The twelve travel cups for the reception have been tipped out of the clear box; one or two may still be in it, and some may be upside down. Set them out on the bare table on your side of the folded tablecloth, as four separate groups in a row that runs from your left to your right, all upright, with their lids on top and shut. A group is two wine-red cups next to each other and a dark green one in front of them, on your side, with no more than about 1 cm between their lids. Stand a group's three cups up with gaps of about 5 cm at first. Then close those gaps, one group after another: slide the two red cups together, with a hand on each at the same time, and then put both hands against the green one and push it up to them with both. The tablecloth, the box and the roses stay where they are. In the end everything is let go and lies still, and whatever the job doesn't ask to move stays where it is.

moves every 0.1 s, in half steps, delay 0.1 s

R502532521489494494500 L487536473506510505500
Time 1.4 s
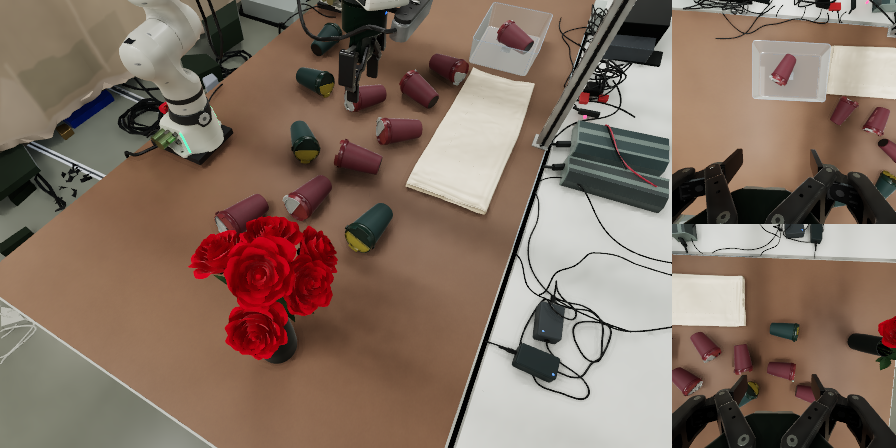C555 R510616404501600495456496411088e409553470 L634608652495600496460494409089e530554709

R503564542480488487500 L475570447516520509500
R501594566475484487500 L463604423519526511500
R493608587477486488500 L457626411519526511500
R485610594478488489500 L456632408517522510500
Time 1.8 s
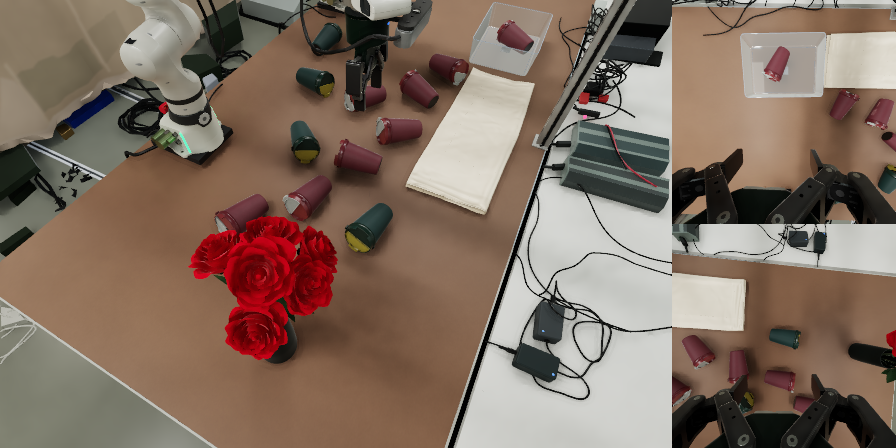C555 R514625408506599487460491409088e405551472 L630616644490600501453496412089e533555706

R481610590481490489500 L461628411515518506500
R481608586481492489500 L463624415515514504500
R482608581483492490500 L463620415513512502500
R485606581483492490500 L462620414513512502500
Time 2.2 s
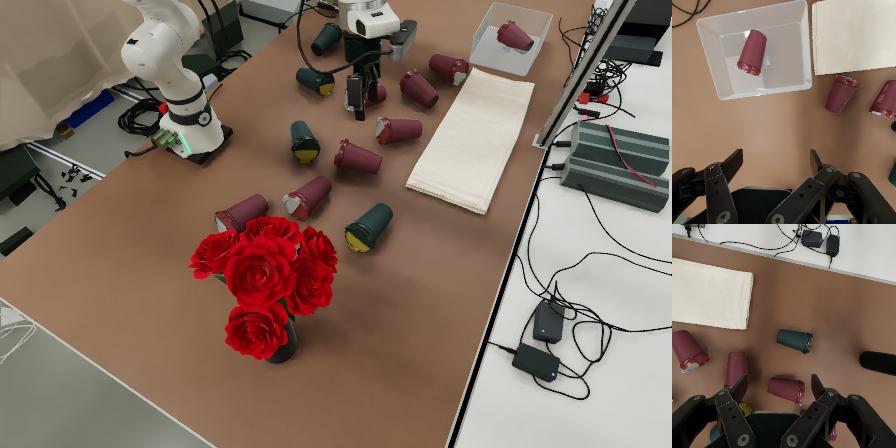C555 R515643421511597479465484408088e400550476 L623636629484598509444499417089e539558699

R488604580483492490500 L462620414512512504500
R490604580483492490500 L463622413510512503500
R493602580483492490500 L466622412510512503500
R497604578484492488500 L468620409510512503500
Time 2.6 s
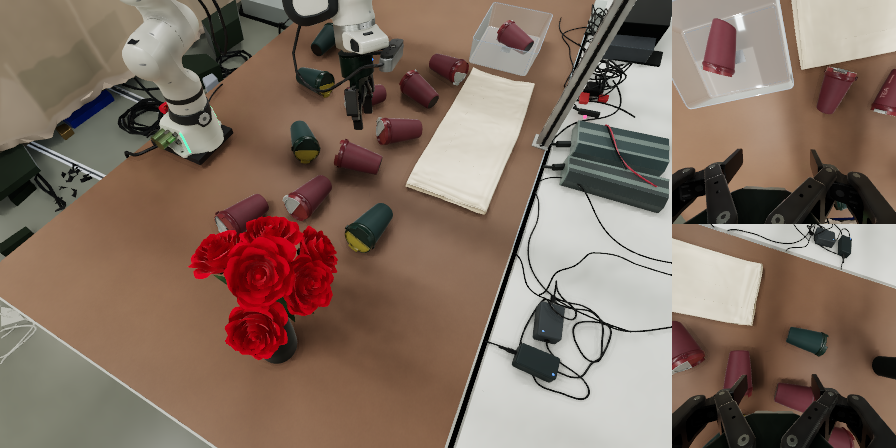C555 R514661433515595471469477408088e399550478 L616655616481597515438500422089e544563691

R503608577486492489500 L470618406512512504500
R506612576484494491500 L473618403512512504500
R507614578486494492500 L475620399511512506500
R512614578484492491500 L475622397511512506500
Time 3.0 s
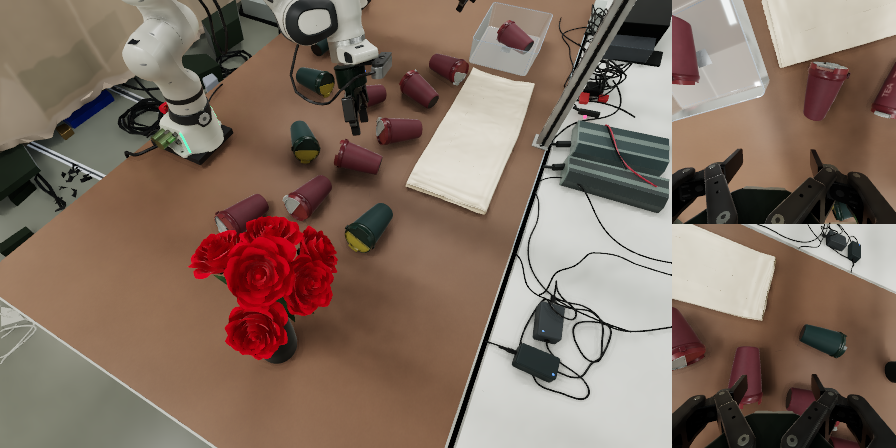C555 R513677445520591464472470409088e404551478 L609673603478595521432501426089e550572680

R513614577484492491500 L475622397511512506500
R515598574482490491500 L476612405512514507500
R516584572480490490500 L477602413513514510500
R521568553480492490500 L485580429514516511500
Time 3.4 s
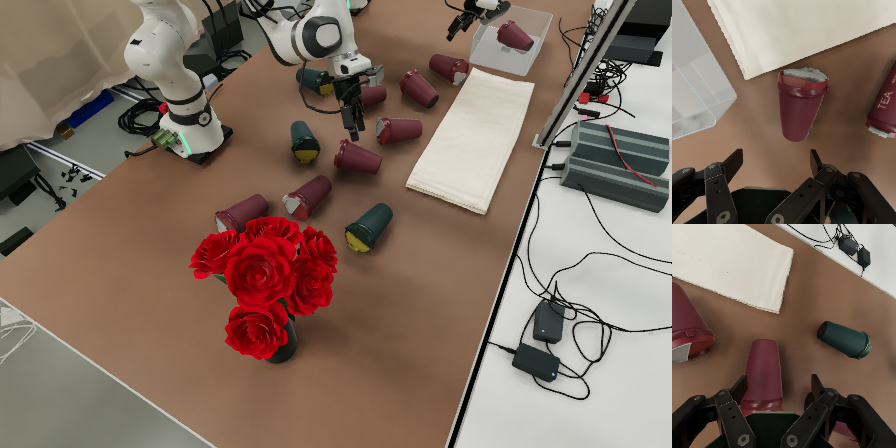C555 R513693457525586457476462411088e415554479 L603691589476593527427500432089e556587668

R522558531482494491500 L493564442513516512500
R521534508485498494500 L503538462511514508500
R521516495489500494500 L509518477506510505500
R520502490494500495500 L512502487503506502500
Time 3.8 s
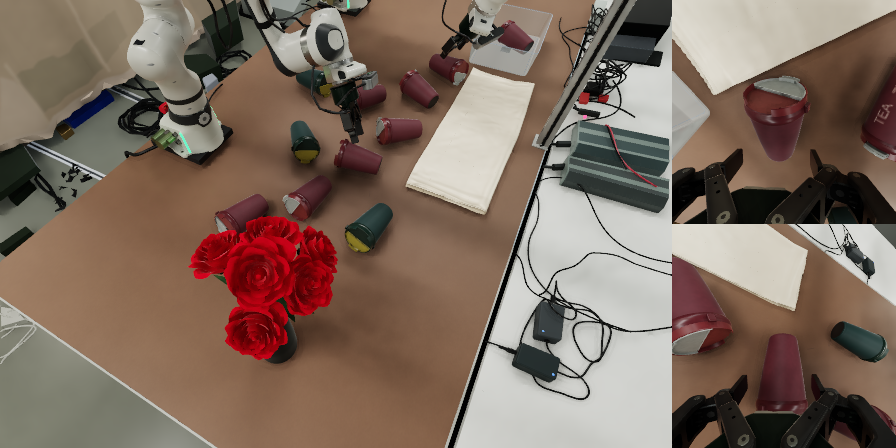C555 R513702464530583452479457412088e422557480 L599701582472590533423500436089e558603659

R517494490495500496500 L511492496
R513492490495502496500 L507490500
R512494491 L503492502503506500500
R509496492 L500496503
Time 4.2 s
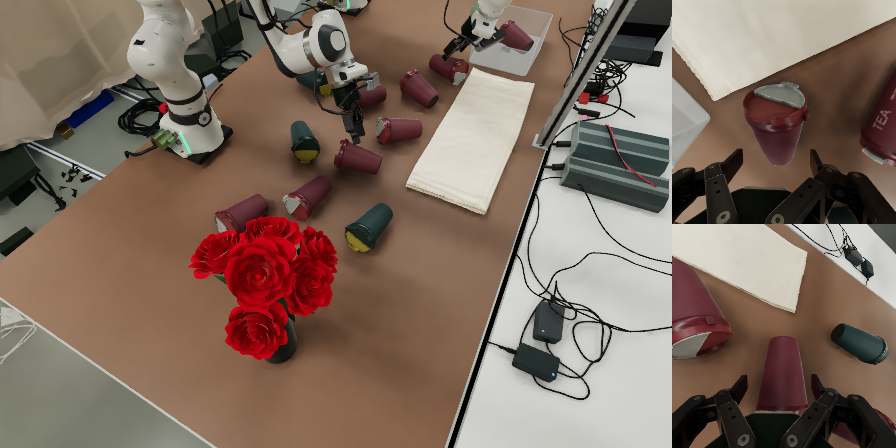C555 R515703463530582451478456413088e424558480 L601701580472590534423500437089e559608657

R505498496
hold
hold
hold
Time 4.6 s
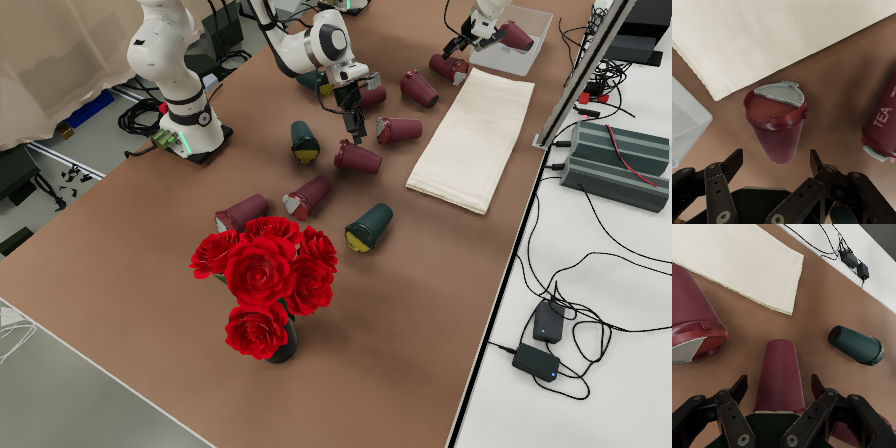C555 R516702462531581450477455414088e424558480 L601701580473590535421500438089e558609656

hold
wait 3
R511538478 L487536520497498500500
R522574457500498500500 L474574538
R528588449 L468590546
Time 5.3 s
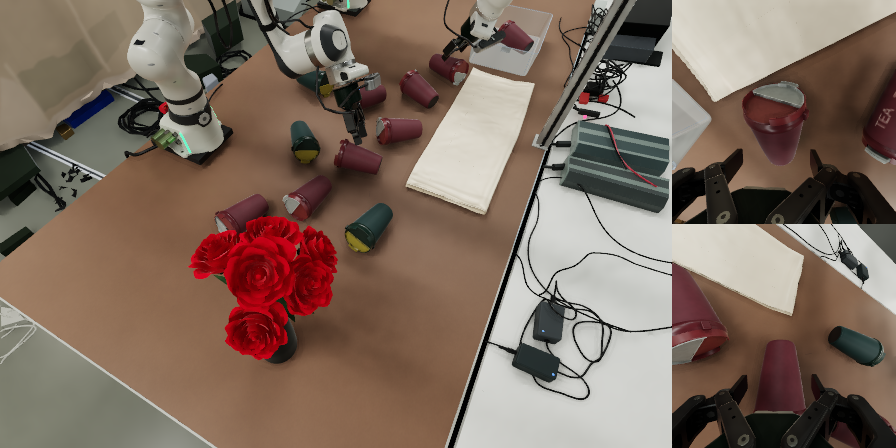C555 R516703461531580449477454414088e426559480 L601703581473590535421500438089e558609656

R530594453 L465584551
R527574470506500502500 L472554541
R522552484507498500500 L477526531
R516530495508498499500 L485502521497494498500
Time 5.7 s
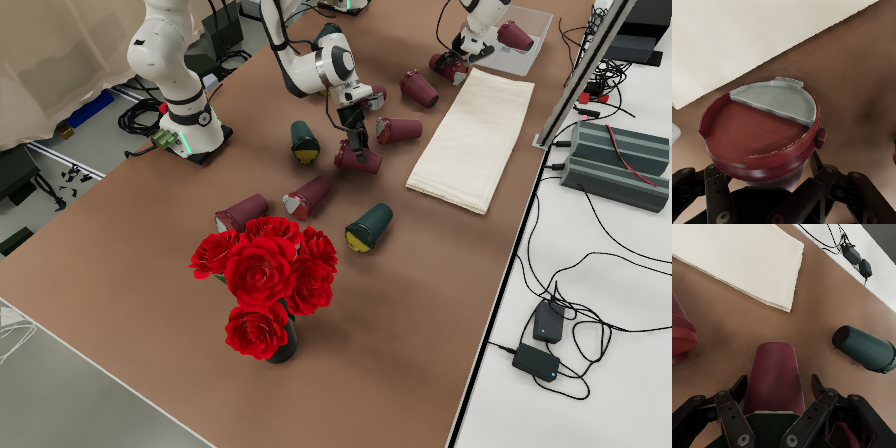C555 R519714454531579447478452415088e435565478 L597717585472589535421499439089e559608658

R510514500508498499500 L487500518497494498500
R505504504508498499500 L489498514498494499500
R500500503509498502500 L492498511498494499500
R499500504509498502500 L494496508498494499500
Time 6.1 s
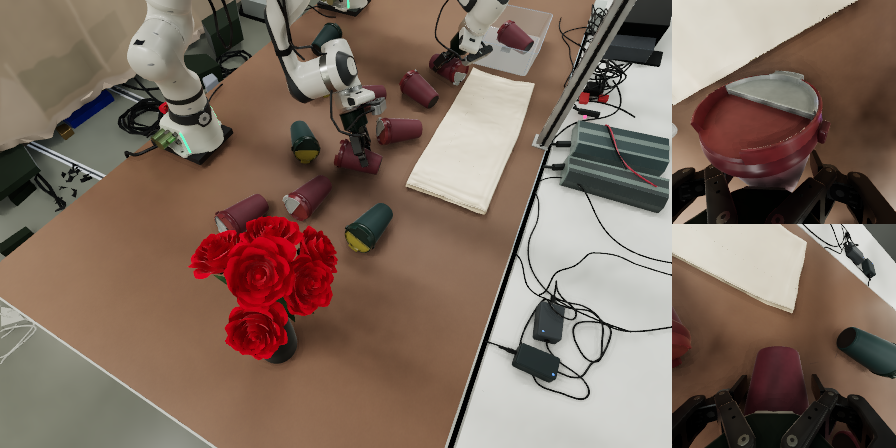C555 R521717453531579447478452415088e438568478 L596717586472589535421500439089e559605659

R496500505509500502500 L494494508498494499500
R495500504509500502460 L493496510498494499460
R495502504509500502460 L490498510500494500460
R495502504509500502460 L486502509502496501460
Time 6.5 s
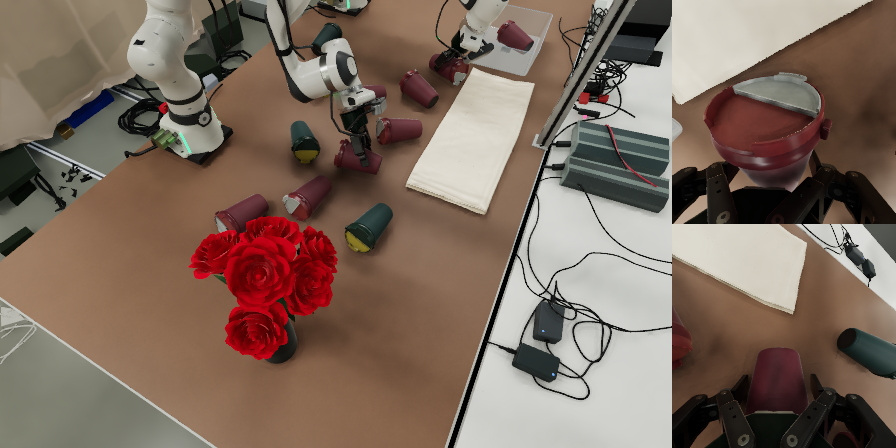C555 R521717453532579447478452415081e438568478 L597716586473590534421500438082e559604659

R494500501506500502460 L486506509502496501460
R494500501503500502460 L487506508502496501460
R493500502502498501460 L491506506502498501460
R493500502500498503460 L492506504500498503460
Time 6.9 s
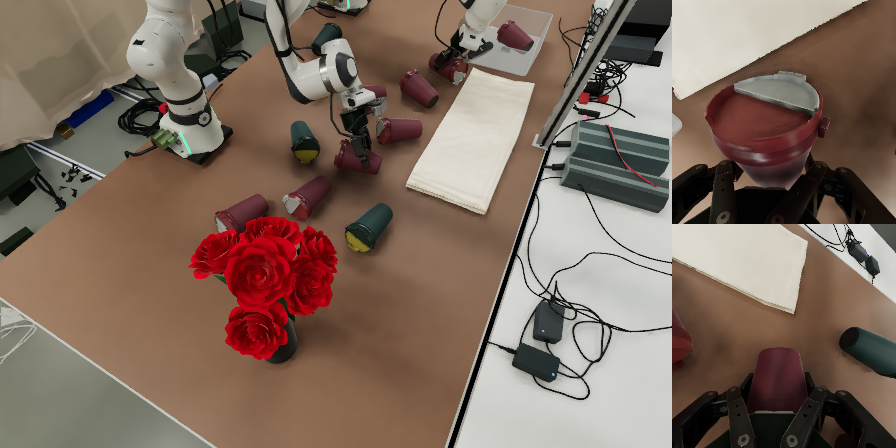C555 R521717453532580449477455414072e438567477 L596716587473590534422500437074e559602660

R493500502 L494506501
R493500502 L497506500
R493500502 L497506500
R493500502 L498506499
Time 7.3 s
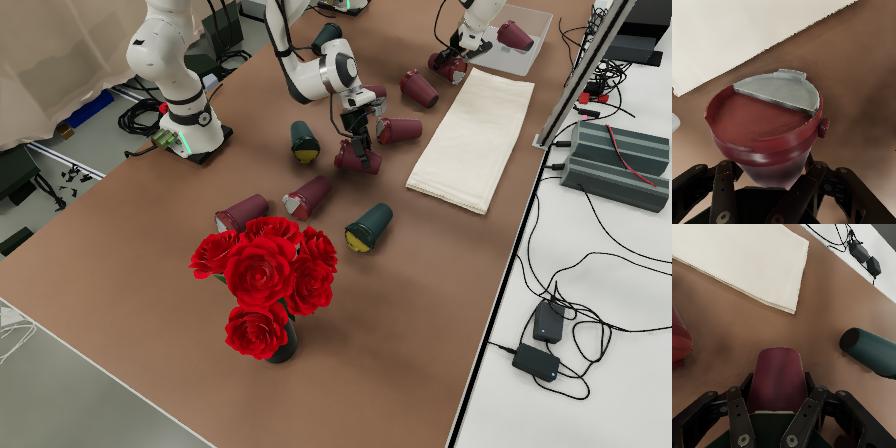C555 R521717453532580450478455414072e438567477 L596716588473590534422500437074e559602660

R486486505502500504490 L503492492497500498490
R478472509504500508490 L508478486494500495490
R480424513497490510490 L506428489490506500490
R489374514490478513490 L503376492486512505490
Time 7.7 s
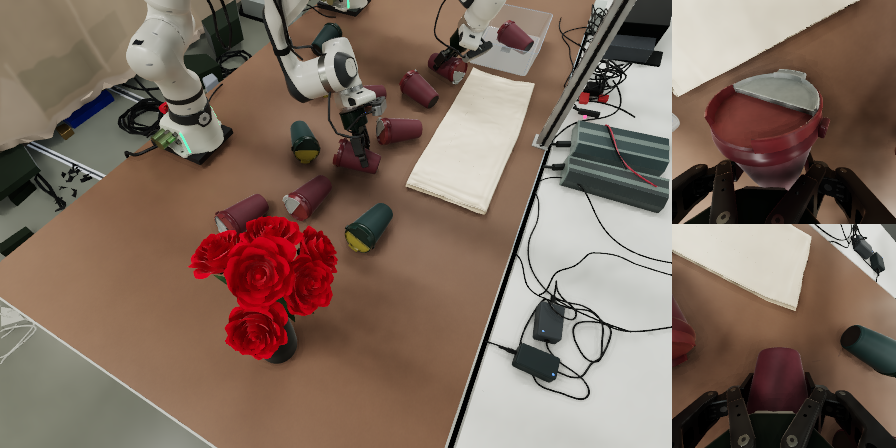C555 R520716454529582451480455413072e436566477 L596715587473590533422500437074e559600661

R503346527479462515490 L494334508476524515490
R505336536471452519490 L485310526469538525490
R502354554465446521490 L470318555465546531490
R501378573462444524490 L457338575461552533490
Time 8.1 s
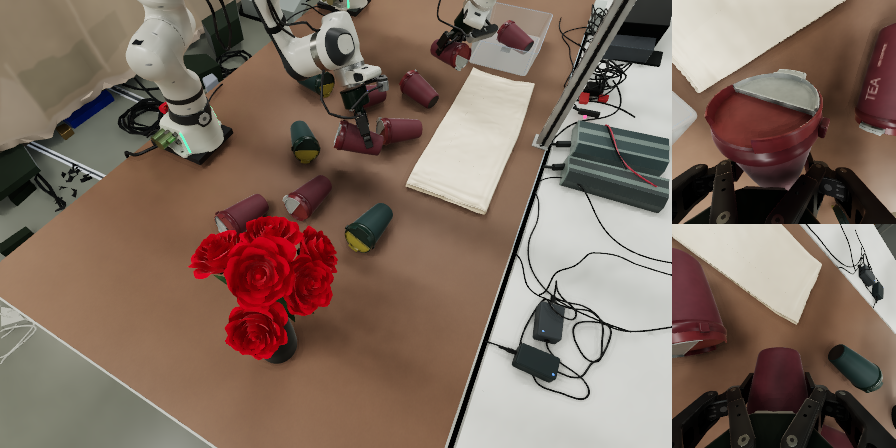C555 R521699460531582452502449414072e425559479 L595697586469592525417487445074e558590667

R506406596459444525490 L444372593459554532490
R513424614458444526490 L433398600457556531490
R520440631458446526490 L431424600453554527490
R530450641458446526490 L431442596449552525490
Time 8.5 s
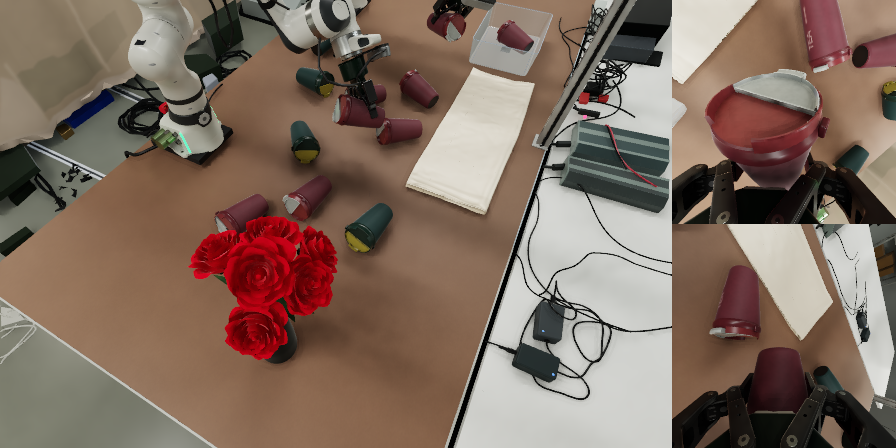C555 R522687475535578449535438429072e417555484 L587679597457589516412462471074e555574682

R540458647458448526490 L433456594446552522490
R548468650458448526490 L437464592444552518490
R551482653459450529490 L437468588441550516490
R554492655459452529490 L441470583439548515490
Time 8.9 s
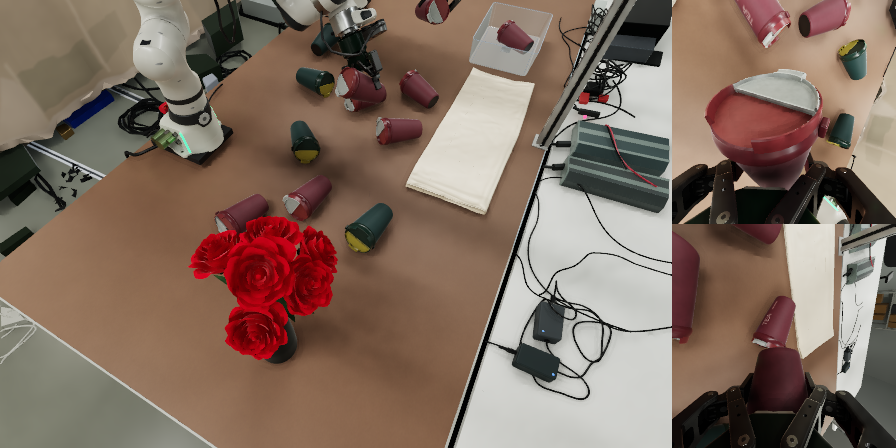C555 R523682498540574446562435456072e419556491 L576676612446584506416446503074e547564694

R556498656457452528490 L449472572436548512490
R558500657457454528490 L458474561436546510490
R558502660456454529490 L470478540432546507490
R560504661454454528490 L481484523432544507490
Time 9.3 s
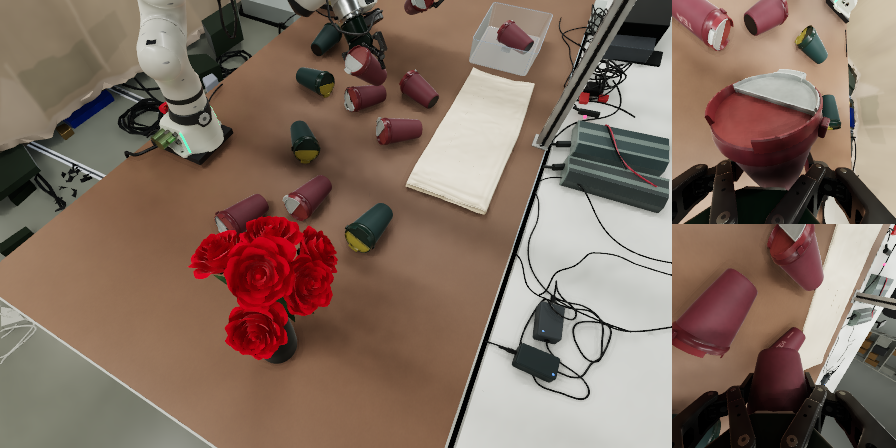C555 R527682521543570444580441489072e427562499 L566676625437578495426443536074e540558701

R560512661454456528490 L495494504431544506490
R561518660453456527490 L506504489429542505490
R560530647451456526490 L513520480426542505490
R559540636451456526490 L517538473425540507490
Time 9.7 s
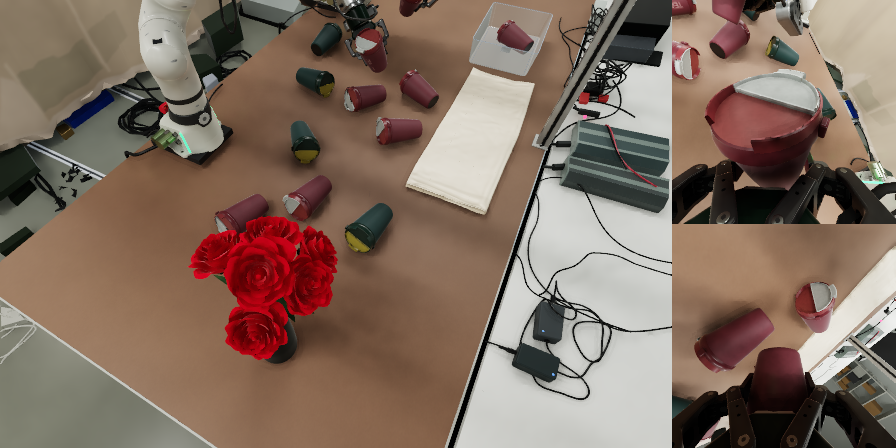C555 R531684544546567441588459522072e436573509 L562679630432571485439455565074e540558703

R555556613451458526490 L521566468425538507490
R552566598449460525490 L523590465424536508490
R547578575452462521490 L525606463431532506490
R542584558454466518490 L526614462435528507490
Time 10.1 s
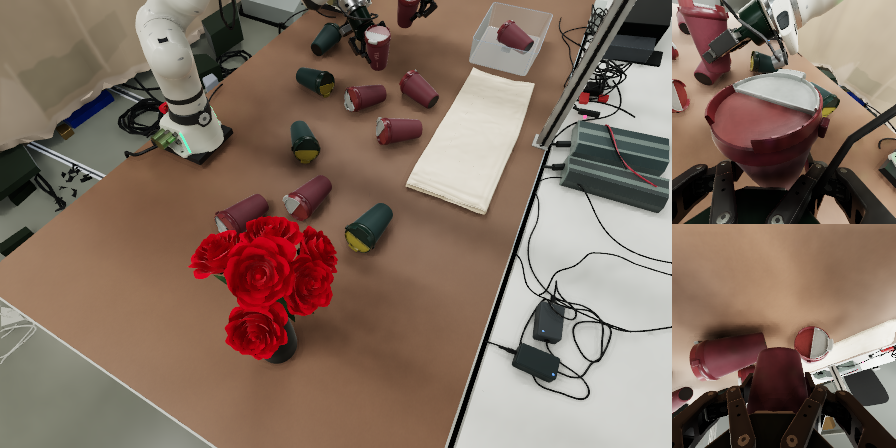C555 R534694560548563439585483550072e443587521 L560690631426563477454478586074e551563703

R537580537463476510490 L533600459450518503490
R534570528473484503490 L537586457463512503490
R531538518482492494490 L540550460474508501490
R529506514488496489490 L542518464481506499490e543544499
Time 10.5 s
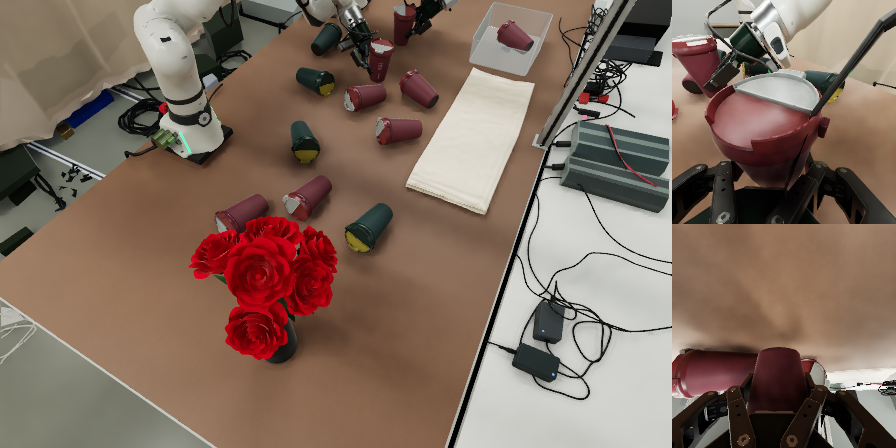C555 R536710565549560437578502563072e447601527 L559707630422555471461494592074e566574703

R526484515491498486490 L541498468488506496490
R525472513492500484490 L542488474489506494490
R522470514492500484490 L538486476489506494490
R519474511492500484490 L535488479492506494490
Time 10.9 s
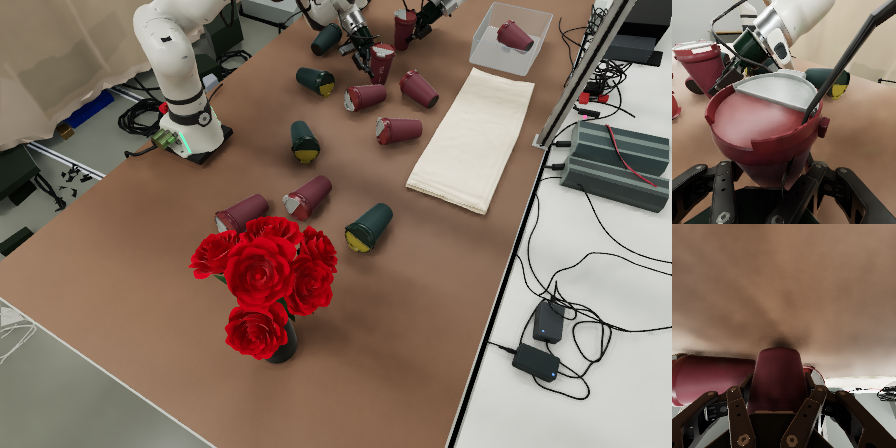C555 R537712565550560437577503563072e447604529 L560710628422554469461496592074e569577703

R514482511494500488490 L530490483492506497490
R507492508497500490490 L521492488496506499490
R505500504 L509494494
R502502497
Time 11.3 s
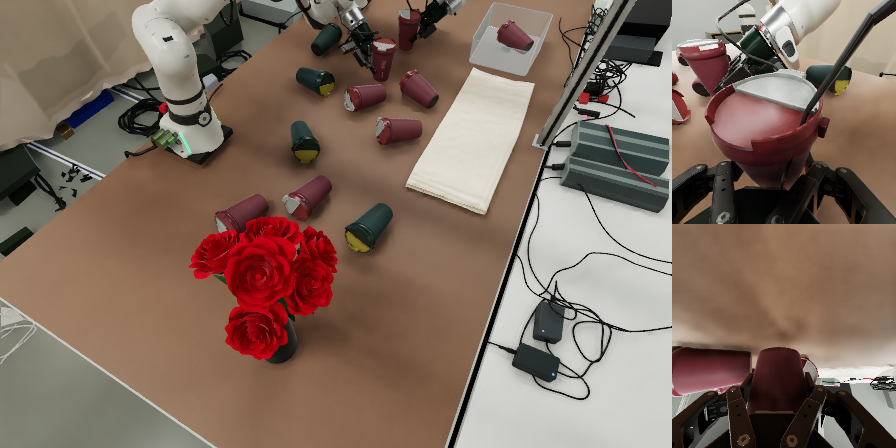C555 R539709567553555435577502564072e446605531 L564708626422555469463500593074e570578702

R502502494
R501500496
hold
hold
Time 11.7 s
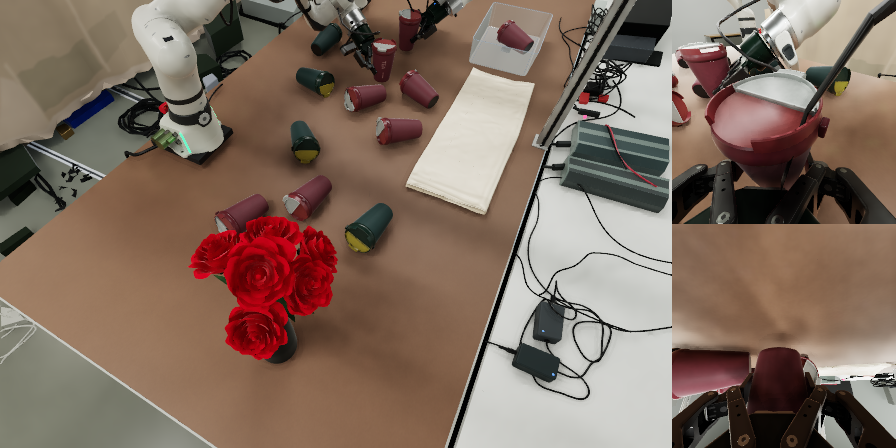C555 R540709566554554435577500564072e446606531 L564708626421554470464500593074e571579702

hold
hold
hold
hold
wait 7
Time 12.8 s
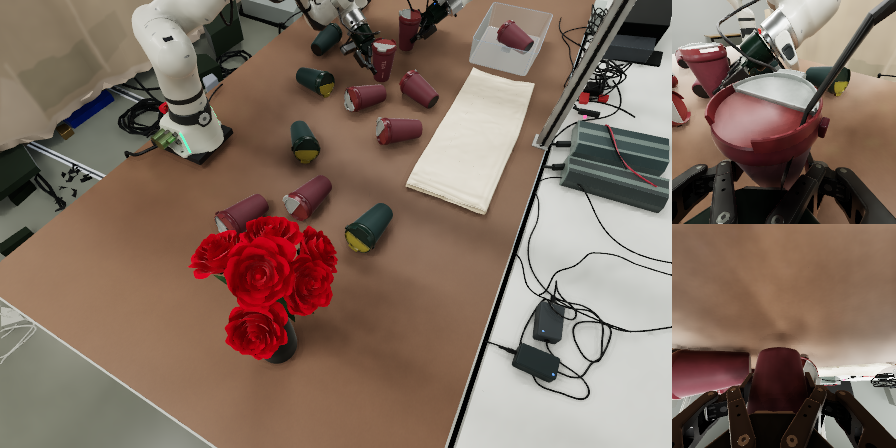C555 R539709567553554435577500563072e446606531 L564708626421554470464500593074e571579702

hold
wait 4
R501518498 L499516502
R503540500499500502490 L499530502
R503538500 L500528500
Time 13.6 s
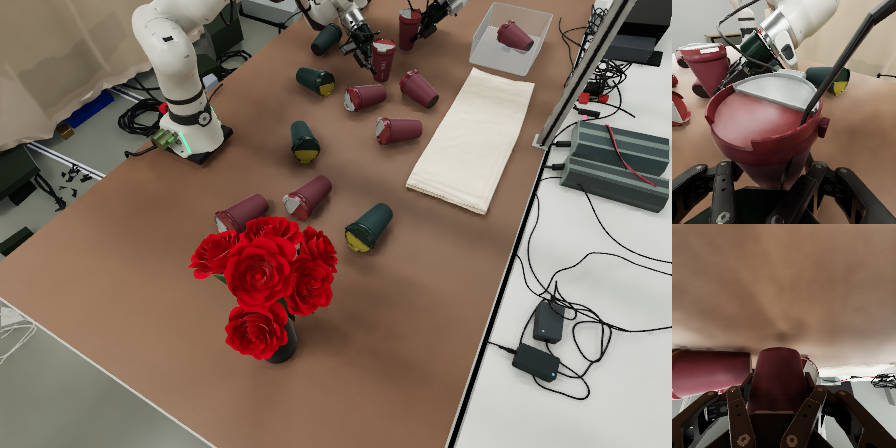C555 R539709566553554435577500564072e446606531 L564708626421554470464500593074e571579702

R506534502 L500526497
R509526502501502498516 L500524493500500497515
R512518504501502498516 L502522491500500497515
R514514505501502498516 L502520491498500496515
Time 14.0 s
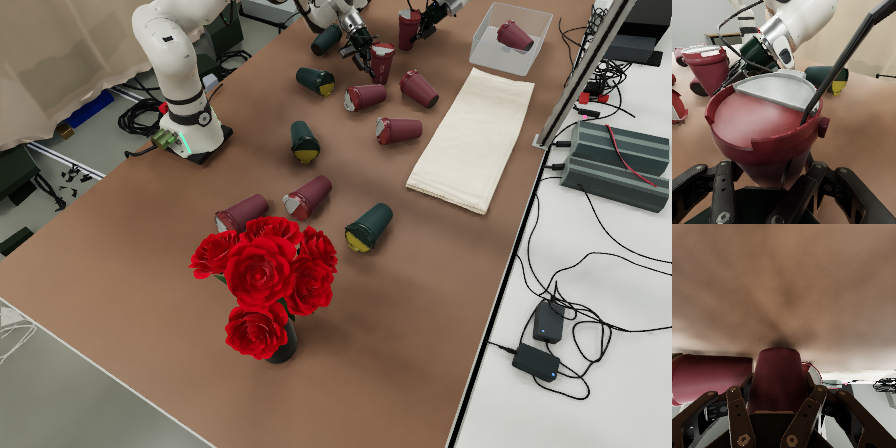C555 R538712566552555435577502564075e447607531 L564709627421554470464499593077e571579702

R512514507501500498511 L503520490498500496509
R510516507 L503520490
R505518506 L502518491
R504514505 L502512494
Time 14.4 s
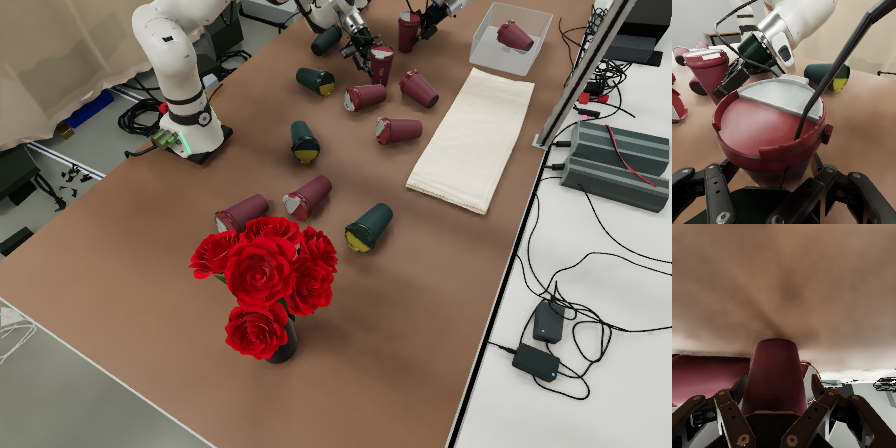C555 R539713566552555435577501563088e447608531 L564711627422555470464500593089e571580702

R504508505 L502506497
R501500506 L504500498
R499496504 L504498498
R499494502 L504496498
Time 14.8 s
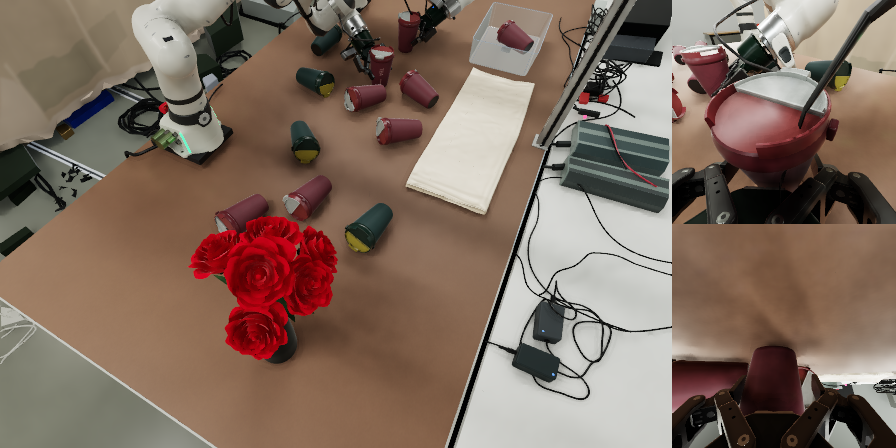C555 R540715566553555435577501563088e447610532 L564712626422555470464500593089e572580702

R500494500 L503498500
R479474522 L532476511
R458454546 L559456524
R442438564 L579440534e503492540
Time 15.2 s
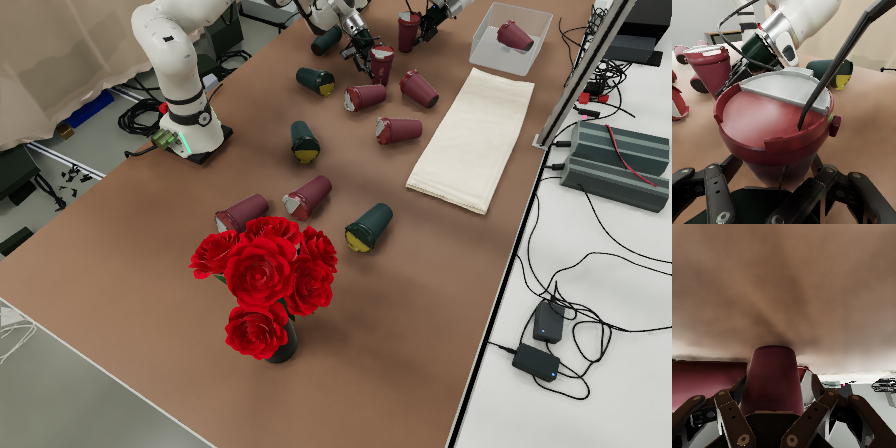C555 R539714568553555436577500564088e446610533 L566712626423555469464501593089e572580702

R429426569 L586428542e501490546
R438394546498504503500 L563388536
R455366521498506506500 L534352525505498506500
R468342496498506506500 L506326512506500505500
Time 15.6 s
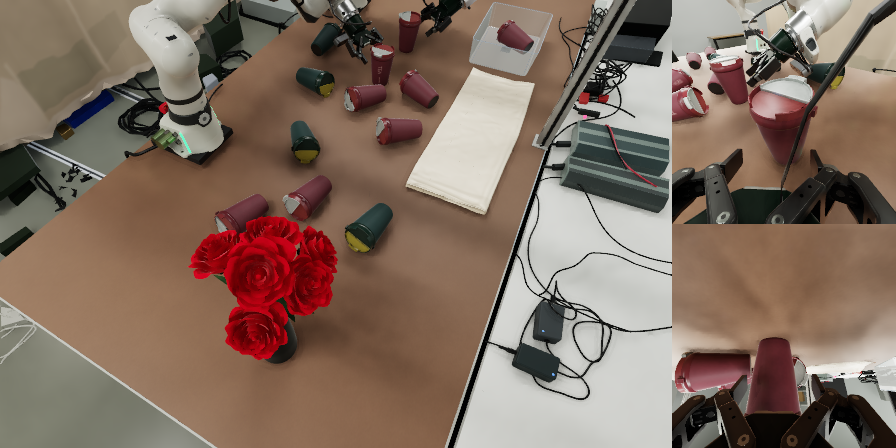C555 R533704580556553437576498565088e442606536 L578702630423554468464504593089e571579707

R473330480498506509500 L488312506509500502500
R451360441512508514500 L455322484506508489500
R427394406525508521500 L426336465501512481500
R407434367537510527500 L388374447501518476500
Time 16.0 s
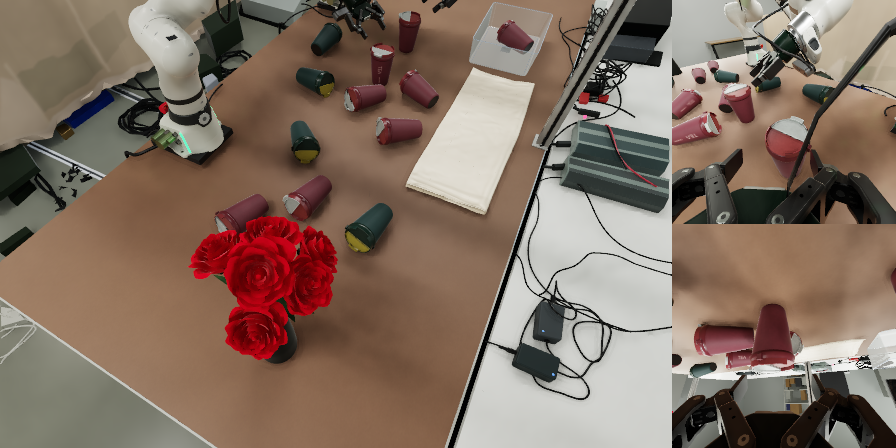C555 R531682581554556437577496563088e438594532 L579678629422556471468505594089e561569709

R398458342546512529500 L360408436500522473500
R388474322549514529500 L345442430503522472500
R377482317547514525500 L343468426502520474500
R370488316544514525500 L347486424502518474500
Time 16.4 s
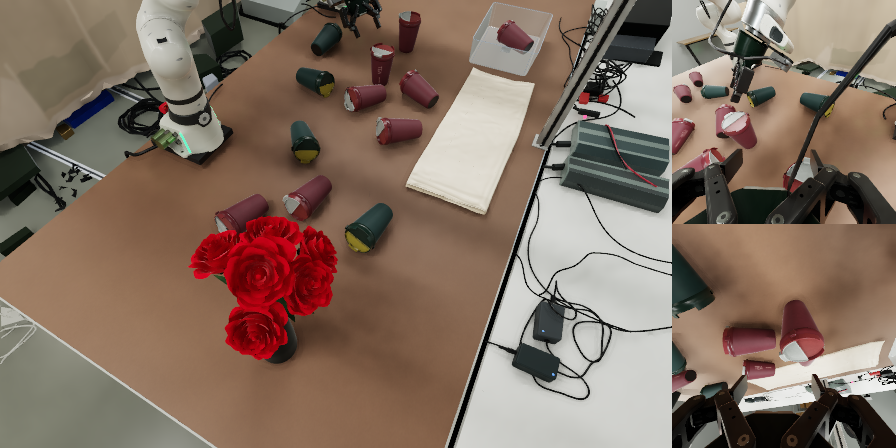C555 R524676565541577450582494557088e433572513 L561663616426564480483511598089e544559704

R365490320541514523500 L353494423501518476500
R364492324539514524500 L358498422501518476500
R369492328539514524500 L361500419499518477500
R373492329538514523500 L362500418501518478500
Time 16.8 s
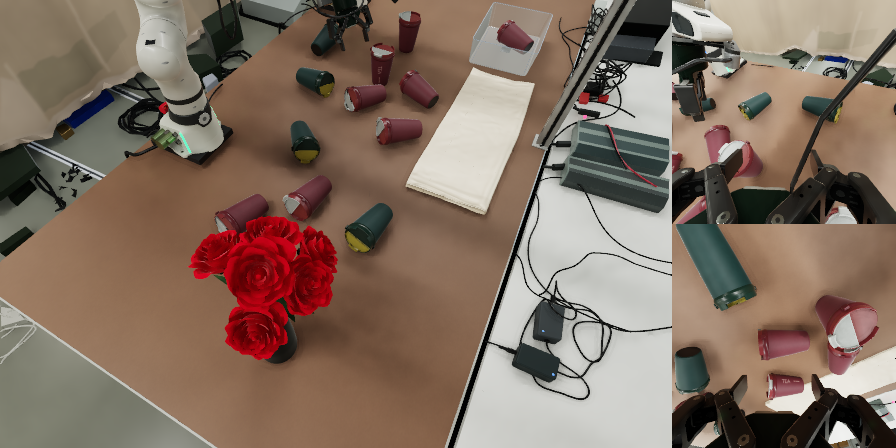C555 R510675543525591468587493548088e416556497 L538662603432573489499514599089e532556700

R379492331538514523500 L362502418501518478500
R383494336538516523500 L366502416503520480500
R386496341538516523500 L369504411504522481500
R390500346538516523500 L370508404504524485500
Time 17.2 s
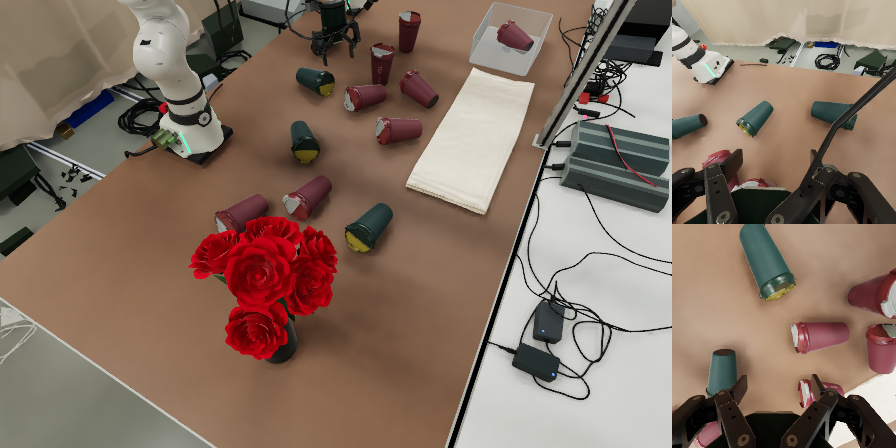C555 R496675520509599486592497539088e396550490 L516662591441581497514514598089e528556695

R391504352539516524500 L369514398504524488500
R389512358540516530500 L370524394504524491500
R388516365543518537500 L368532392506524492500
R401524389546518542500 L374552394506528492500
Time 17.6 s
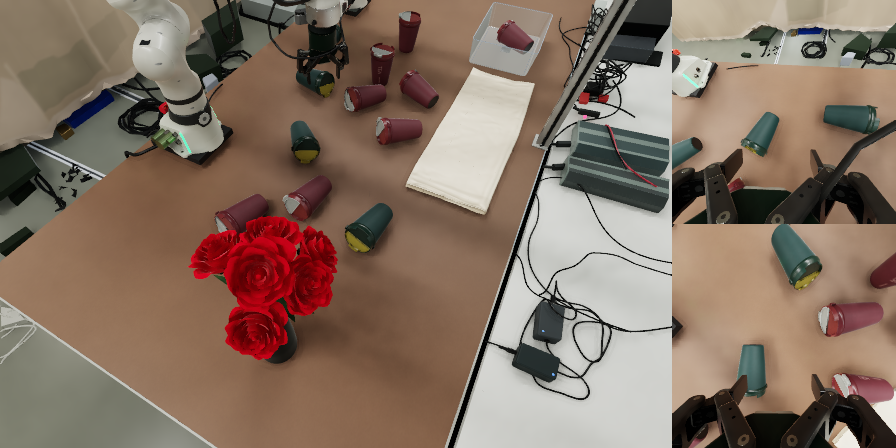C555 R484675496495600505595503530088e385548484 L495664578450586506531512594089e532562684

R414530411549520544500 L380570396507532490500
R437554444547518545500 L404606411510536490500
R461576469543516542500 L425632427514538488500
R482602491529508531500 L460646450517534490500
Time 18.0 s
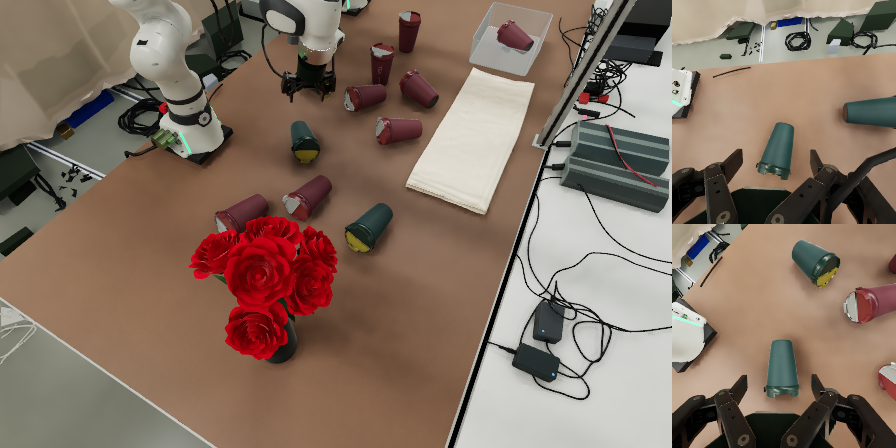C555 R473680481479594528596516522088e389549479 L476674566459590515550509586089e533575665

R492620504519504521500 L486648465516528492500
R494614511512500514500 L504626478512518497500
R498602513510500507500 L514602485508512499500
R499564512508500503500 L517558490506506499500
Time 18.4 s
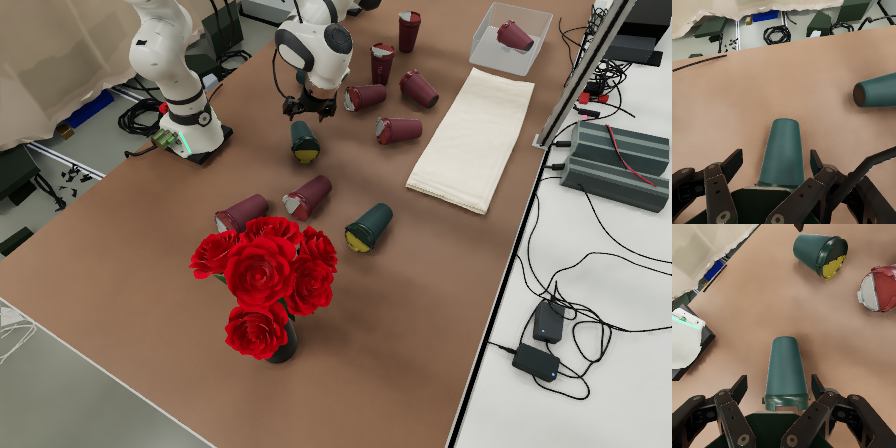C555 R471695479470588536595524520088e407551478 L471696562465590526562501579089e530592650

R500534513 L516522492
R500510513 L514500495
R501500516 L512490497
R498496516 L512492501
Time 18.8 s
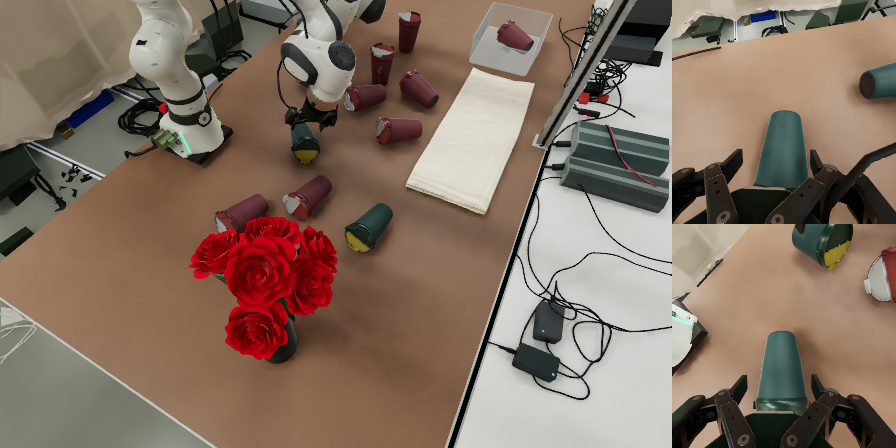C555 R471702478468588536594526521088e415554478 L472702560465590527563501578089e530598647

R495498516 L512494504
R493498512 L509498504
R492498507 L508500503
R490500503 L503500502
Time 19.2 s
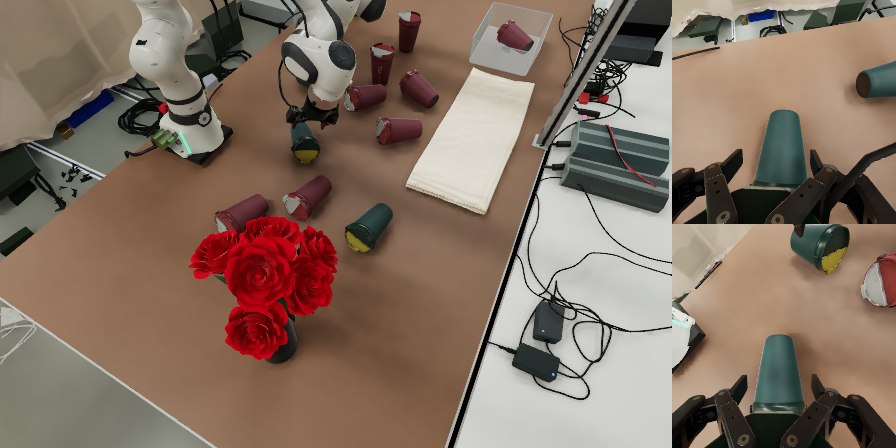C555 R472702480469587538595524521088e415554478 L473701561466590528563500577089e529598647

R490500500
R492498501
R494498501
R499496502
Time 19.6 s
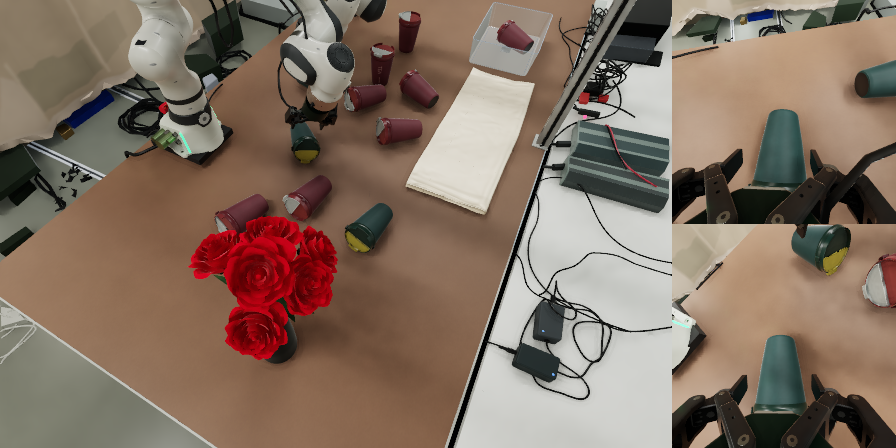C555 R471702480469587538595524521088e415554478 L473702561466590528564499577089e529598647

R499496502
R499496502
R500496500
R500496500
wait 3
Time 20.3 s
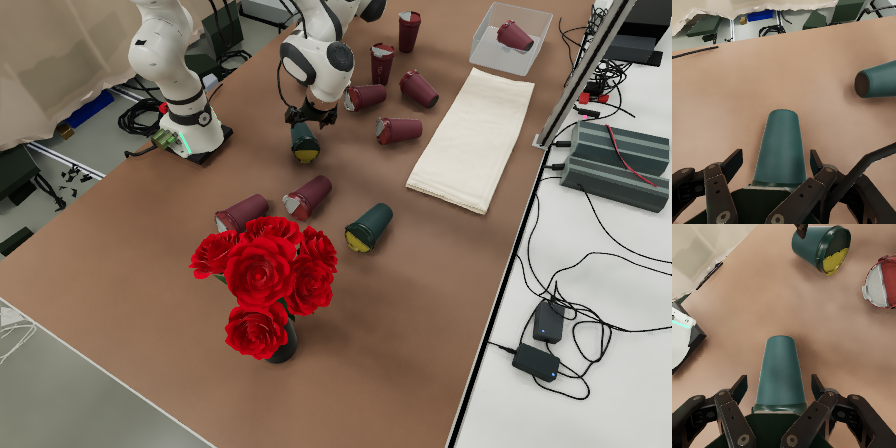C555 R471702480469587538595524521088e414554478 L473702561466590528564499577089e529598647

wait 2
R483536520499498502500 L486536519500502500500
R469574539499494502500 L470574537500504500500
R467592545 L463592540
R471600539 L459596535
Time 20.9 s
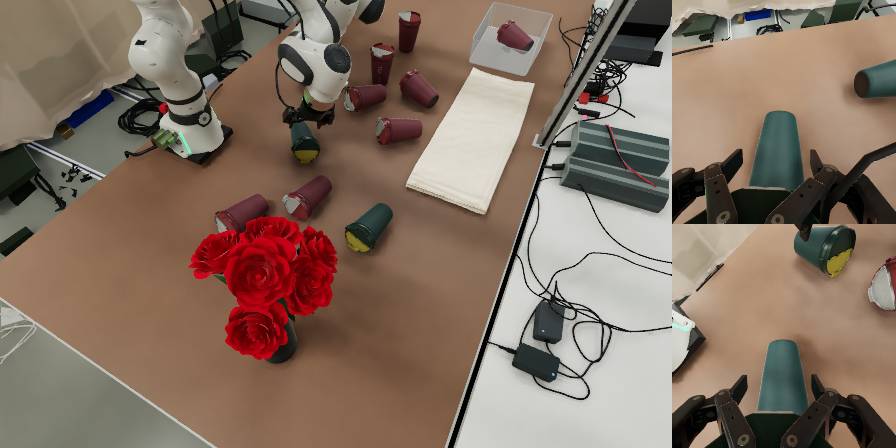C555 R468705484469587539595524522088e415554478 L472706563467590530565498576089e529599647

R482582524 L466576522
R493564512 L476554512
R503542502 L486530502
R510528500 L490516497
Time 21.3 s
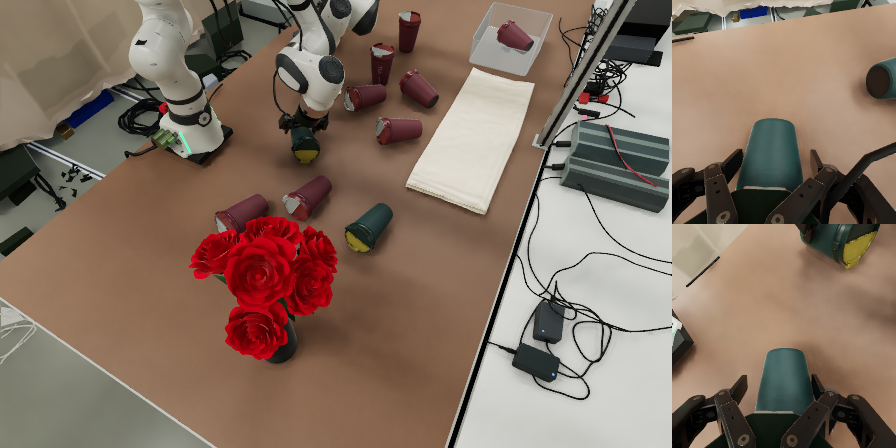C555 R464714488467586539594526523088e421557479 L468716568468590531566498576089e528601645

R511518498 L491510496
R511516498 L491508496
R511514498 L492506497
R512514497 L494506498
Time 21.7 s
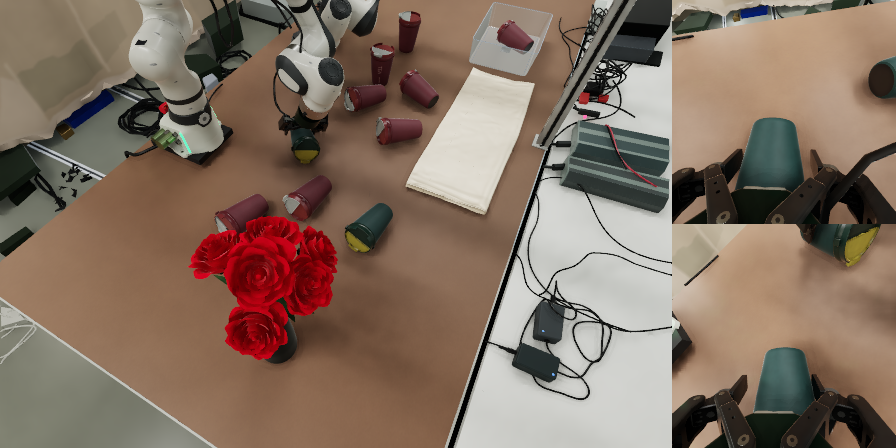C555 R463715488467586539594525523088e422557479 L468716567468590530565498576089e528601645

R510512500497500498460 L494504501498500503460
R508512499498500499460 L496504499498500503460
R508512499498498499460 L497502500499500502460
R507512500498498499460 L496502502499498502460
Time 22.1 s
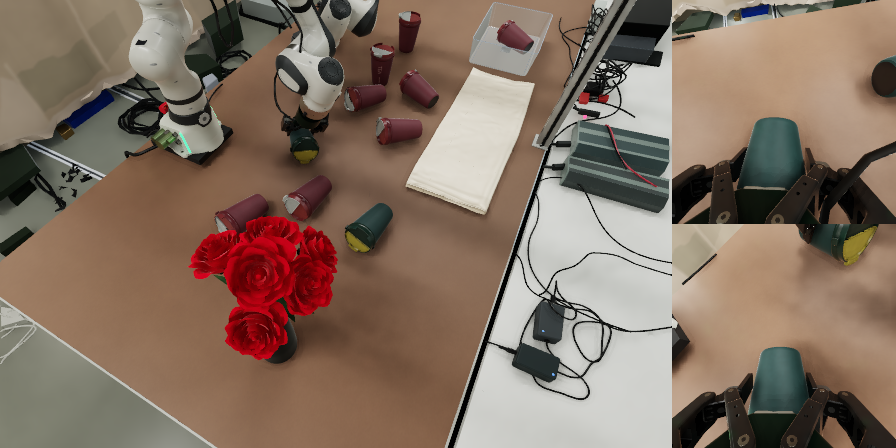C555 R464715488468587538594525523074e422557479 L467717567467590529565499576075e528601645

R507512500498498499460 L496502502499498502460
R506512499498498499460 L496502502499498502460
R506512499498498499460 L498502503499500502460
R506512499 L498502503
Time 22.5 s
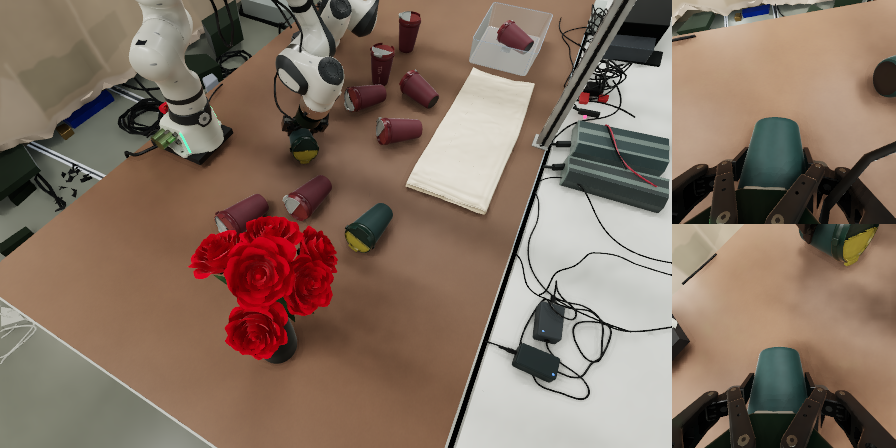C555 R464715488468587538594525523072e422557479 L467717567467590529565500576073e528601645

R506512499 L498502503
R506512499 L498502503
R506512499 L498502503
R509498492494500498490 L504488498500500497490
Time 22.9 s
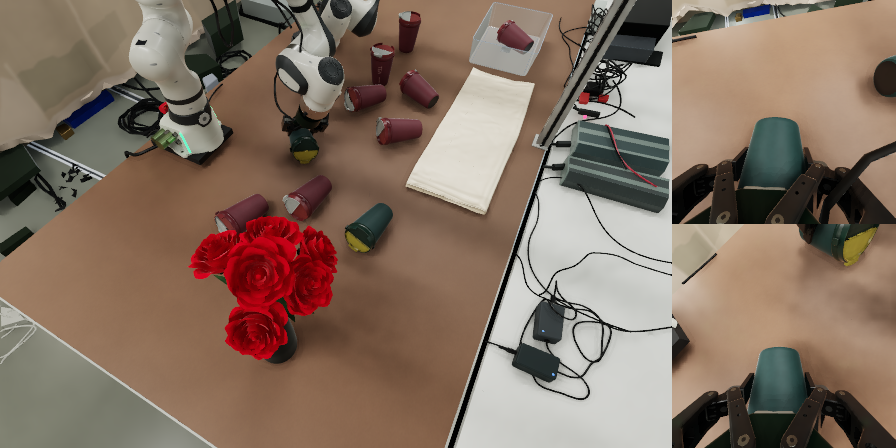C555 R464715488468587538594525523072e422557479 L467717567467590528565500576073e529601646

R510484483490500497490 L510474493496500495490
R510456480479502502490 L501432516502492484490
R507430480469506505490 L491392538509482474490
R504418485460512507490 L496370572518470459490
R498412493456514509490 L509362599524464448490
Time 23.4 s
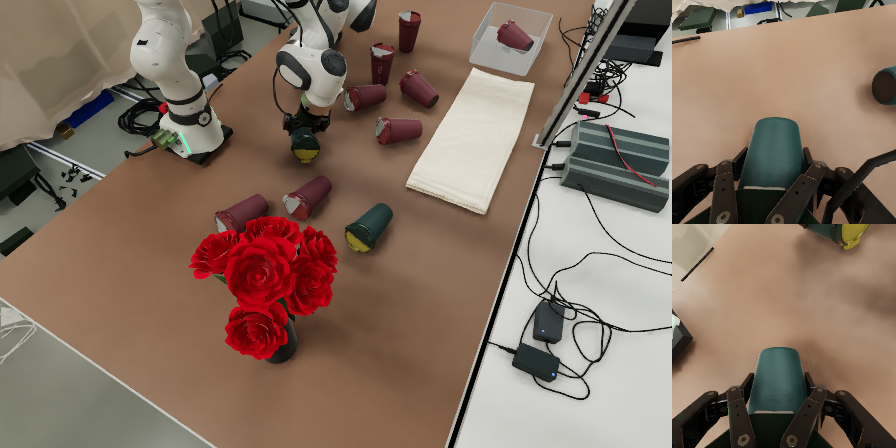C555 R466712486467589531594527520072e419556480 L466712568469591528562497579073e527597648

R485422494452516511490 L534378625527458440490
R477434491450518513490 L558396640525456436490
R475450487449518512490 L585422650521456438490
R475460484450518510490 L600438657518456441490
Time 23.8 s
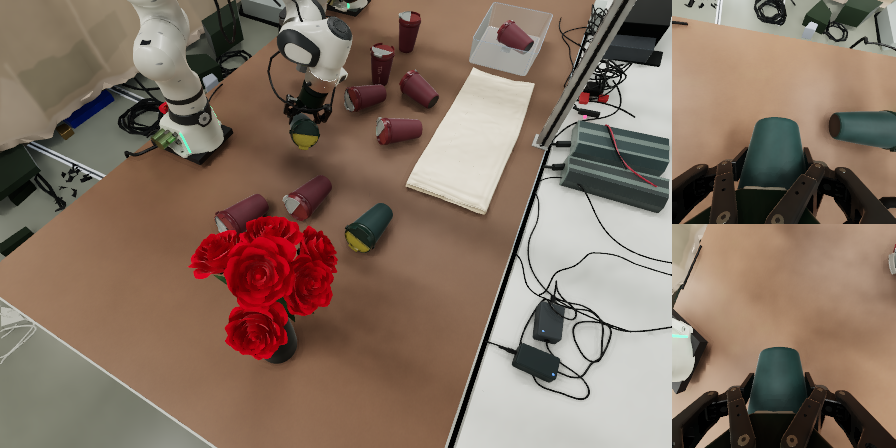C555 R466704486465593512594535507072e411552482 L468698584487593535543473586073e522581657

R477468481448518509490 L610448657514456444490
R481472479447518508490 L612452658513458445490
R484476478445518507490 L614456655510458446490
R489476477445518504490 L615458650509460444490
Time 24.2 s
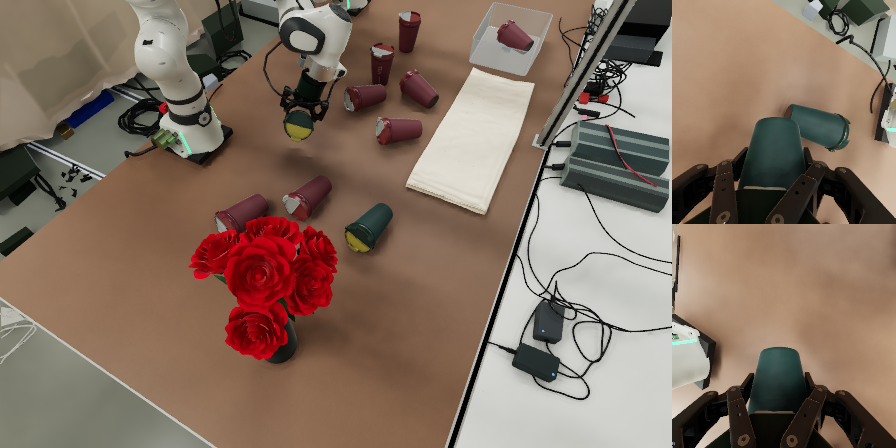C555 R463701485461592494592538491072e409552484 L483695605505591542517458589073e518568669

R492480477443518503490 L617460644506460442490
R493484475443518503490 L620462637503462442490
R496488475443516503490 L622462631501464441490
R498492476442516502490 L626464626498466442490
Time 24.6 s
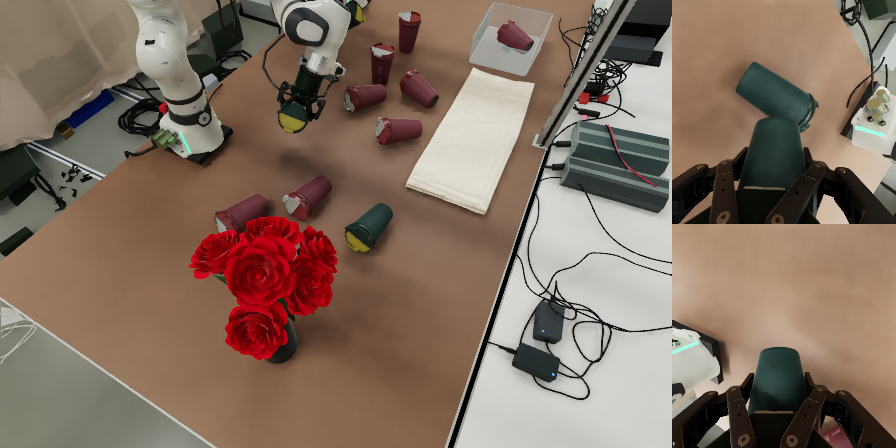C555 R460700483459588475590535474072e410552486 L500695627519585549488453587073e515560682

R501496476440516500490 L629468618497468440490
R502498474441514499490 L630472614497468440490
R503502475440514498490 L631482605494468438490
R506506475438512496490 L633490596492468437490
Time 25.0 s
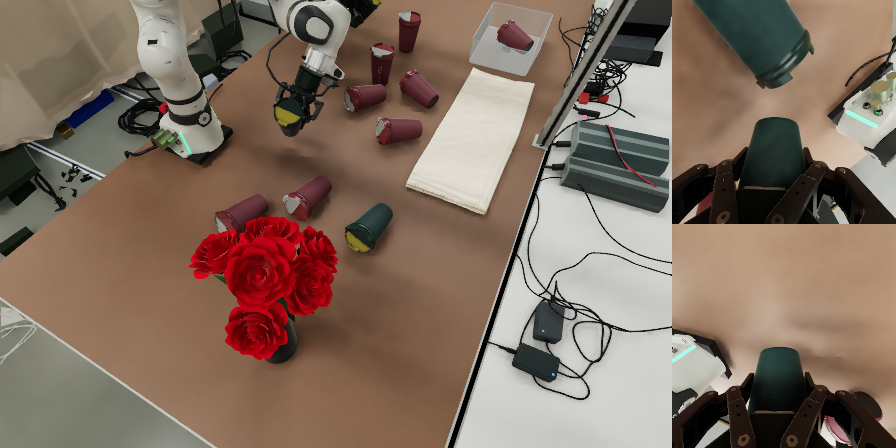C555 R458700482456579458587527460072e416555490 L519695646534577554462459583073e512556691

R509510477439510495490 L627504574489468434490
R511516478442510494490 L621518552487470433490
R514518481448508493490 L602536521485472436490
R516518482450506493490 L584552498485474439490
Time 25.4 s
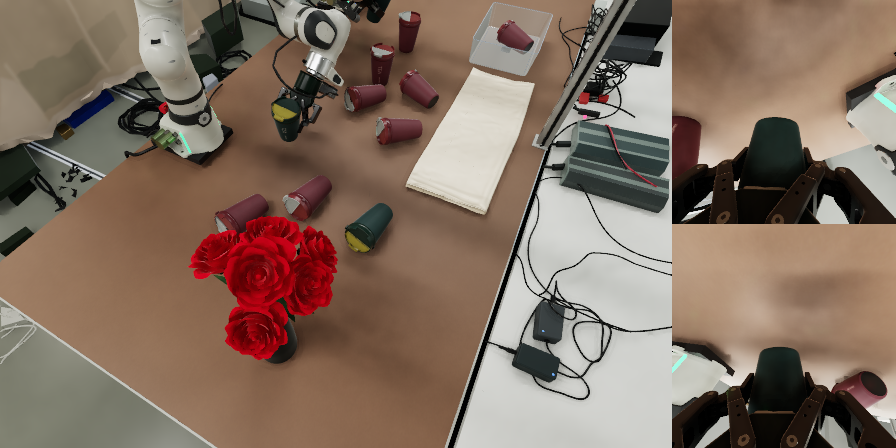C555 R456704481454568443585515450072e425560495 L539698660550565557440479577073e514556692

R519520481458504493490 L561562478489480454490
R519522481462502494490 L547564463493484465490
R519512481471502496490 L528542459498488479490
R519500481478500496490 L518518459499492484490
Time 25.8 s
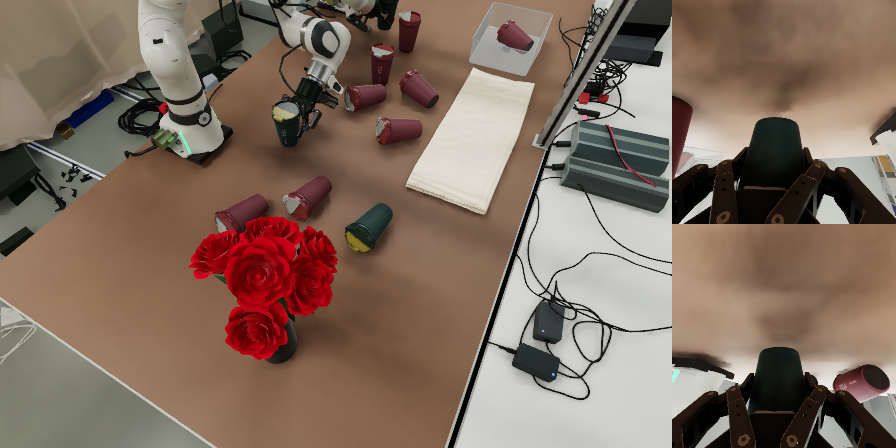C555 R456709480453559434584506446072e433566500 L549708662557558558431496572073e521561681

R519488481482500497490 L510496463501496488490
R520480480485498496490 L509482464501498488490
R519478481486498495490 L509476467498498489490
R517478480488498496490 L510476470498500489490
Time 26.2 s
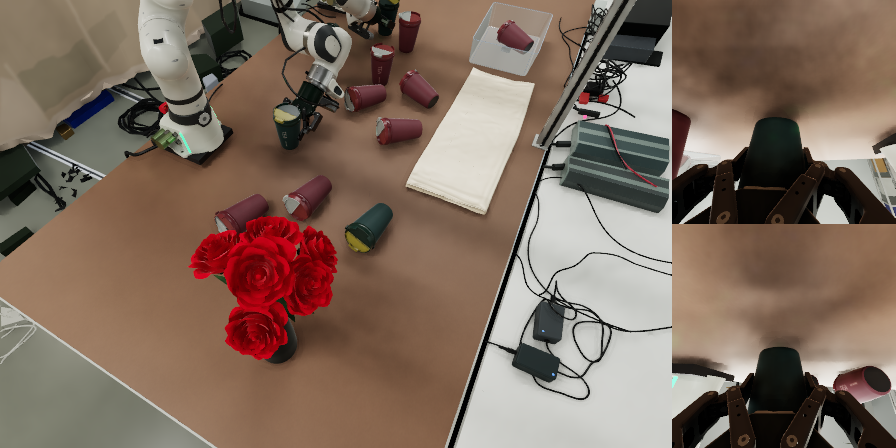C555 R457711480453557433584505445072e436569502 L550711661557557559429497571073e524564676

R512482484490498497490 L506480475500500490490
R507488490494500498490 L504486485502500494490
R504494495 L501494496
hold
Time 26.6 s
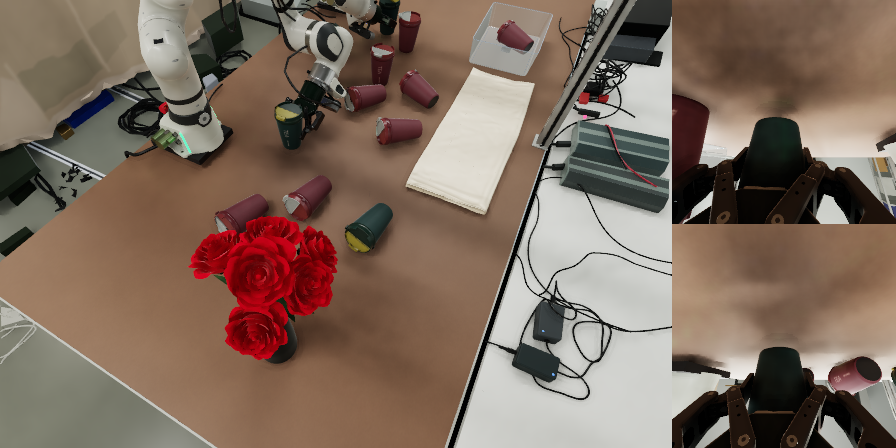C555 R459708478454554430584501446072e436569502 L551708657560555559430501571073e524565675

L500504507
L500504507
L498504503
hold
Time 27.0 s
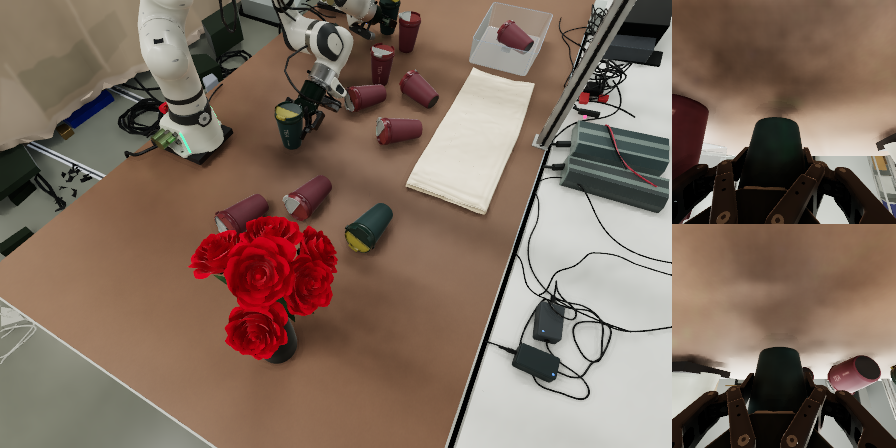C555 R459708478454554430584500446072e436569502 L551708657560554560429500571073e524565675

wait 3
R500520503 L497516500
R501538506 L498532503
R501538506 L499532502
R505536506 L500528500
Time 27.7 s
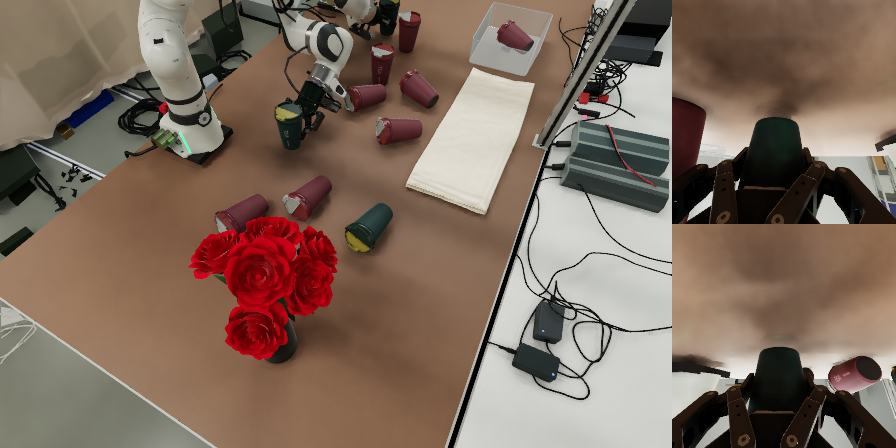C555 R458709478454554430584501445072e436569502 L550710658559554560429500570073e524566674

R505528506501498498516 L504520495497502500516
R508520506502498497516 L506512492497504500516
R508516506502500497516 L506508492496504499516
R508516506502500497511 L505506494497502500510
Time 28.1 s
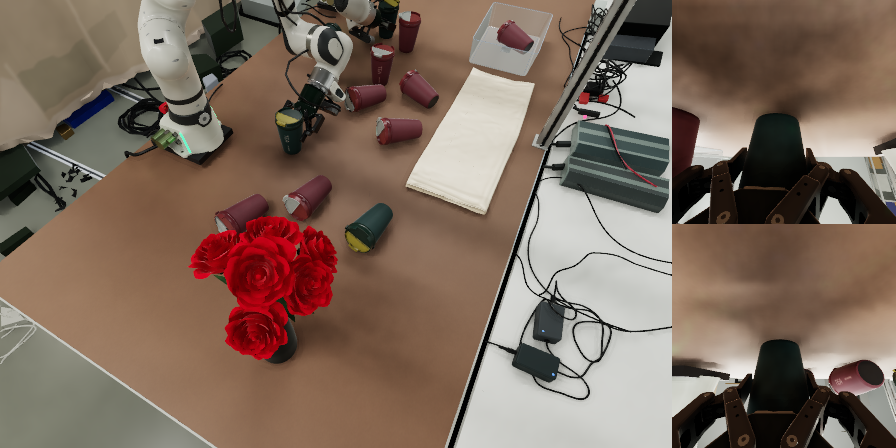C555 R458711478454553429584501446081e438571503 L550712658559553561428499570083e525567672

R505516506 L501506496
R502514504 L498506499
R499512502 L500504500
R500506500
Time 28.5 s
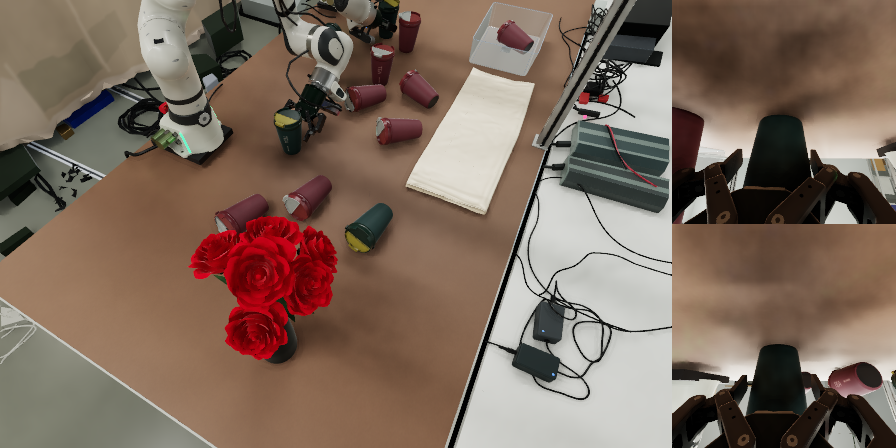C555 R459712479454554429584500446088e439572503 L551712657559554560429500570089e525567672

hold
hold
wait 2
R517478525 L475480479
R533458552 L455458457
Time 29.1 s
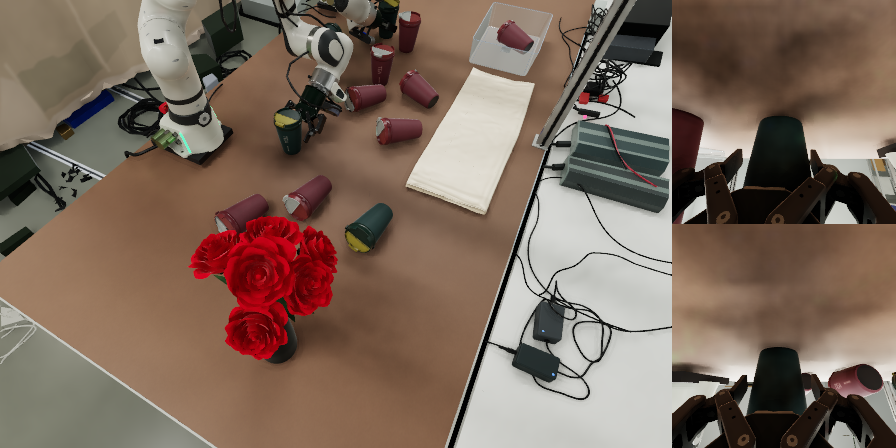C555 R459713479454554430584500446088e439572504 L551713657559554560429500570089e525568671

R544440572 L435440440
R543428587 L426426435
R568424573507502500500 L433414450493496510500
R595424550516502499500 L445406467486494519500
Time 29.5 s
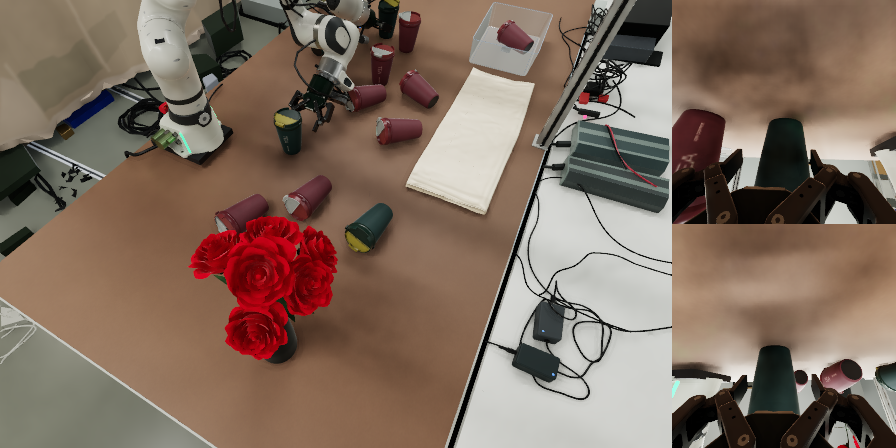C555 R468708487457555428585497447088e438572505 L543708648560556558429503571089e522566672

R617428520529504491500 L450412480479492529500
R630432496538506486500 L451420486472490534500
R627442462547506480500 L440438490467490538500
R623454442553506475500 L430452493467490538500
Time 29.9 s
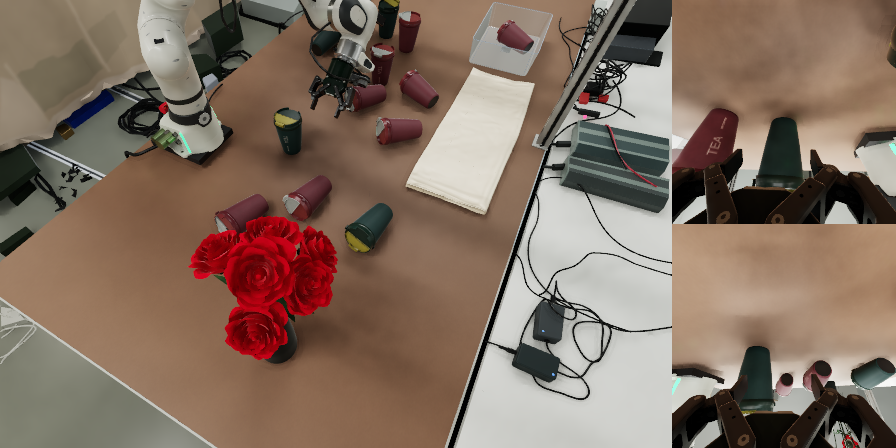C555 R487699491463566435585496448088e437570502 L534699641550569553426502567089e517560682

R603466415557504473500 L417464491467490538500
R586474397559502471500 L408474489465490537500
R558484381560500470500 L406480485465490537500
R536488375560500470500 L406484485465490537500
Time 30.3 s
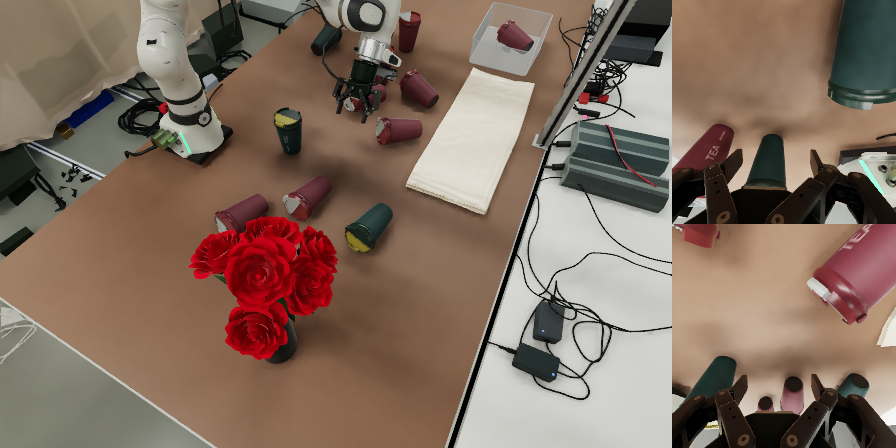C555 R507695477474585455583497445088e433564491 L521696637533585542422499562089e511554696

R508490369559500467500 L408486484467490538500
R489490367559498464500 L409488482467490538500
R465490369556498464500 L409490482467490538500
R449490370555498463500 L406492483468490536500
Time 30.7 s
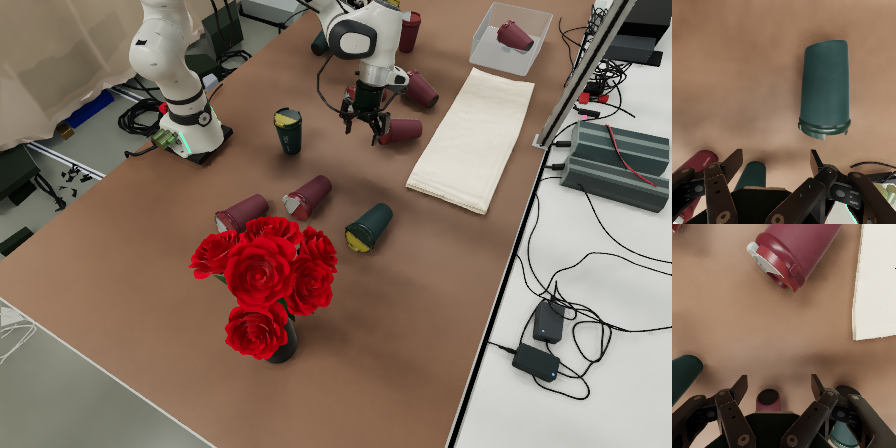C555 R513696454489598482582499443088e427560478 L506695632512595528418494558089e506552705

R428494379553498465500 L410494483468490536500
R416496385552498464500 L416498482468488536500
R395502403549496464500 L431502486470488537500
R384508419547496463500 L444508488471488536500
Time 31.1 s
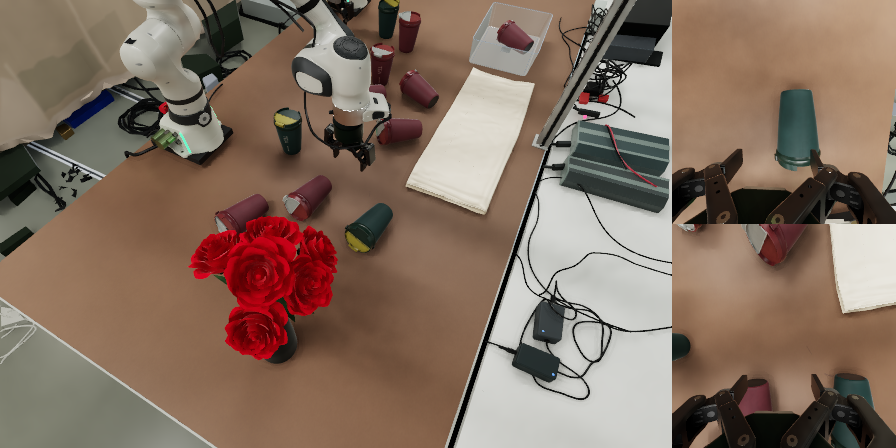C555 R504697433505599511581502442088e420557469 L491696628492599512417487554089e503552710

R380510446541496465500 L462512494475490531500
R383510473537496470500 L474514498477492528500
R401506496527496477500 L483518500482494524500
R418500509518496483500 L487524500485496521500
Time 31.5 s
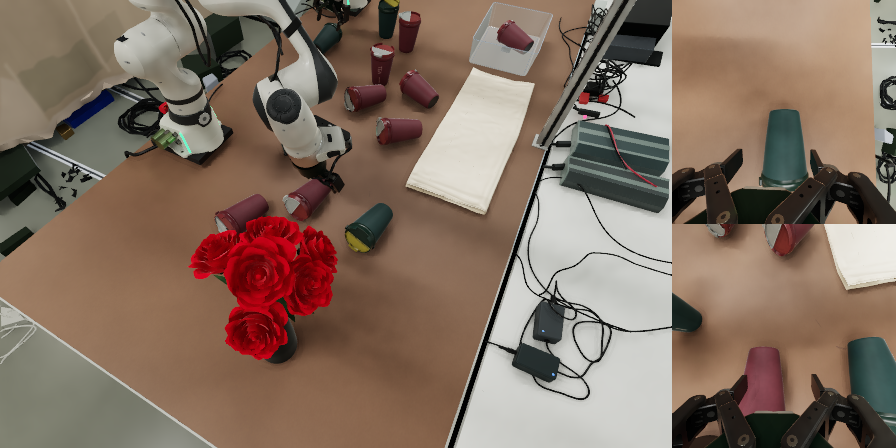C555 R486702420519593530581502441088e415556462 L485698626476597499416480551089e503552710

R451492519511496488500 L491518498490498513500
R478484523507496490500 L493512500494500508500
R495478524506496492500 L492506497
R501476523506496492500 L492500497
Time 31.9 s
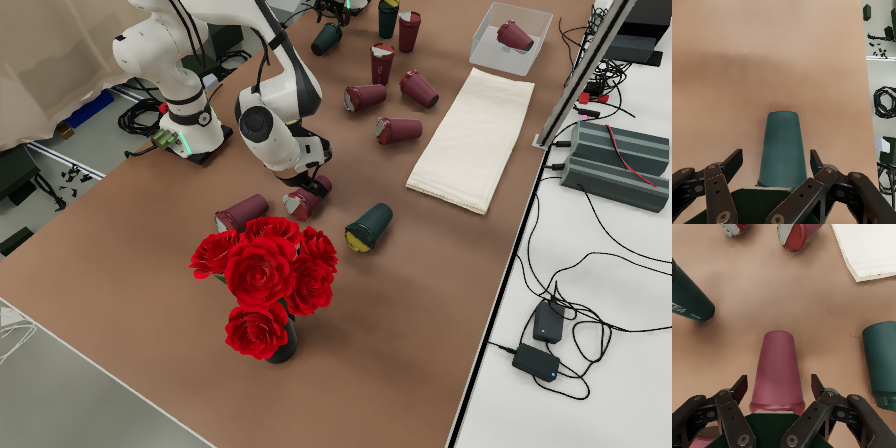C555 R477704419522592534582502442088e413556460 L484701626470595494417477551089e504552708

R502478521506498492500 L491498496
R500480520506498492500 L491496496
R498482516503498492500 L492498497
R497488510 L495498496
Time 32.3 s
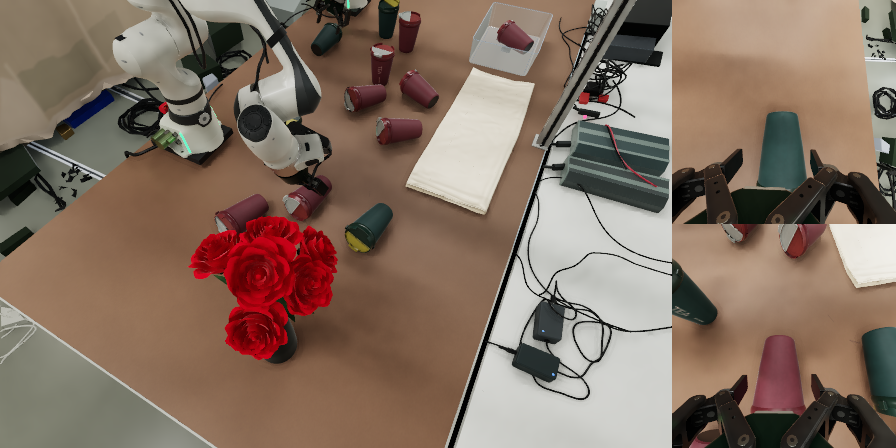C555 R478702421523590536582501443088e412556461 L484701626469595493417477551089e504552708

R496492505 L497498498
L498498496
hold
R501504498
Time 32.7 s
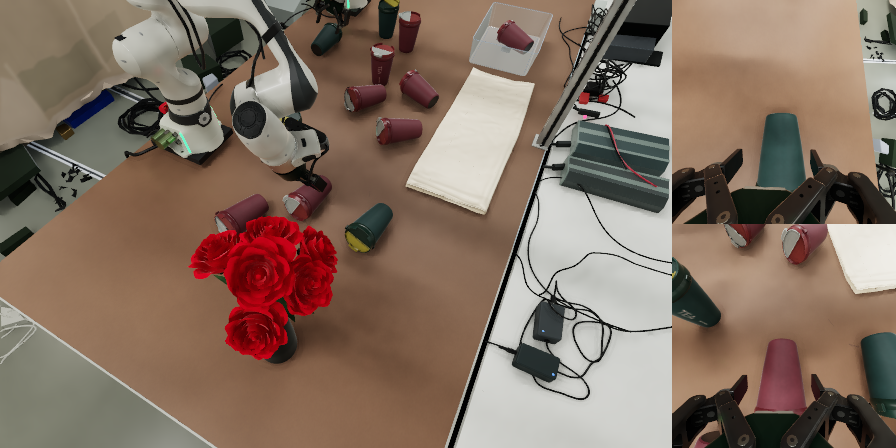C555 R477701422525590536582500443088e410555462 L483701626469595493417477551089e504552708

R503504500
R501504498
R501504498
R501504498
R501504498
R501504498
R501504498
R501504498
R501504498
R501504498
R502504497
R502502497
R502502497
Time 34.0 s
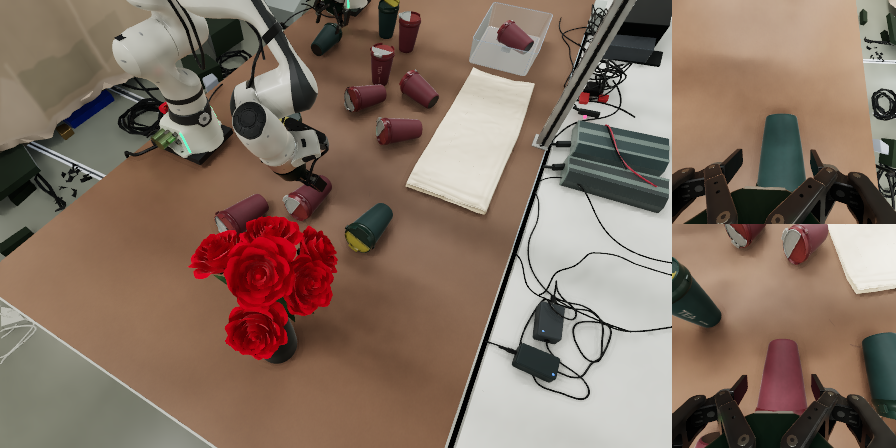C555 R477701422525590537582500443088e410555462 L483701626468595493417476551089e504552707

R504500495
R504500495
R514540511 L492544511502496501500
R524580525 L483588522502494501500
R526598532 L479604519
R522602531 L478604513
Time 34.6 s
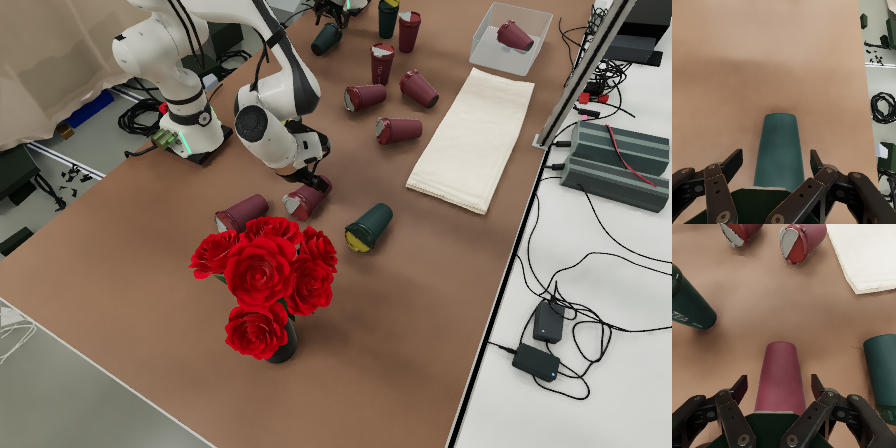C555 R479705424526589537582500442088e413556460 L482705627467594491416475549089e505553703

R519578519 L480580500
R516552509 L486556489
R513526500 L493532490
R509510494 L497516490
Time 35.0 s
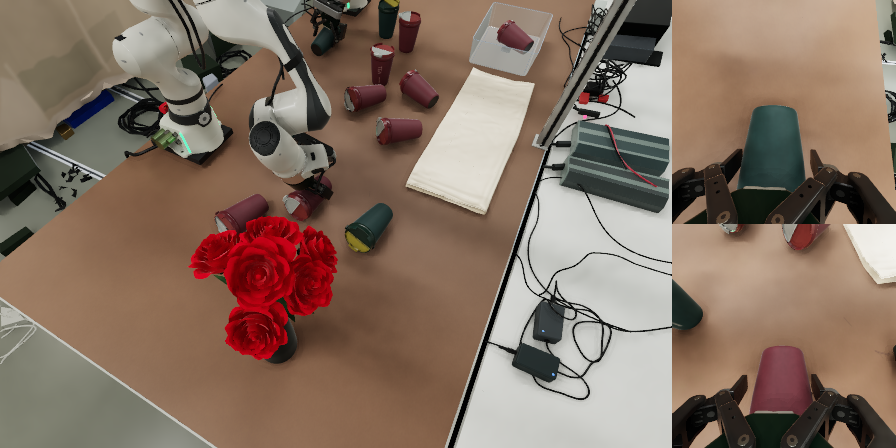C555 R481717428525589538582501443088e421561456 L479717629467594493416474548089e506557688

R505500494 L501504496
R504496495 L504498498
R501496496 L506496499
R500496497 L506496499
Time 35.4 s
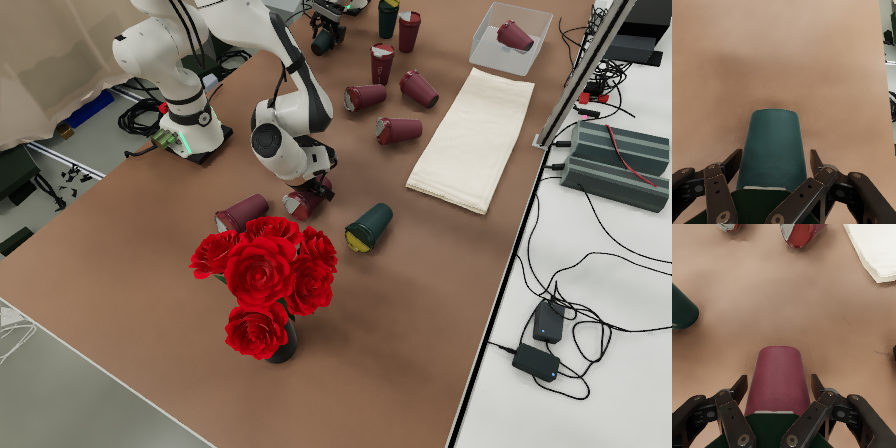C555 R482718428525589538582501443088e422562455 L479718628467594494416474548089e507558685

R500496497497500500460 L506496499496500495460
R500496497497500500460 L506496499496500495460
R500496497497500500460 L504496501498500496460
R498496499497500500460 L503496502498502496460
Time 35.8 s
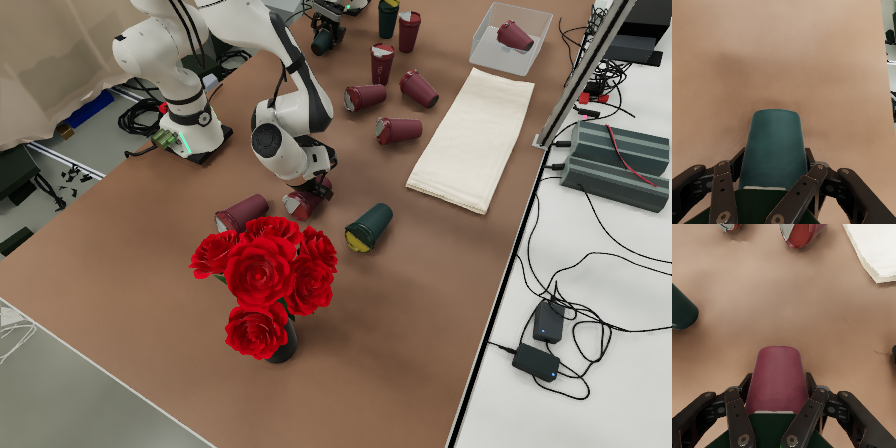C555 R482718428525589537582501443074e422562455 L479718628468594493416475548076e507558685

R498496499497500500460 L503496502498500499460
R497496500499500502460 L502496504498500499460
R497496500500500500460 L502496504498500499460
R497496500 L500496503
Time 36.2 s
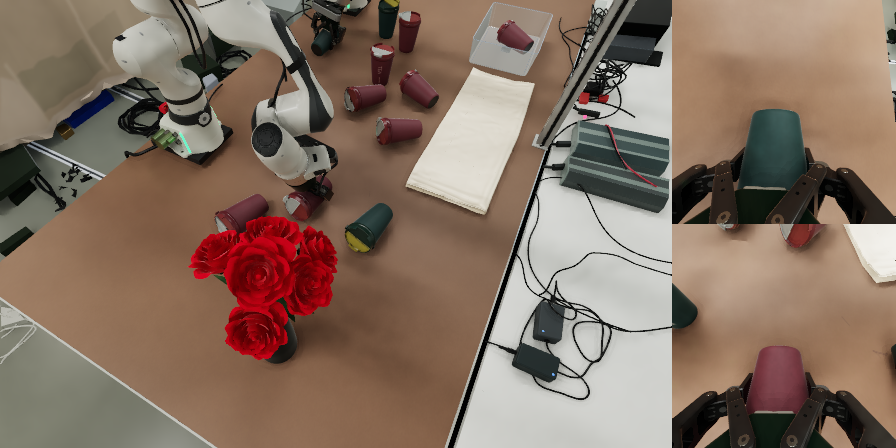C555 R482718428525590537582501443073e422562455 L479718628468595492416476548075e507558685

R497496500 L500496503
R497496500 L500496503
R497496500 L500496503
R494482495496500502490 L504482508504500498490
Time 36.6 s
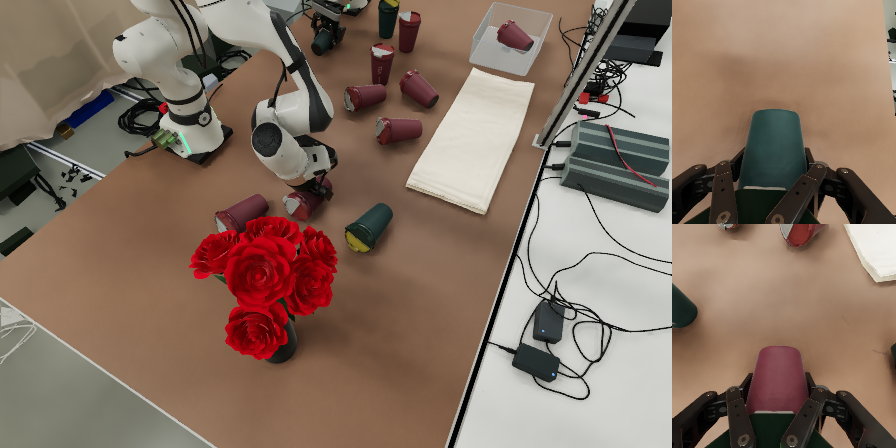C555 R482718427525590537582501443073e422562455 L479718628469595492416476549075e506558686

R488470489494500505490 L509468514508500496490
R489436494492508521490 L508420513510502490490
R488408503493516537490 L505374514512504484490
R492404521492524551490 L505342514518510469490
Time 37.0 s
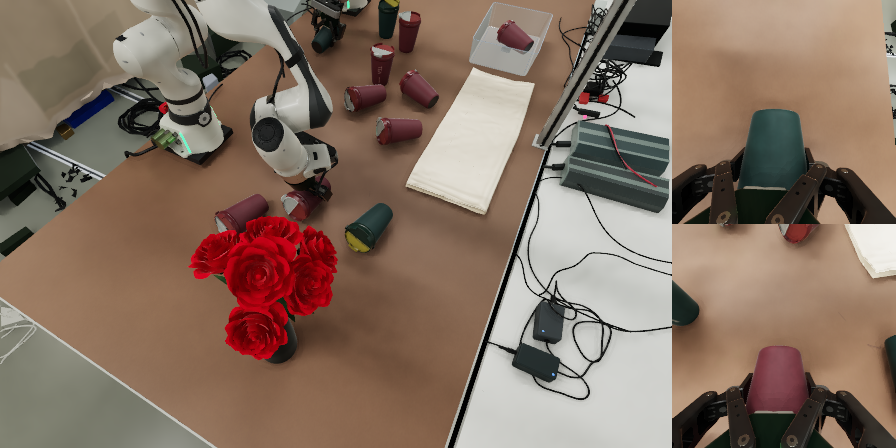C555 R481714425521592533581503441073e420560458 L480713628472596495417478550075e505556693

R491410538494530558490 L511324518523512455490
R488432546491534563490 L525344523528516441490e460490657
R485454544487536565490 L537370517530516433490
R485474541484536565490 L547410497532516434490
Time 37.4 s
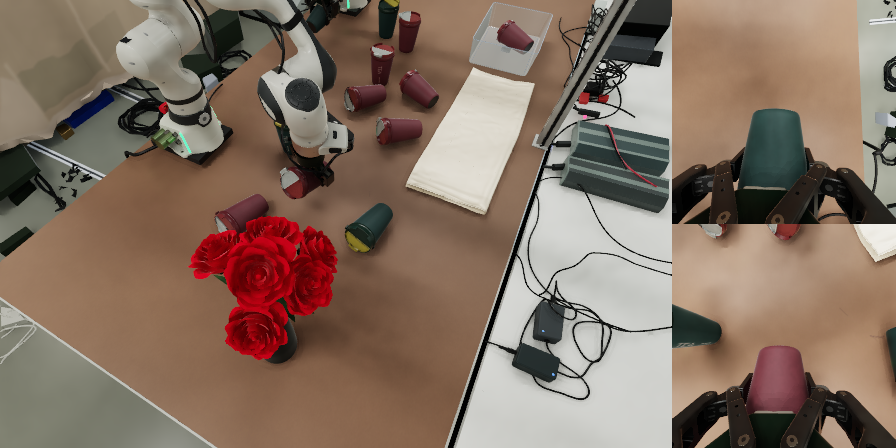C555 R480702431499596528569521430073e415556465 L477691631490599508420487558075e501552716

R486486539481536566490 L553444479535516436490
R488494536478536566490 L577474447540516440490
R491502533474534568490 L596492421543516442490
R492510531470534567490 L615508396547514447490
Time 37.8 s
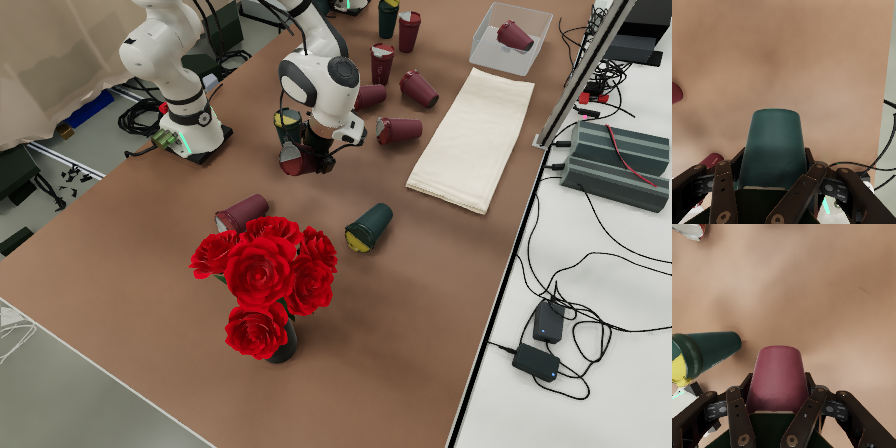C555 R478698440474594522547532418073e418556469 L485680632527594521427506568075e499552716

R494514528467532568490 L626520377547512450490
R494518528464530568490 L634536370550510453490
R495518526462528569490 L639550366551510451490
R499526522457526568490 L635572371553508449490
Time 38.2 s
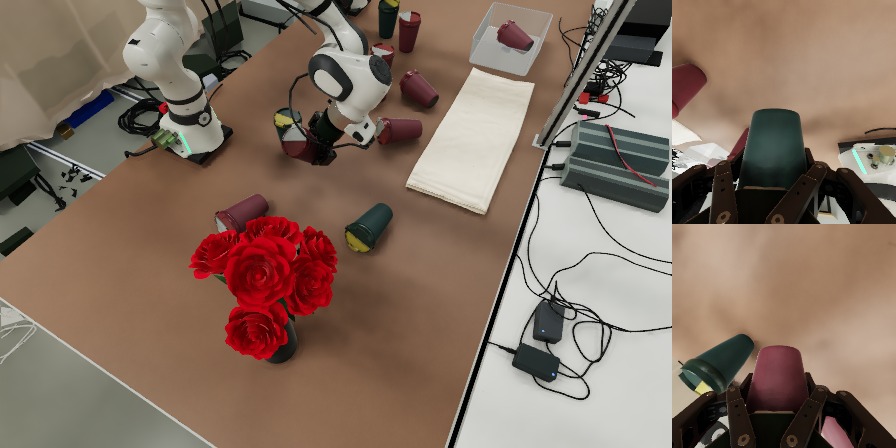C555 R476698448450585516522531408073e428562471 L503678620554577535437509577075e507558688

R501532516456524567490 L631592378552508447490
R502540507456522562490 L605614399550508450490
R502544497456520559490 L584626418549508451490
R504550488462514551490 L558622441537506463490
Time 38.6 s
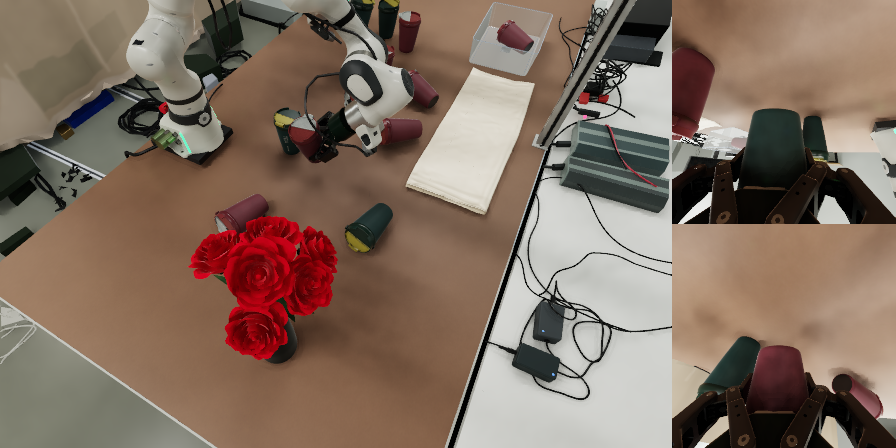C555 R475701455429570510503517401073e442572473 L520688607571552547443504582075e511576660

R504554481468510543490 L542610457527504473490
R505540479477506531490 L534570468519502481490
R504522478485502521490 L533534472511500486490
R503506480489500514490 L536508475507500490490
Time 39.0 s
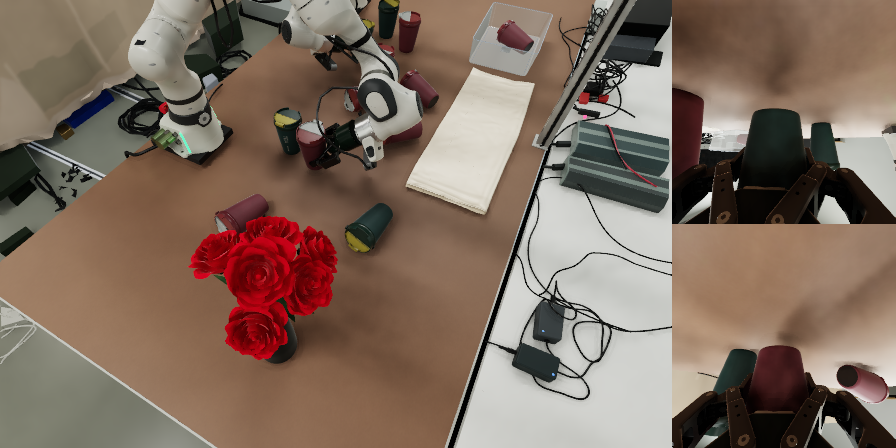C555 R475709455419558506496505400073e453584475 L522704603577538551445500584075e507595647

R500494483492500511490 L537498477504500491490
R499490484493500510490 L538498483506502492490
R495492486493500510490 L537504487506502492490
R496498489496500509490 L530510493506502492490
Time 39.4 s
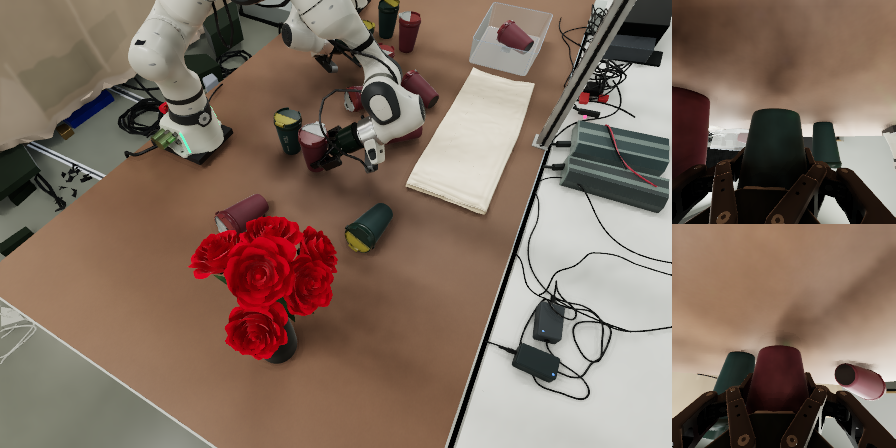C555 R476708454418557505495502400073e454586475 L523703601577537551445500583075e507597645

R496504492498500506490 L520514497504500495490
R498506496 L508512499
R500506497 L501506498
L497498498
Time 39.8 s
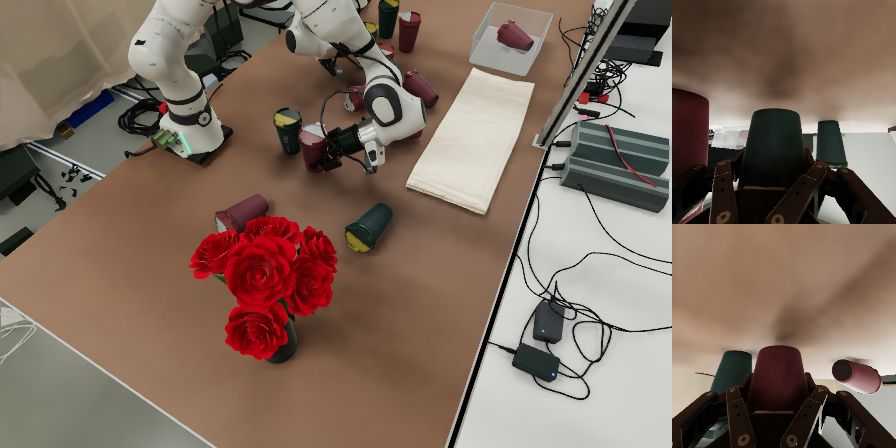C555 R476709453416554504495500400073e455588475 L526705601578534552445500583075e507600644

L497492498
R500496500 L498492499
R500496500 L499494502
L500496503
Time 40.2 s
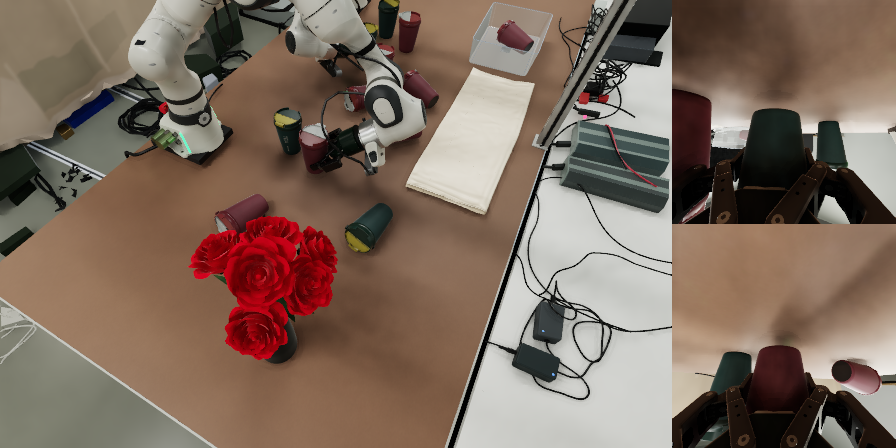C555 R476709453416554504495500400073e456589475 L526705600578534552445500583075e507600644

R497496500 L500496503
R498496503 L500496503
R498496503 L500496503
R499496504 L500496503
R499496504 L500496503
R499498504 L499498504
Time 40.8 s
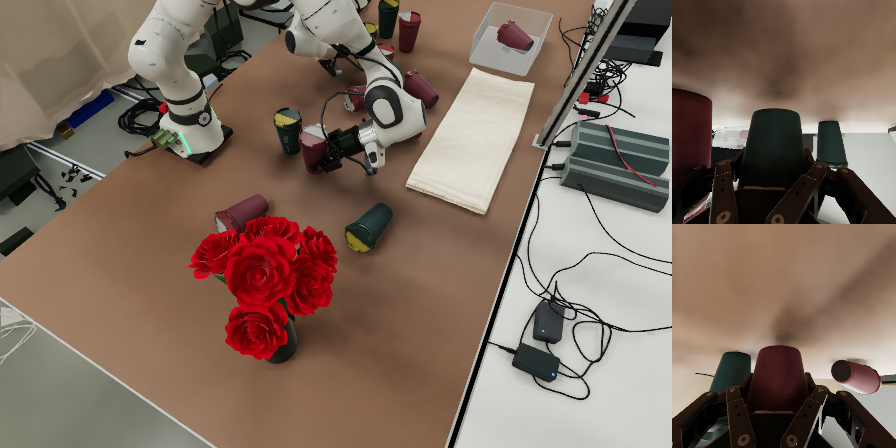C555 R476709452416554504495500400073e456589474 L526704600578534552445500583075e507600644

R498498503 L501500506
R498498503 L501500506
R496498502 L501502506
R494500501
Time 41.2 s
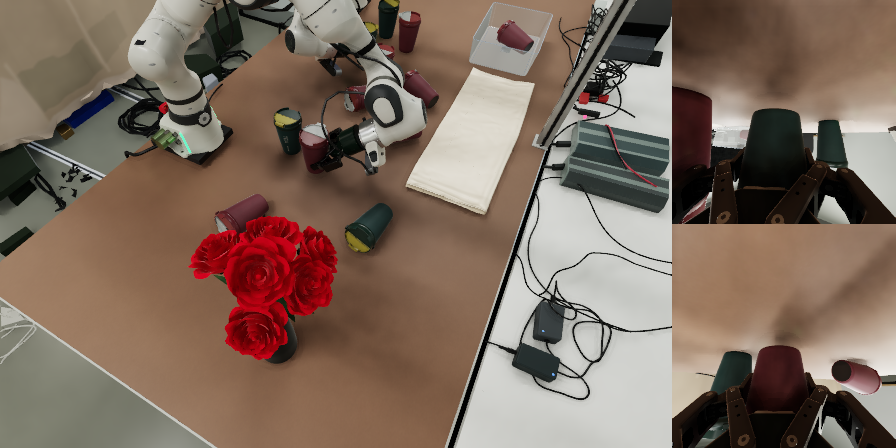C555 R476709453416554504495500400073e456589474 L526704600579534552445500584075e507600644

R494500501
hold
hold
hold
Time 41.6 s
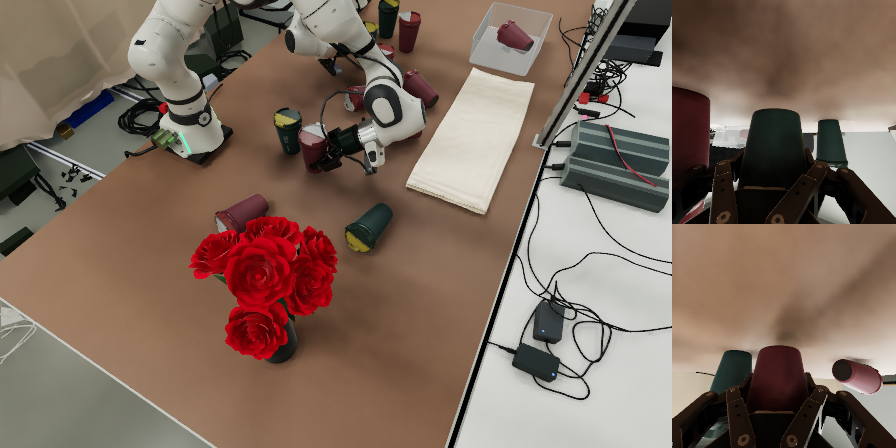C555 R475708453416554505495500400073e455588474 L526704600579533552445500584076e507600644

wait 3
R503504500
R503504500
R503504500
R503504500
R503504500
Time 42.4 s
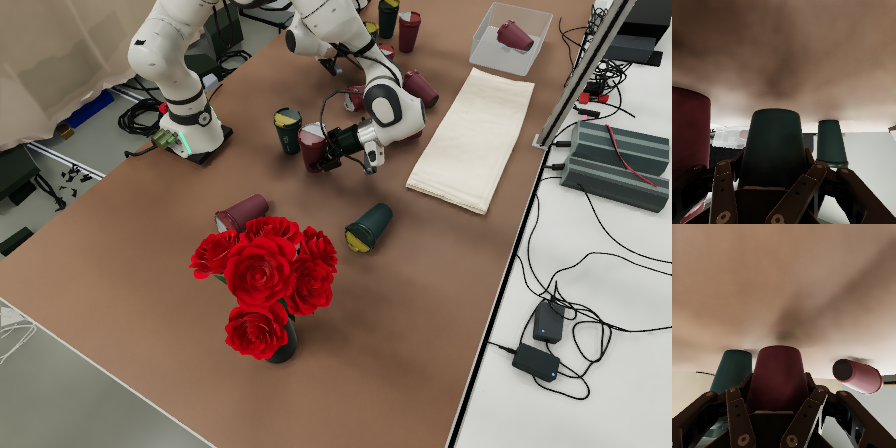C555 R475708453416554505495501400073e455588474 L526704600579534552445500584076e507600644

R503504500
hold
R500520500 L500520503
R497538500 L504540505
R497536500 L504536505
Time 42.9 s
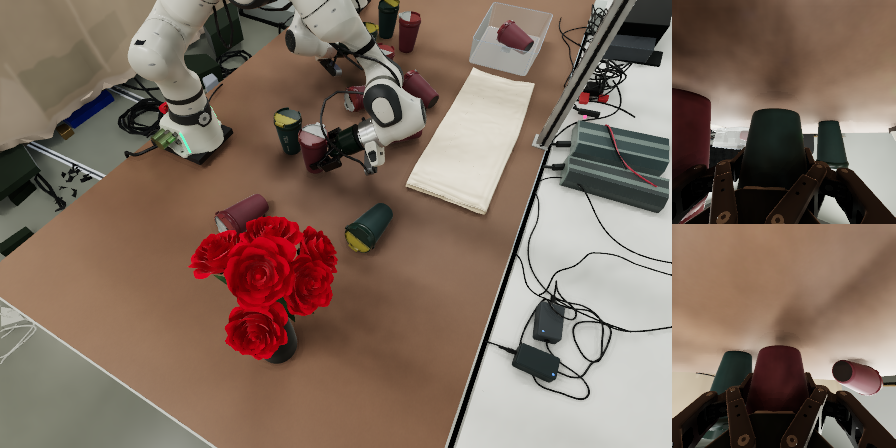C555 R476709453416555504495501400073e455588474 L526705600579535551445500584076e507600644

R497528500 L505530504
R498520499499500502515 L504522501500498497514
R501512498499500502515 L502514497500500497514
R501510498499500502515 L504512495500500497514
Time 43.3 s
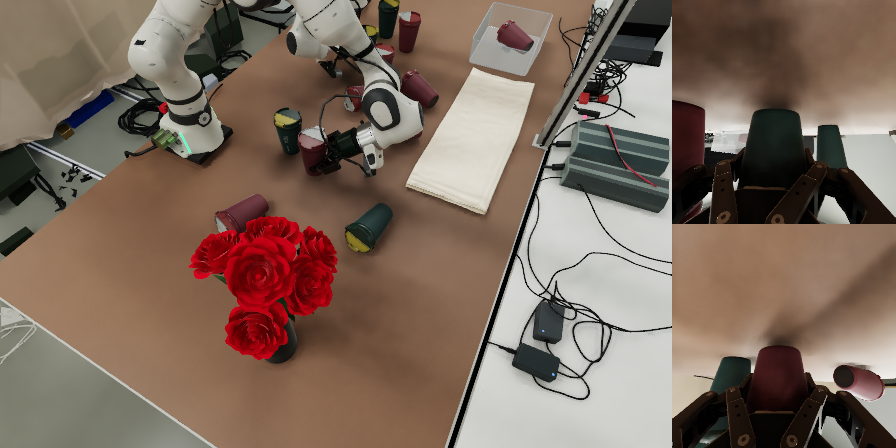C555 R475712453416555504495501400076e456589474 L526708601578535552445499584078e508601644

R501508498499500502510 L502510494500500497507
R501508498 L501510496
R501508498 L499510494
R503508500 L498506493
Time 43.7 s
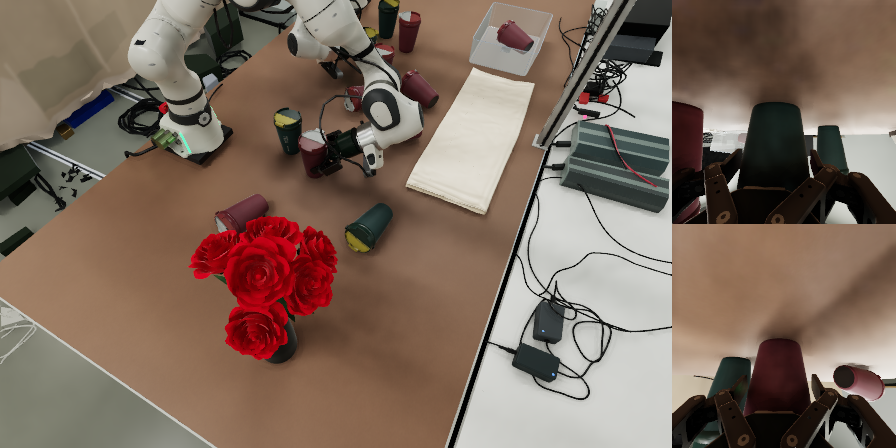C555 R475712453416555504495501400088e456589474 L527708602578534552445499583089e508601644

R504506498 L497504490
R504504498 L498500493
R506502499 L499498494
L501496498
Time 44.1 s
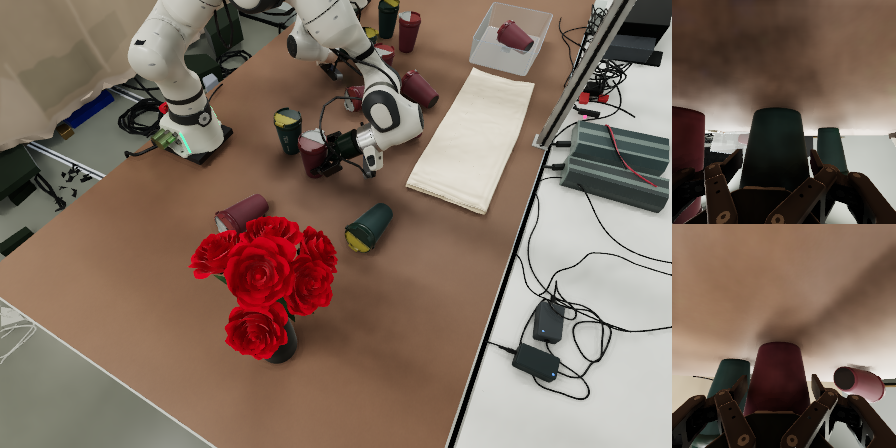C555 R475713453416554504496501400088e457590474 L526709601578534552445500583089e507602643

R534478498 L473482480
R564456498 L444470461
R584440498 L421460449
R594434497 L409458445
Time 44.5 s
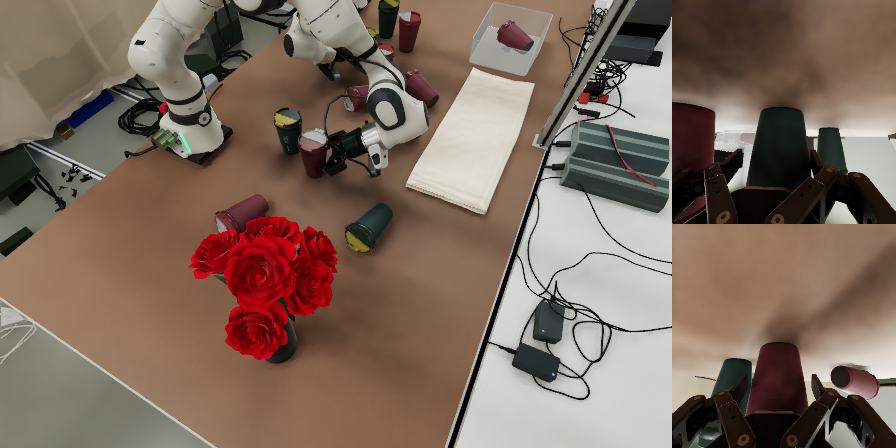C555 R480710452417555504496500400088e457591474 L523707597579535551445502584089e505603643

R573412499512498491500 L426448455500500507500
R549390501521496481500 L452442464496500515500
R525388503535492466500 L481442461491500523500
R510384507543492455500 L499442457487500528500
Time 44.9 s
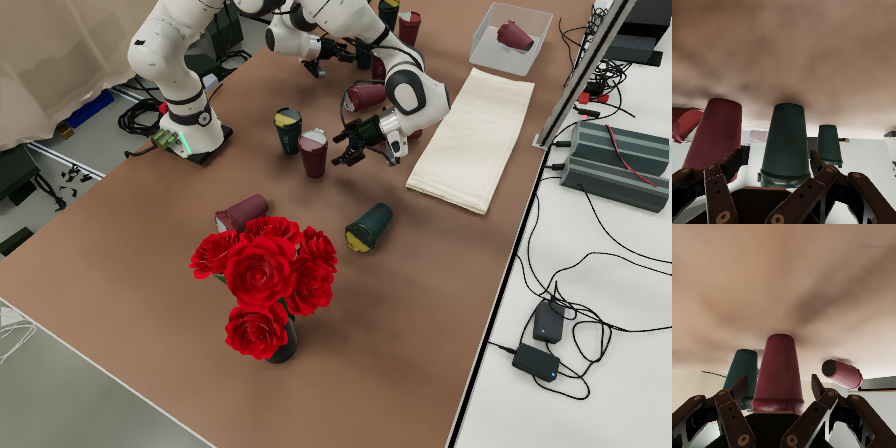C555 R492700451420559503498503400088e456590473 L512701589580537546448506585089e498605643

R494404511548490449500 L509452444482500531500
R482428514550486443500 L513464435481502533500
R451456499547484440500 L514478431482504531500
R425474484545482439500 L512488430485504531500
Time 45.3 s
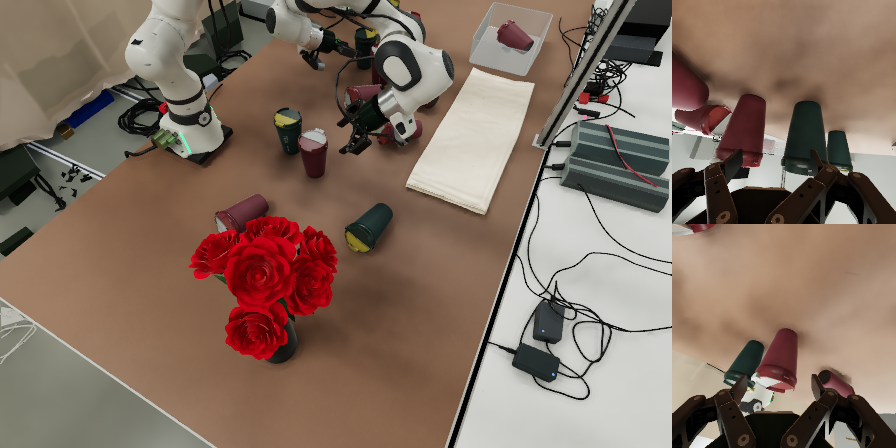C555 R496686449436575513508524403088e445575470 L513694578576551540449510585089e501600645

R388486459541482441500 L514496428484506528500
R362492440537482443500 L513500425484506528500
R348494430533482445500 L516500422484508528500
R343494426529484447500 L517500420483508527500
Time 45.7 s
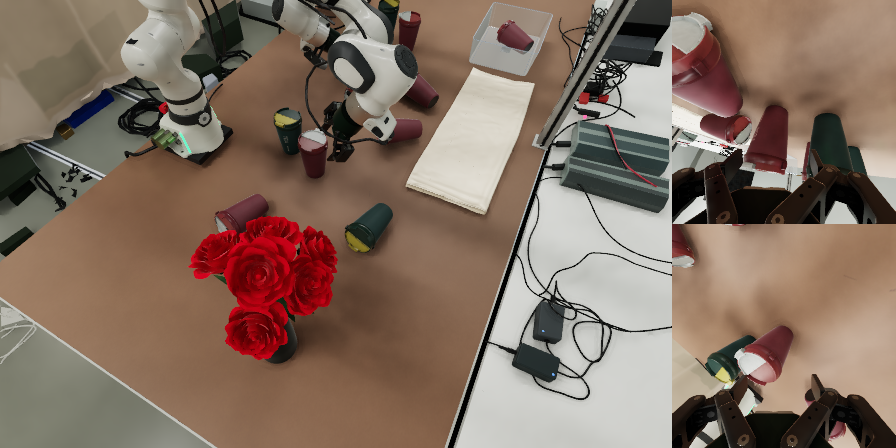C555 R485685439455586524524537410088e427562467 L515694565571563532450514585089e505598645

R348498430527484447500 L521500418483508527500
R354500432525484446500 L521504418483508527500
R363508433523482445500 L521508418480508527500
R367514431522482444500 L520516420480508527500
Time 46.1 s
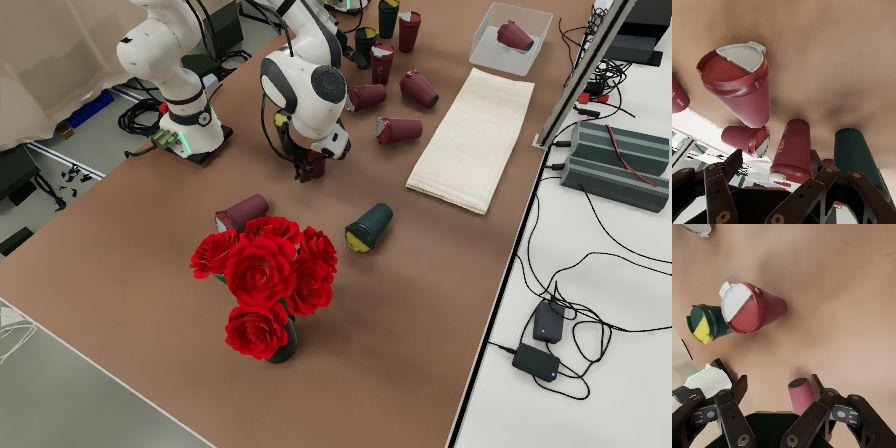C555 R463685423473591533540541418088e411554465 L518693552564573522451518585089e508599645

R375524430520482443500 L514524434481508526500
R379534428518482441500 L512528447484508525500
R400552441514482441500 L507532463485506524500
R420566450514482441500 L505532476486506522500
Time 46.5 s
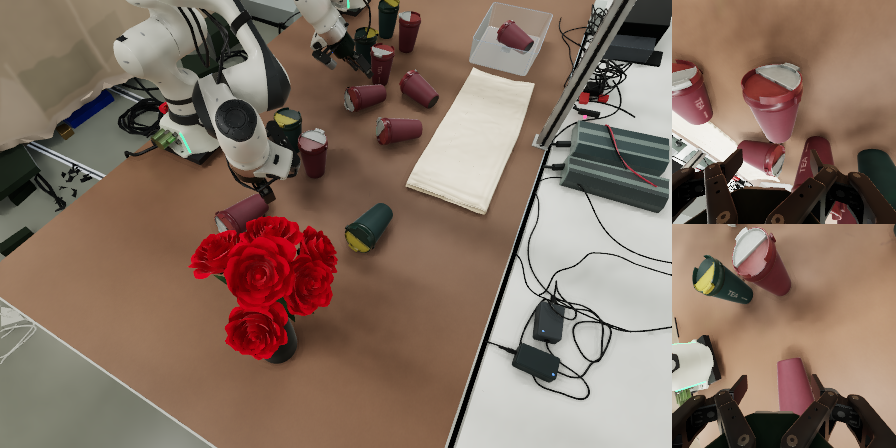C555 R443689409494591541556537426088e402553462 L521696541557582510452523584089e513599645

R451578471510484453500 L503534490490506517500
R473586483506486465500 L500536500492504514500
R492566494501490478500 L498526509494504511500
R503542500500494487500 L497514510497502508500
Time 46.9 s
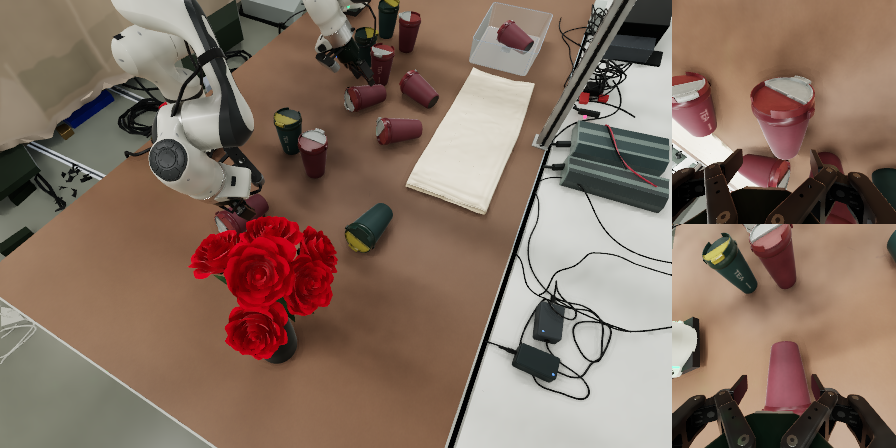C555 R434698403511588547568528432088e403555456 L522701537551586504452524584089e516599645

R507518500499496492500 L498506513
R511504498498498493500 L499498512
R511500498498498493500 L500498513
R510500500498498493500 L502498511
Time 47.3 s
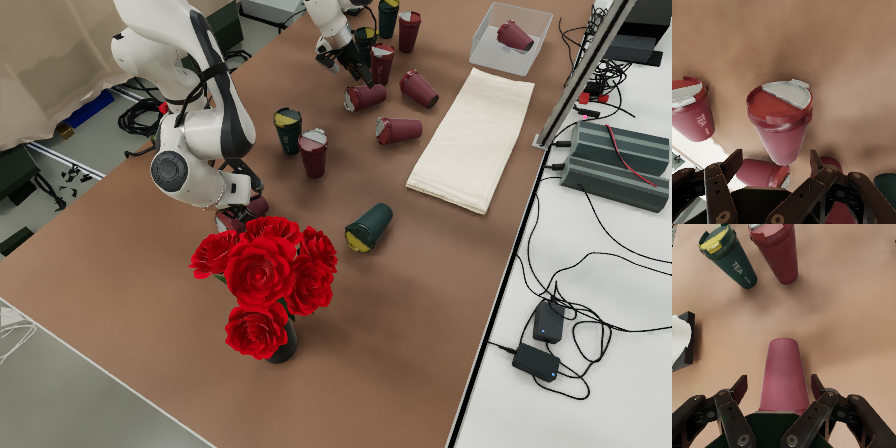C555 R433702403512587548570527433088e406556453 L521702537550587503453524585089e517599645

R506500502 L504496511
L504494511
L504492508
R499500504 L501494506
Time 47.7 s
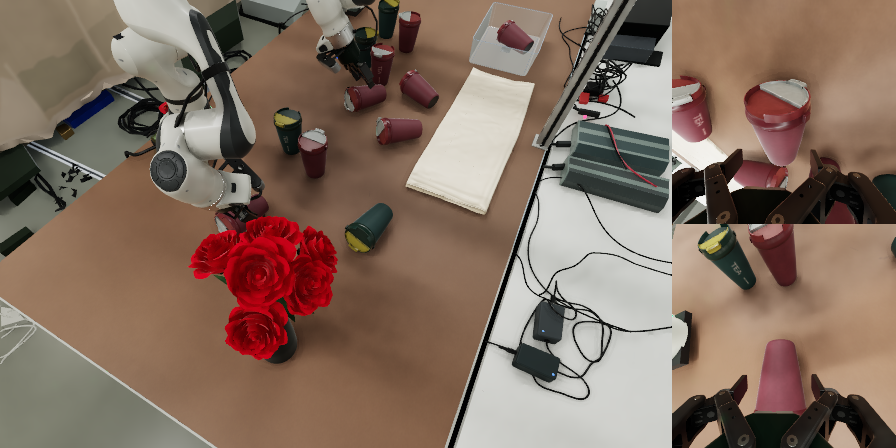C555 R435702403514587547571525434088e406556453 L522703538548588503452524584089e518598645

R498500506 L499496502
R498500506
R499500504
hold
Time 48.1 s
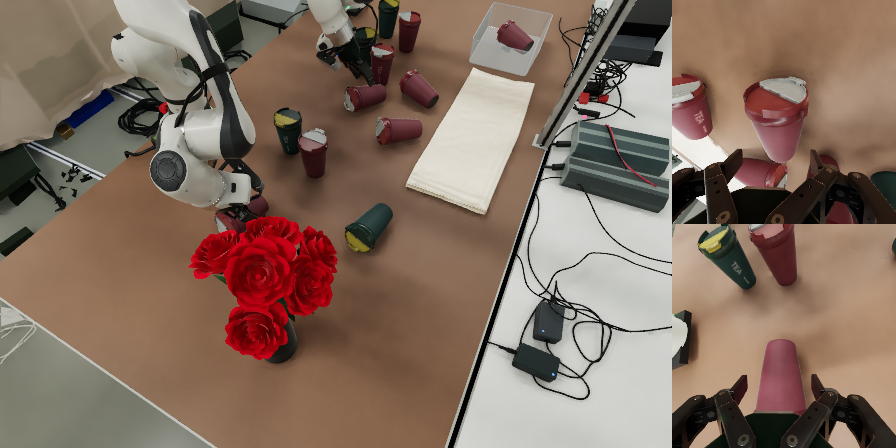C555 R434702403514587547571525434088e406556453 L522702539549587503452524584089e519597646

hold
hold
hold
hold
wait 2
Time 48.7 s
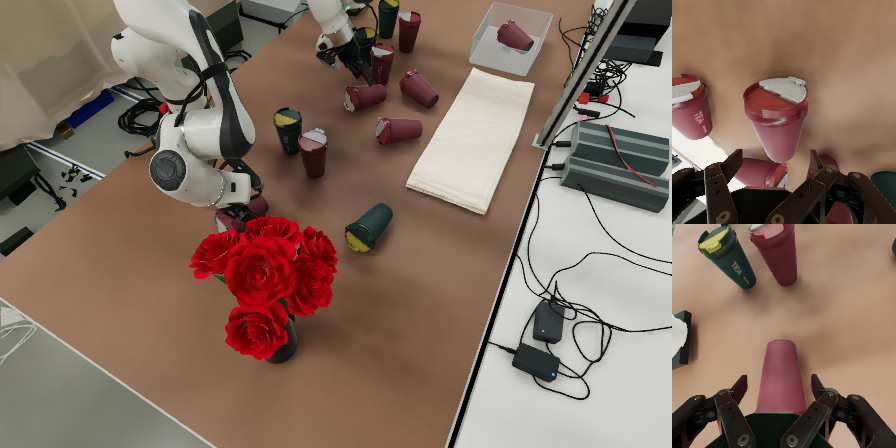C555 R434702403514587547571524434088e405556453 L521702539549587503452524584089e519597646

hold
hold
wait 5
R502540517500498500500 L518540499
R507580535500494500500 L539578501
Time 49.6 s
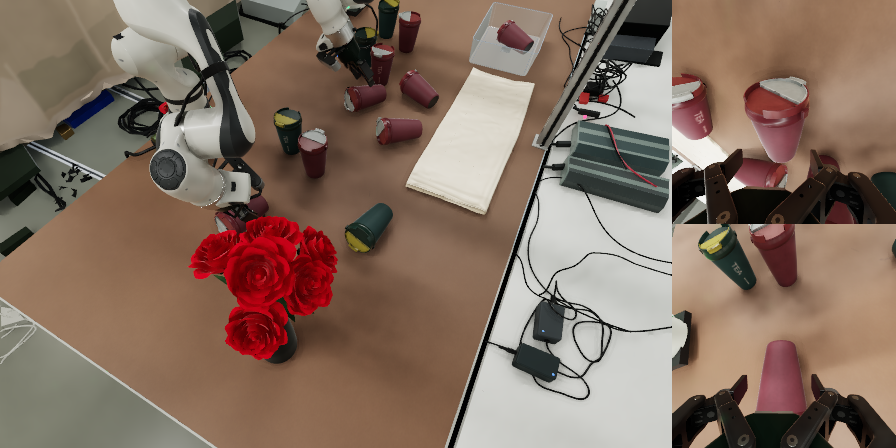C555 R435702403514587547571524434088e406556453 L522702539549587503452524584089e519597646

R506594542502492501500 L548590503
R503594540502494504500 L544586505
R501574526502494504500 L529560504
R500554513 L517534500
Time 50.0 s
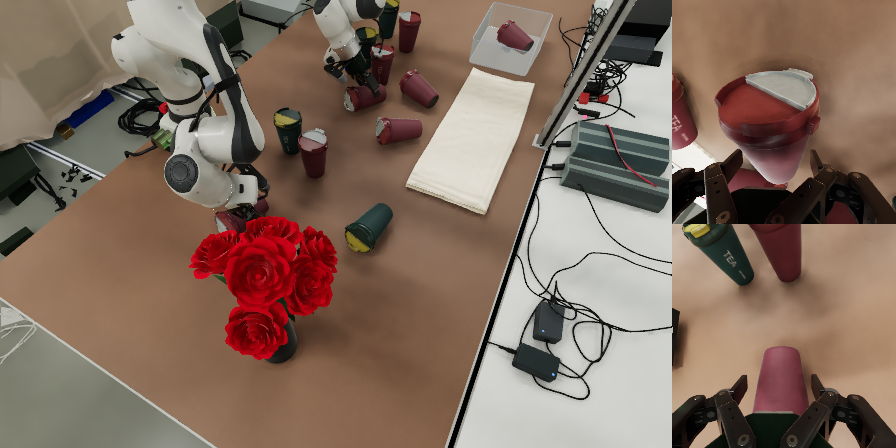C555 R436712410514587547572524435088e410558451 L528714539550587503453524585089e520602644

R500532503 L508510499
R500518497 L504500498
R499510494 L503496500
R499508494 L502496501
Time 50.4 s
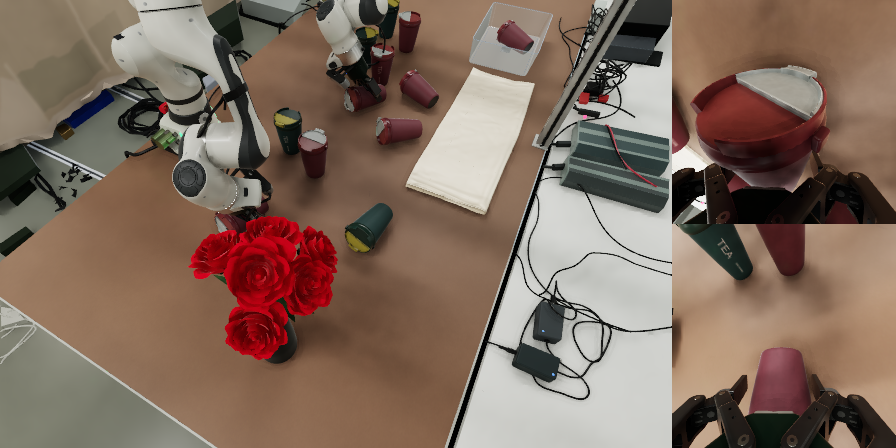C555 R436716411513587547572524436088e413560449 L529717539549587503453524585089e521604643

R499506494 L500496503
R500506493 L500496503
R500504493500500500460 L499496504500500503460
R500502493500500500460 L499496504500500503460
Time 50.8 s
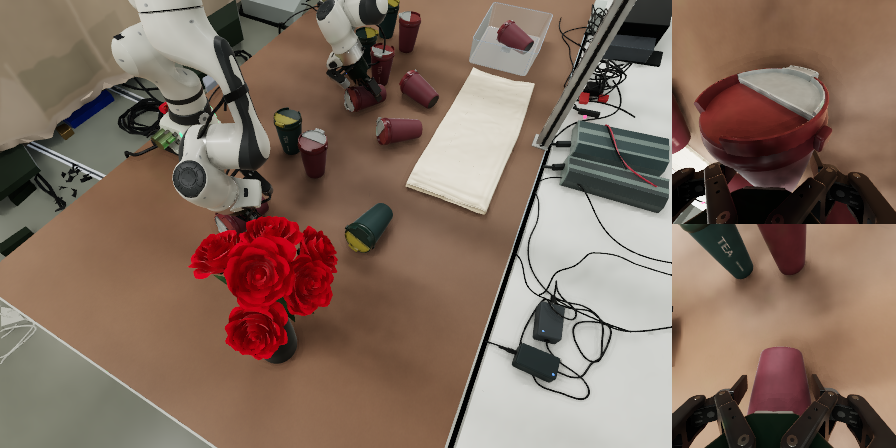C555 R436717411512587547573524436087e413561449 L529717539549587503453524585088e521604643

R501500496500500500460 L499496504500500503460
R500500497500502500460 L499496504500500503460
R500498500500502500460 L499496504500500503460
R500498500500502500460 L499496504500500503460
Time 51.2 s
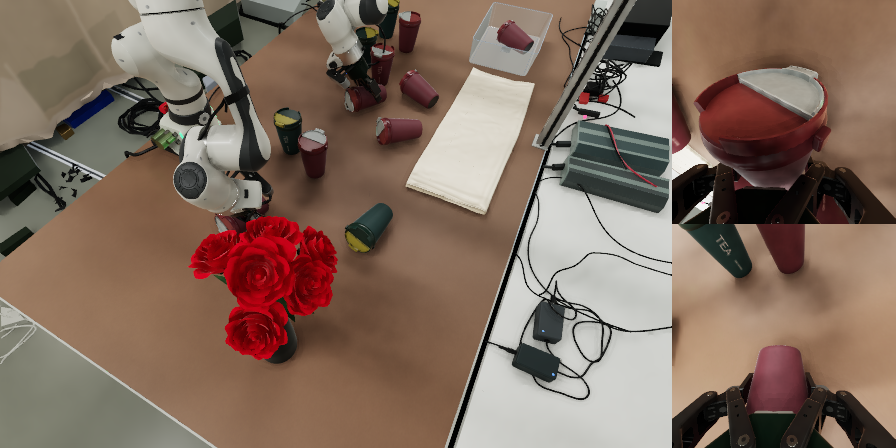C555 R436717411512587547573524436073e414561448 L529717539549587503452524585073e521604643

R500498500500500500460 L499498504502500501460
L499498504
L499498504
L499498504
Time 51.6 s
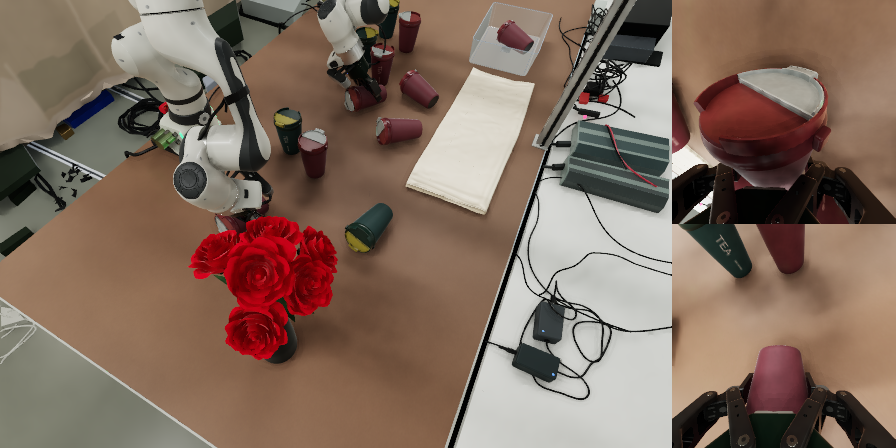C555 R436717411512587547573524436073e414561448 L529717539548588503452524584073e522604643

L500498503
R495484494498500503490 L494484501499502502490
R490470487494500505490 L486470495496502505490
R492420491496504509490 L470434490488492503490
R494368501497506510490 L455400487481480499490
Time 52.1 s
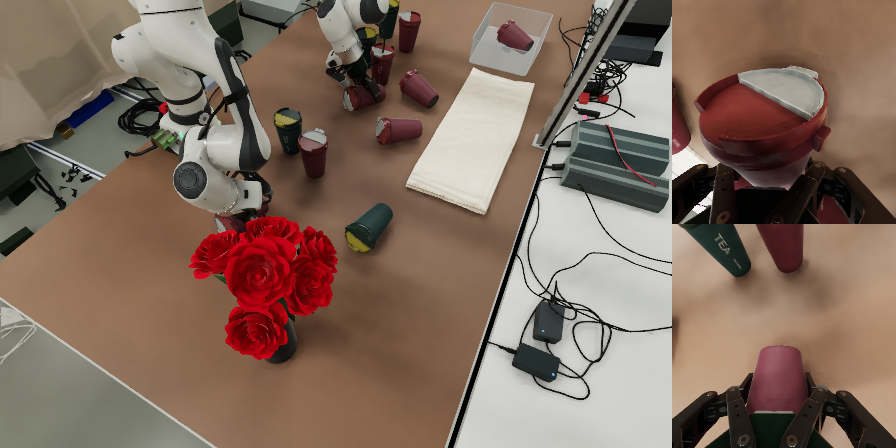C555 R436716409511588546573524436073e412560449 L528716538547588502452524584073e521603643

R509326522501512518490 L448390489471466496490
R522302541503518522490 L446392495466456492490
R539306569506524529490 L448408503463450490490
R546320589505526534490 L455426507461448489490
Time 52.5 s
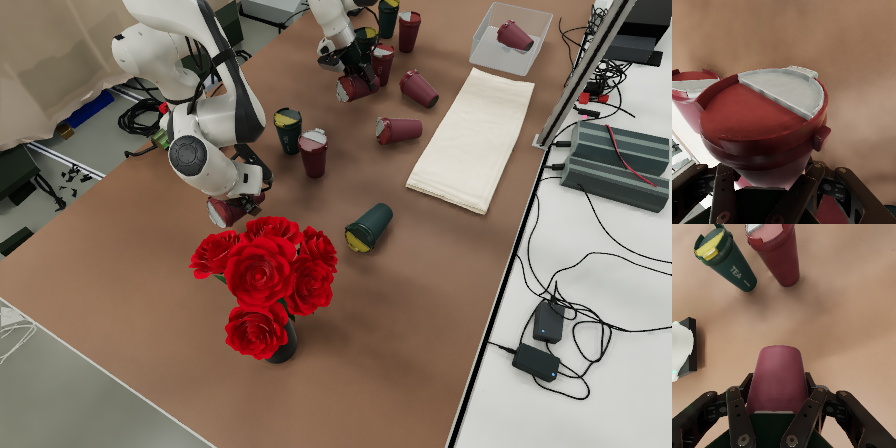C555 R437697409506589546566531431073e402554458 L521702534548588495441536572073e518597646

R558348610504526538490 L467442508460446490490
R565372623503526542490 L475452507458446489490
R574398632501526546490 L485460506456448489490
R577416634500526547490 L488464506454448488490
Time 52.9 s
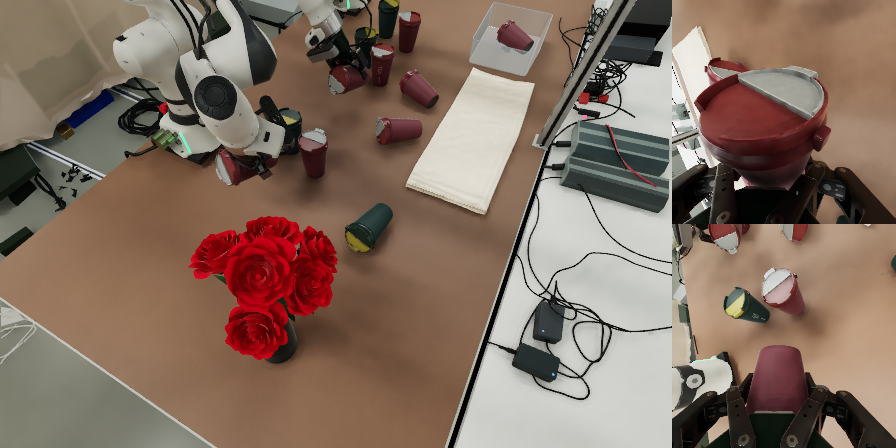C555 R448675423498588548550542424073e391549470 L513695533552585491427550547073e513592648

R577436634500526547490 L491468506453450490490
R579446636499526549490 L492472504450452490490
R585458638499528549490 L495476504449452492490
R591466639499530549490 L498478503448454493490
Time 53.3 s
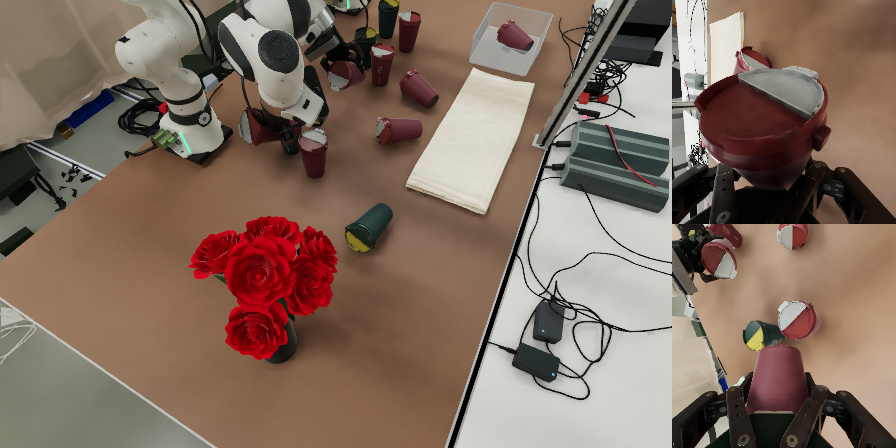C555 R462666443486586548529550419073e392549475 L511693534558580486421559516073e508589650

R595478637499530549490 L502480501446456495490
R599488635497530550490 L504480501445456497490
R600494634497530555490 L506482502444458498490
R600496634494532558490 L509482504443458500490
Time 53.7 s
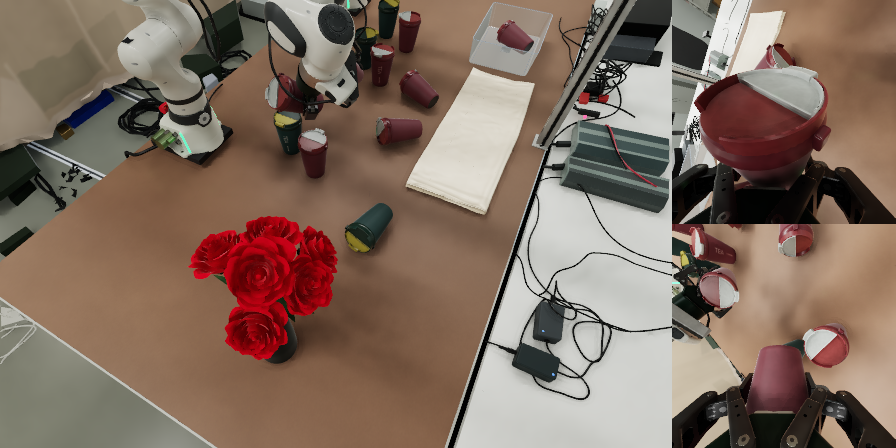C555 R477663464475583550506552415073e400550475 L511692535563575481422561483073e505588651

R589502616491534563490 L512486504442460502490
R575508598487534568490 L515488506442462502490
R548524560485536571490 L520492507440462503490
R529540531484536572490 L523496509440462503490
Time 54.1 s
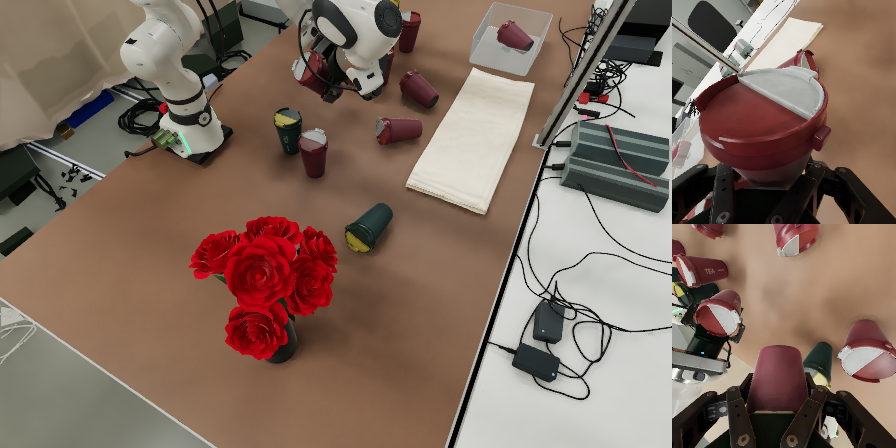C555 R489664482462577551478546414073e416555473 L513693536567570476429552452073e503586652

R512572511481534573490 L527504510439464505490
R503598502478532573490 L530510510439466505490
R500628500478528571490 L534520511438466506490
R497648500477524568490 L537526510438466506490
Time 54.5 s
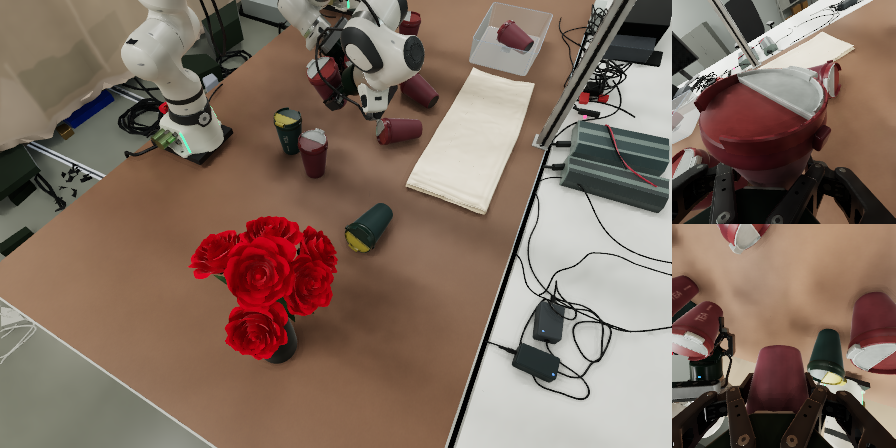C555 R492676484448567553451528418073e433565470 L518697538571564470440533428073e501586652

R497650500478518556490 L536534509441470506490
R497644500481512546490 L534542505446474505490e492522487
R500618500486506532490 L530546500458482503490e496526482
R506596499489502522490 L530550497468488503490
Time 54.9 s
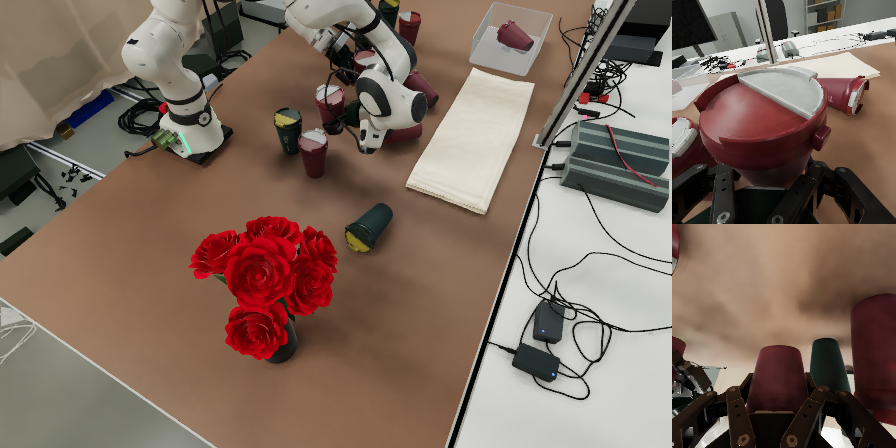C555 R490699485438556555438509422073e448580466 L524704541574558466451511413073e500588652

R508556499489500514490 L522532491478492503490
R507524498490500510490 L512514487486496502490
R506502499490500507490 L503498482490498503490
R501490498491500506490 L498488479492500501490
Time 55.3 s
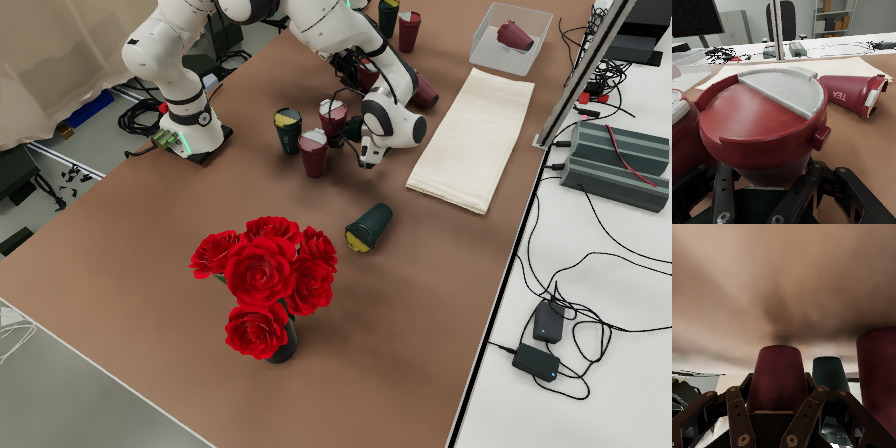C555 R491710485436554555437505422073e455590465 L528710543575555465455504411073e501591650

R497488500491498506490 L498486479492500501490
R494488501492498507490 L498486479492500501490
R490488503492498507490 L499488482493500500490
R490488503496498505490 L498492486
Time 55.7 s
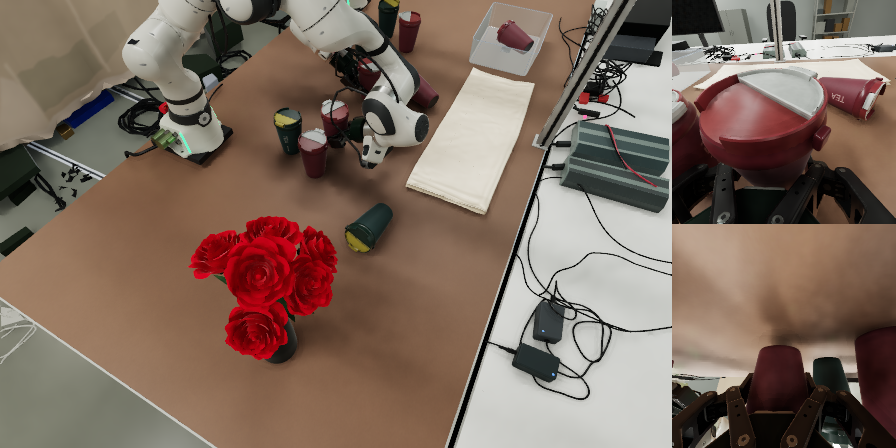C555 R492710484436555554437502422073e455590466 L528710542575555464455502411073e501591650

R492488501 L498496493
R494490498 L497500498
R495492496
R495496496
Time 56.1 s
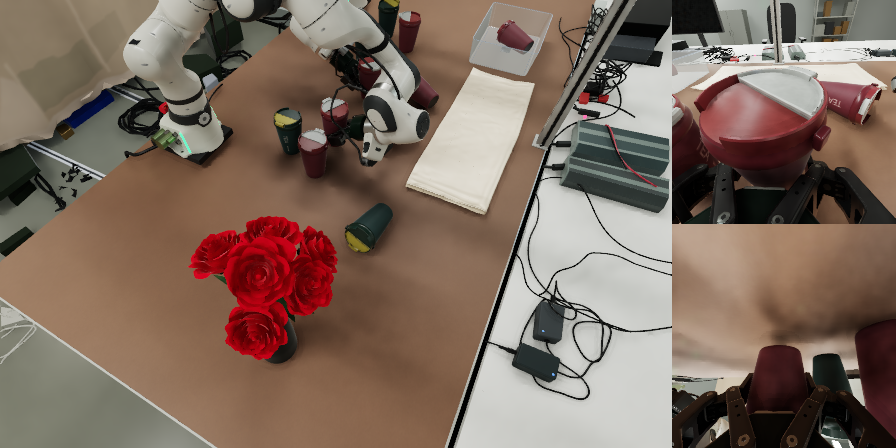C555 R492709485434554553437500422073e455590467 L527708541575555463455500410073e501591650

R497498498
hold
R497500500
R497500500
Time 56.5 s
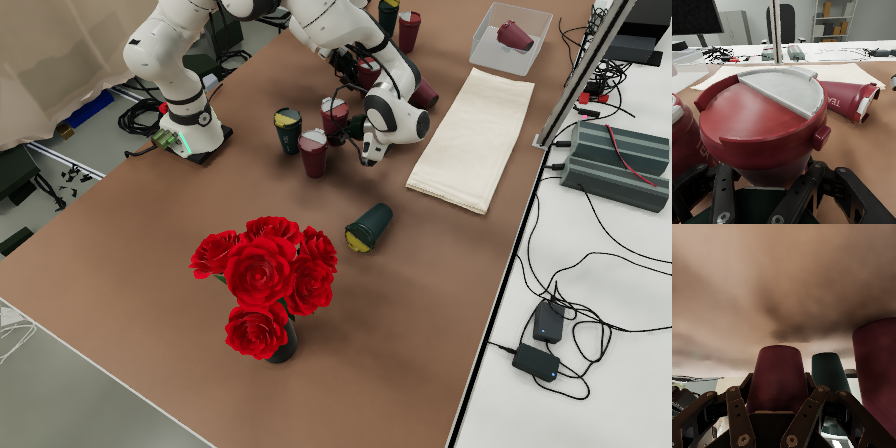C555 R492709484434554553437500422073e455589467 L527709541575554462455500411073e500591650

R497500500
hold
hold
hold
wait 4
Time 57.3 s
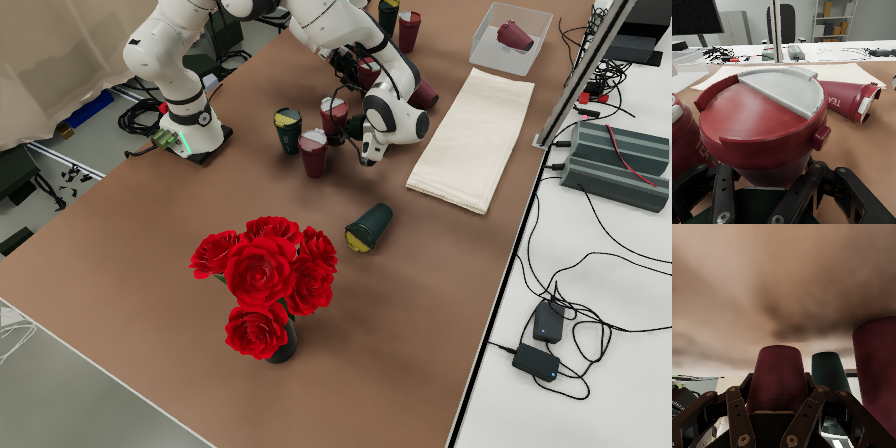C555 R491708485435554553437500422073e455589467 L527709541575554463455500411073e500591649

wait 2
R498520499 L500516500
R497538500 L500534500
R500538500 L500534500
R503534500 L498526499
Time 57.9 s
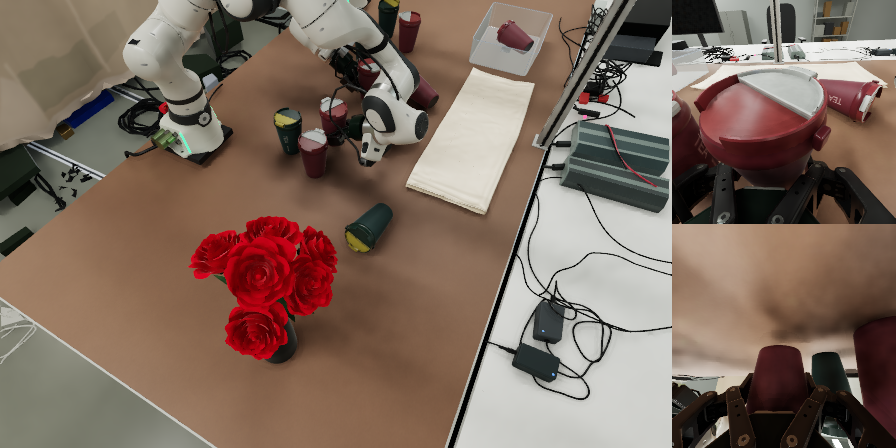C555 R491709485434554553437500422073e455589467 L527711541575554463455501411073e500592649

R504528498498500499515 L500514497500500500516
R507524498498500499515 L498502496499500502516
R507520498498500499515 L498496496499500502516
R507520498498500499510 L498498499500500500510
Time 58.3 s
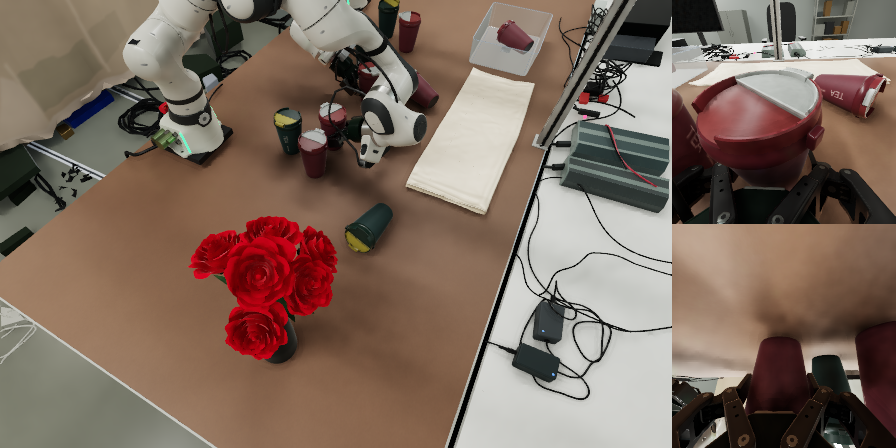C555 R490710485434553553437500422083e455590467 L527713540575554463455500410083e500594648

R507520498 L499502504
R507518498 L500506507
R506514499 L500506507
R506508499 L500506507
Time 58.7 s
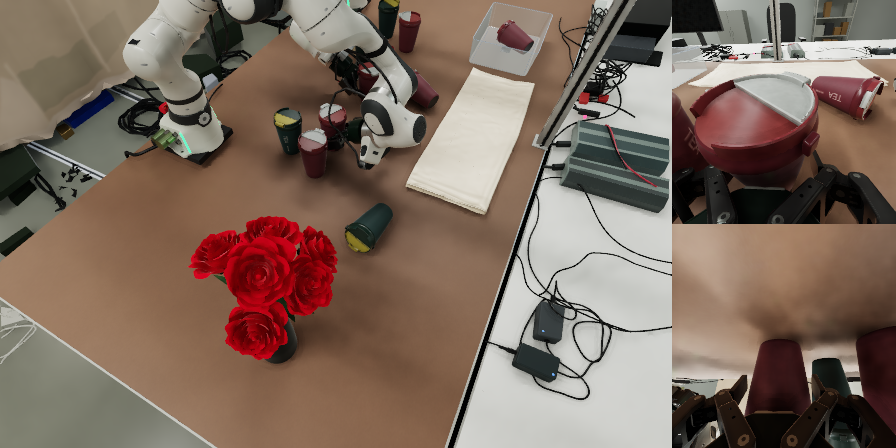C555 R490712485435554553437500422088e455591467 L527712540575554462455500410089e500594648

R506502499 L500504507
R506500499 L501504506
L500502503
hold
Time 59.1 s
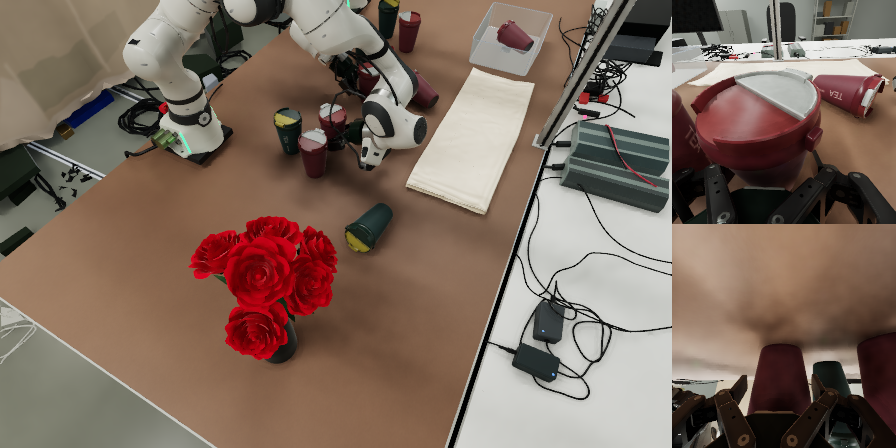C555 R491713485435554553437500422088e456592467 L527713540575554463455500411089e500594648

R523476479 L471478516
R547456460 L443458530
R562440446 L423440543
R571434438 L413426553
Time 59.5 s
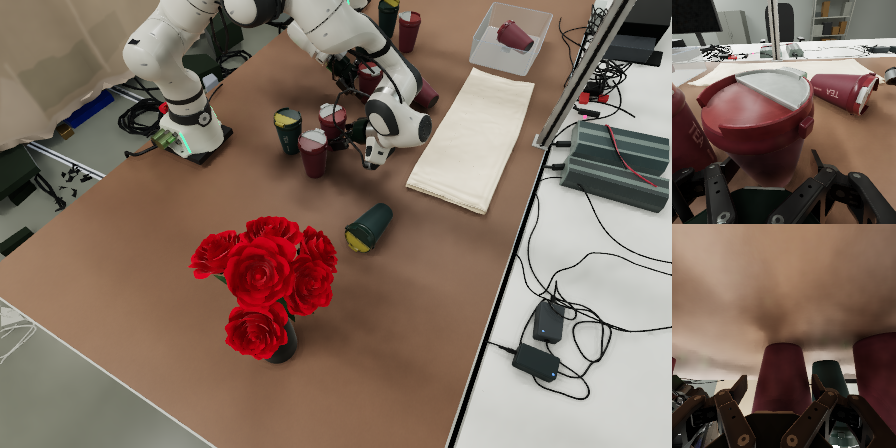C555 R495711482435555552438501422088e456592466 L523712541575554462454501411089e498593649

R561428451502498487500 L437394548
R551426468504496471500 L465366541
R546434489503490455500 L496346532502496504500
R544438505503488445500 L516338529506498505500
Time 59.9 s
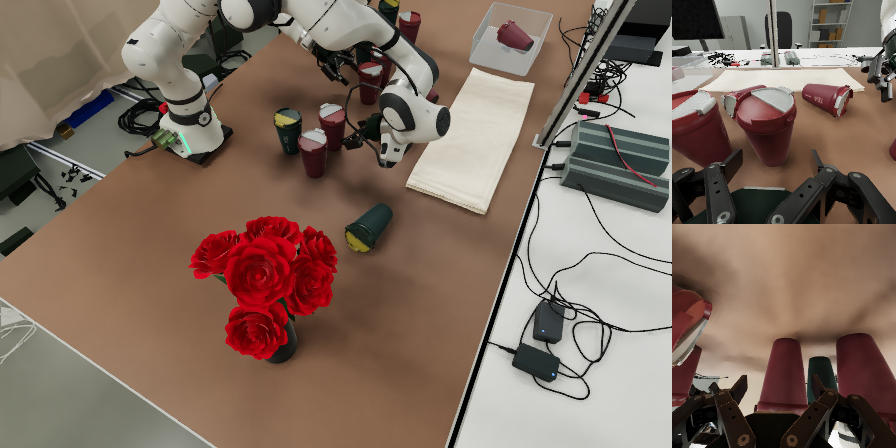C555 R506702475440560552439508421088e455592464 L512699544575552460454499411089e495585655

R550450520502486437500 L553356527518506513500
R551460528503486435500 L584378528526512522500
R553470532500484436500 L618420523530518527500
R557480537500484436500 L640452516530520530500
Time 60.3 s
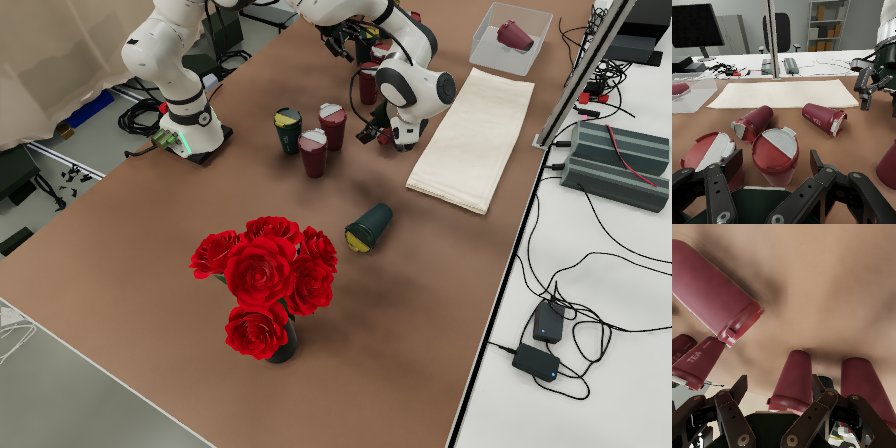C555 R518696475457577548452526416088e450582466 L518678544572557461451502413089e501573664

R557486540500484436500 L646478514527522530500
R559488541498484436500 L642494510526522529500
R557490540496482438500 L635502506524524528500
R556490539494482438500 L630504499523526527500
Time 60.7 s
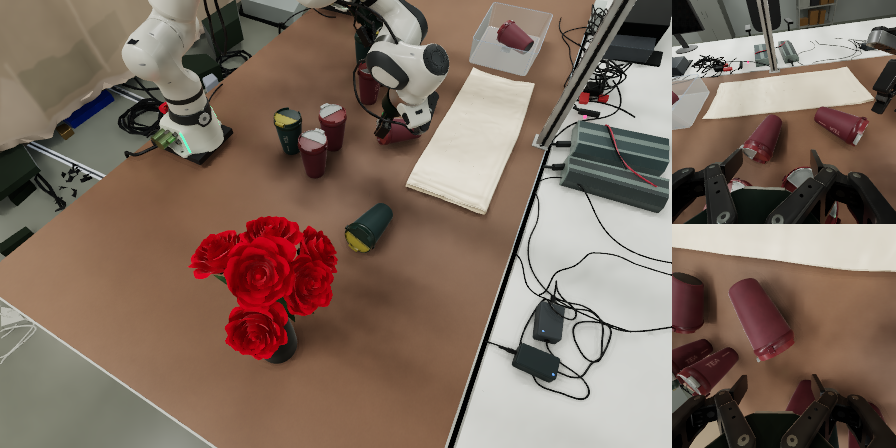C555 R531696479480588544471538412088e444575469 L542674545560571463443505418089e513566671

R557492537492480437500 L626516494520528527500
R554496535489480437500 L624526487519528529500
R545502531486480438500 L605560483516530529500
R537508525485480439500 L583592475516532529500
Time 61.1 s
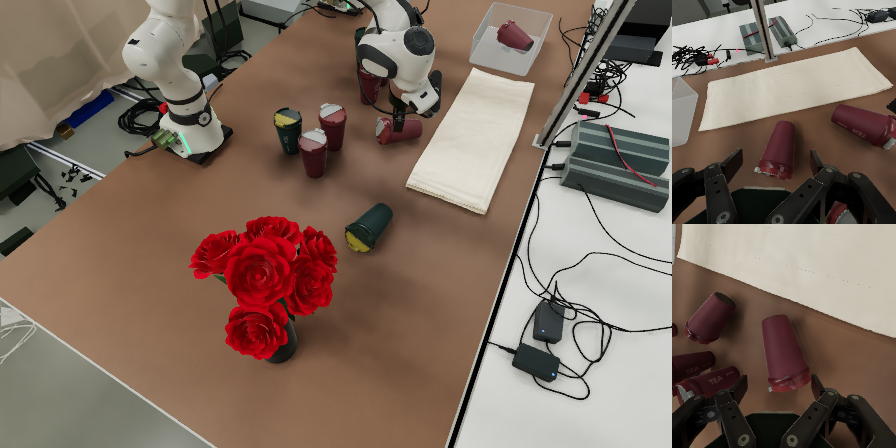C555 R544696485506592539494539408088e442571472 L563677547546582465433506426089e523567672

R520514517483482445500 L547612470511528526500
R507516510483484450500 L521618465508524523500
R493520502485488459500 L502600464502518517500
R485524496487490468500 L495580464499514512500
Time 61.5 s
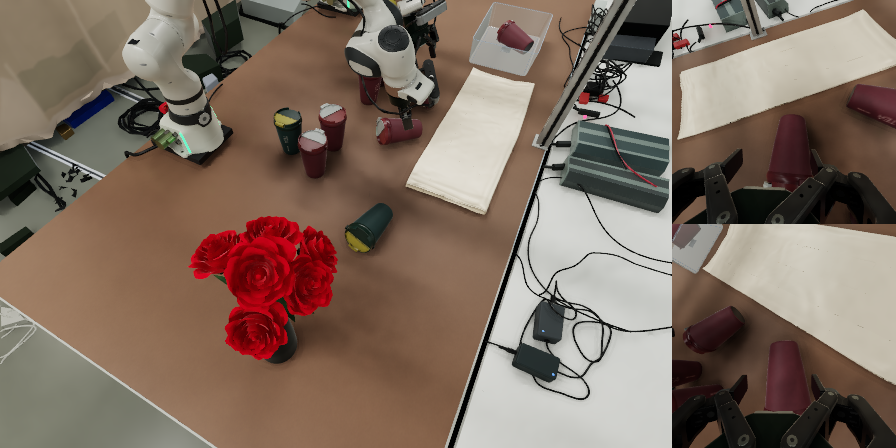C555 R552699489529590534514531406088e441570474 L572694548533589468425504434089e533574667

R481518489491494481500 L498542466497508508500
R481512486494498491500 L504512468496506505500
R484506485 L507492470496506502500
R487502488 L507484473496504502500
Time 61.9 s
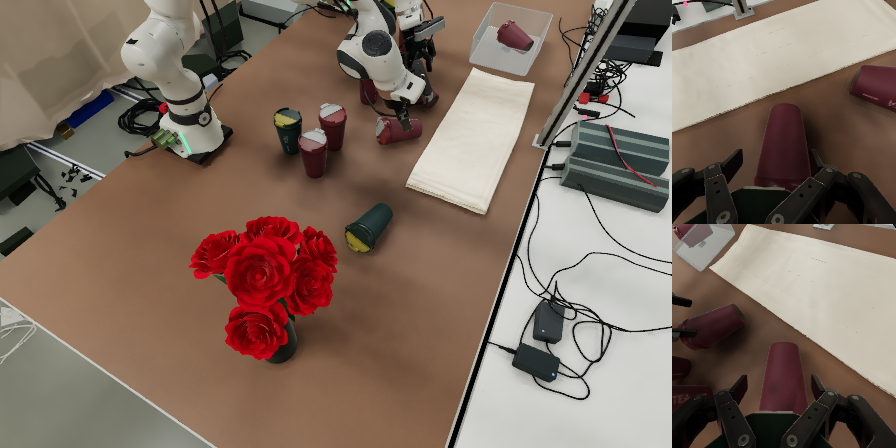C555 R551702489536588531521525406088e441570473 L570703546528590468423502437089e536579662

R487500490 L508484479
R486502492 L509488482
R488500493 L508492486
R488498496 L504498491
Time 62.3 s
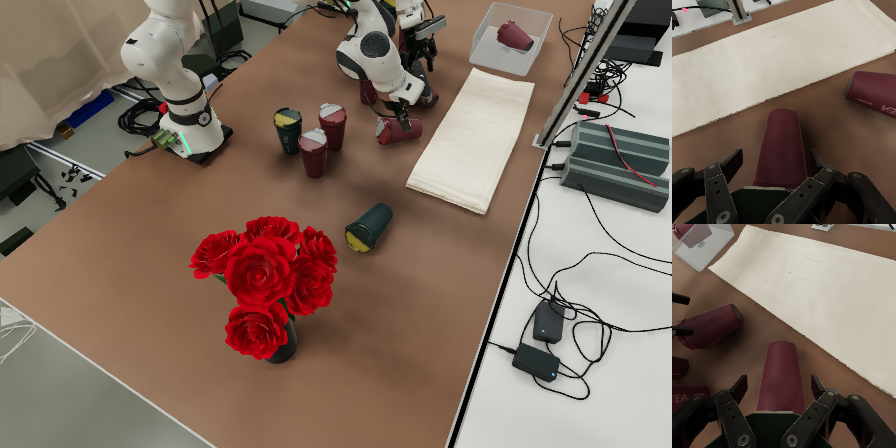C555 R551702488537588531521525405088e441570473 L571701544528590467422501438089e537579662

R492496497 L502502494
R496492499 L498504496
R497492500 L497502498
R497492500
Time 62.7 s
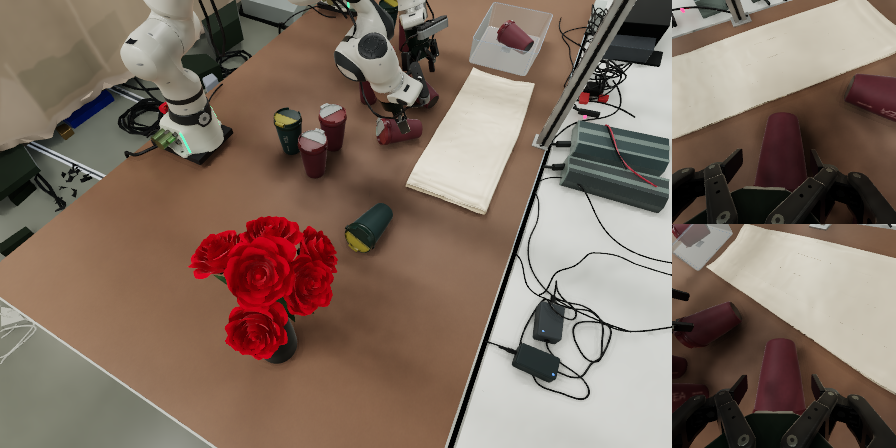C555 R550703488537588531520524405088e440570472 L572701543527590466422500438089e538580662

R497496500
hold
hold
hold
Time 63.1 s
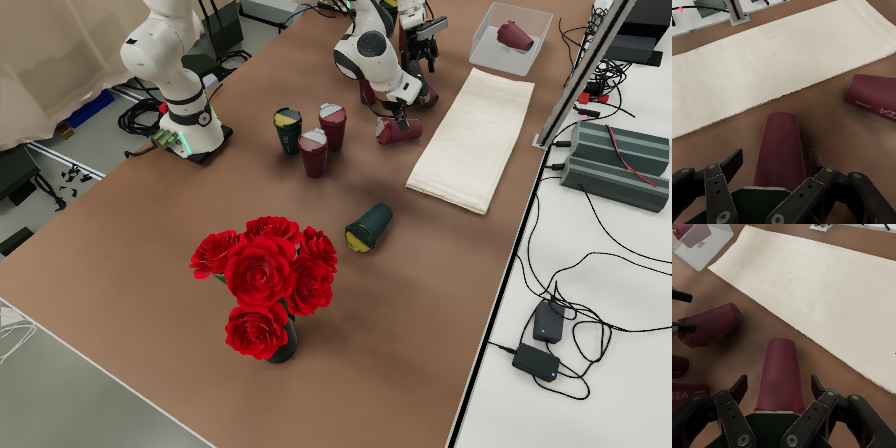C555 R549702488538588530521524405088e440570473 L571702543527590466422500438089e538581662

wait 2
R516540515 L511538486
R531580528500498500500 L521578468498496499500
R539596531 L526594462
R550602530 L527598457
R551584523 L520576463
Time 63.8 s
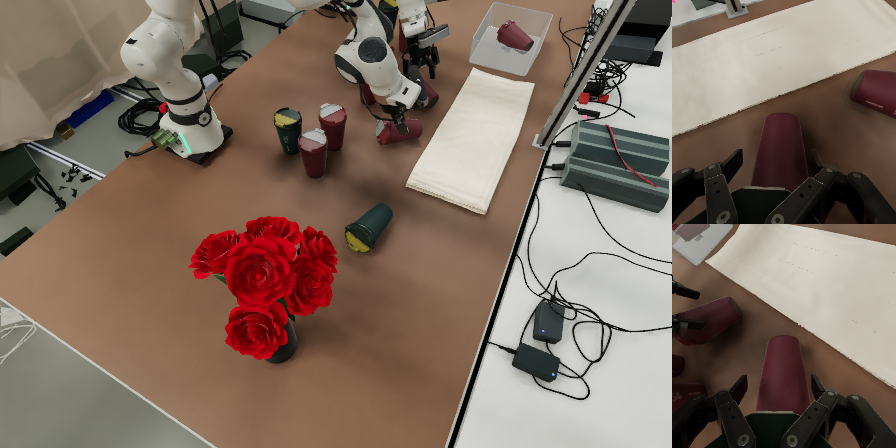C555 R549708491536588531521525405088e443573472 L574709541526591467422500438089e539585659

R548562516 L515550466
R540538510 L510522473498498493500
R534522505 L507506480498498493500
R528512503 L505498486499498494500
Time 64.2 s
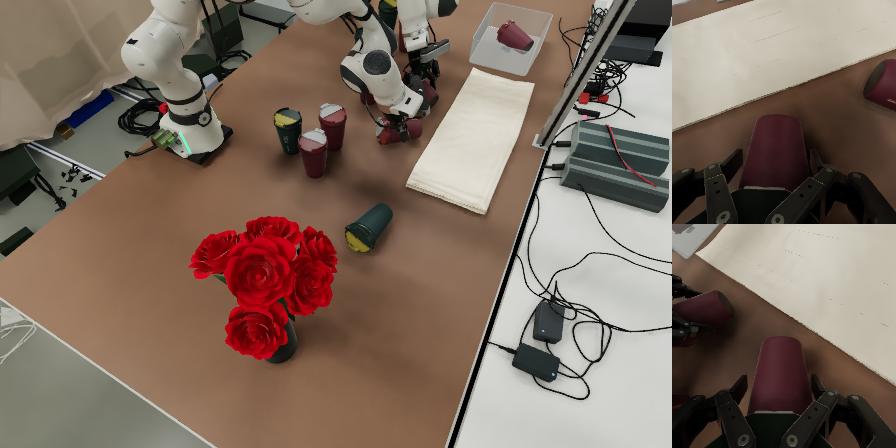C555 R553716493536588532521525406088e449579472 L575718538525591466422499437089e542593654

R523510502 L505496494
R519510501 L504498498
R514512501
R510512500498500499460 L502500501501498496460
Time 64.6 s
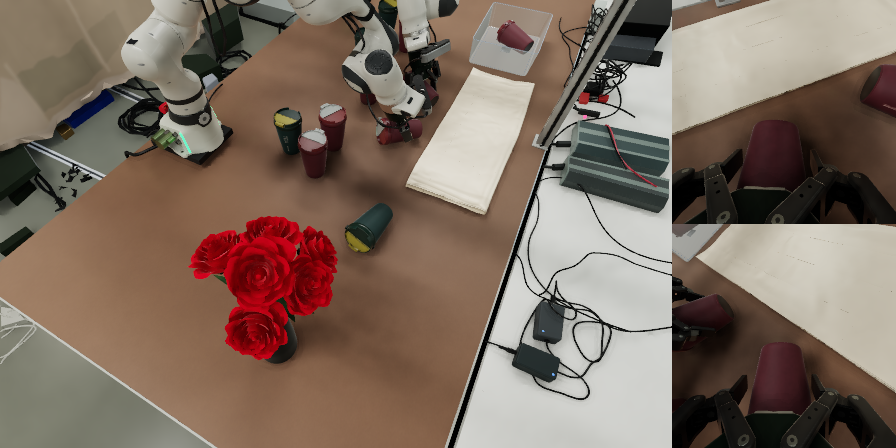C555 R554716493537587531521525406088e450580472 L576717537526590466422498438089e541594654

R507510498498500499460 L503500502501498496460
R507506498498500499460 L503500502501498496460
R506506499498500499460 L503500502501498496460
R503506500500500500460 L502500501501498496460
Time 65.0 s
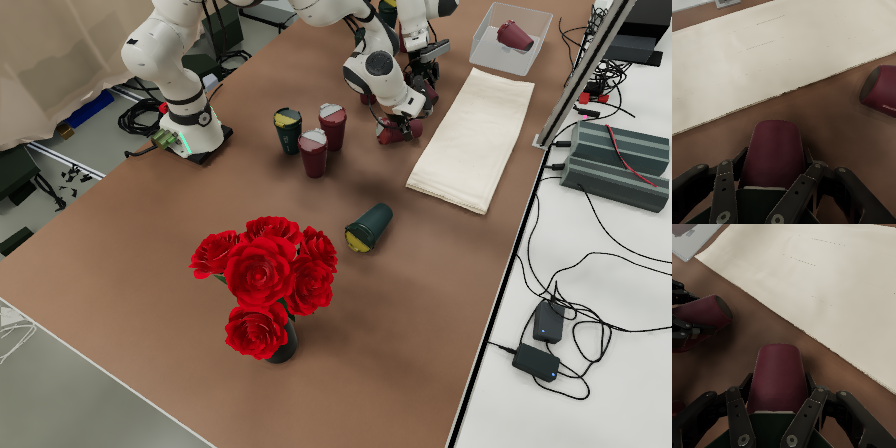C555 R555717493537587531521525405073e450581472 L576717536526590465422499438073e541594654

R501506498500500500460 L500502503501498498460
R501506498500500500460 L500502503501498498460
R501506498
R500506497
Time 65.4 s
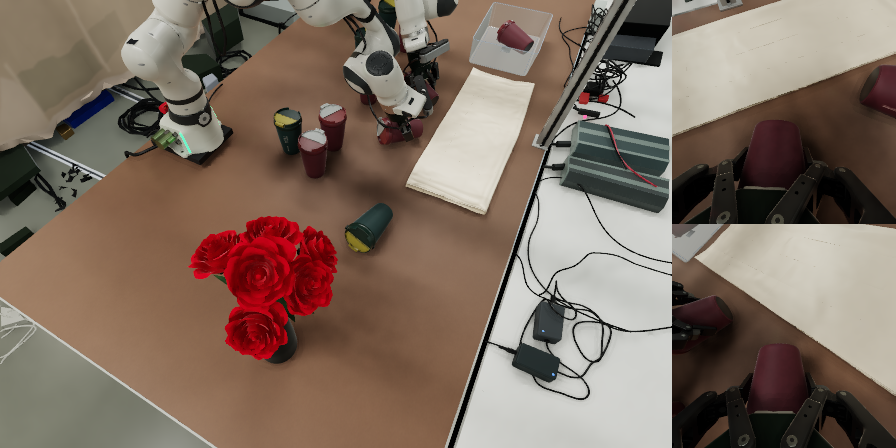C555 R556717493538587531521525405073e450581472 L576717536528590466422500437073e540594653

R498506499
R498506499
R491492496499500504490 L496488509505500504490
R482478494497500508490 L490474517506500505490
R475444497503504522490 L488426516511496518490
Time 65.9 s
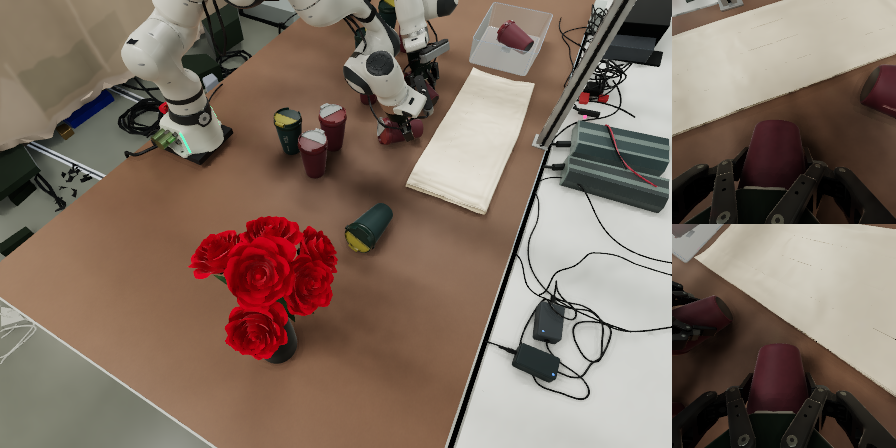C555 R556717493538587531521524405073e450581472 L576717537528590467423501436073e541593654

R468412503511510538490 L488380513513494532490
R454398511516518552490 L492356511516490549490
R446390515519524559490 L498350509517488558490
R429406522518526563490 L497378508519486561490
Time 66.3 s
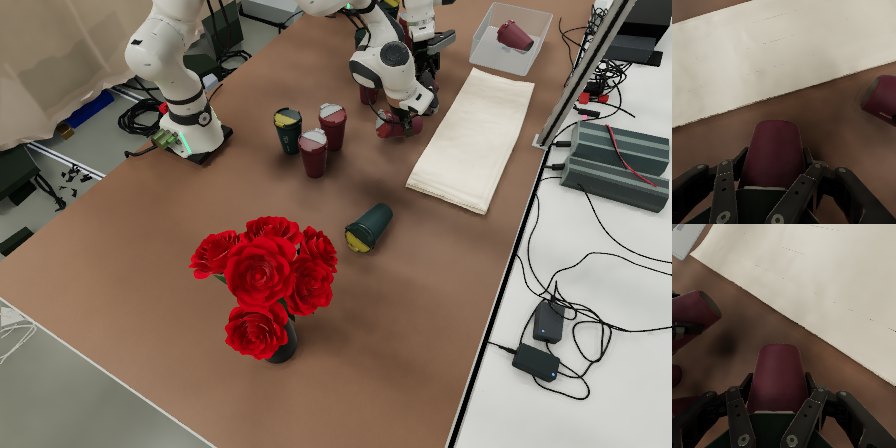C555 R553711494524591534513531406073e448578476 L574705538517596476429495430073e545589659

R415428527517526565490 L489410502520486564490
R404450529514528568490 L476444515520486567490
R400462531512528568490 L467468525519486569490
R399470532509526569490 L457484558519486569490
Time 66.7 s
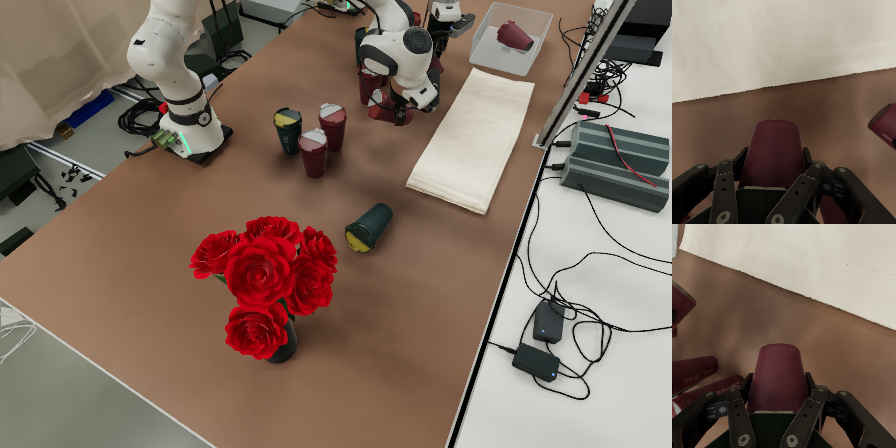C555 R544703499500591541491541409073e446575478 L574692544492599492441488420073e551588663

R402474532506526569490 L452488589519484569490
R405478531503524570490 L448486613520484567490
R407482531502524571490 L445480631520484564490e538470560
R410486531499522572490 L441482640520486560490e531464563
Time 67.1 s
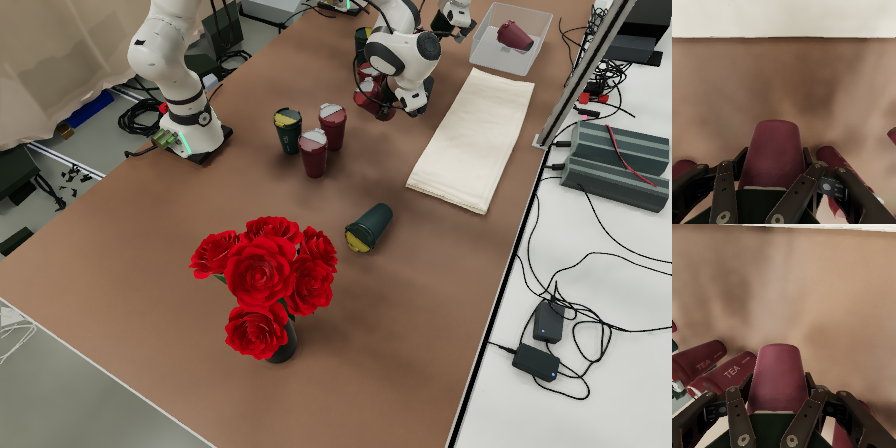C555 R530701505477585547468539414073e448577478 L568694560462593505455487412073e558591667

R411490529499522572490 L436486647520488557490
R419496525496520572490 L438498648522488554490
R427500521495518574490 L439508646525488553490
R444506516493516570490 L446524620525488551490
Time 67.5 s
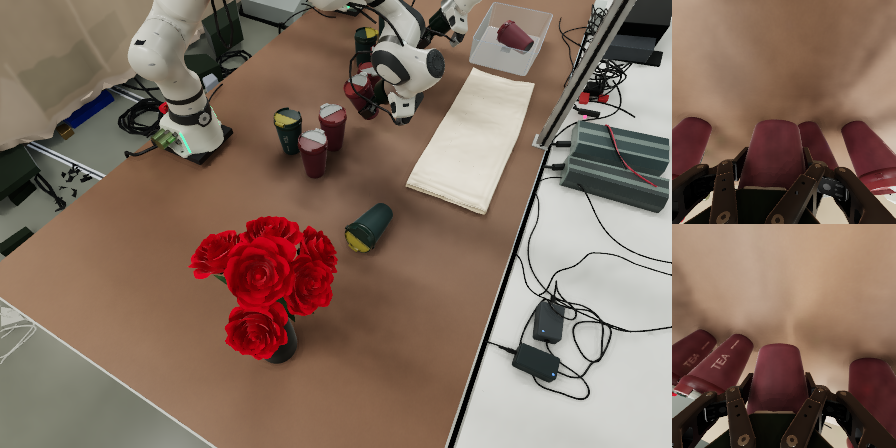C555 R517703510455574551449526418073e452583478 L561697583438577516467493406073e564590673

R458510509492514564490 L456538589523486549490
R475516504492510554490 L468548543515488541490
R483518500494508545490 L474552511506490532490
R492504497496504532490 L484528485498492523490
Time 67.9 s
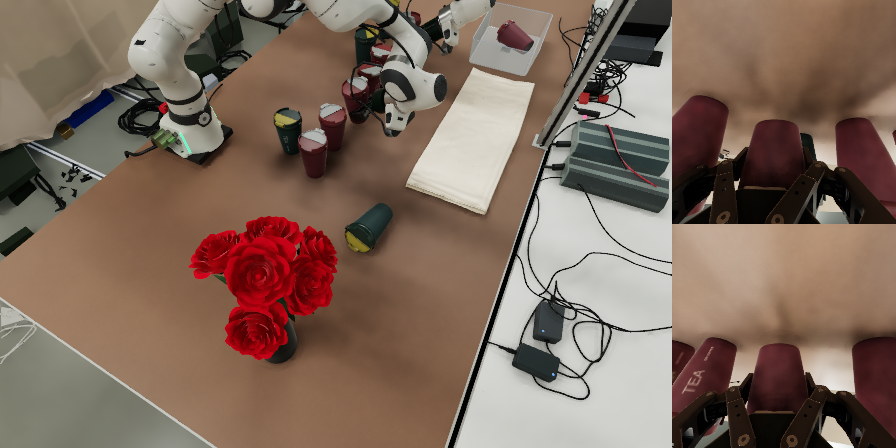C555 R511709512440561553439509421073e459594478 L556707601425561525471504404073e569594675

R495486496496502522490 L491502471492492517490
R496470495496502515490 L498480466492494511490
R498466493497502510490 L502468467488496509490
R495466494497502510490 L502466467490496507490
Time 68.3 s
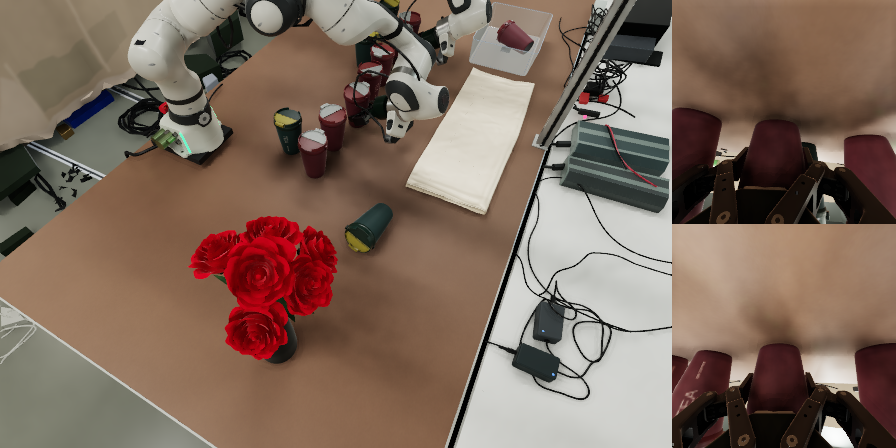C555 R511713513437556553438504422073e462602477 L554713602421556526473506404073e571600674

R492466494497502510490 L498468469488496509490
R492470494498500509490 L496474475490498507490
R492478494498500506490 L496484485491500506490
R494486495 L498492496493502502490
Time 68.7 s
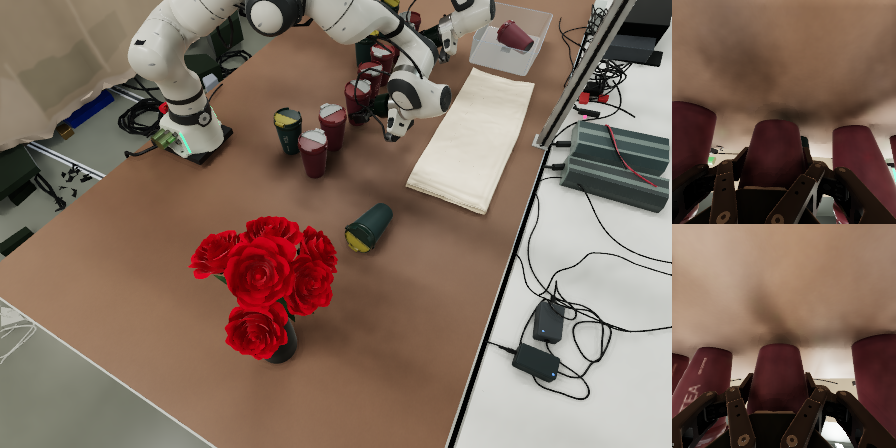C555 R511710512435555553437501422073e462602477 L554709598419555522475503403073e571600674

R495492496
R495494496 L499500504
R497494498 L499500504
R498494499 L501500506
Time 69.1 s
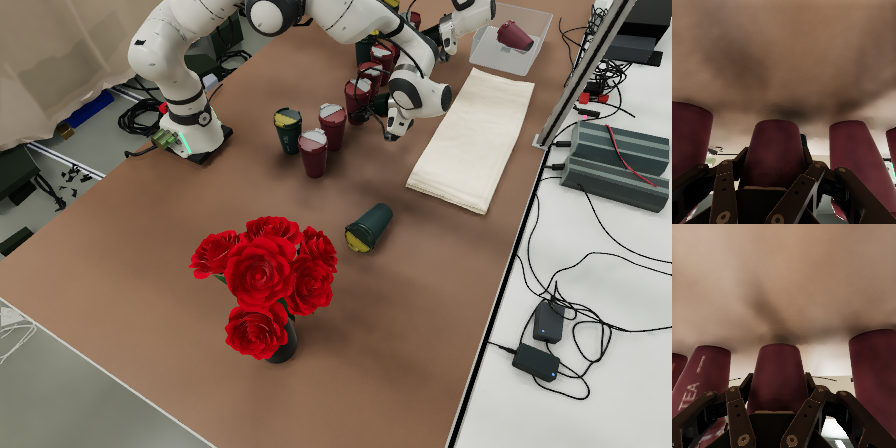C555 R511709512434554552438499422073e462602477 L554708597419554522474500403073e571600674

R497496500 L501500506
R496496502 L501500506
R496498502 L501500506
R495500504 L501500506
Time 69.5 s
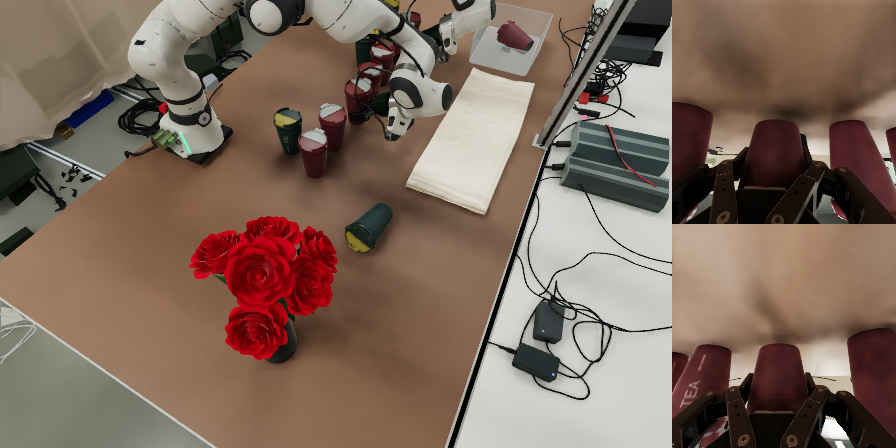C555 R511709511434555552438499422073e462601477 L554708597419554522474500403073e571600674

R496500502 L500500503
R496500502 L500500503
hold
hold
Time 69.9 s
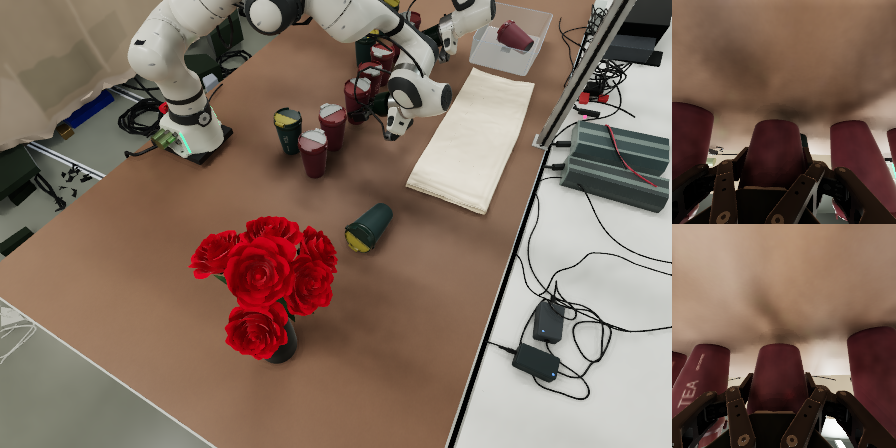C555 R510709512434554552438499422073e462601477 L554709598419554522474500403073e571600674

hold
hold
R503504500
R503504500
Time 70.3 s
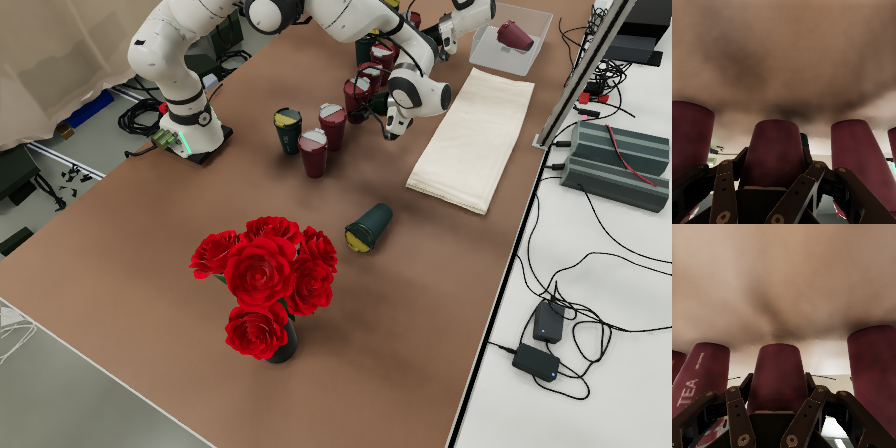C555 R510708512434554552438499422073e462601477 L554708598419554522474500403073e571600674

R503504500
R503518500 L501522498
R503532500 L500542500
R503532500 L498540499
R504528501 L500534497
R504522501503500500515 L498524493500500500516
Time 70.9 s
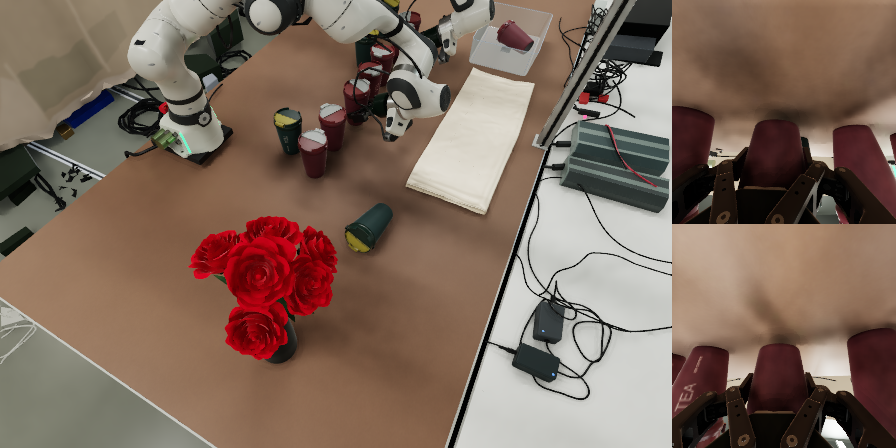C555 R510710512434554552437499422073e462601477 L554711599419555521475500403073e572600674

R506518502503500500515 L499518492500500500516
R507516500503500500515 L500514493500500500516
R507516500503500500510 L500514493500502500510
R507516500 L500514493
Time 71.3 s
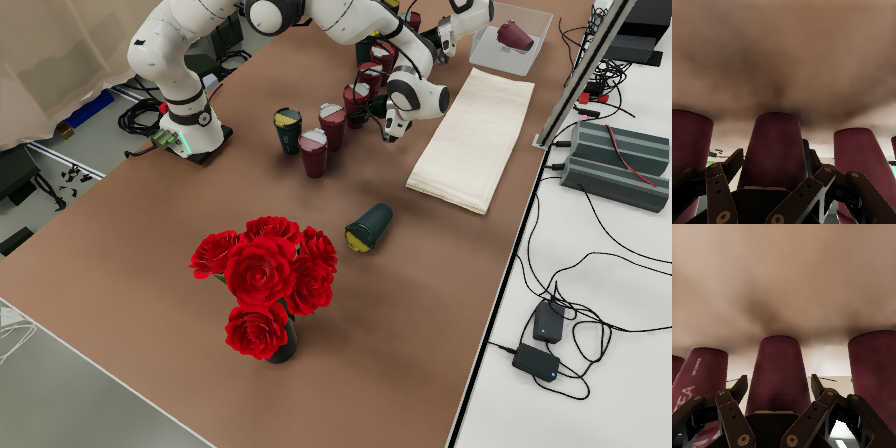C555 R509710512434554552437499422088e462602477 L554712599419554521475500403088e572601674

R507514500 L500514493
R509510502 L502512491
R509506502 L505508494
R506500502 L505506496
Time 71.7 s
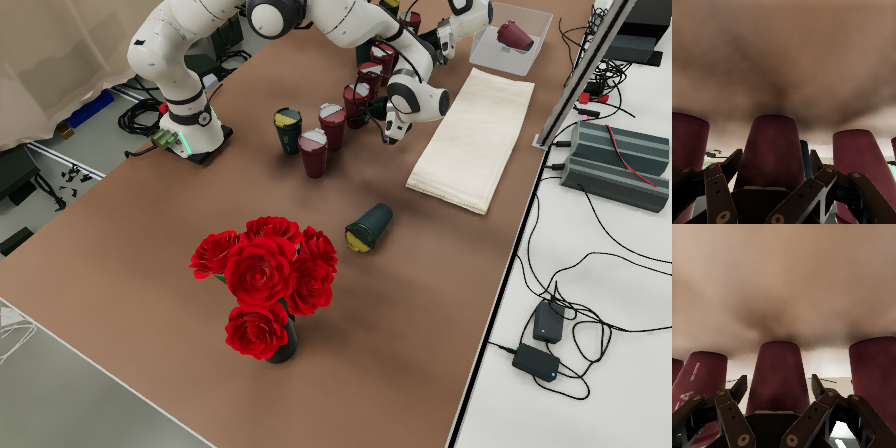C555 R510712511434554553437500422088e463603477 L553713598419554521475500403089e572602674

R503496502 L506502502
R499494502 L505500504
R499494502 L504498505
R521474481 L532478497
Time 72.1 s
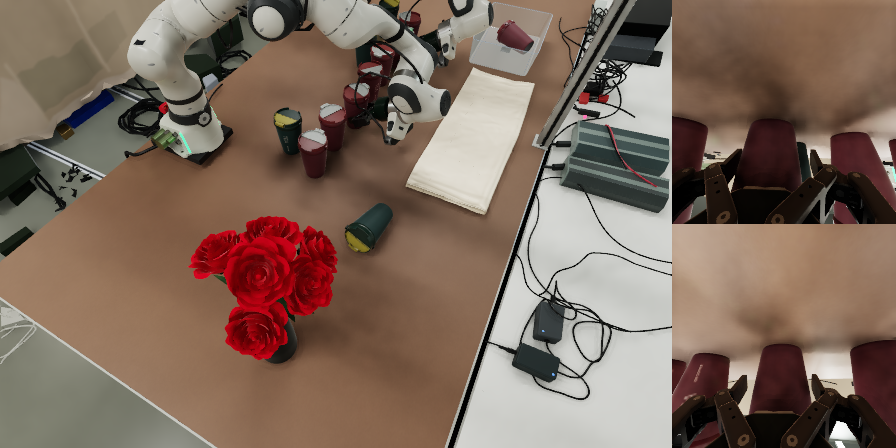C555 R511713511434554553437500422088e463604476 L554714597419554521475500403089e572603673

R546454462 L560456490
R565440446 L582440484
R572438436 L590436479
R556442434502494484500 L580414487492502491500
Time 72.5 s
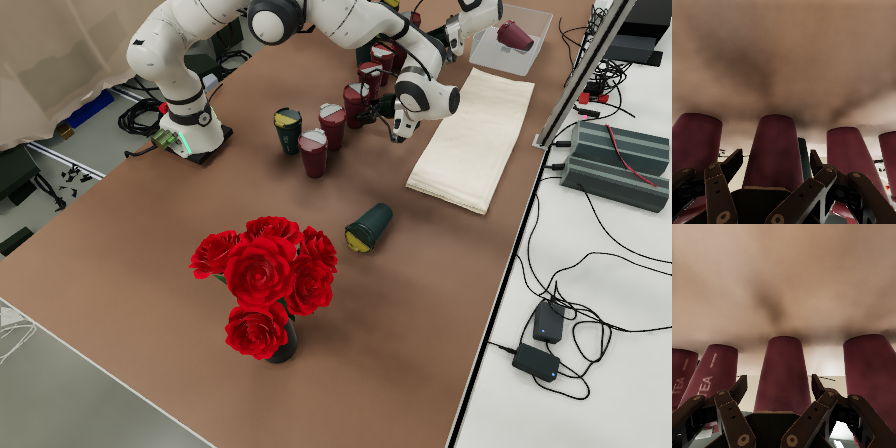C555 R517706507435554554437502422088e463606474 L562708596419555521474500403089e572603673

R537446440507486468500 L566394492483504482500
R516454432512476454500 L576390512471508471500
R503458422514470444500 L592388531464512461500
R491464398514468438500 L618410553461514456500
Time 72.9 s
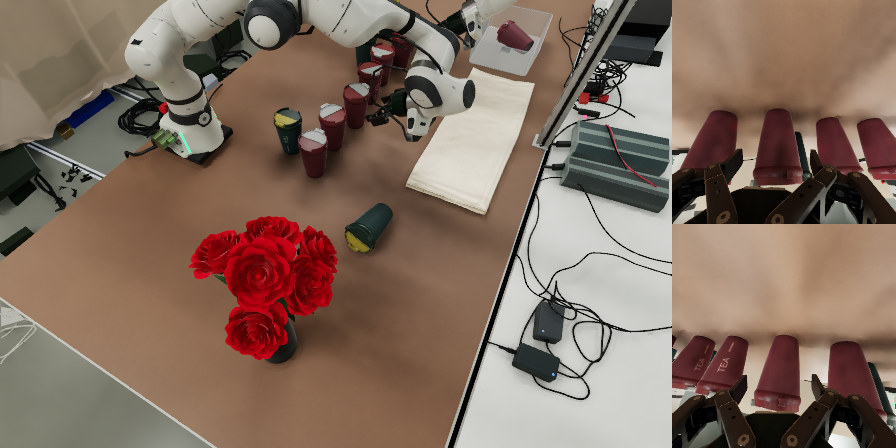C555 R525699498442560554443517420088e462605470 L575695592425564517472492404089e571599675

R479470380514468438500 L629434568463514455500
R470476359511466438500 L633460576465514459500
R465482342511466438500 L633480576469514462500
R463488335508464439500 L632494573472514464500
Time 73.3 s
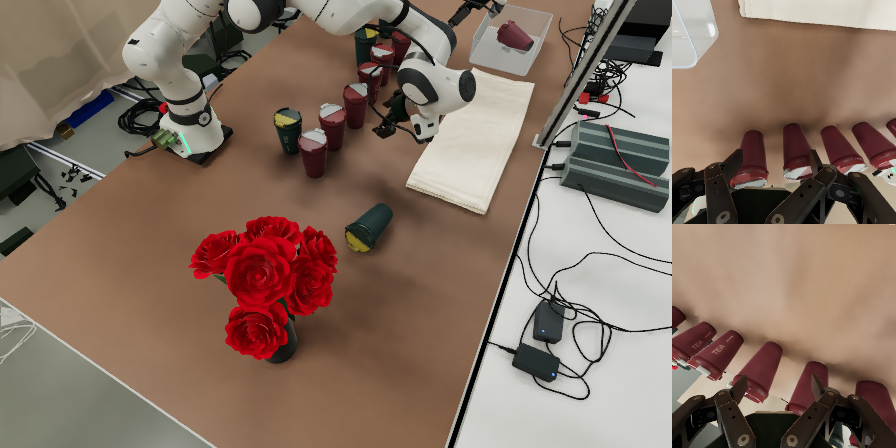C555 R527695480455572552465540415088e456593465 L598684598443582507462481409089e569585685

R463492335506462438500 L632500570473514463500
R464496337504460438500 L634502567473514463500e484458548
R465496339501458438500 L633502566474516461500
R465496342498458439500 L634500567477516461500
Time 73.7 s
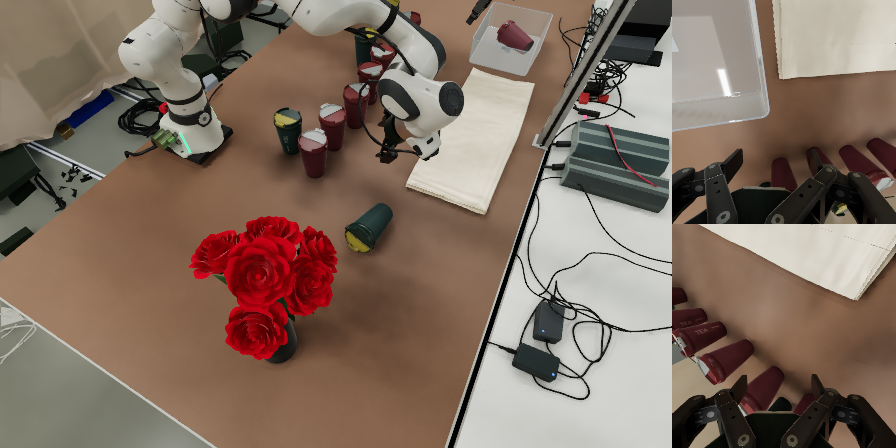C555 R526695453471581551495552414088e449585457 L621684606460592497451476416089e569581692

R467496343495456439500 L632500568477516461500
R467496343492456440500 L633502566477516461500
R470498343491454441500 L634504567479516462500
R471500351488454442500 L633512566480516460500
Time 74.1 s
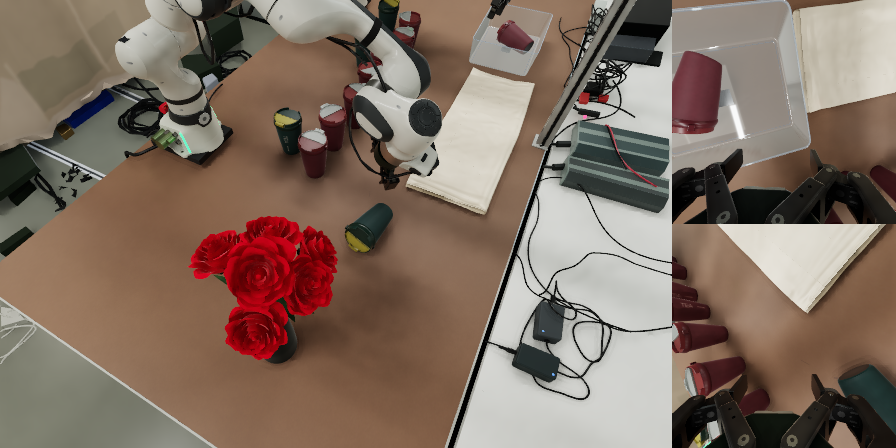C555 R524695428489588547529548417088e442581450 L645684613479597487439477424089e570579697

R476502361488454442500 L632518563479514457500
R481506384487454440500 L627534557477516453500
R486510405487456440500 L622548553477518451500
R489512434484458444500 L593566542479518452500
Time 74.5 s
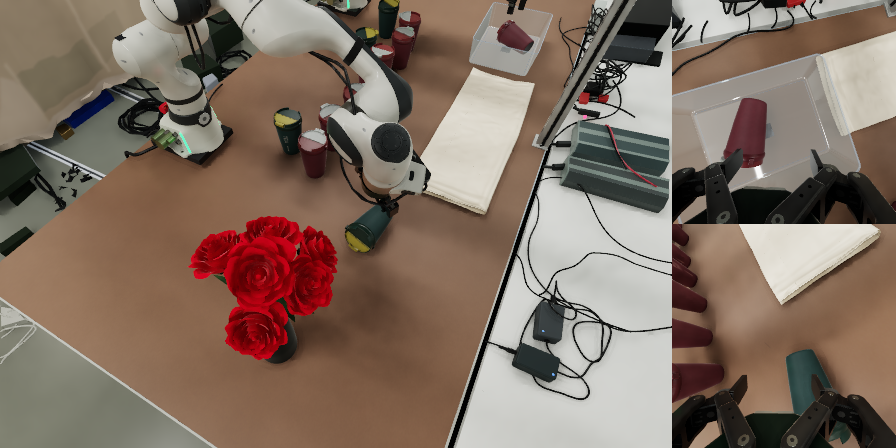C555 R522697404505591541559531425088e436580443 L668685622502597477428486433089e572581703

R491514456484460448500 L568576533479516455500
R491516478485466456500 L535580521483512465500
R490518493486472465500 L512578511488508476500
R490510503489482477500 L498552506492504487500
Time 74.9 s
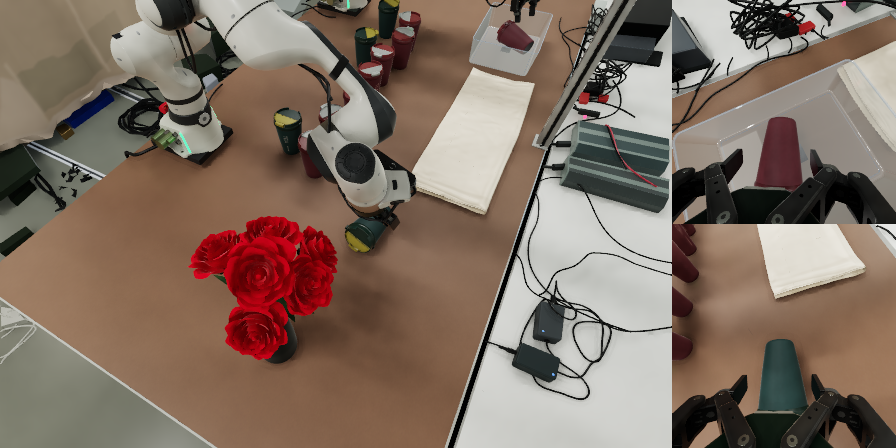C555 R522701394521590538577509437088e432579438 L680696627522592467420498441089e577585707

R488502509492490487500 L494526505495500494500
R490494510493496492500 L491506508
R490488510494498495500 L492496511
R490488510495498496500 L489496512
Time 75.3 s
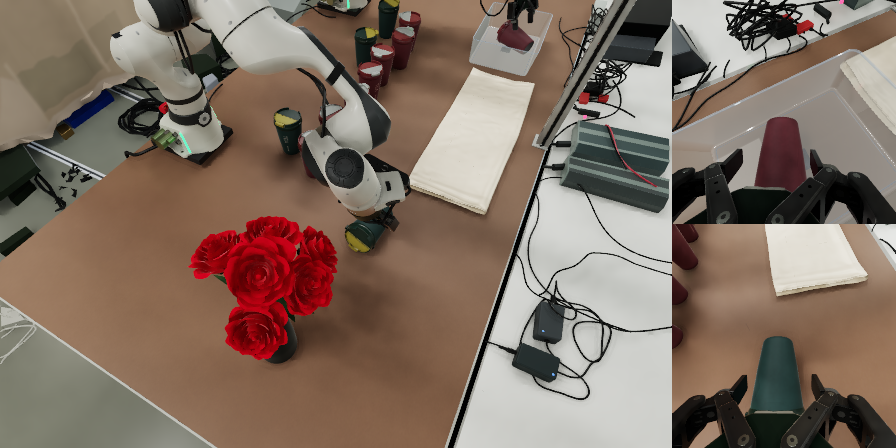C555 R522703394524589537580503441088e431579437 L681701626526590465418501443089e579588707

R488488509 L489498512
R488490509 L486498512
R488494509 L487498510
R491500506 L490496507
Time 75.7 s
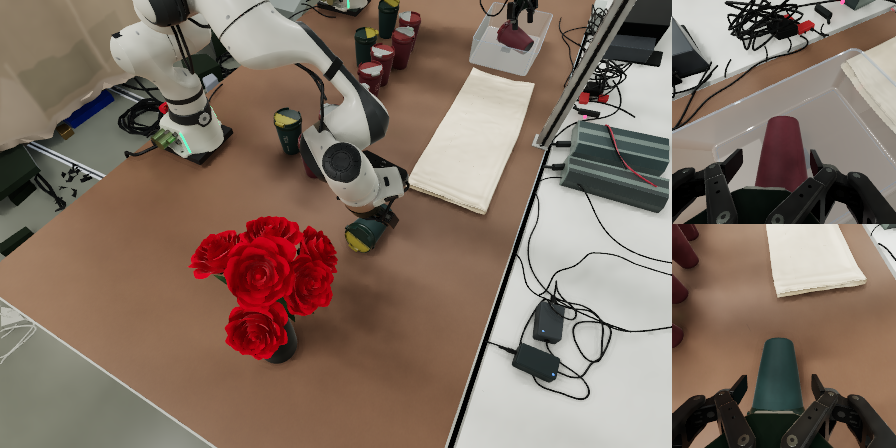C555 R521702394525590536581501441088e430577439 L681701627526590464418501442089e579588708

R495502504 L493494502
R500504500 L496494499
R504504498 L498498496
R505502496
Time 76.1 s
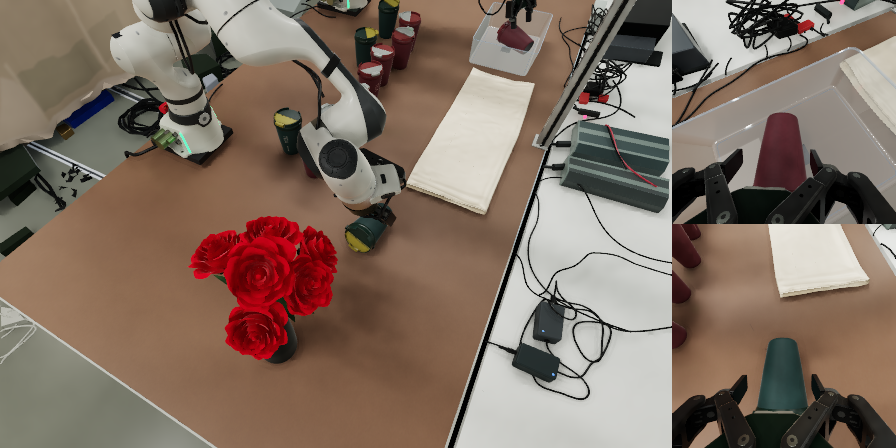C555 R520701395525590536581501441088e429576440 L680700628526590464419500442089e578587709

R505502496
R505502496 L503502500
R505502496 L503502500
R505502496 L503502500
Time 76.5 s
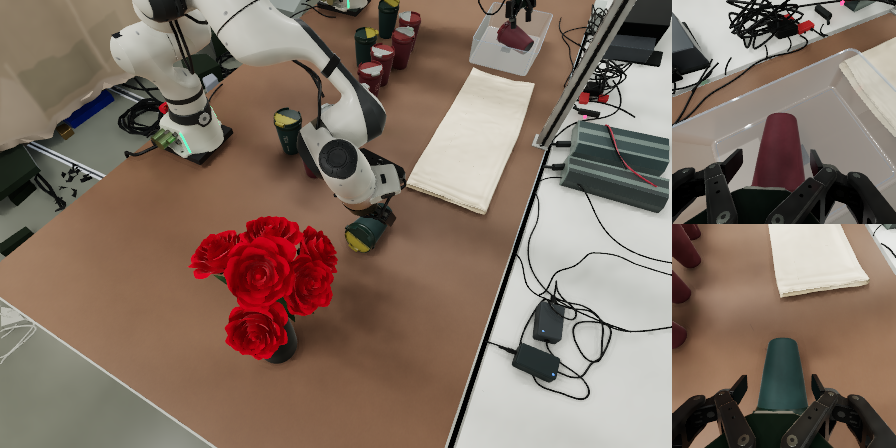C555 R520701395525590536581501441088e429576440 L679700627526590464419500441089e578587709

R505502496 L503502500
R505502496 L503502500
R505502496 L503502500
R504504498 L503502500
R503504500 L503502500
R503504500 L503502500
L503502500
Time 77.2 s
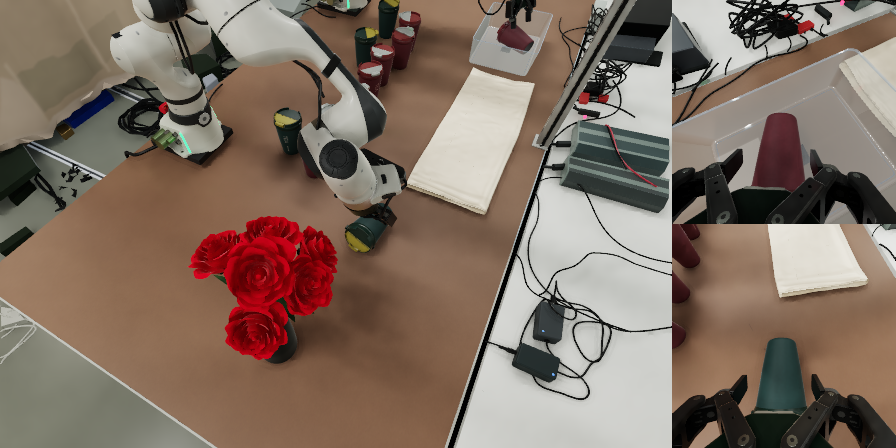C555 R520701395526590536581500441088e430576439 L679700627526590464419500441089e578587709

L503502500
L503502500
L503502500
hold
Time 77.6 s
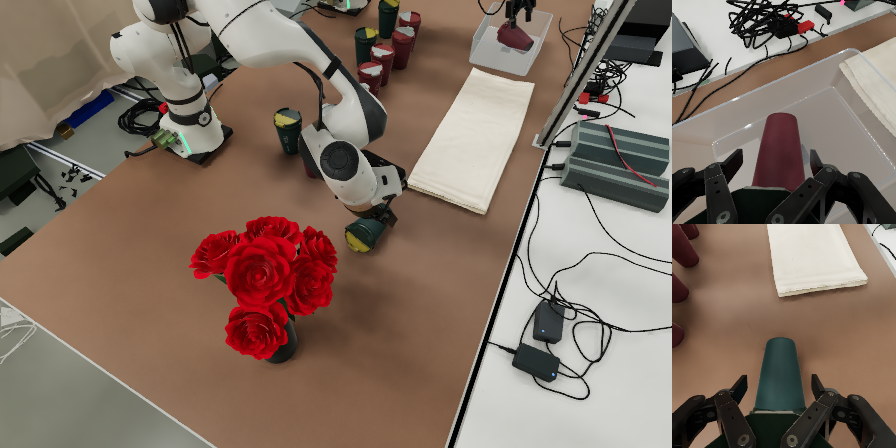C555 R521702395526590536581500441088e430577439 L679700628526590464419500441089e579587709

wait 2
R507538518 L511542481
R518578533 L519582467
R523594537 L525596459
R522596534 L528592456
R518572523 L529568464
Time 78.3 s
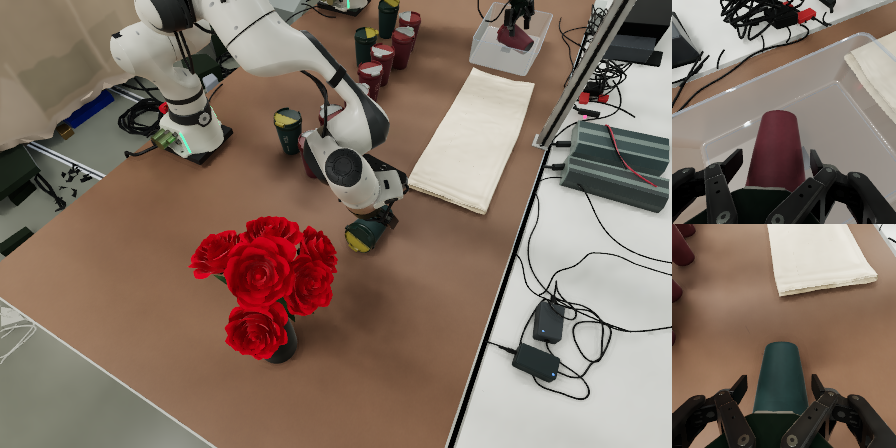C555 R523710399525589537581502441088e432580438 L680709625525591465419500442089e581592706

R514546511 L528542476
R512520501 L524518485
R509506494 L519504491
R508500493 L511500496
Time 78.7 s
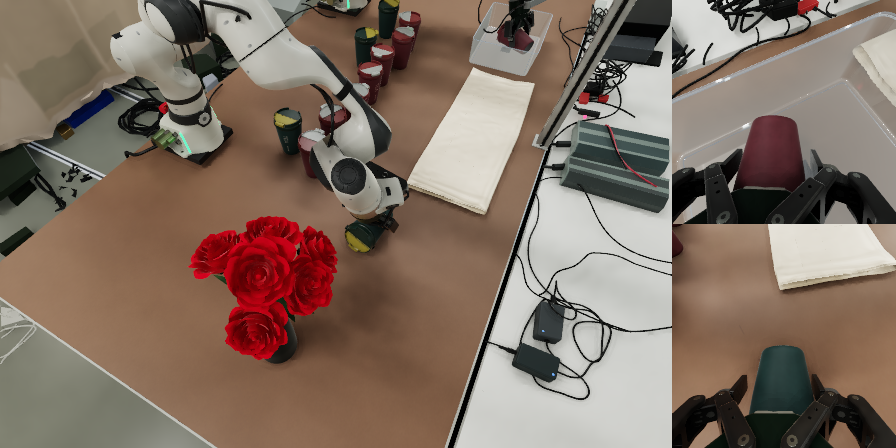C555 R524718402525589537581503441088e435584436 L683716622525590465419500442089e584600703

R505498494 L507498498
R504500495497498498460 L504500498498500499460
R502502497497498498460 L501500498498500499460
R501502496497498498460 L501500498498500499460
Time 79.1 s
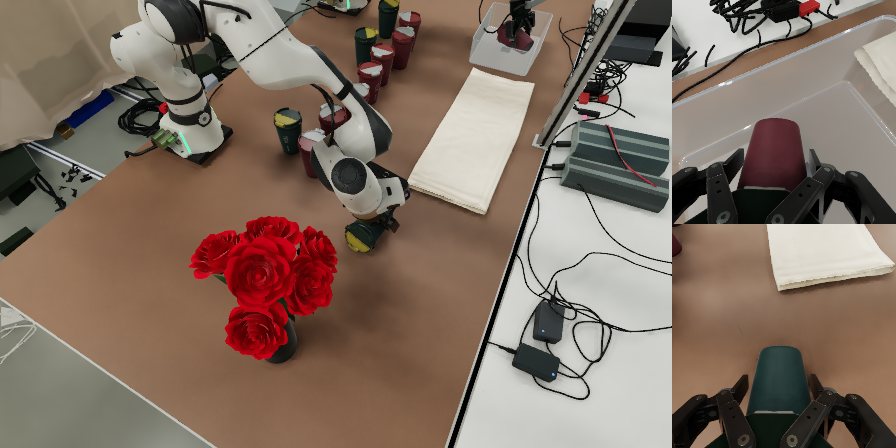C555 R525717402525589537581502441081e435584436 L683716621526590464419500441081e585600703

R500502497497498500460 L501500498498500499460
R498502499497498500460 L501500498498500499460
R498502499499498502460 L501500498498500499460
R497502500499500502460 L501500498498500499460
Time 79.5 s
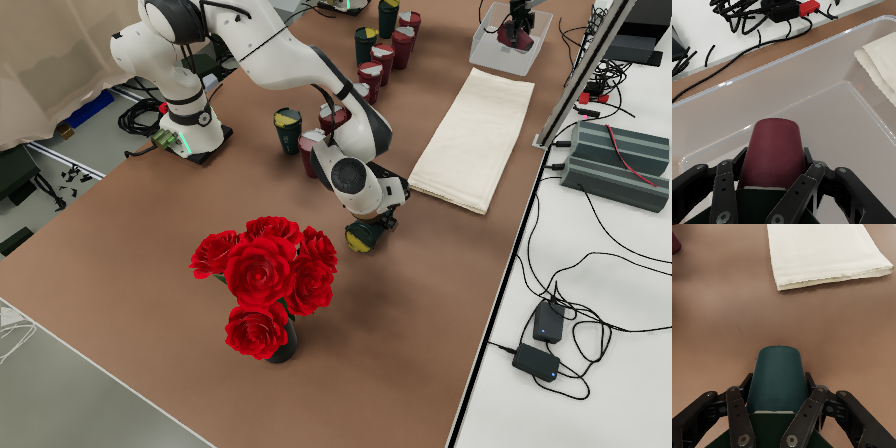C555 R525717401526589537581501442073e435584436 L683716621526590464419500441073e585600703

hold
hold
hold
hold
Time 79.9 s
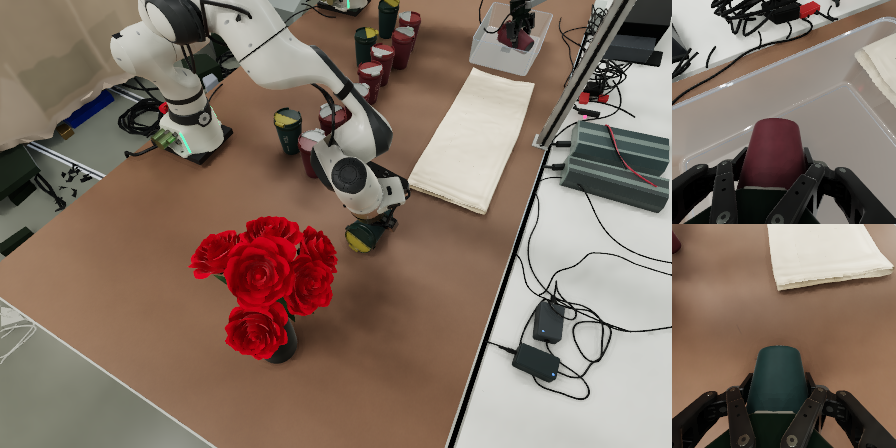C555 R525717401526590536581500442073e436584437 L684716621526590464419500441073e585600703

R492488494496500502490 L496488502503502502490
R488474486494500505490 L495472504506502505490
R485424494489498504490 L489434494506500509490
R484374505485496504490 L483398482504498511490
R476340539476492502490 L471364476503490520490
R462324574469488502490 L459348475501484528490
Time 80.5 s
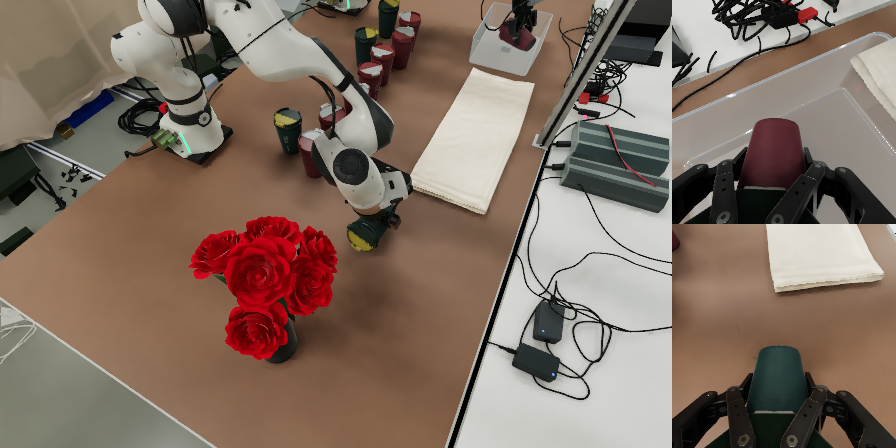C555 R527711399526591532582497443073e434580440 L684711619525590464419499441073e583598703

R445340614466488502490 L441348479500478537490
R432362639463488503490 L428354484498476543490
R421394653465490504490 L408372489497474548490
R415416658466490502490 L392386495497472550490
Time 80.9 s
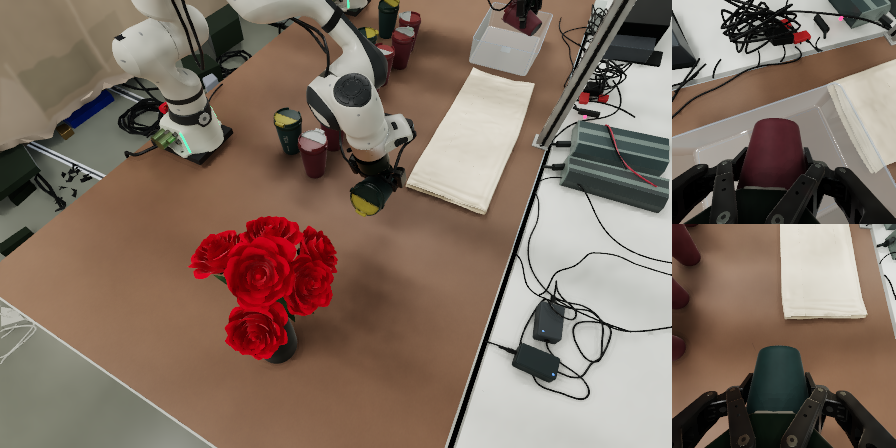C555 R526689414526595520586487451073e425564455 L678691615514593466427486433073e578588702

R414432660468492503490 L375406504499470552490
R415442658469492502490 L364420512500470550490
R419448656469492502490 L352436522501472548490
R423452654470492500490 L341446529504472548490
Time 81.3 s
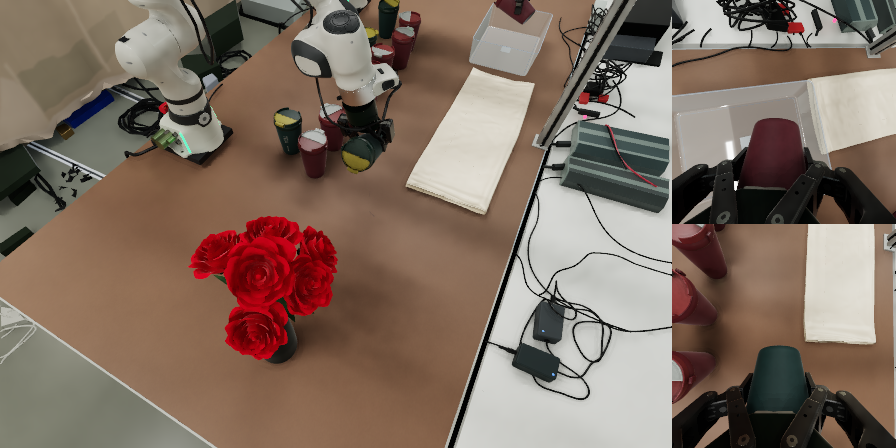C555 R520681438524597507590481460073e412554471 L664680613497594465442470424073e572580704

R427458652468492499490 L337456539504472548490
R431462650468492499490 L336460543507472548490
R432468649468492499490 L335466547508472546490
R434472646467494498490 L337468549508472546490
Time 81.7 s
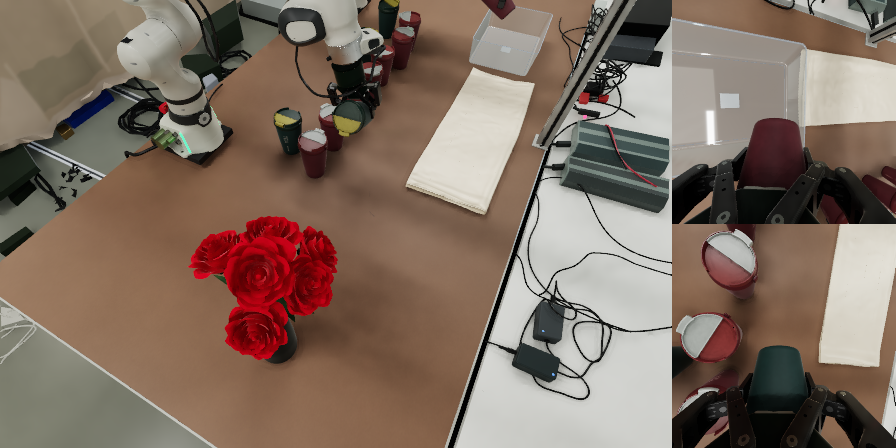C555 R513677464523597496592477470073e400550482 L645677616480592466461461417073e565572706

R438474641467494498490 L339470553509472544490
R439478636466494499490 L341470554511474546490
R440480632464494501490 L344472559512474544490
R443480627463496503490 L347472558512474544490
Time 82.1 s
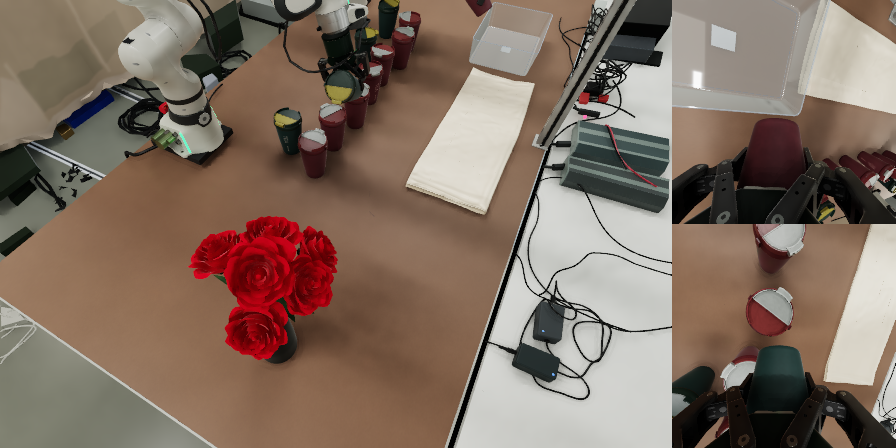C555 R506675491525596486594473480073e392549491 L625676623464587467482459411073e557566708

R447482625463496503490 L350478561512474544490
R456480627462496501490 L352482562513474542490
R465478628459494502490 L356490563515476544490
R471482633456492502490 L361496564516476542490
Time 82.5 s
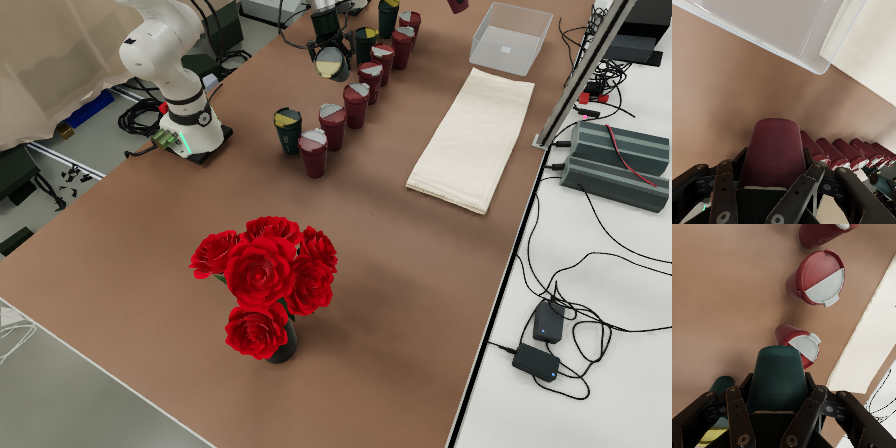C555 R496675514524593472596473490073e390550496 L606678631450580468502465407073e551561710

R483494617448488506490 L372510565517476545490
R493508600443486510490 L381520566517476545490
R510536560439486515490 L402540565518476546490
R525564531440488518490 L418554561518476546490
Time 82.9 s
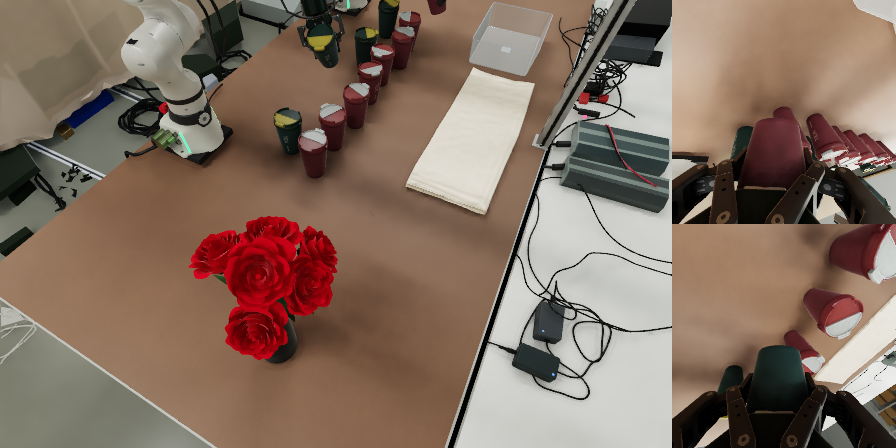C555 R489673532526582450596475509073e403552497 L589684642437572471519478404073e549560711

R531608508440490520490 L440568550517478545490e564536505
R531640498439492522490 L458580543515482544490e586554504
R527650497445494517490 L475580534513488537490
R526644499454496511490 L487574525509494529490
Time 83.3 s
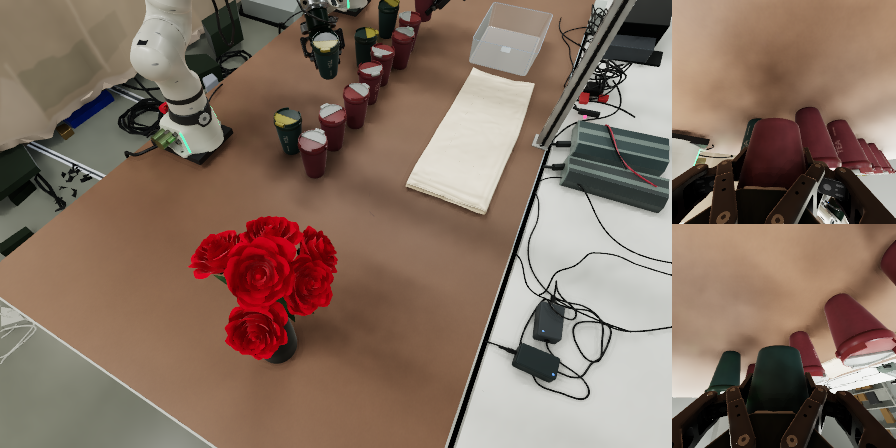C555 R489688534523568430597493524073e433567499 L580697652427561469534493406073e556565713

R526614502468500503490 L499560512506498519490
R532582501478502496490 L508550506502500511490
R534534501486504489490 L510526497
R536496499490504487490 L508506493
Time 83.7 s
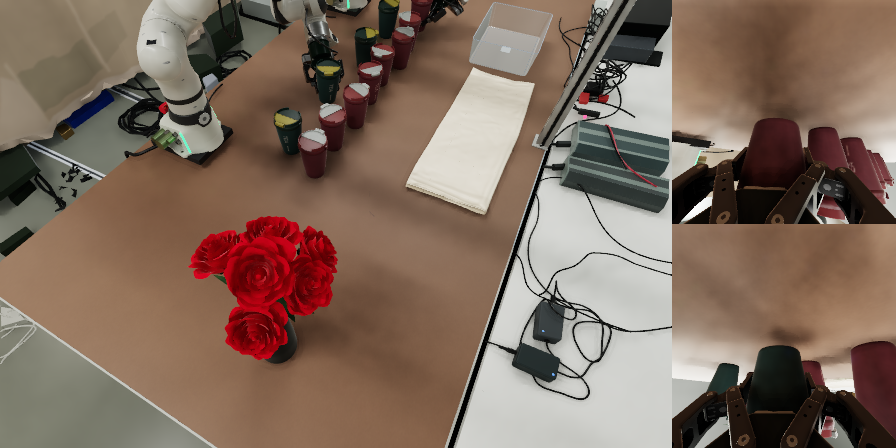C555 R488710534519559421596505528073e449586509 L578709657422555468538500407073e567573714

R531474498492502487490 L507490490
R530464497494502485490 L506484492
R526464495494500485490 L503482492
R525464493494500485490 L498484499
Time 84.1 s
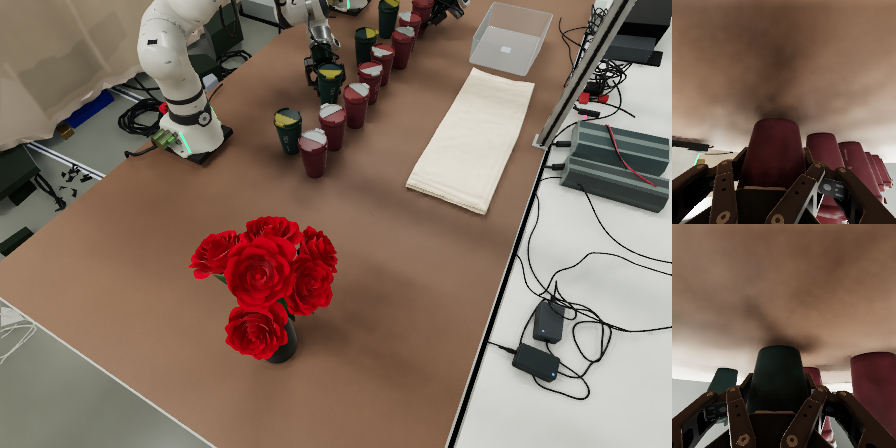C555 R489713535519558420596505526073e451590511 L579710656422554469537500407073e569575714

R519470494496500489490 L495484504
R512478497498500493490 L495488506
R507486498 L496492505
R501492498 L498496503
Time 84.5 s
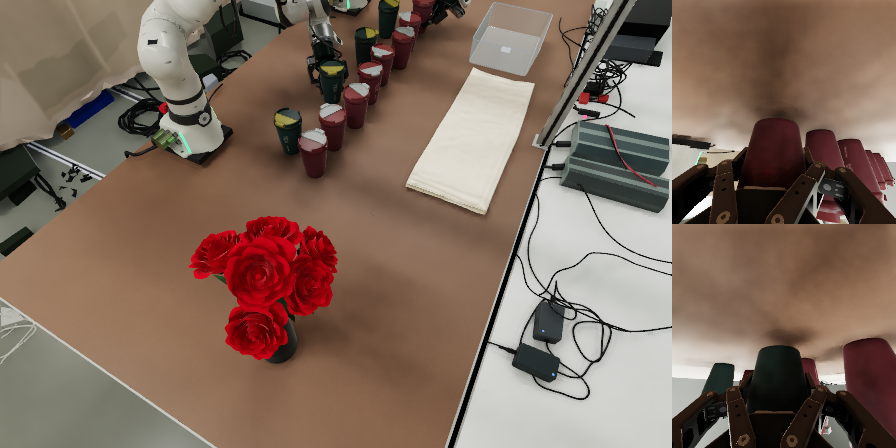C555 R492709534521555419597502526073e450590511 L580709655422554470536500407073e568574713

R500496497 L496498502
L496500499
R498500496 L496500499
R498502496 L496500499
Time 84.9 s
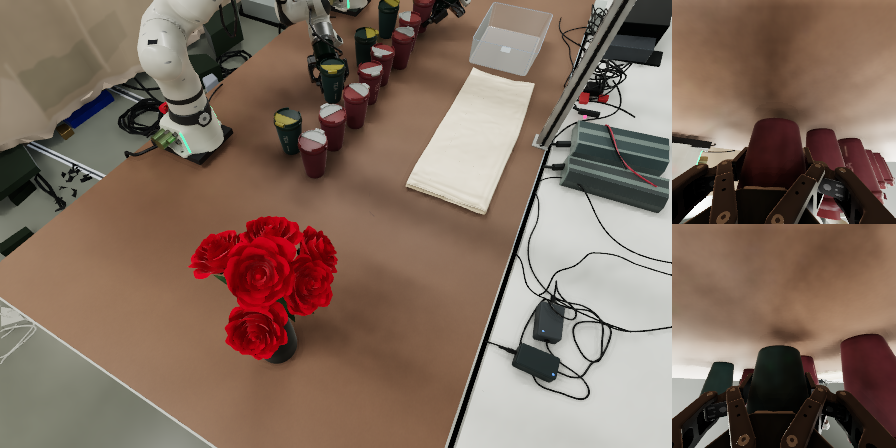C555 R493708534521555419597501526073e450589511 L580708656421554470536500407073e568574713

R498502496
R498502496
hold
hold
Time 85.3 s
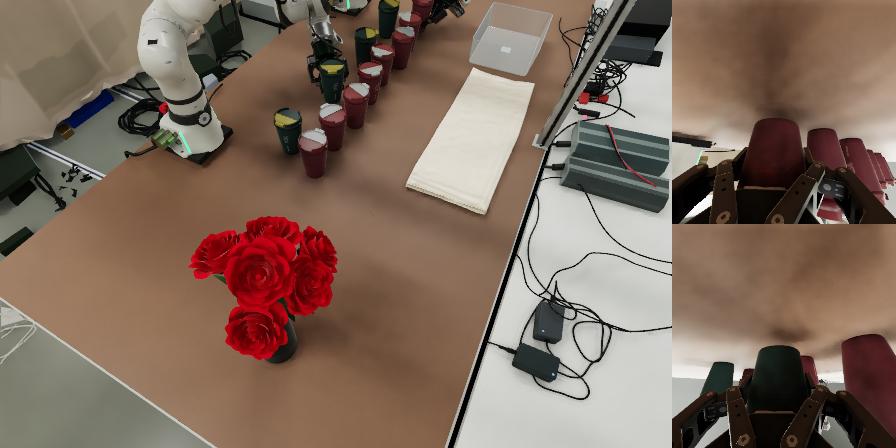C555 R492709534521555419596501526073e450589511 L579708656421554470536501407073e568574713

hold
hold
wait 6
R500520503 L498520496
R500538503 L496538495
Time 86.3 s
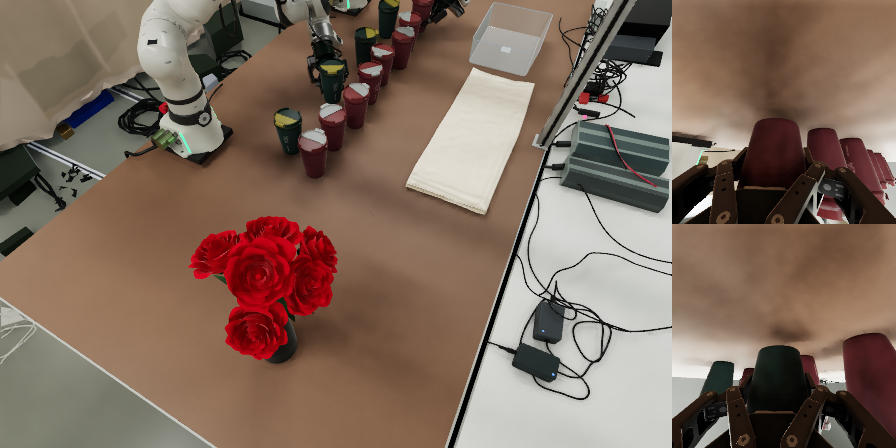C555 R492708534521554419597501526073e450589511 L579708656421554470536500407073e568574713

R500536503 L496536495
R502534501 L498530493
R500526503500502497515 L499522494499502502516
R501520506500502497515 L502516494497502500516
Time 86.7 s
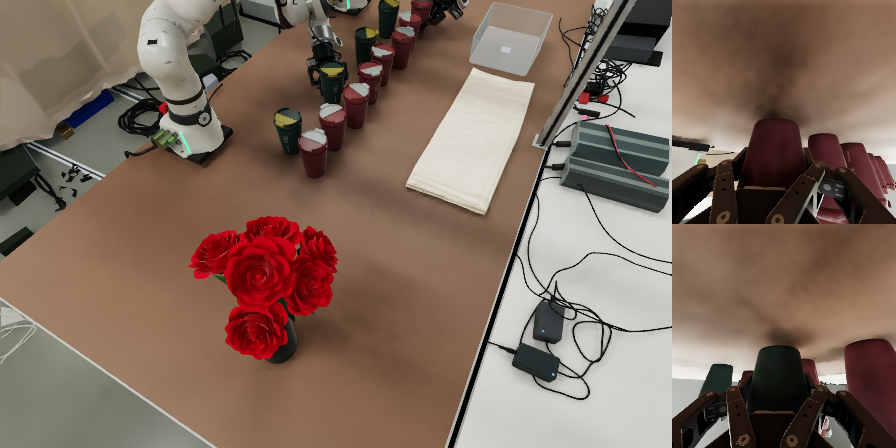C555 R492711533522555419596501527073e451590511 L578711656422555469537501407073e569575714

R500518507500500497515 L504514495497502500516
R500516507500500500510 L504512495497502500510
R500516507 L504512495
R500516507 L504512495
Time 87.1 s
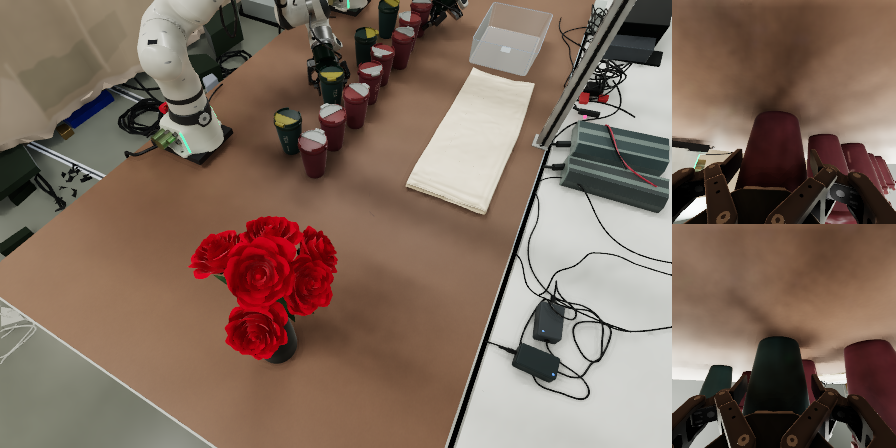C555 R492711533522555419596501527088e451590511 L578712656422554469537501407089e569575714

R501512506 L504510495
R504508505 L502508497
R502504504 L503504500
hold
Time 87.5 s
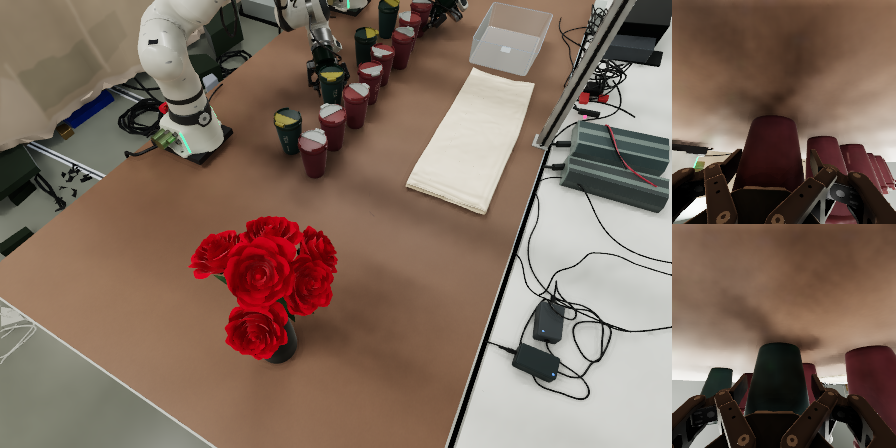C555 R492713534522554419596501527088e451592512 L578713655421553469536500407089e571576713

hold
L502498504
R490478530 L530478517
R482456561 L559456528
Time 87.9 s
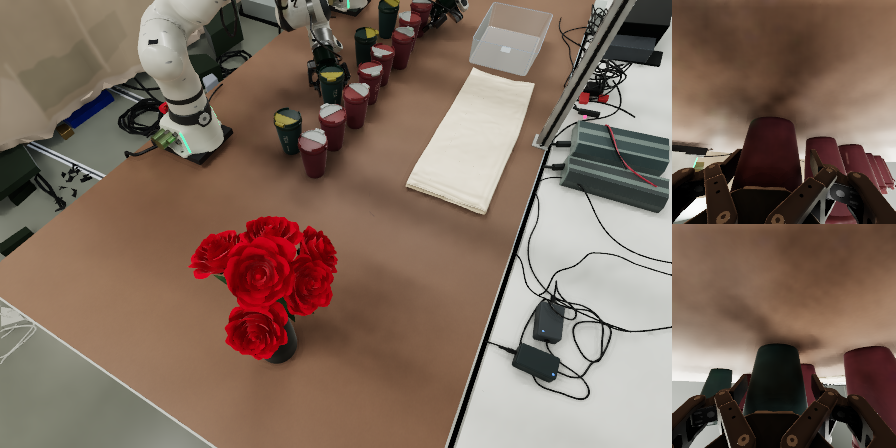C555 R493713534522555419596501527088e451592512 L579713655422554469537499407089e571577713

R474440583 L579440538
R466428589 L585430546
R467392578500504497460 L579432548494508498460
R475362561505506494460 L569436548484512495460
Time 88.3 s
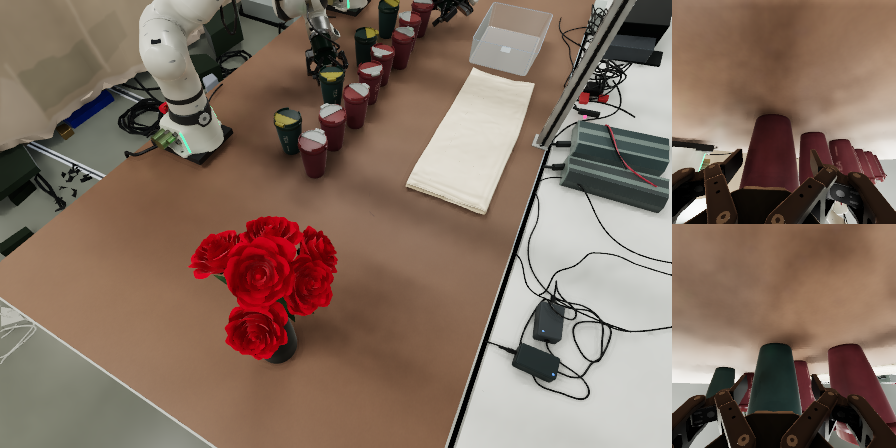C555 R491707546524556421596498528087e448591516 L590707658422554468537497407088e571577715

R487340558517512480460 L548448546473518493460
R496328559527516467460 L535458543466520492460
R507342568537518457460 L521468543463522490460
R513368577540520453460 L512476541460524490460
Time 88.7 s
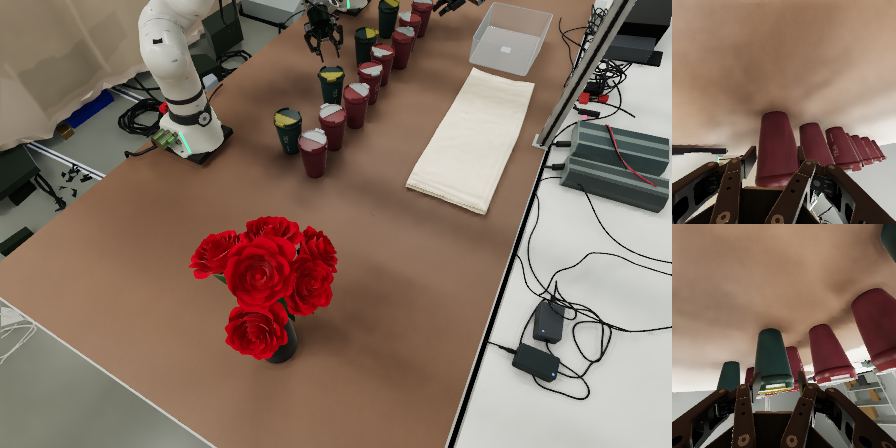C555 R491688559528561426596484523051e442583518 L599700662423554466529483406054e571577718

R529408591546522452460 L501482538458524489460
R544438602549522454463 L495488536458524489460
R558464610551524455473 L489494534458522489470
R573478614551524455483 L481498533458522489479
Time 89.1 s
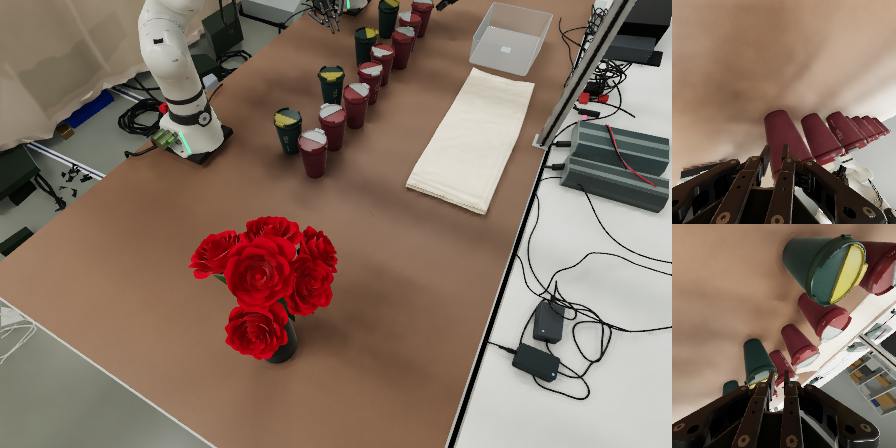C555 R496673575538569438590456507012e436576517 L602699666424553463517461409017e571577722

R583488614551524455493 L472504531458522489488
R589498616551524458500 L467508531460522487500
R591506615554526460500 L461512529459522485500
R597510614555526463500 L461516526460520483500
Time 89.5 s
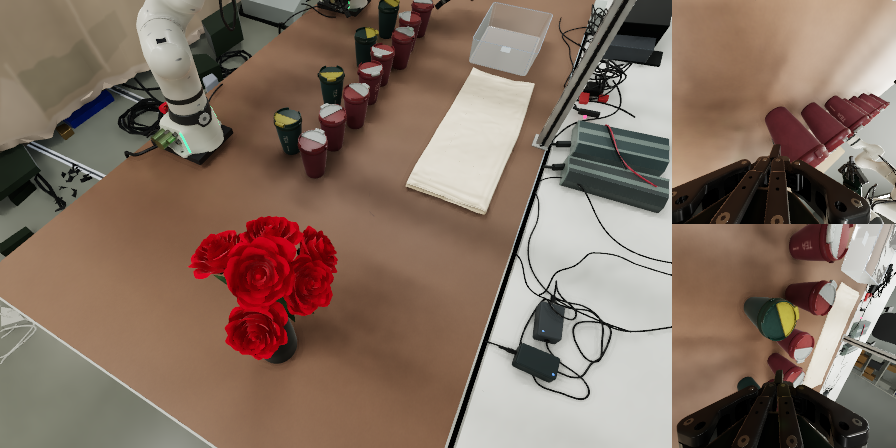C555 R508670592549574454576438483000e435578521 L600699669423550460505442419001e572578725

R604516612556526464500 L456520522460520483500
R611518609558526466500 L453522520460520483500
R616532606559526467500 L450524517459520482500
R618544603560526470500 L449526515459518482500
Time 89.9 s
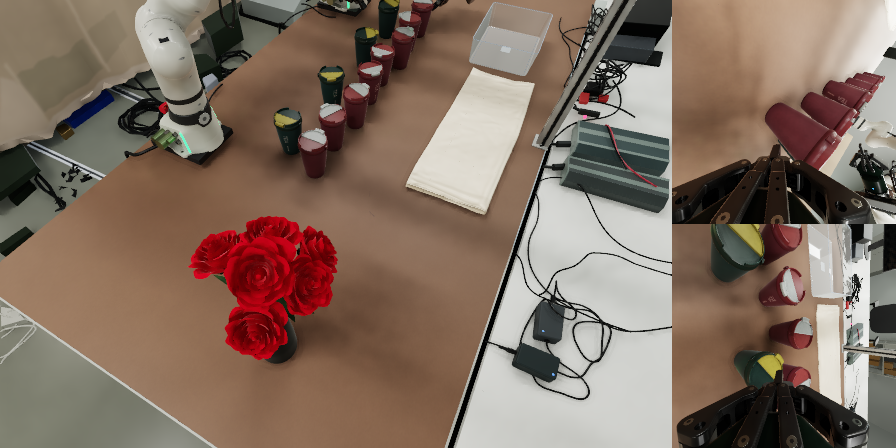C555 R523671609559575470560434455000e438585525 L595702671423548457491426433001e571578729

R616570589561526471500 L449526512459518482500
R612590578562526474500 L447526508459518482500
R600620557559524477500 L449524505460516480500e497502525
R591640542555520479500 L453522500461514481500e496502522
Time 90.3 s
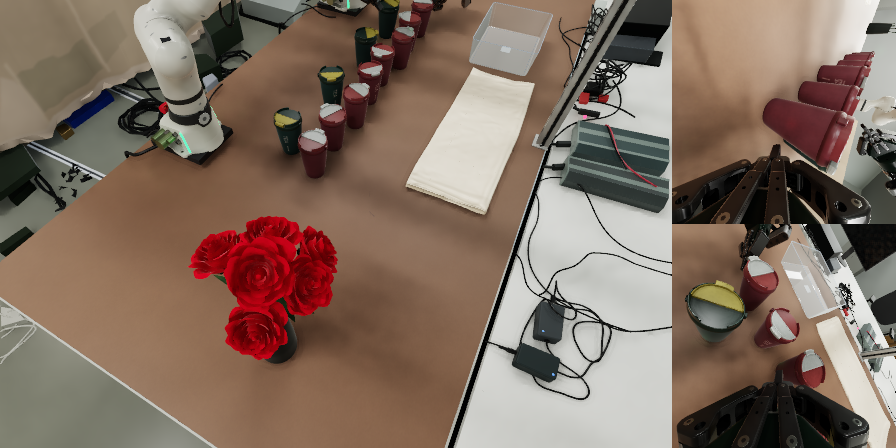C555 R539681622568572486543445429000e443597529 L589706672424546455478415452001e572579733

R574644528545516483500 L458516496468512483500
R562640521536512489500 L464510491471510486500
R546616515523508492500 L466506485474506488500
R538594513514506495500 L468506483477504491500
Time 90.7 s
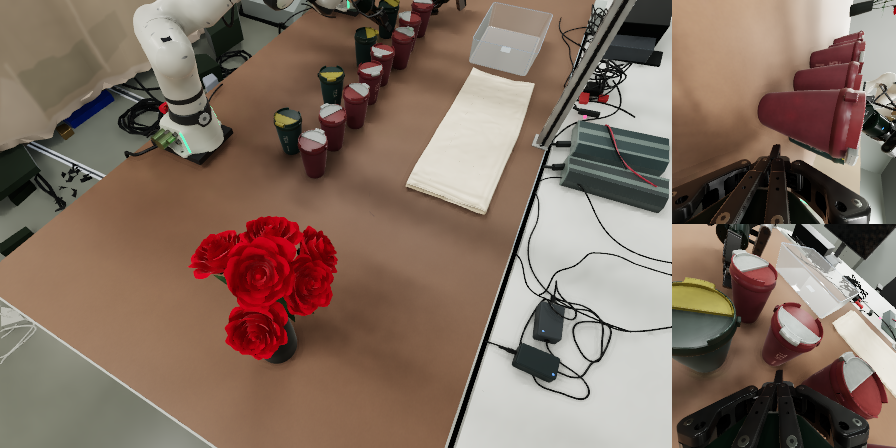C555 R549703625573569496534459415000e447611531 L583710673424545454466411468001e572580734

R529554511508504496500 L475502487484500495500
R522524511505504496500 L483498490491496498500
R517504508 L490494493494496501500
R514494505 L494492495497494500500
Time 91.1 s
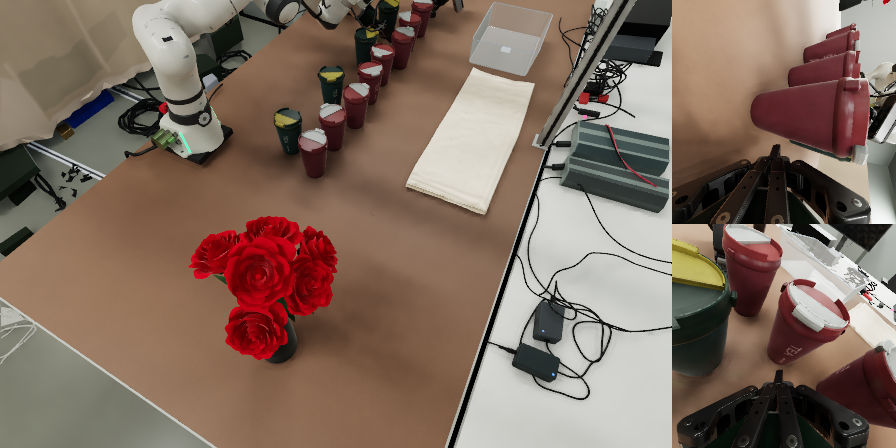C555 R552713626573568498532463413000e448620533 L580711671424545453463411476001e573581735

R511496498 L495492496497494500500
R510498497 L495492496497494500500
R506502495 L494492498
R504504495 L496494499
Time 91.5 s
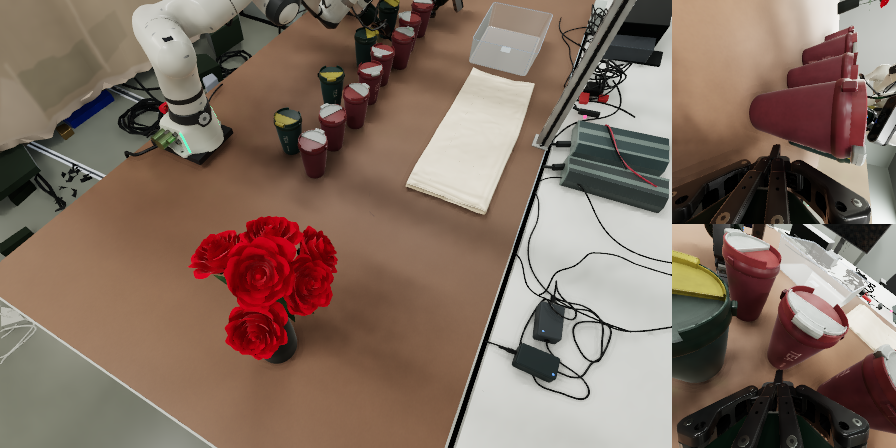C555 R553712627574567498531463413000e448621534 L580711671424544451463410476001e572581736

R502504497 L497496500
hold
hold
hold
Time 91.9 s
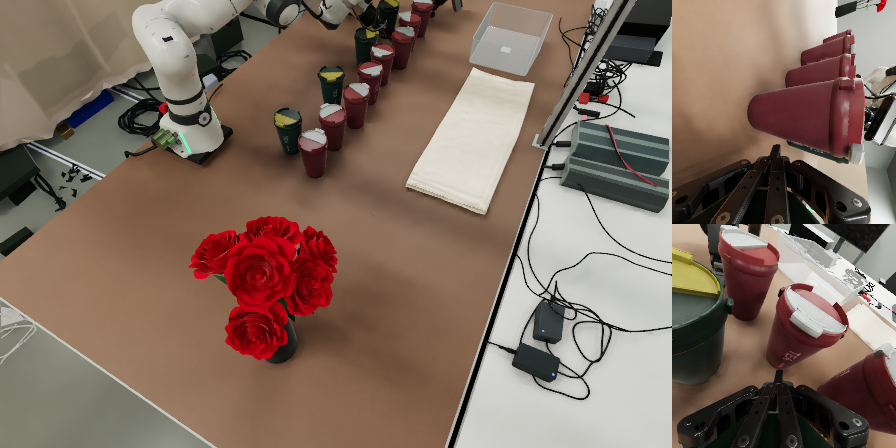C555 R554712626574567498531463412000e448622534 L580711671425543450464410476001e572581737

hold
hold
hold
hold
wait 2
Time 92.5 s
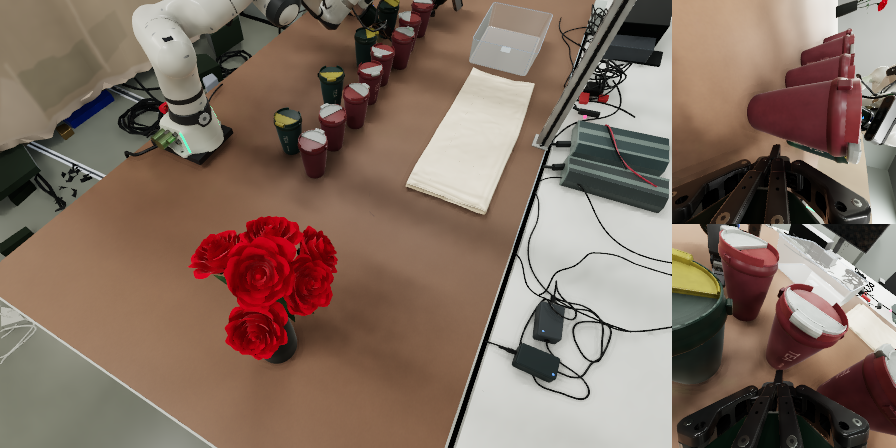C555 R554712626574567498531463412000e448622534 L580710671425544450463410476001e571580737

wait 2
R499498502 L508500503
R498498503 L517500508
R508498503 L516500495
R518498503 L516500482
R527500500 L513500470
R531504498 L511500458
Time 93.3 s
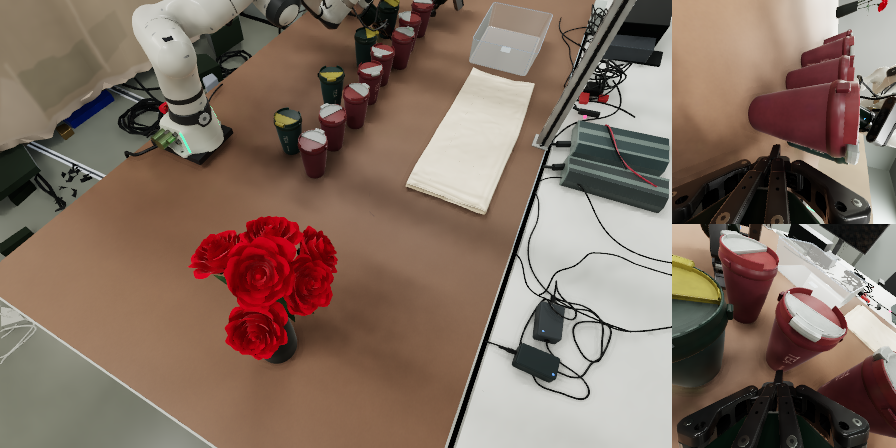C555 R555711627575567498530463412000e448623534 L581710670425544450463410476001e571580736

R533508499 L510502453
R530510503 L511504451
R526510505 L512506454
R522510507 L513506460
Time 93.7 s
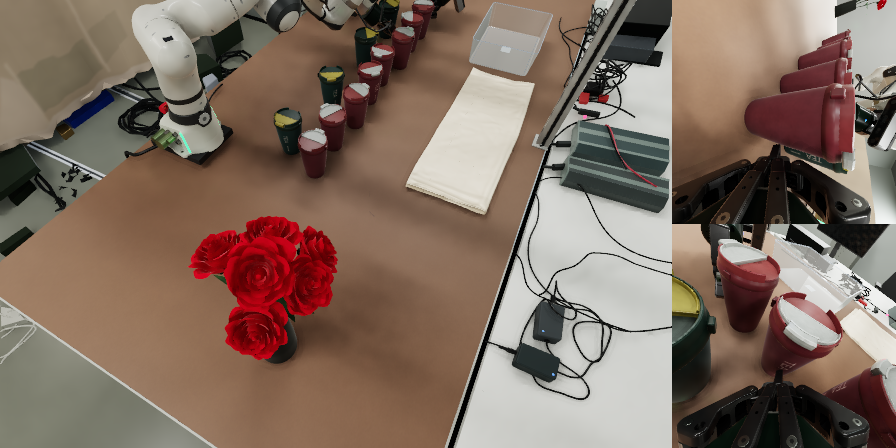C555 R560711626576565497530462412000e448627535 L581709665425545451461411477001e572580734

R515510506501498506500 L514506468504498505500
R512510504501498506500 L513508475502498507500
R505510504501498506500 L514508481501496506500
R502508504500498507500 L513508482501496506500
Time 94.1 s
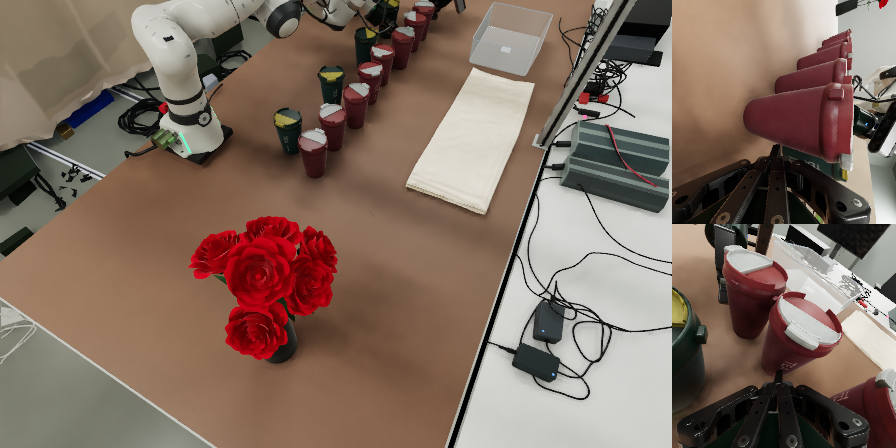C555 R562711626576565497529462412000e447631536 L581709662425545452461411477001e572580732

R499508504500498507500 L512508484501496506500
R498508503500498507500 L512508487501496506500
R499508502 L512508487501496506500
R499506502 L512508487501496506500
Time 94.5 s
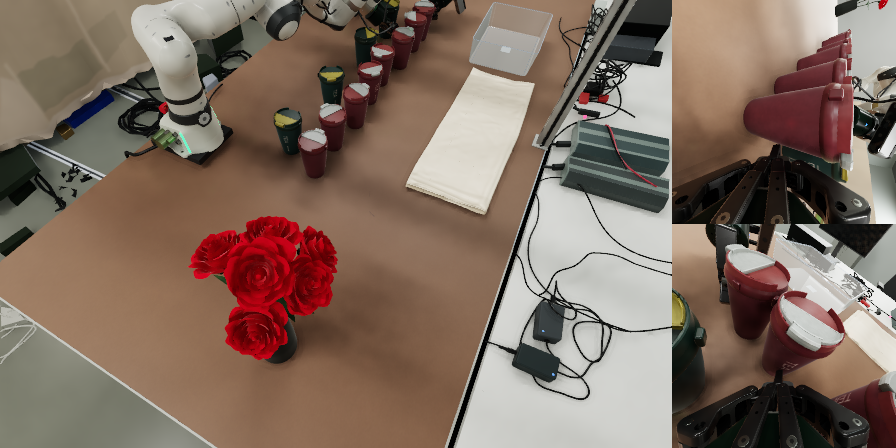C555 R562711627575566498531462413000e447633536 L581709661425545451461411477001e573580732

R499504502 L511508488
L507506490
L504504495
hold
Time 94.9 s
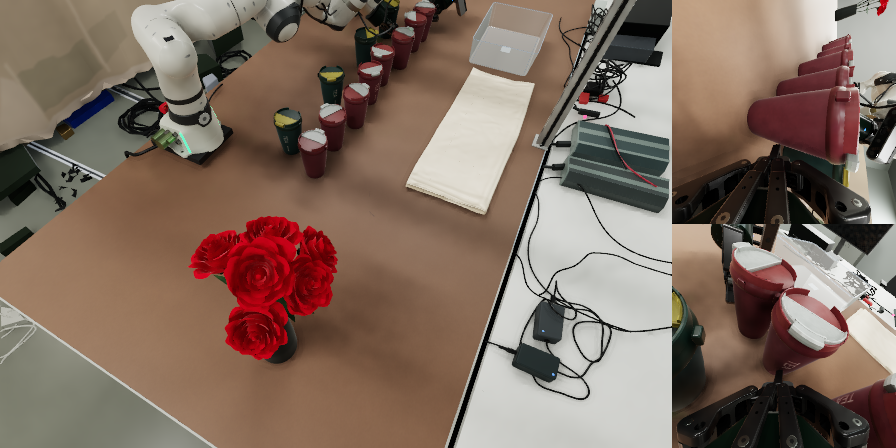C555 R562712627574567498531463413000e446634536 L582710660425544450464410476001e574582733

hold
L499498504
L498496506
L498496506
L498496506
L498496506
L498496506
L498496506
L498496506
L498498506
L496498505
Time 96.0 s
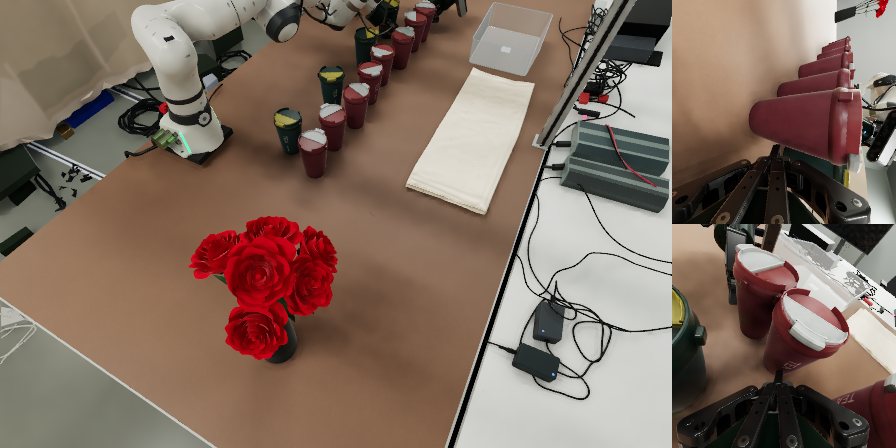C555 R562712627574567498531463413000e446634536 L583710659425543450464410476001e575583733

L496498505
L495498504
L495498504
L495498504
L496500502
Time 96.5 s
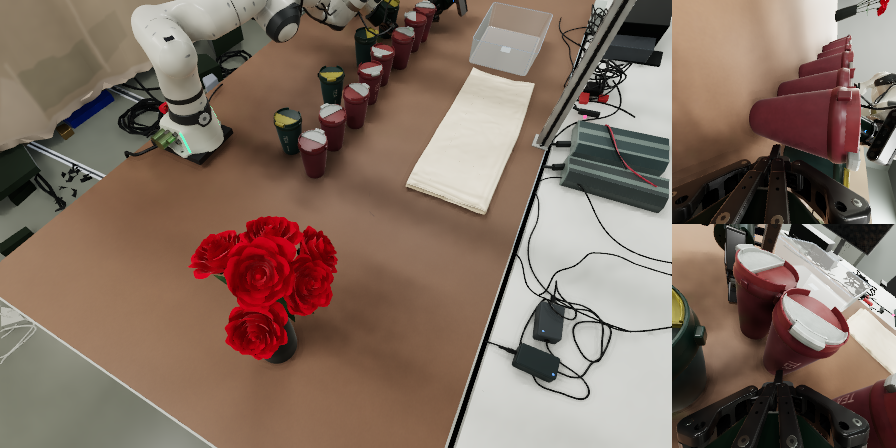C555 R562712627574567498531463413000e446634536 L583710660425544450463410476001e575583733

hold
hold
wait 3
R482500497 L500500517
R465500497 L499500534
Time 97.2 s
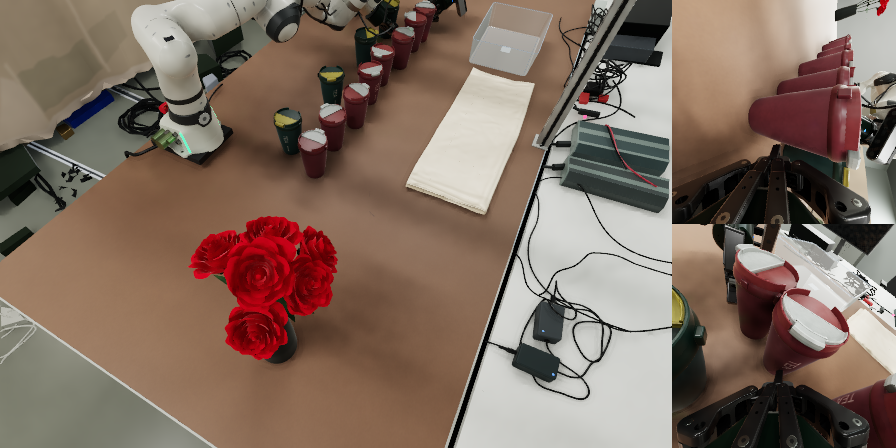C555 R562712627574567498532463413000e446633536 L582710660425543450464410476001e574582734

R421498499 L464484568
R386492500 L430470598500498500500
R373488520496480505500 L391464603493496492500
R373484538493462512500 L367464598485496484500
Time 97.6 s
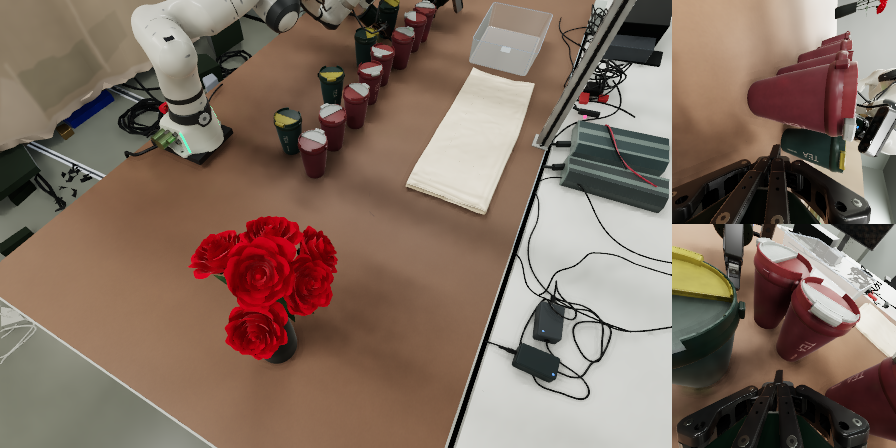C555 R552714631572569500533464413000e447626536 L577708668424542450466409475001e571579736

R390482558492444514500 L355474564470502470500
R408486571492434517500 L354488526457504458500
R435492574495432514500 L367508478453506453500
R460496575496434512500 L378524447453508450500
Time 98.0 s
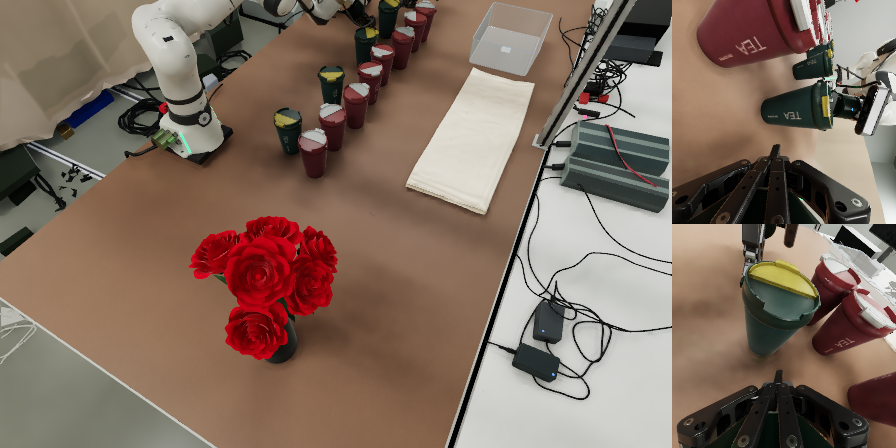C555 R535712642566574516557465426000e447616534 L556704679427541445457410490001e559569739

R490500564498446509500 L406530435463508460500
R510504560501456506500 L430532433472506467500
R519508544502472504500 L469524452482502477500e514506488
R520512530503484502500 L495516466489498484500e514508491
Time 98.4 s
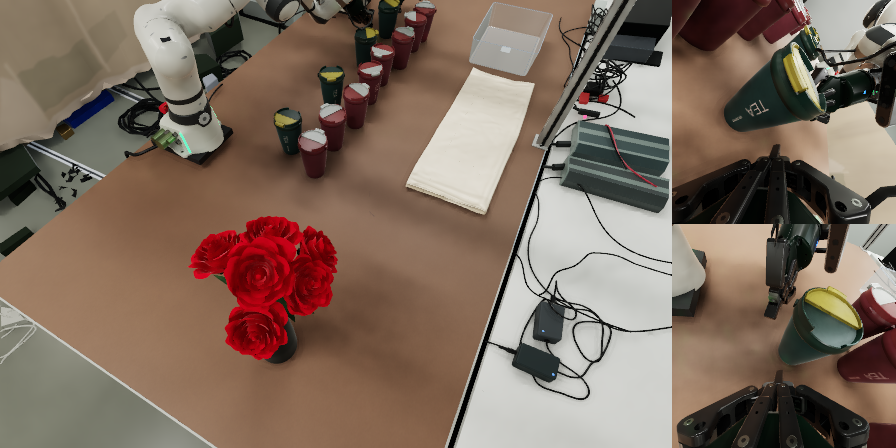C555 R532710650556577531577467445000e449617532 L539707671432543441443418507001e555566738

R515512521504492501500 L511512478493498490500
R511510516 L519510481494498491500
R510506513 L518510483493498492500
R510504510 L518510483493498492500
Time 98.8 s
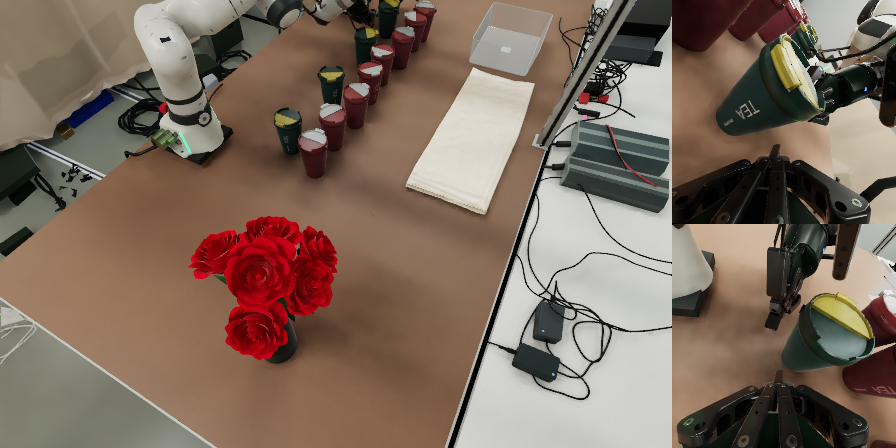C555 R533711652554577534579468449000e449621532 L538708670433543440440420509001e556566737

R508504509 L515508484496498495500
R506504505 L512506487
R503504502 L509504492
L505502496
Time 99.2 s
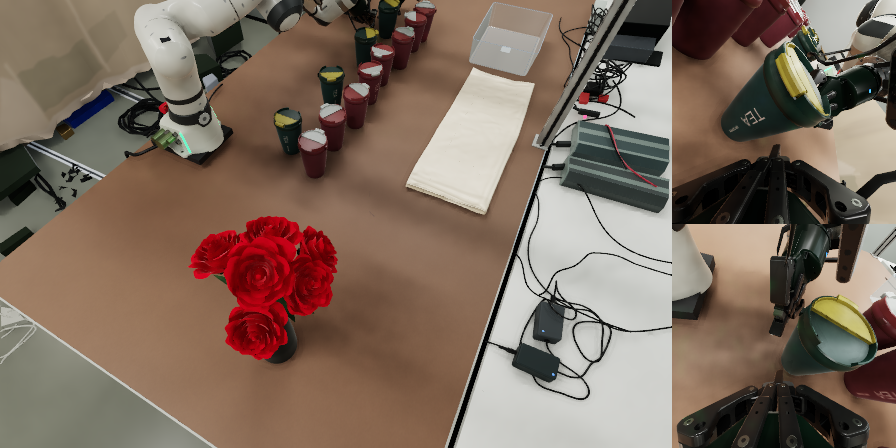C555 R534712653553577536580468449000e449624532 L539709668434544439438422510001e557567737

hold
hold
hold
hold
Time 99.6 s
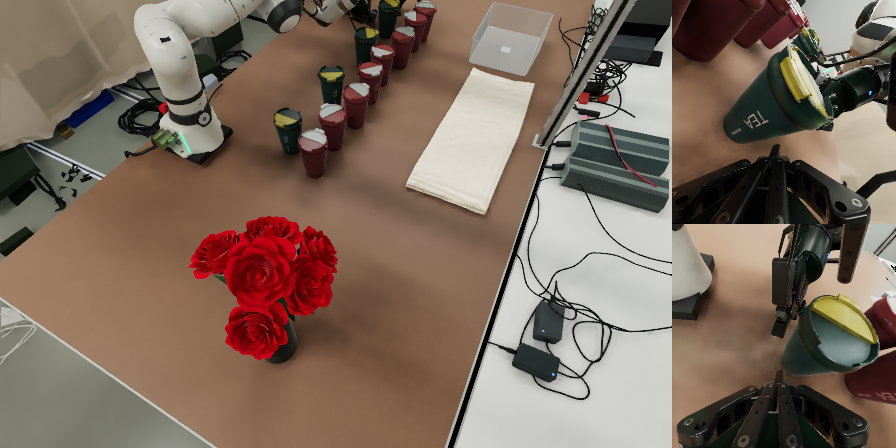C555 R534712653553577536580469449000e449625532 L540709668434544439438422510001e557567737

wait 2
R515498494 L515500496
R530498487 L532500491
R544498478 L545500483
R550502473 L549498477
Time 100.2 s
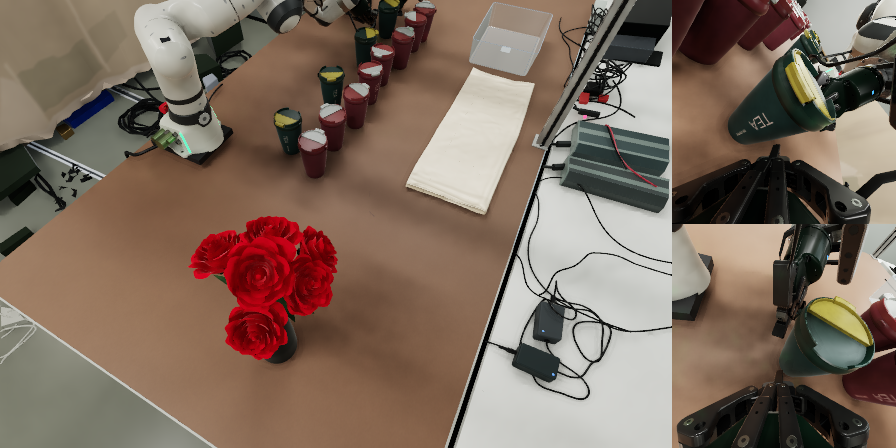C555 R536711653554576536580468449000e450625532 L542709667435545438437423510001e558568737

R551506471 L549496471
R549508474 L547496467501500506500
R548508476 L547494467500500507500
R547506477 L545492466501500508500
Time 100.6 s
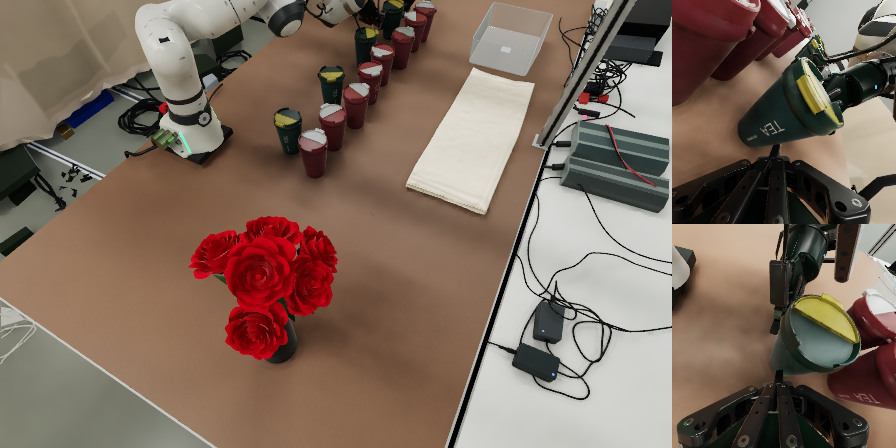C555 R543711648554577535580467449000e451627530 L550710664436546438435424511001e560569737

R539506481 L539492471501500508500
R532504487 L531492475501502508500
R522504494 L519492484501502508500
R514504498 L510492490501502508500
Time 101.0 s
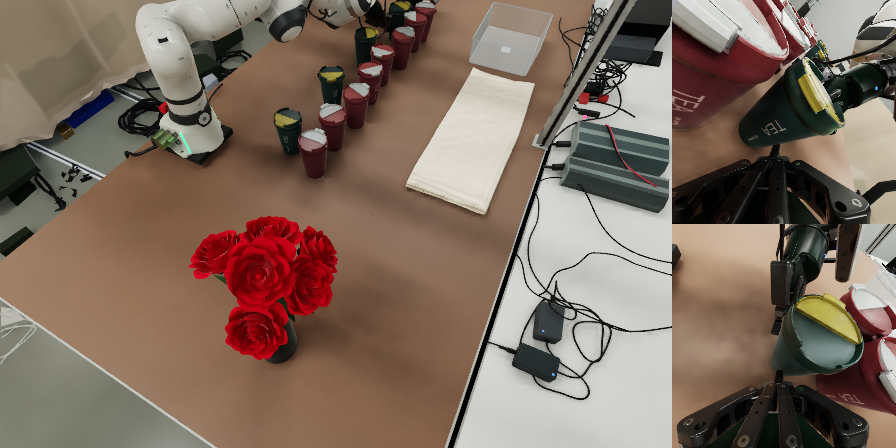C555 R549711644554577535580467449000e452629529 L556710660437546438435425511001e563572736

R507504500 L502492497501502508500
R503504502 L500492500503502510500
R503504502 L498492503504502508500
R502504504 L498492503504502508500
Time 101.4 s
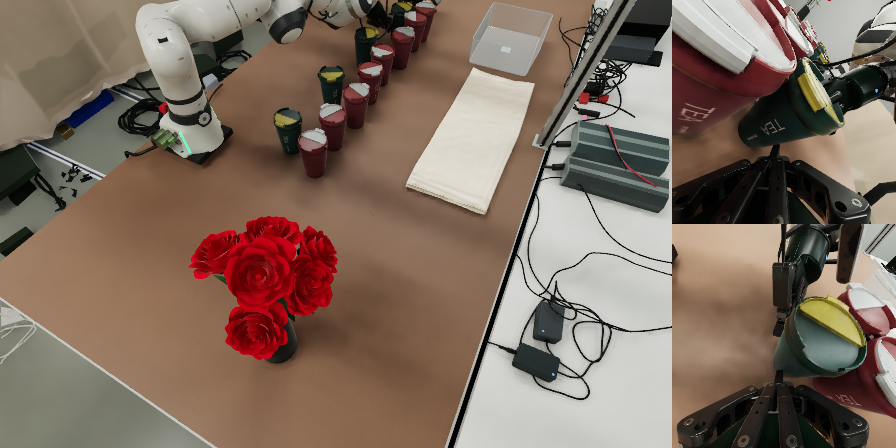C555 R550711644554577535580467449000e452630529 L557710659437545437436424511001e564573736

R503504502 L498492503504502508500
R502502501 L498492503502502507500
L496492505502504507500
L496496505
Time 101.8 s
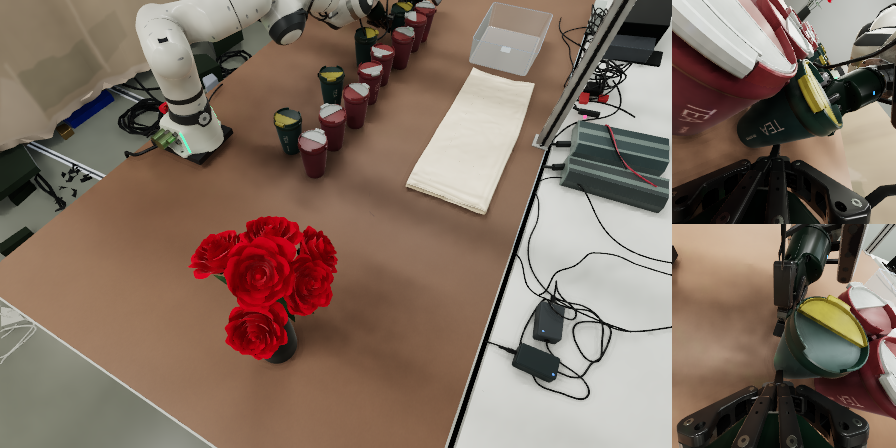C555 R550712644553577536580468449000e452631529 L557710658436544437437423510001e564573736

L498498503
hold
hold
hold
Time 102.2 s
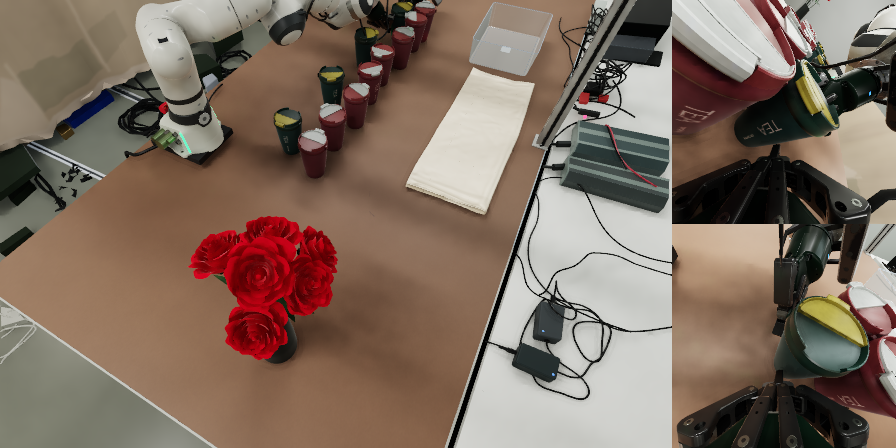C555 R550712644553577536580468449000e452631529 L557709659434543439439422510001e564573737

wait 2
R482500504 L489500514
R465500507 L480500527
R425494507489498494500 L494454538
R390484503481498489500 L511404543
R373472473471498481500 L533364549
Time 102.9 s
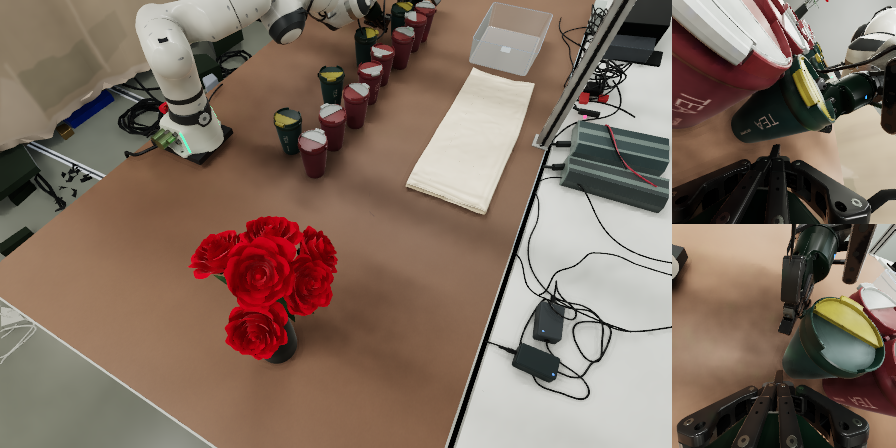C555 R545713647553577537581468450000e451629530 L556707661433541438441420512001e562571736

R370464436465498477500 L550344554504498491500
R387462384462500474500 L565346540510498490500
R403464346462502474500 L575354523510498490500
R417466319462504477500 L581388468521512488500
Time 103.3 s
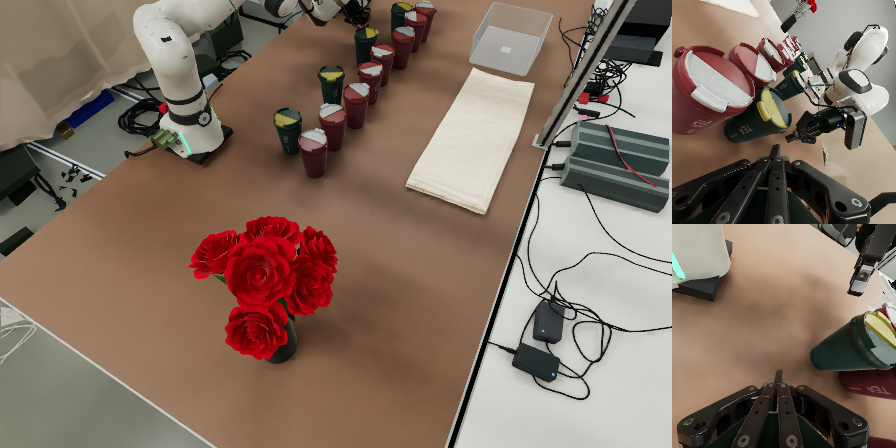C555 R526710649557576531580456460000e447612532 L564686668432540439441420514001e548561731

R423466306462504477500 L584418420530524487500
R428466302465504477500 L577452376533534489500
R428464305466504475500 L567474353532538494500
R435462305468502476500 L561490341527538497500
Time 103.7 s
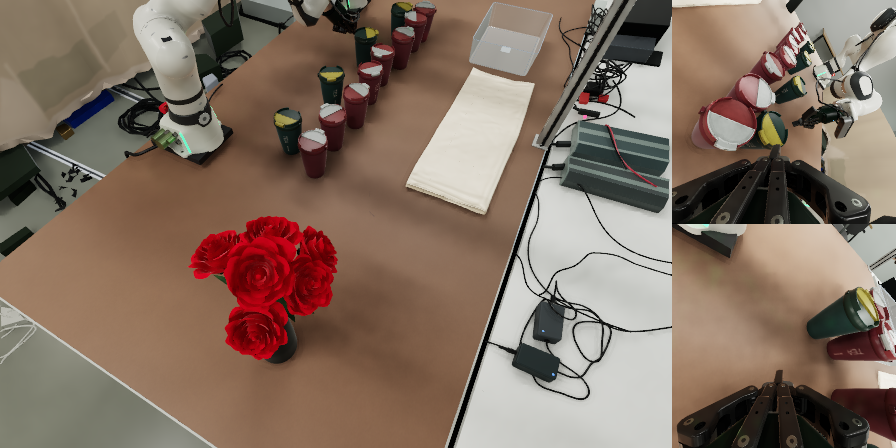C555 R515709630563575521577444470000e442593527 L575673658428553455438422509001e543558722

R440462309469502475500 L561504336524536501500e650588482
R452462310469502475500 L559514332521534505500e666614461
R458462312469500475500 L553520330520532510500
R467464313471500476500 L537528333522536517500
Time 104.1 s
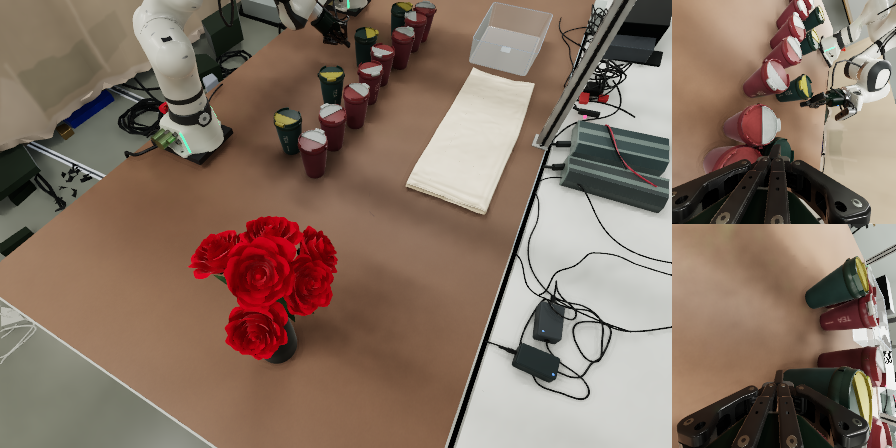C555 R507708608568572511573434481000e435579522 L580671635423561482437423510001e558566715

R473464315471498476500 L523536338526540519500
R489468320472498474500 L495568369526538522500
R505470325473498475500 L472596397525536523500
R544482351483500480500 L455626439516522519500
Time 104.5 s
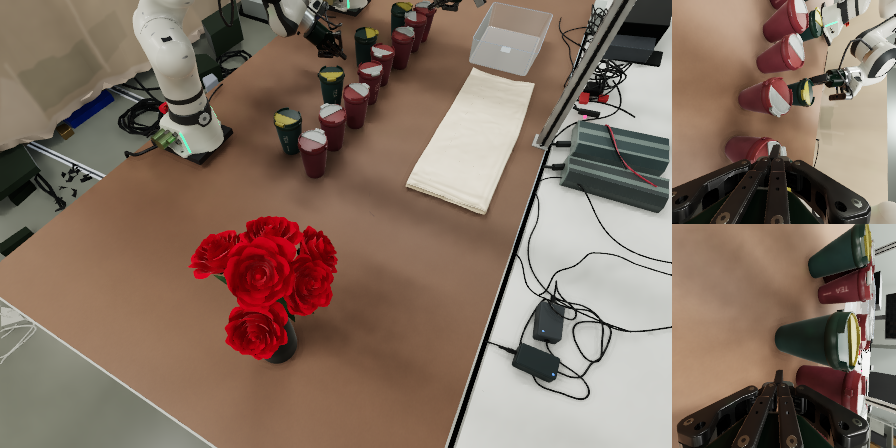C555 R504708585574567501567426494000e430571517 L579676614418557509444418511001e575586699

R578492378492502487500 L448640469506510515500
R595500409498502489500 L454634491500500510500
R597510433502502494500 L463624500495494506500
R584518458 L470604503493494502500
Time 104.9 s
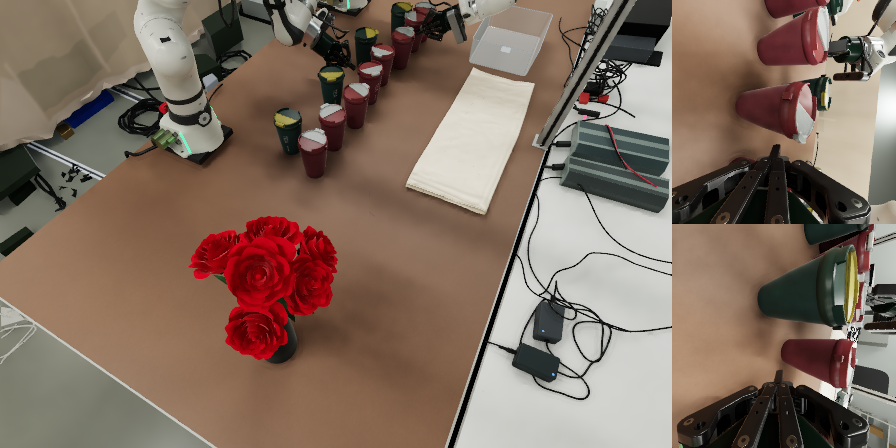C555 R514707568578563496563422500000e430569513 L569697609416549521451413508001e580603687

R573526475 L470588503492496501500
R550522487 L481556499491498498500
R529516494 L491530496490500497500
R512508497 L499512494488500496500
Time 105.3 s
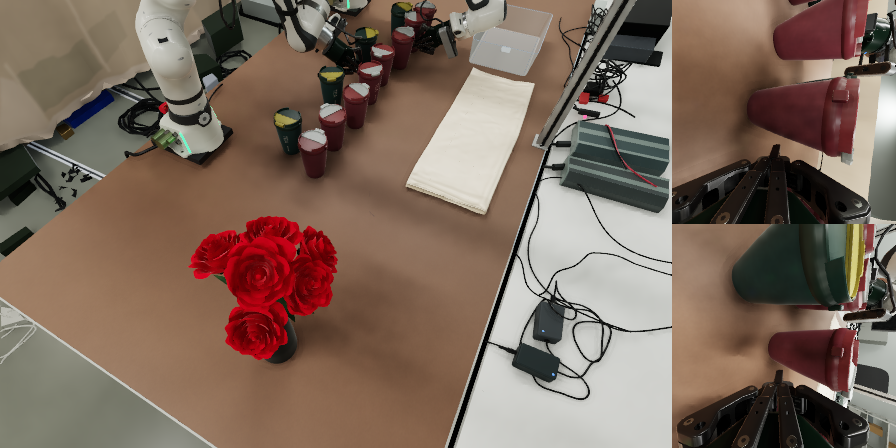C555 R523710564578562496562422499000e435572512 L565709610415548520452412506001e582608686

R508502496 L502504494488500496500
R505500494 L504502495490500497500
R503498492 L502502497488500499500
R500500493 L501500498491500498500
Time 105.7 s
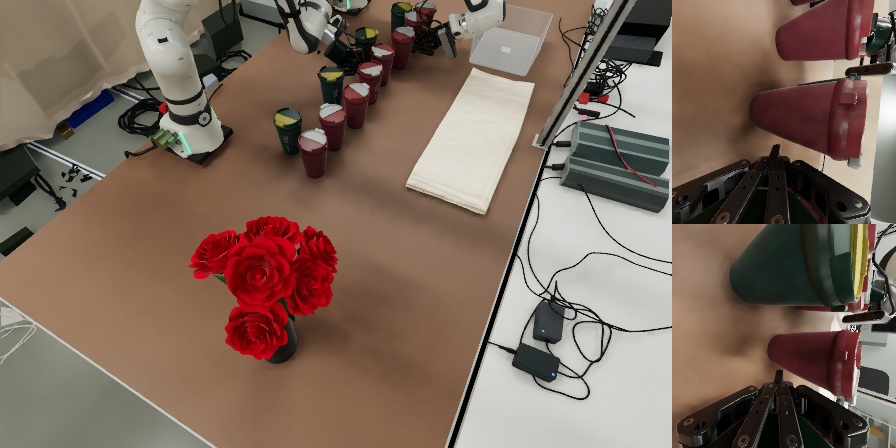C555 R525711564578562497562422499000e436573512 L565710610415549520452413507001e582609686

R498498496 L499498502493500500500
R497498498 L499494504
R497498498 L499494504
R497498498 L500494503
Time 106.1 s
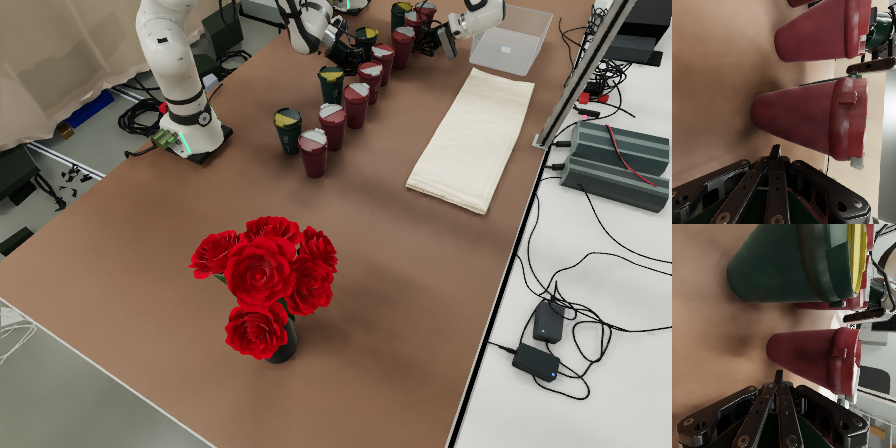C555 R525711564578562498562422498000e436573512 L565711610416550519451414510001e582608687

L498496499
R497498498 L497496498
L496498495
L496498495
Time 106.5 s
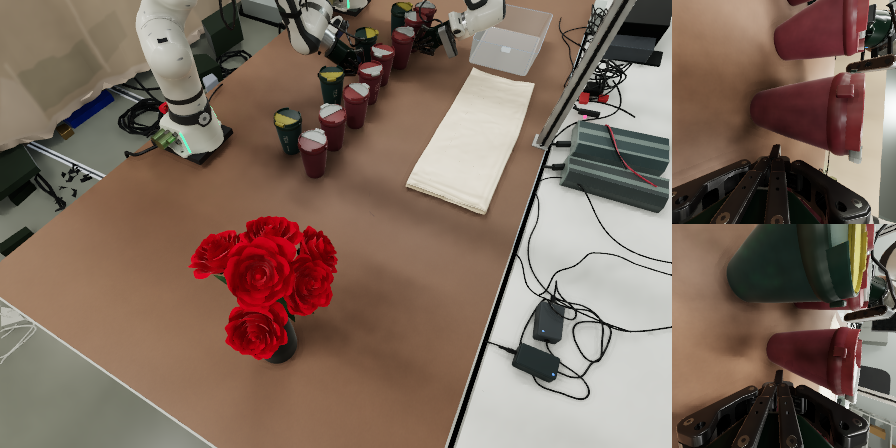C555 R525711564578562497562422498000e436573512 L565711610416550519451414510001e582607687

L498498493
L499498494
hold
hold
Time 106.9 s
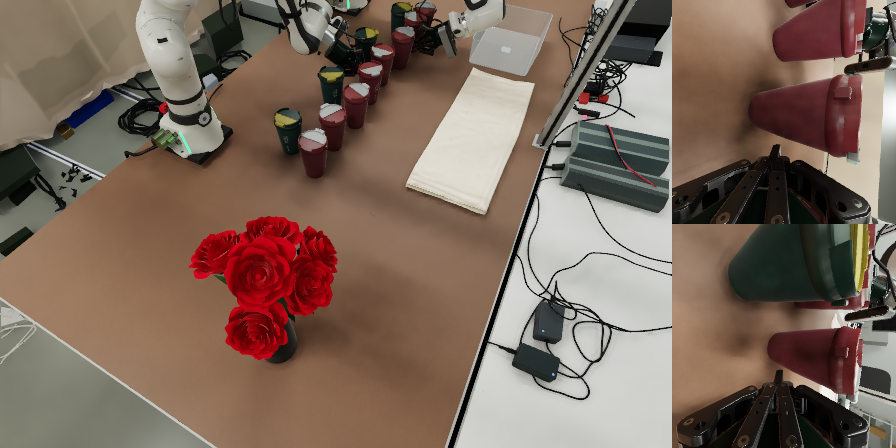C555 R525711564578562497562422498000e436573512 L565710610415550518451413510001e582607687

hold
R515496506 L495500486
R528496513 L491500476
R544496518 L483500465
R555500520 L479502462
R552508521 L480504463
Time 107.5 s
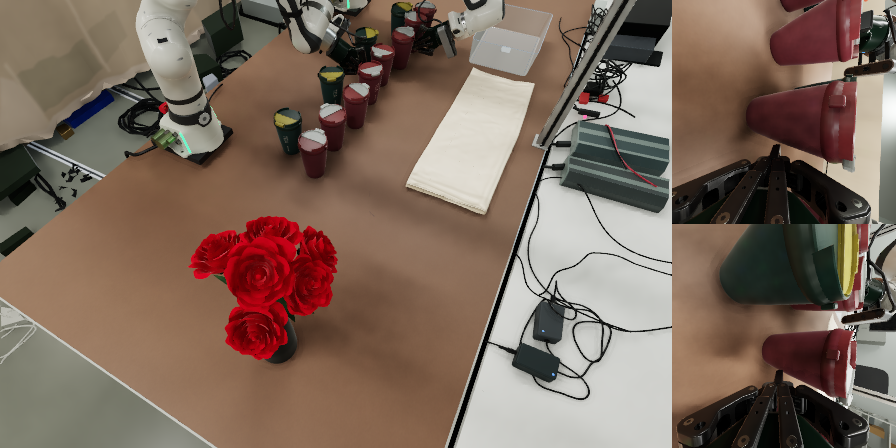C555 R527709565579561498561421497000e436574512 L563710608415550518452413511001e582607687

R546516519 L485506466
R536522515 L490506473
R528524513 L495506476504496501500
R520522510 L497506480504496501500
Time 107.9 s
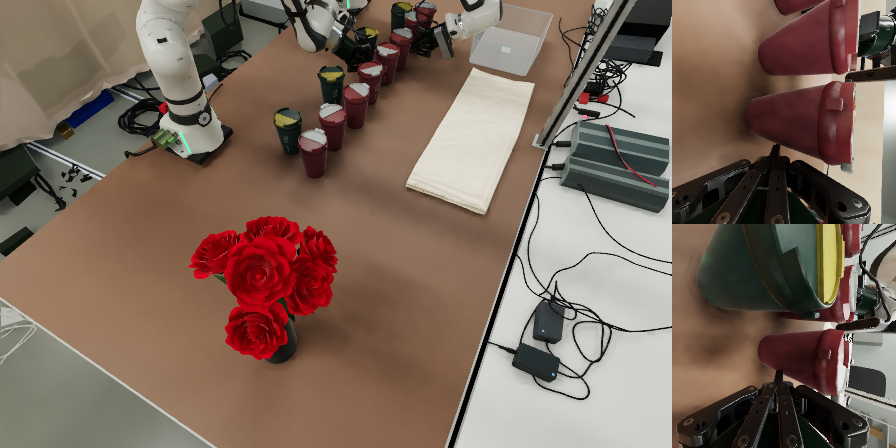C555 R532708566580560498560420497000e438575512 L561709605416550518451414513001e581607685

R517522508 L500506483504496501500
R512520507 L500506483504496501500
R511520506 L500506483504496501500
R511518506 L499506484504496501500
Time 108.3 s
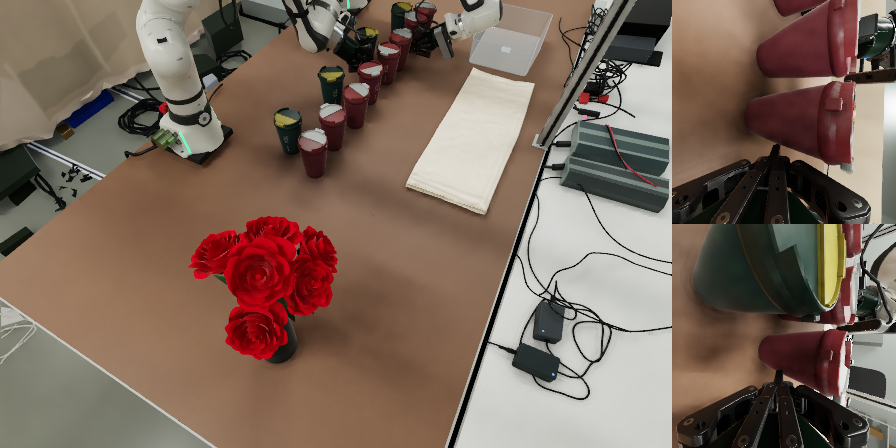C555 R533708567580560498560420497000e439576512 L561709605416550518451414513001e581607684

R511518506 L498506486
R508514503 L498506489
R506508502 L499504494
hold
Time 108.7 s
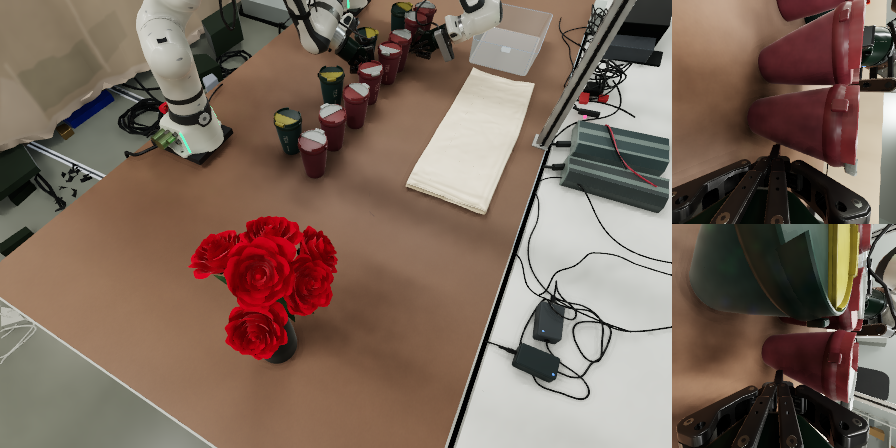C555 R534710567578562497562421498000e440577513 L561710603415550517451413510001e581609684

hold
R497496500 L504496505
R497494500 L501496506
R497494500 L501496506
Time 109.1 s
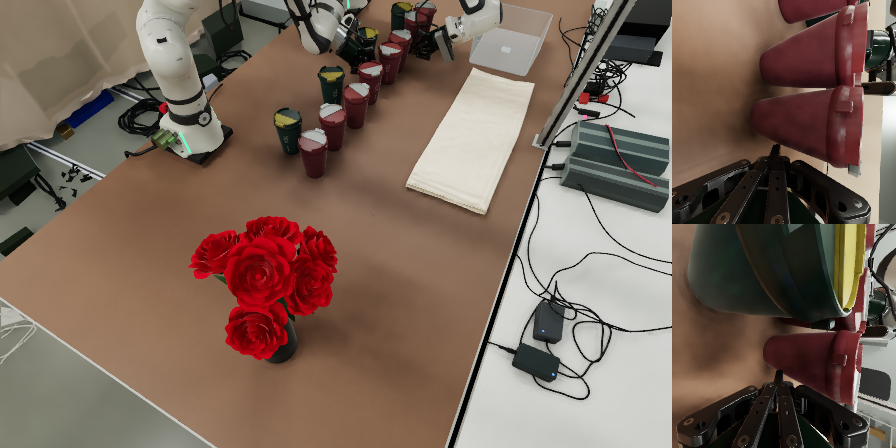C555 R535711567578562497562422498000e441578513 L561711602415550517451413510001e581609683

R497494500 L500496507
R497494500 L500496507
R497494500 L500498507
R497494500 L501498506
R498496499 L501498506
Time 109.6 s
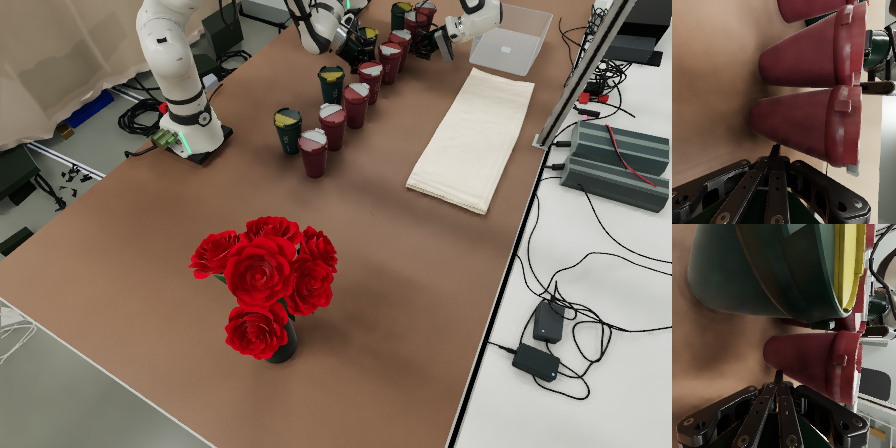C555 R535711567578562497562422498000e441578513 L560710602415549517452413510001e581609683

R497496498 L502500504
R497496498 L502500504
R497496498 L502500504
R498496496 L502500504
R498496496 L502500504
R498498496 L502500504
R498500496 L502500504
R498500496 L502500504
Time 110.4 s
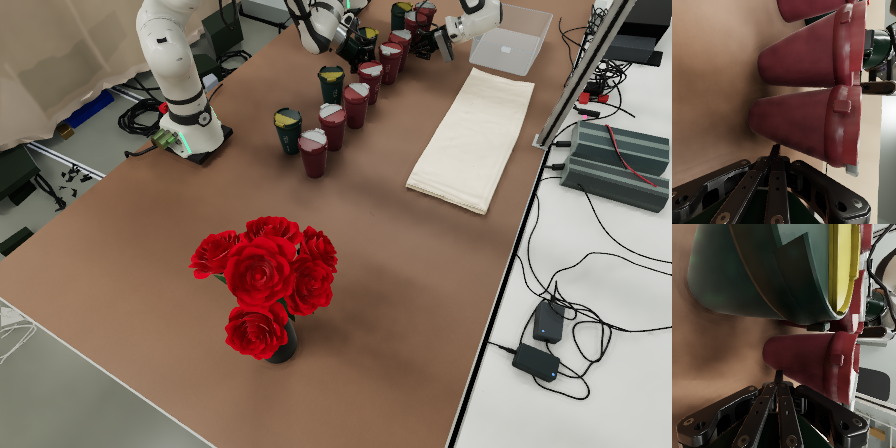C555 R535710568578562498562422498000e440578513 L560710602415549517452413510001e581609683

R498502496 L502500504
R498502496
hold
hold
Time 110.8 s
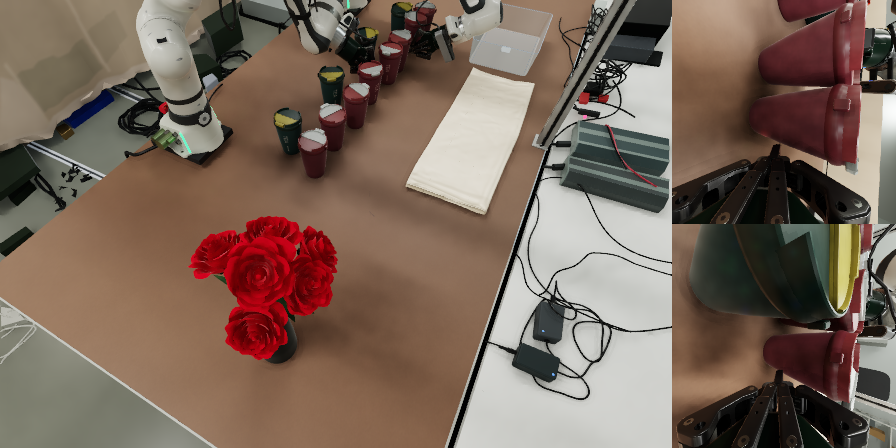C555 R534710567578562497562422498000e440578513 L561710603415550518451413510001e581609683

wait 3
R485500496 L508500516
R468500489 L519500529
R452490491506500502500 L530454530498498496500
R440478498510500503500 L540408527496496495500
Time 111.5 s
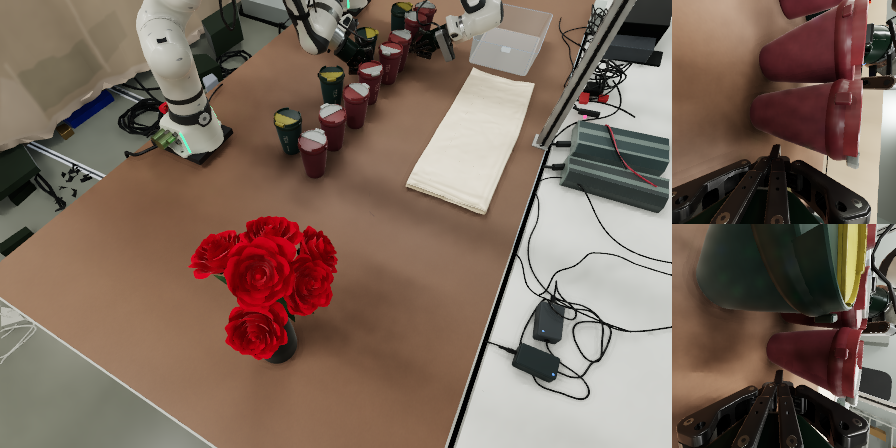C555 R532711566578563497563422498000e439577512 L562710604415550518451413510001e581608685

R436474512515500504500 L529366529490492487500
R434474526519498504500 L513342532486488482500
R438482536520498507500 L467350551481482479500
R441488543518498506500 L431374566478478476500
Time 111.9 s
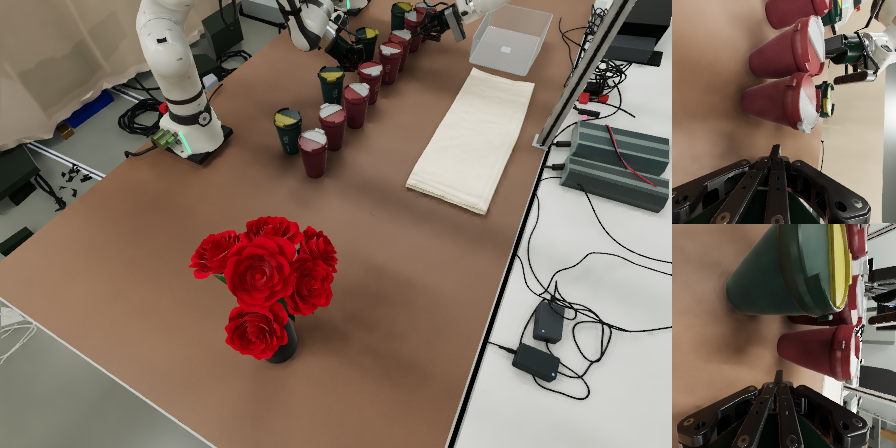C555 R523709568576565500565424493000e436572511 L568693608417554513447416512001e578595693

R447496551518498506500 L392420582476474475500
R450500555517498508500 L369458592476474475500
R454506558518498509500 L355494594480470473500
R458506561518500509500 L356514590484470471500
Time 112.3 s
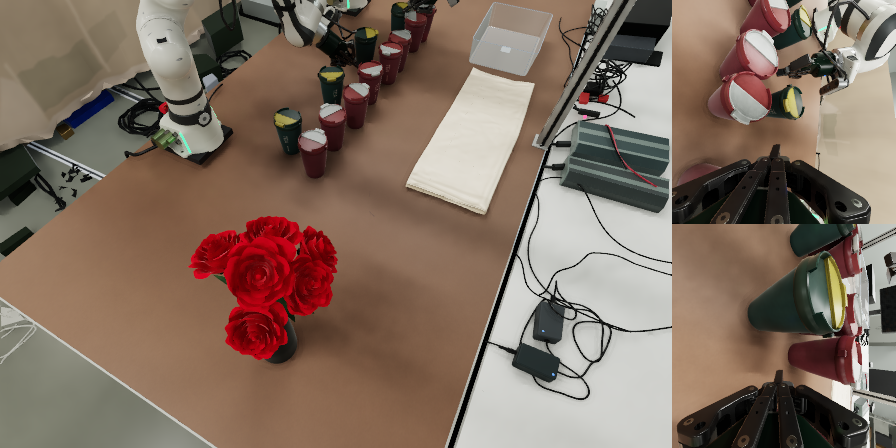C555 R515708575574567506567427487000e433570511 L553676615419559496441421516001e561570707

R472506544515500506500 L406528570492474467500
R474508548512500507500 L434538556498472456500
R485508536509500504500 L479532532501478451500e201464413
R483512547512500507500 L462528524499474447500e152502426
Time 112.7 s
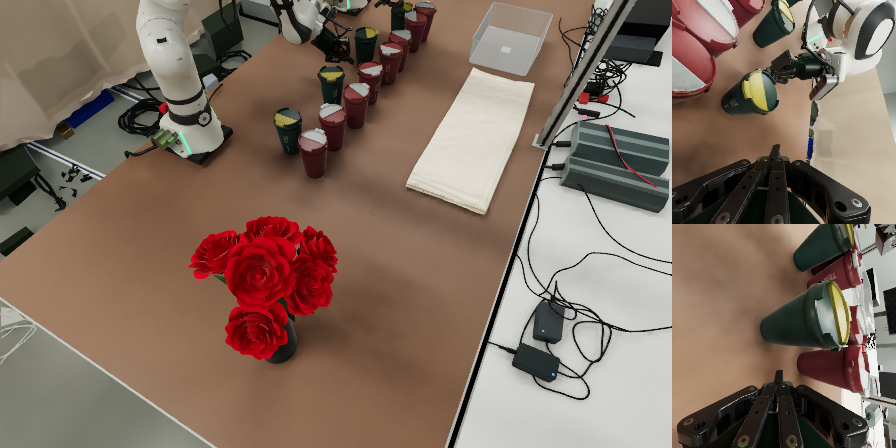C555 R510708581572568511569430483000e433570511 L530677625419556481442420512001e532555706

R481514556514502508500 L446540502497470443500
R481516566516502509500 L426554482493466442500
R489520569516500509500 L451586459491466441500
R493522570516500509500 L480606440489470444500
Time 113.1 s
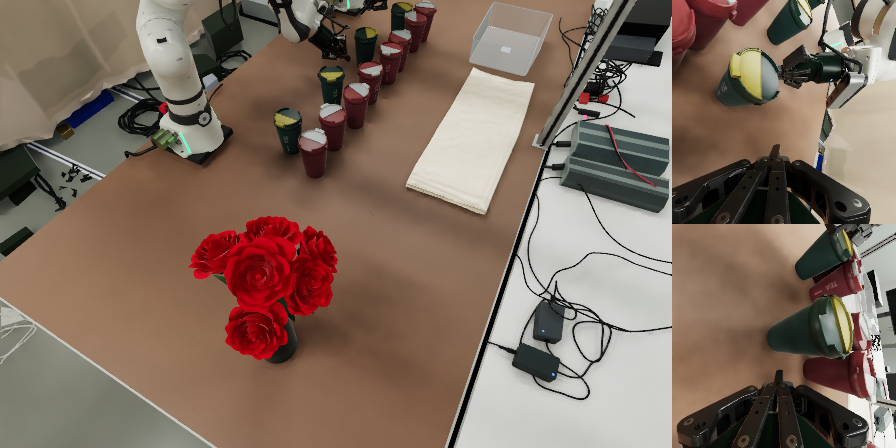C555 R507708586571569514571432480000e433570512 L516686627432566469431428498001e500554699

R502526564516502509500 L498606429487478460500
R510526560517502510500 L501598418485484479500e578504421
R517526555514500511500 L503570408484490495500e567518400
R521524548513500510500 L503546392479492505500e534536393
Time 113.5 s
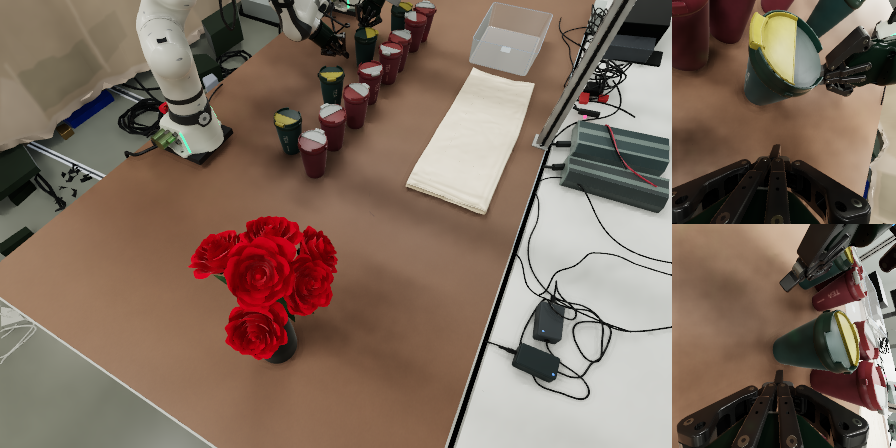C555 R506708592568571518573436475000e434572513 L516706625454581464416447488001e486559693

R520522537510500507500 L502518397479496505500e517530423
R517520528508500506500 L494500414482500504500
R512520521506500505500 L485488429486504502500
R509518519505500504500 L480480436486504502500
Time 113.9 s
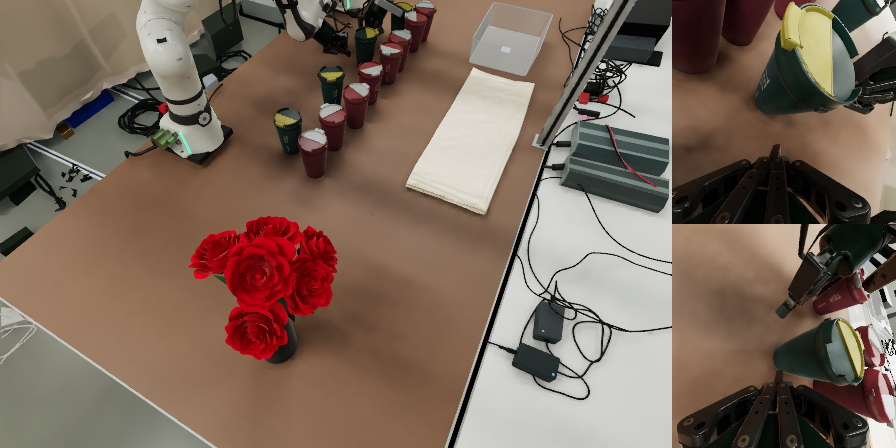C555 R508709595567571520574438473000e436574514 L519712620455580460417446486001e491563682

R509518519 L480476436486504502500
R509516519 L480474436485504504500
R507516518 L483478445488504503500
R506512512 L491484466492502501500
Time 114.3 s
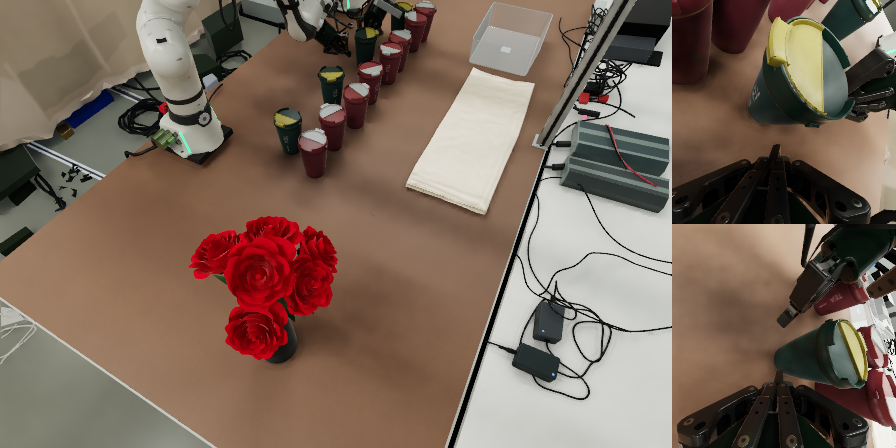C555 R508710596567572521574439472000e437575514 L517711615454578458417445489001e490563681

R502508507 L498492483
R502502504
hold
R498494499 L499500504
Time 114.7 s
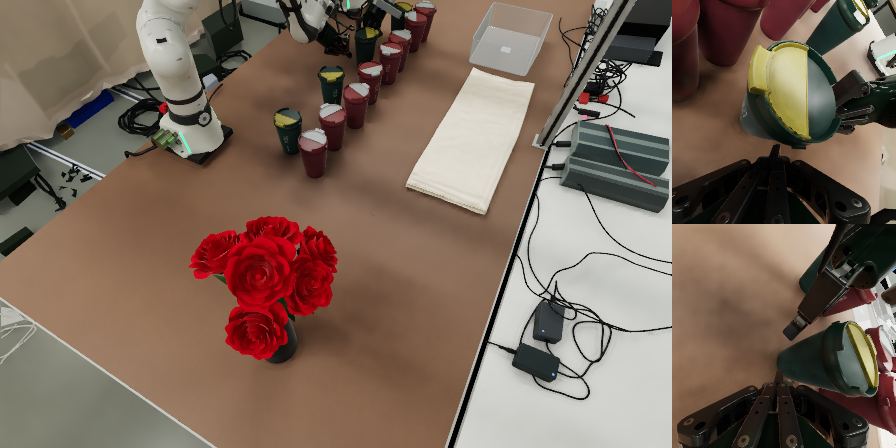C555 R509712597566572522575440471000e438577515 L516710611453577456417444491001e490564681

R500494497 L499500504
R498496496 L499500504
R498496496 L499500504
R498496496 L499500504
R498496496 L499500504
R498496496
R498496496
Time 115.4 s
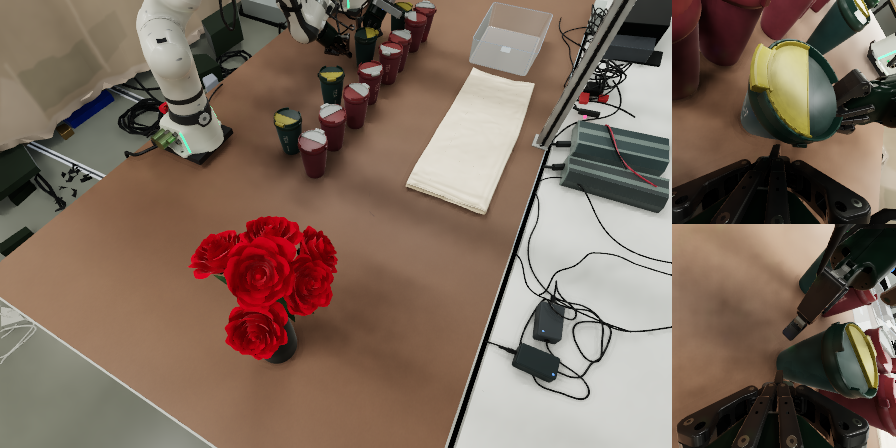C555 R509712598566572522575440472000e438577515 L517710612453577456417444491001e490564681

R498496496
R498496496
R498496496
R498496496
R498496496
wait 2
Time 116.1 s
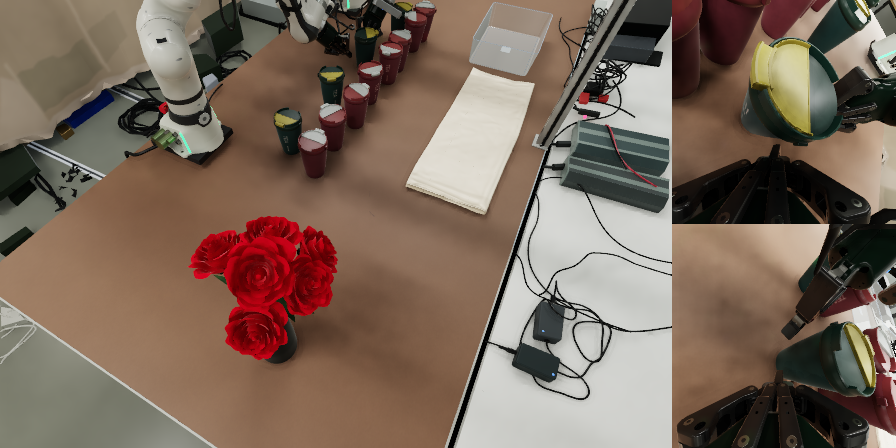C555 R509711597566572522575440472000e438576514 L517710612453577456417444491001e490563681

hold
hold
hold
hold
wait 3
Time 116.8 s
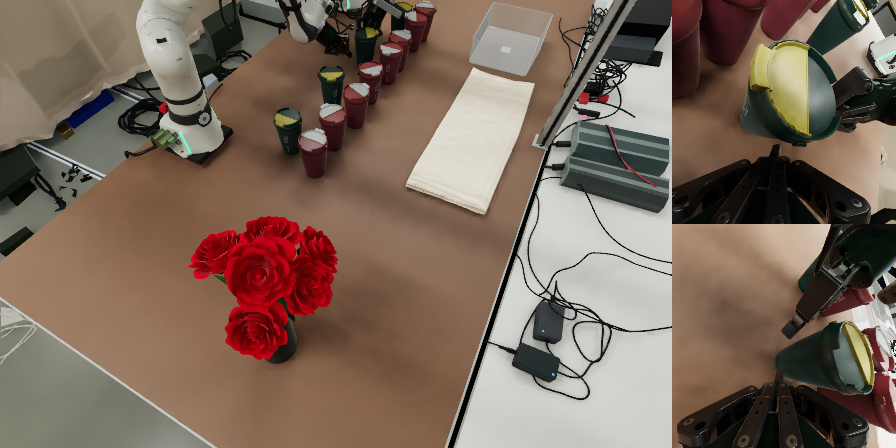C555 R509711597566572522575440472000e438576514 L516710612453576456418444491001e490563681

hold
R513502492 L515502494
R528502483 L529502484
R538502476 L543502475
R546500475 L551504468
R550498473 L552508467
R552500474 L551514468506506499500
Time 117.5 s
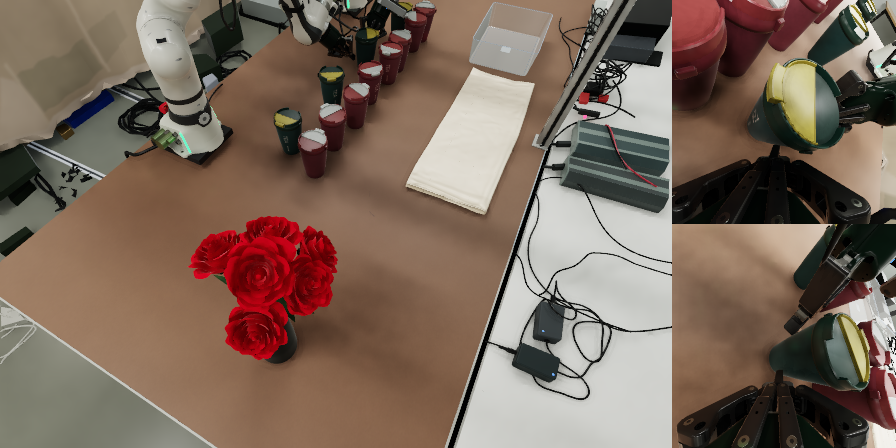C555 R513711593567572521574439472000e438576513 L521708609454575453418444490001e491564679

R544500481 L543516472507506498500
R537502487 L534518478508506499500
R528504496 L522518487510504500500
R522506501 L514518491509504502500
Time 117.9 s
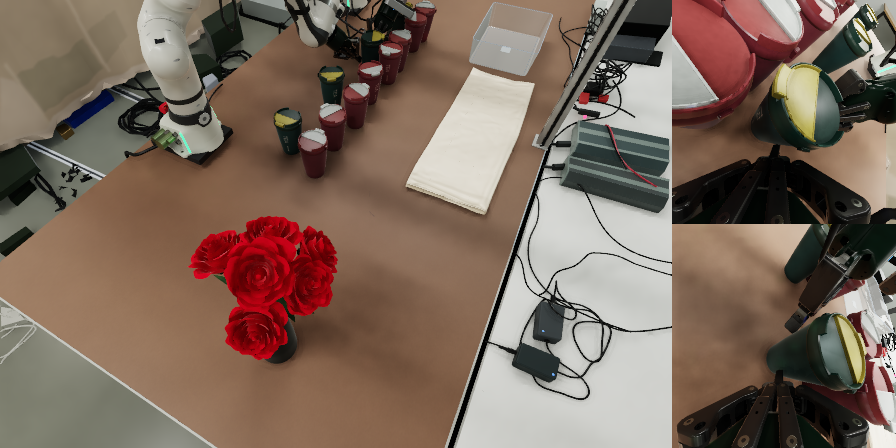C555 R518710588567572520574439471000e440576511 L527708605454575452417444492001e491567675

R516506505 L508518496509504502500
R514506508 L504516498509502502500
R512508507 L504516498509502502500
R512508507 L503514500509502502500
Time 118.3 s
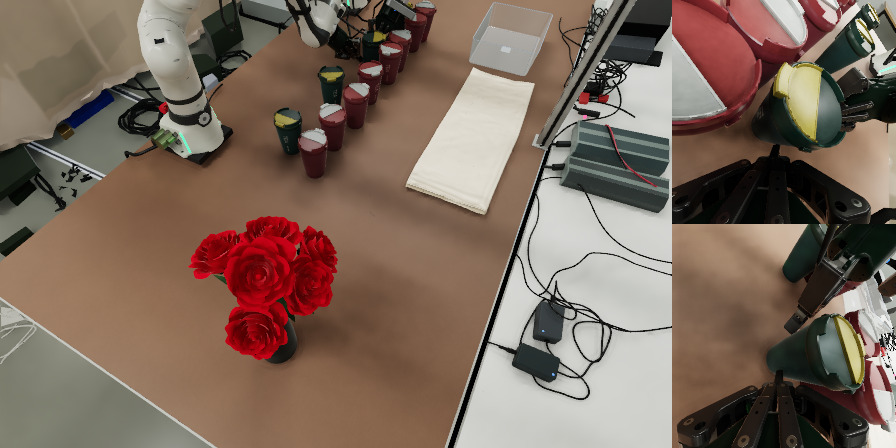C555 R519710588567572521574439471000e440576511 L528708604454575453417445492001e491568673

R512508507 L503514500509502502500
R511508508 L503512500509502502500
R510508507 L503510500506500502500
R505508506 L501506498
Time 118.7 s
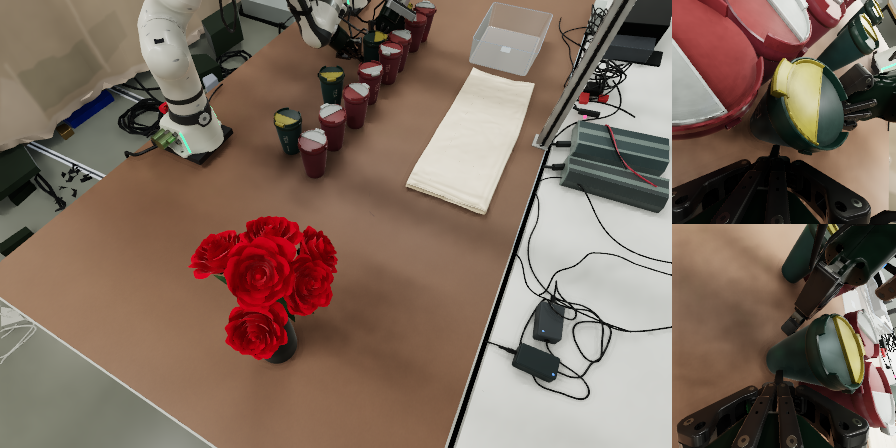C555 R520710588567572521574440471000e441577511 L529709604454576455417445492001e490569672

R501506506
R498504503
hold
L500496500
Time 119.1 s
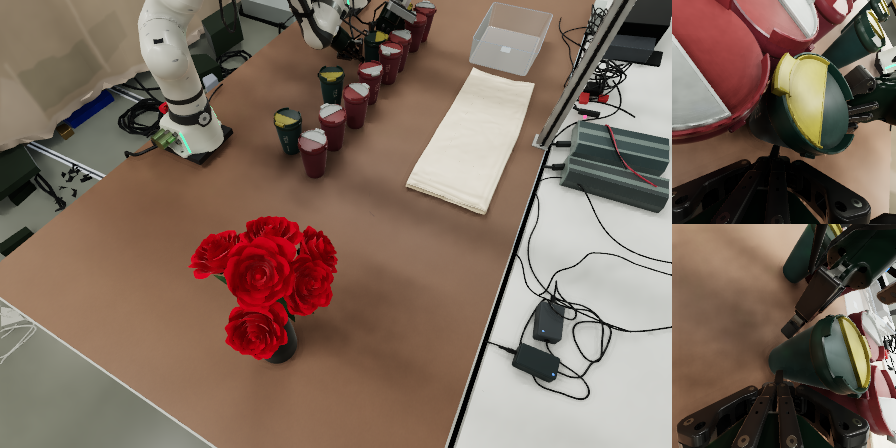C555 R521711589566572522575440471000e442578510 L529710604453577456417445491001e490570671

L500496500
R498498499 L498496499
R500498497 L498496499
R500498497 L498496499
R500498497 L498496499
R500498497 L498496499
R500498497 L498496499
R500498497 L498496499
R500498497 L500496500
R500498497 L500496500
R500498497
R500498497
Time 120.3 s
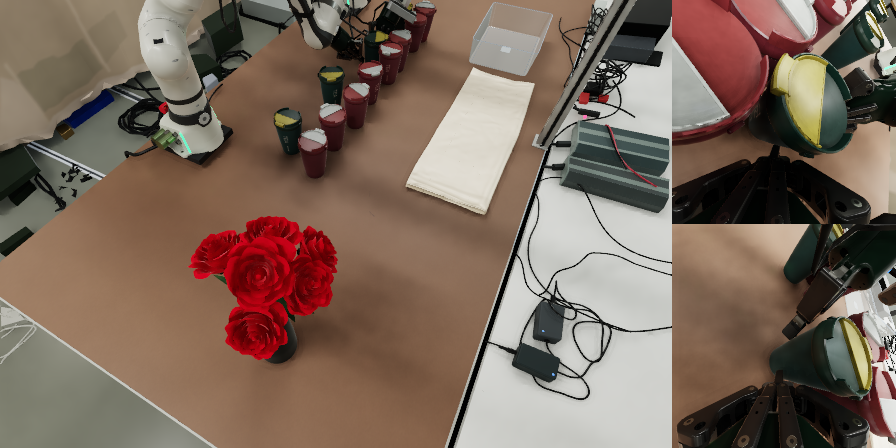C555 R521711589566572522575440472000e442578510 L529710603453577456417444491001e490570671

R500498497
R500498497
R498498499
R498498499
R482498501 L491500518
R465498507 L482500531
R465450484500502503500 L454496548500504497500
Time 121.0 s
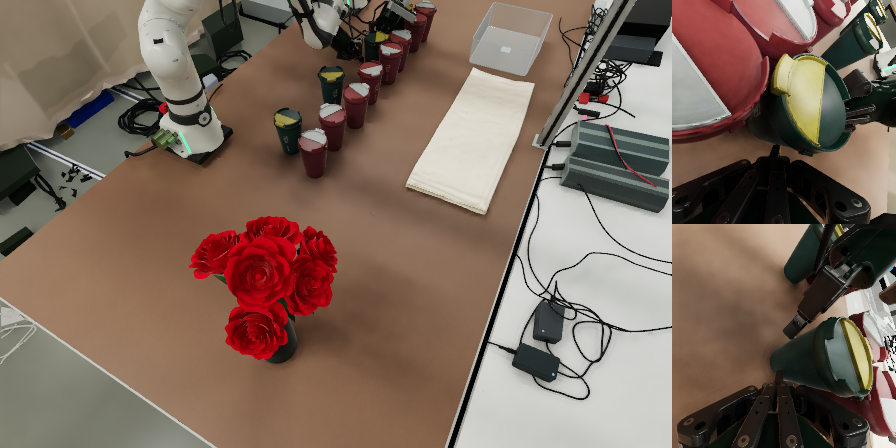C555 R520712589566572522575440472000e441578510 L529710604453576456418444490001e490569672

R471402461500504503500 L429492559499506494500
R483366425503514512500 L408488561498514483500
R489348397505520524500 L396486557495520474500
R496360368507530530500 L396486543493526470500e505444614
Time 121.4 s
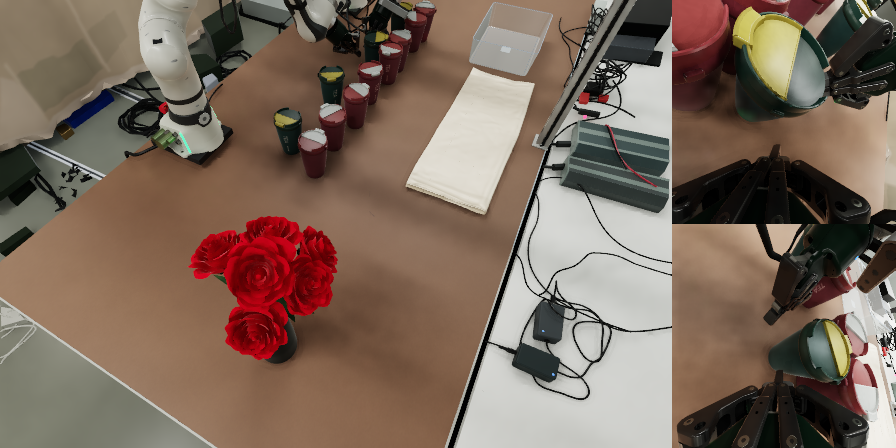C555 R518701585563575521577444469000e436571506 L521709611454578458415447494001e490564680

R498382354509534532500 L402486532491530468500e509456599
R492424387508526523500 L435492521494520478500
R491448384508530523500 L450494507492522477500
R493462375511538526500 L458494496492526474500
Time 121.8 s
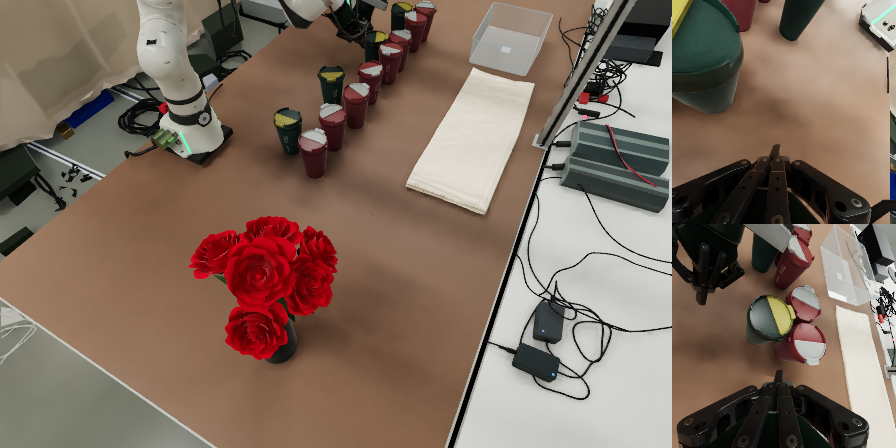C555 R520684566555582514578456455000e424559496 L506707616458583462410458508001e490558693

R503466358514544528500 L459492482491532471500
R511466344515548526500 L454492471490536470500
R516470338517548525500 L459490457489540467500
R519476337519548524500 L467492453491542466500
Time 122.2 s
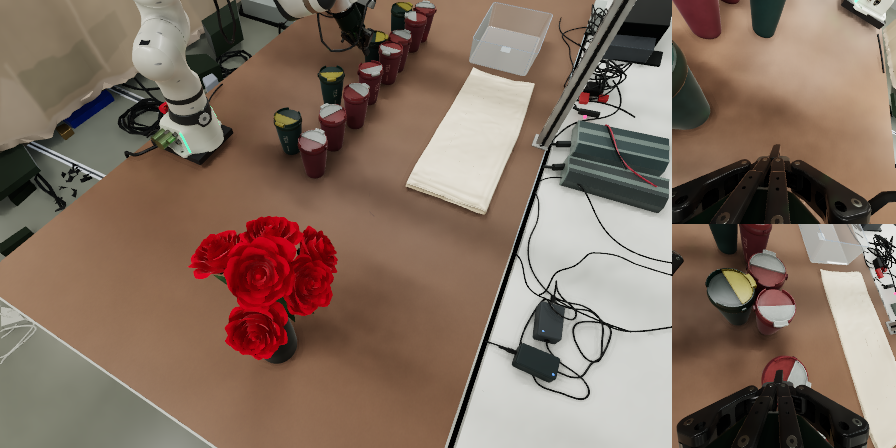C555 R522680545545589508570470435000e416555490 L499706614461585465409467524001e489557696

R519484340521542525500 L475496447489540462500
R523488345525536526500 L483500442487540460500
R523490348530524527500 L488502436486536455500
R526492350534516528500 L497506430486534452500
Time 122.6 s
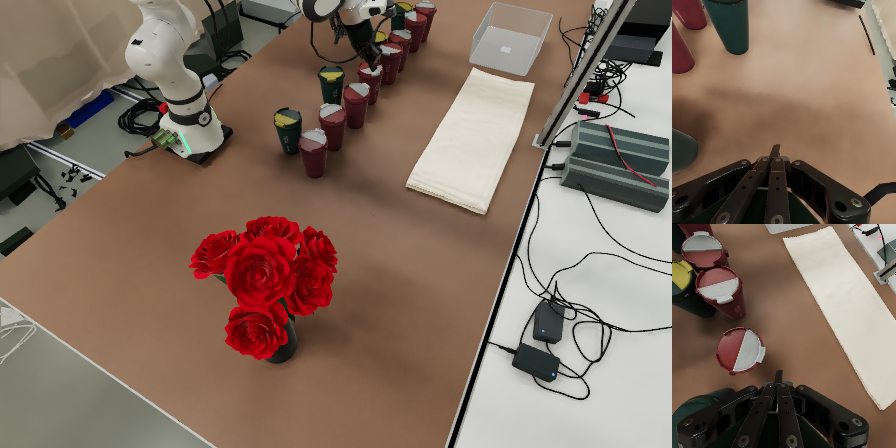C555 R526678518534593509557487419000e412553486 L493703607464587467412480543001e483559697

R528492359542498531500 L504508424484528448500
R532490367548486533500 L511510418482524447500
R534496393552472534500 L519512404486512452500
R536504415552462534500 L527514390487500458500e375602470
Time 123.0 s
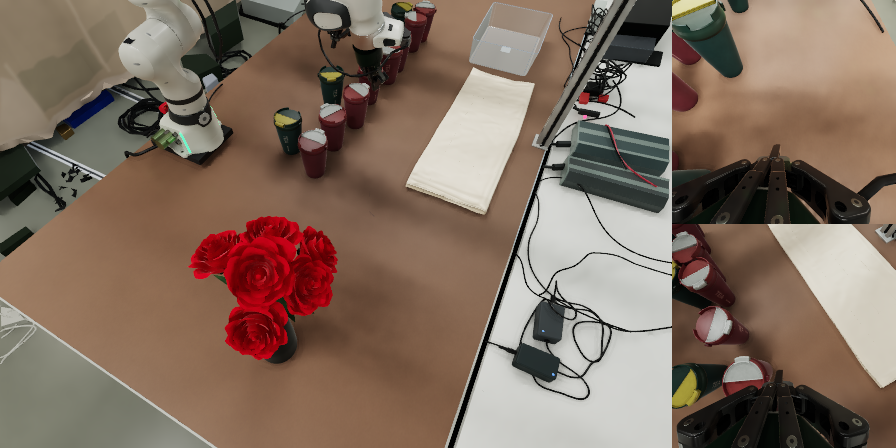C555 R526677494518595526556511418000e414554479 L491702597476590464417500556001e472565696

R533516449551456535500 L540518383489484464500e382612457
R529524474549452534500 L551522378489472467500
R520534500545452536500 L562526386488462469500
R510542510541450538500 L567530396488458469500
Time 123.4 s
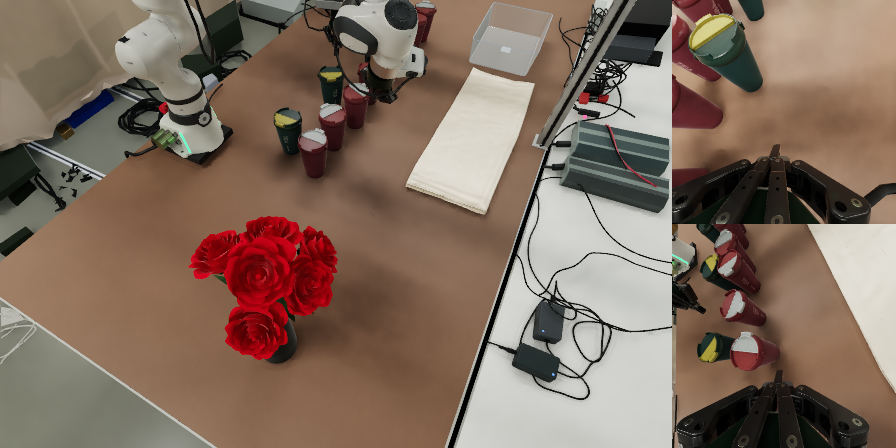C555 R524678483493587548567540437000e427561468 L495702582490591459416514552001e461574691

R492558524536448542500 L579534407488456469500
R478572536533448542500 L586536414488456469500
R461596549529454544500 L590538419489460472500
R447616558524460545500 L589538424491466476500e453626443
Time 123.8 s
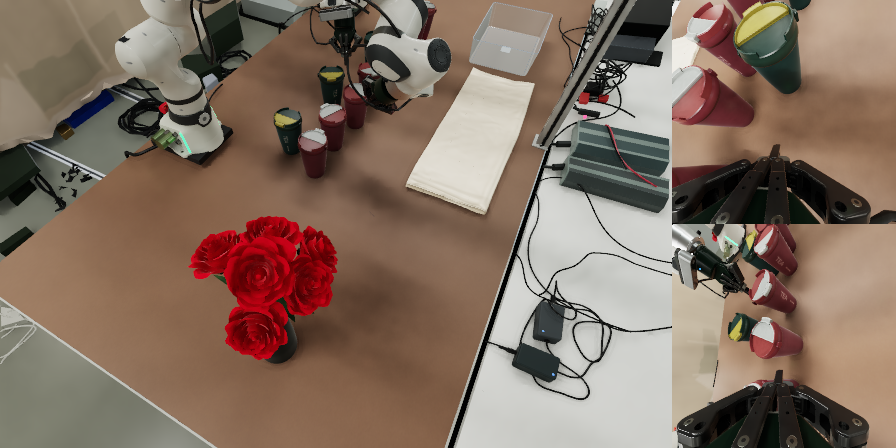C555 R518684487462573557569563464000e442575459 L506704570509589455410526534001e453587684

R441622556517470538500 L578536431493476480500e468612446
R441622549513478530500 L571534438495482484500
R451602536509486519500 L558532446497488488500
R459582525504492511500 L546528452497492490500
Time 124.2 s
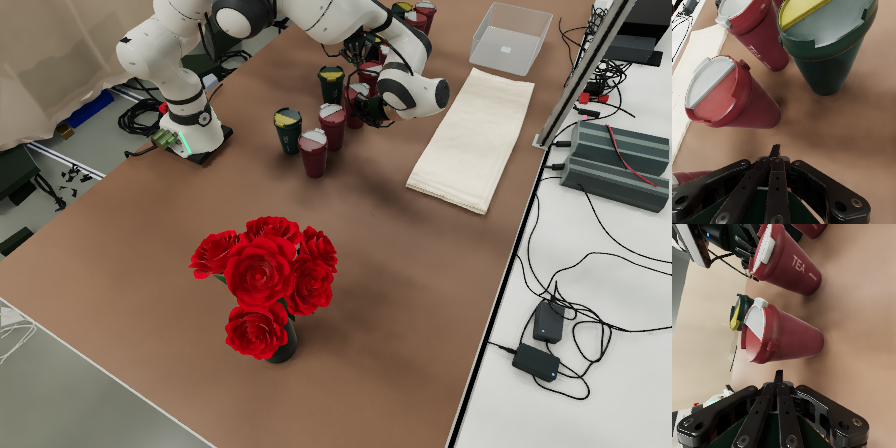C555 R507702495442558556560578481000e453590458 L518707562521586454409534522001e450598677

R480550513501496506500 L528524466498496493500
R495530504 L509520477
R504518501 L498518486
R507514500 L492516491
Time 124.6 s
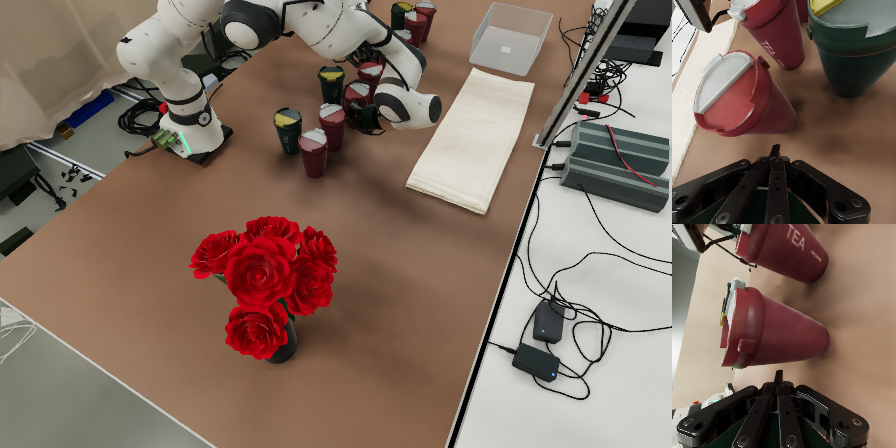C555 R502708498438554557556581484000e455595457 L523709558524585453409537520001e451602673

R507514500 L490516493
R506512499 L492516494
R504510501 L495514494
R503508500 L498510496
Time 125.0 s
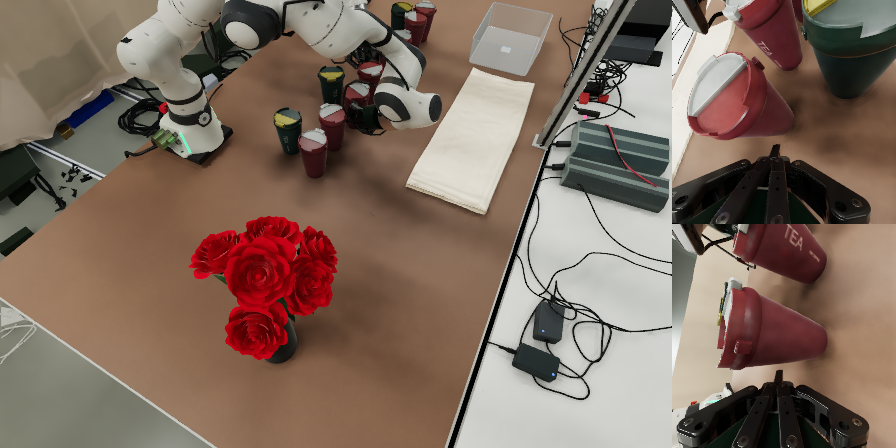C555 R503709498438555556557581484000e455595458 L522710558524585454409537521001e451603672

R503506500 L501504496
R504504498
R504502498
L500494500
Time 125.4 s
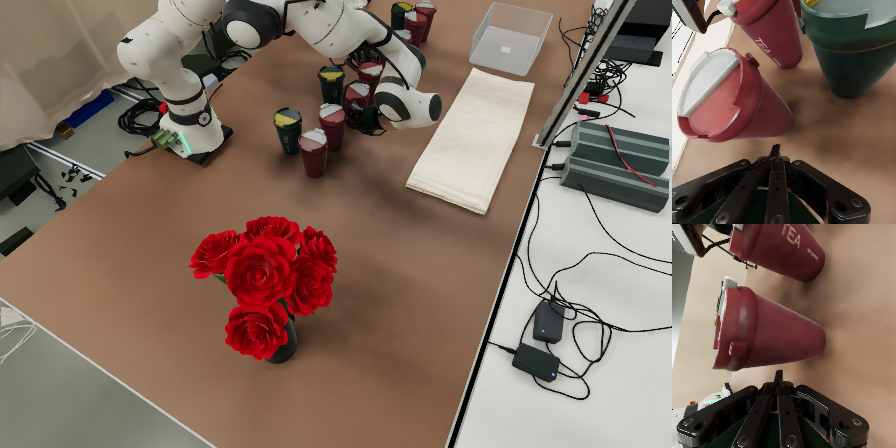C555 R503710498438556555557580483000e456595458 L522711557525585454410538520001e450606672

L499494502
L499494502
L499494502
L499494502
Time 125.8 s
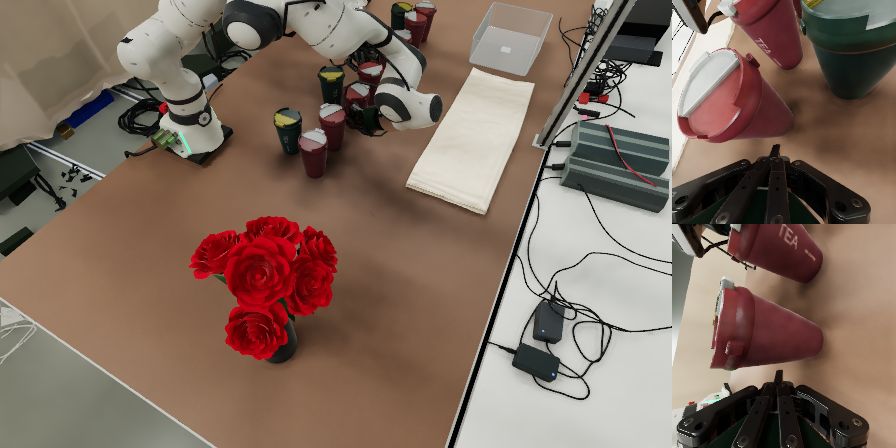C555 R504710498438556555557580483000e456596458 L522711557525585453409537520001e450606672

R497496500 L499494502
R497496500 L499496502
R497496500 L498496503
R497496500 L498498503
R497496500 L498498503
R497496500 L498498503
R497496500 L499498504
R497496500 L500498503
L500498503
L502500504
L502500504
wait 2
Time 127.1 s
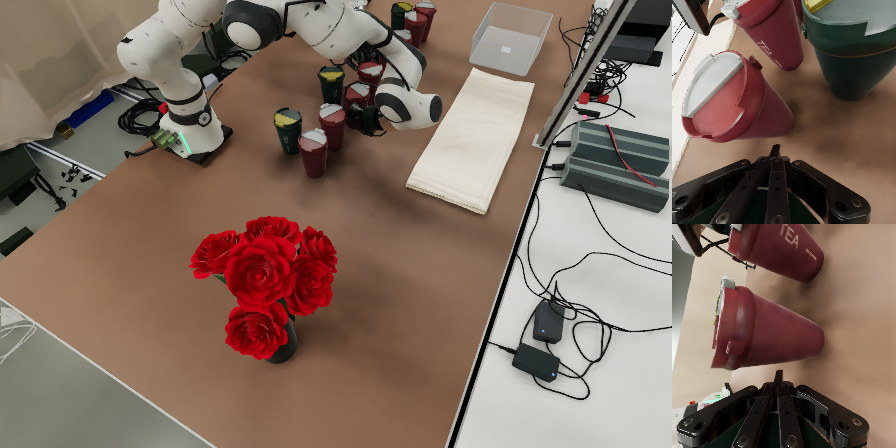C555 R503710498438555555557580483000e456596458 L522711557525585453409537519001e450605672

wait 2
R505498514 L501500486
R510498527 L503500470
R517498538 L505500454
R523502542 L508502442
R525504541 L514506444
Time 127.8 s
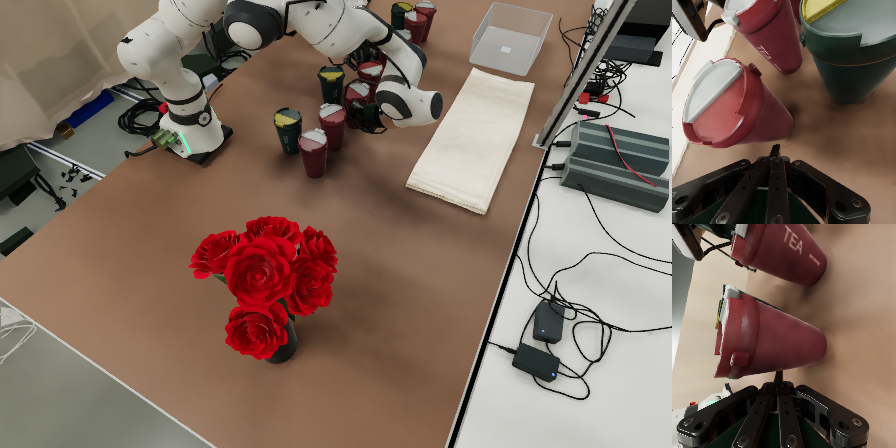C555 R504709500438555555558580484000e456596459 L521710555524584452409537520001e450605672

R524508535 L518512449
R520508527 L515518459503496500500
R517508520 L511522468506496499500
R514508515 L508524476506496499500
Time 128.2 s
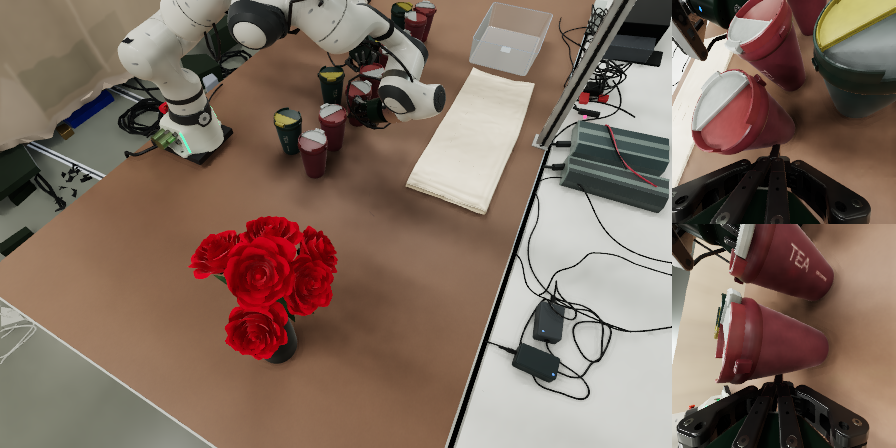C555 R506709504437556554558580484000e457597461 L522708550524584451410538520001e452606669

R513508512 L507524480506496499500
R510506513 L508524483504496501500
R509506512 L509522484504496501500
R509506512 L508522486504496501500
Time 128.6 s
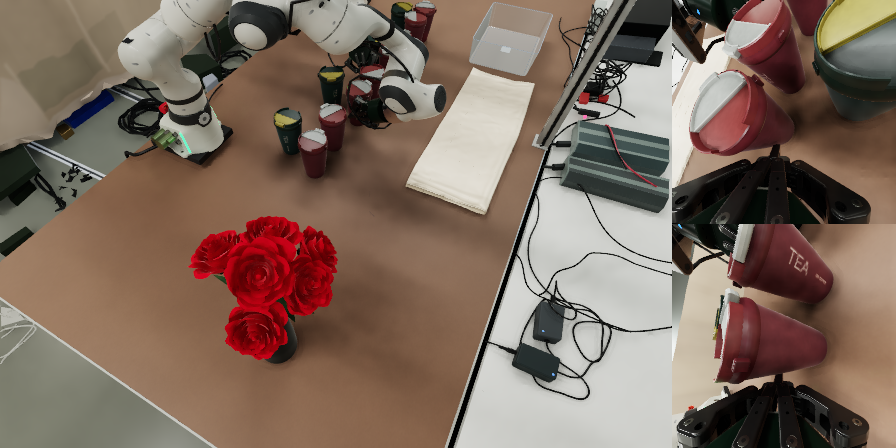C555 R506709504437556554558580484000e457597461 L522708549524584452410538521001e452607669

R509506512 L510518487
R509504512 L507514490
R506504509 L505508494
R504502505
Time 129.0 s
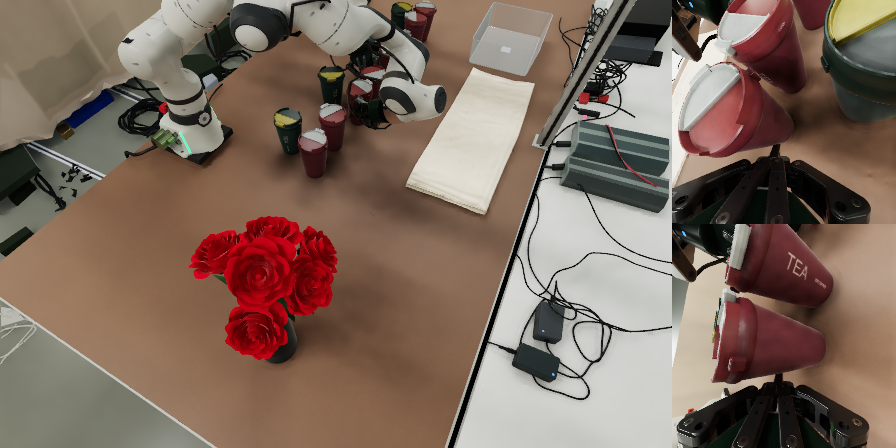C555 R507710505438556555557580483000e458598461 L524711547525585454409537520001e453609667

hold
L496496502
L496496502
L498496503
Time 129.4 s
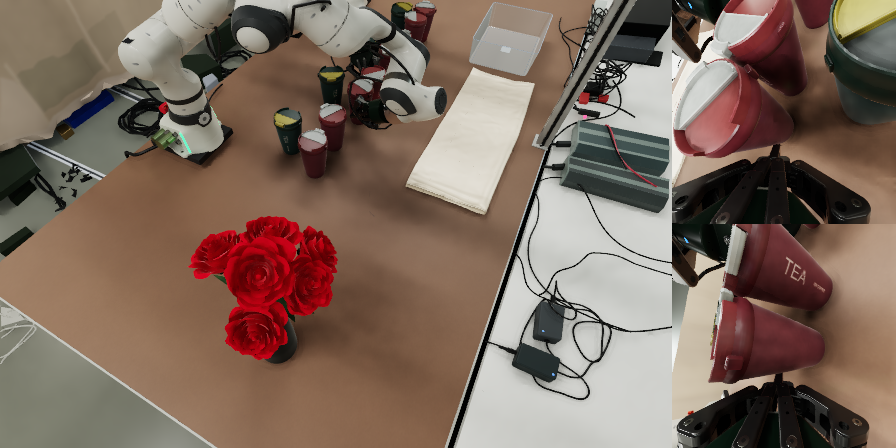C555 R508710506438555556557581483000e458599461 L524711547525585454409537520001e453611666

L498496503
L498496503
L498496503
L498496503
L498496503
L498496503
L498496503
L498496503
L499498504
L501500506
L501500506
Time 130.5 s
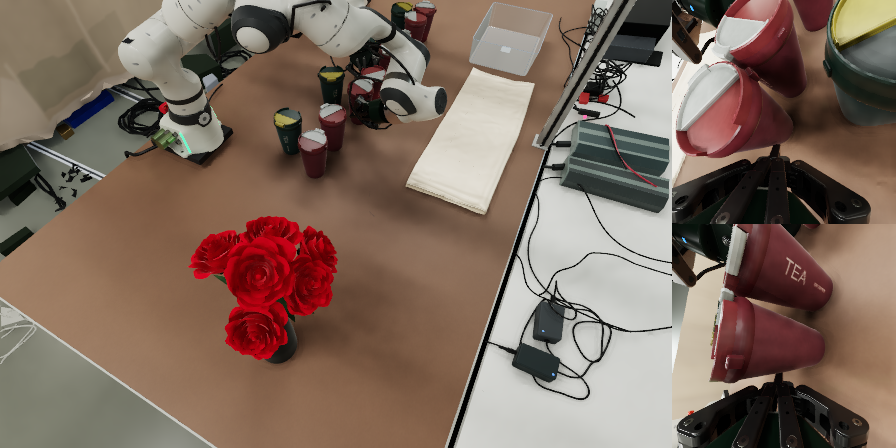C555 R508710506438555556557581483000e458599461 L523711546525585453409537519001e453610667

L501500506
hold
hold
hold
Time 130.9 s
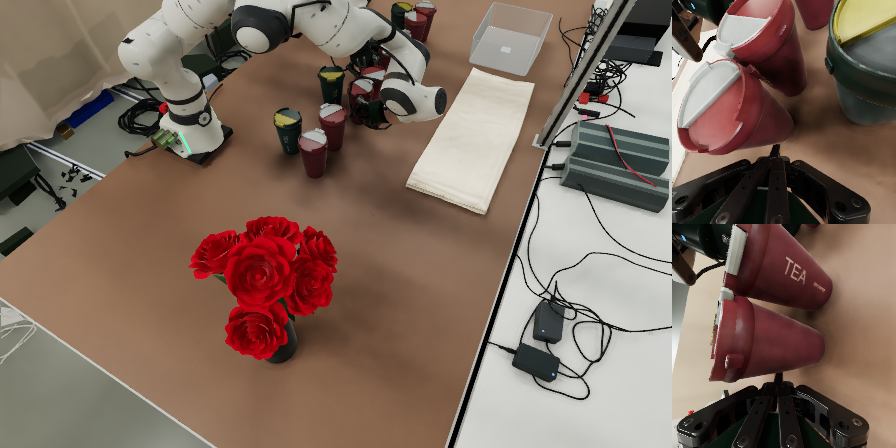C555 R508710506438555556557581483000e458599461 L523711547525585454409537519001e453610667

hold
hold
hold
hold
R490498487 L499500514
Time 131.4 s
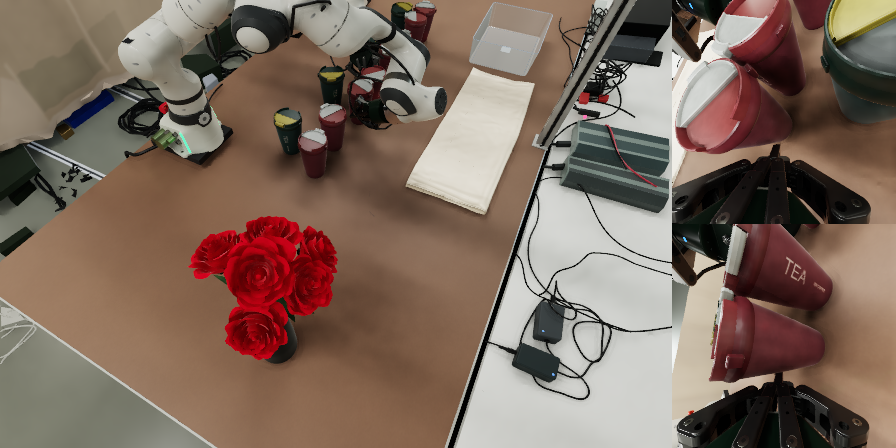C555 R508710506438555556557581483000e458599461 L523711547525585454409537520001e453609667

R480500473 L496498532
R448462483 L490478554497498498500
R418426499501496498500 L484454572492494497500
R388402524498492499500 L462440579482488497500
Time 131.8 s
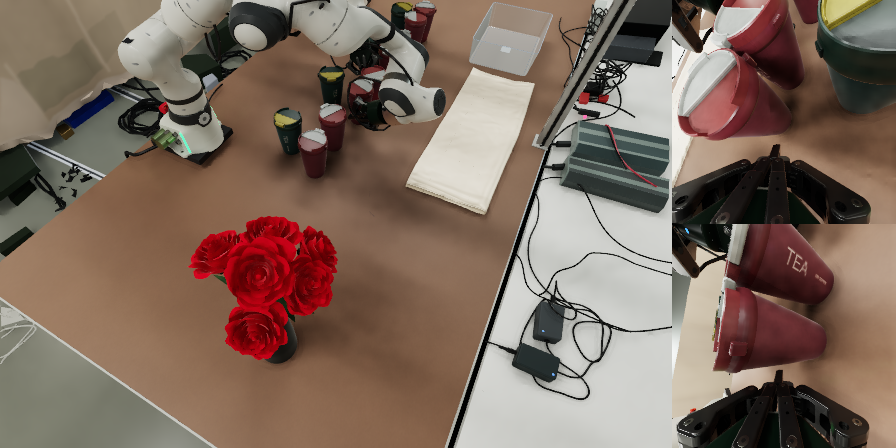C555 R505709504437555555556581483000e456596461 L523710552526585454410538520001e451608670

R369394540494488498500 L442438582476484495500
R353410558490482497500 L423448577472480494500
R343432568486478495500 L412458572469476495500
R341462576484476495500 L407470558468478496500
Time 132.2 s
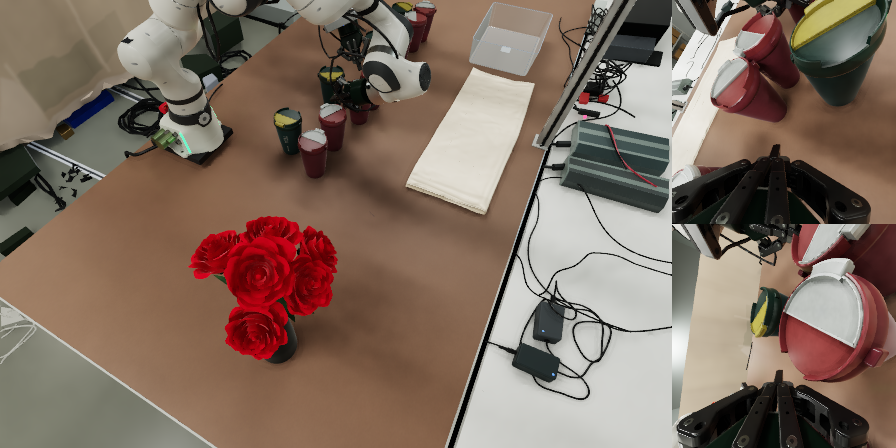C555 R489694510432554550555582486000e447580465 L515702562532579448411544511001e445602683

R344482583481476496500 L404478549468482496500e453524594
R351496591482480494500 L405486537471490499500e454540588
R358504594482482494500 L405490527473498500500
R384508586487500478500 L405496514477508501500
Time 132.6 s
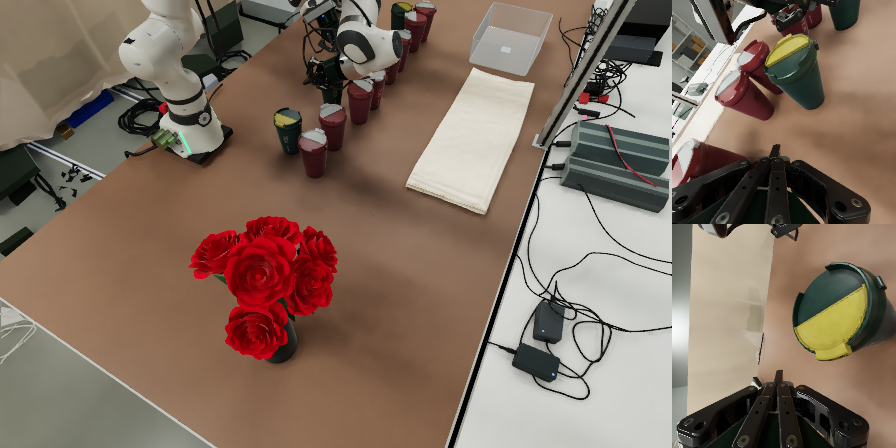C555 R466688523426556537556582488000e436567474 L498698571536572440411546502001e439602698

R408510577490516463500 L406502503483516500500
R441510553493534450500 L410508483492526501500
R462508531493542442500 L412514464499534504500
R486512509495546439500 L429518445505540506500
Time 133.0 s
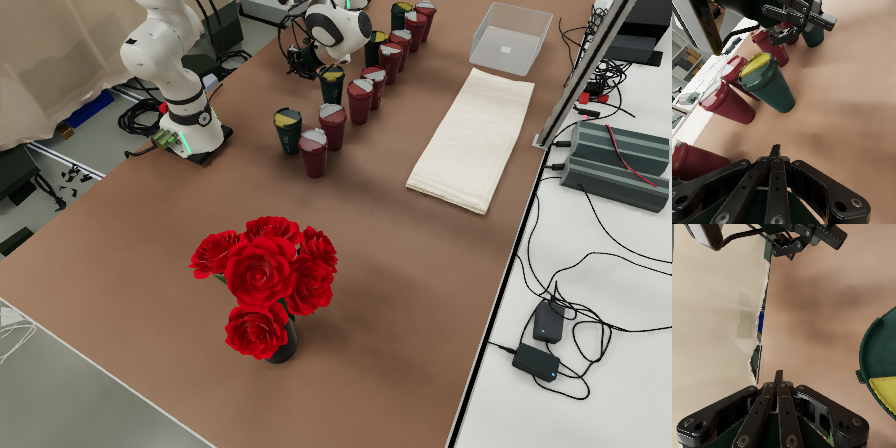C555 R454689539437565542564575481000e422558483 L483700575528570435411544508001e435607709

R502518494497546440500 L444520431507542508500
R523528479498548442500 L469524415507544510500
R539534471499548444500 L485530402509544512500
R561550461499550447500 L511534391504538511500
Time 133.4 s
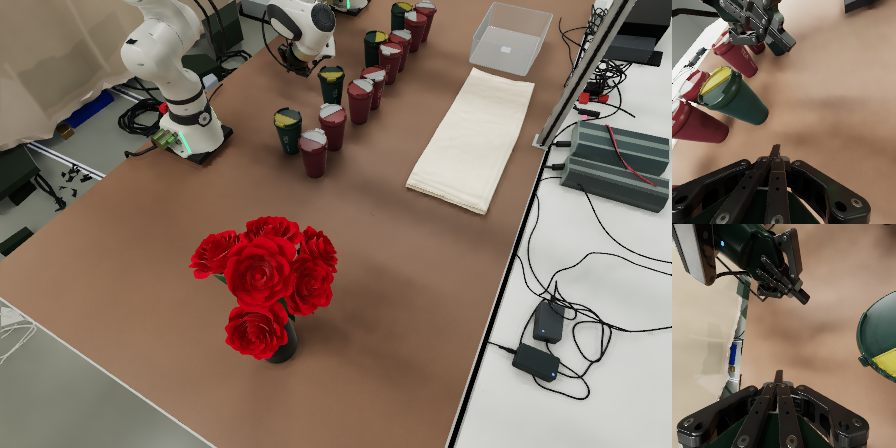C555 R455691542469576557573557464000e401550490 L474703570510576436412537530001e433613709

R580562452500548450500 L529536384501534508500e507584393
R588578448501542456500 L534532391495526506500e512582400
R590588449500534463500 L532530399495520504500
R577592460498522476500 L525528416494514501500
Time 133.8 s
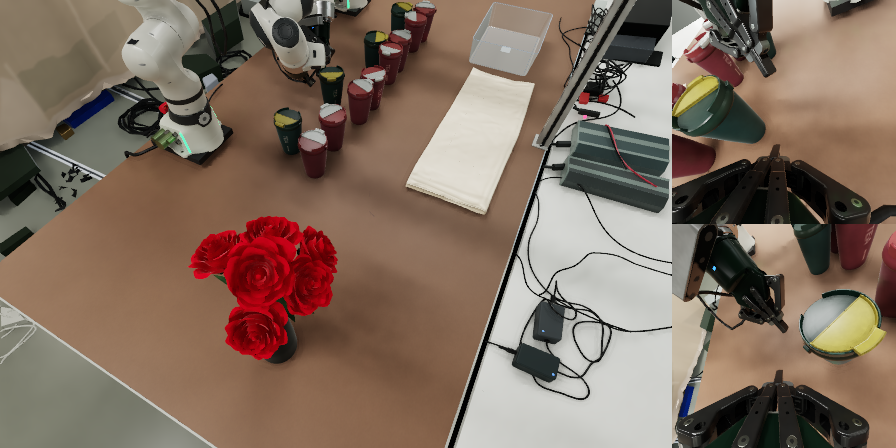C555 R467697536507577563574539445000e398550491 L479708557496579438416531545001e434618696

R568590468498512486500 L516526428493510500500
R550570483499504494500 L506518445493506500500
R538550493 L498514459494504501500e505540476
R524532498 L494512471496504499500e504532485
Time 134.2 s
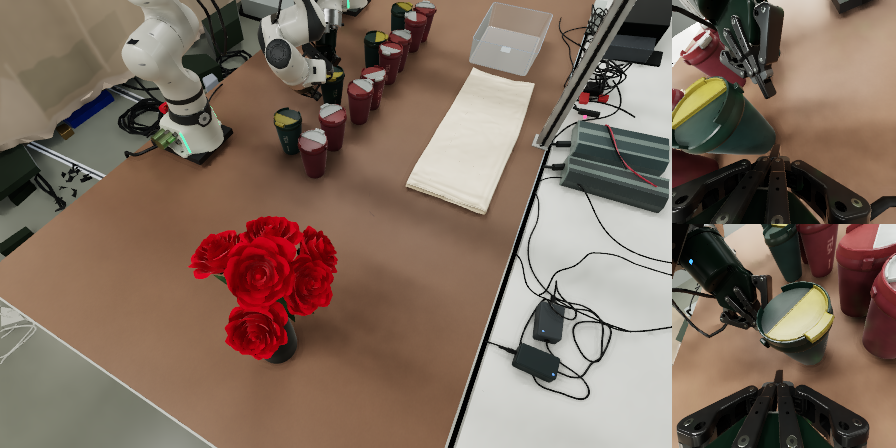C555 R475707531519576563572533439000e412553487 L483710550494578438418531548001e436622689

R516520499 L492512477
R511514498 L494512478
R510512497 L498512479
R506512499 L499512482
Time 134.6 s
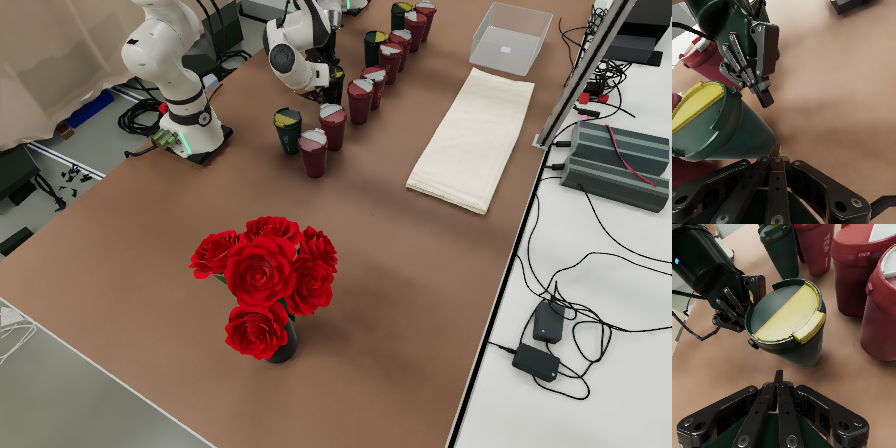C555 R477708531519576563572533439000e416554485 L482710549493578437418532548001e436623688

R503510502 L502512487
R502508501 L502508491
R500504500 L500502497
hold
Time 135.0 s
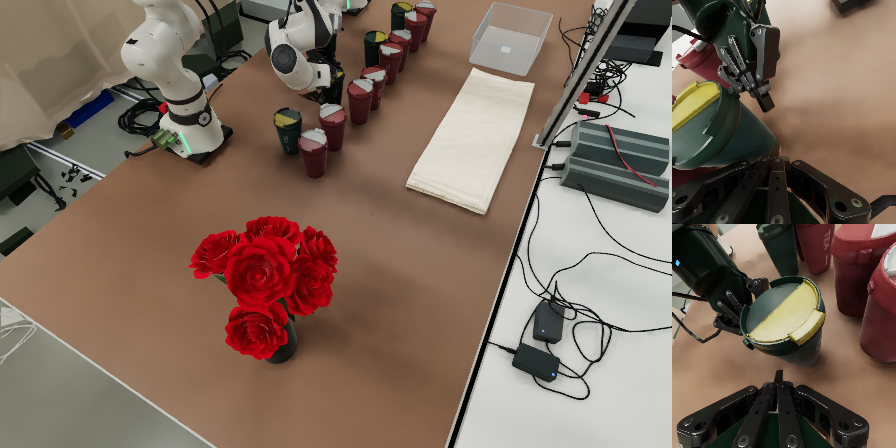C555 R477710531518576562572532439000e418555484 L482712547493577437419533548001e437626687

L496496502
L498494503
L498494503
L498494503
L498494503
L498494503
L498494503
L498494503
L498496503
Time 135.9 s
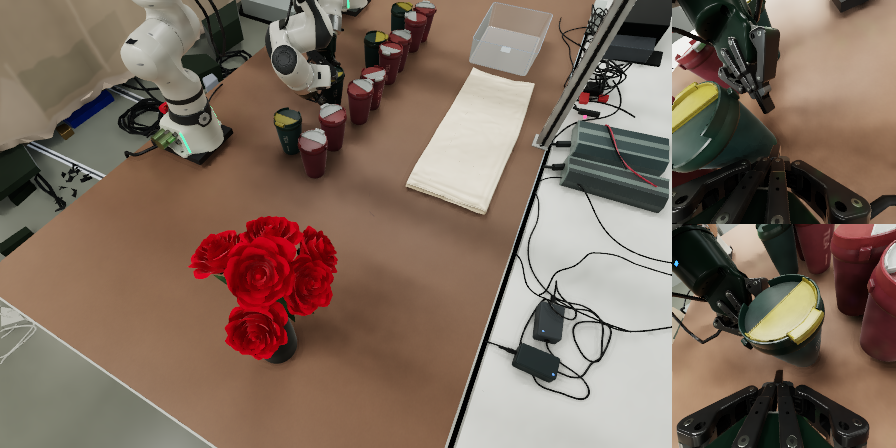C555 R477710531518576562572532439000e419555484 L482712546493577436419533549001e437627687

L499498504
L501500506
L501500506
L501502506
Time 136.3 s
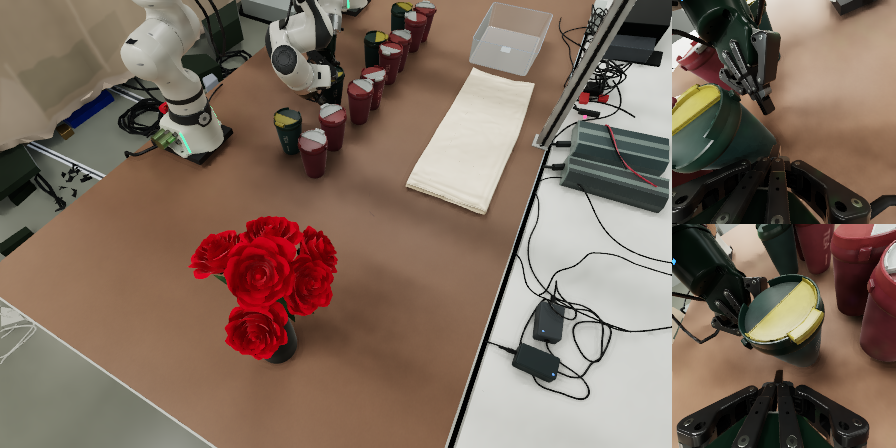C555 R477710531518576562572532439000e419555484 L482711546493577436419532548001e437626687

L499502504
hold
hold
R497500500
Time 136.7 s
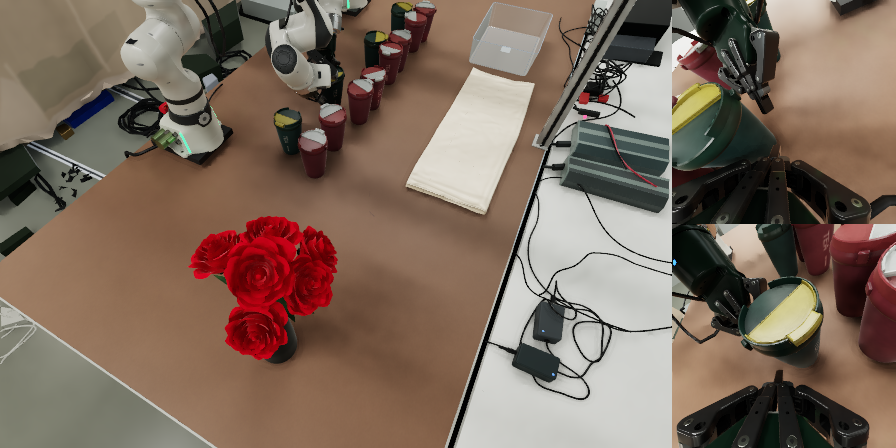C555 R478710531519576562572532439000e418555484 L482711547493577436419532548001e437626687

R497500500
R497500500
hold
R512500501 L516502499
R526500499 L528502499
R538500499 L541502495
R548502496 L547500490
R555504493 L551498485
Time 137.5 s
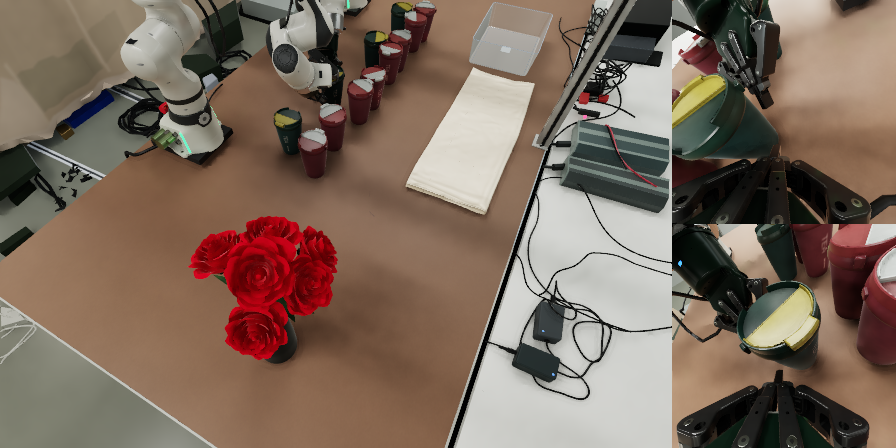C555 R480709531519576562572532439000e418555484 L485712548493577437418532548001e437626686

R556510492 L553496482e517490463
R556514494 L551496481e520490463
R556518494 L550496483
R551520495 L540494483
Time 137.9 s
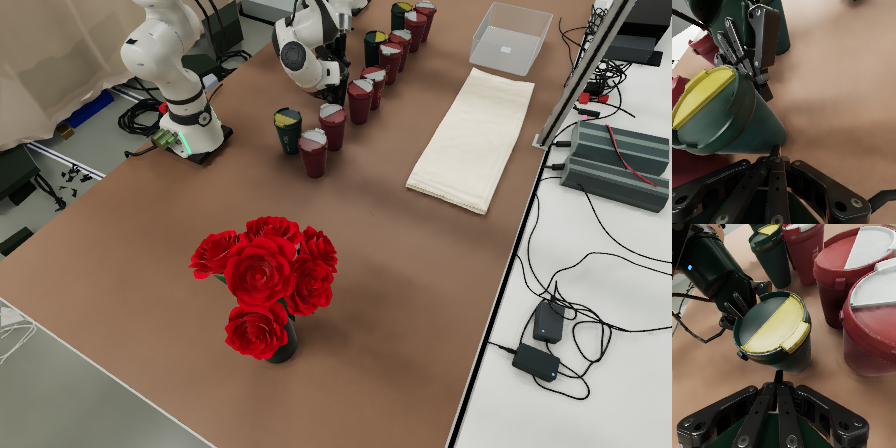C555 R486707530520576562572531438000e420556483 L492712547494578438418532548001e438626683

R545520496 L534494485
R537522497 L524492485
R530520497 L515492486
R523520499 L510492487
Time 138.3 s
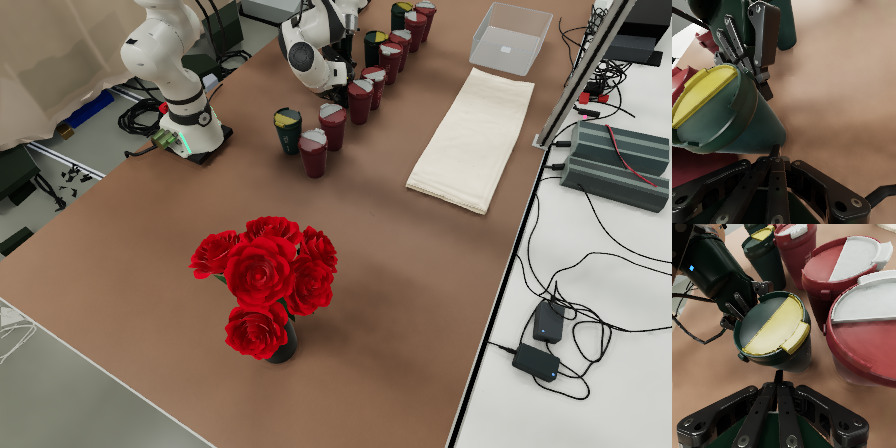C555 R490707530520576562572531438000e422557482 L497712547494578438418532548001e440625680

R518520499 L505492486
R516518499 L504492488
R513518500 L504492488
R513518500 L503494490
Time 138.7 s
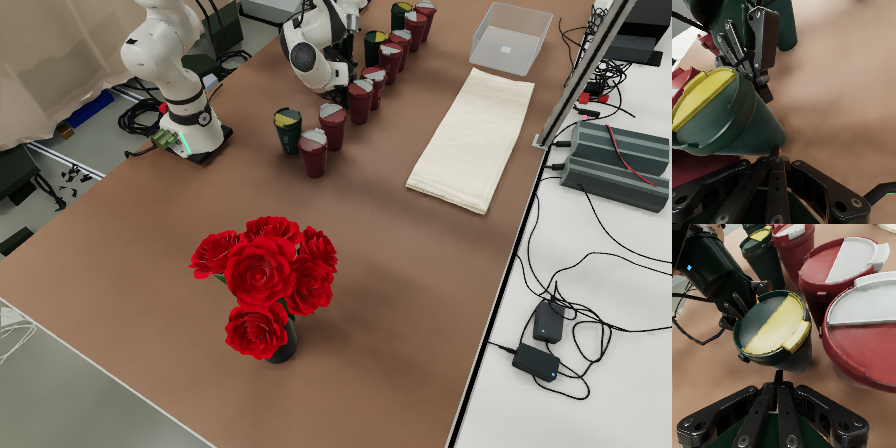C555 R491708530520576562572531438000e423558482 L498712546493578437419532548001e440625680

R511516498 L500496493
R508514499 L498500493
R506508499 L496502495
L497502498
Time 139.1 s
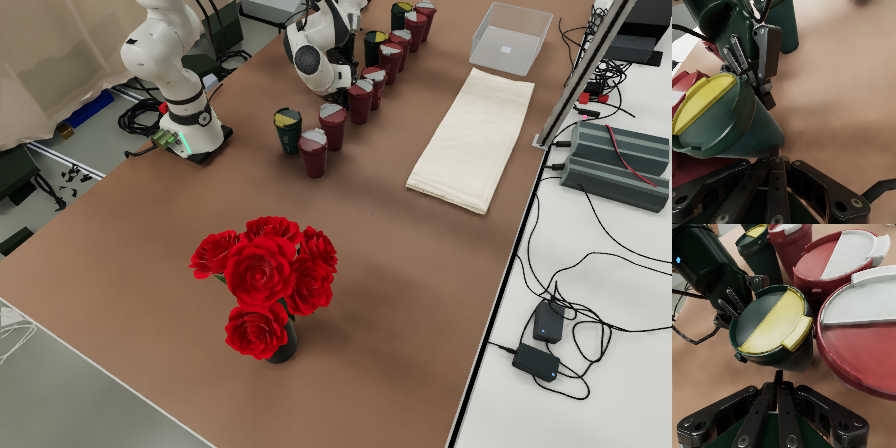C555 R493710529518576562572532439000e426559481 L498711545493577436419532548001e441624679

hold
R498496499 L502504501
R497494500 L502504501
R497494500 L503504502
R497494500 L503504502
R497494500 L503504502
R497494500 L503504502
R497494500 L503504502
R497496500 L502504501
R496496499
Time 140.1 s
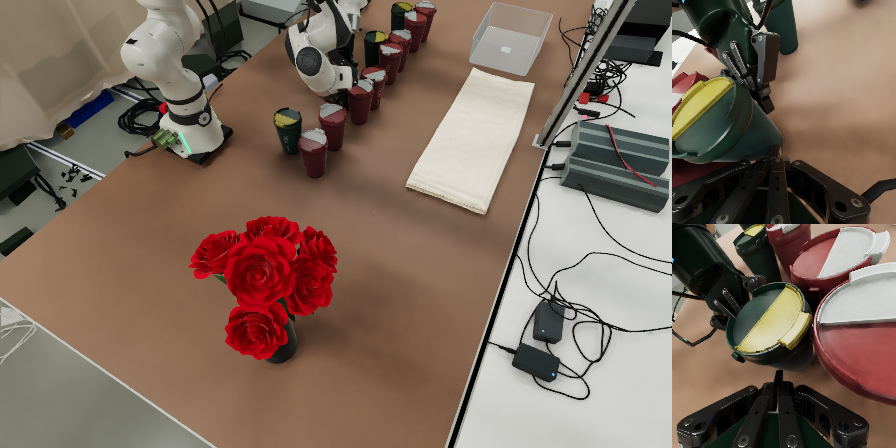C555 R493710529518576562572533439000e427560481 L498711545492577436419532549001e441624679

R496498499
R494498501
R494500501
R494500501
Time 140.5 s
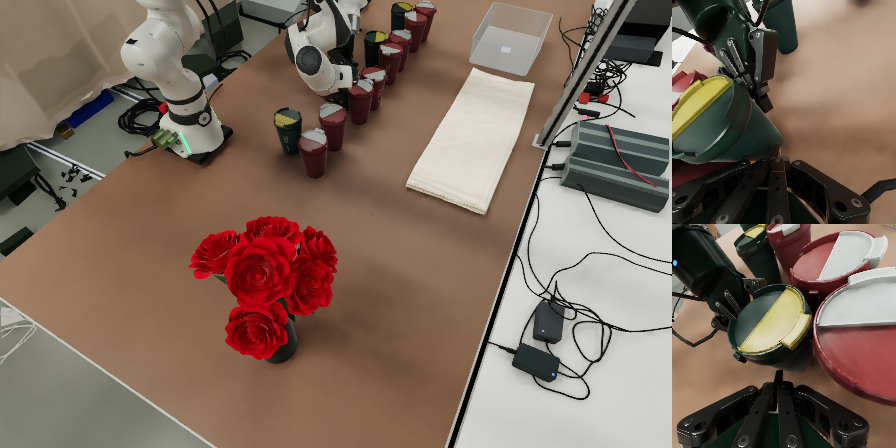C555 R494710529519576562572532439000e426559481 L498711545492577437419532549001e441624679

R496500499
hold
hold
hold
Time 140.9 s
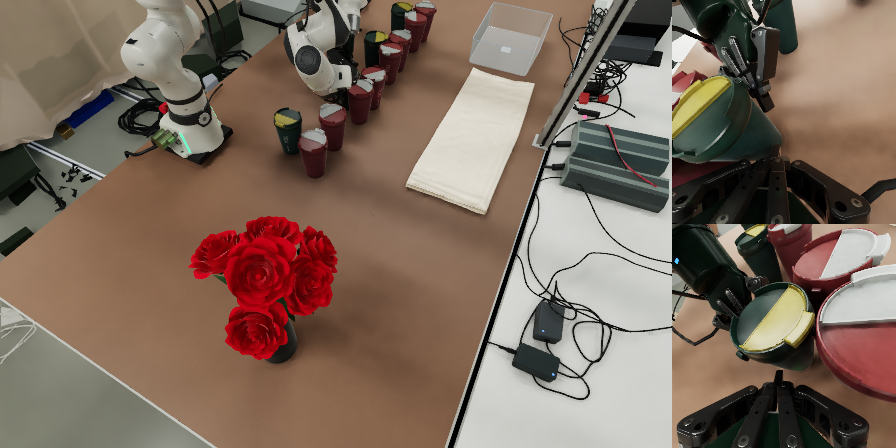C555 R493710529518576562572532439000e426559481 L498711545492577437419532549001e441624679

hold
R485500496 L486500509
R468500493 L471500519
R444454496503502502500 L442468534
R426406502506504502500 L417434551500502500500
R412368492511506506500 L404412559499488512500
R396348475512508507500 L402400562502476521500
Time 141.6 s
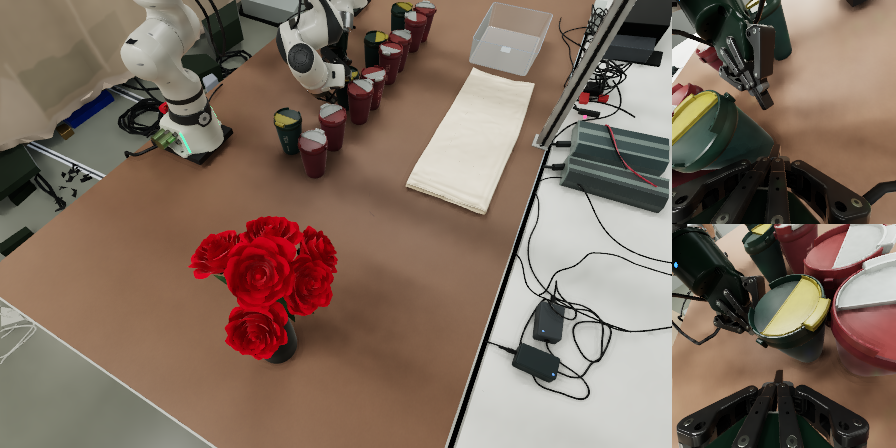C555 R486706530517576563570536438000e417556483 L491708547493576435420534548001e438623684

R383358436513508510500 L412414532502462534500
R377376404514510511500 L420432500502454541500
R380406376516512512500 L436452452501450546500
R388426362519512511500 L445466417500448547500
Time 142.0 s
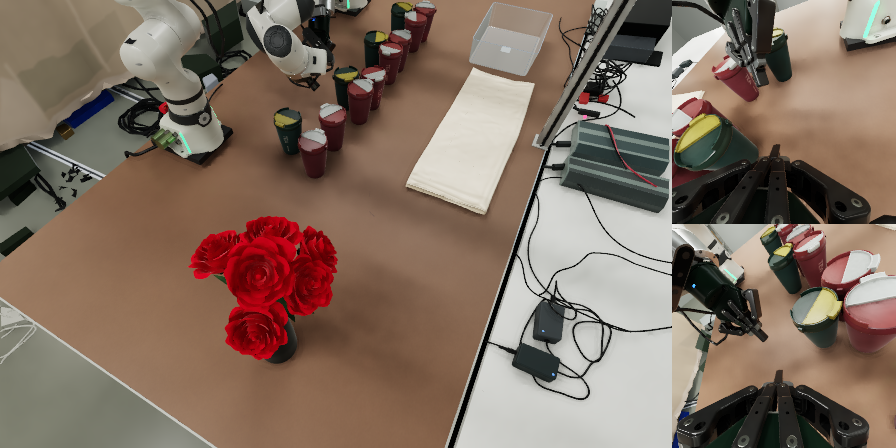C555 R471687522515573567566543439000e388549491 L477695549495573432408524532001e436615694

R398448355519512511500 L455480389497446548500
R410460353520510513500 L464488374495446546500
R425472350520510513500 L476492365494446545500
R437478346522510514500 L482492362492444544500
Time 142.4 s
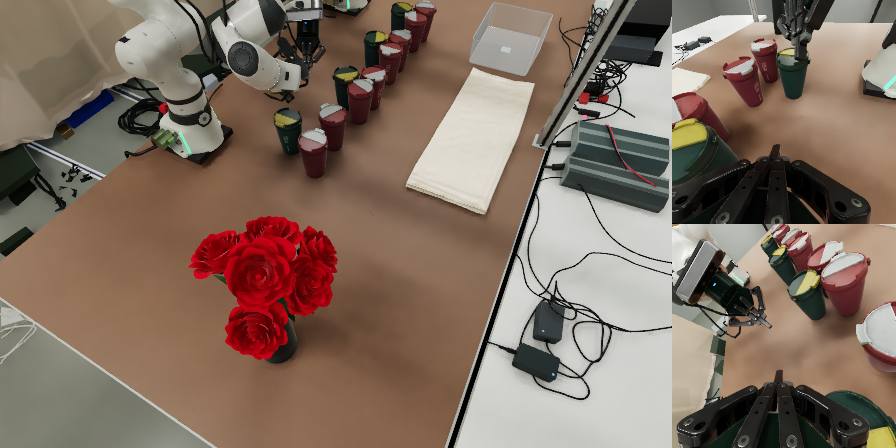C555 R455680500514569571559552438000e373550494 L469693536498571430400503506001e439614687

R449484340522508514500 L491492371489444542500e538554411
R461490331524506515500 L497494380487444540500e534566423
R475498322525504516500 L505500402485442536500
R484506316529504519500 L511506421485442534500
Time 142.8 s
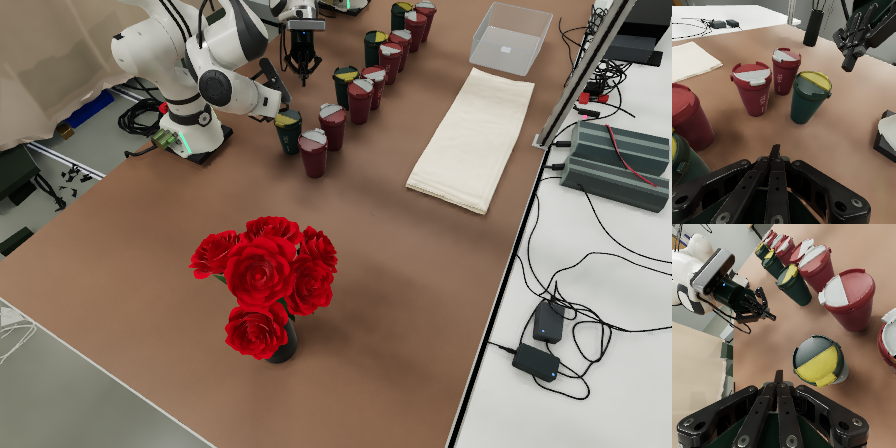C555 R446677478514565575550560438000e378549488 L468692519503568427404481478001e444619675

R517536329526500515500 L525512436483442530500
R545562342522498511500 L538514446481442529500
R575602386518494506500 L562534434485452516500
R590632425515492504500 L581552418488460506500
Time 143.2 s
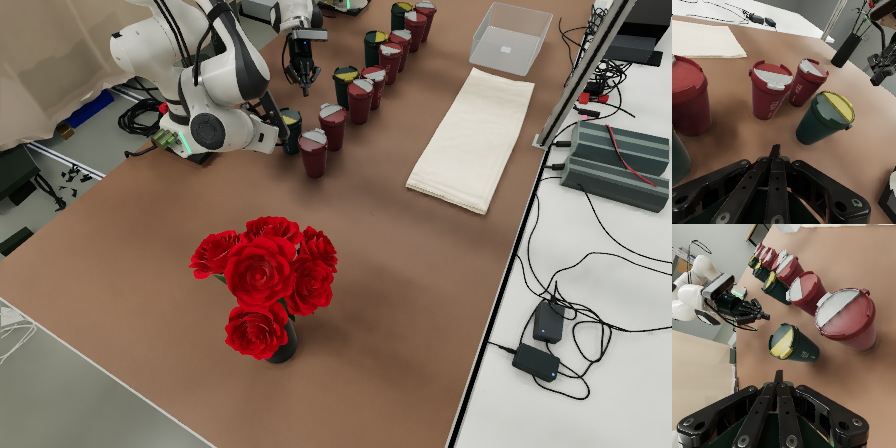C555 R448680455513561578543568440000e394550469 L471695512514565425419464454001e447630669

R595646456514492501500 L584568410492472501500e578592421
R594654470510494500500 L578580411494482498500e592582416
R581640478507496498500 L558572421496490499500
R568624478505498496500 L538554431494496501500
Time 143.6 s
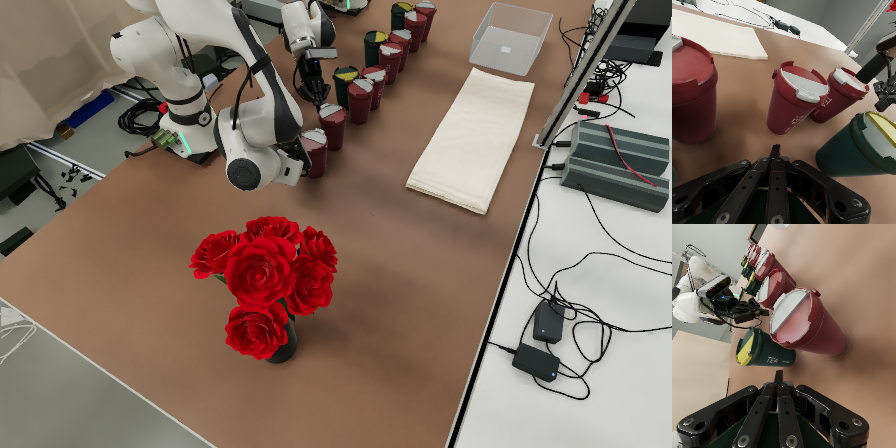C555 R459697450509558581542572444000e413559452 L483707502525563427427463443001e454642661

R547586477504498495500 L515526449
R531554478502500494500 L499504464e535510473
R520530480500500493500 L492486477e519496484
R516518482500500493500 L493478482
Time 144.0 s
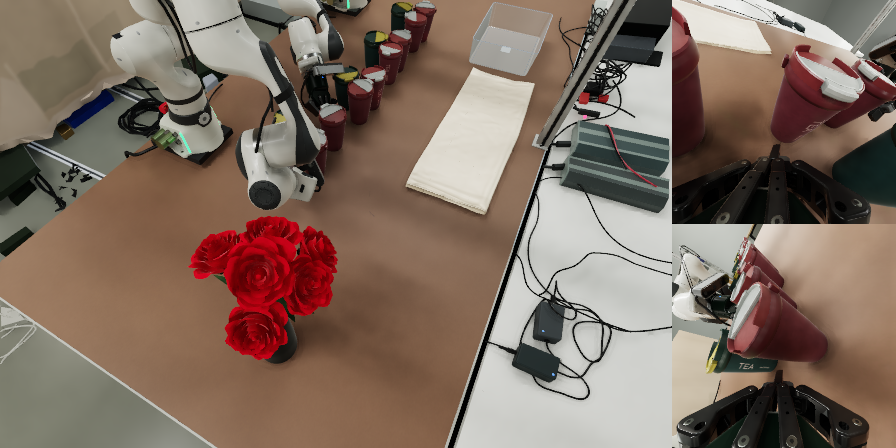C555 R464708449508556582542573446000e422567444 L487715497525563426427462443001e463649656

R514516485500500493500 L497476488
R511516488500500493500 L501476488
R507516490502500494500 L504480491
R503516492 L505484494
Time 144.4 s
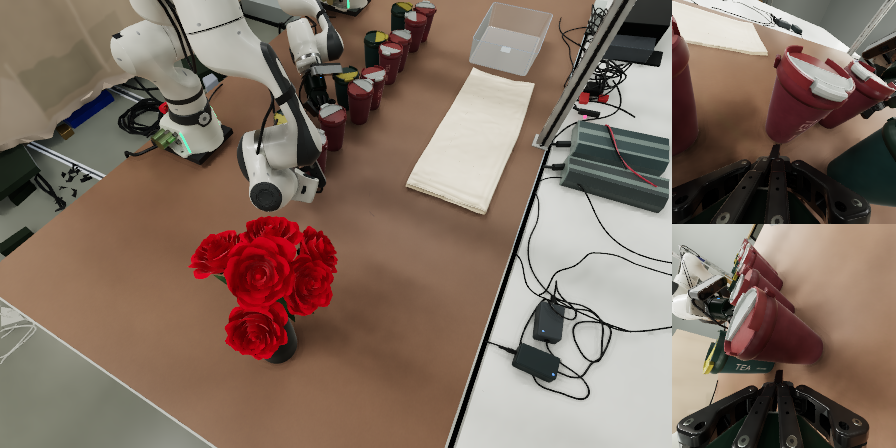C555 R466708448509556582543572446000e423568444 L486714496525561425427461444001e463649655

R501512496 L502488497
R501506496 L500496500
L496502502
R500496497 L498506503
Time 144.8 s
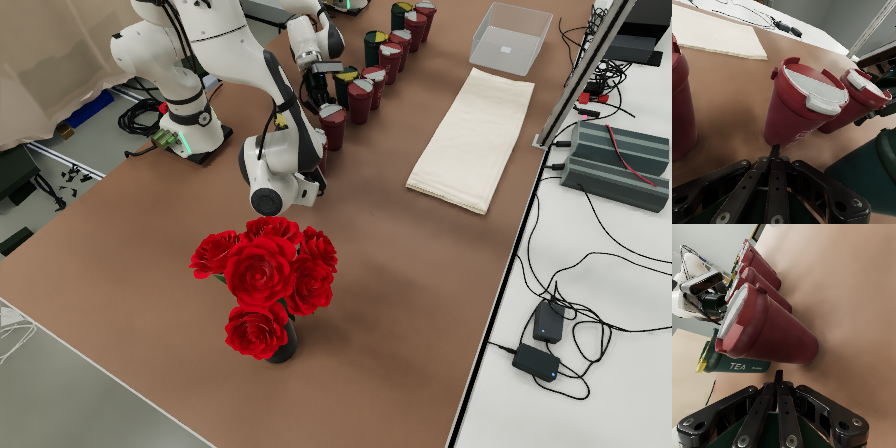C555 R466710447509556583544572446000e424570442 L487711495525561425427460444001e464647654

R500494500 L499506504
R499494502 L500504503
R498494503
R498494503
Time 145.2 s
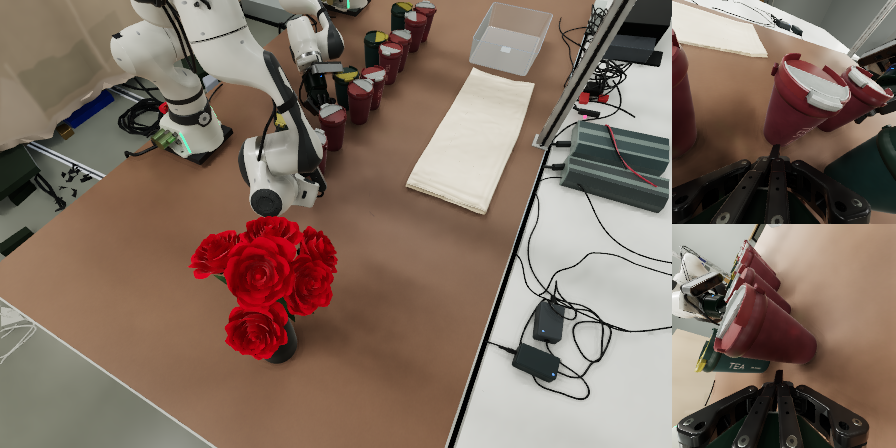C555 R466710447510556582544572446000e424570442 L486712495525562425428460444001e464647654

R498494503
R498494503
R498494503
R498494503
R498494503
R498494503
R498494503
R496496505
R496496505
R498498503
hold
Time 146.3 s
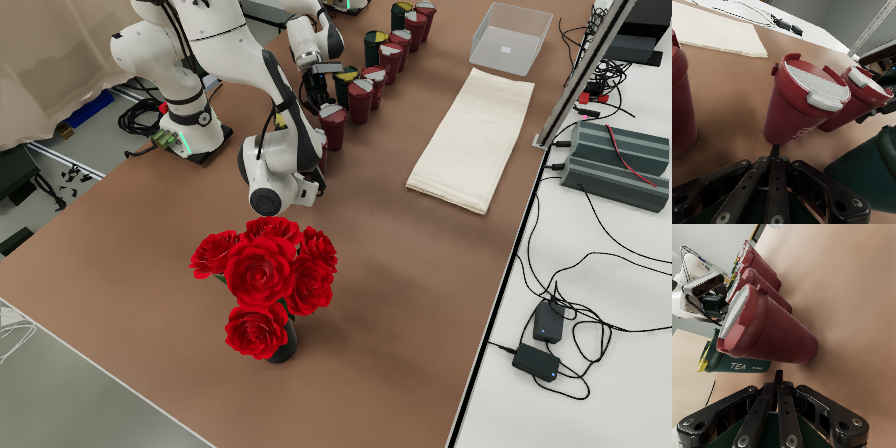C555 R466710447510556582544572446000e424570442 L486712495525562425428460443001e464647654

hold
hold
R516502505 L504498488
R532502511 L508498476
R544502518 L513502465
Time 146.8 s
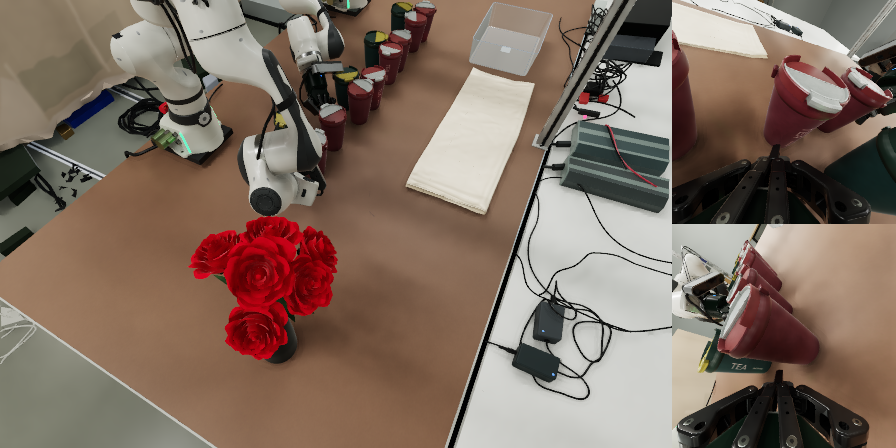C555 R466710448510555583545572447000e424570442 L487711495525561425427461443001e464647654

R553502519 L518506456e559508464
R548506516 L515510456e563506462
R543508512 L511514461
R535512506 L503510470498500509500
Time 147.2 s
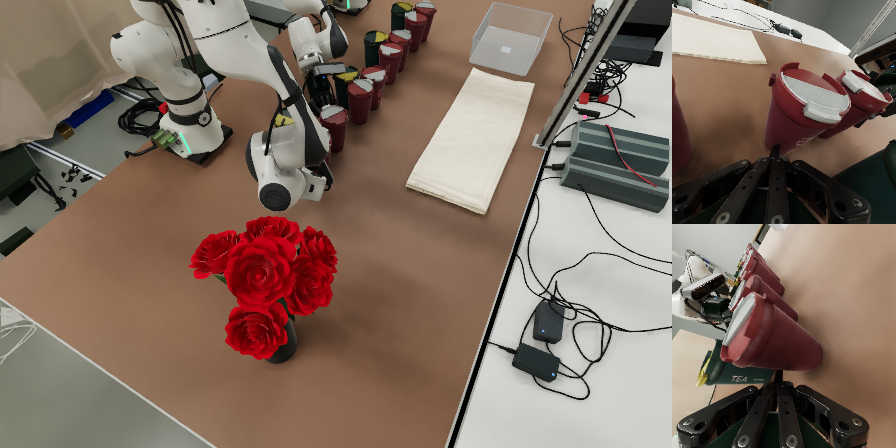C555 R471708451510554583546572448000e425570443 L490711491527561426426464443001e468647651

R529514501495504504500 L493506475498500509500
R522514497495504504500 L489506482498500509500
R519516494495502504500 L488508486500500507500
R518516493495502504500 L490510490500500507500
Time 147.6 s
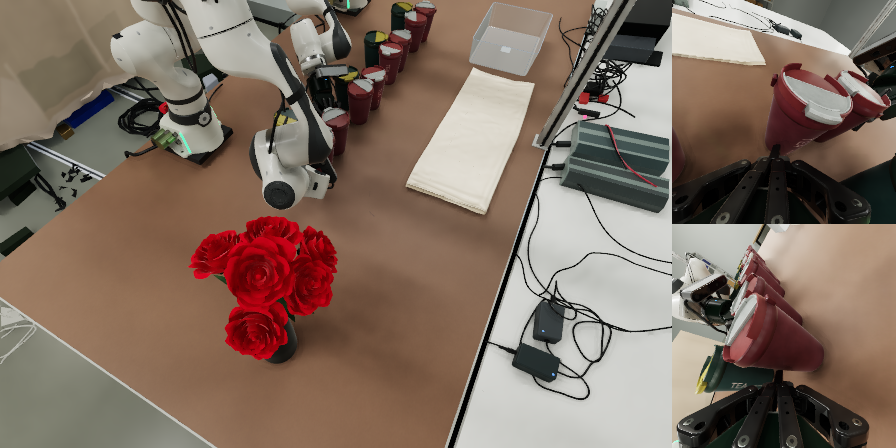C555 R473708452510554584545572448000e425570444 L491711488526561426426463443001e472648649

R518516493495502504500 L492510491500500507500
R516516495495502504500 L493510492500500507500
R515516496 L493510492500500507500
R510514497 L496508492
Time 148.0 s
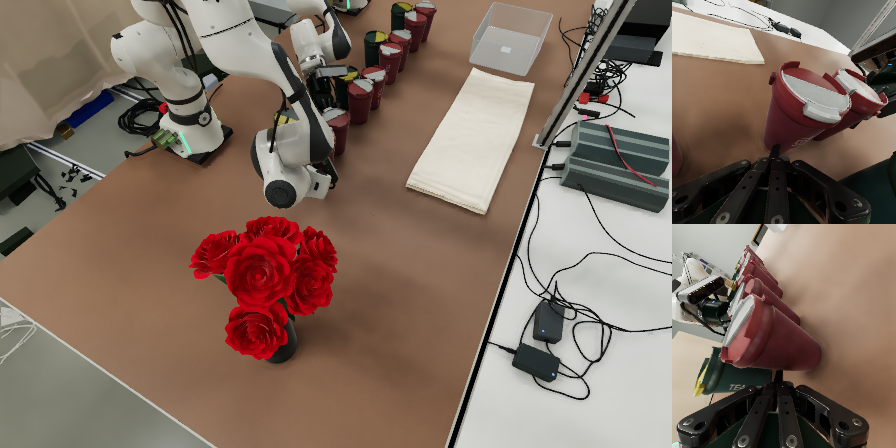C555 R474708452510555583545572447000e425570444 L491711488526562426426463444001e473648649

R504512498 L498504493
R501510496 L498502496
R498506496
R498504496
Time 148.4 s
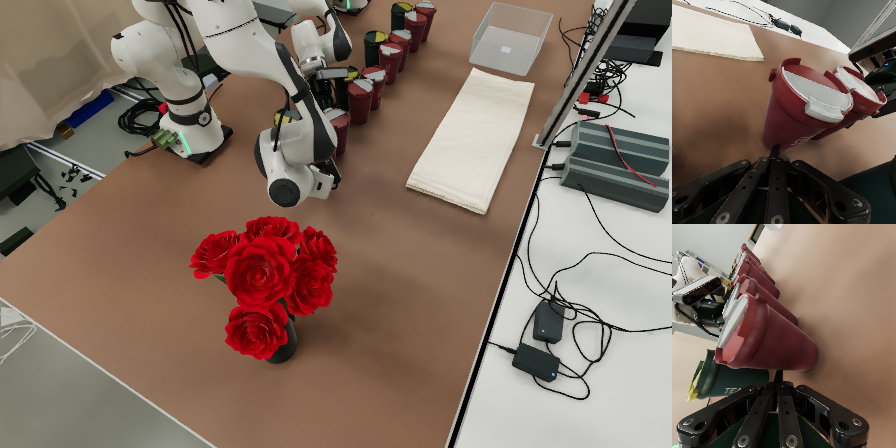C555 R476710452510556582544572446000e427570444 L490712487524562426427461444001e474648648

hold
hold
R499496502
R499496502
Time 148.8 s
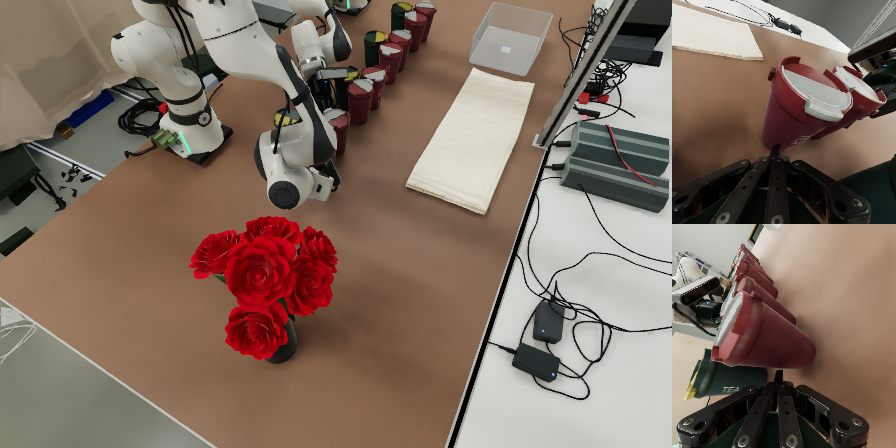C555 R475710451510556582543572446000e427571444 L490712487524562426427461444001e474648648

R499496502
R499496502
R499496502
R499496502
R499496502
R499496502
R499496502
R499496502
R499496502
R499496502
R485496494 L492498517
R469496485 L485498531
R456496485 L464470563493496490500
R443496490 L443440590486492482500
R436496502 L420434595487498470500e361470601
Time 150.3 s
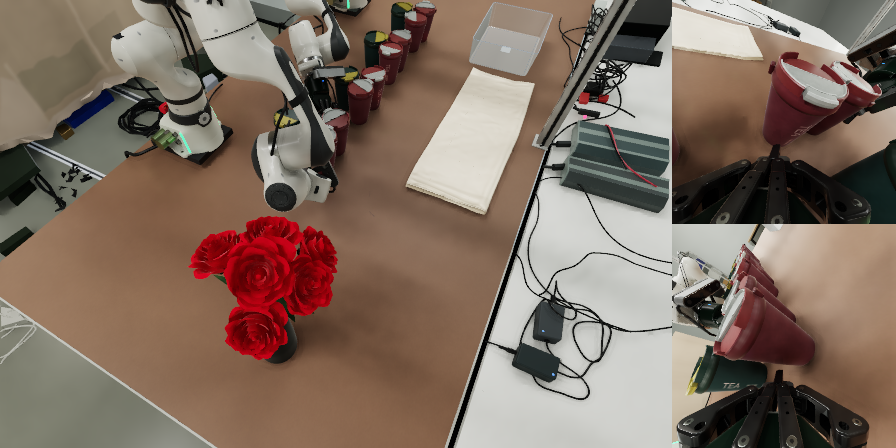C555 R474710450511556582544572446000e427571443 L487712490526560424426462444001e469648651

R434494516 L409438589490502463500e375484604
R435492524 L432454569497514453500
R435492527 L461468546505522446500
R435494527 L483480527511528441500
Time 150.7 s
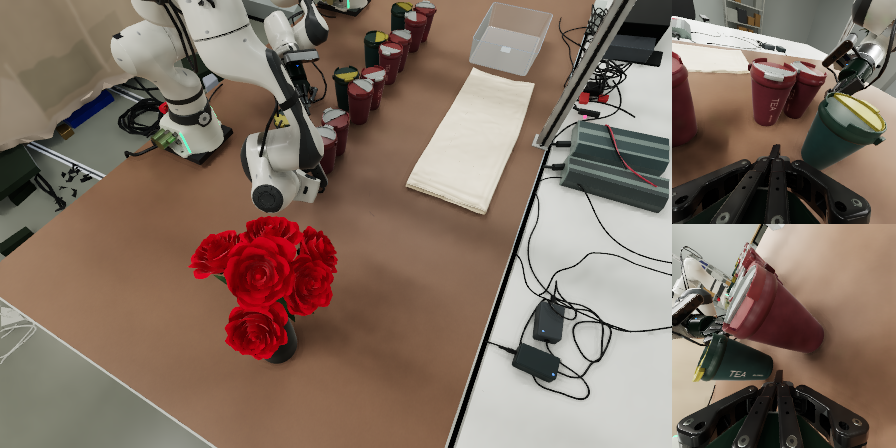C555 R467710452511554583544573447000e425569443 L470705501533552421417475450001e453646663

R435496527497498500500 L486486515514534438500
R437500525497498500500 L478490509518538436500e490484507
R437502525500498500500 L470494507518540436500e491480506
R438502526 L462496507520542435500
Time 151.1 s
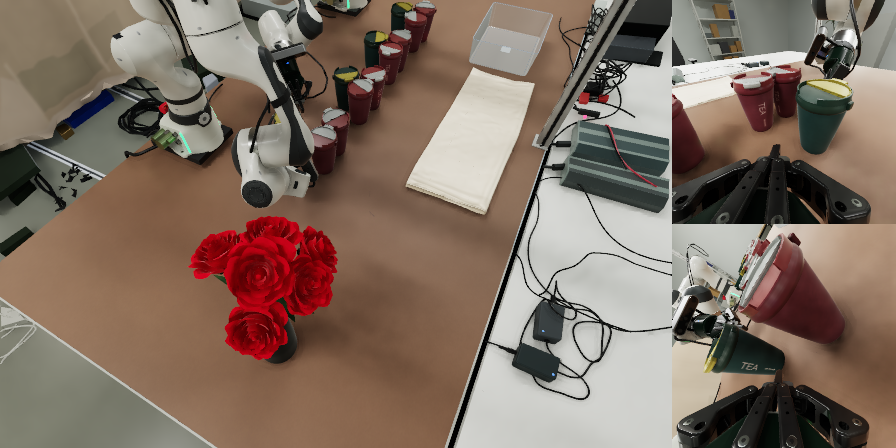C555 R460709457511552585544574449000e422567445 L466703503535547419407505463001e450646667

R441502526500500500500 L458496509524542438500
R443502527 L455498507525542439500
R444502528499500502500 L452500504526540442500
R447502528499500502500 L451504499527542443500
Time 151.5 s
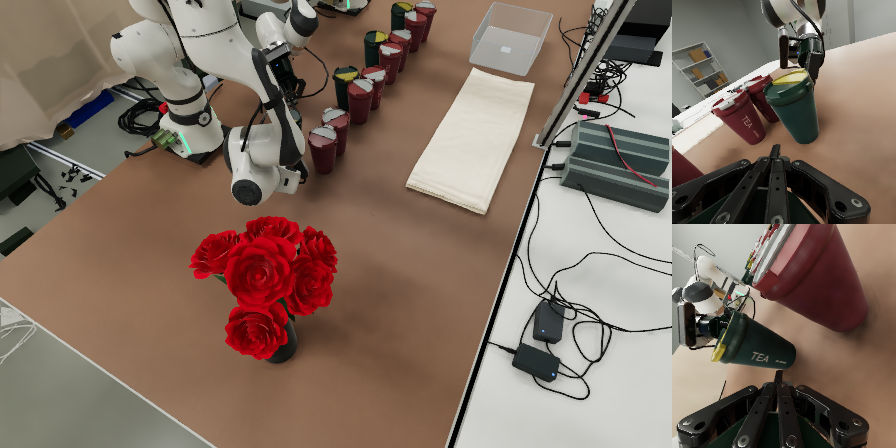C555 R453709462511549586545575451000e421566445 L461703503533543416409539485001e450645667

R450502530500500500500 L449506495527542443500
R454502528 L451510486527544443500
R458502526498500499500 L453510475524544443500
R465502524 L461510466524544443500
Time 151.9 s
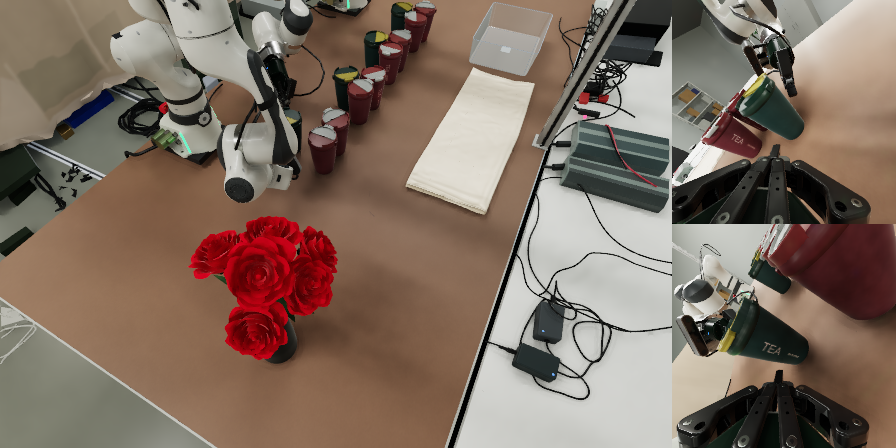C555 R448709467510547588545577454000e420566445 L454705503530544415425565507001e450642666

R469502522498500499500 L463512460523544442500e553478442
R476502522 L467512453521544441500
R481502523498502499500 L469510447520544443500
R488502523500502500500 L474506444518540446500
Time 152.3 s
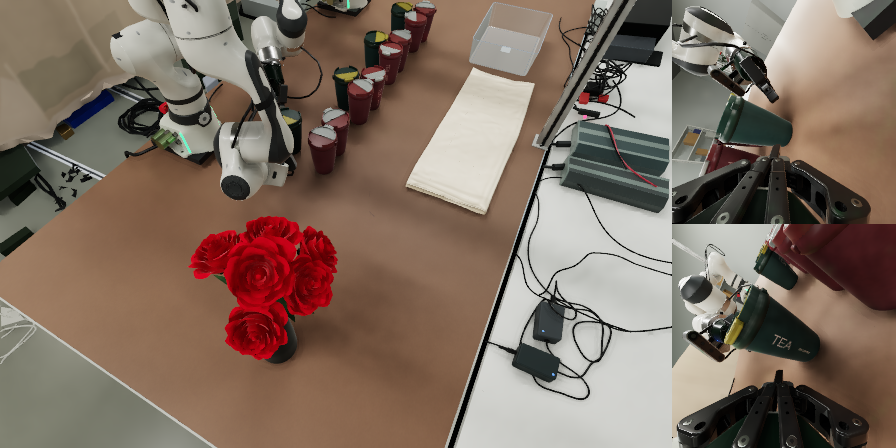C555 R444709471510545589545578456000e420565445 L450708500526544414452583528001e456641660

R493502522 L480508443515538446500
R502502521500502500500 L486508442512530454500
R506504519 L487512440509526462500
R506504512 L486510455506518475500
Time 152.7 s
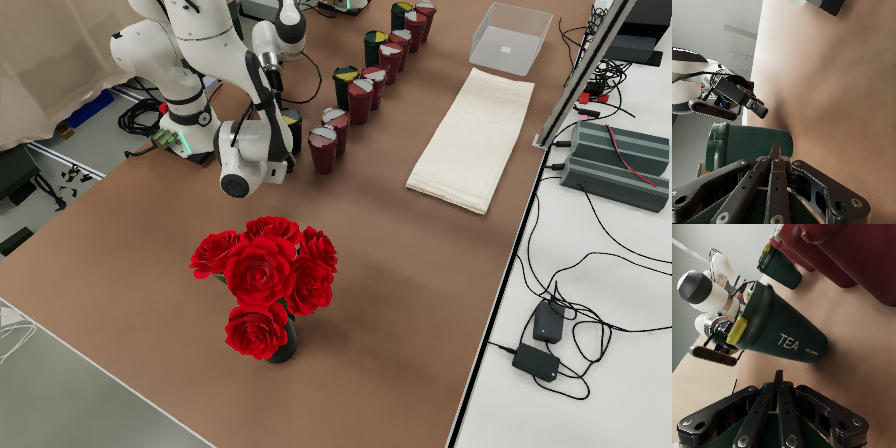C555 R444709475510543590545578458000e420565446 L448710493523544413480589540001e465643653

R502504507 L487508470504512485500
R498506503 L489502482502508491500
R496506502 L487498490502504494500
R496506502 L490496493
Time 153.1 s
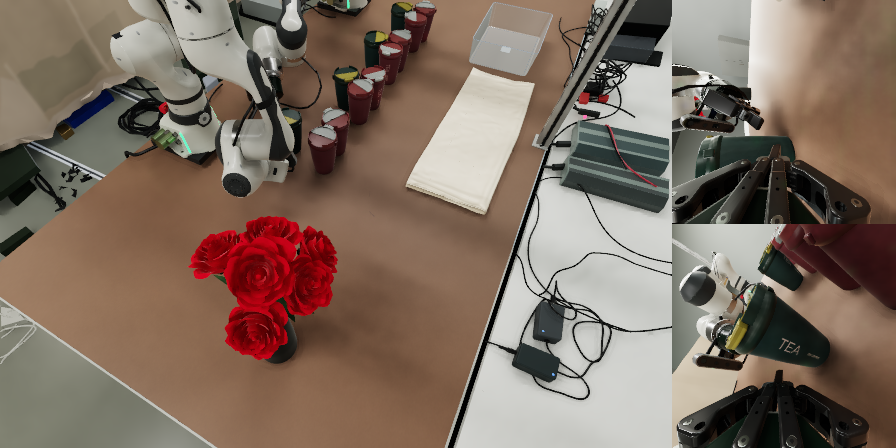C555 R444709475510542590546578458000e420565446 L448712489521544413488590542001e474647648

R496506502 L494494495
R497506500 L496494495
R498504499 L501496496
hold
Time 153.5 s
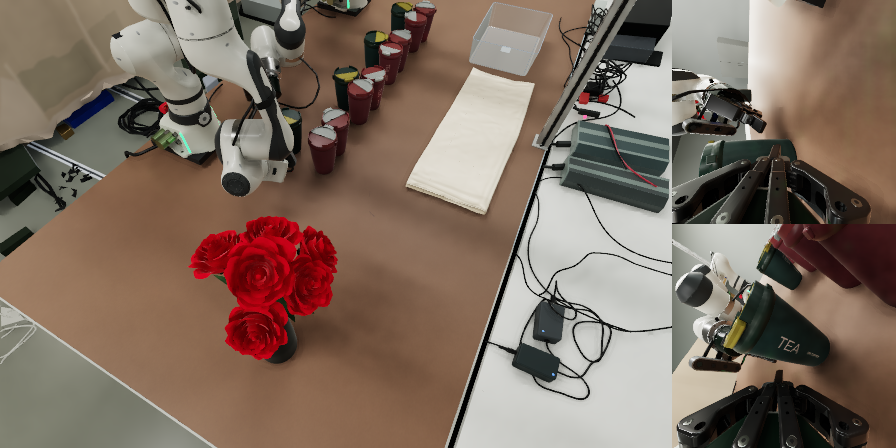C555 R444709476510543590545578457000e420565446 L447711488521544413490590543001e475648647

hold
L499504502
L498504503
L498504503
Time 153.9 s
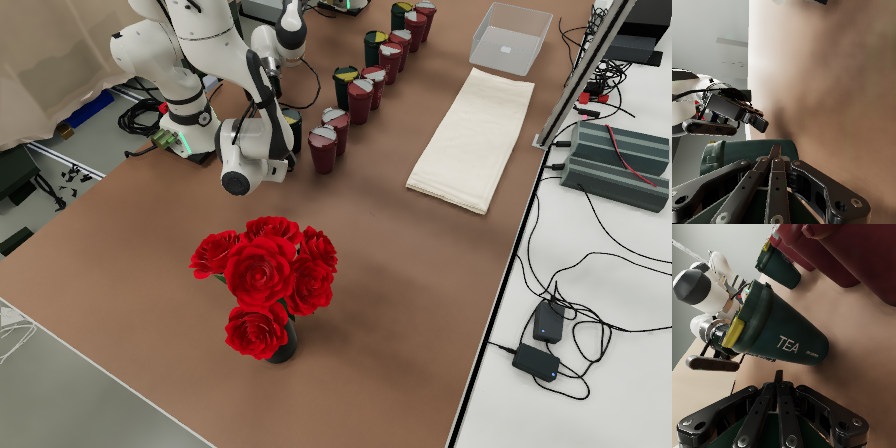C555 R444710476510544589545578457000e420565446 L447711488521544413491590543001e476648647

hold
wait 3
R515502496 L515498496
R530502490 L530498493
R545502486 L546498489
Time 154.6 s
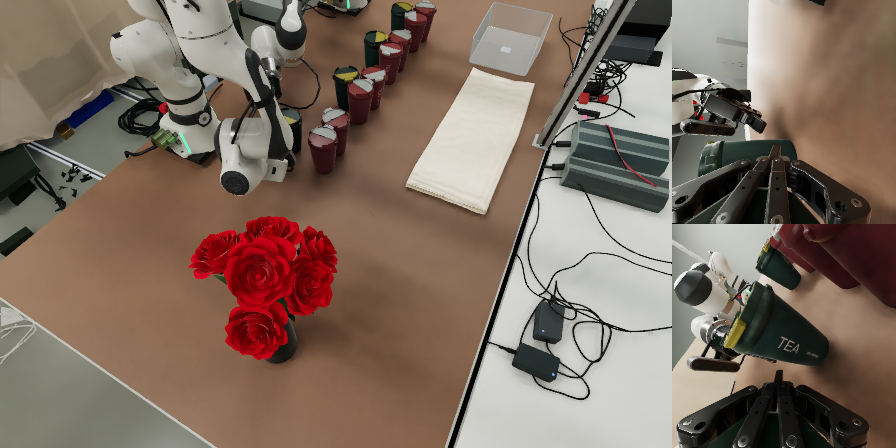C555 R444709476511544589545578456000e419565446 L447711488521544413490590543001e477649647

R555502483 L556498484
R559502481 L558496483
R559504484 L556494482
R560506487505500504500 L555494483
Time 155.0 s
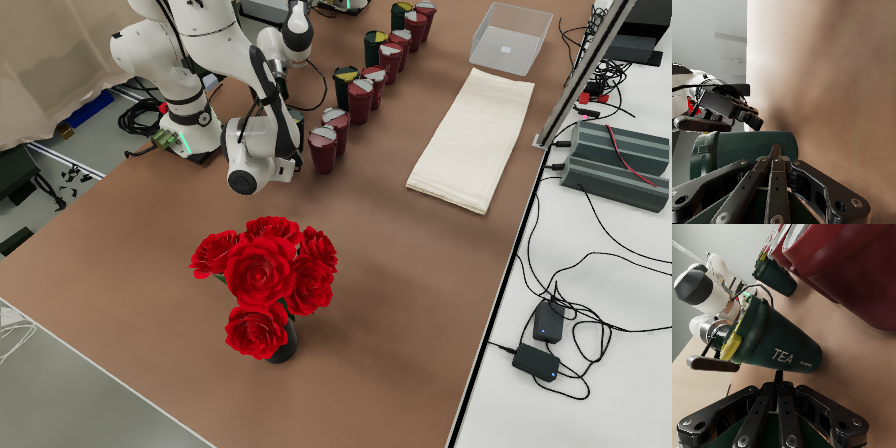C555 R451709473512546588547576455000e420565446 L454712486523544413490590543001e479649646

R560506490506500505500 L554494485
R552508494508500506500 L544494488
R545508496508498506500 L534494491
R533508499508498506500 L522494494
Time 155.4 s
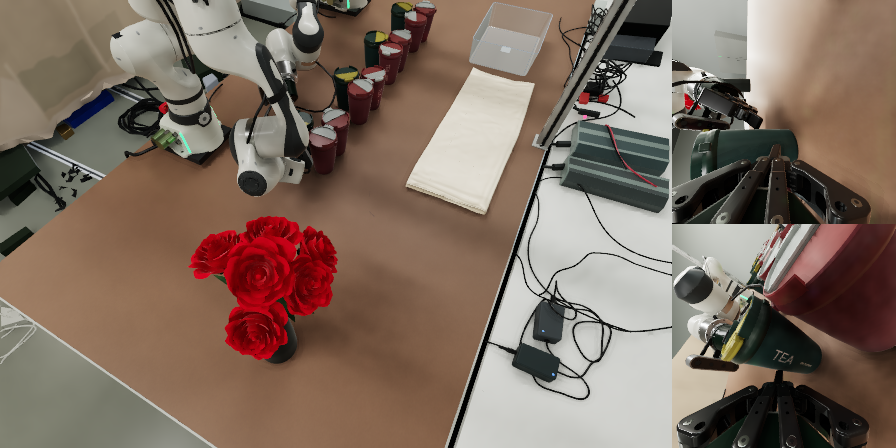C555 R458709471513547588547575453000e421566446 L462712484523544413490590543001e482649645

R526508502508498506500 L515494496
R519506504508500506500 L508496499e509488494
R515504506508500506500 L506496499e506488495
R512504507508498506500 L504494498
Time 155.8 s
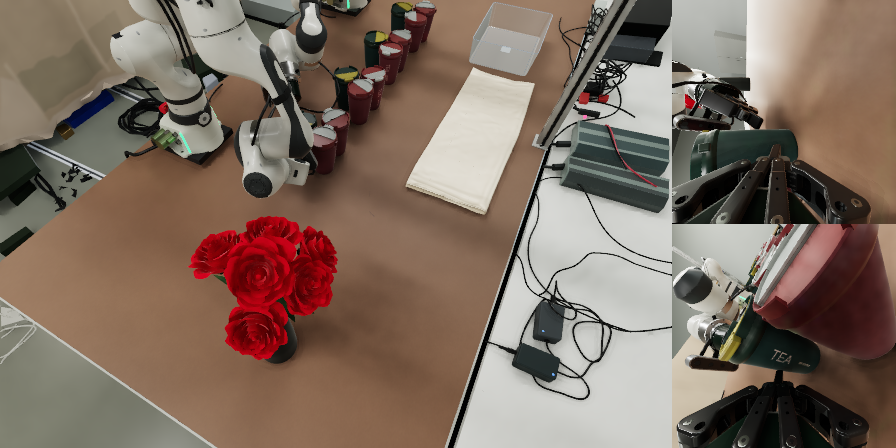C555 R460709470512547588547575453000e422567446 L464712484523544413491590543001e483648644

R510504507508498506500 L502488497
R510504507508498506500 L501488496496504505500
R510504507508498506500 L498488496496504505500
R509506504506498505500 L500490497
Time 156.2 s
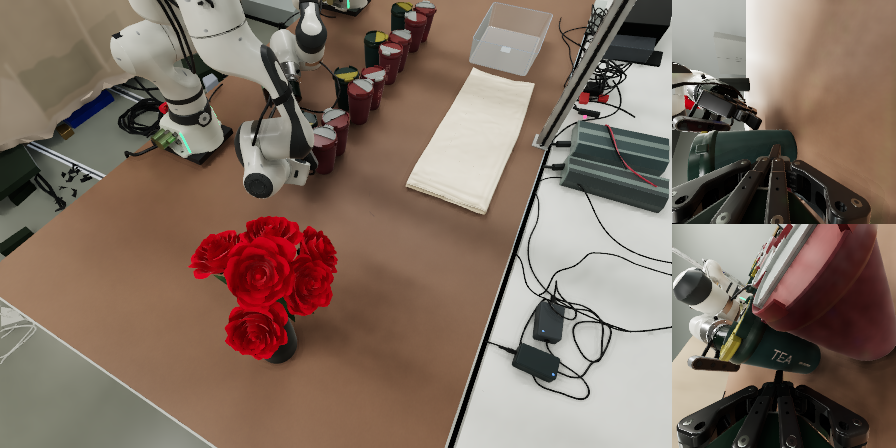C555 R461709470512546588546576454000e423567445 L464712484522544413491590543001e483648644

R506506502 L503492500
R501504498 L503496500
hold
R498498496
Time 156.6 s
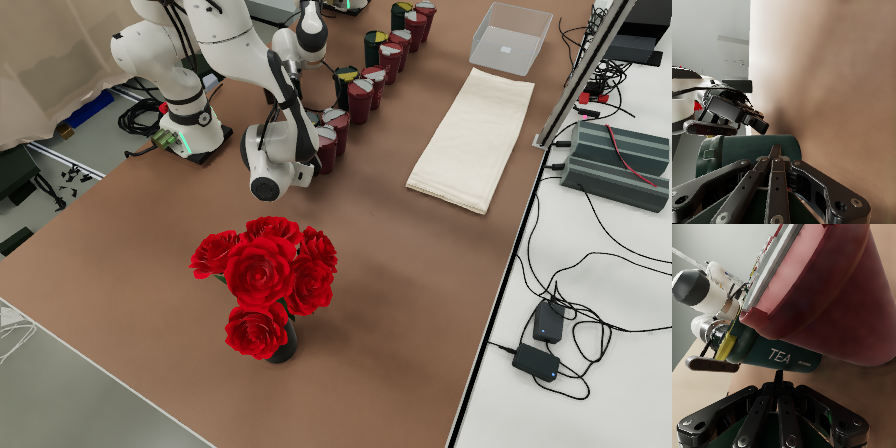C555 R462710471510544589545578457000e425569445 L464711483520543412490590542001e484647644

R497496498 L502504501
R498496499
R497496500
R499496502
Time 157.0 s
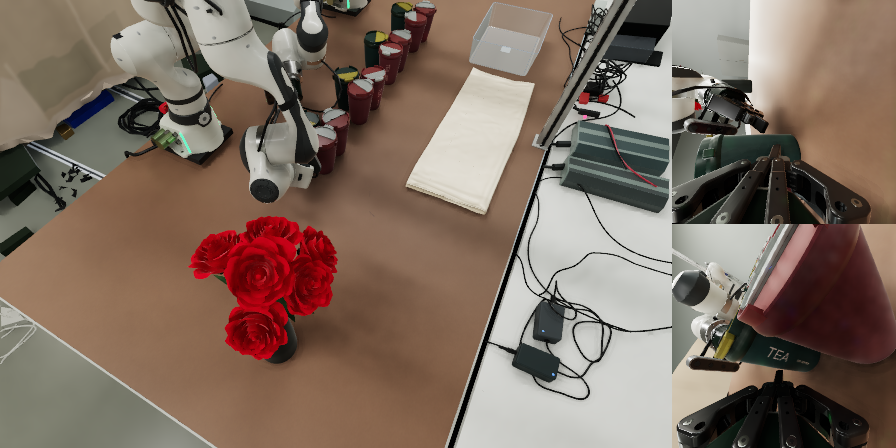C555 R462710471511544589545578457000e425569444 L465711483520544412490590543001e484647644

R499496502
R499496502
R499496502
R499496502
R499496502
R499496502
R496498502
R496498502
R496500502
hold
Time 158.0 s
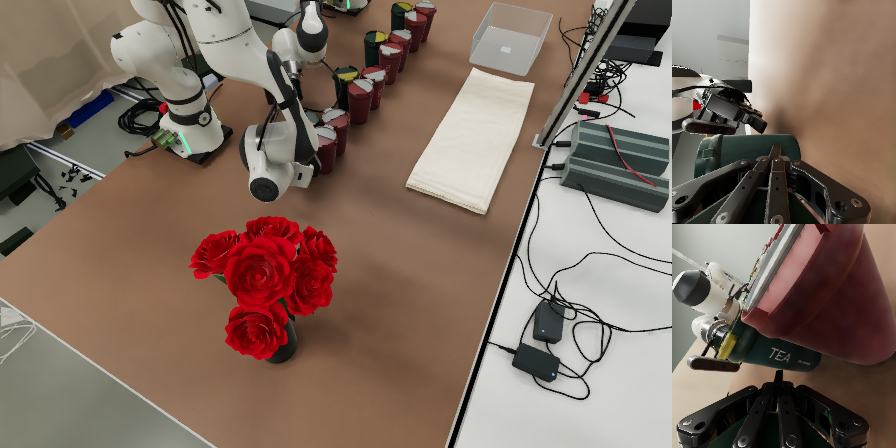C555 R462709471511544589545578457000e425569445 L465711483520544412490590543001e484647644

hold
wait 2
R482502497 L486500512
R466502495 L472500521
R463458470 L468452533496504502500
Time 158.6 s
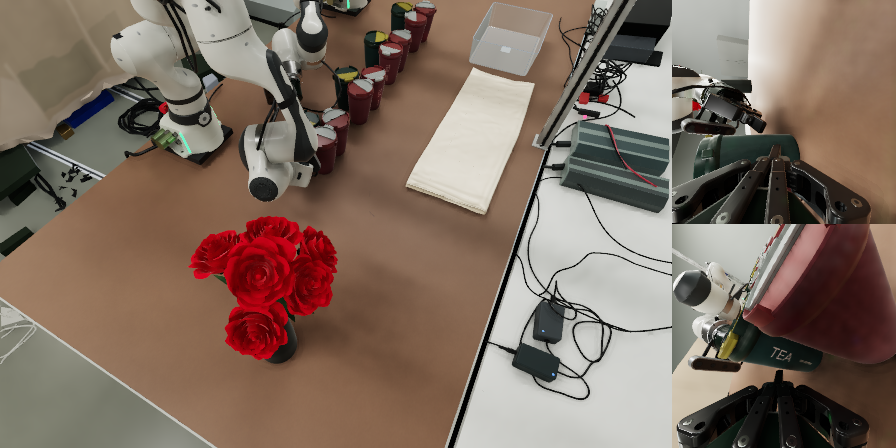C555 R461709471511543589545578457000e424568445 L464711484520544412490590543001e482646644

R463414445 L470398537491510506500
R468368432 L498350553488508506500
R472340430 L524326568491502506500
R474338441499502502540 L543330579500494503540
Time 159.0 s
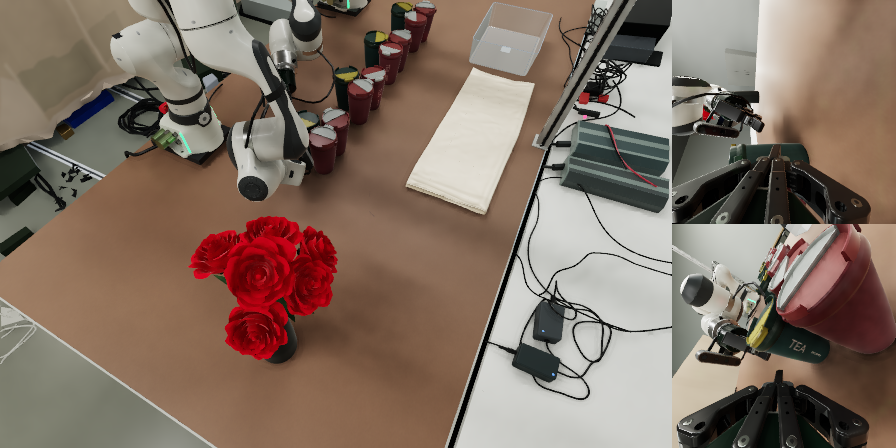C555 R457699465511543590546578458000e418564448 L457700488514540409493592539001e471639649

R475348454498500503540 L552348588507488500540
R475376469496500505540 L540382574512486501540
R477402478498500506540 L524408555514486501540
R480440487498500506540 L511450538513490500540
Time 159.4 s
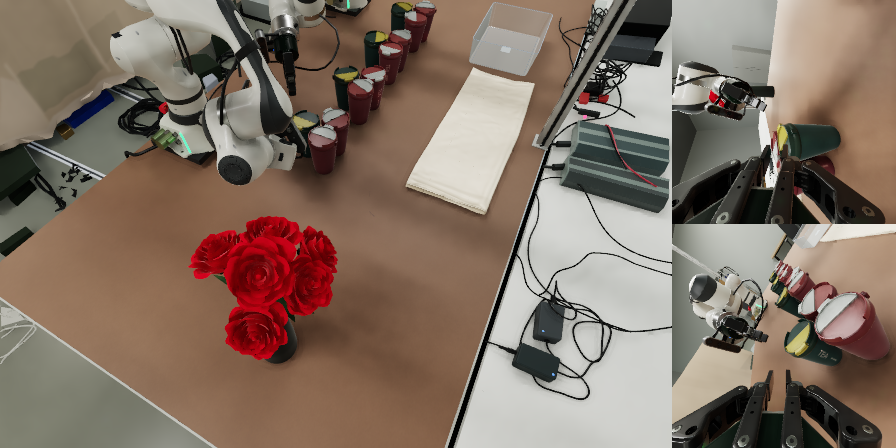C555 R455677458512543589547577457025e406555457 L462677495518539410492592539025e460620656

R483472492501500506540 L508474523510494500540
R484492495501498506540 L506490515506496499540
R486500495502498507540 L510496507504498498540
R488502493502498507531 L509496504502498497534
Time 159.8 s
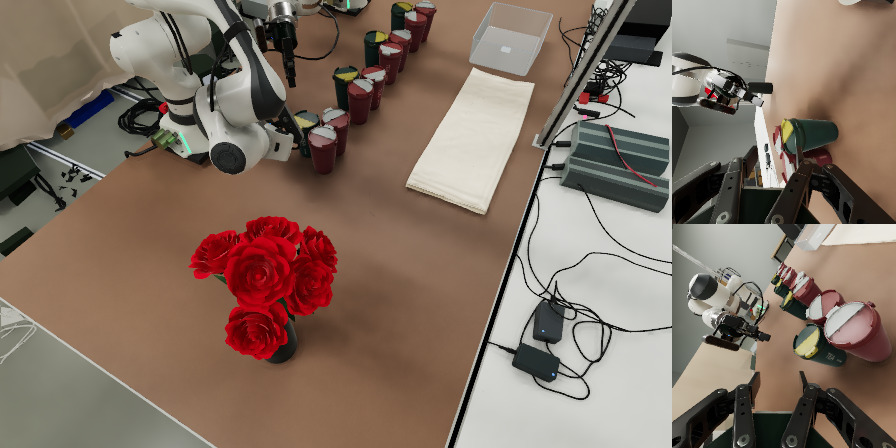C555 R454671458512544589547576456062e402553461 L462673499519543412489590542060e460611659

R490502493501500506522 L509490502502498497525
R493502492502500504512 L507486500501498498516
R496500492 L503486500501500498508
R498500493 L503490500
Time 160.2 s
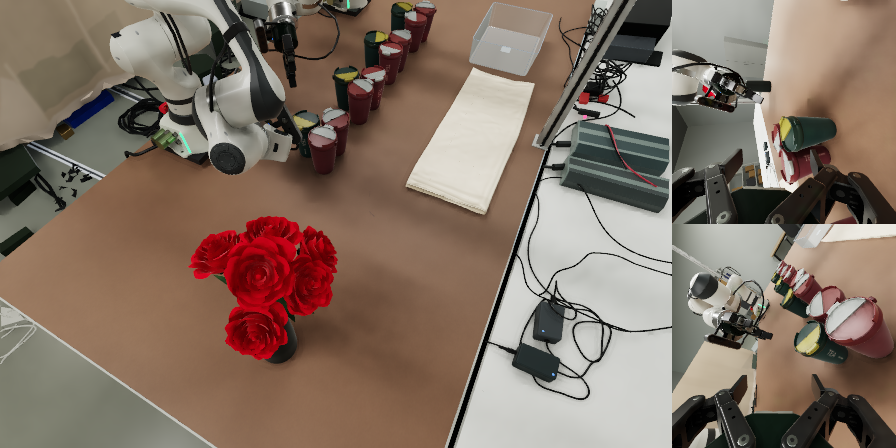C555 R453671458511544589546577456088e402553461 L463673499521544413490590543089e460610659

R501502496
R504502495
R504502495 L502506497
R502502497 L501504496
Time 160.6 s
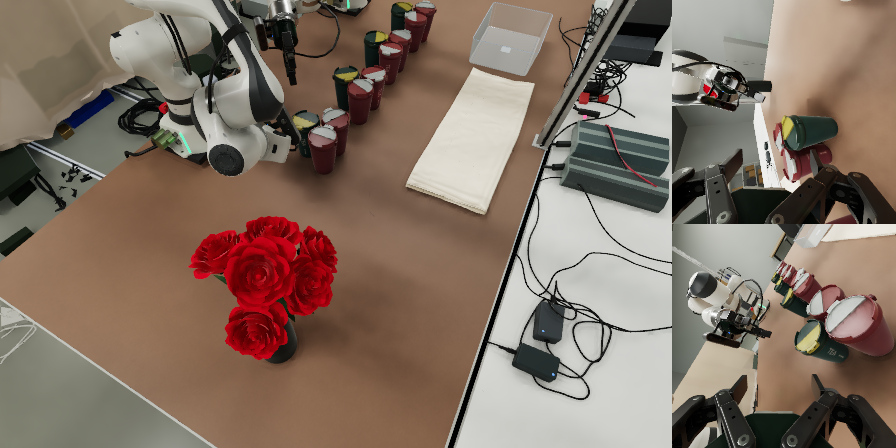C555 R453671457511544589545578456088e402553461 L463672500521544413490590543089e461608660

L501502496
L501500496
L498500496
L498500496
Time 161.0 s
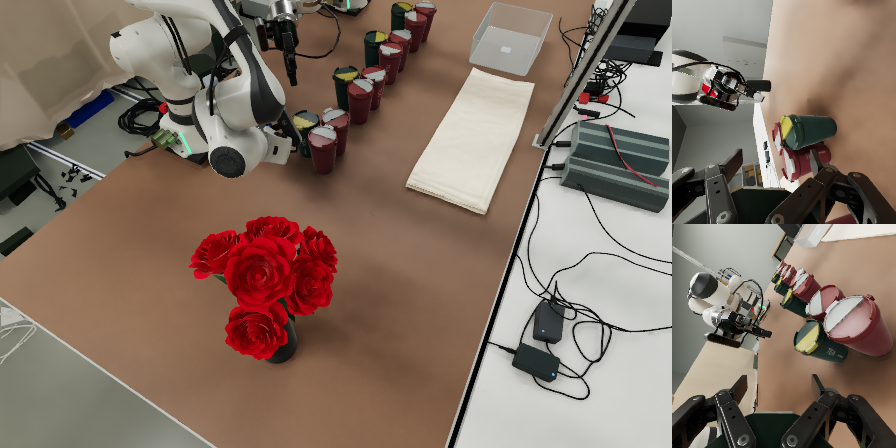C555 R453672457511543590545578457088e402553460 L464672500521545413490590544089e461608659

L498500496
L496500495
L496498495
L498500496
L498500496
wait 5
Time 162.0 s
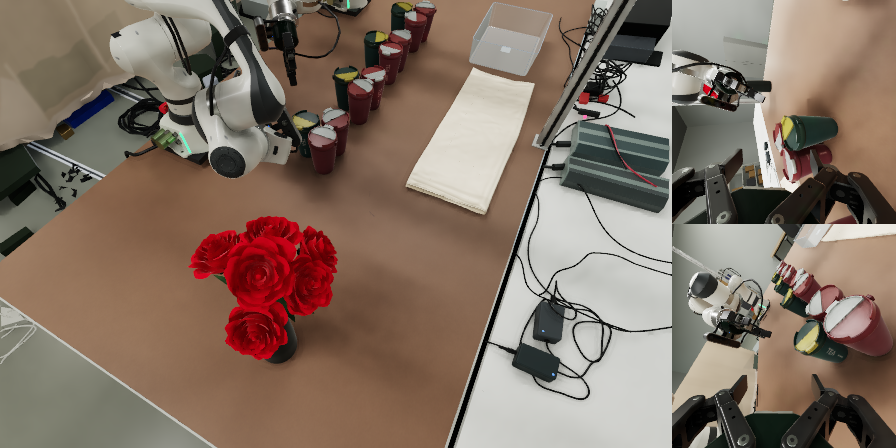C555 R453672457511543590545578457088e402553460 L464672499521544413491590543089e461608659

hold
hold
hold
hold
hold
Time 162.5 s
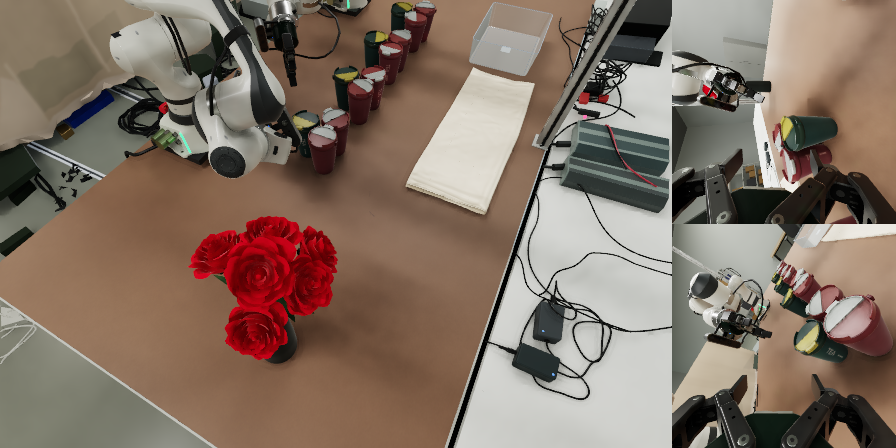C555 R453672457511543590545578457088e402553460 L463672499520544413491590543089e461609659

hold
hold
hold
hold
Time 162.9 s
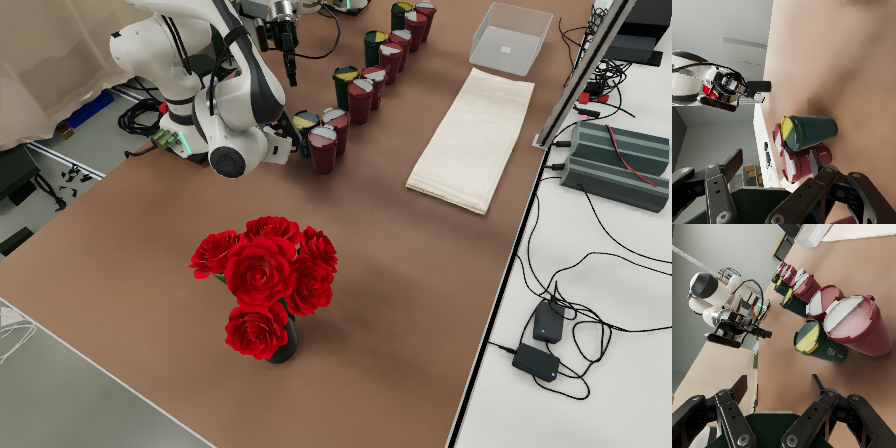C555 R453672457511543590545578457088e402553460 L463672499520544413491590543089e461609659

hold
hold
hold
hold
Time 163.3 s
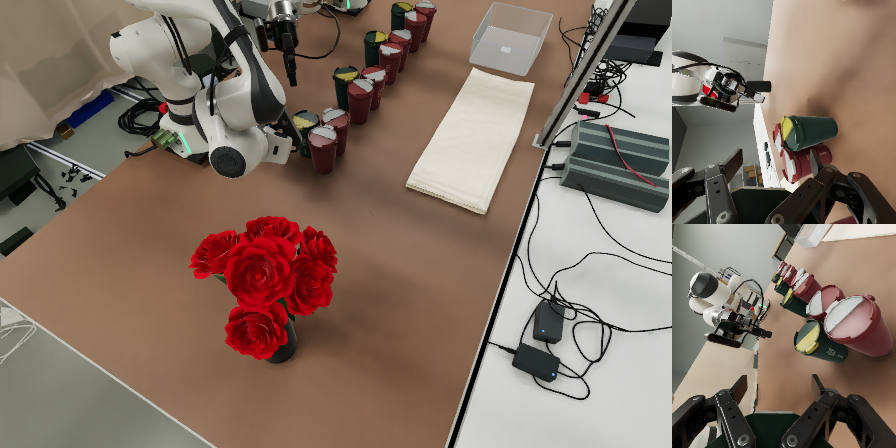C555 R453672457511543590545578457088e402553460 L463672499520544413491590543089e461609659

done
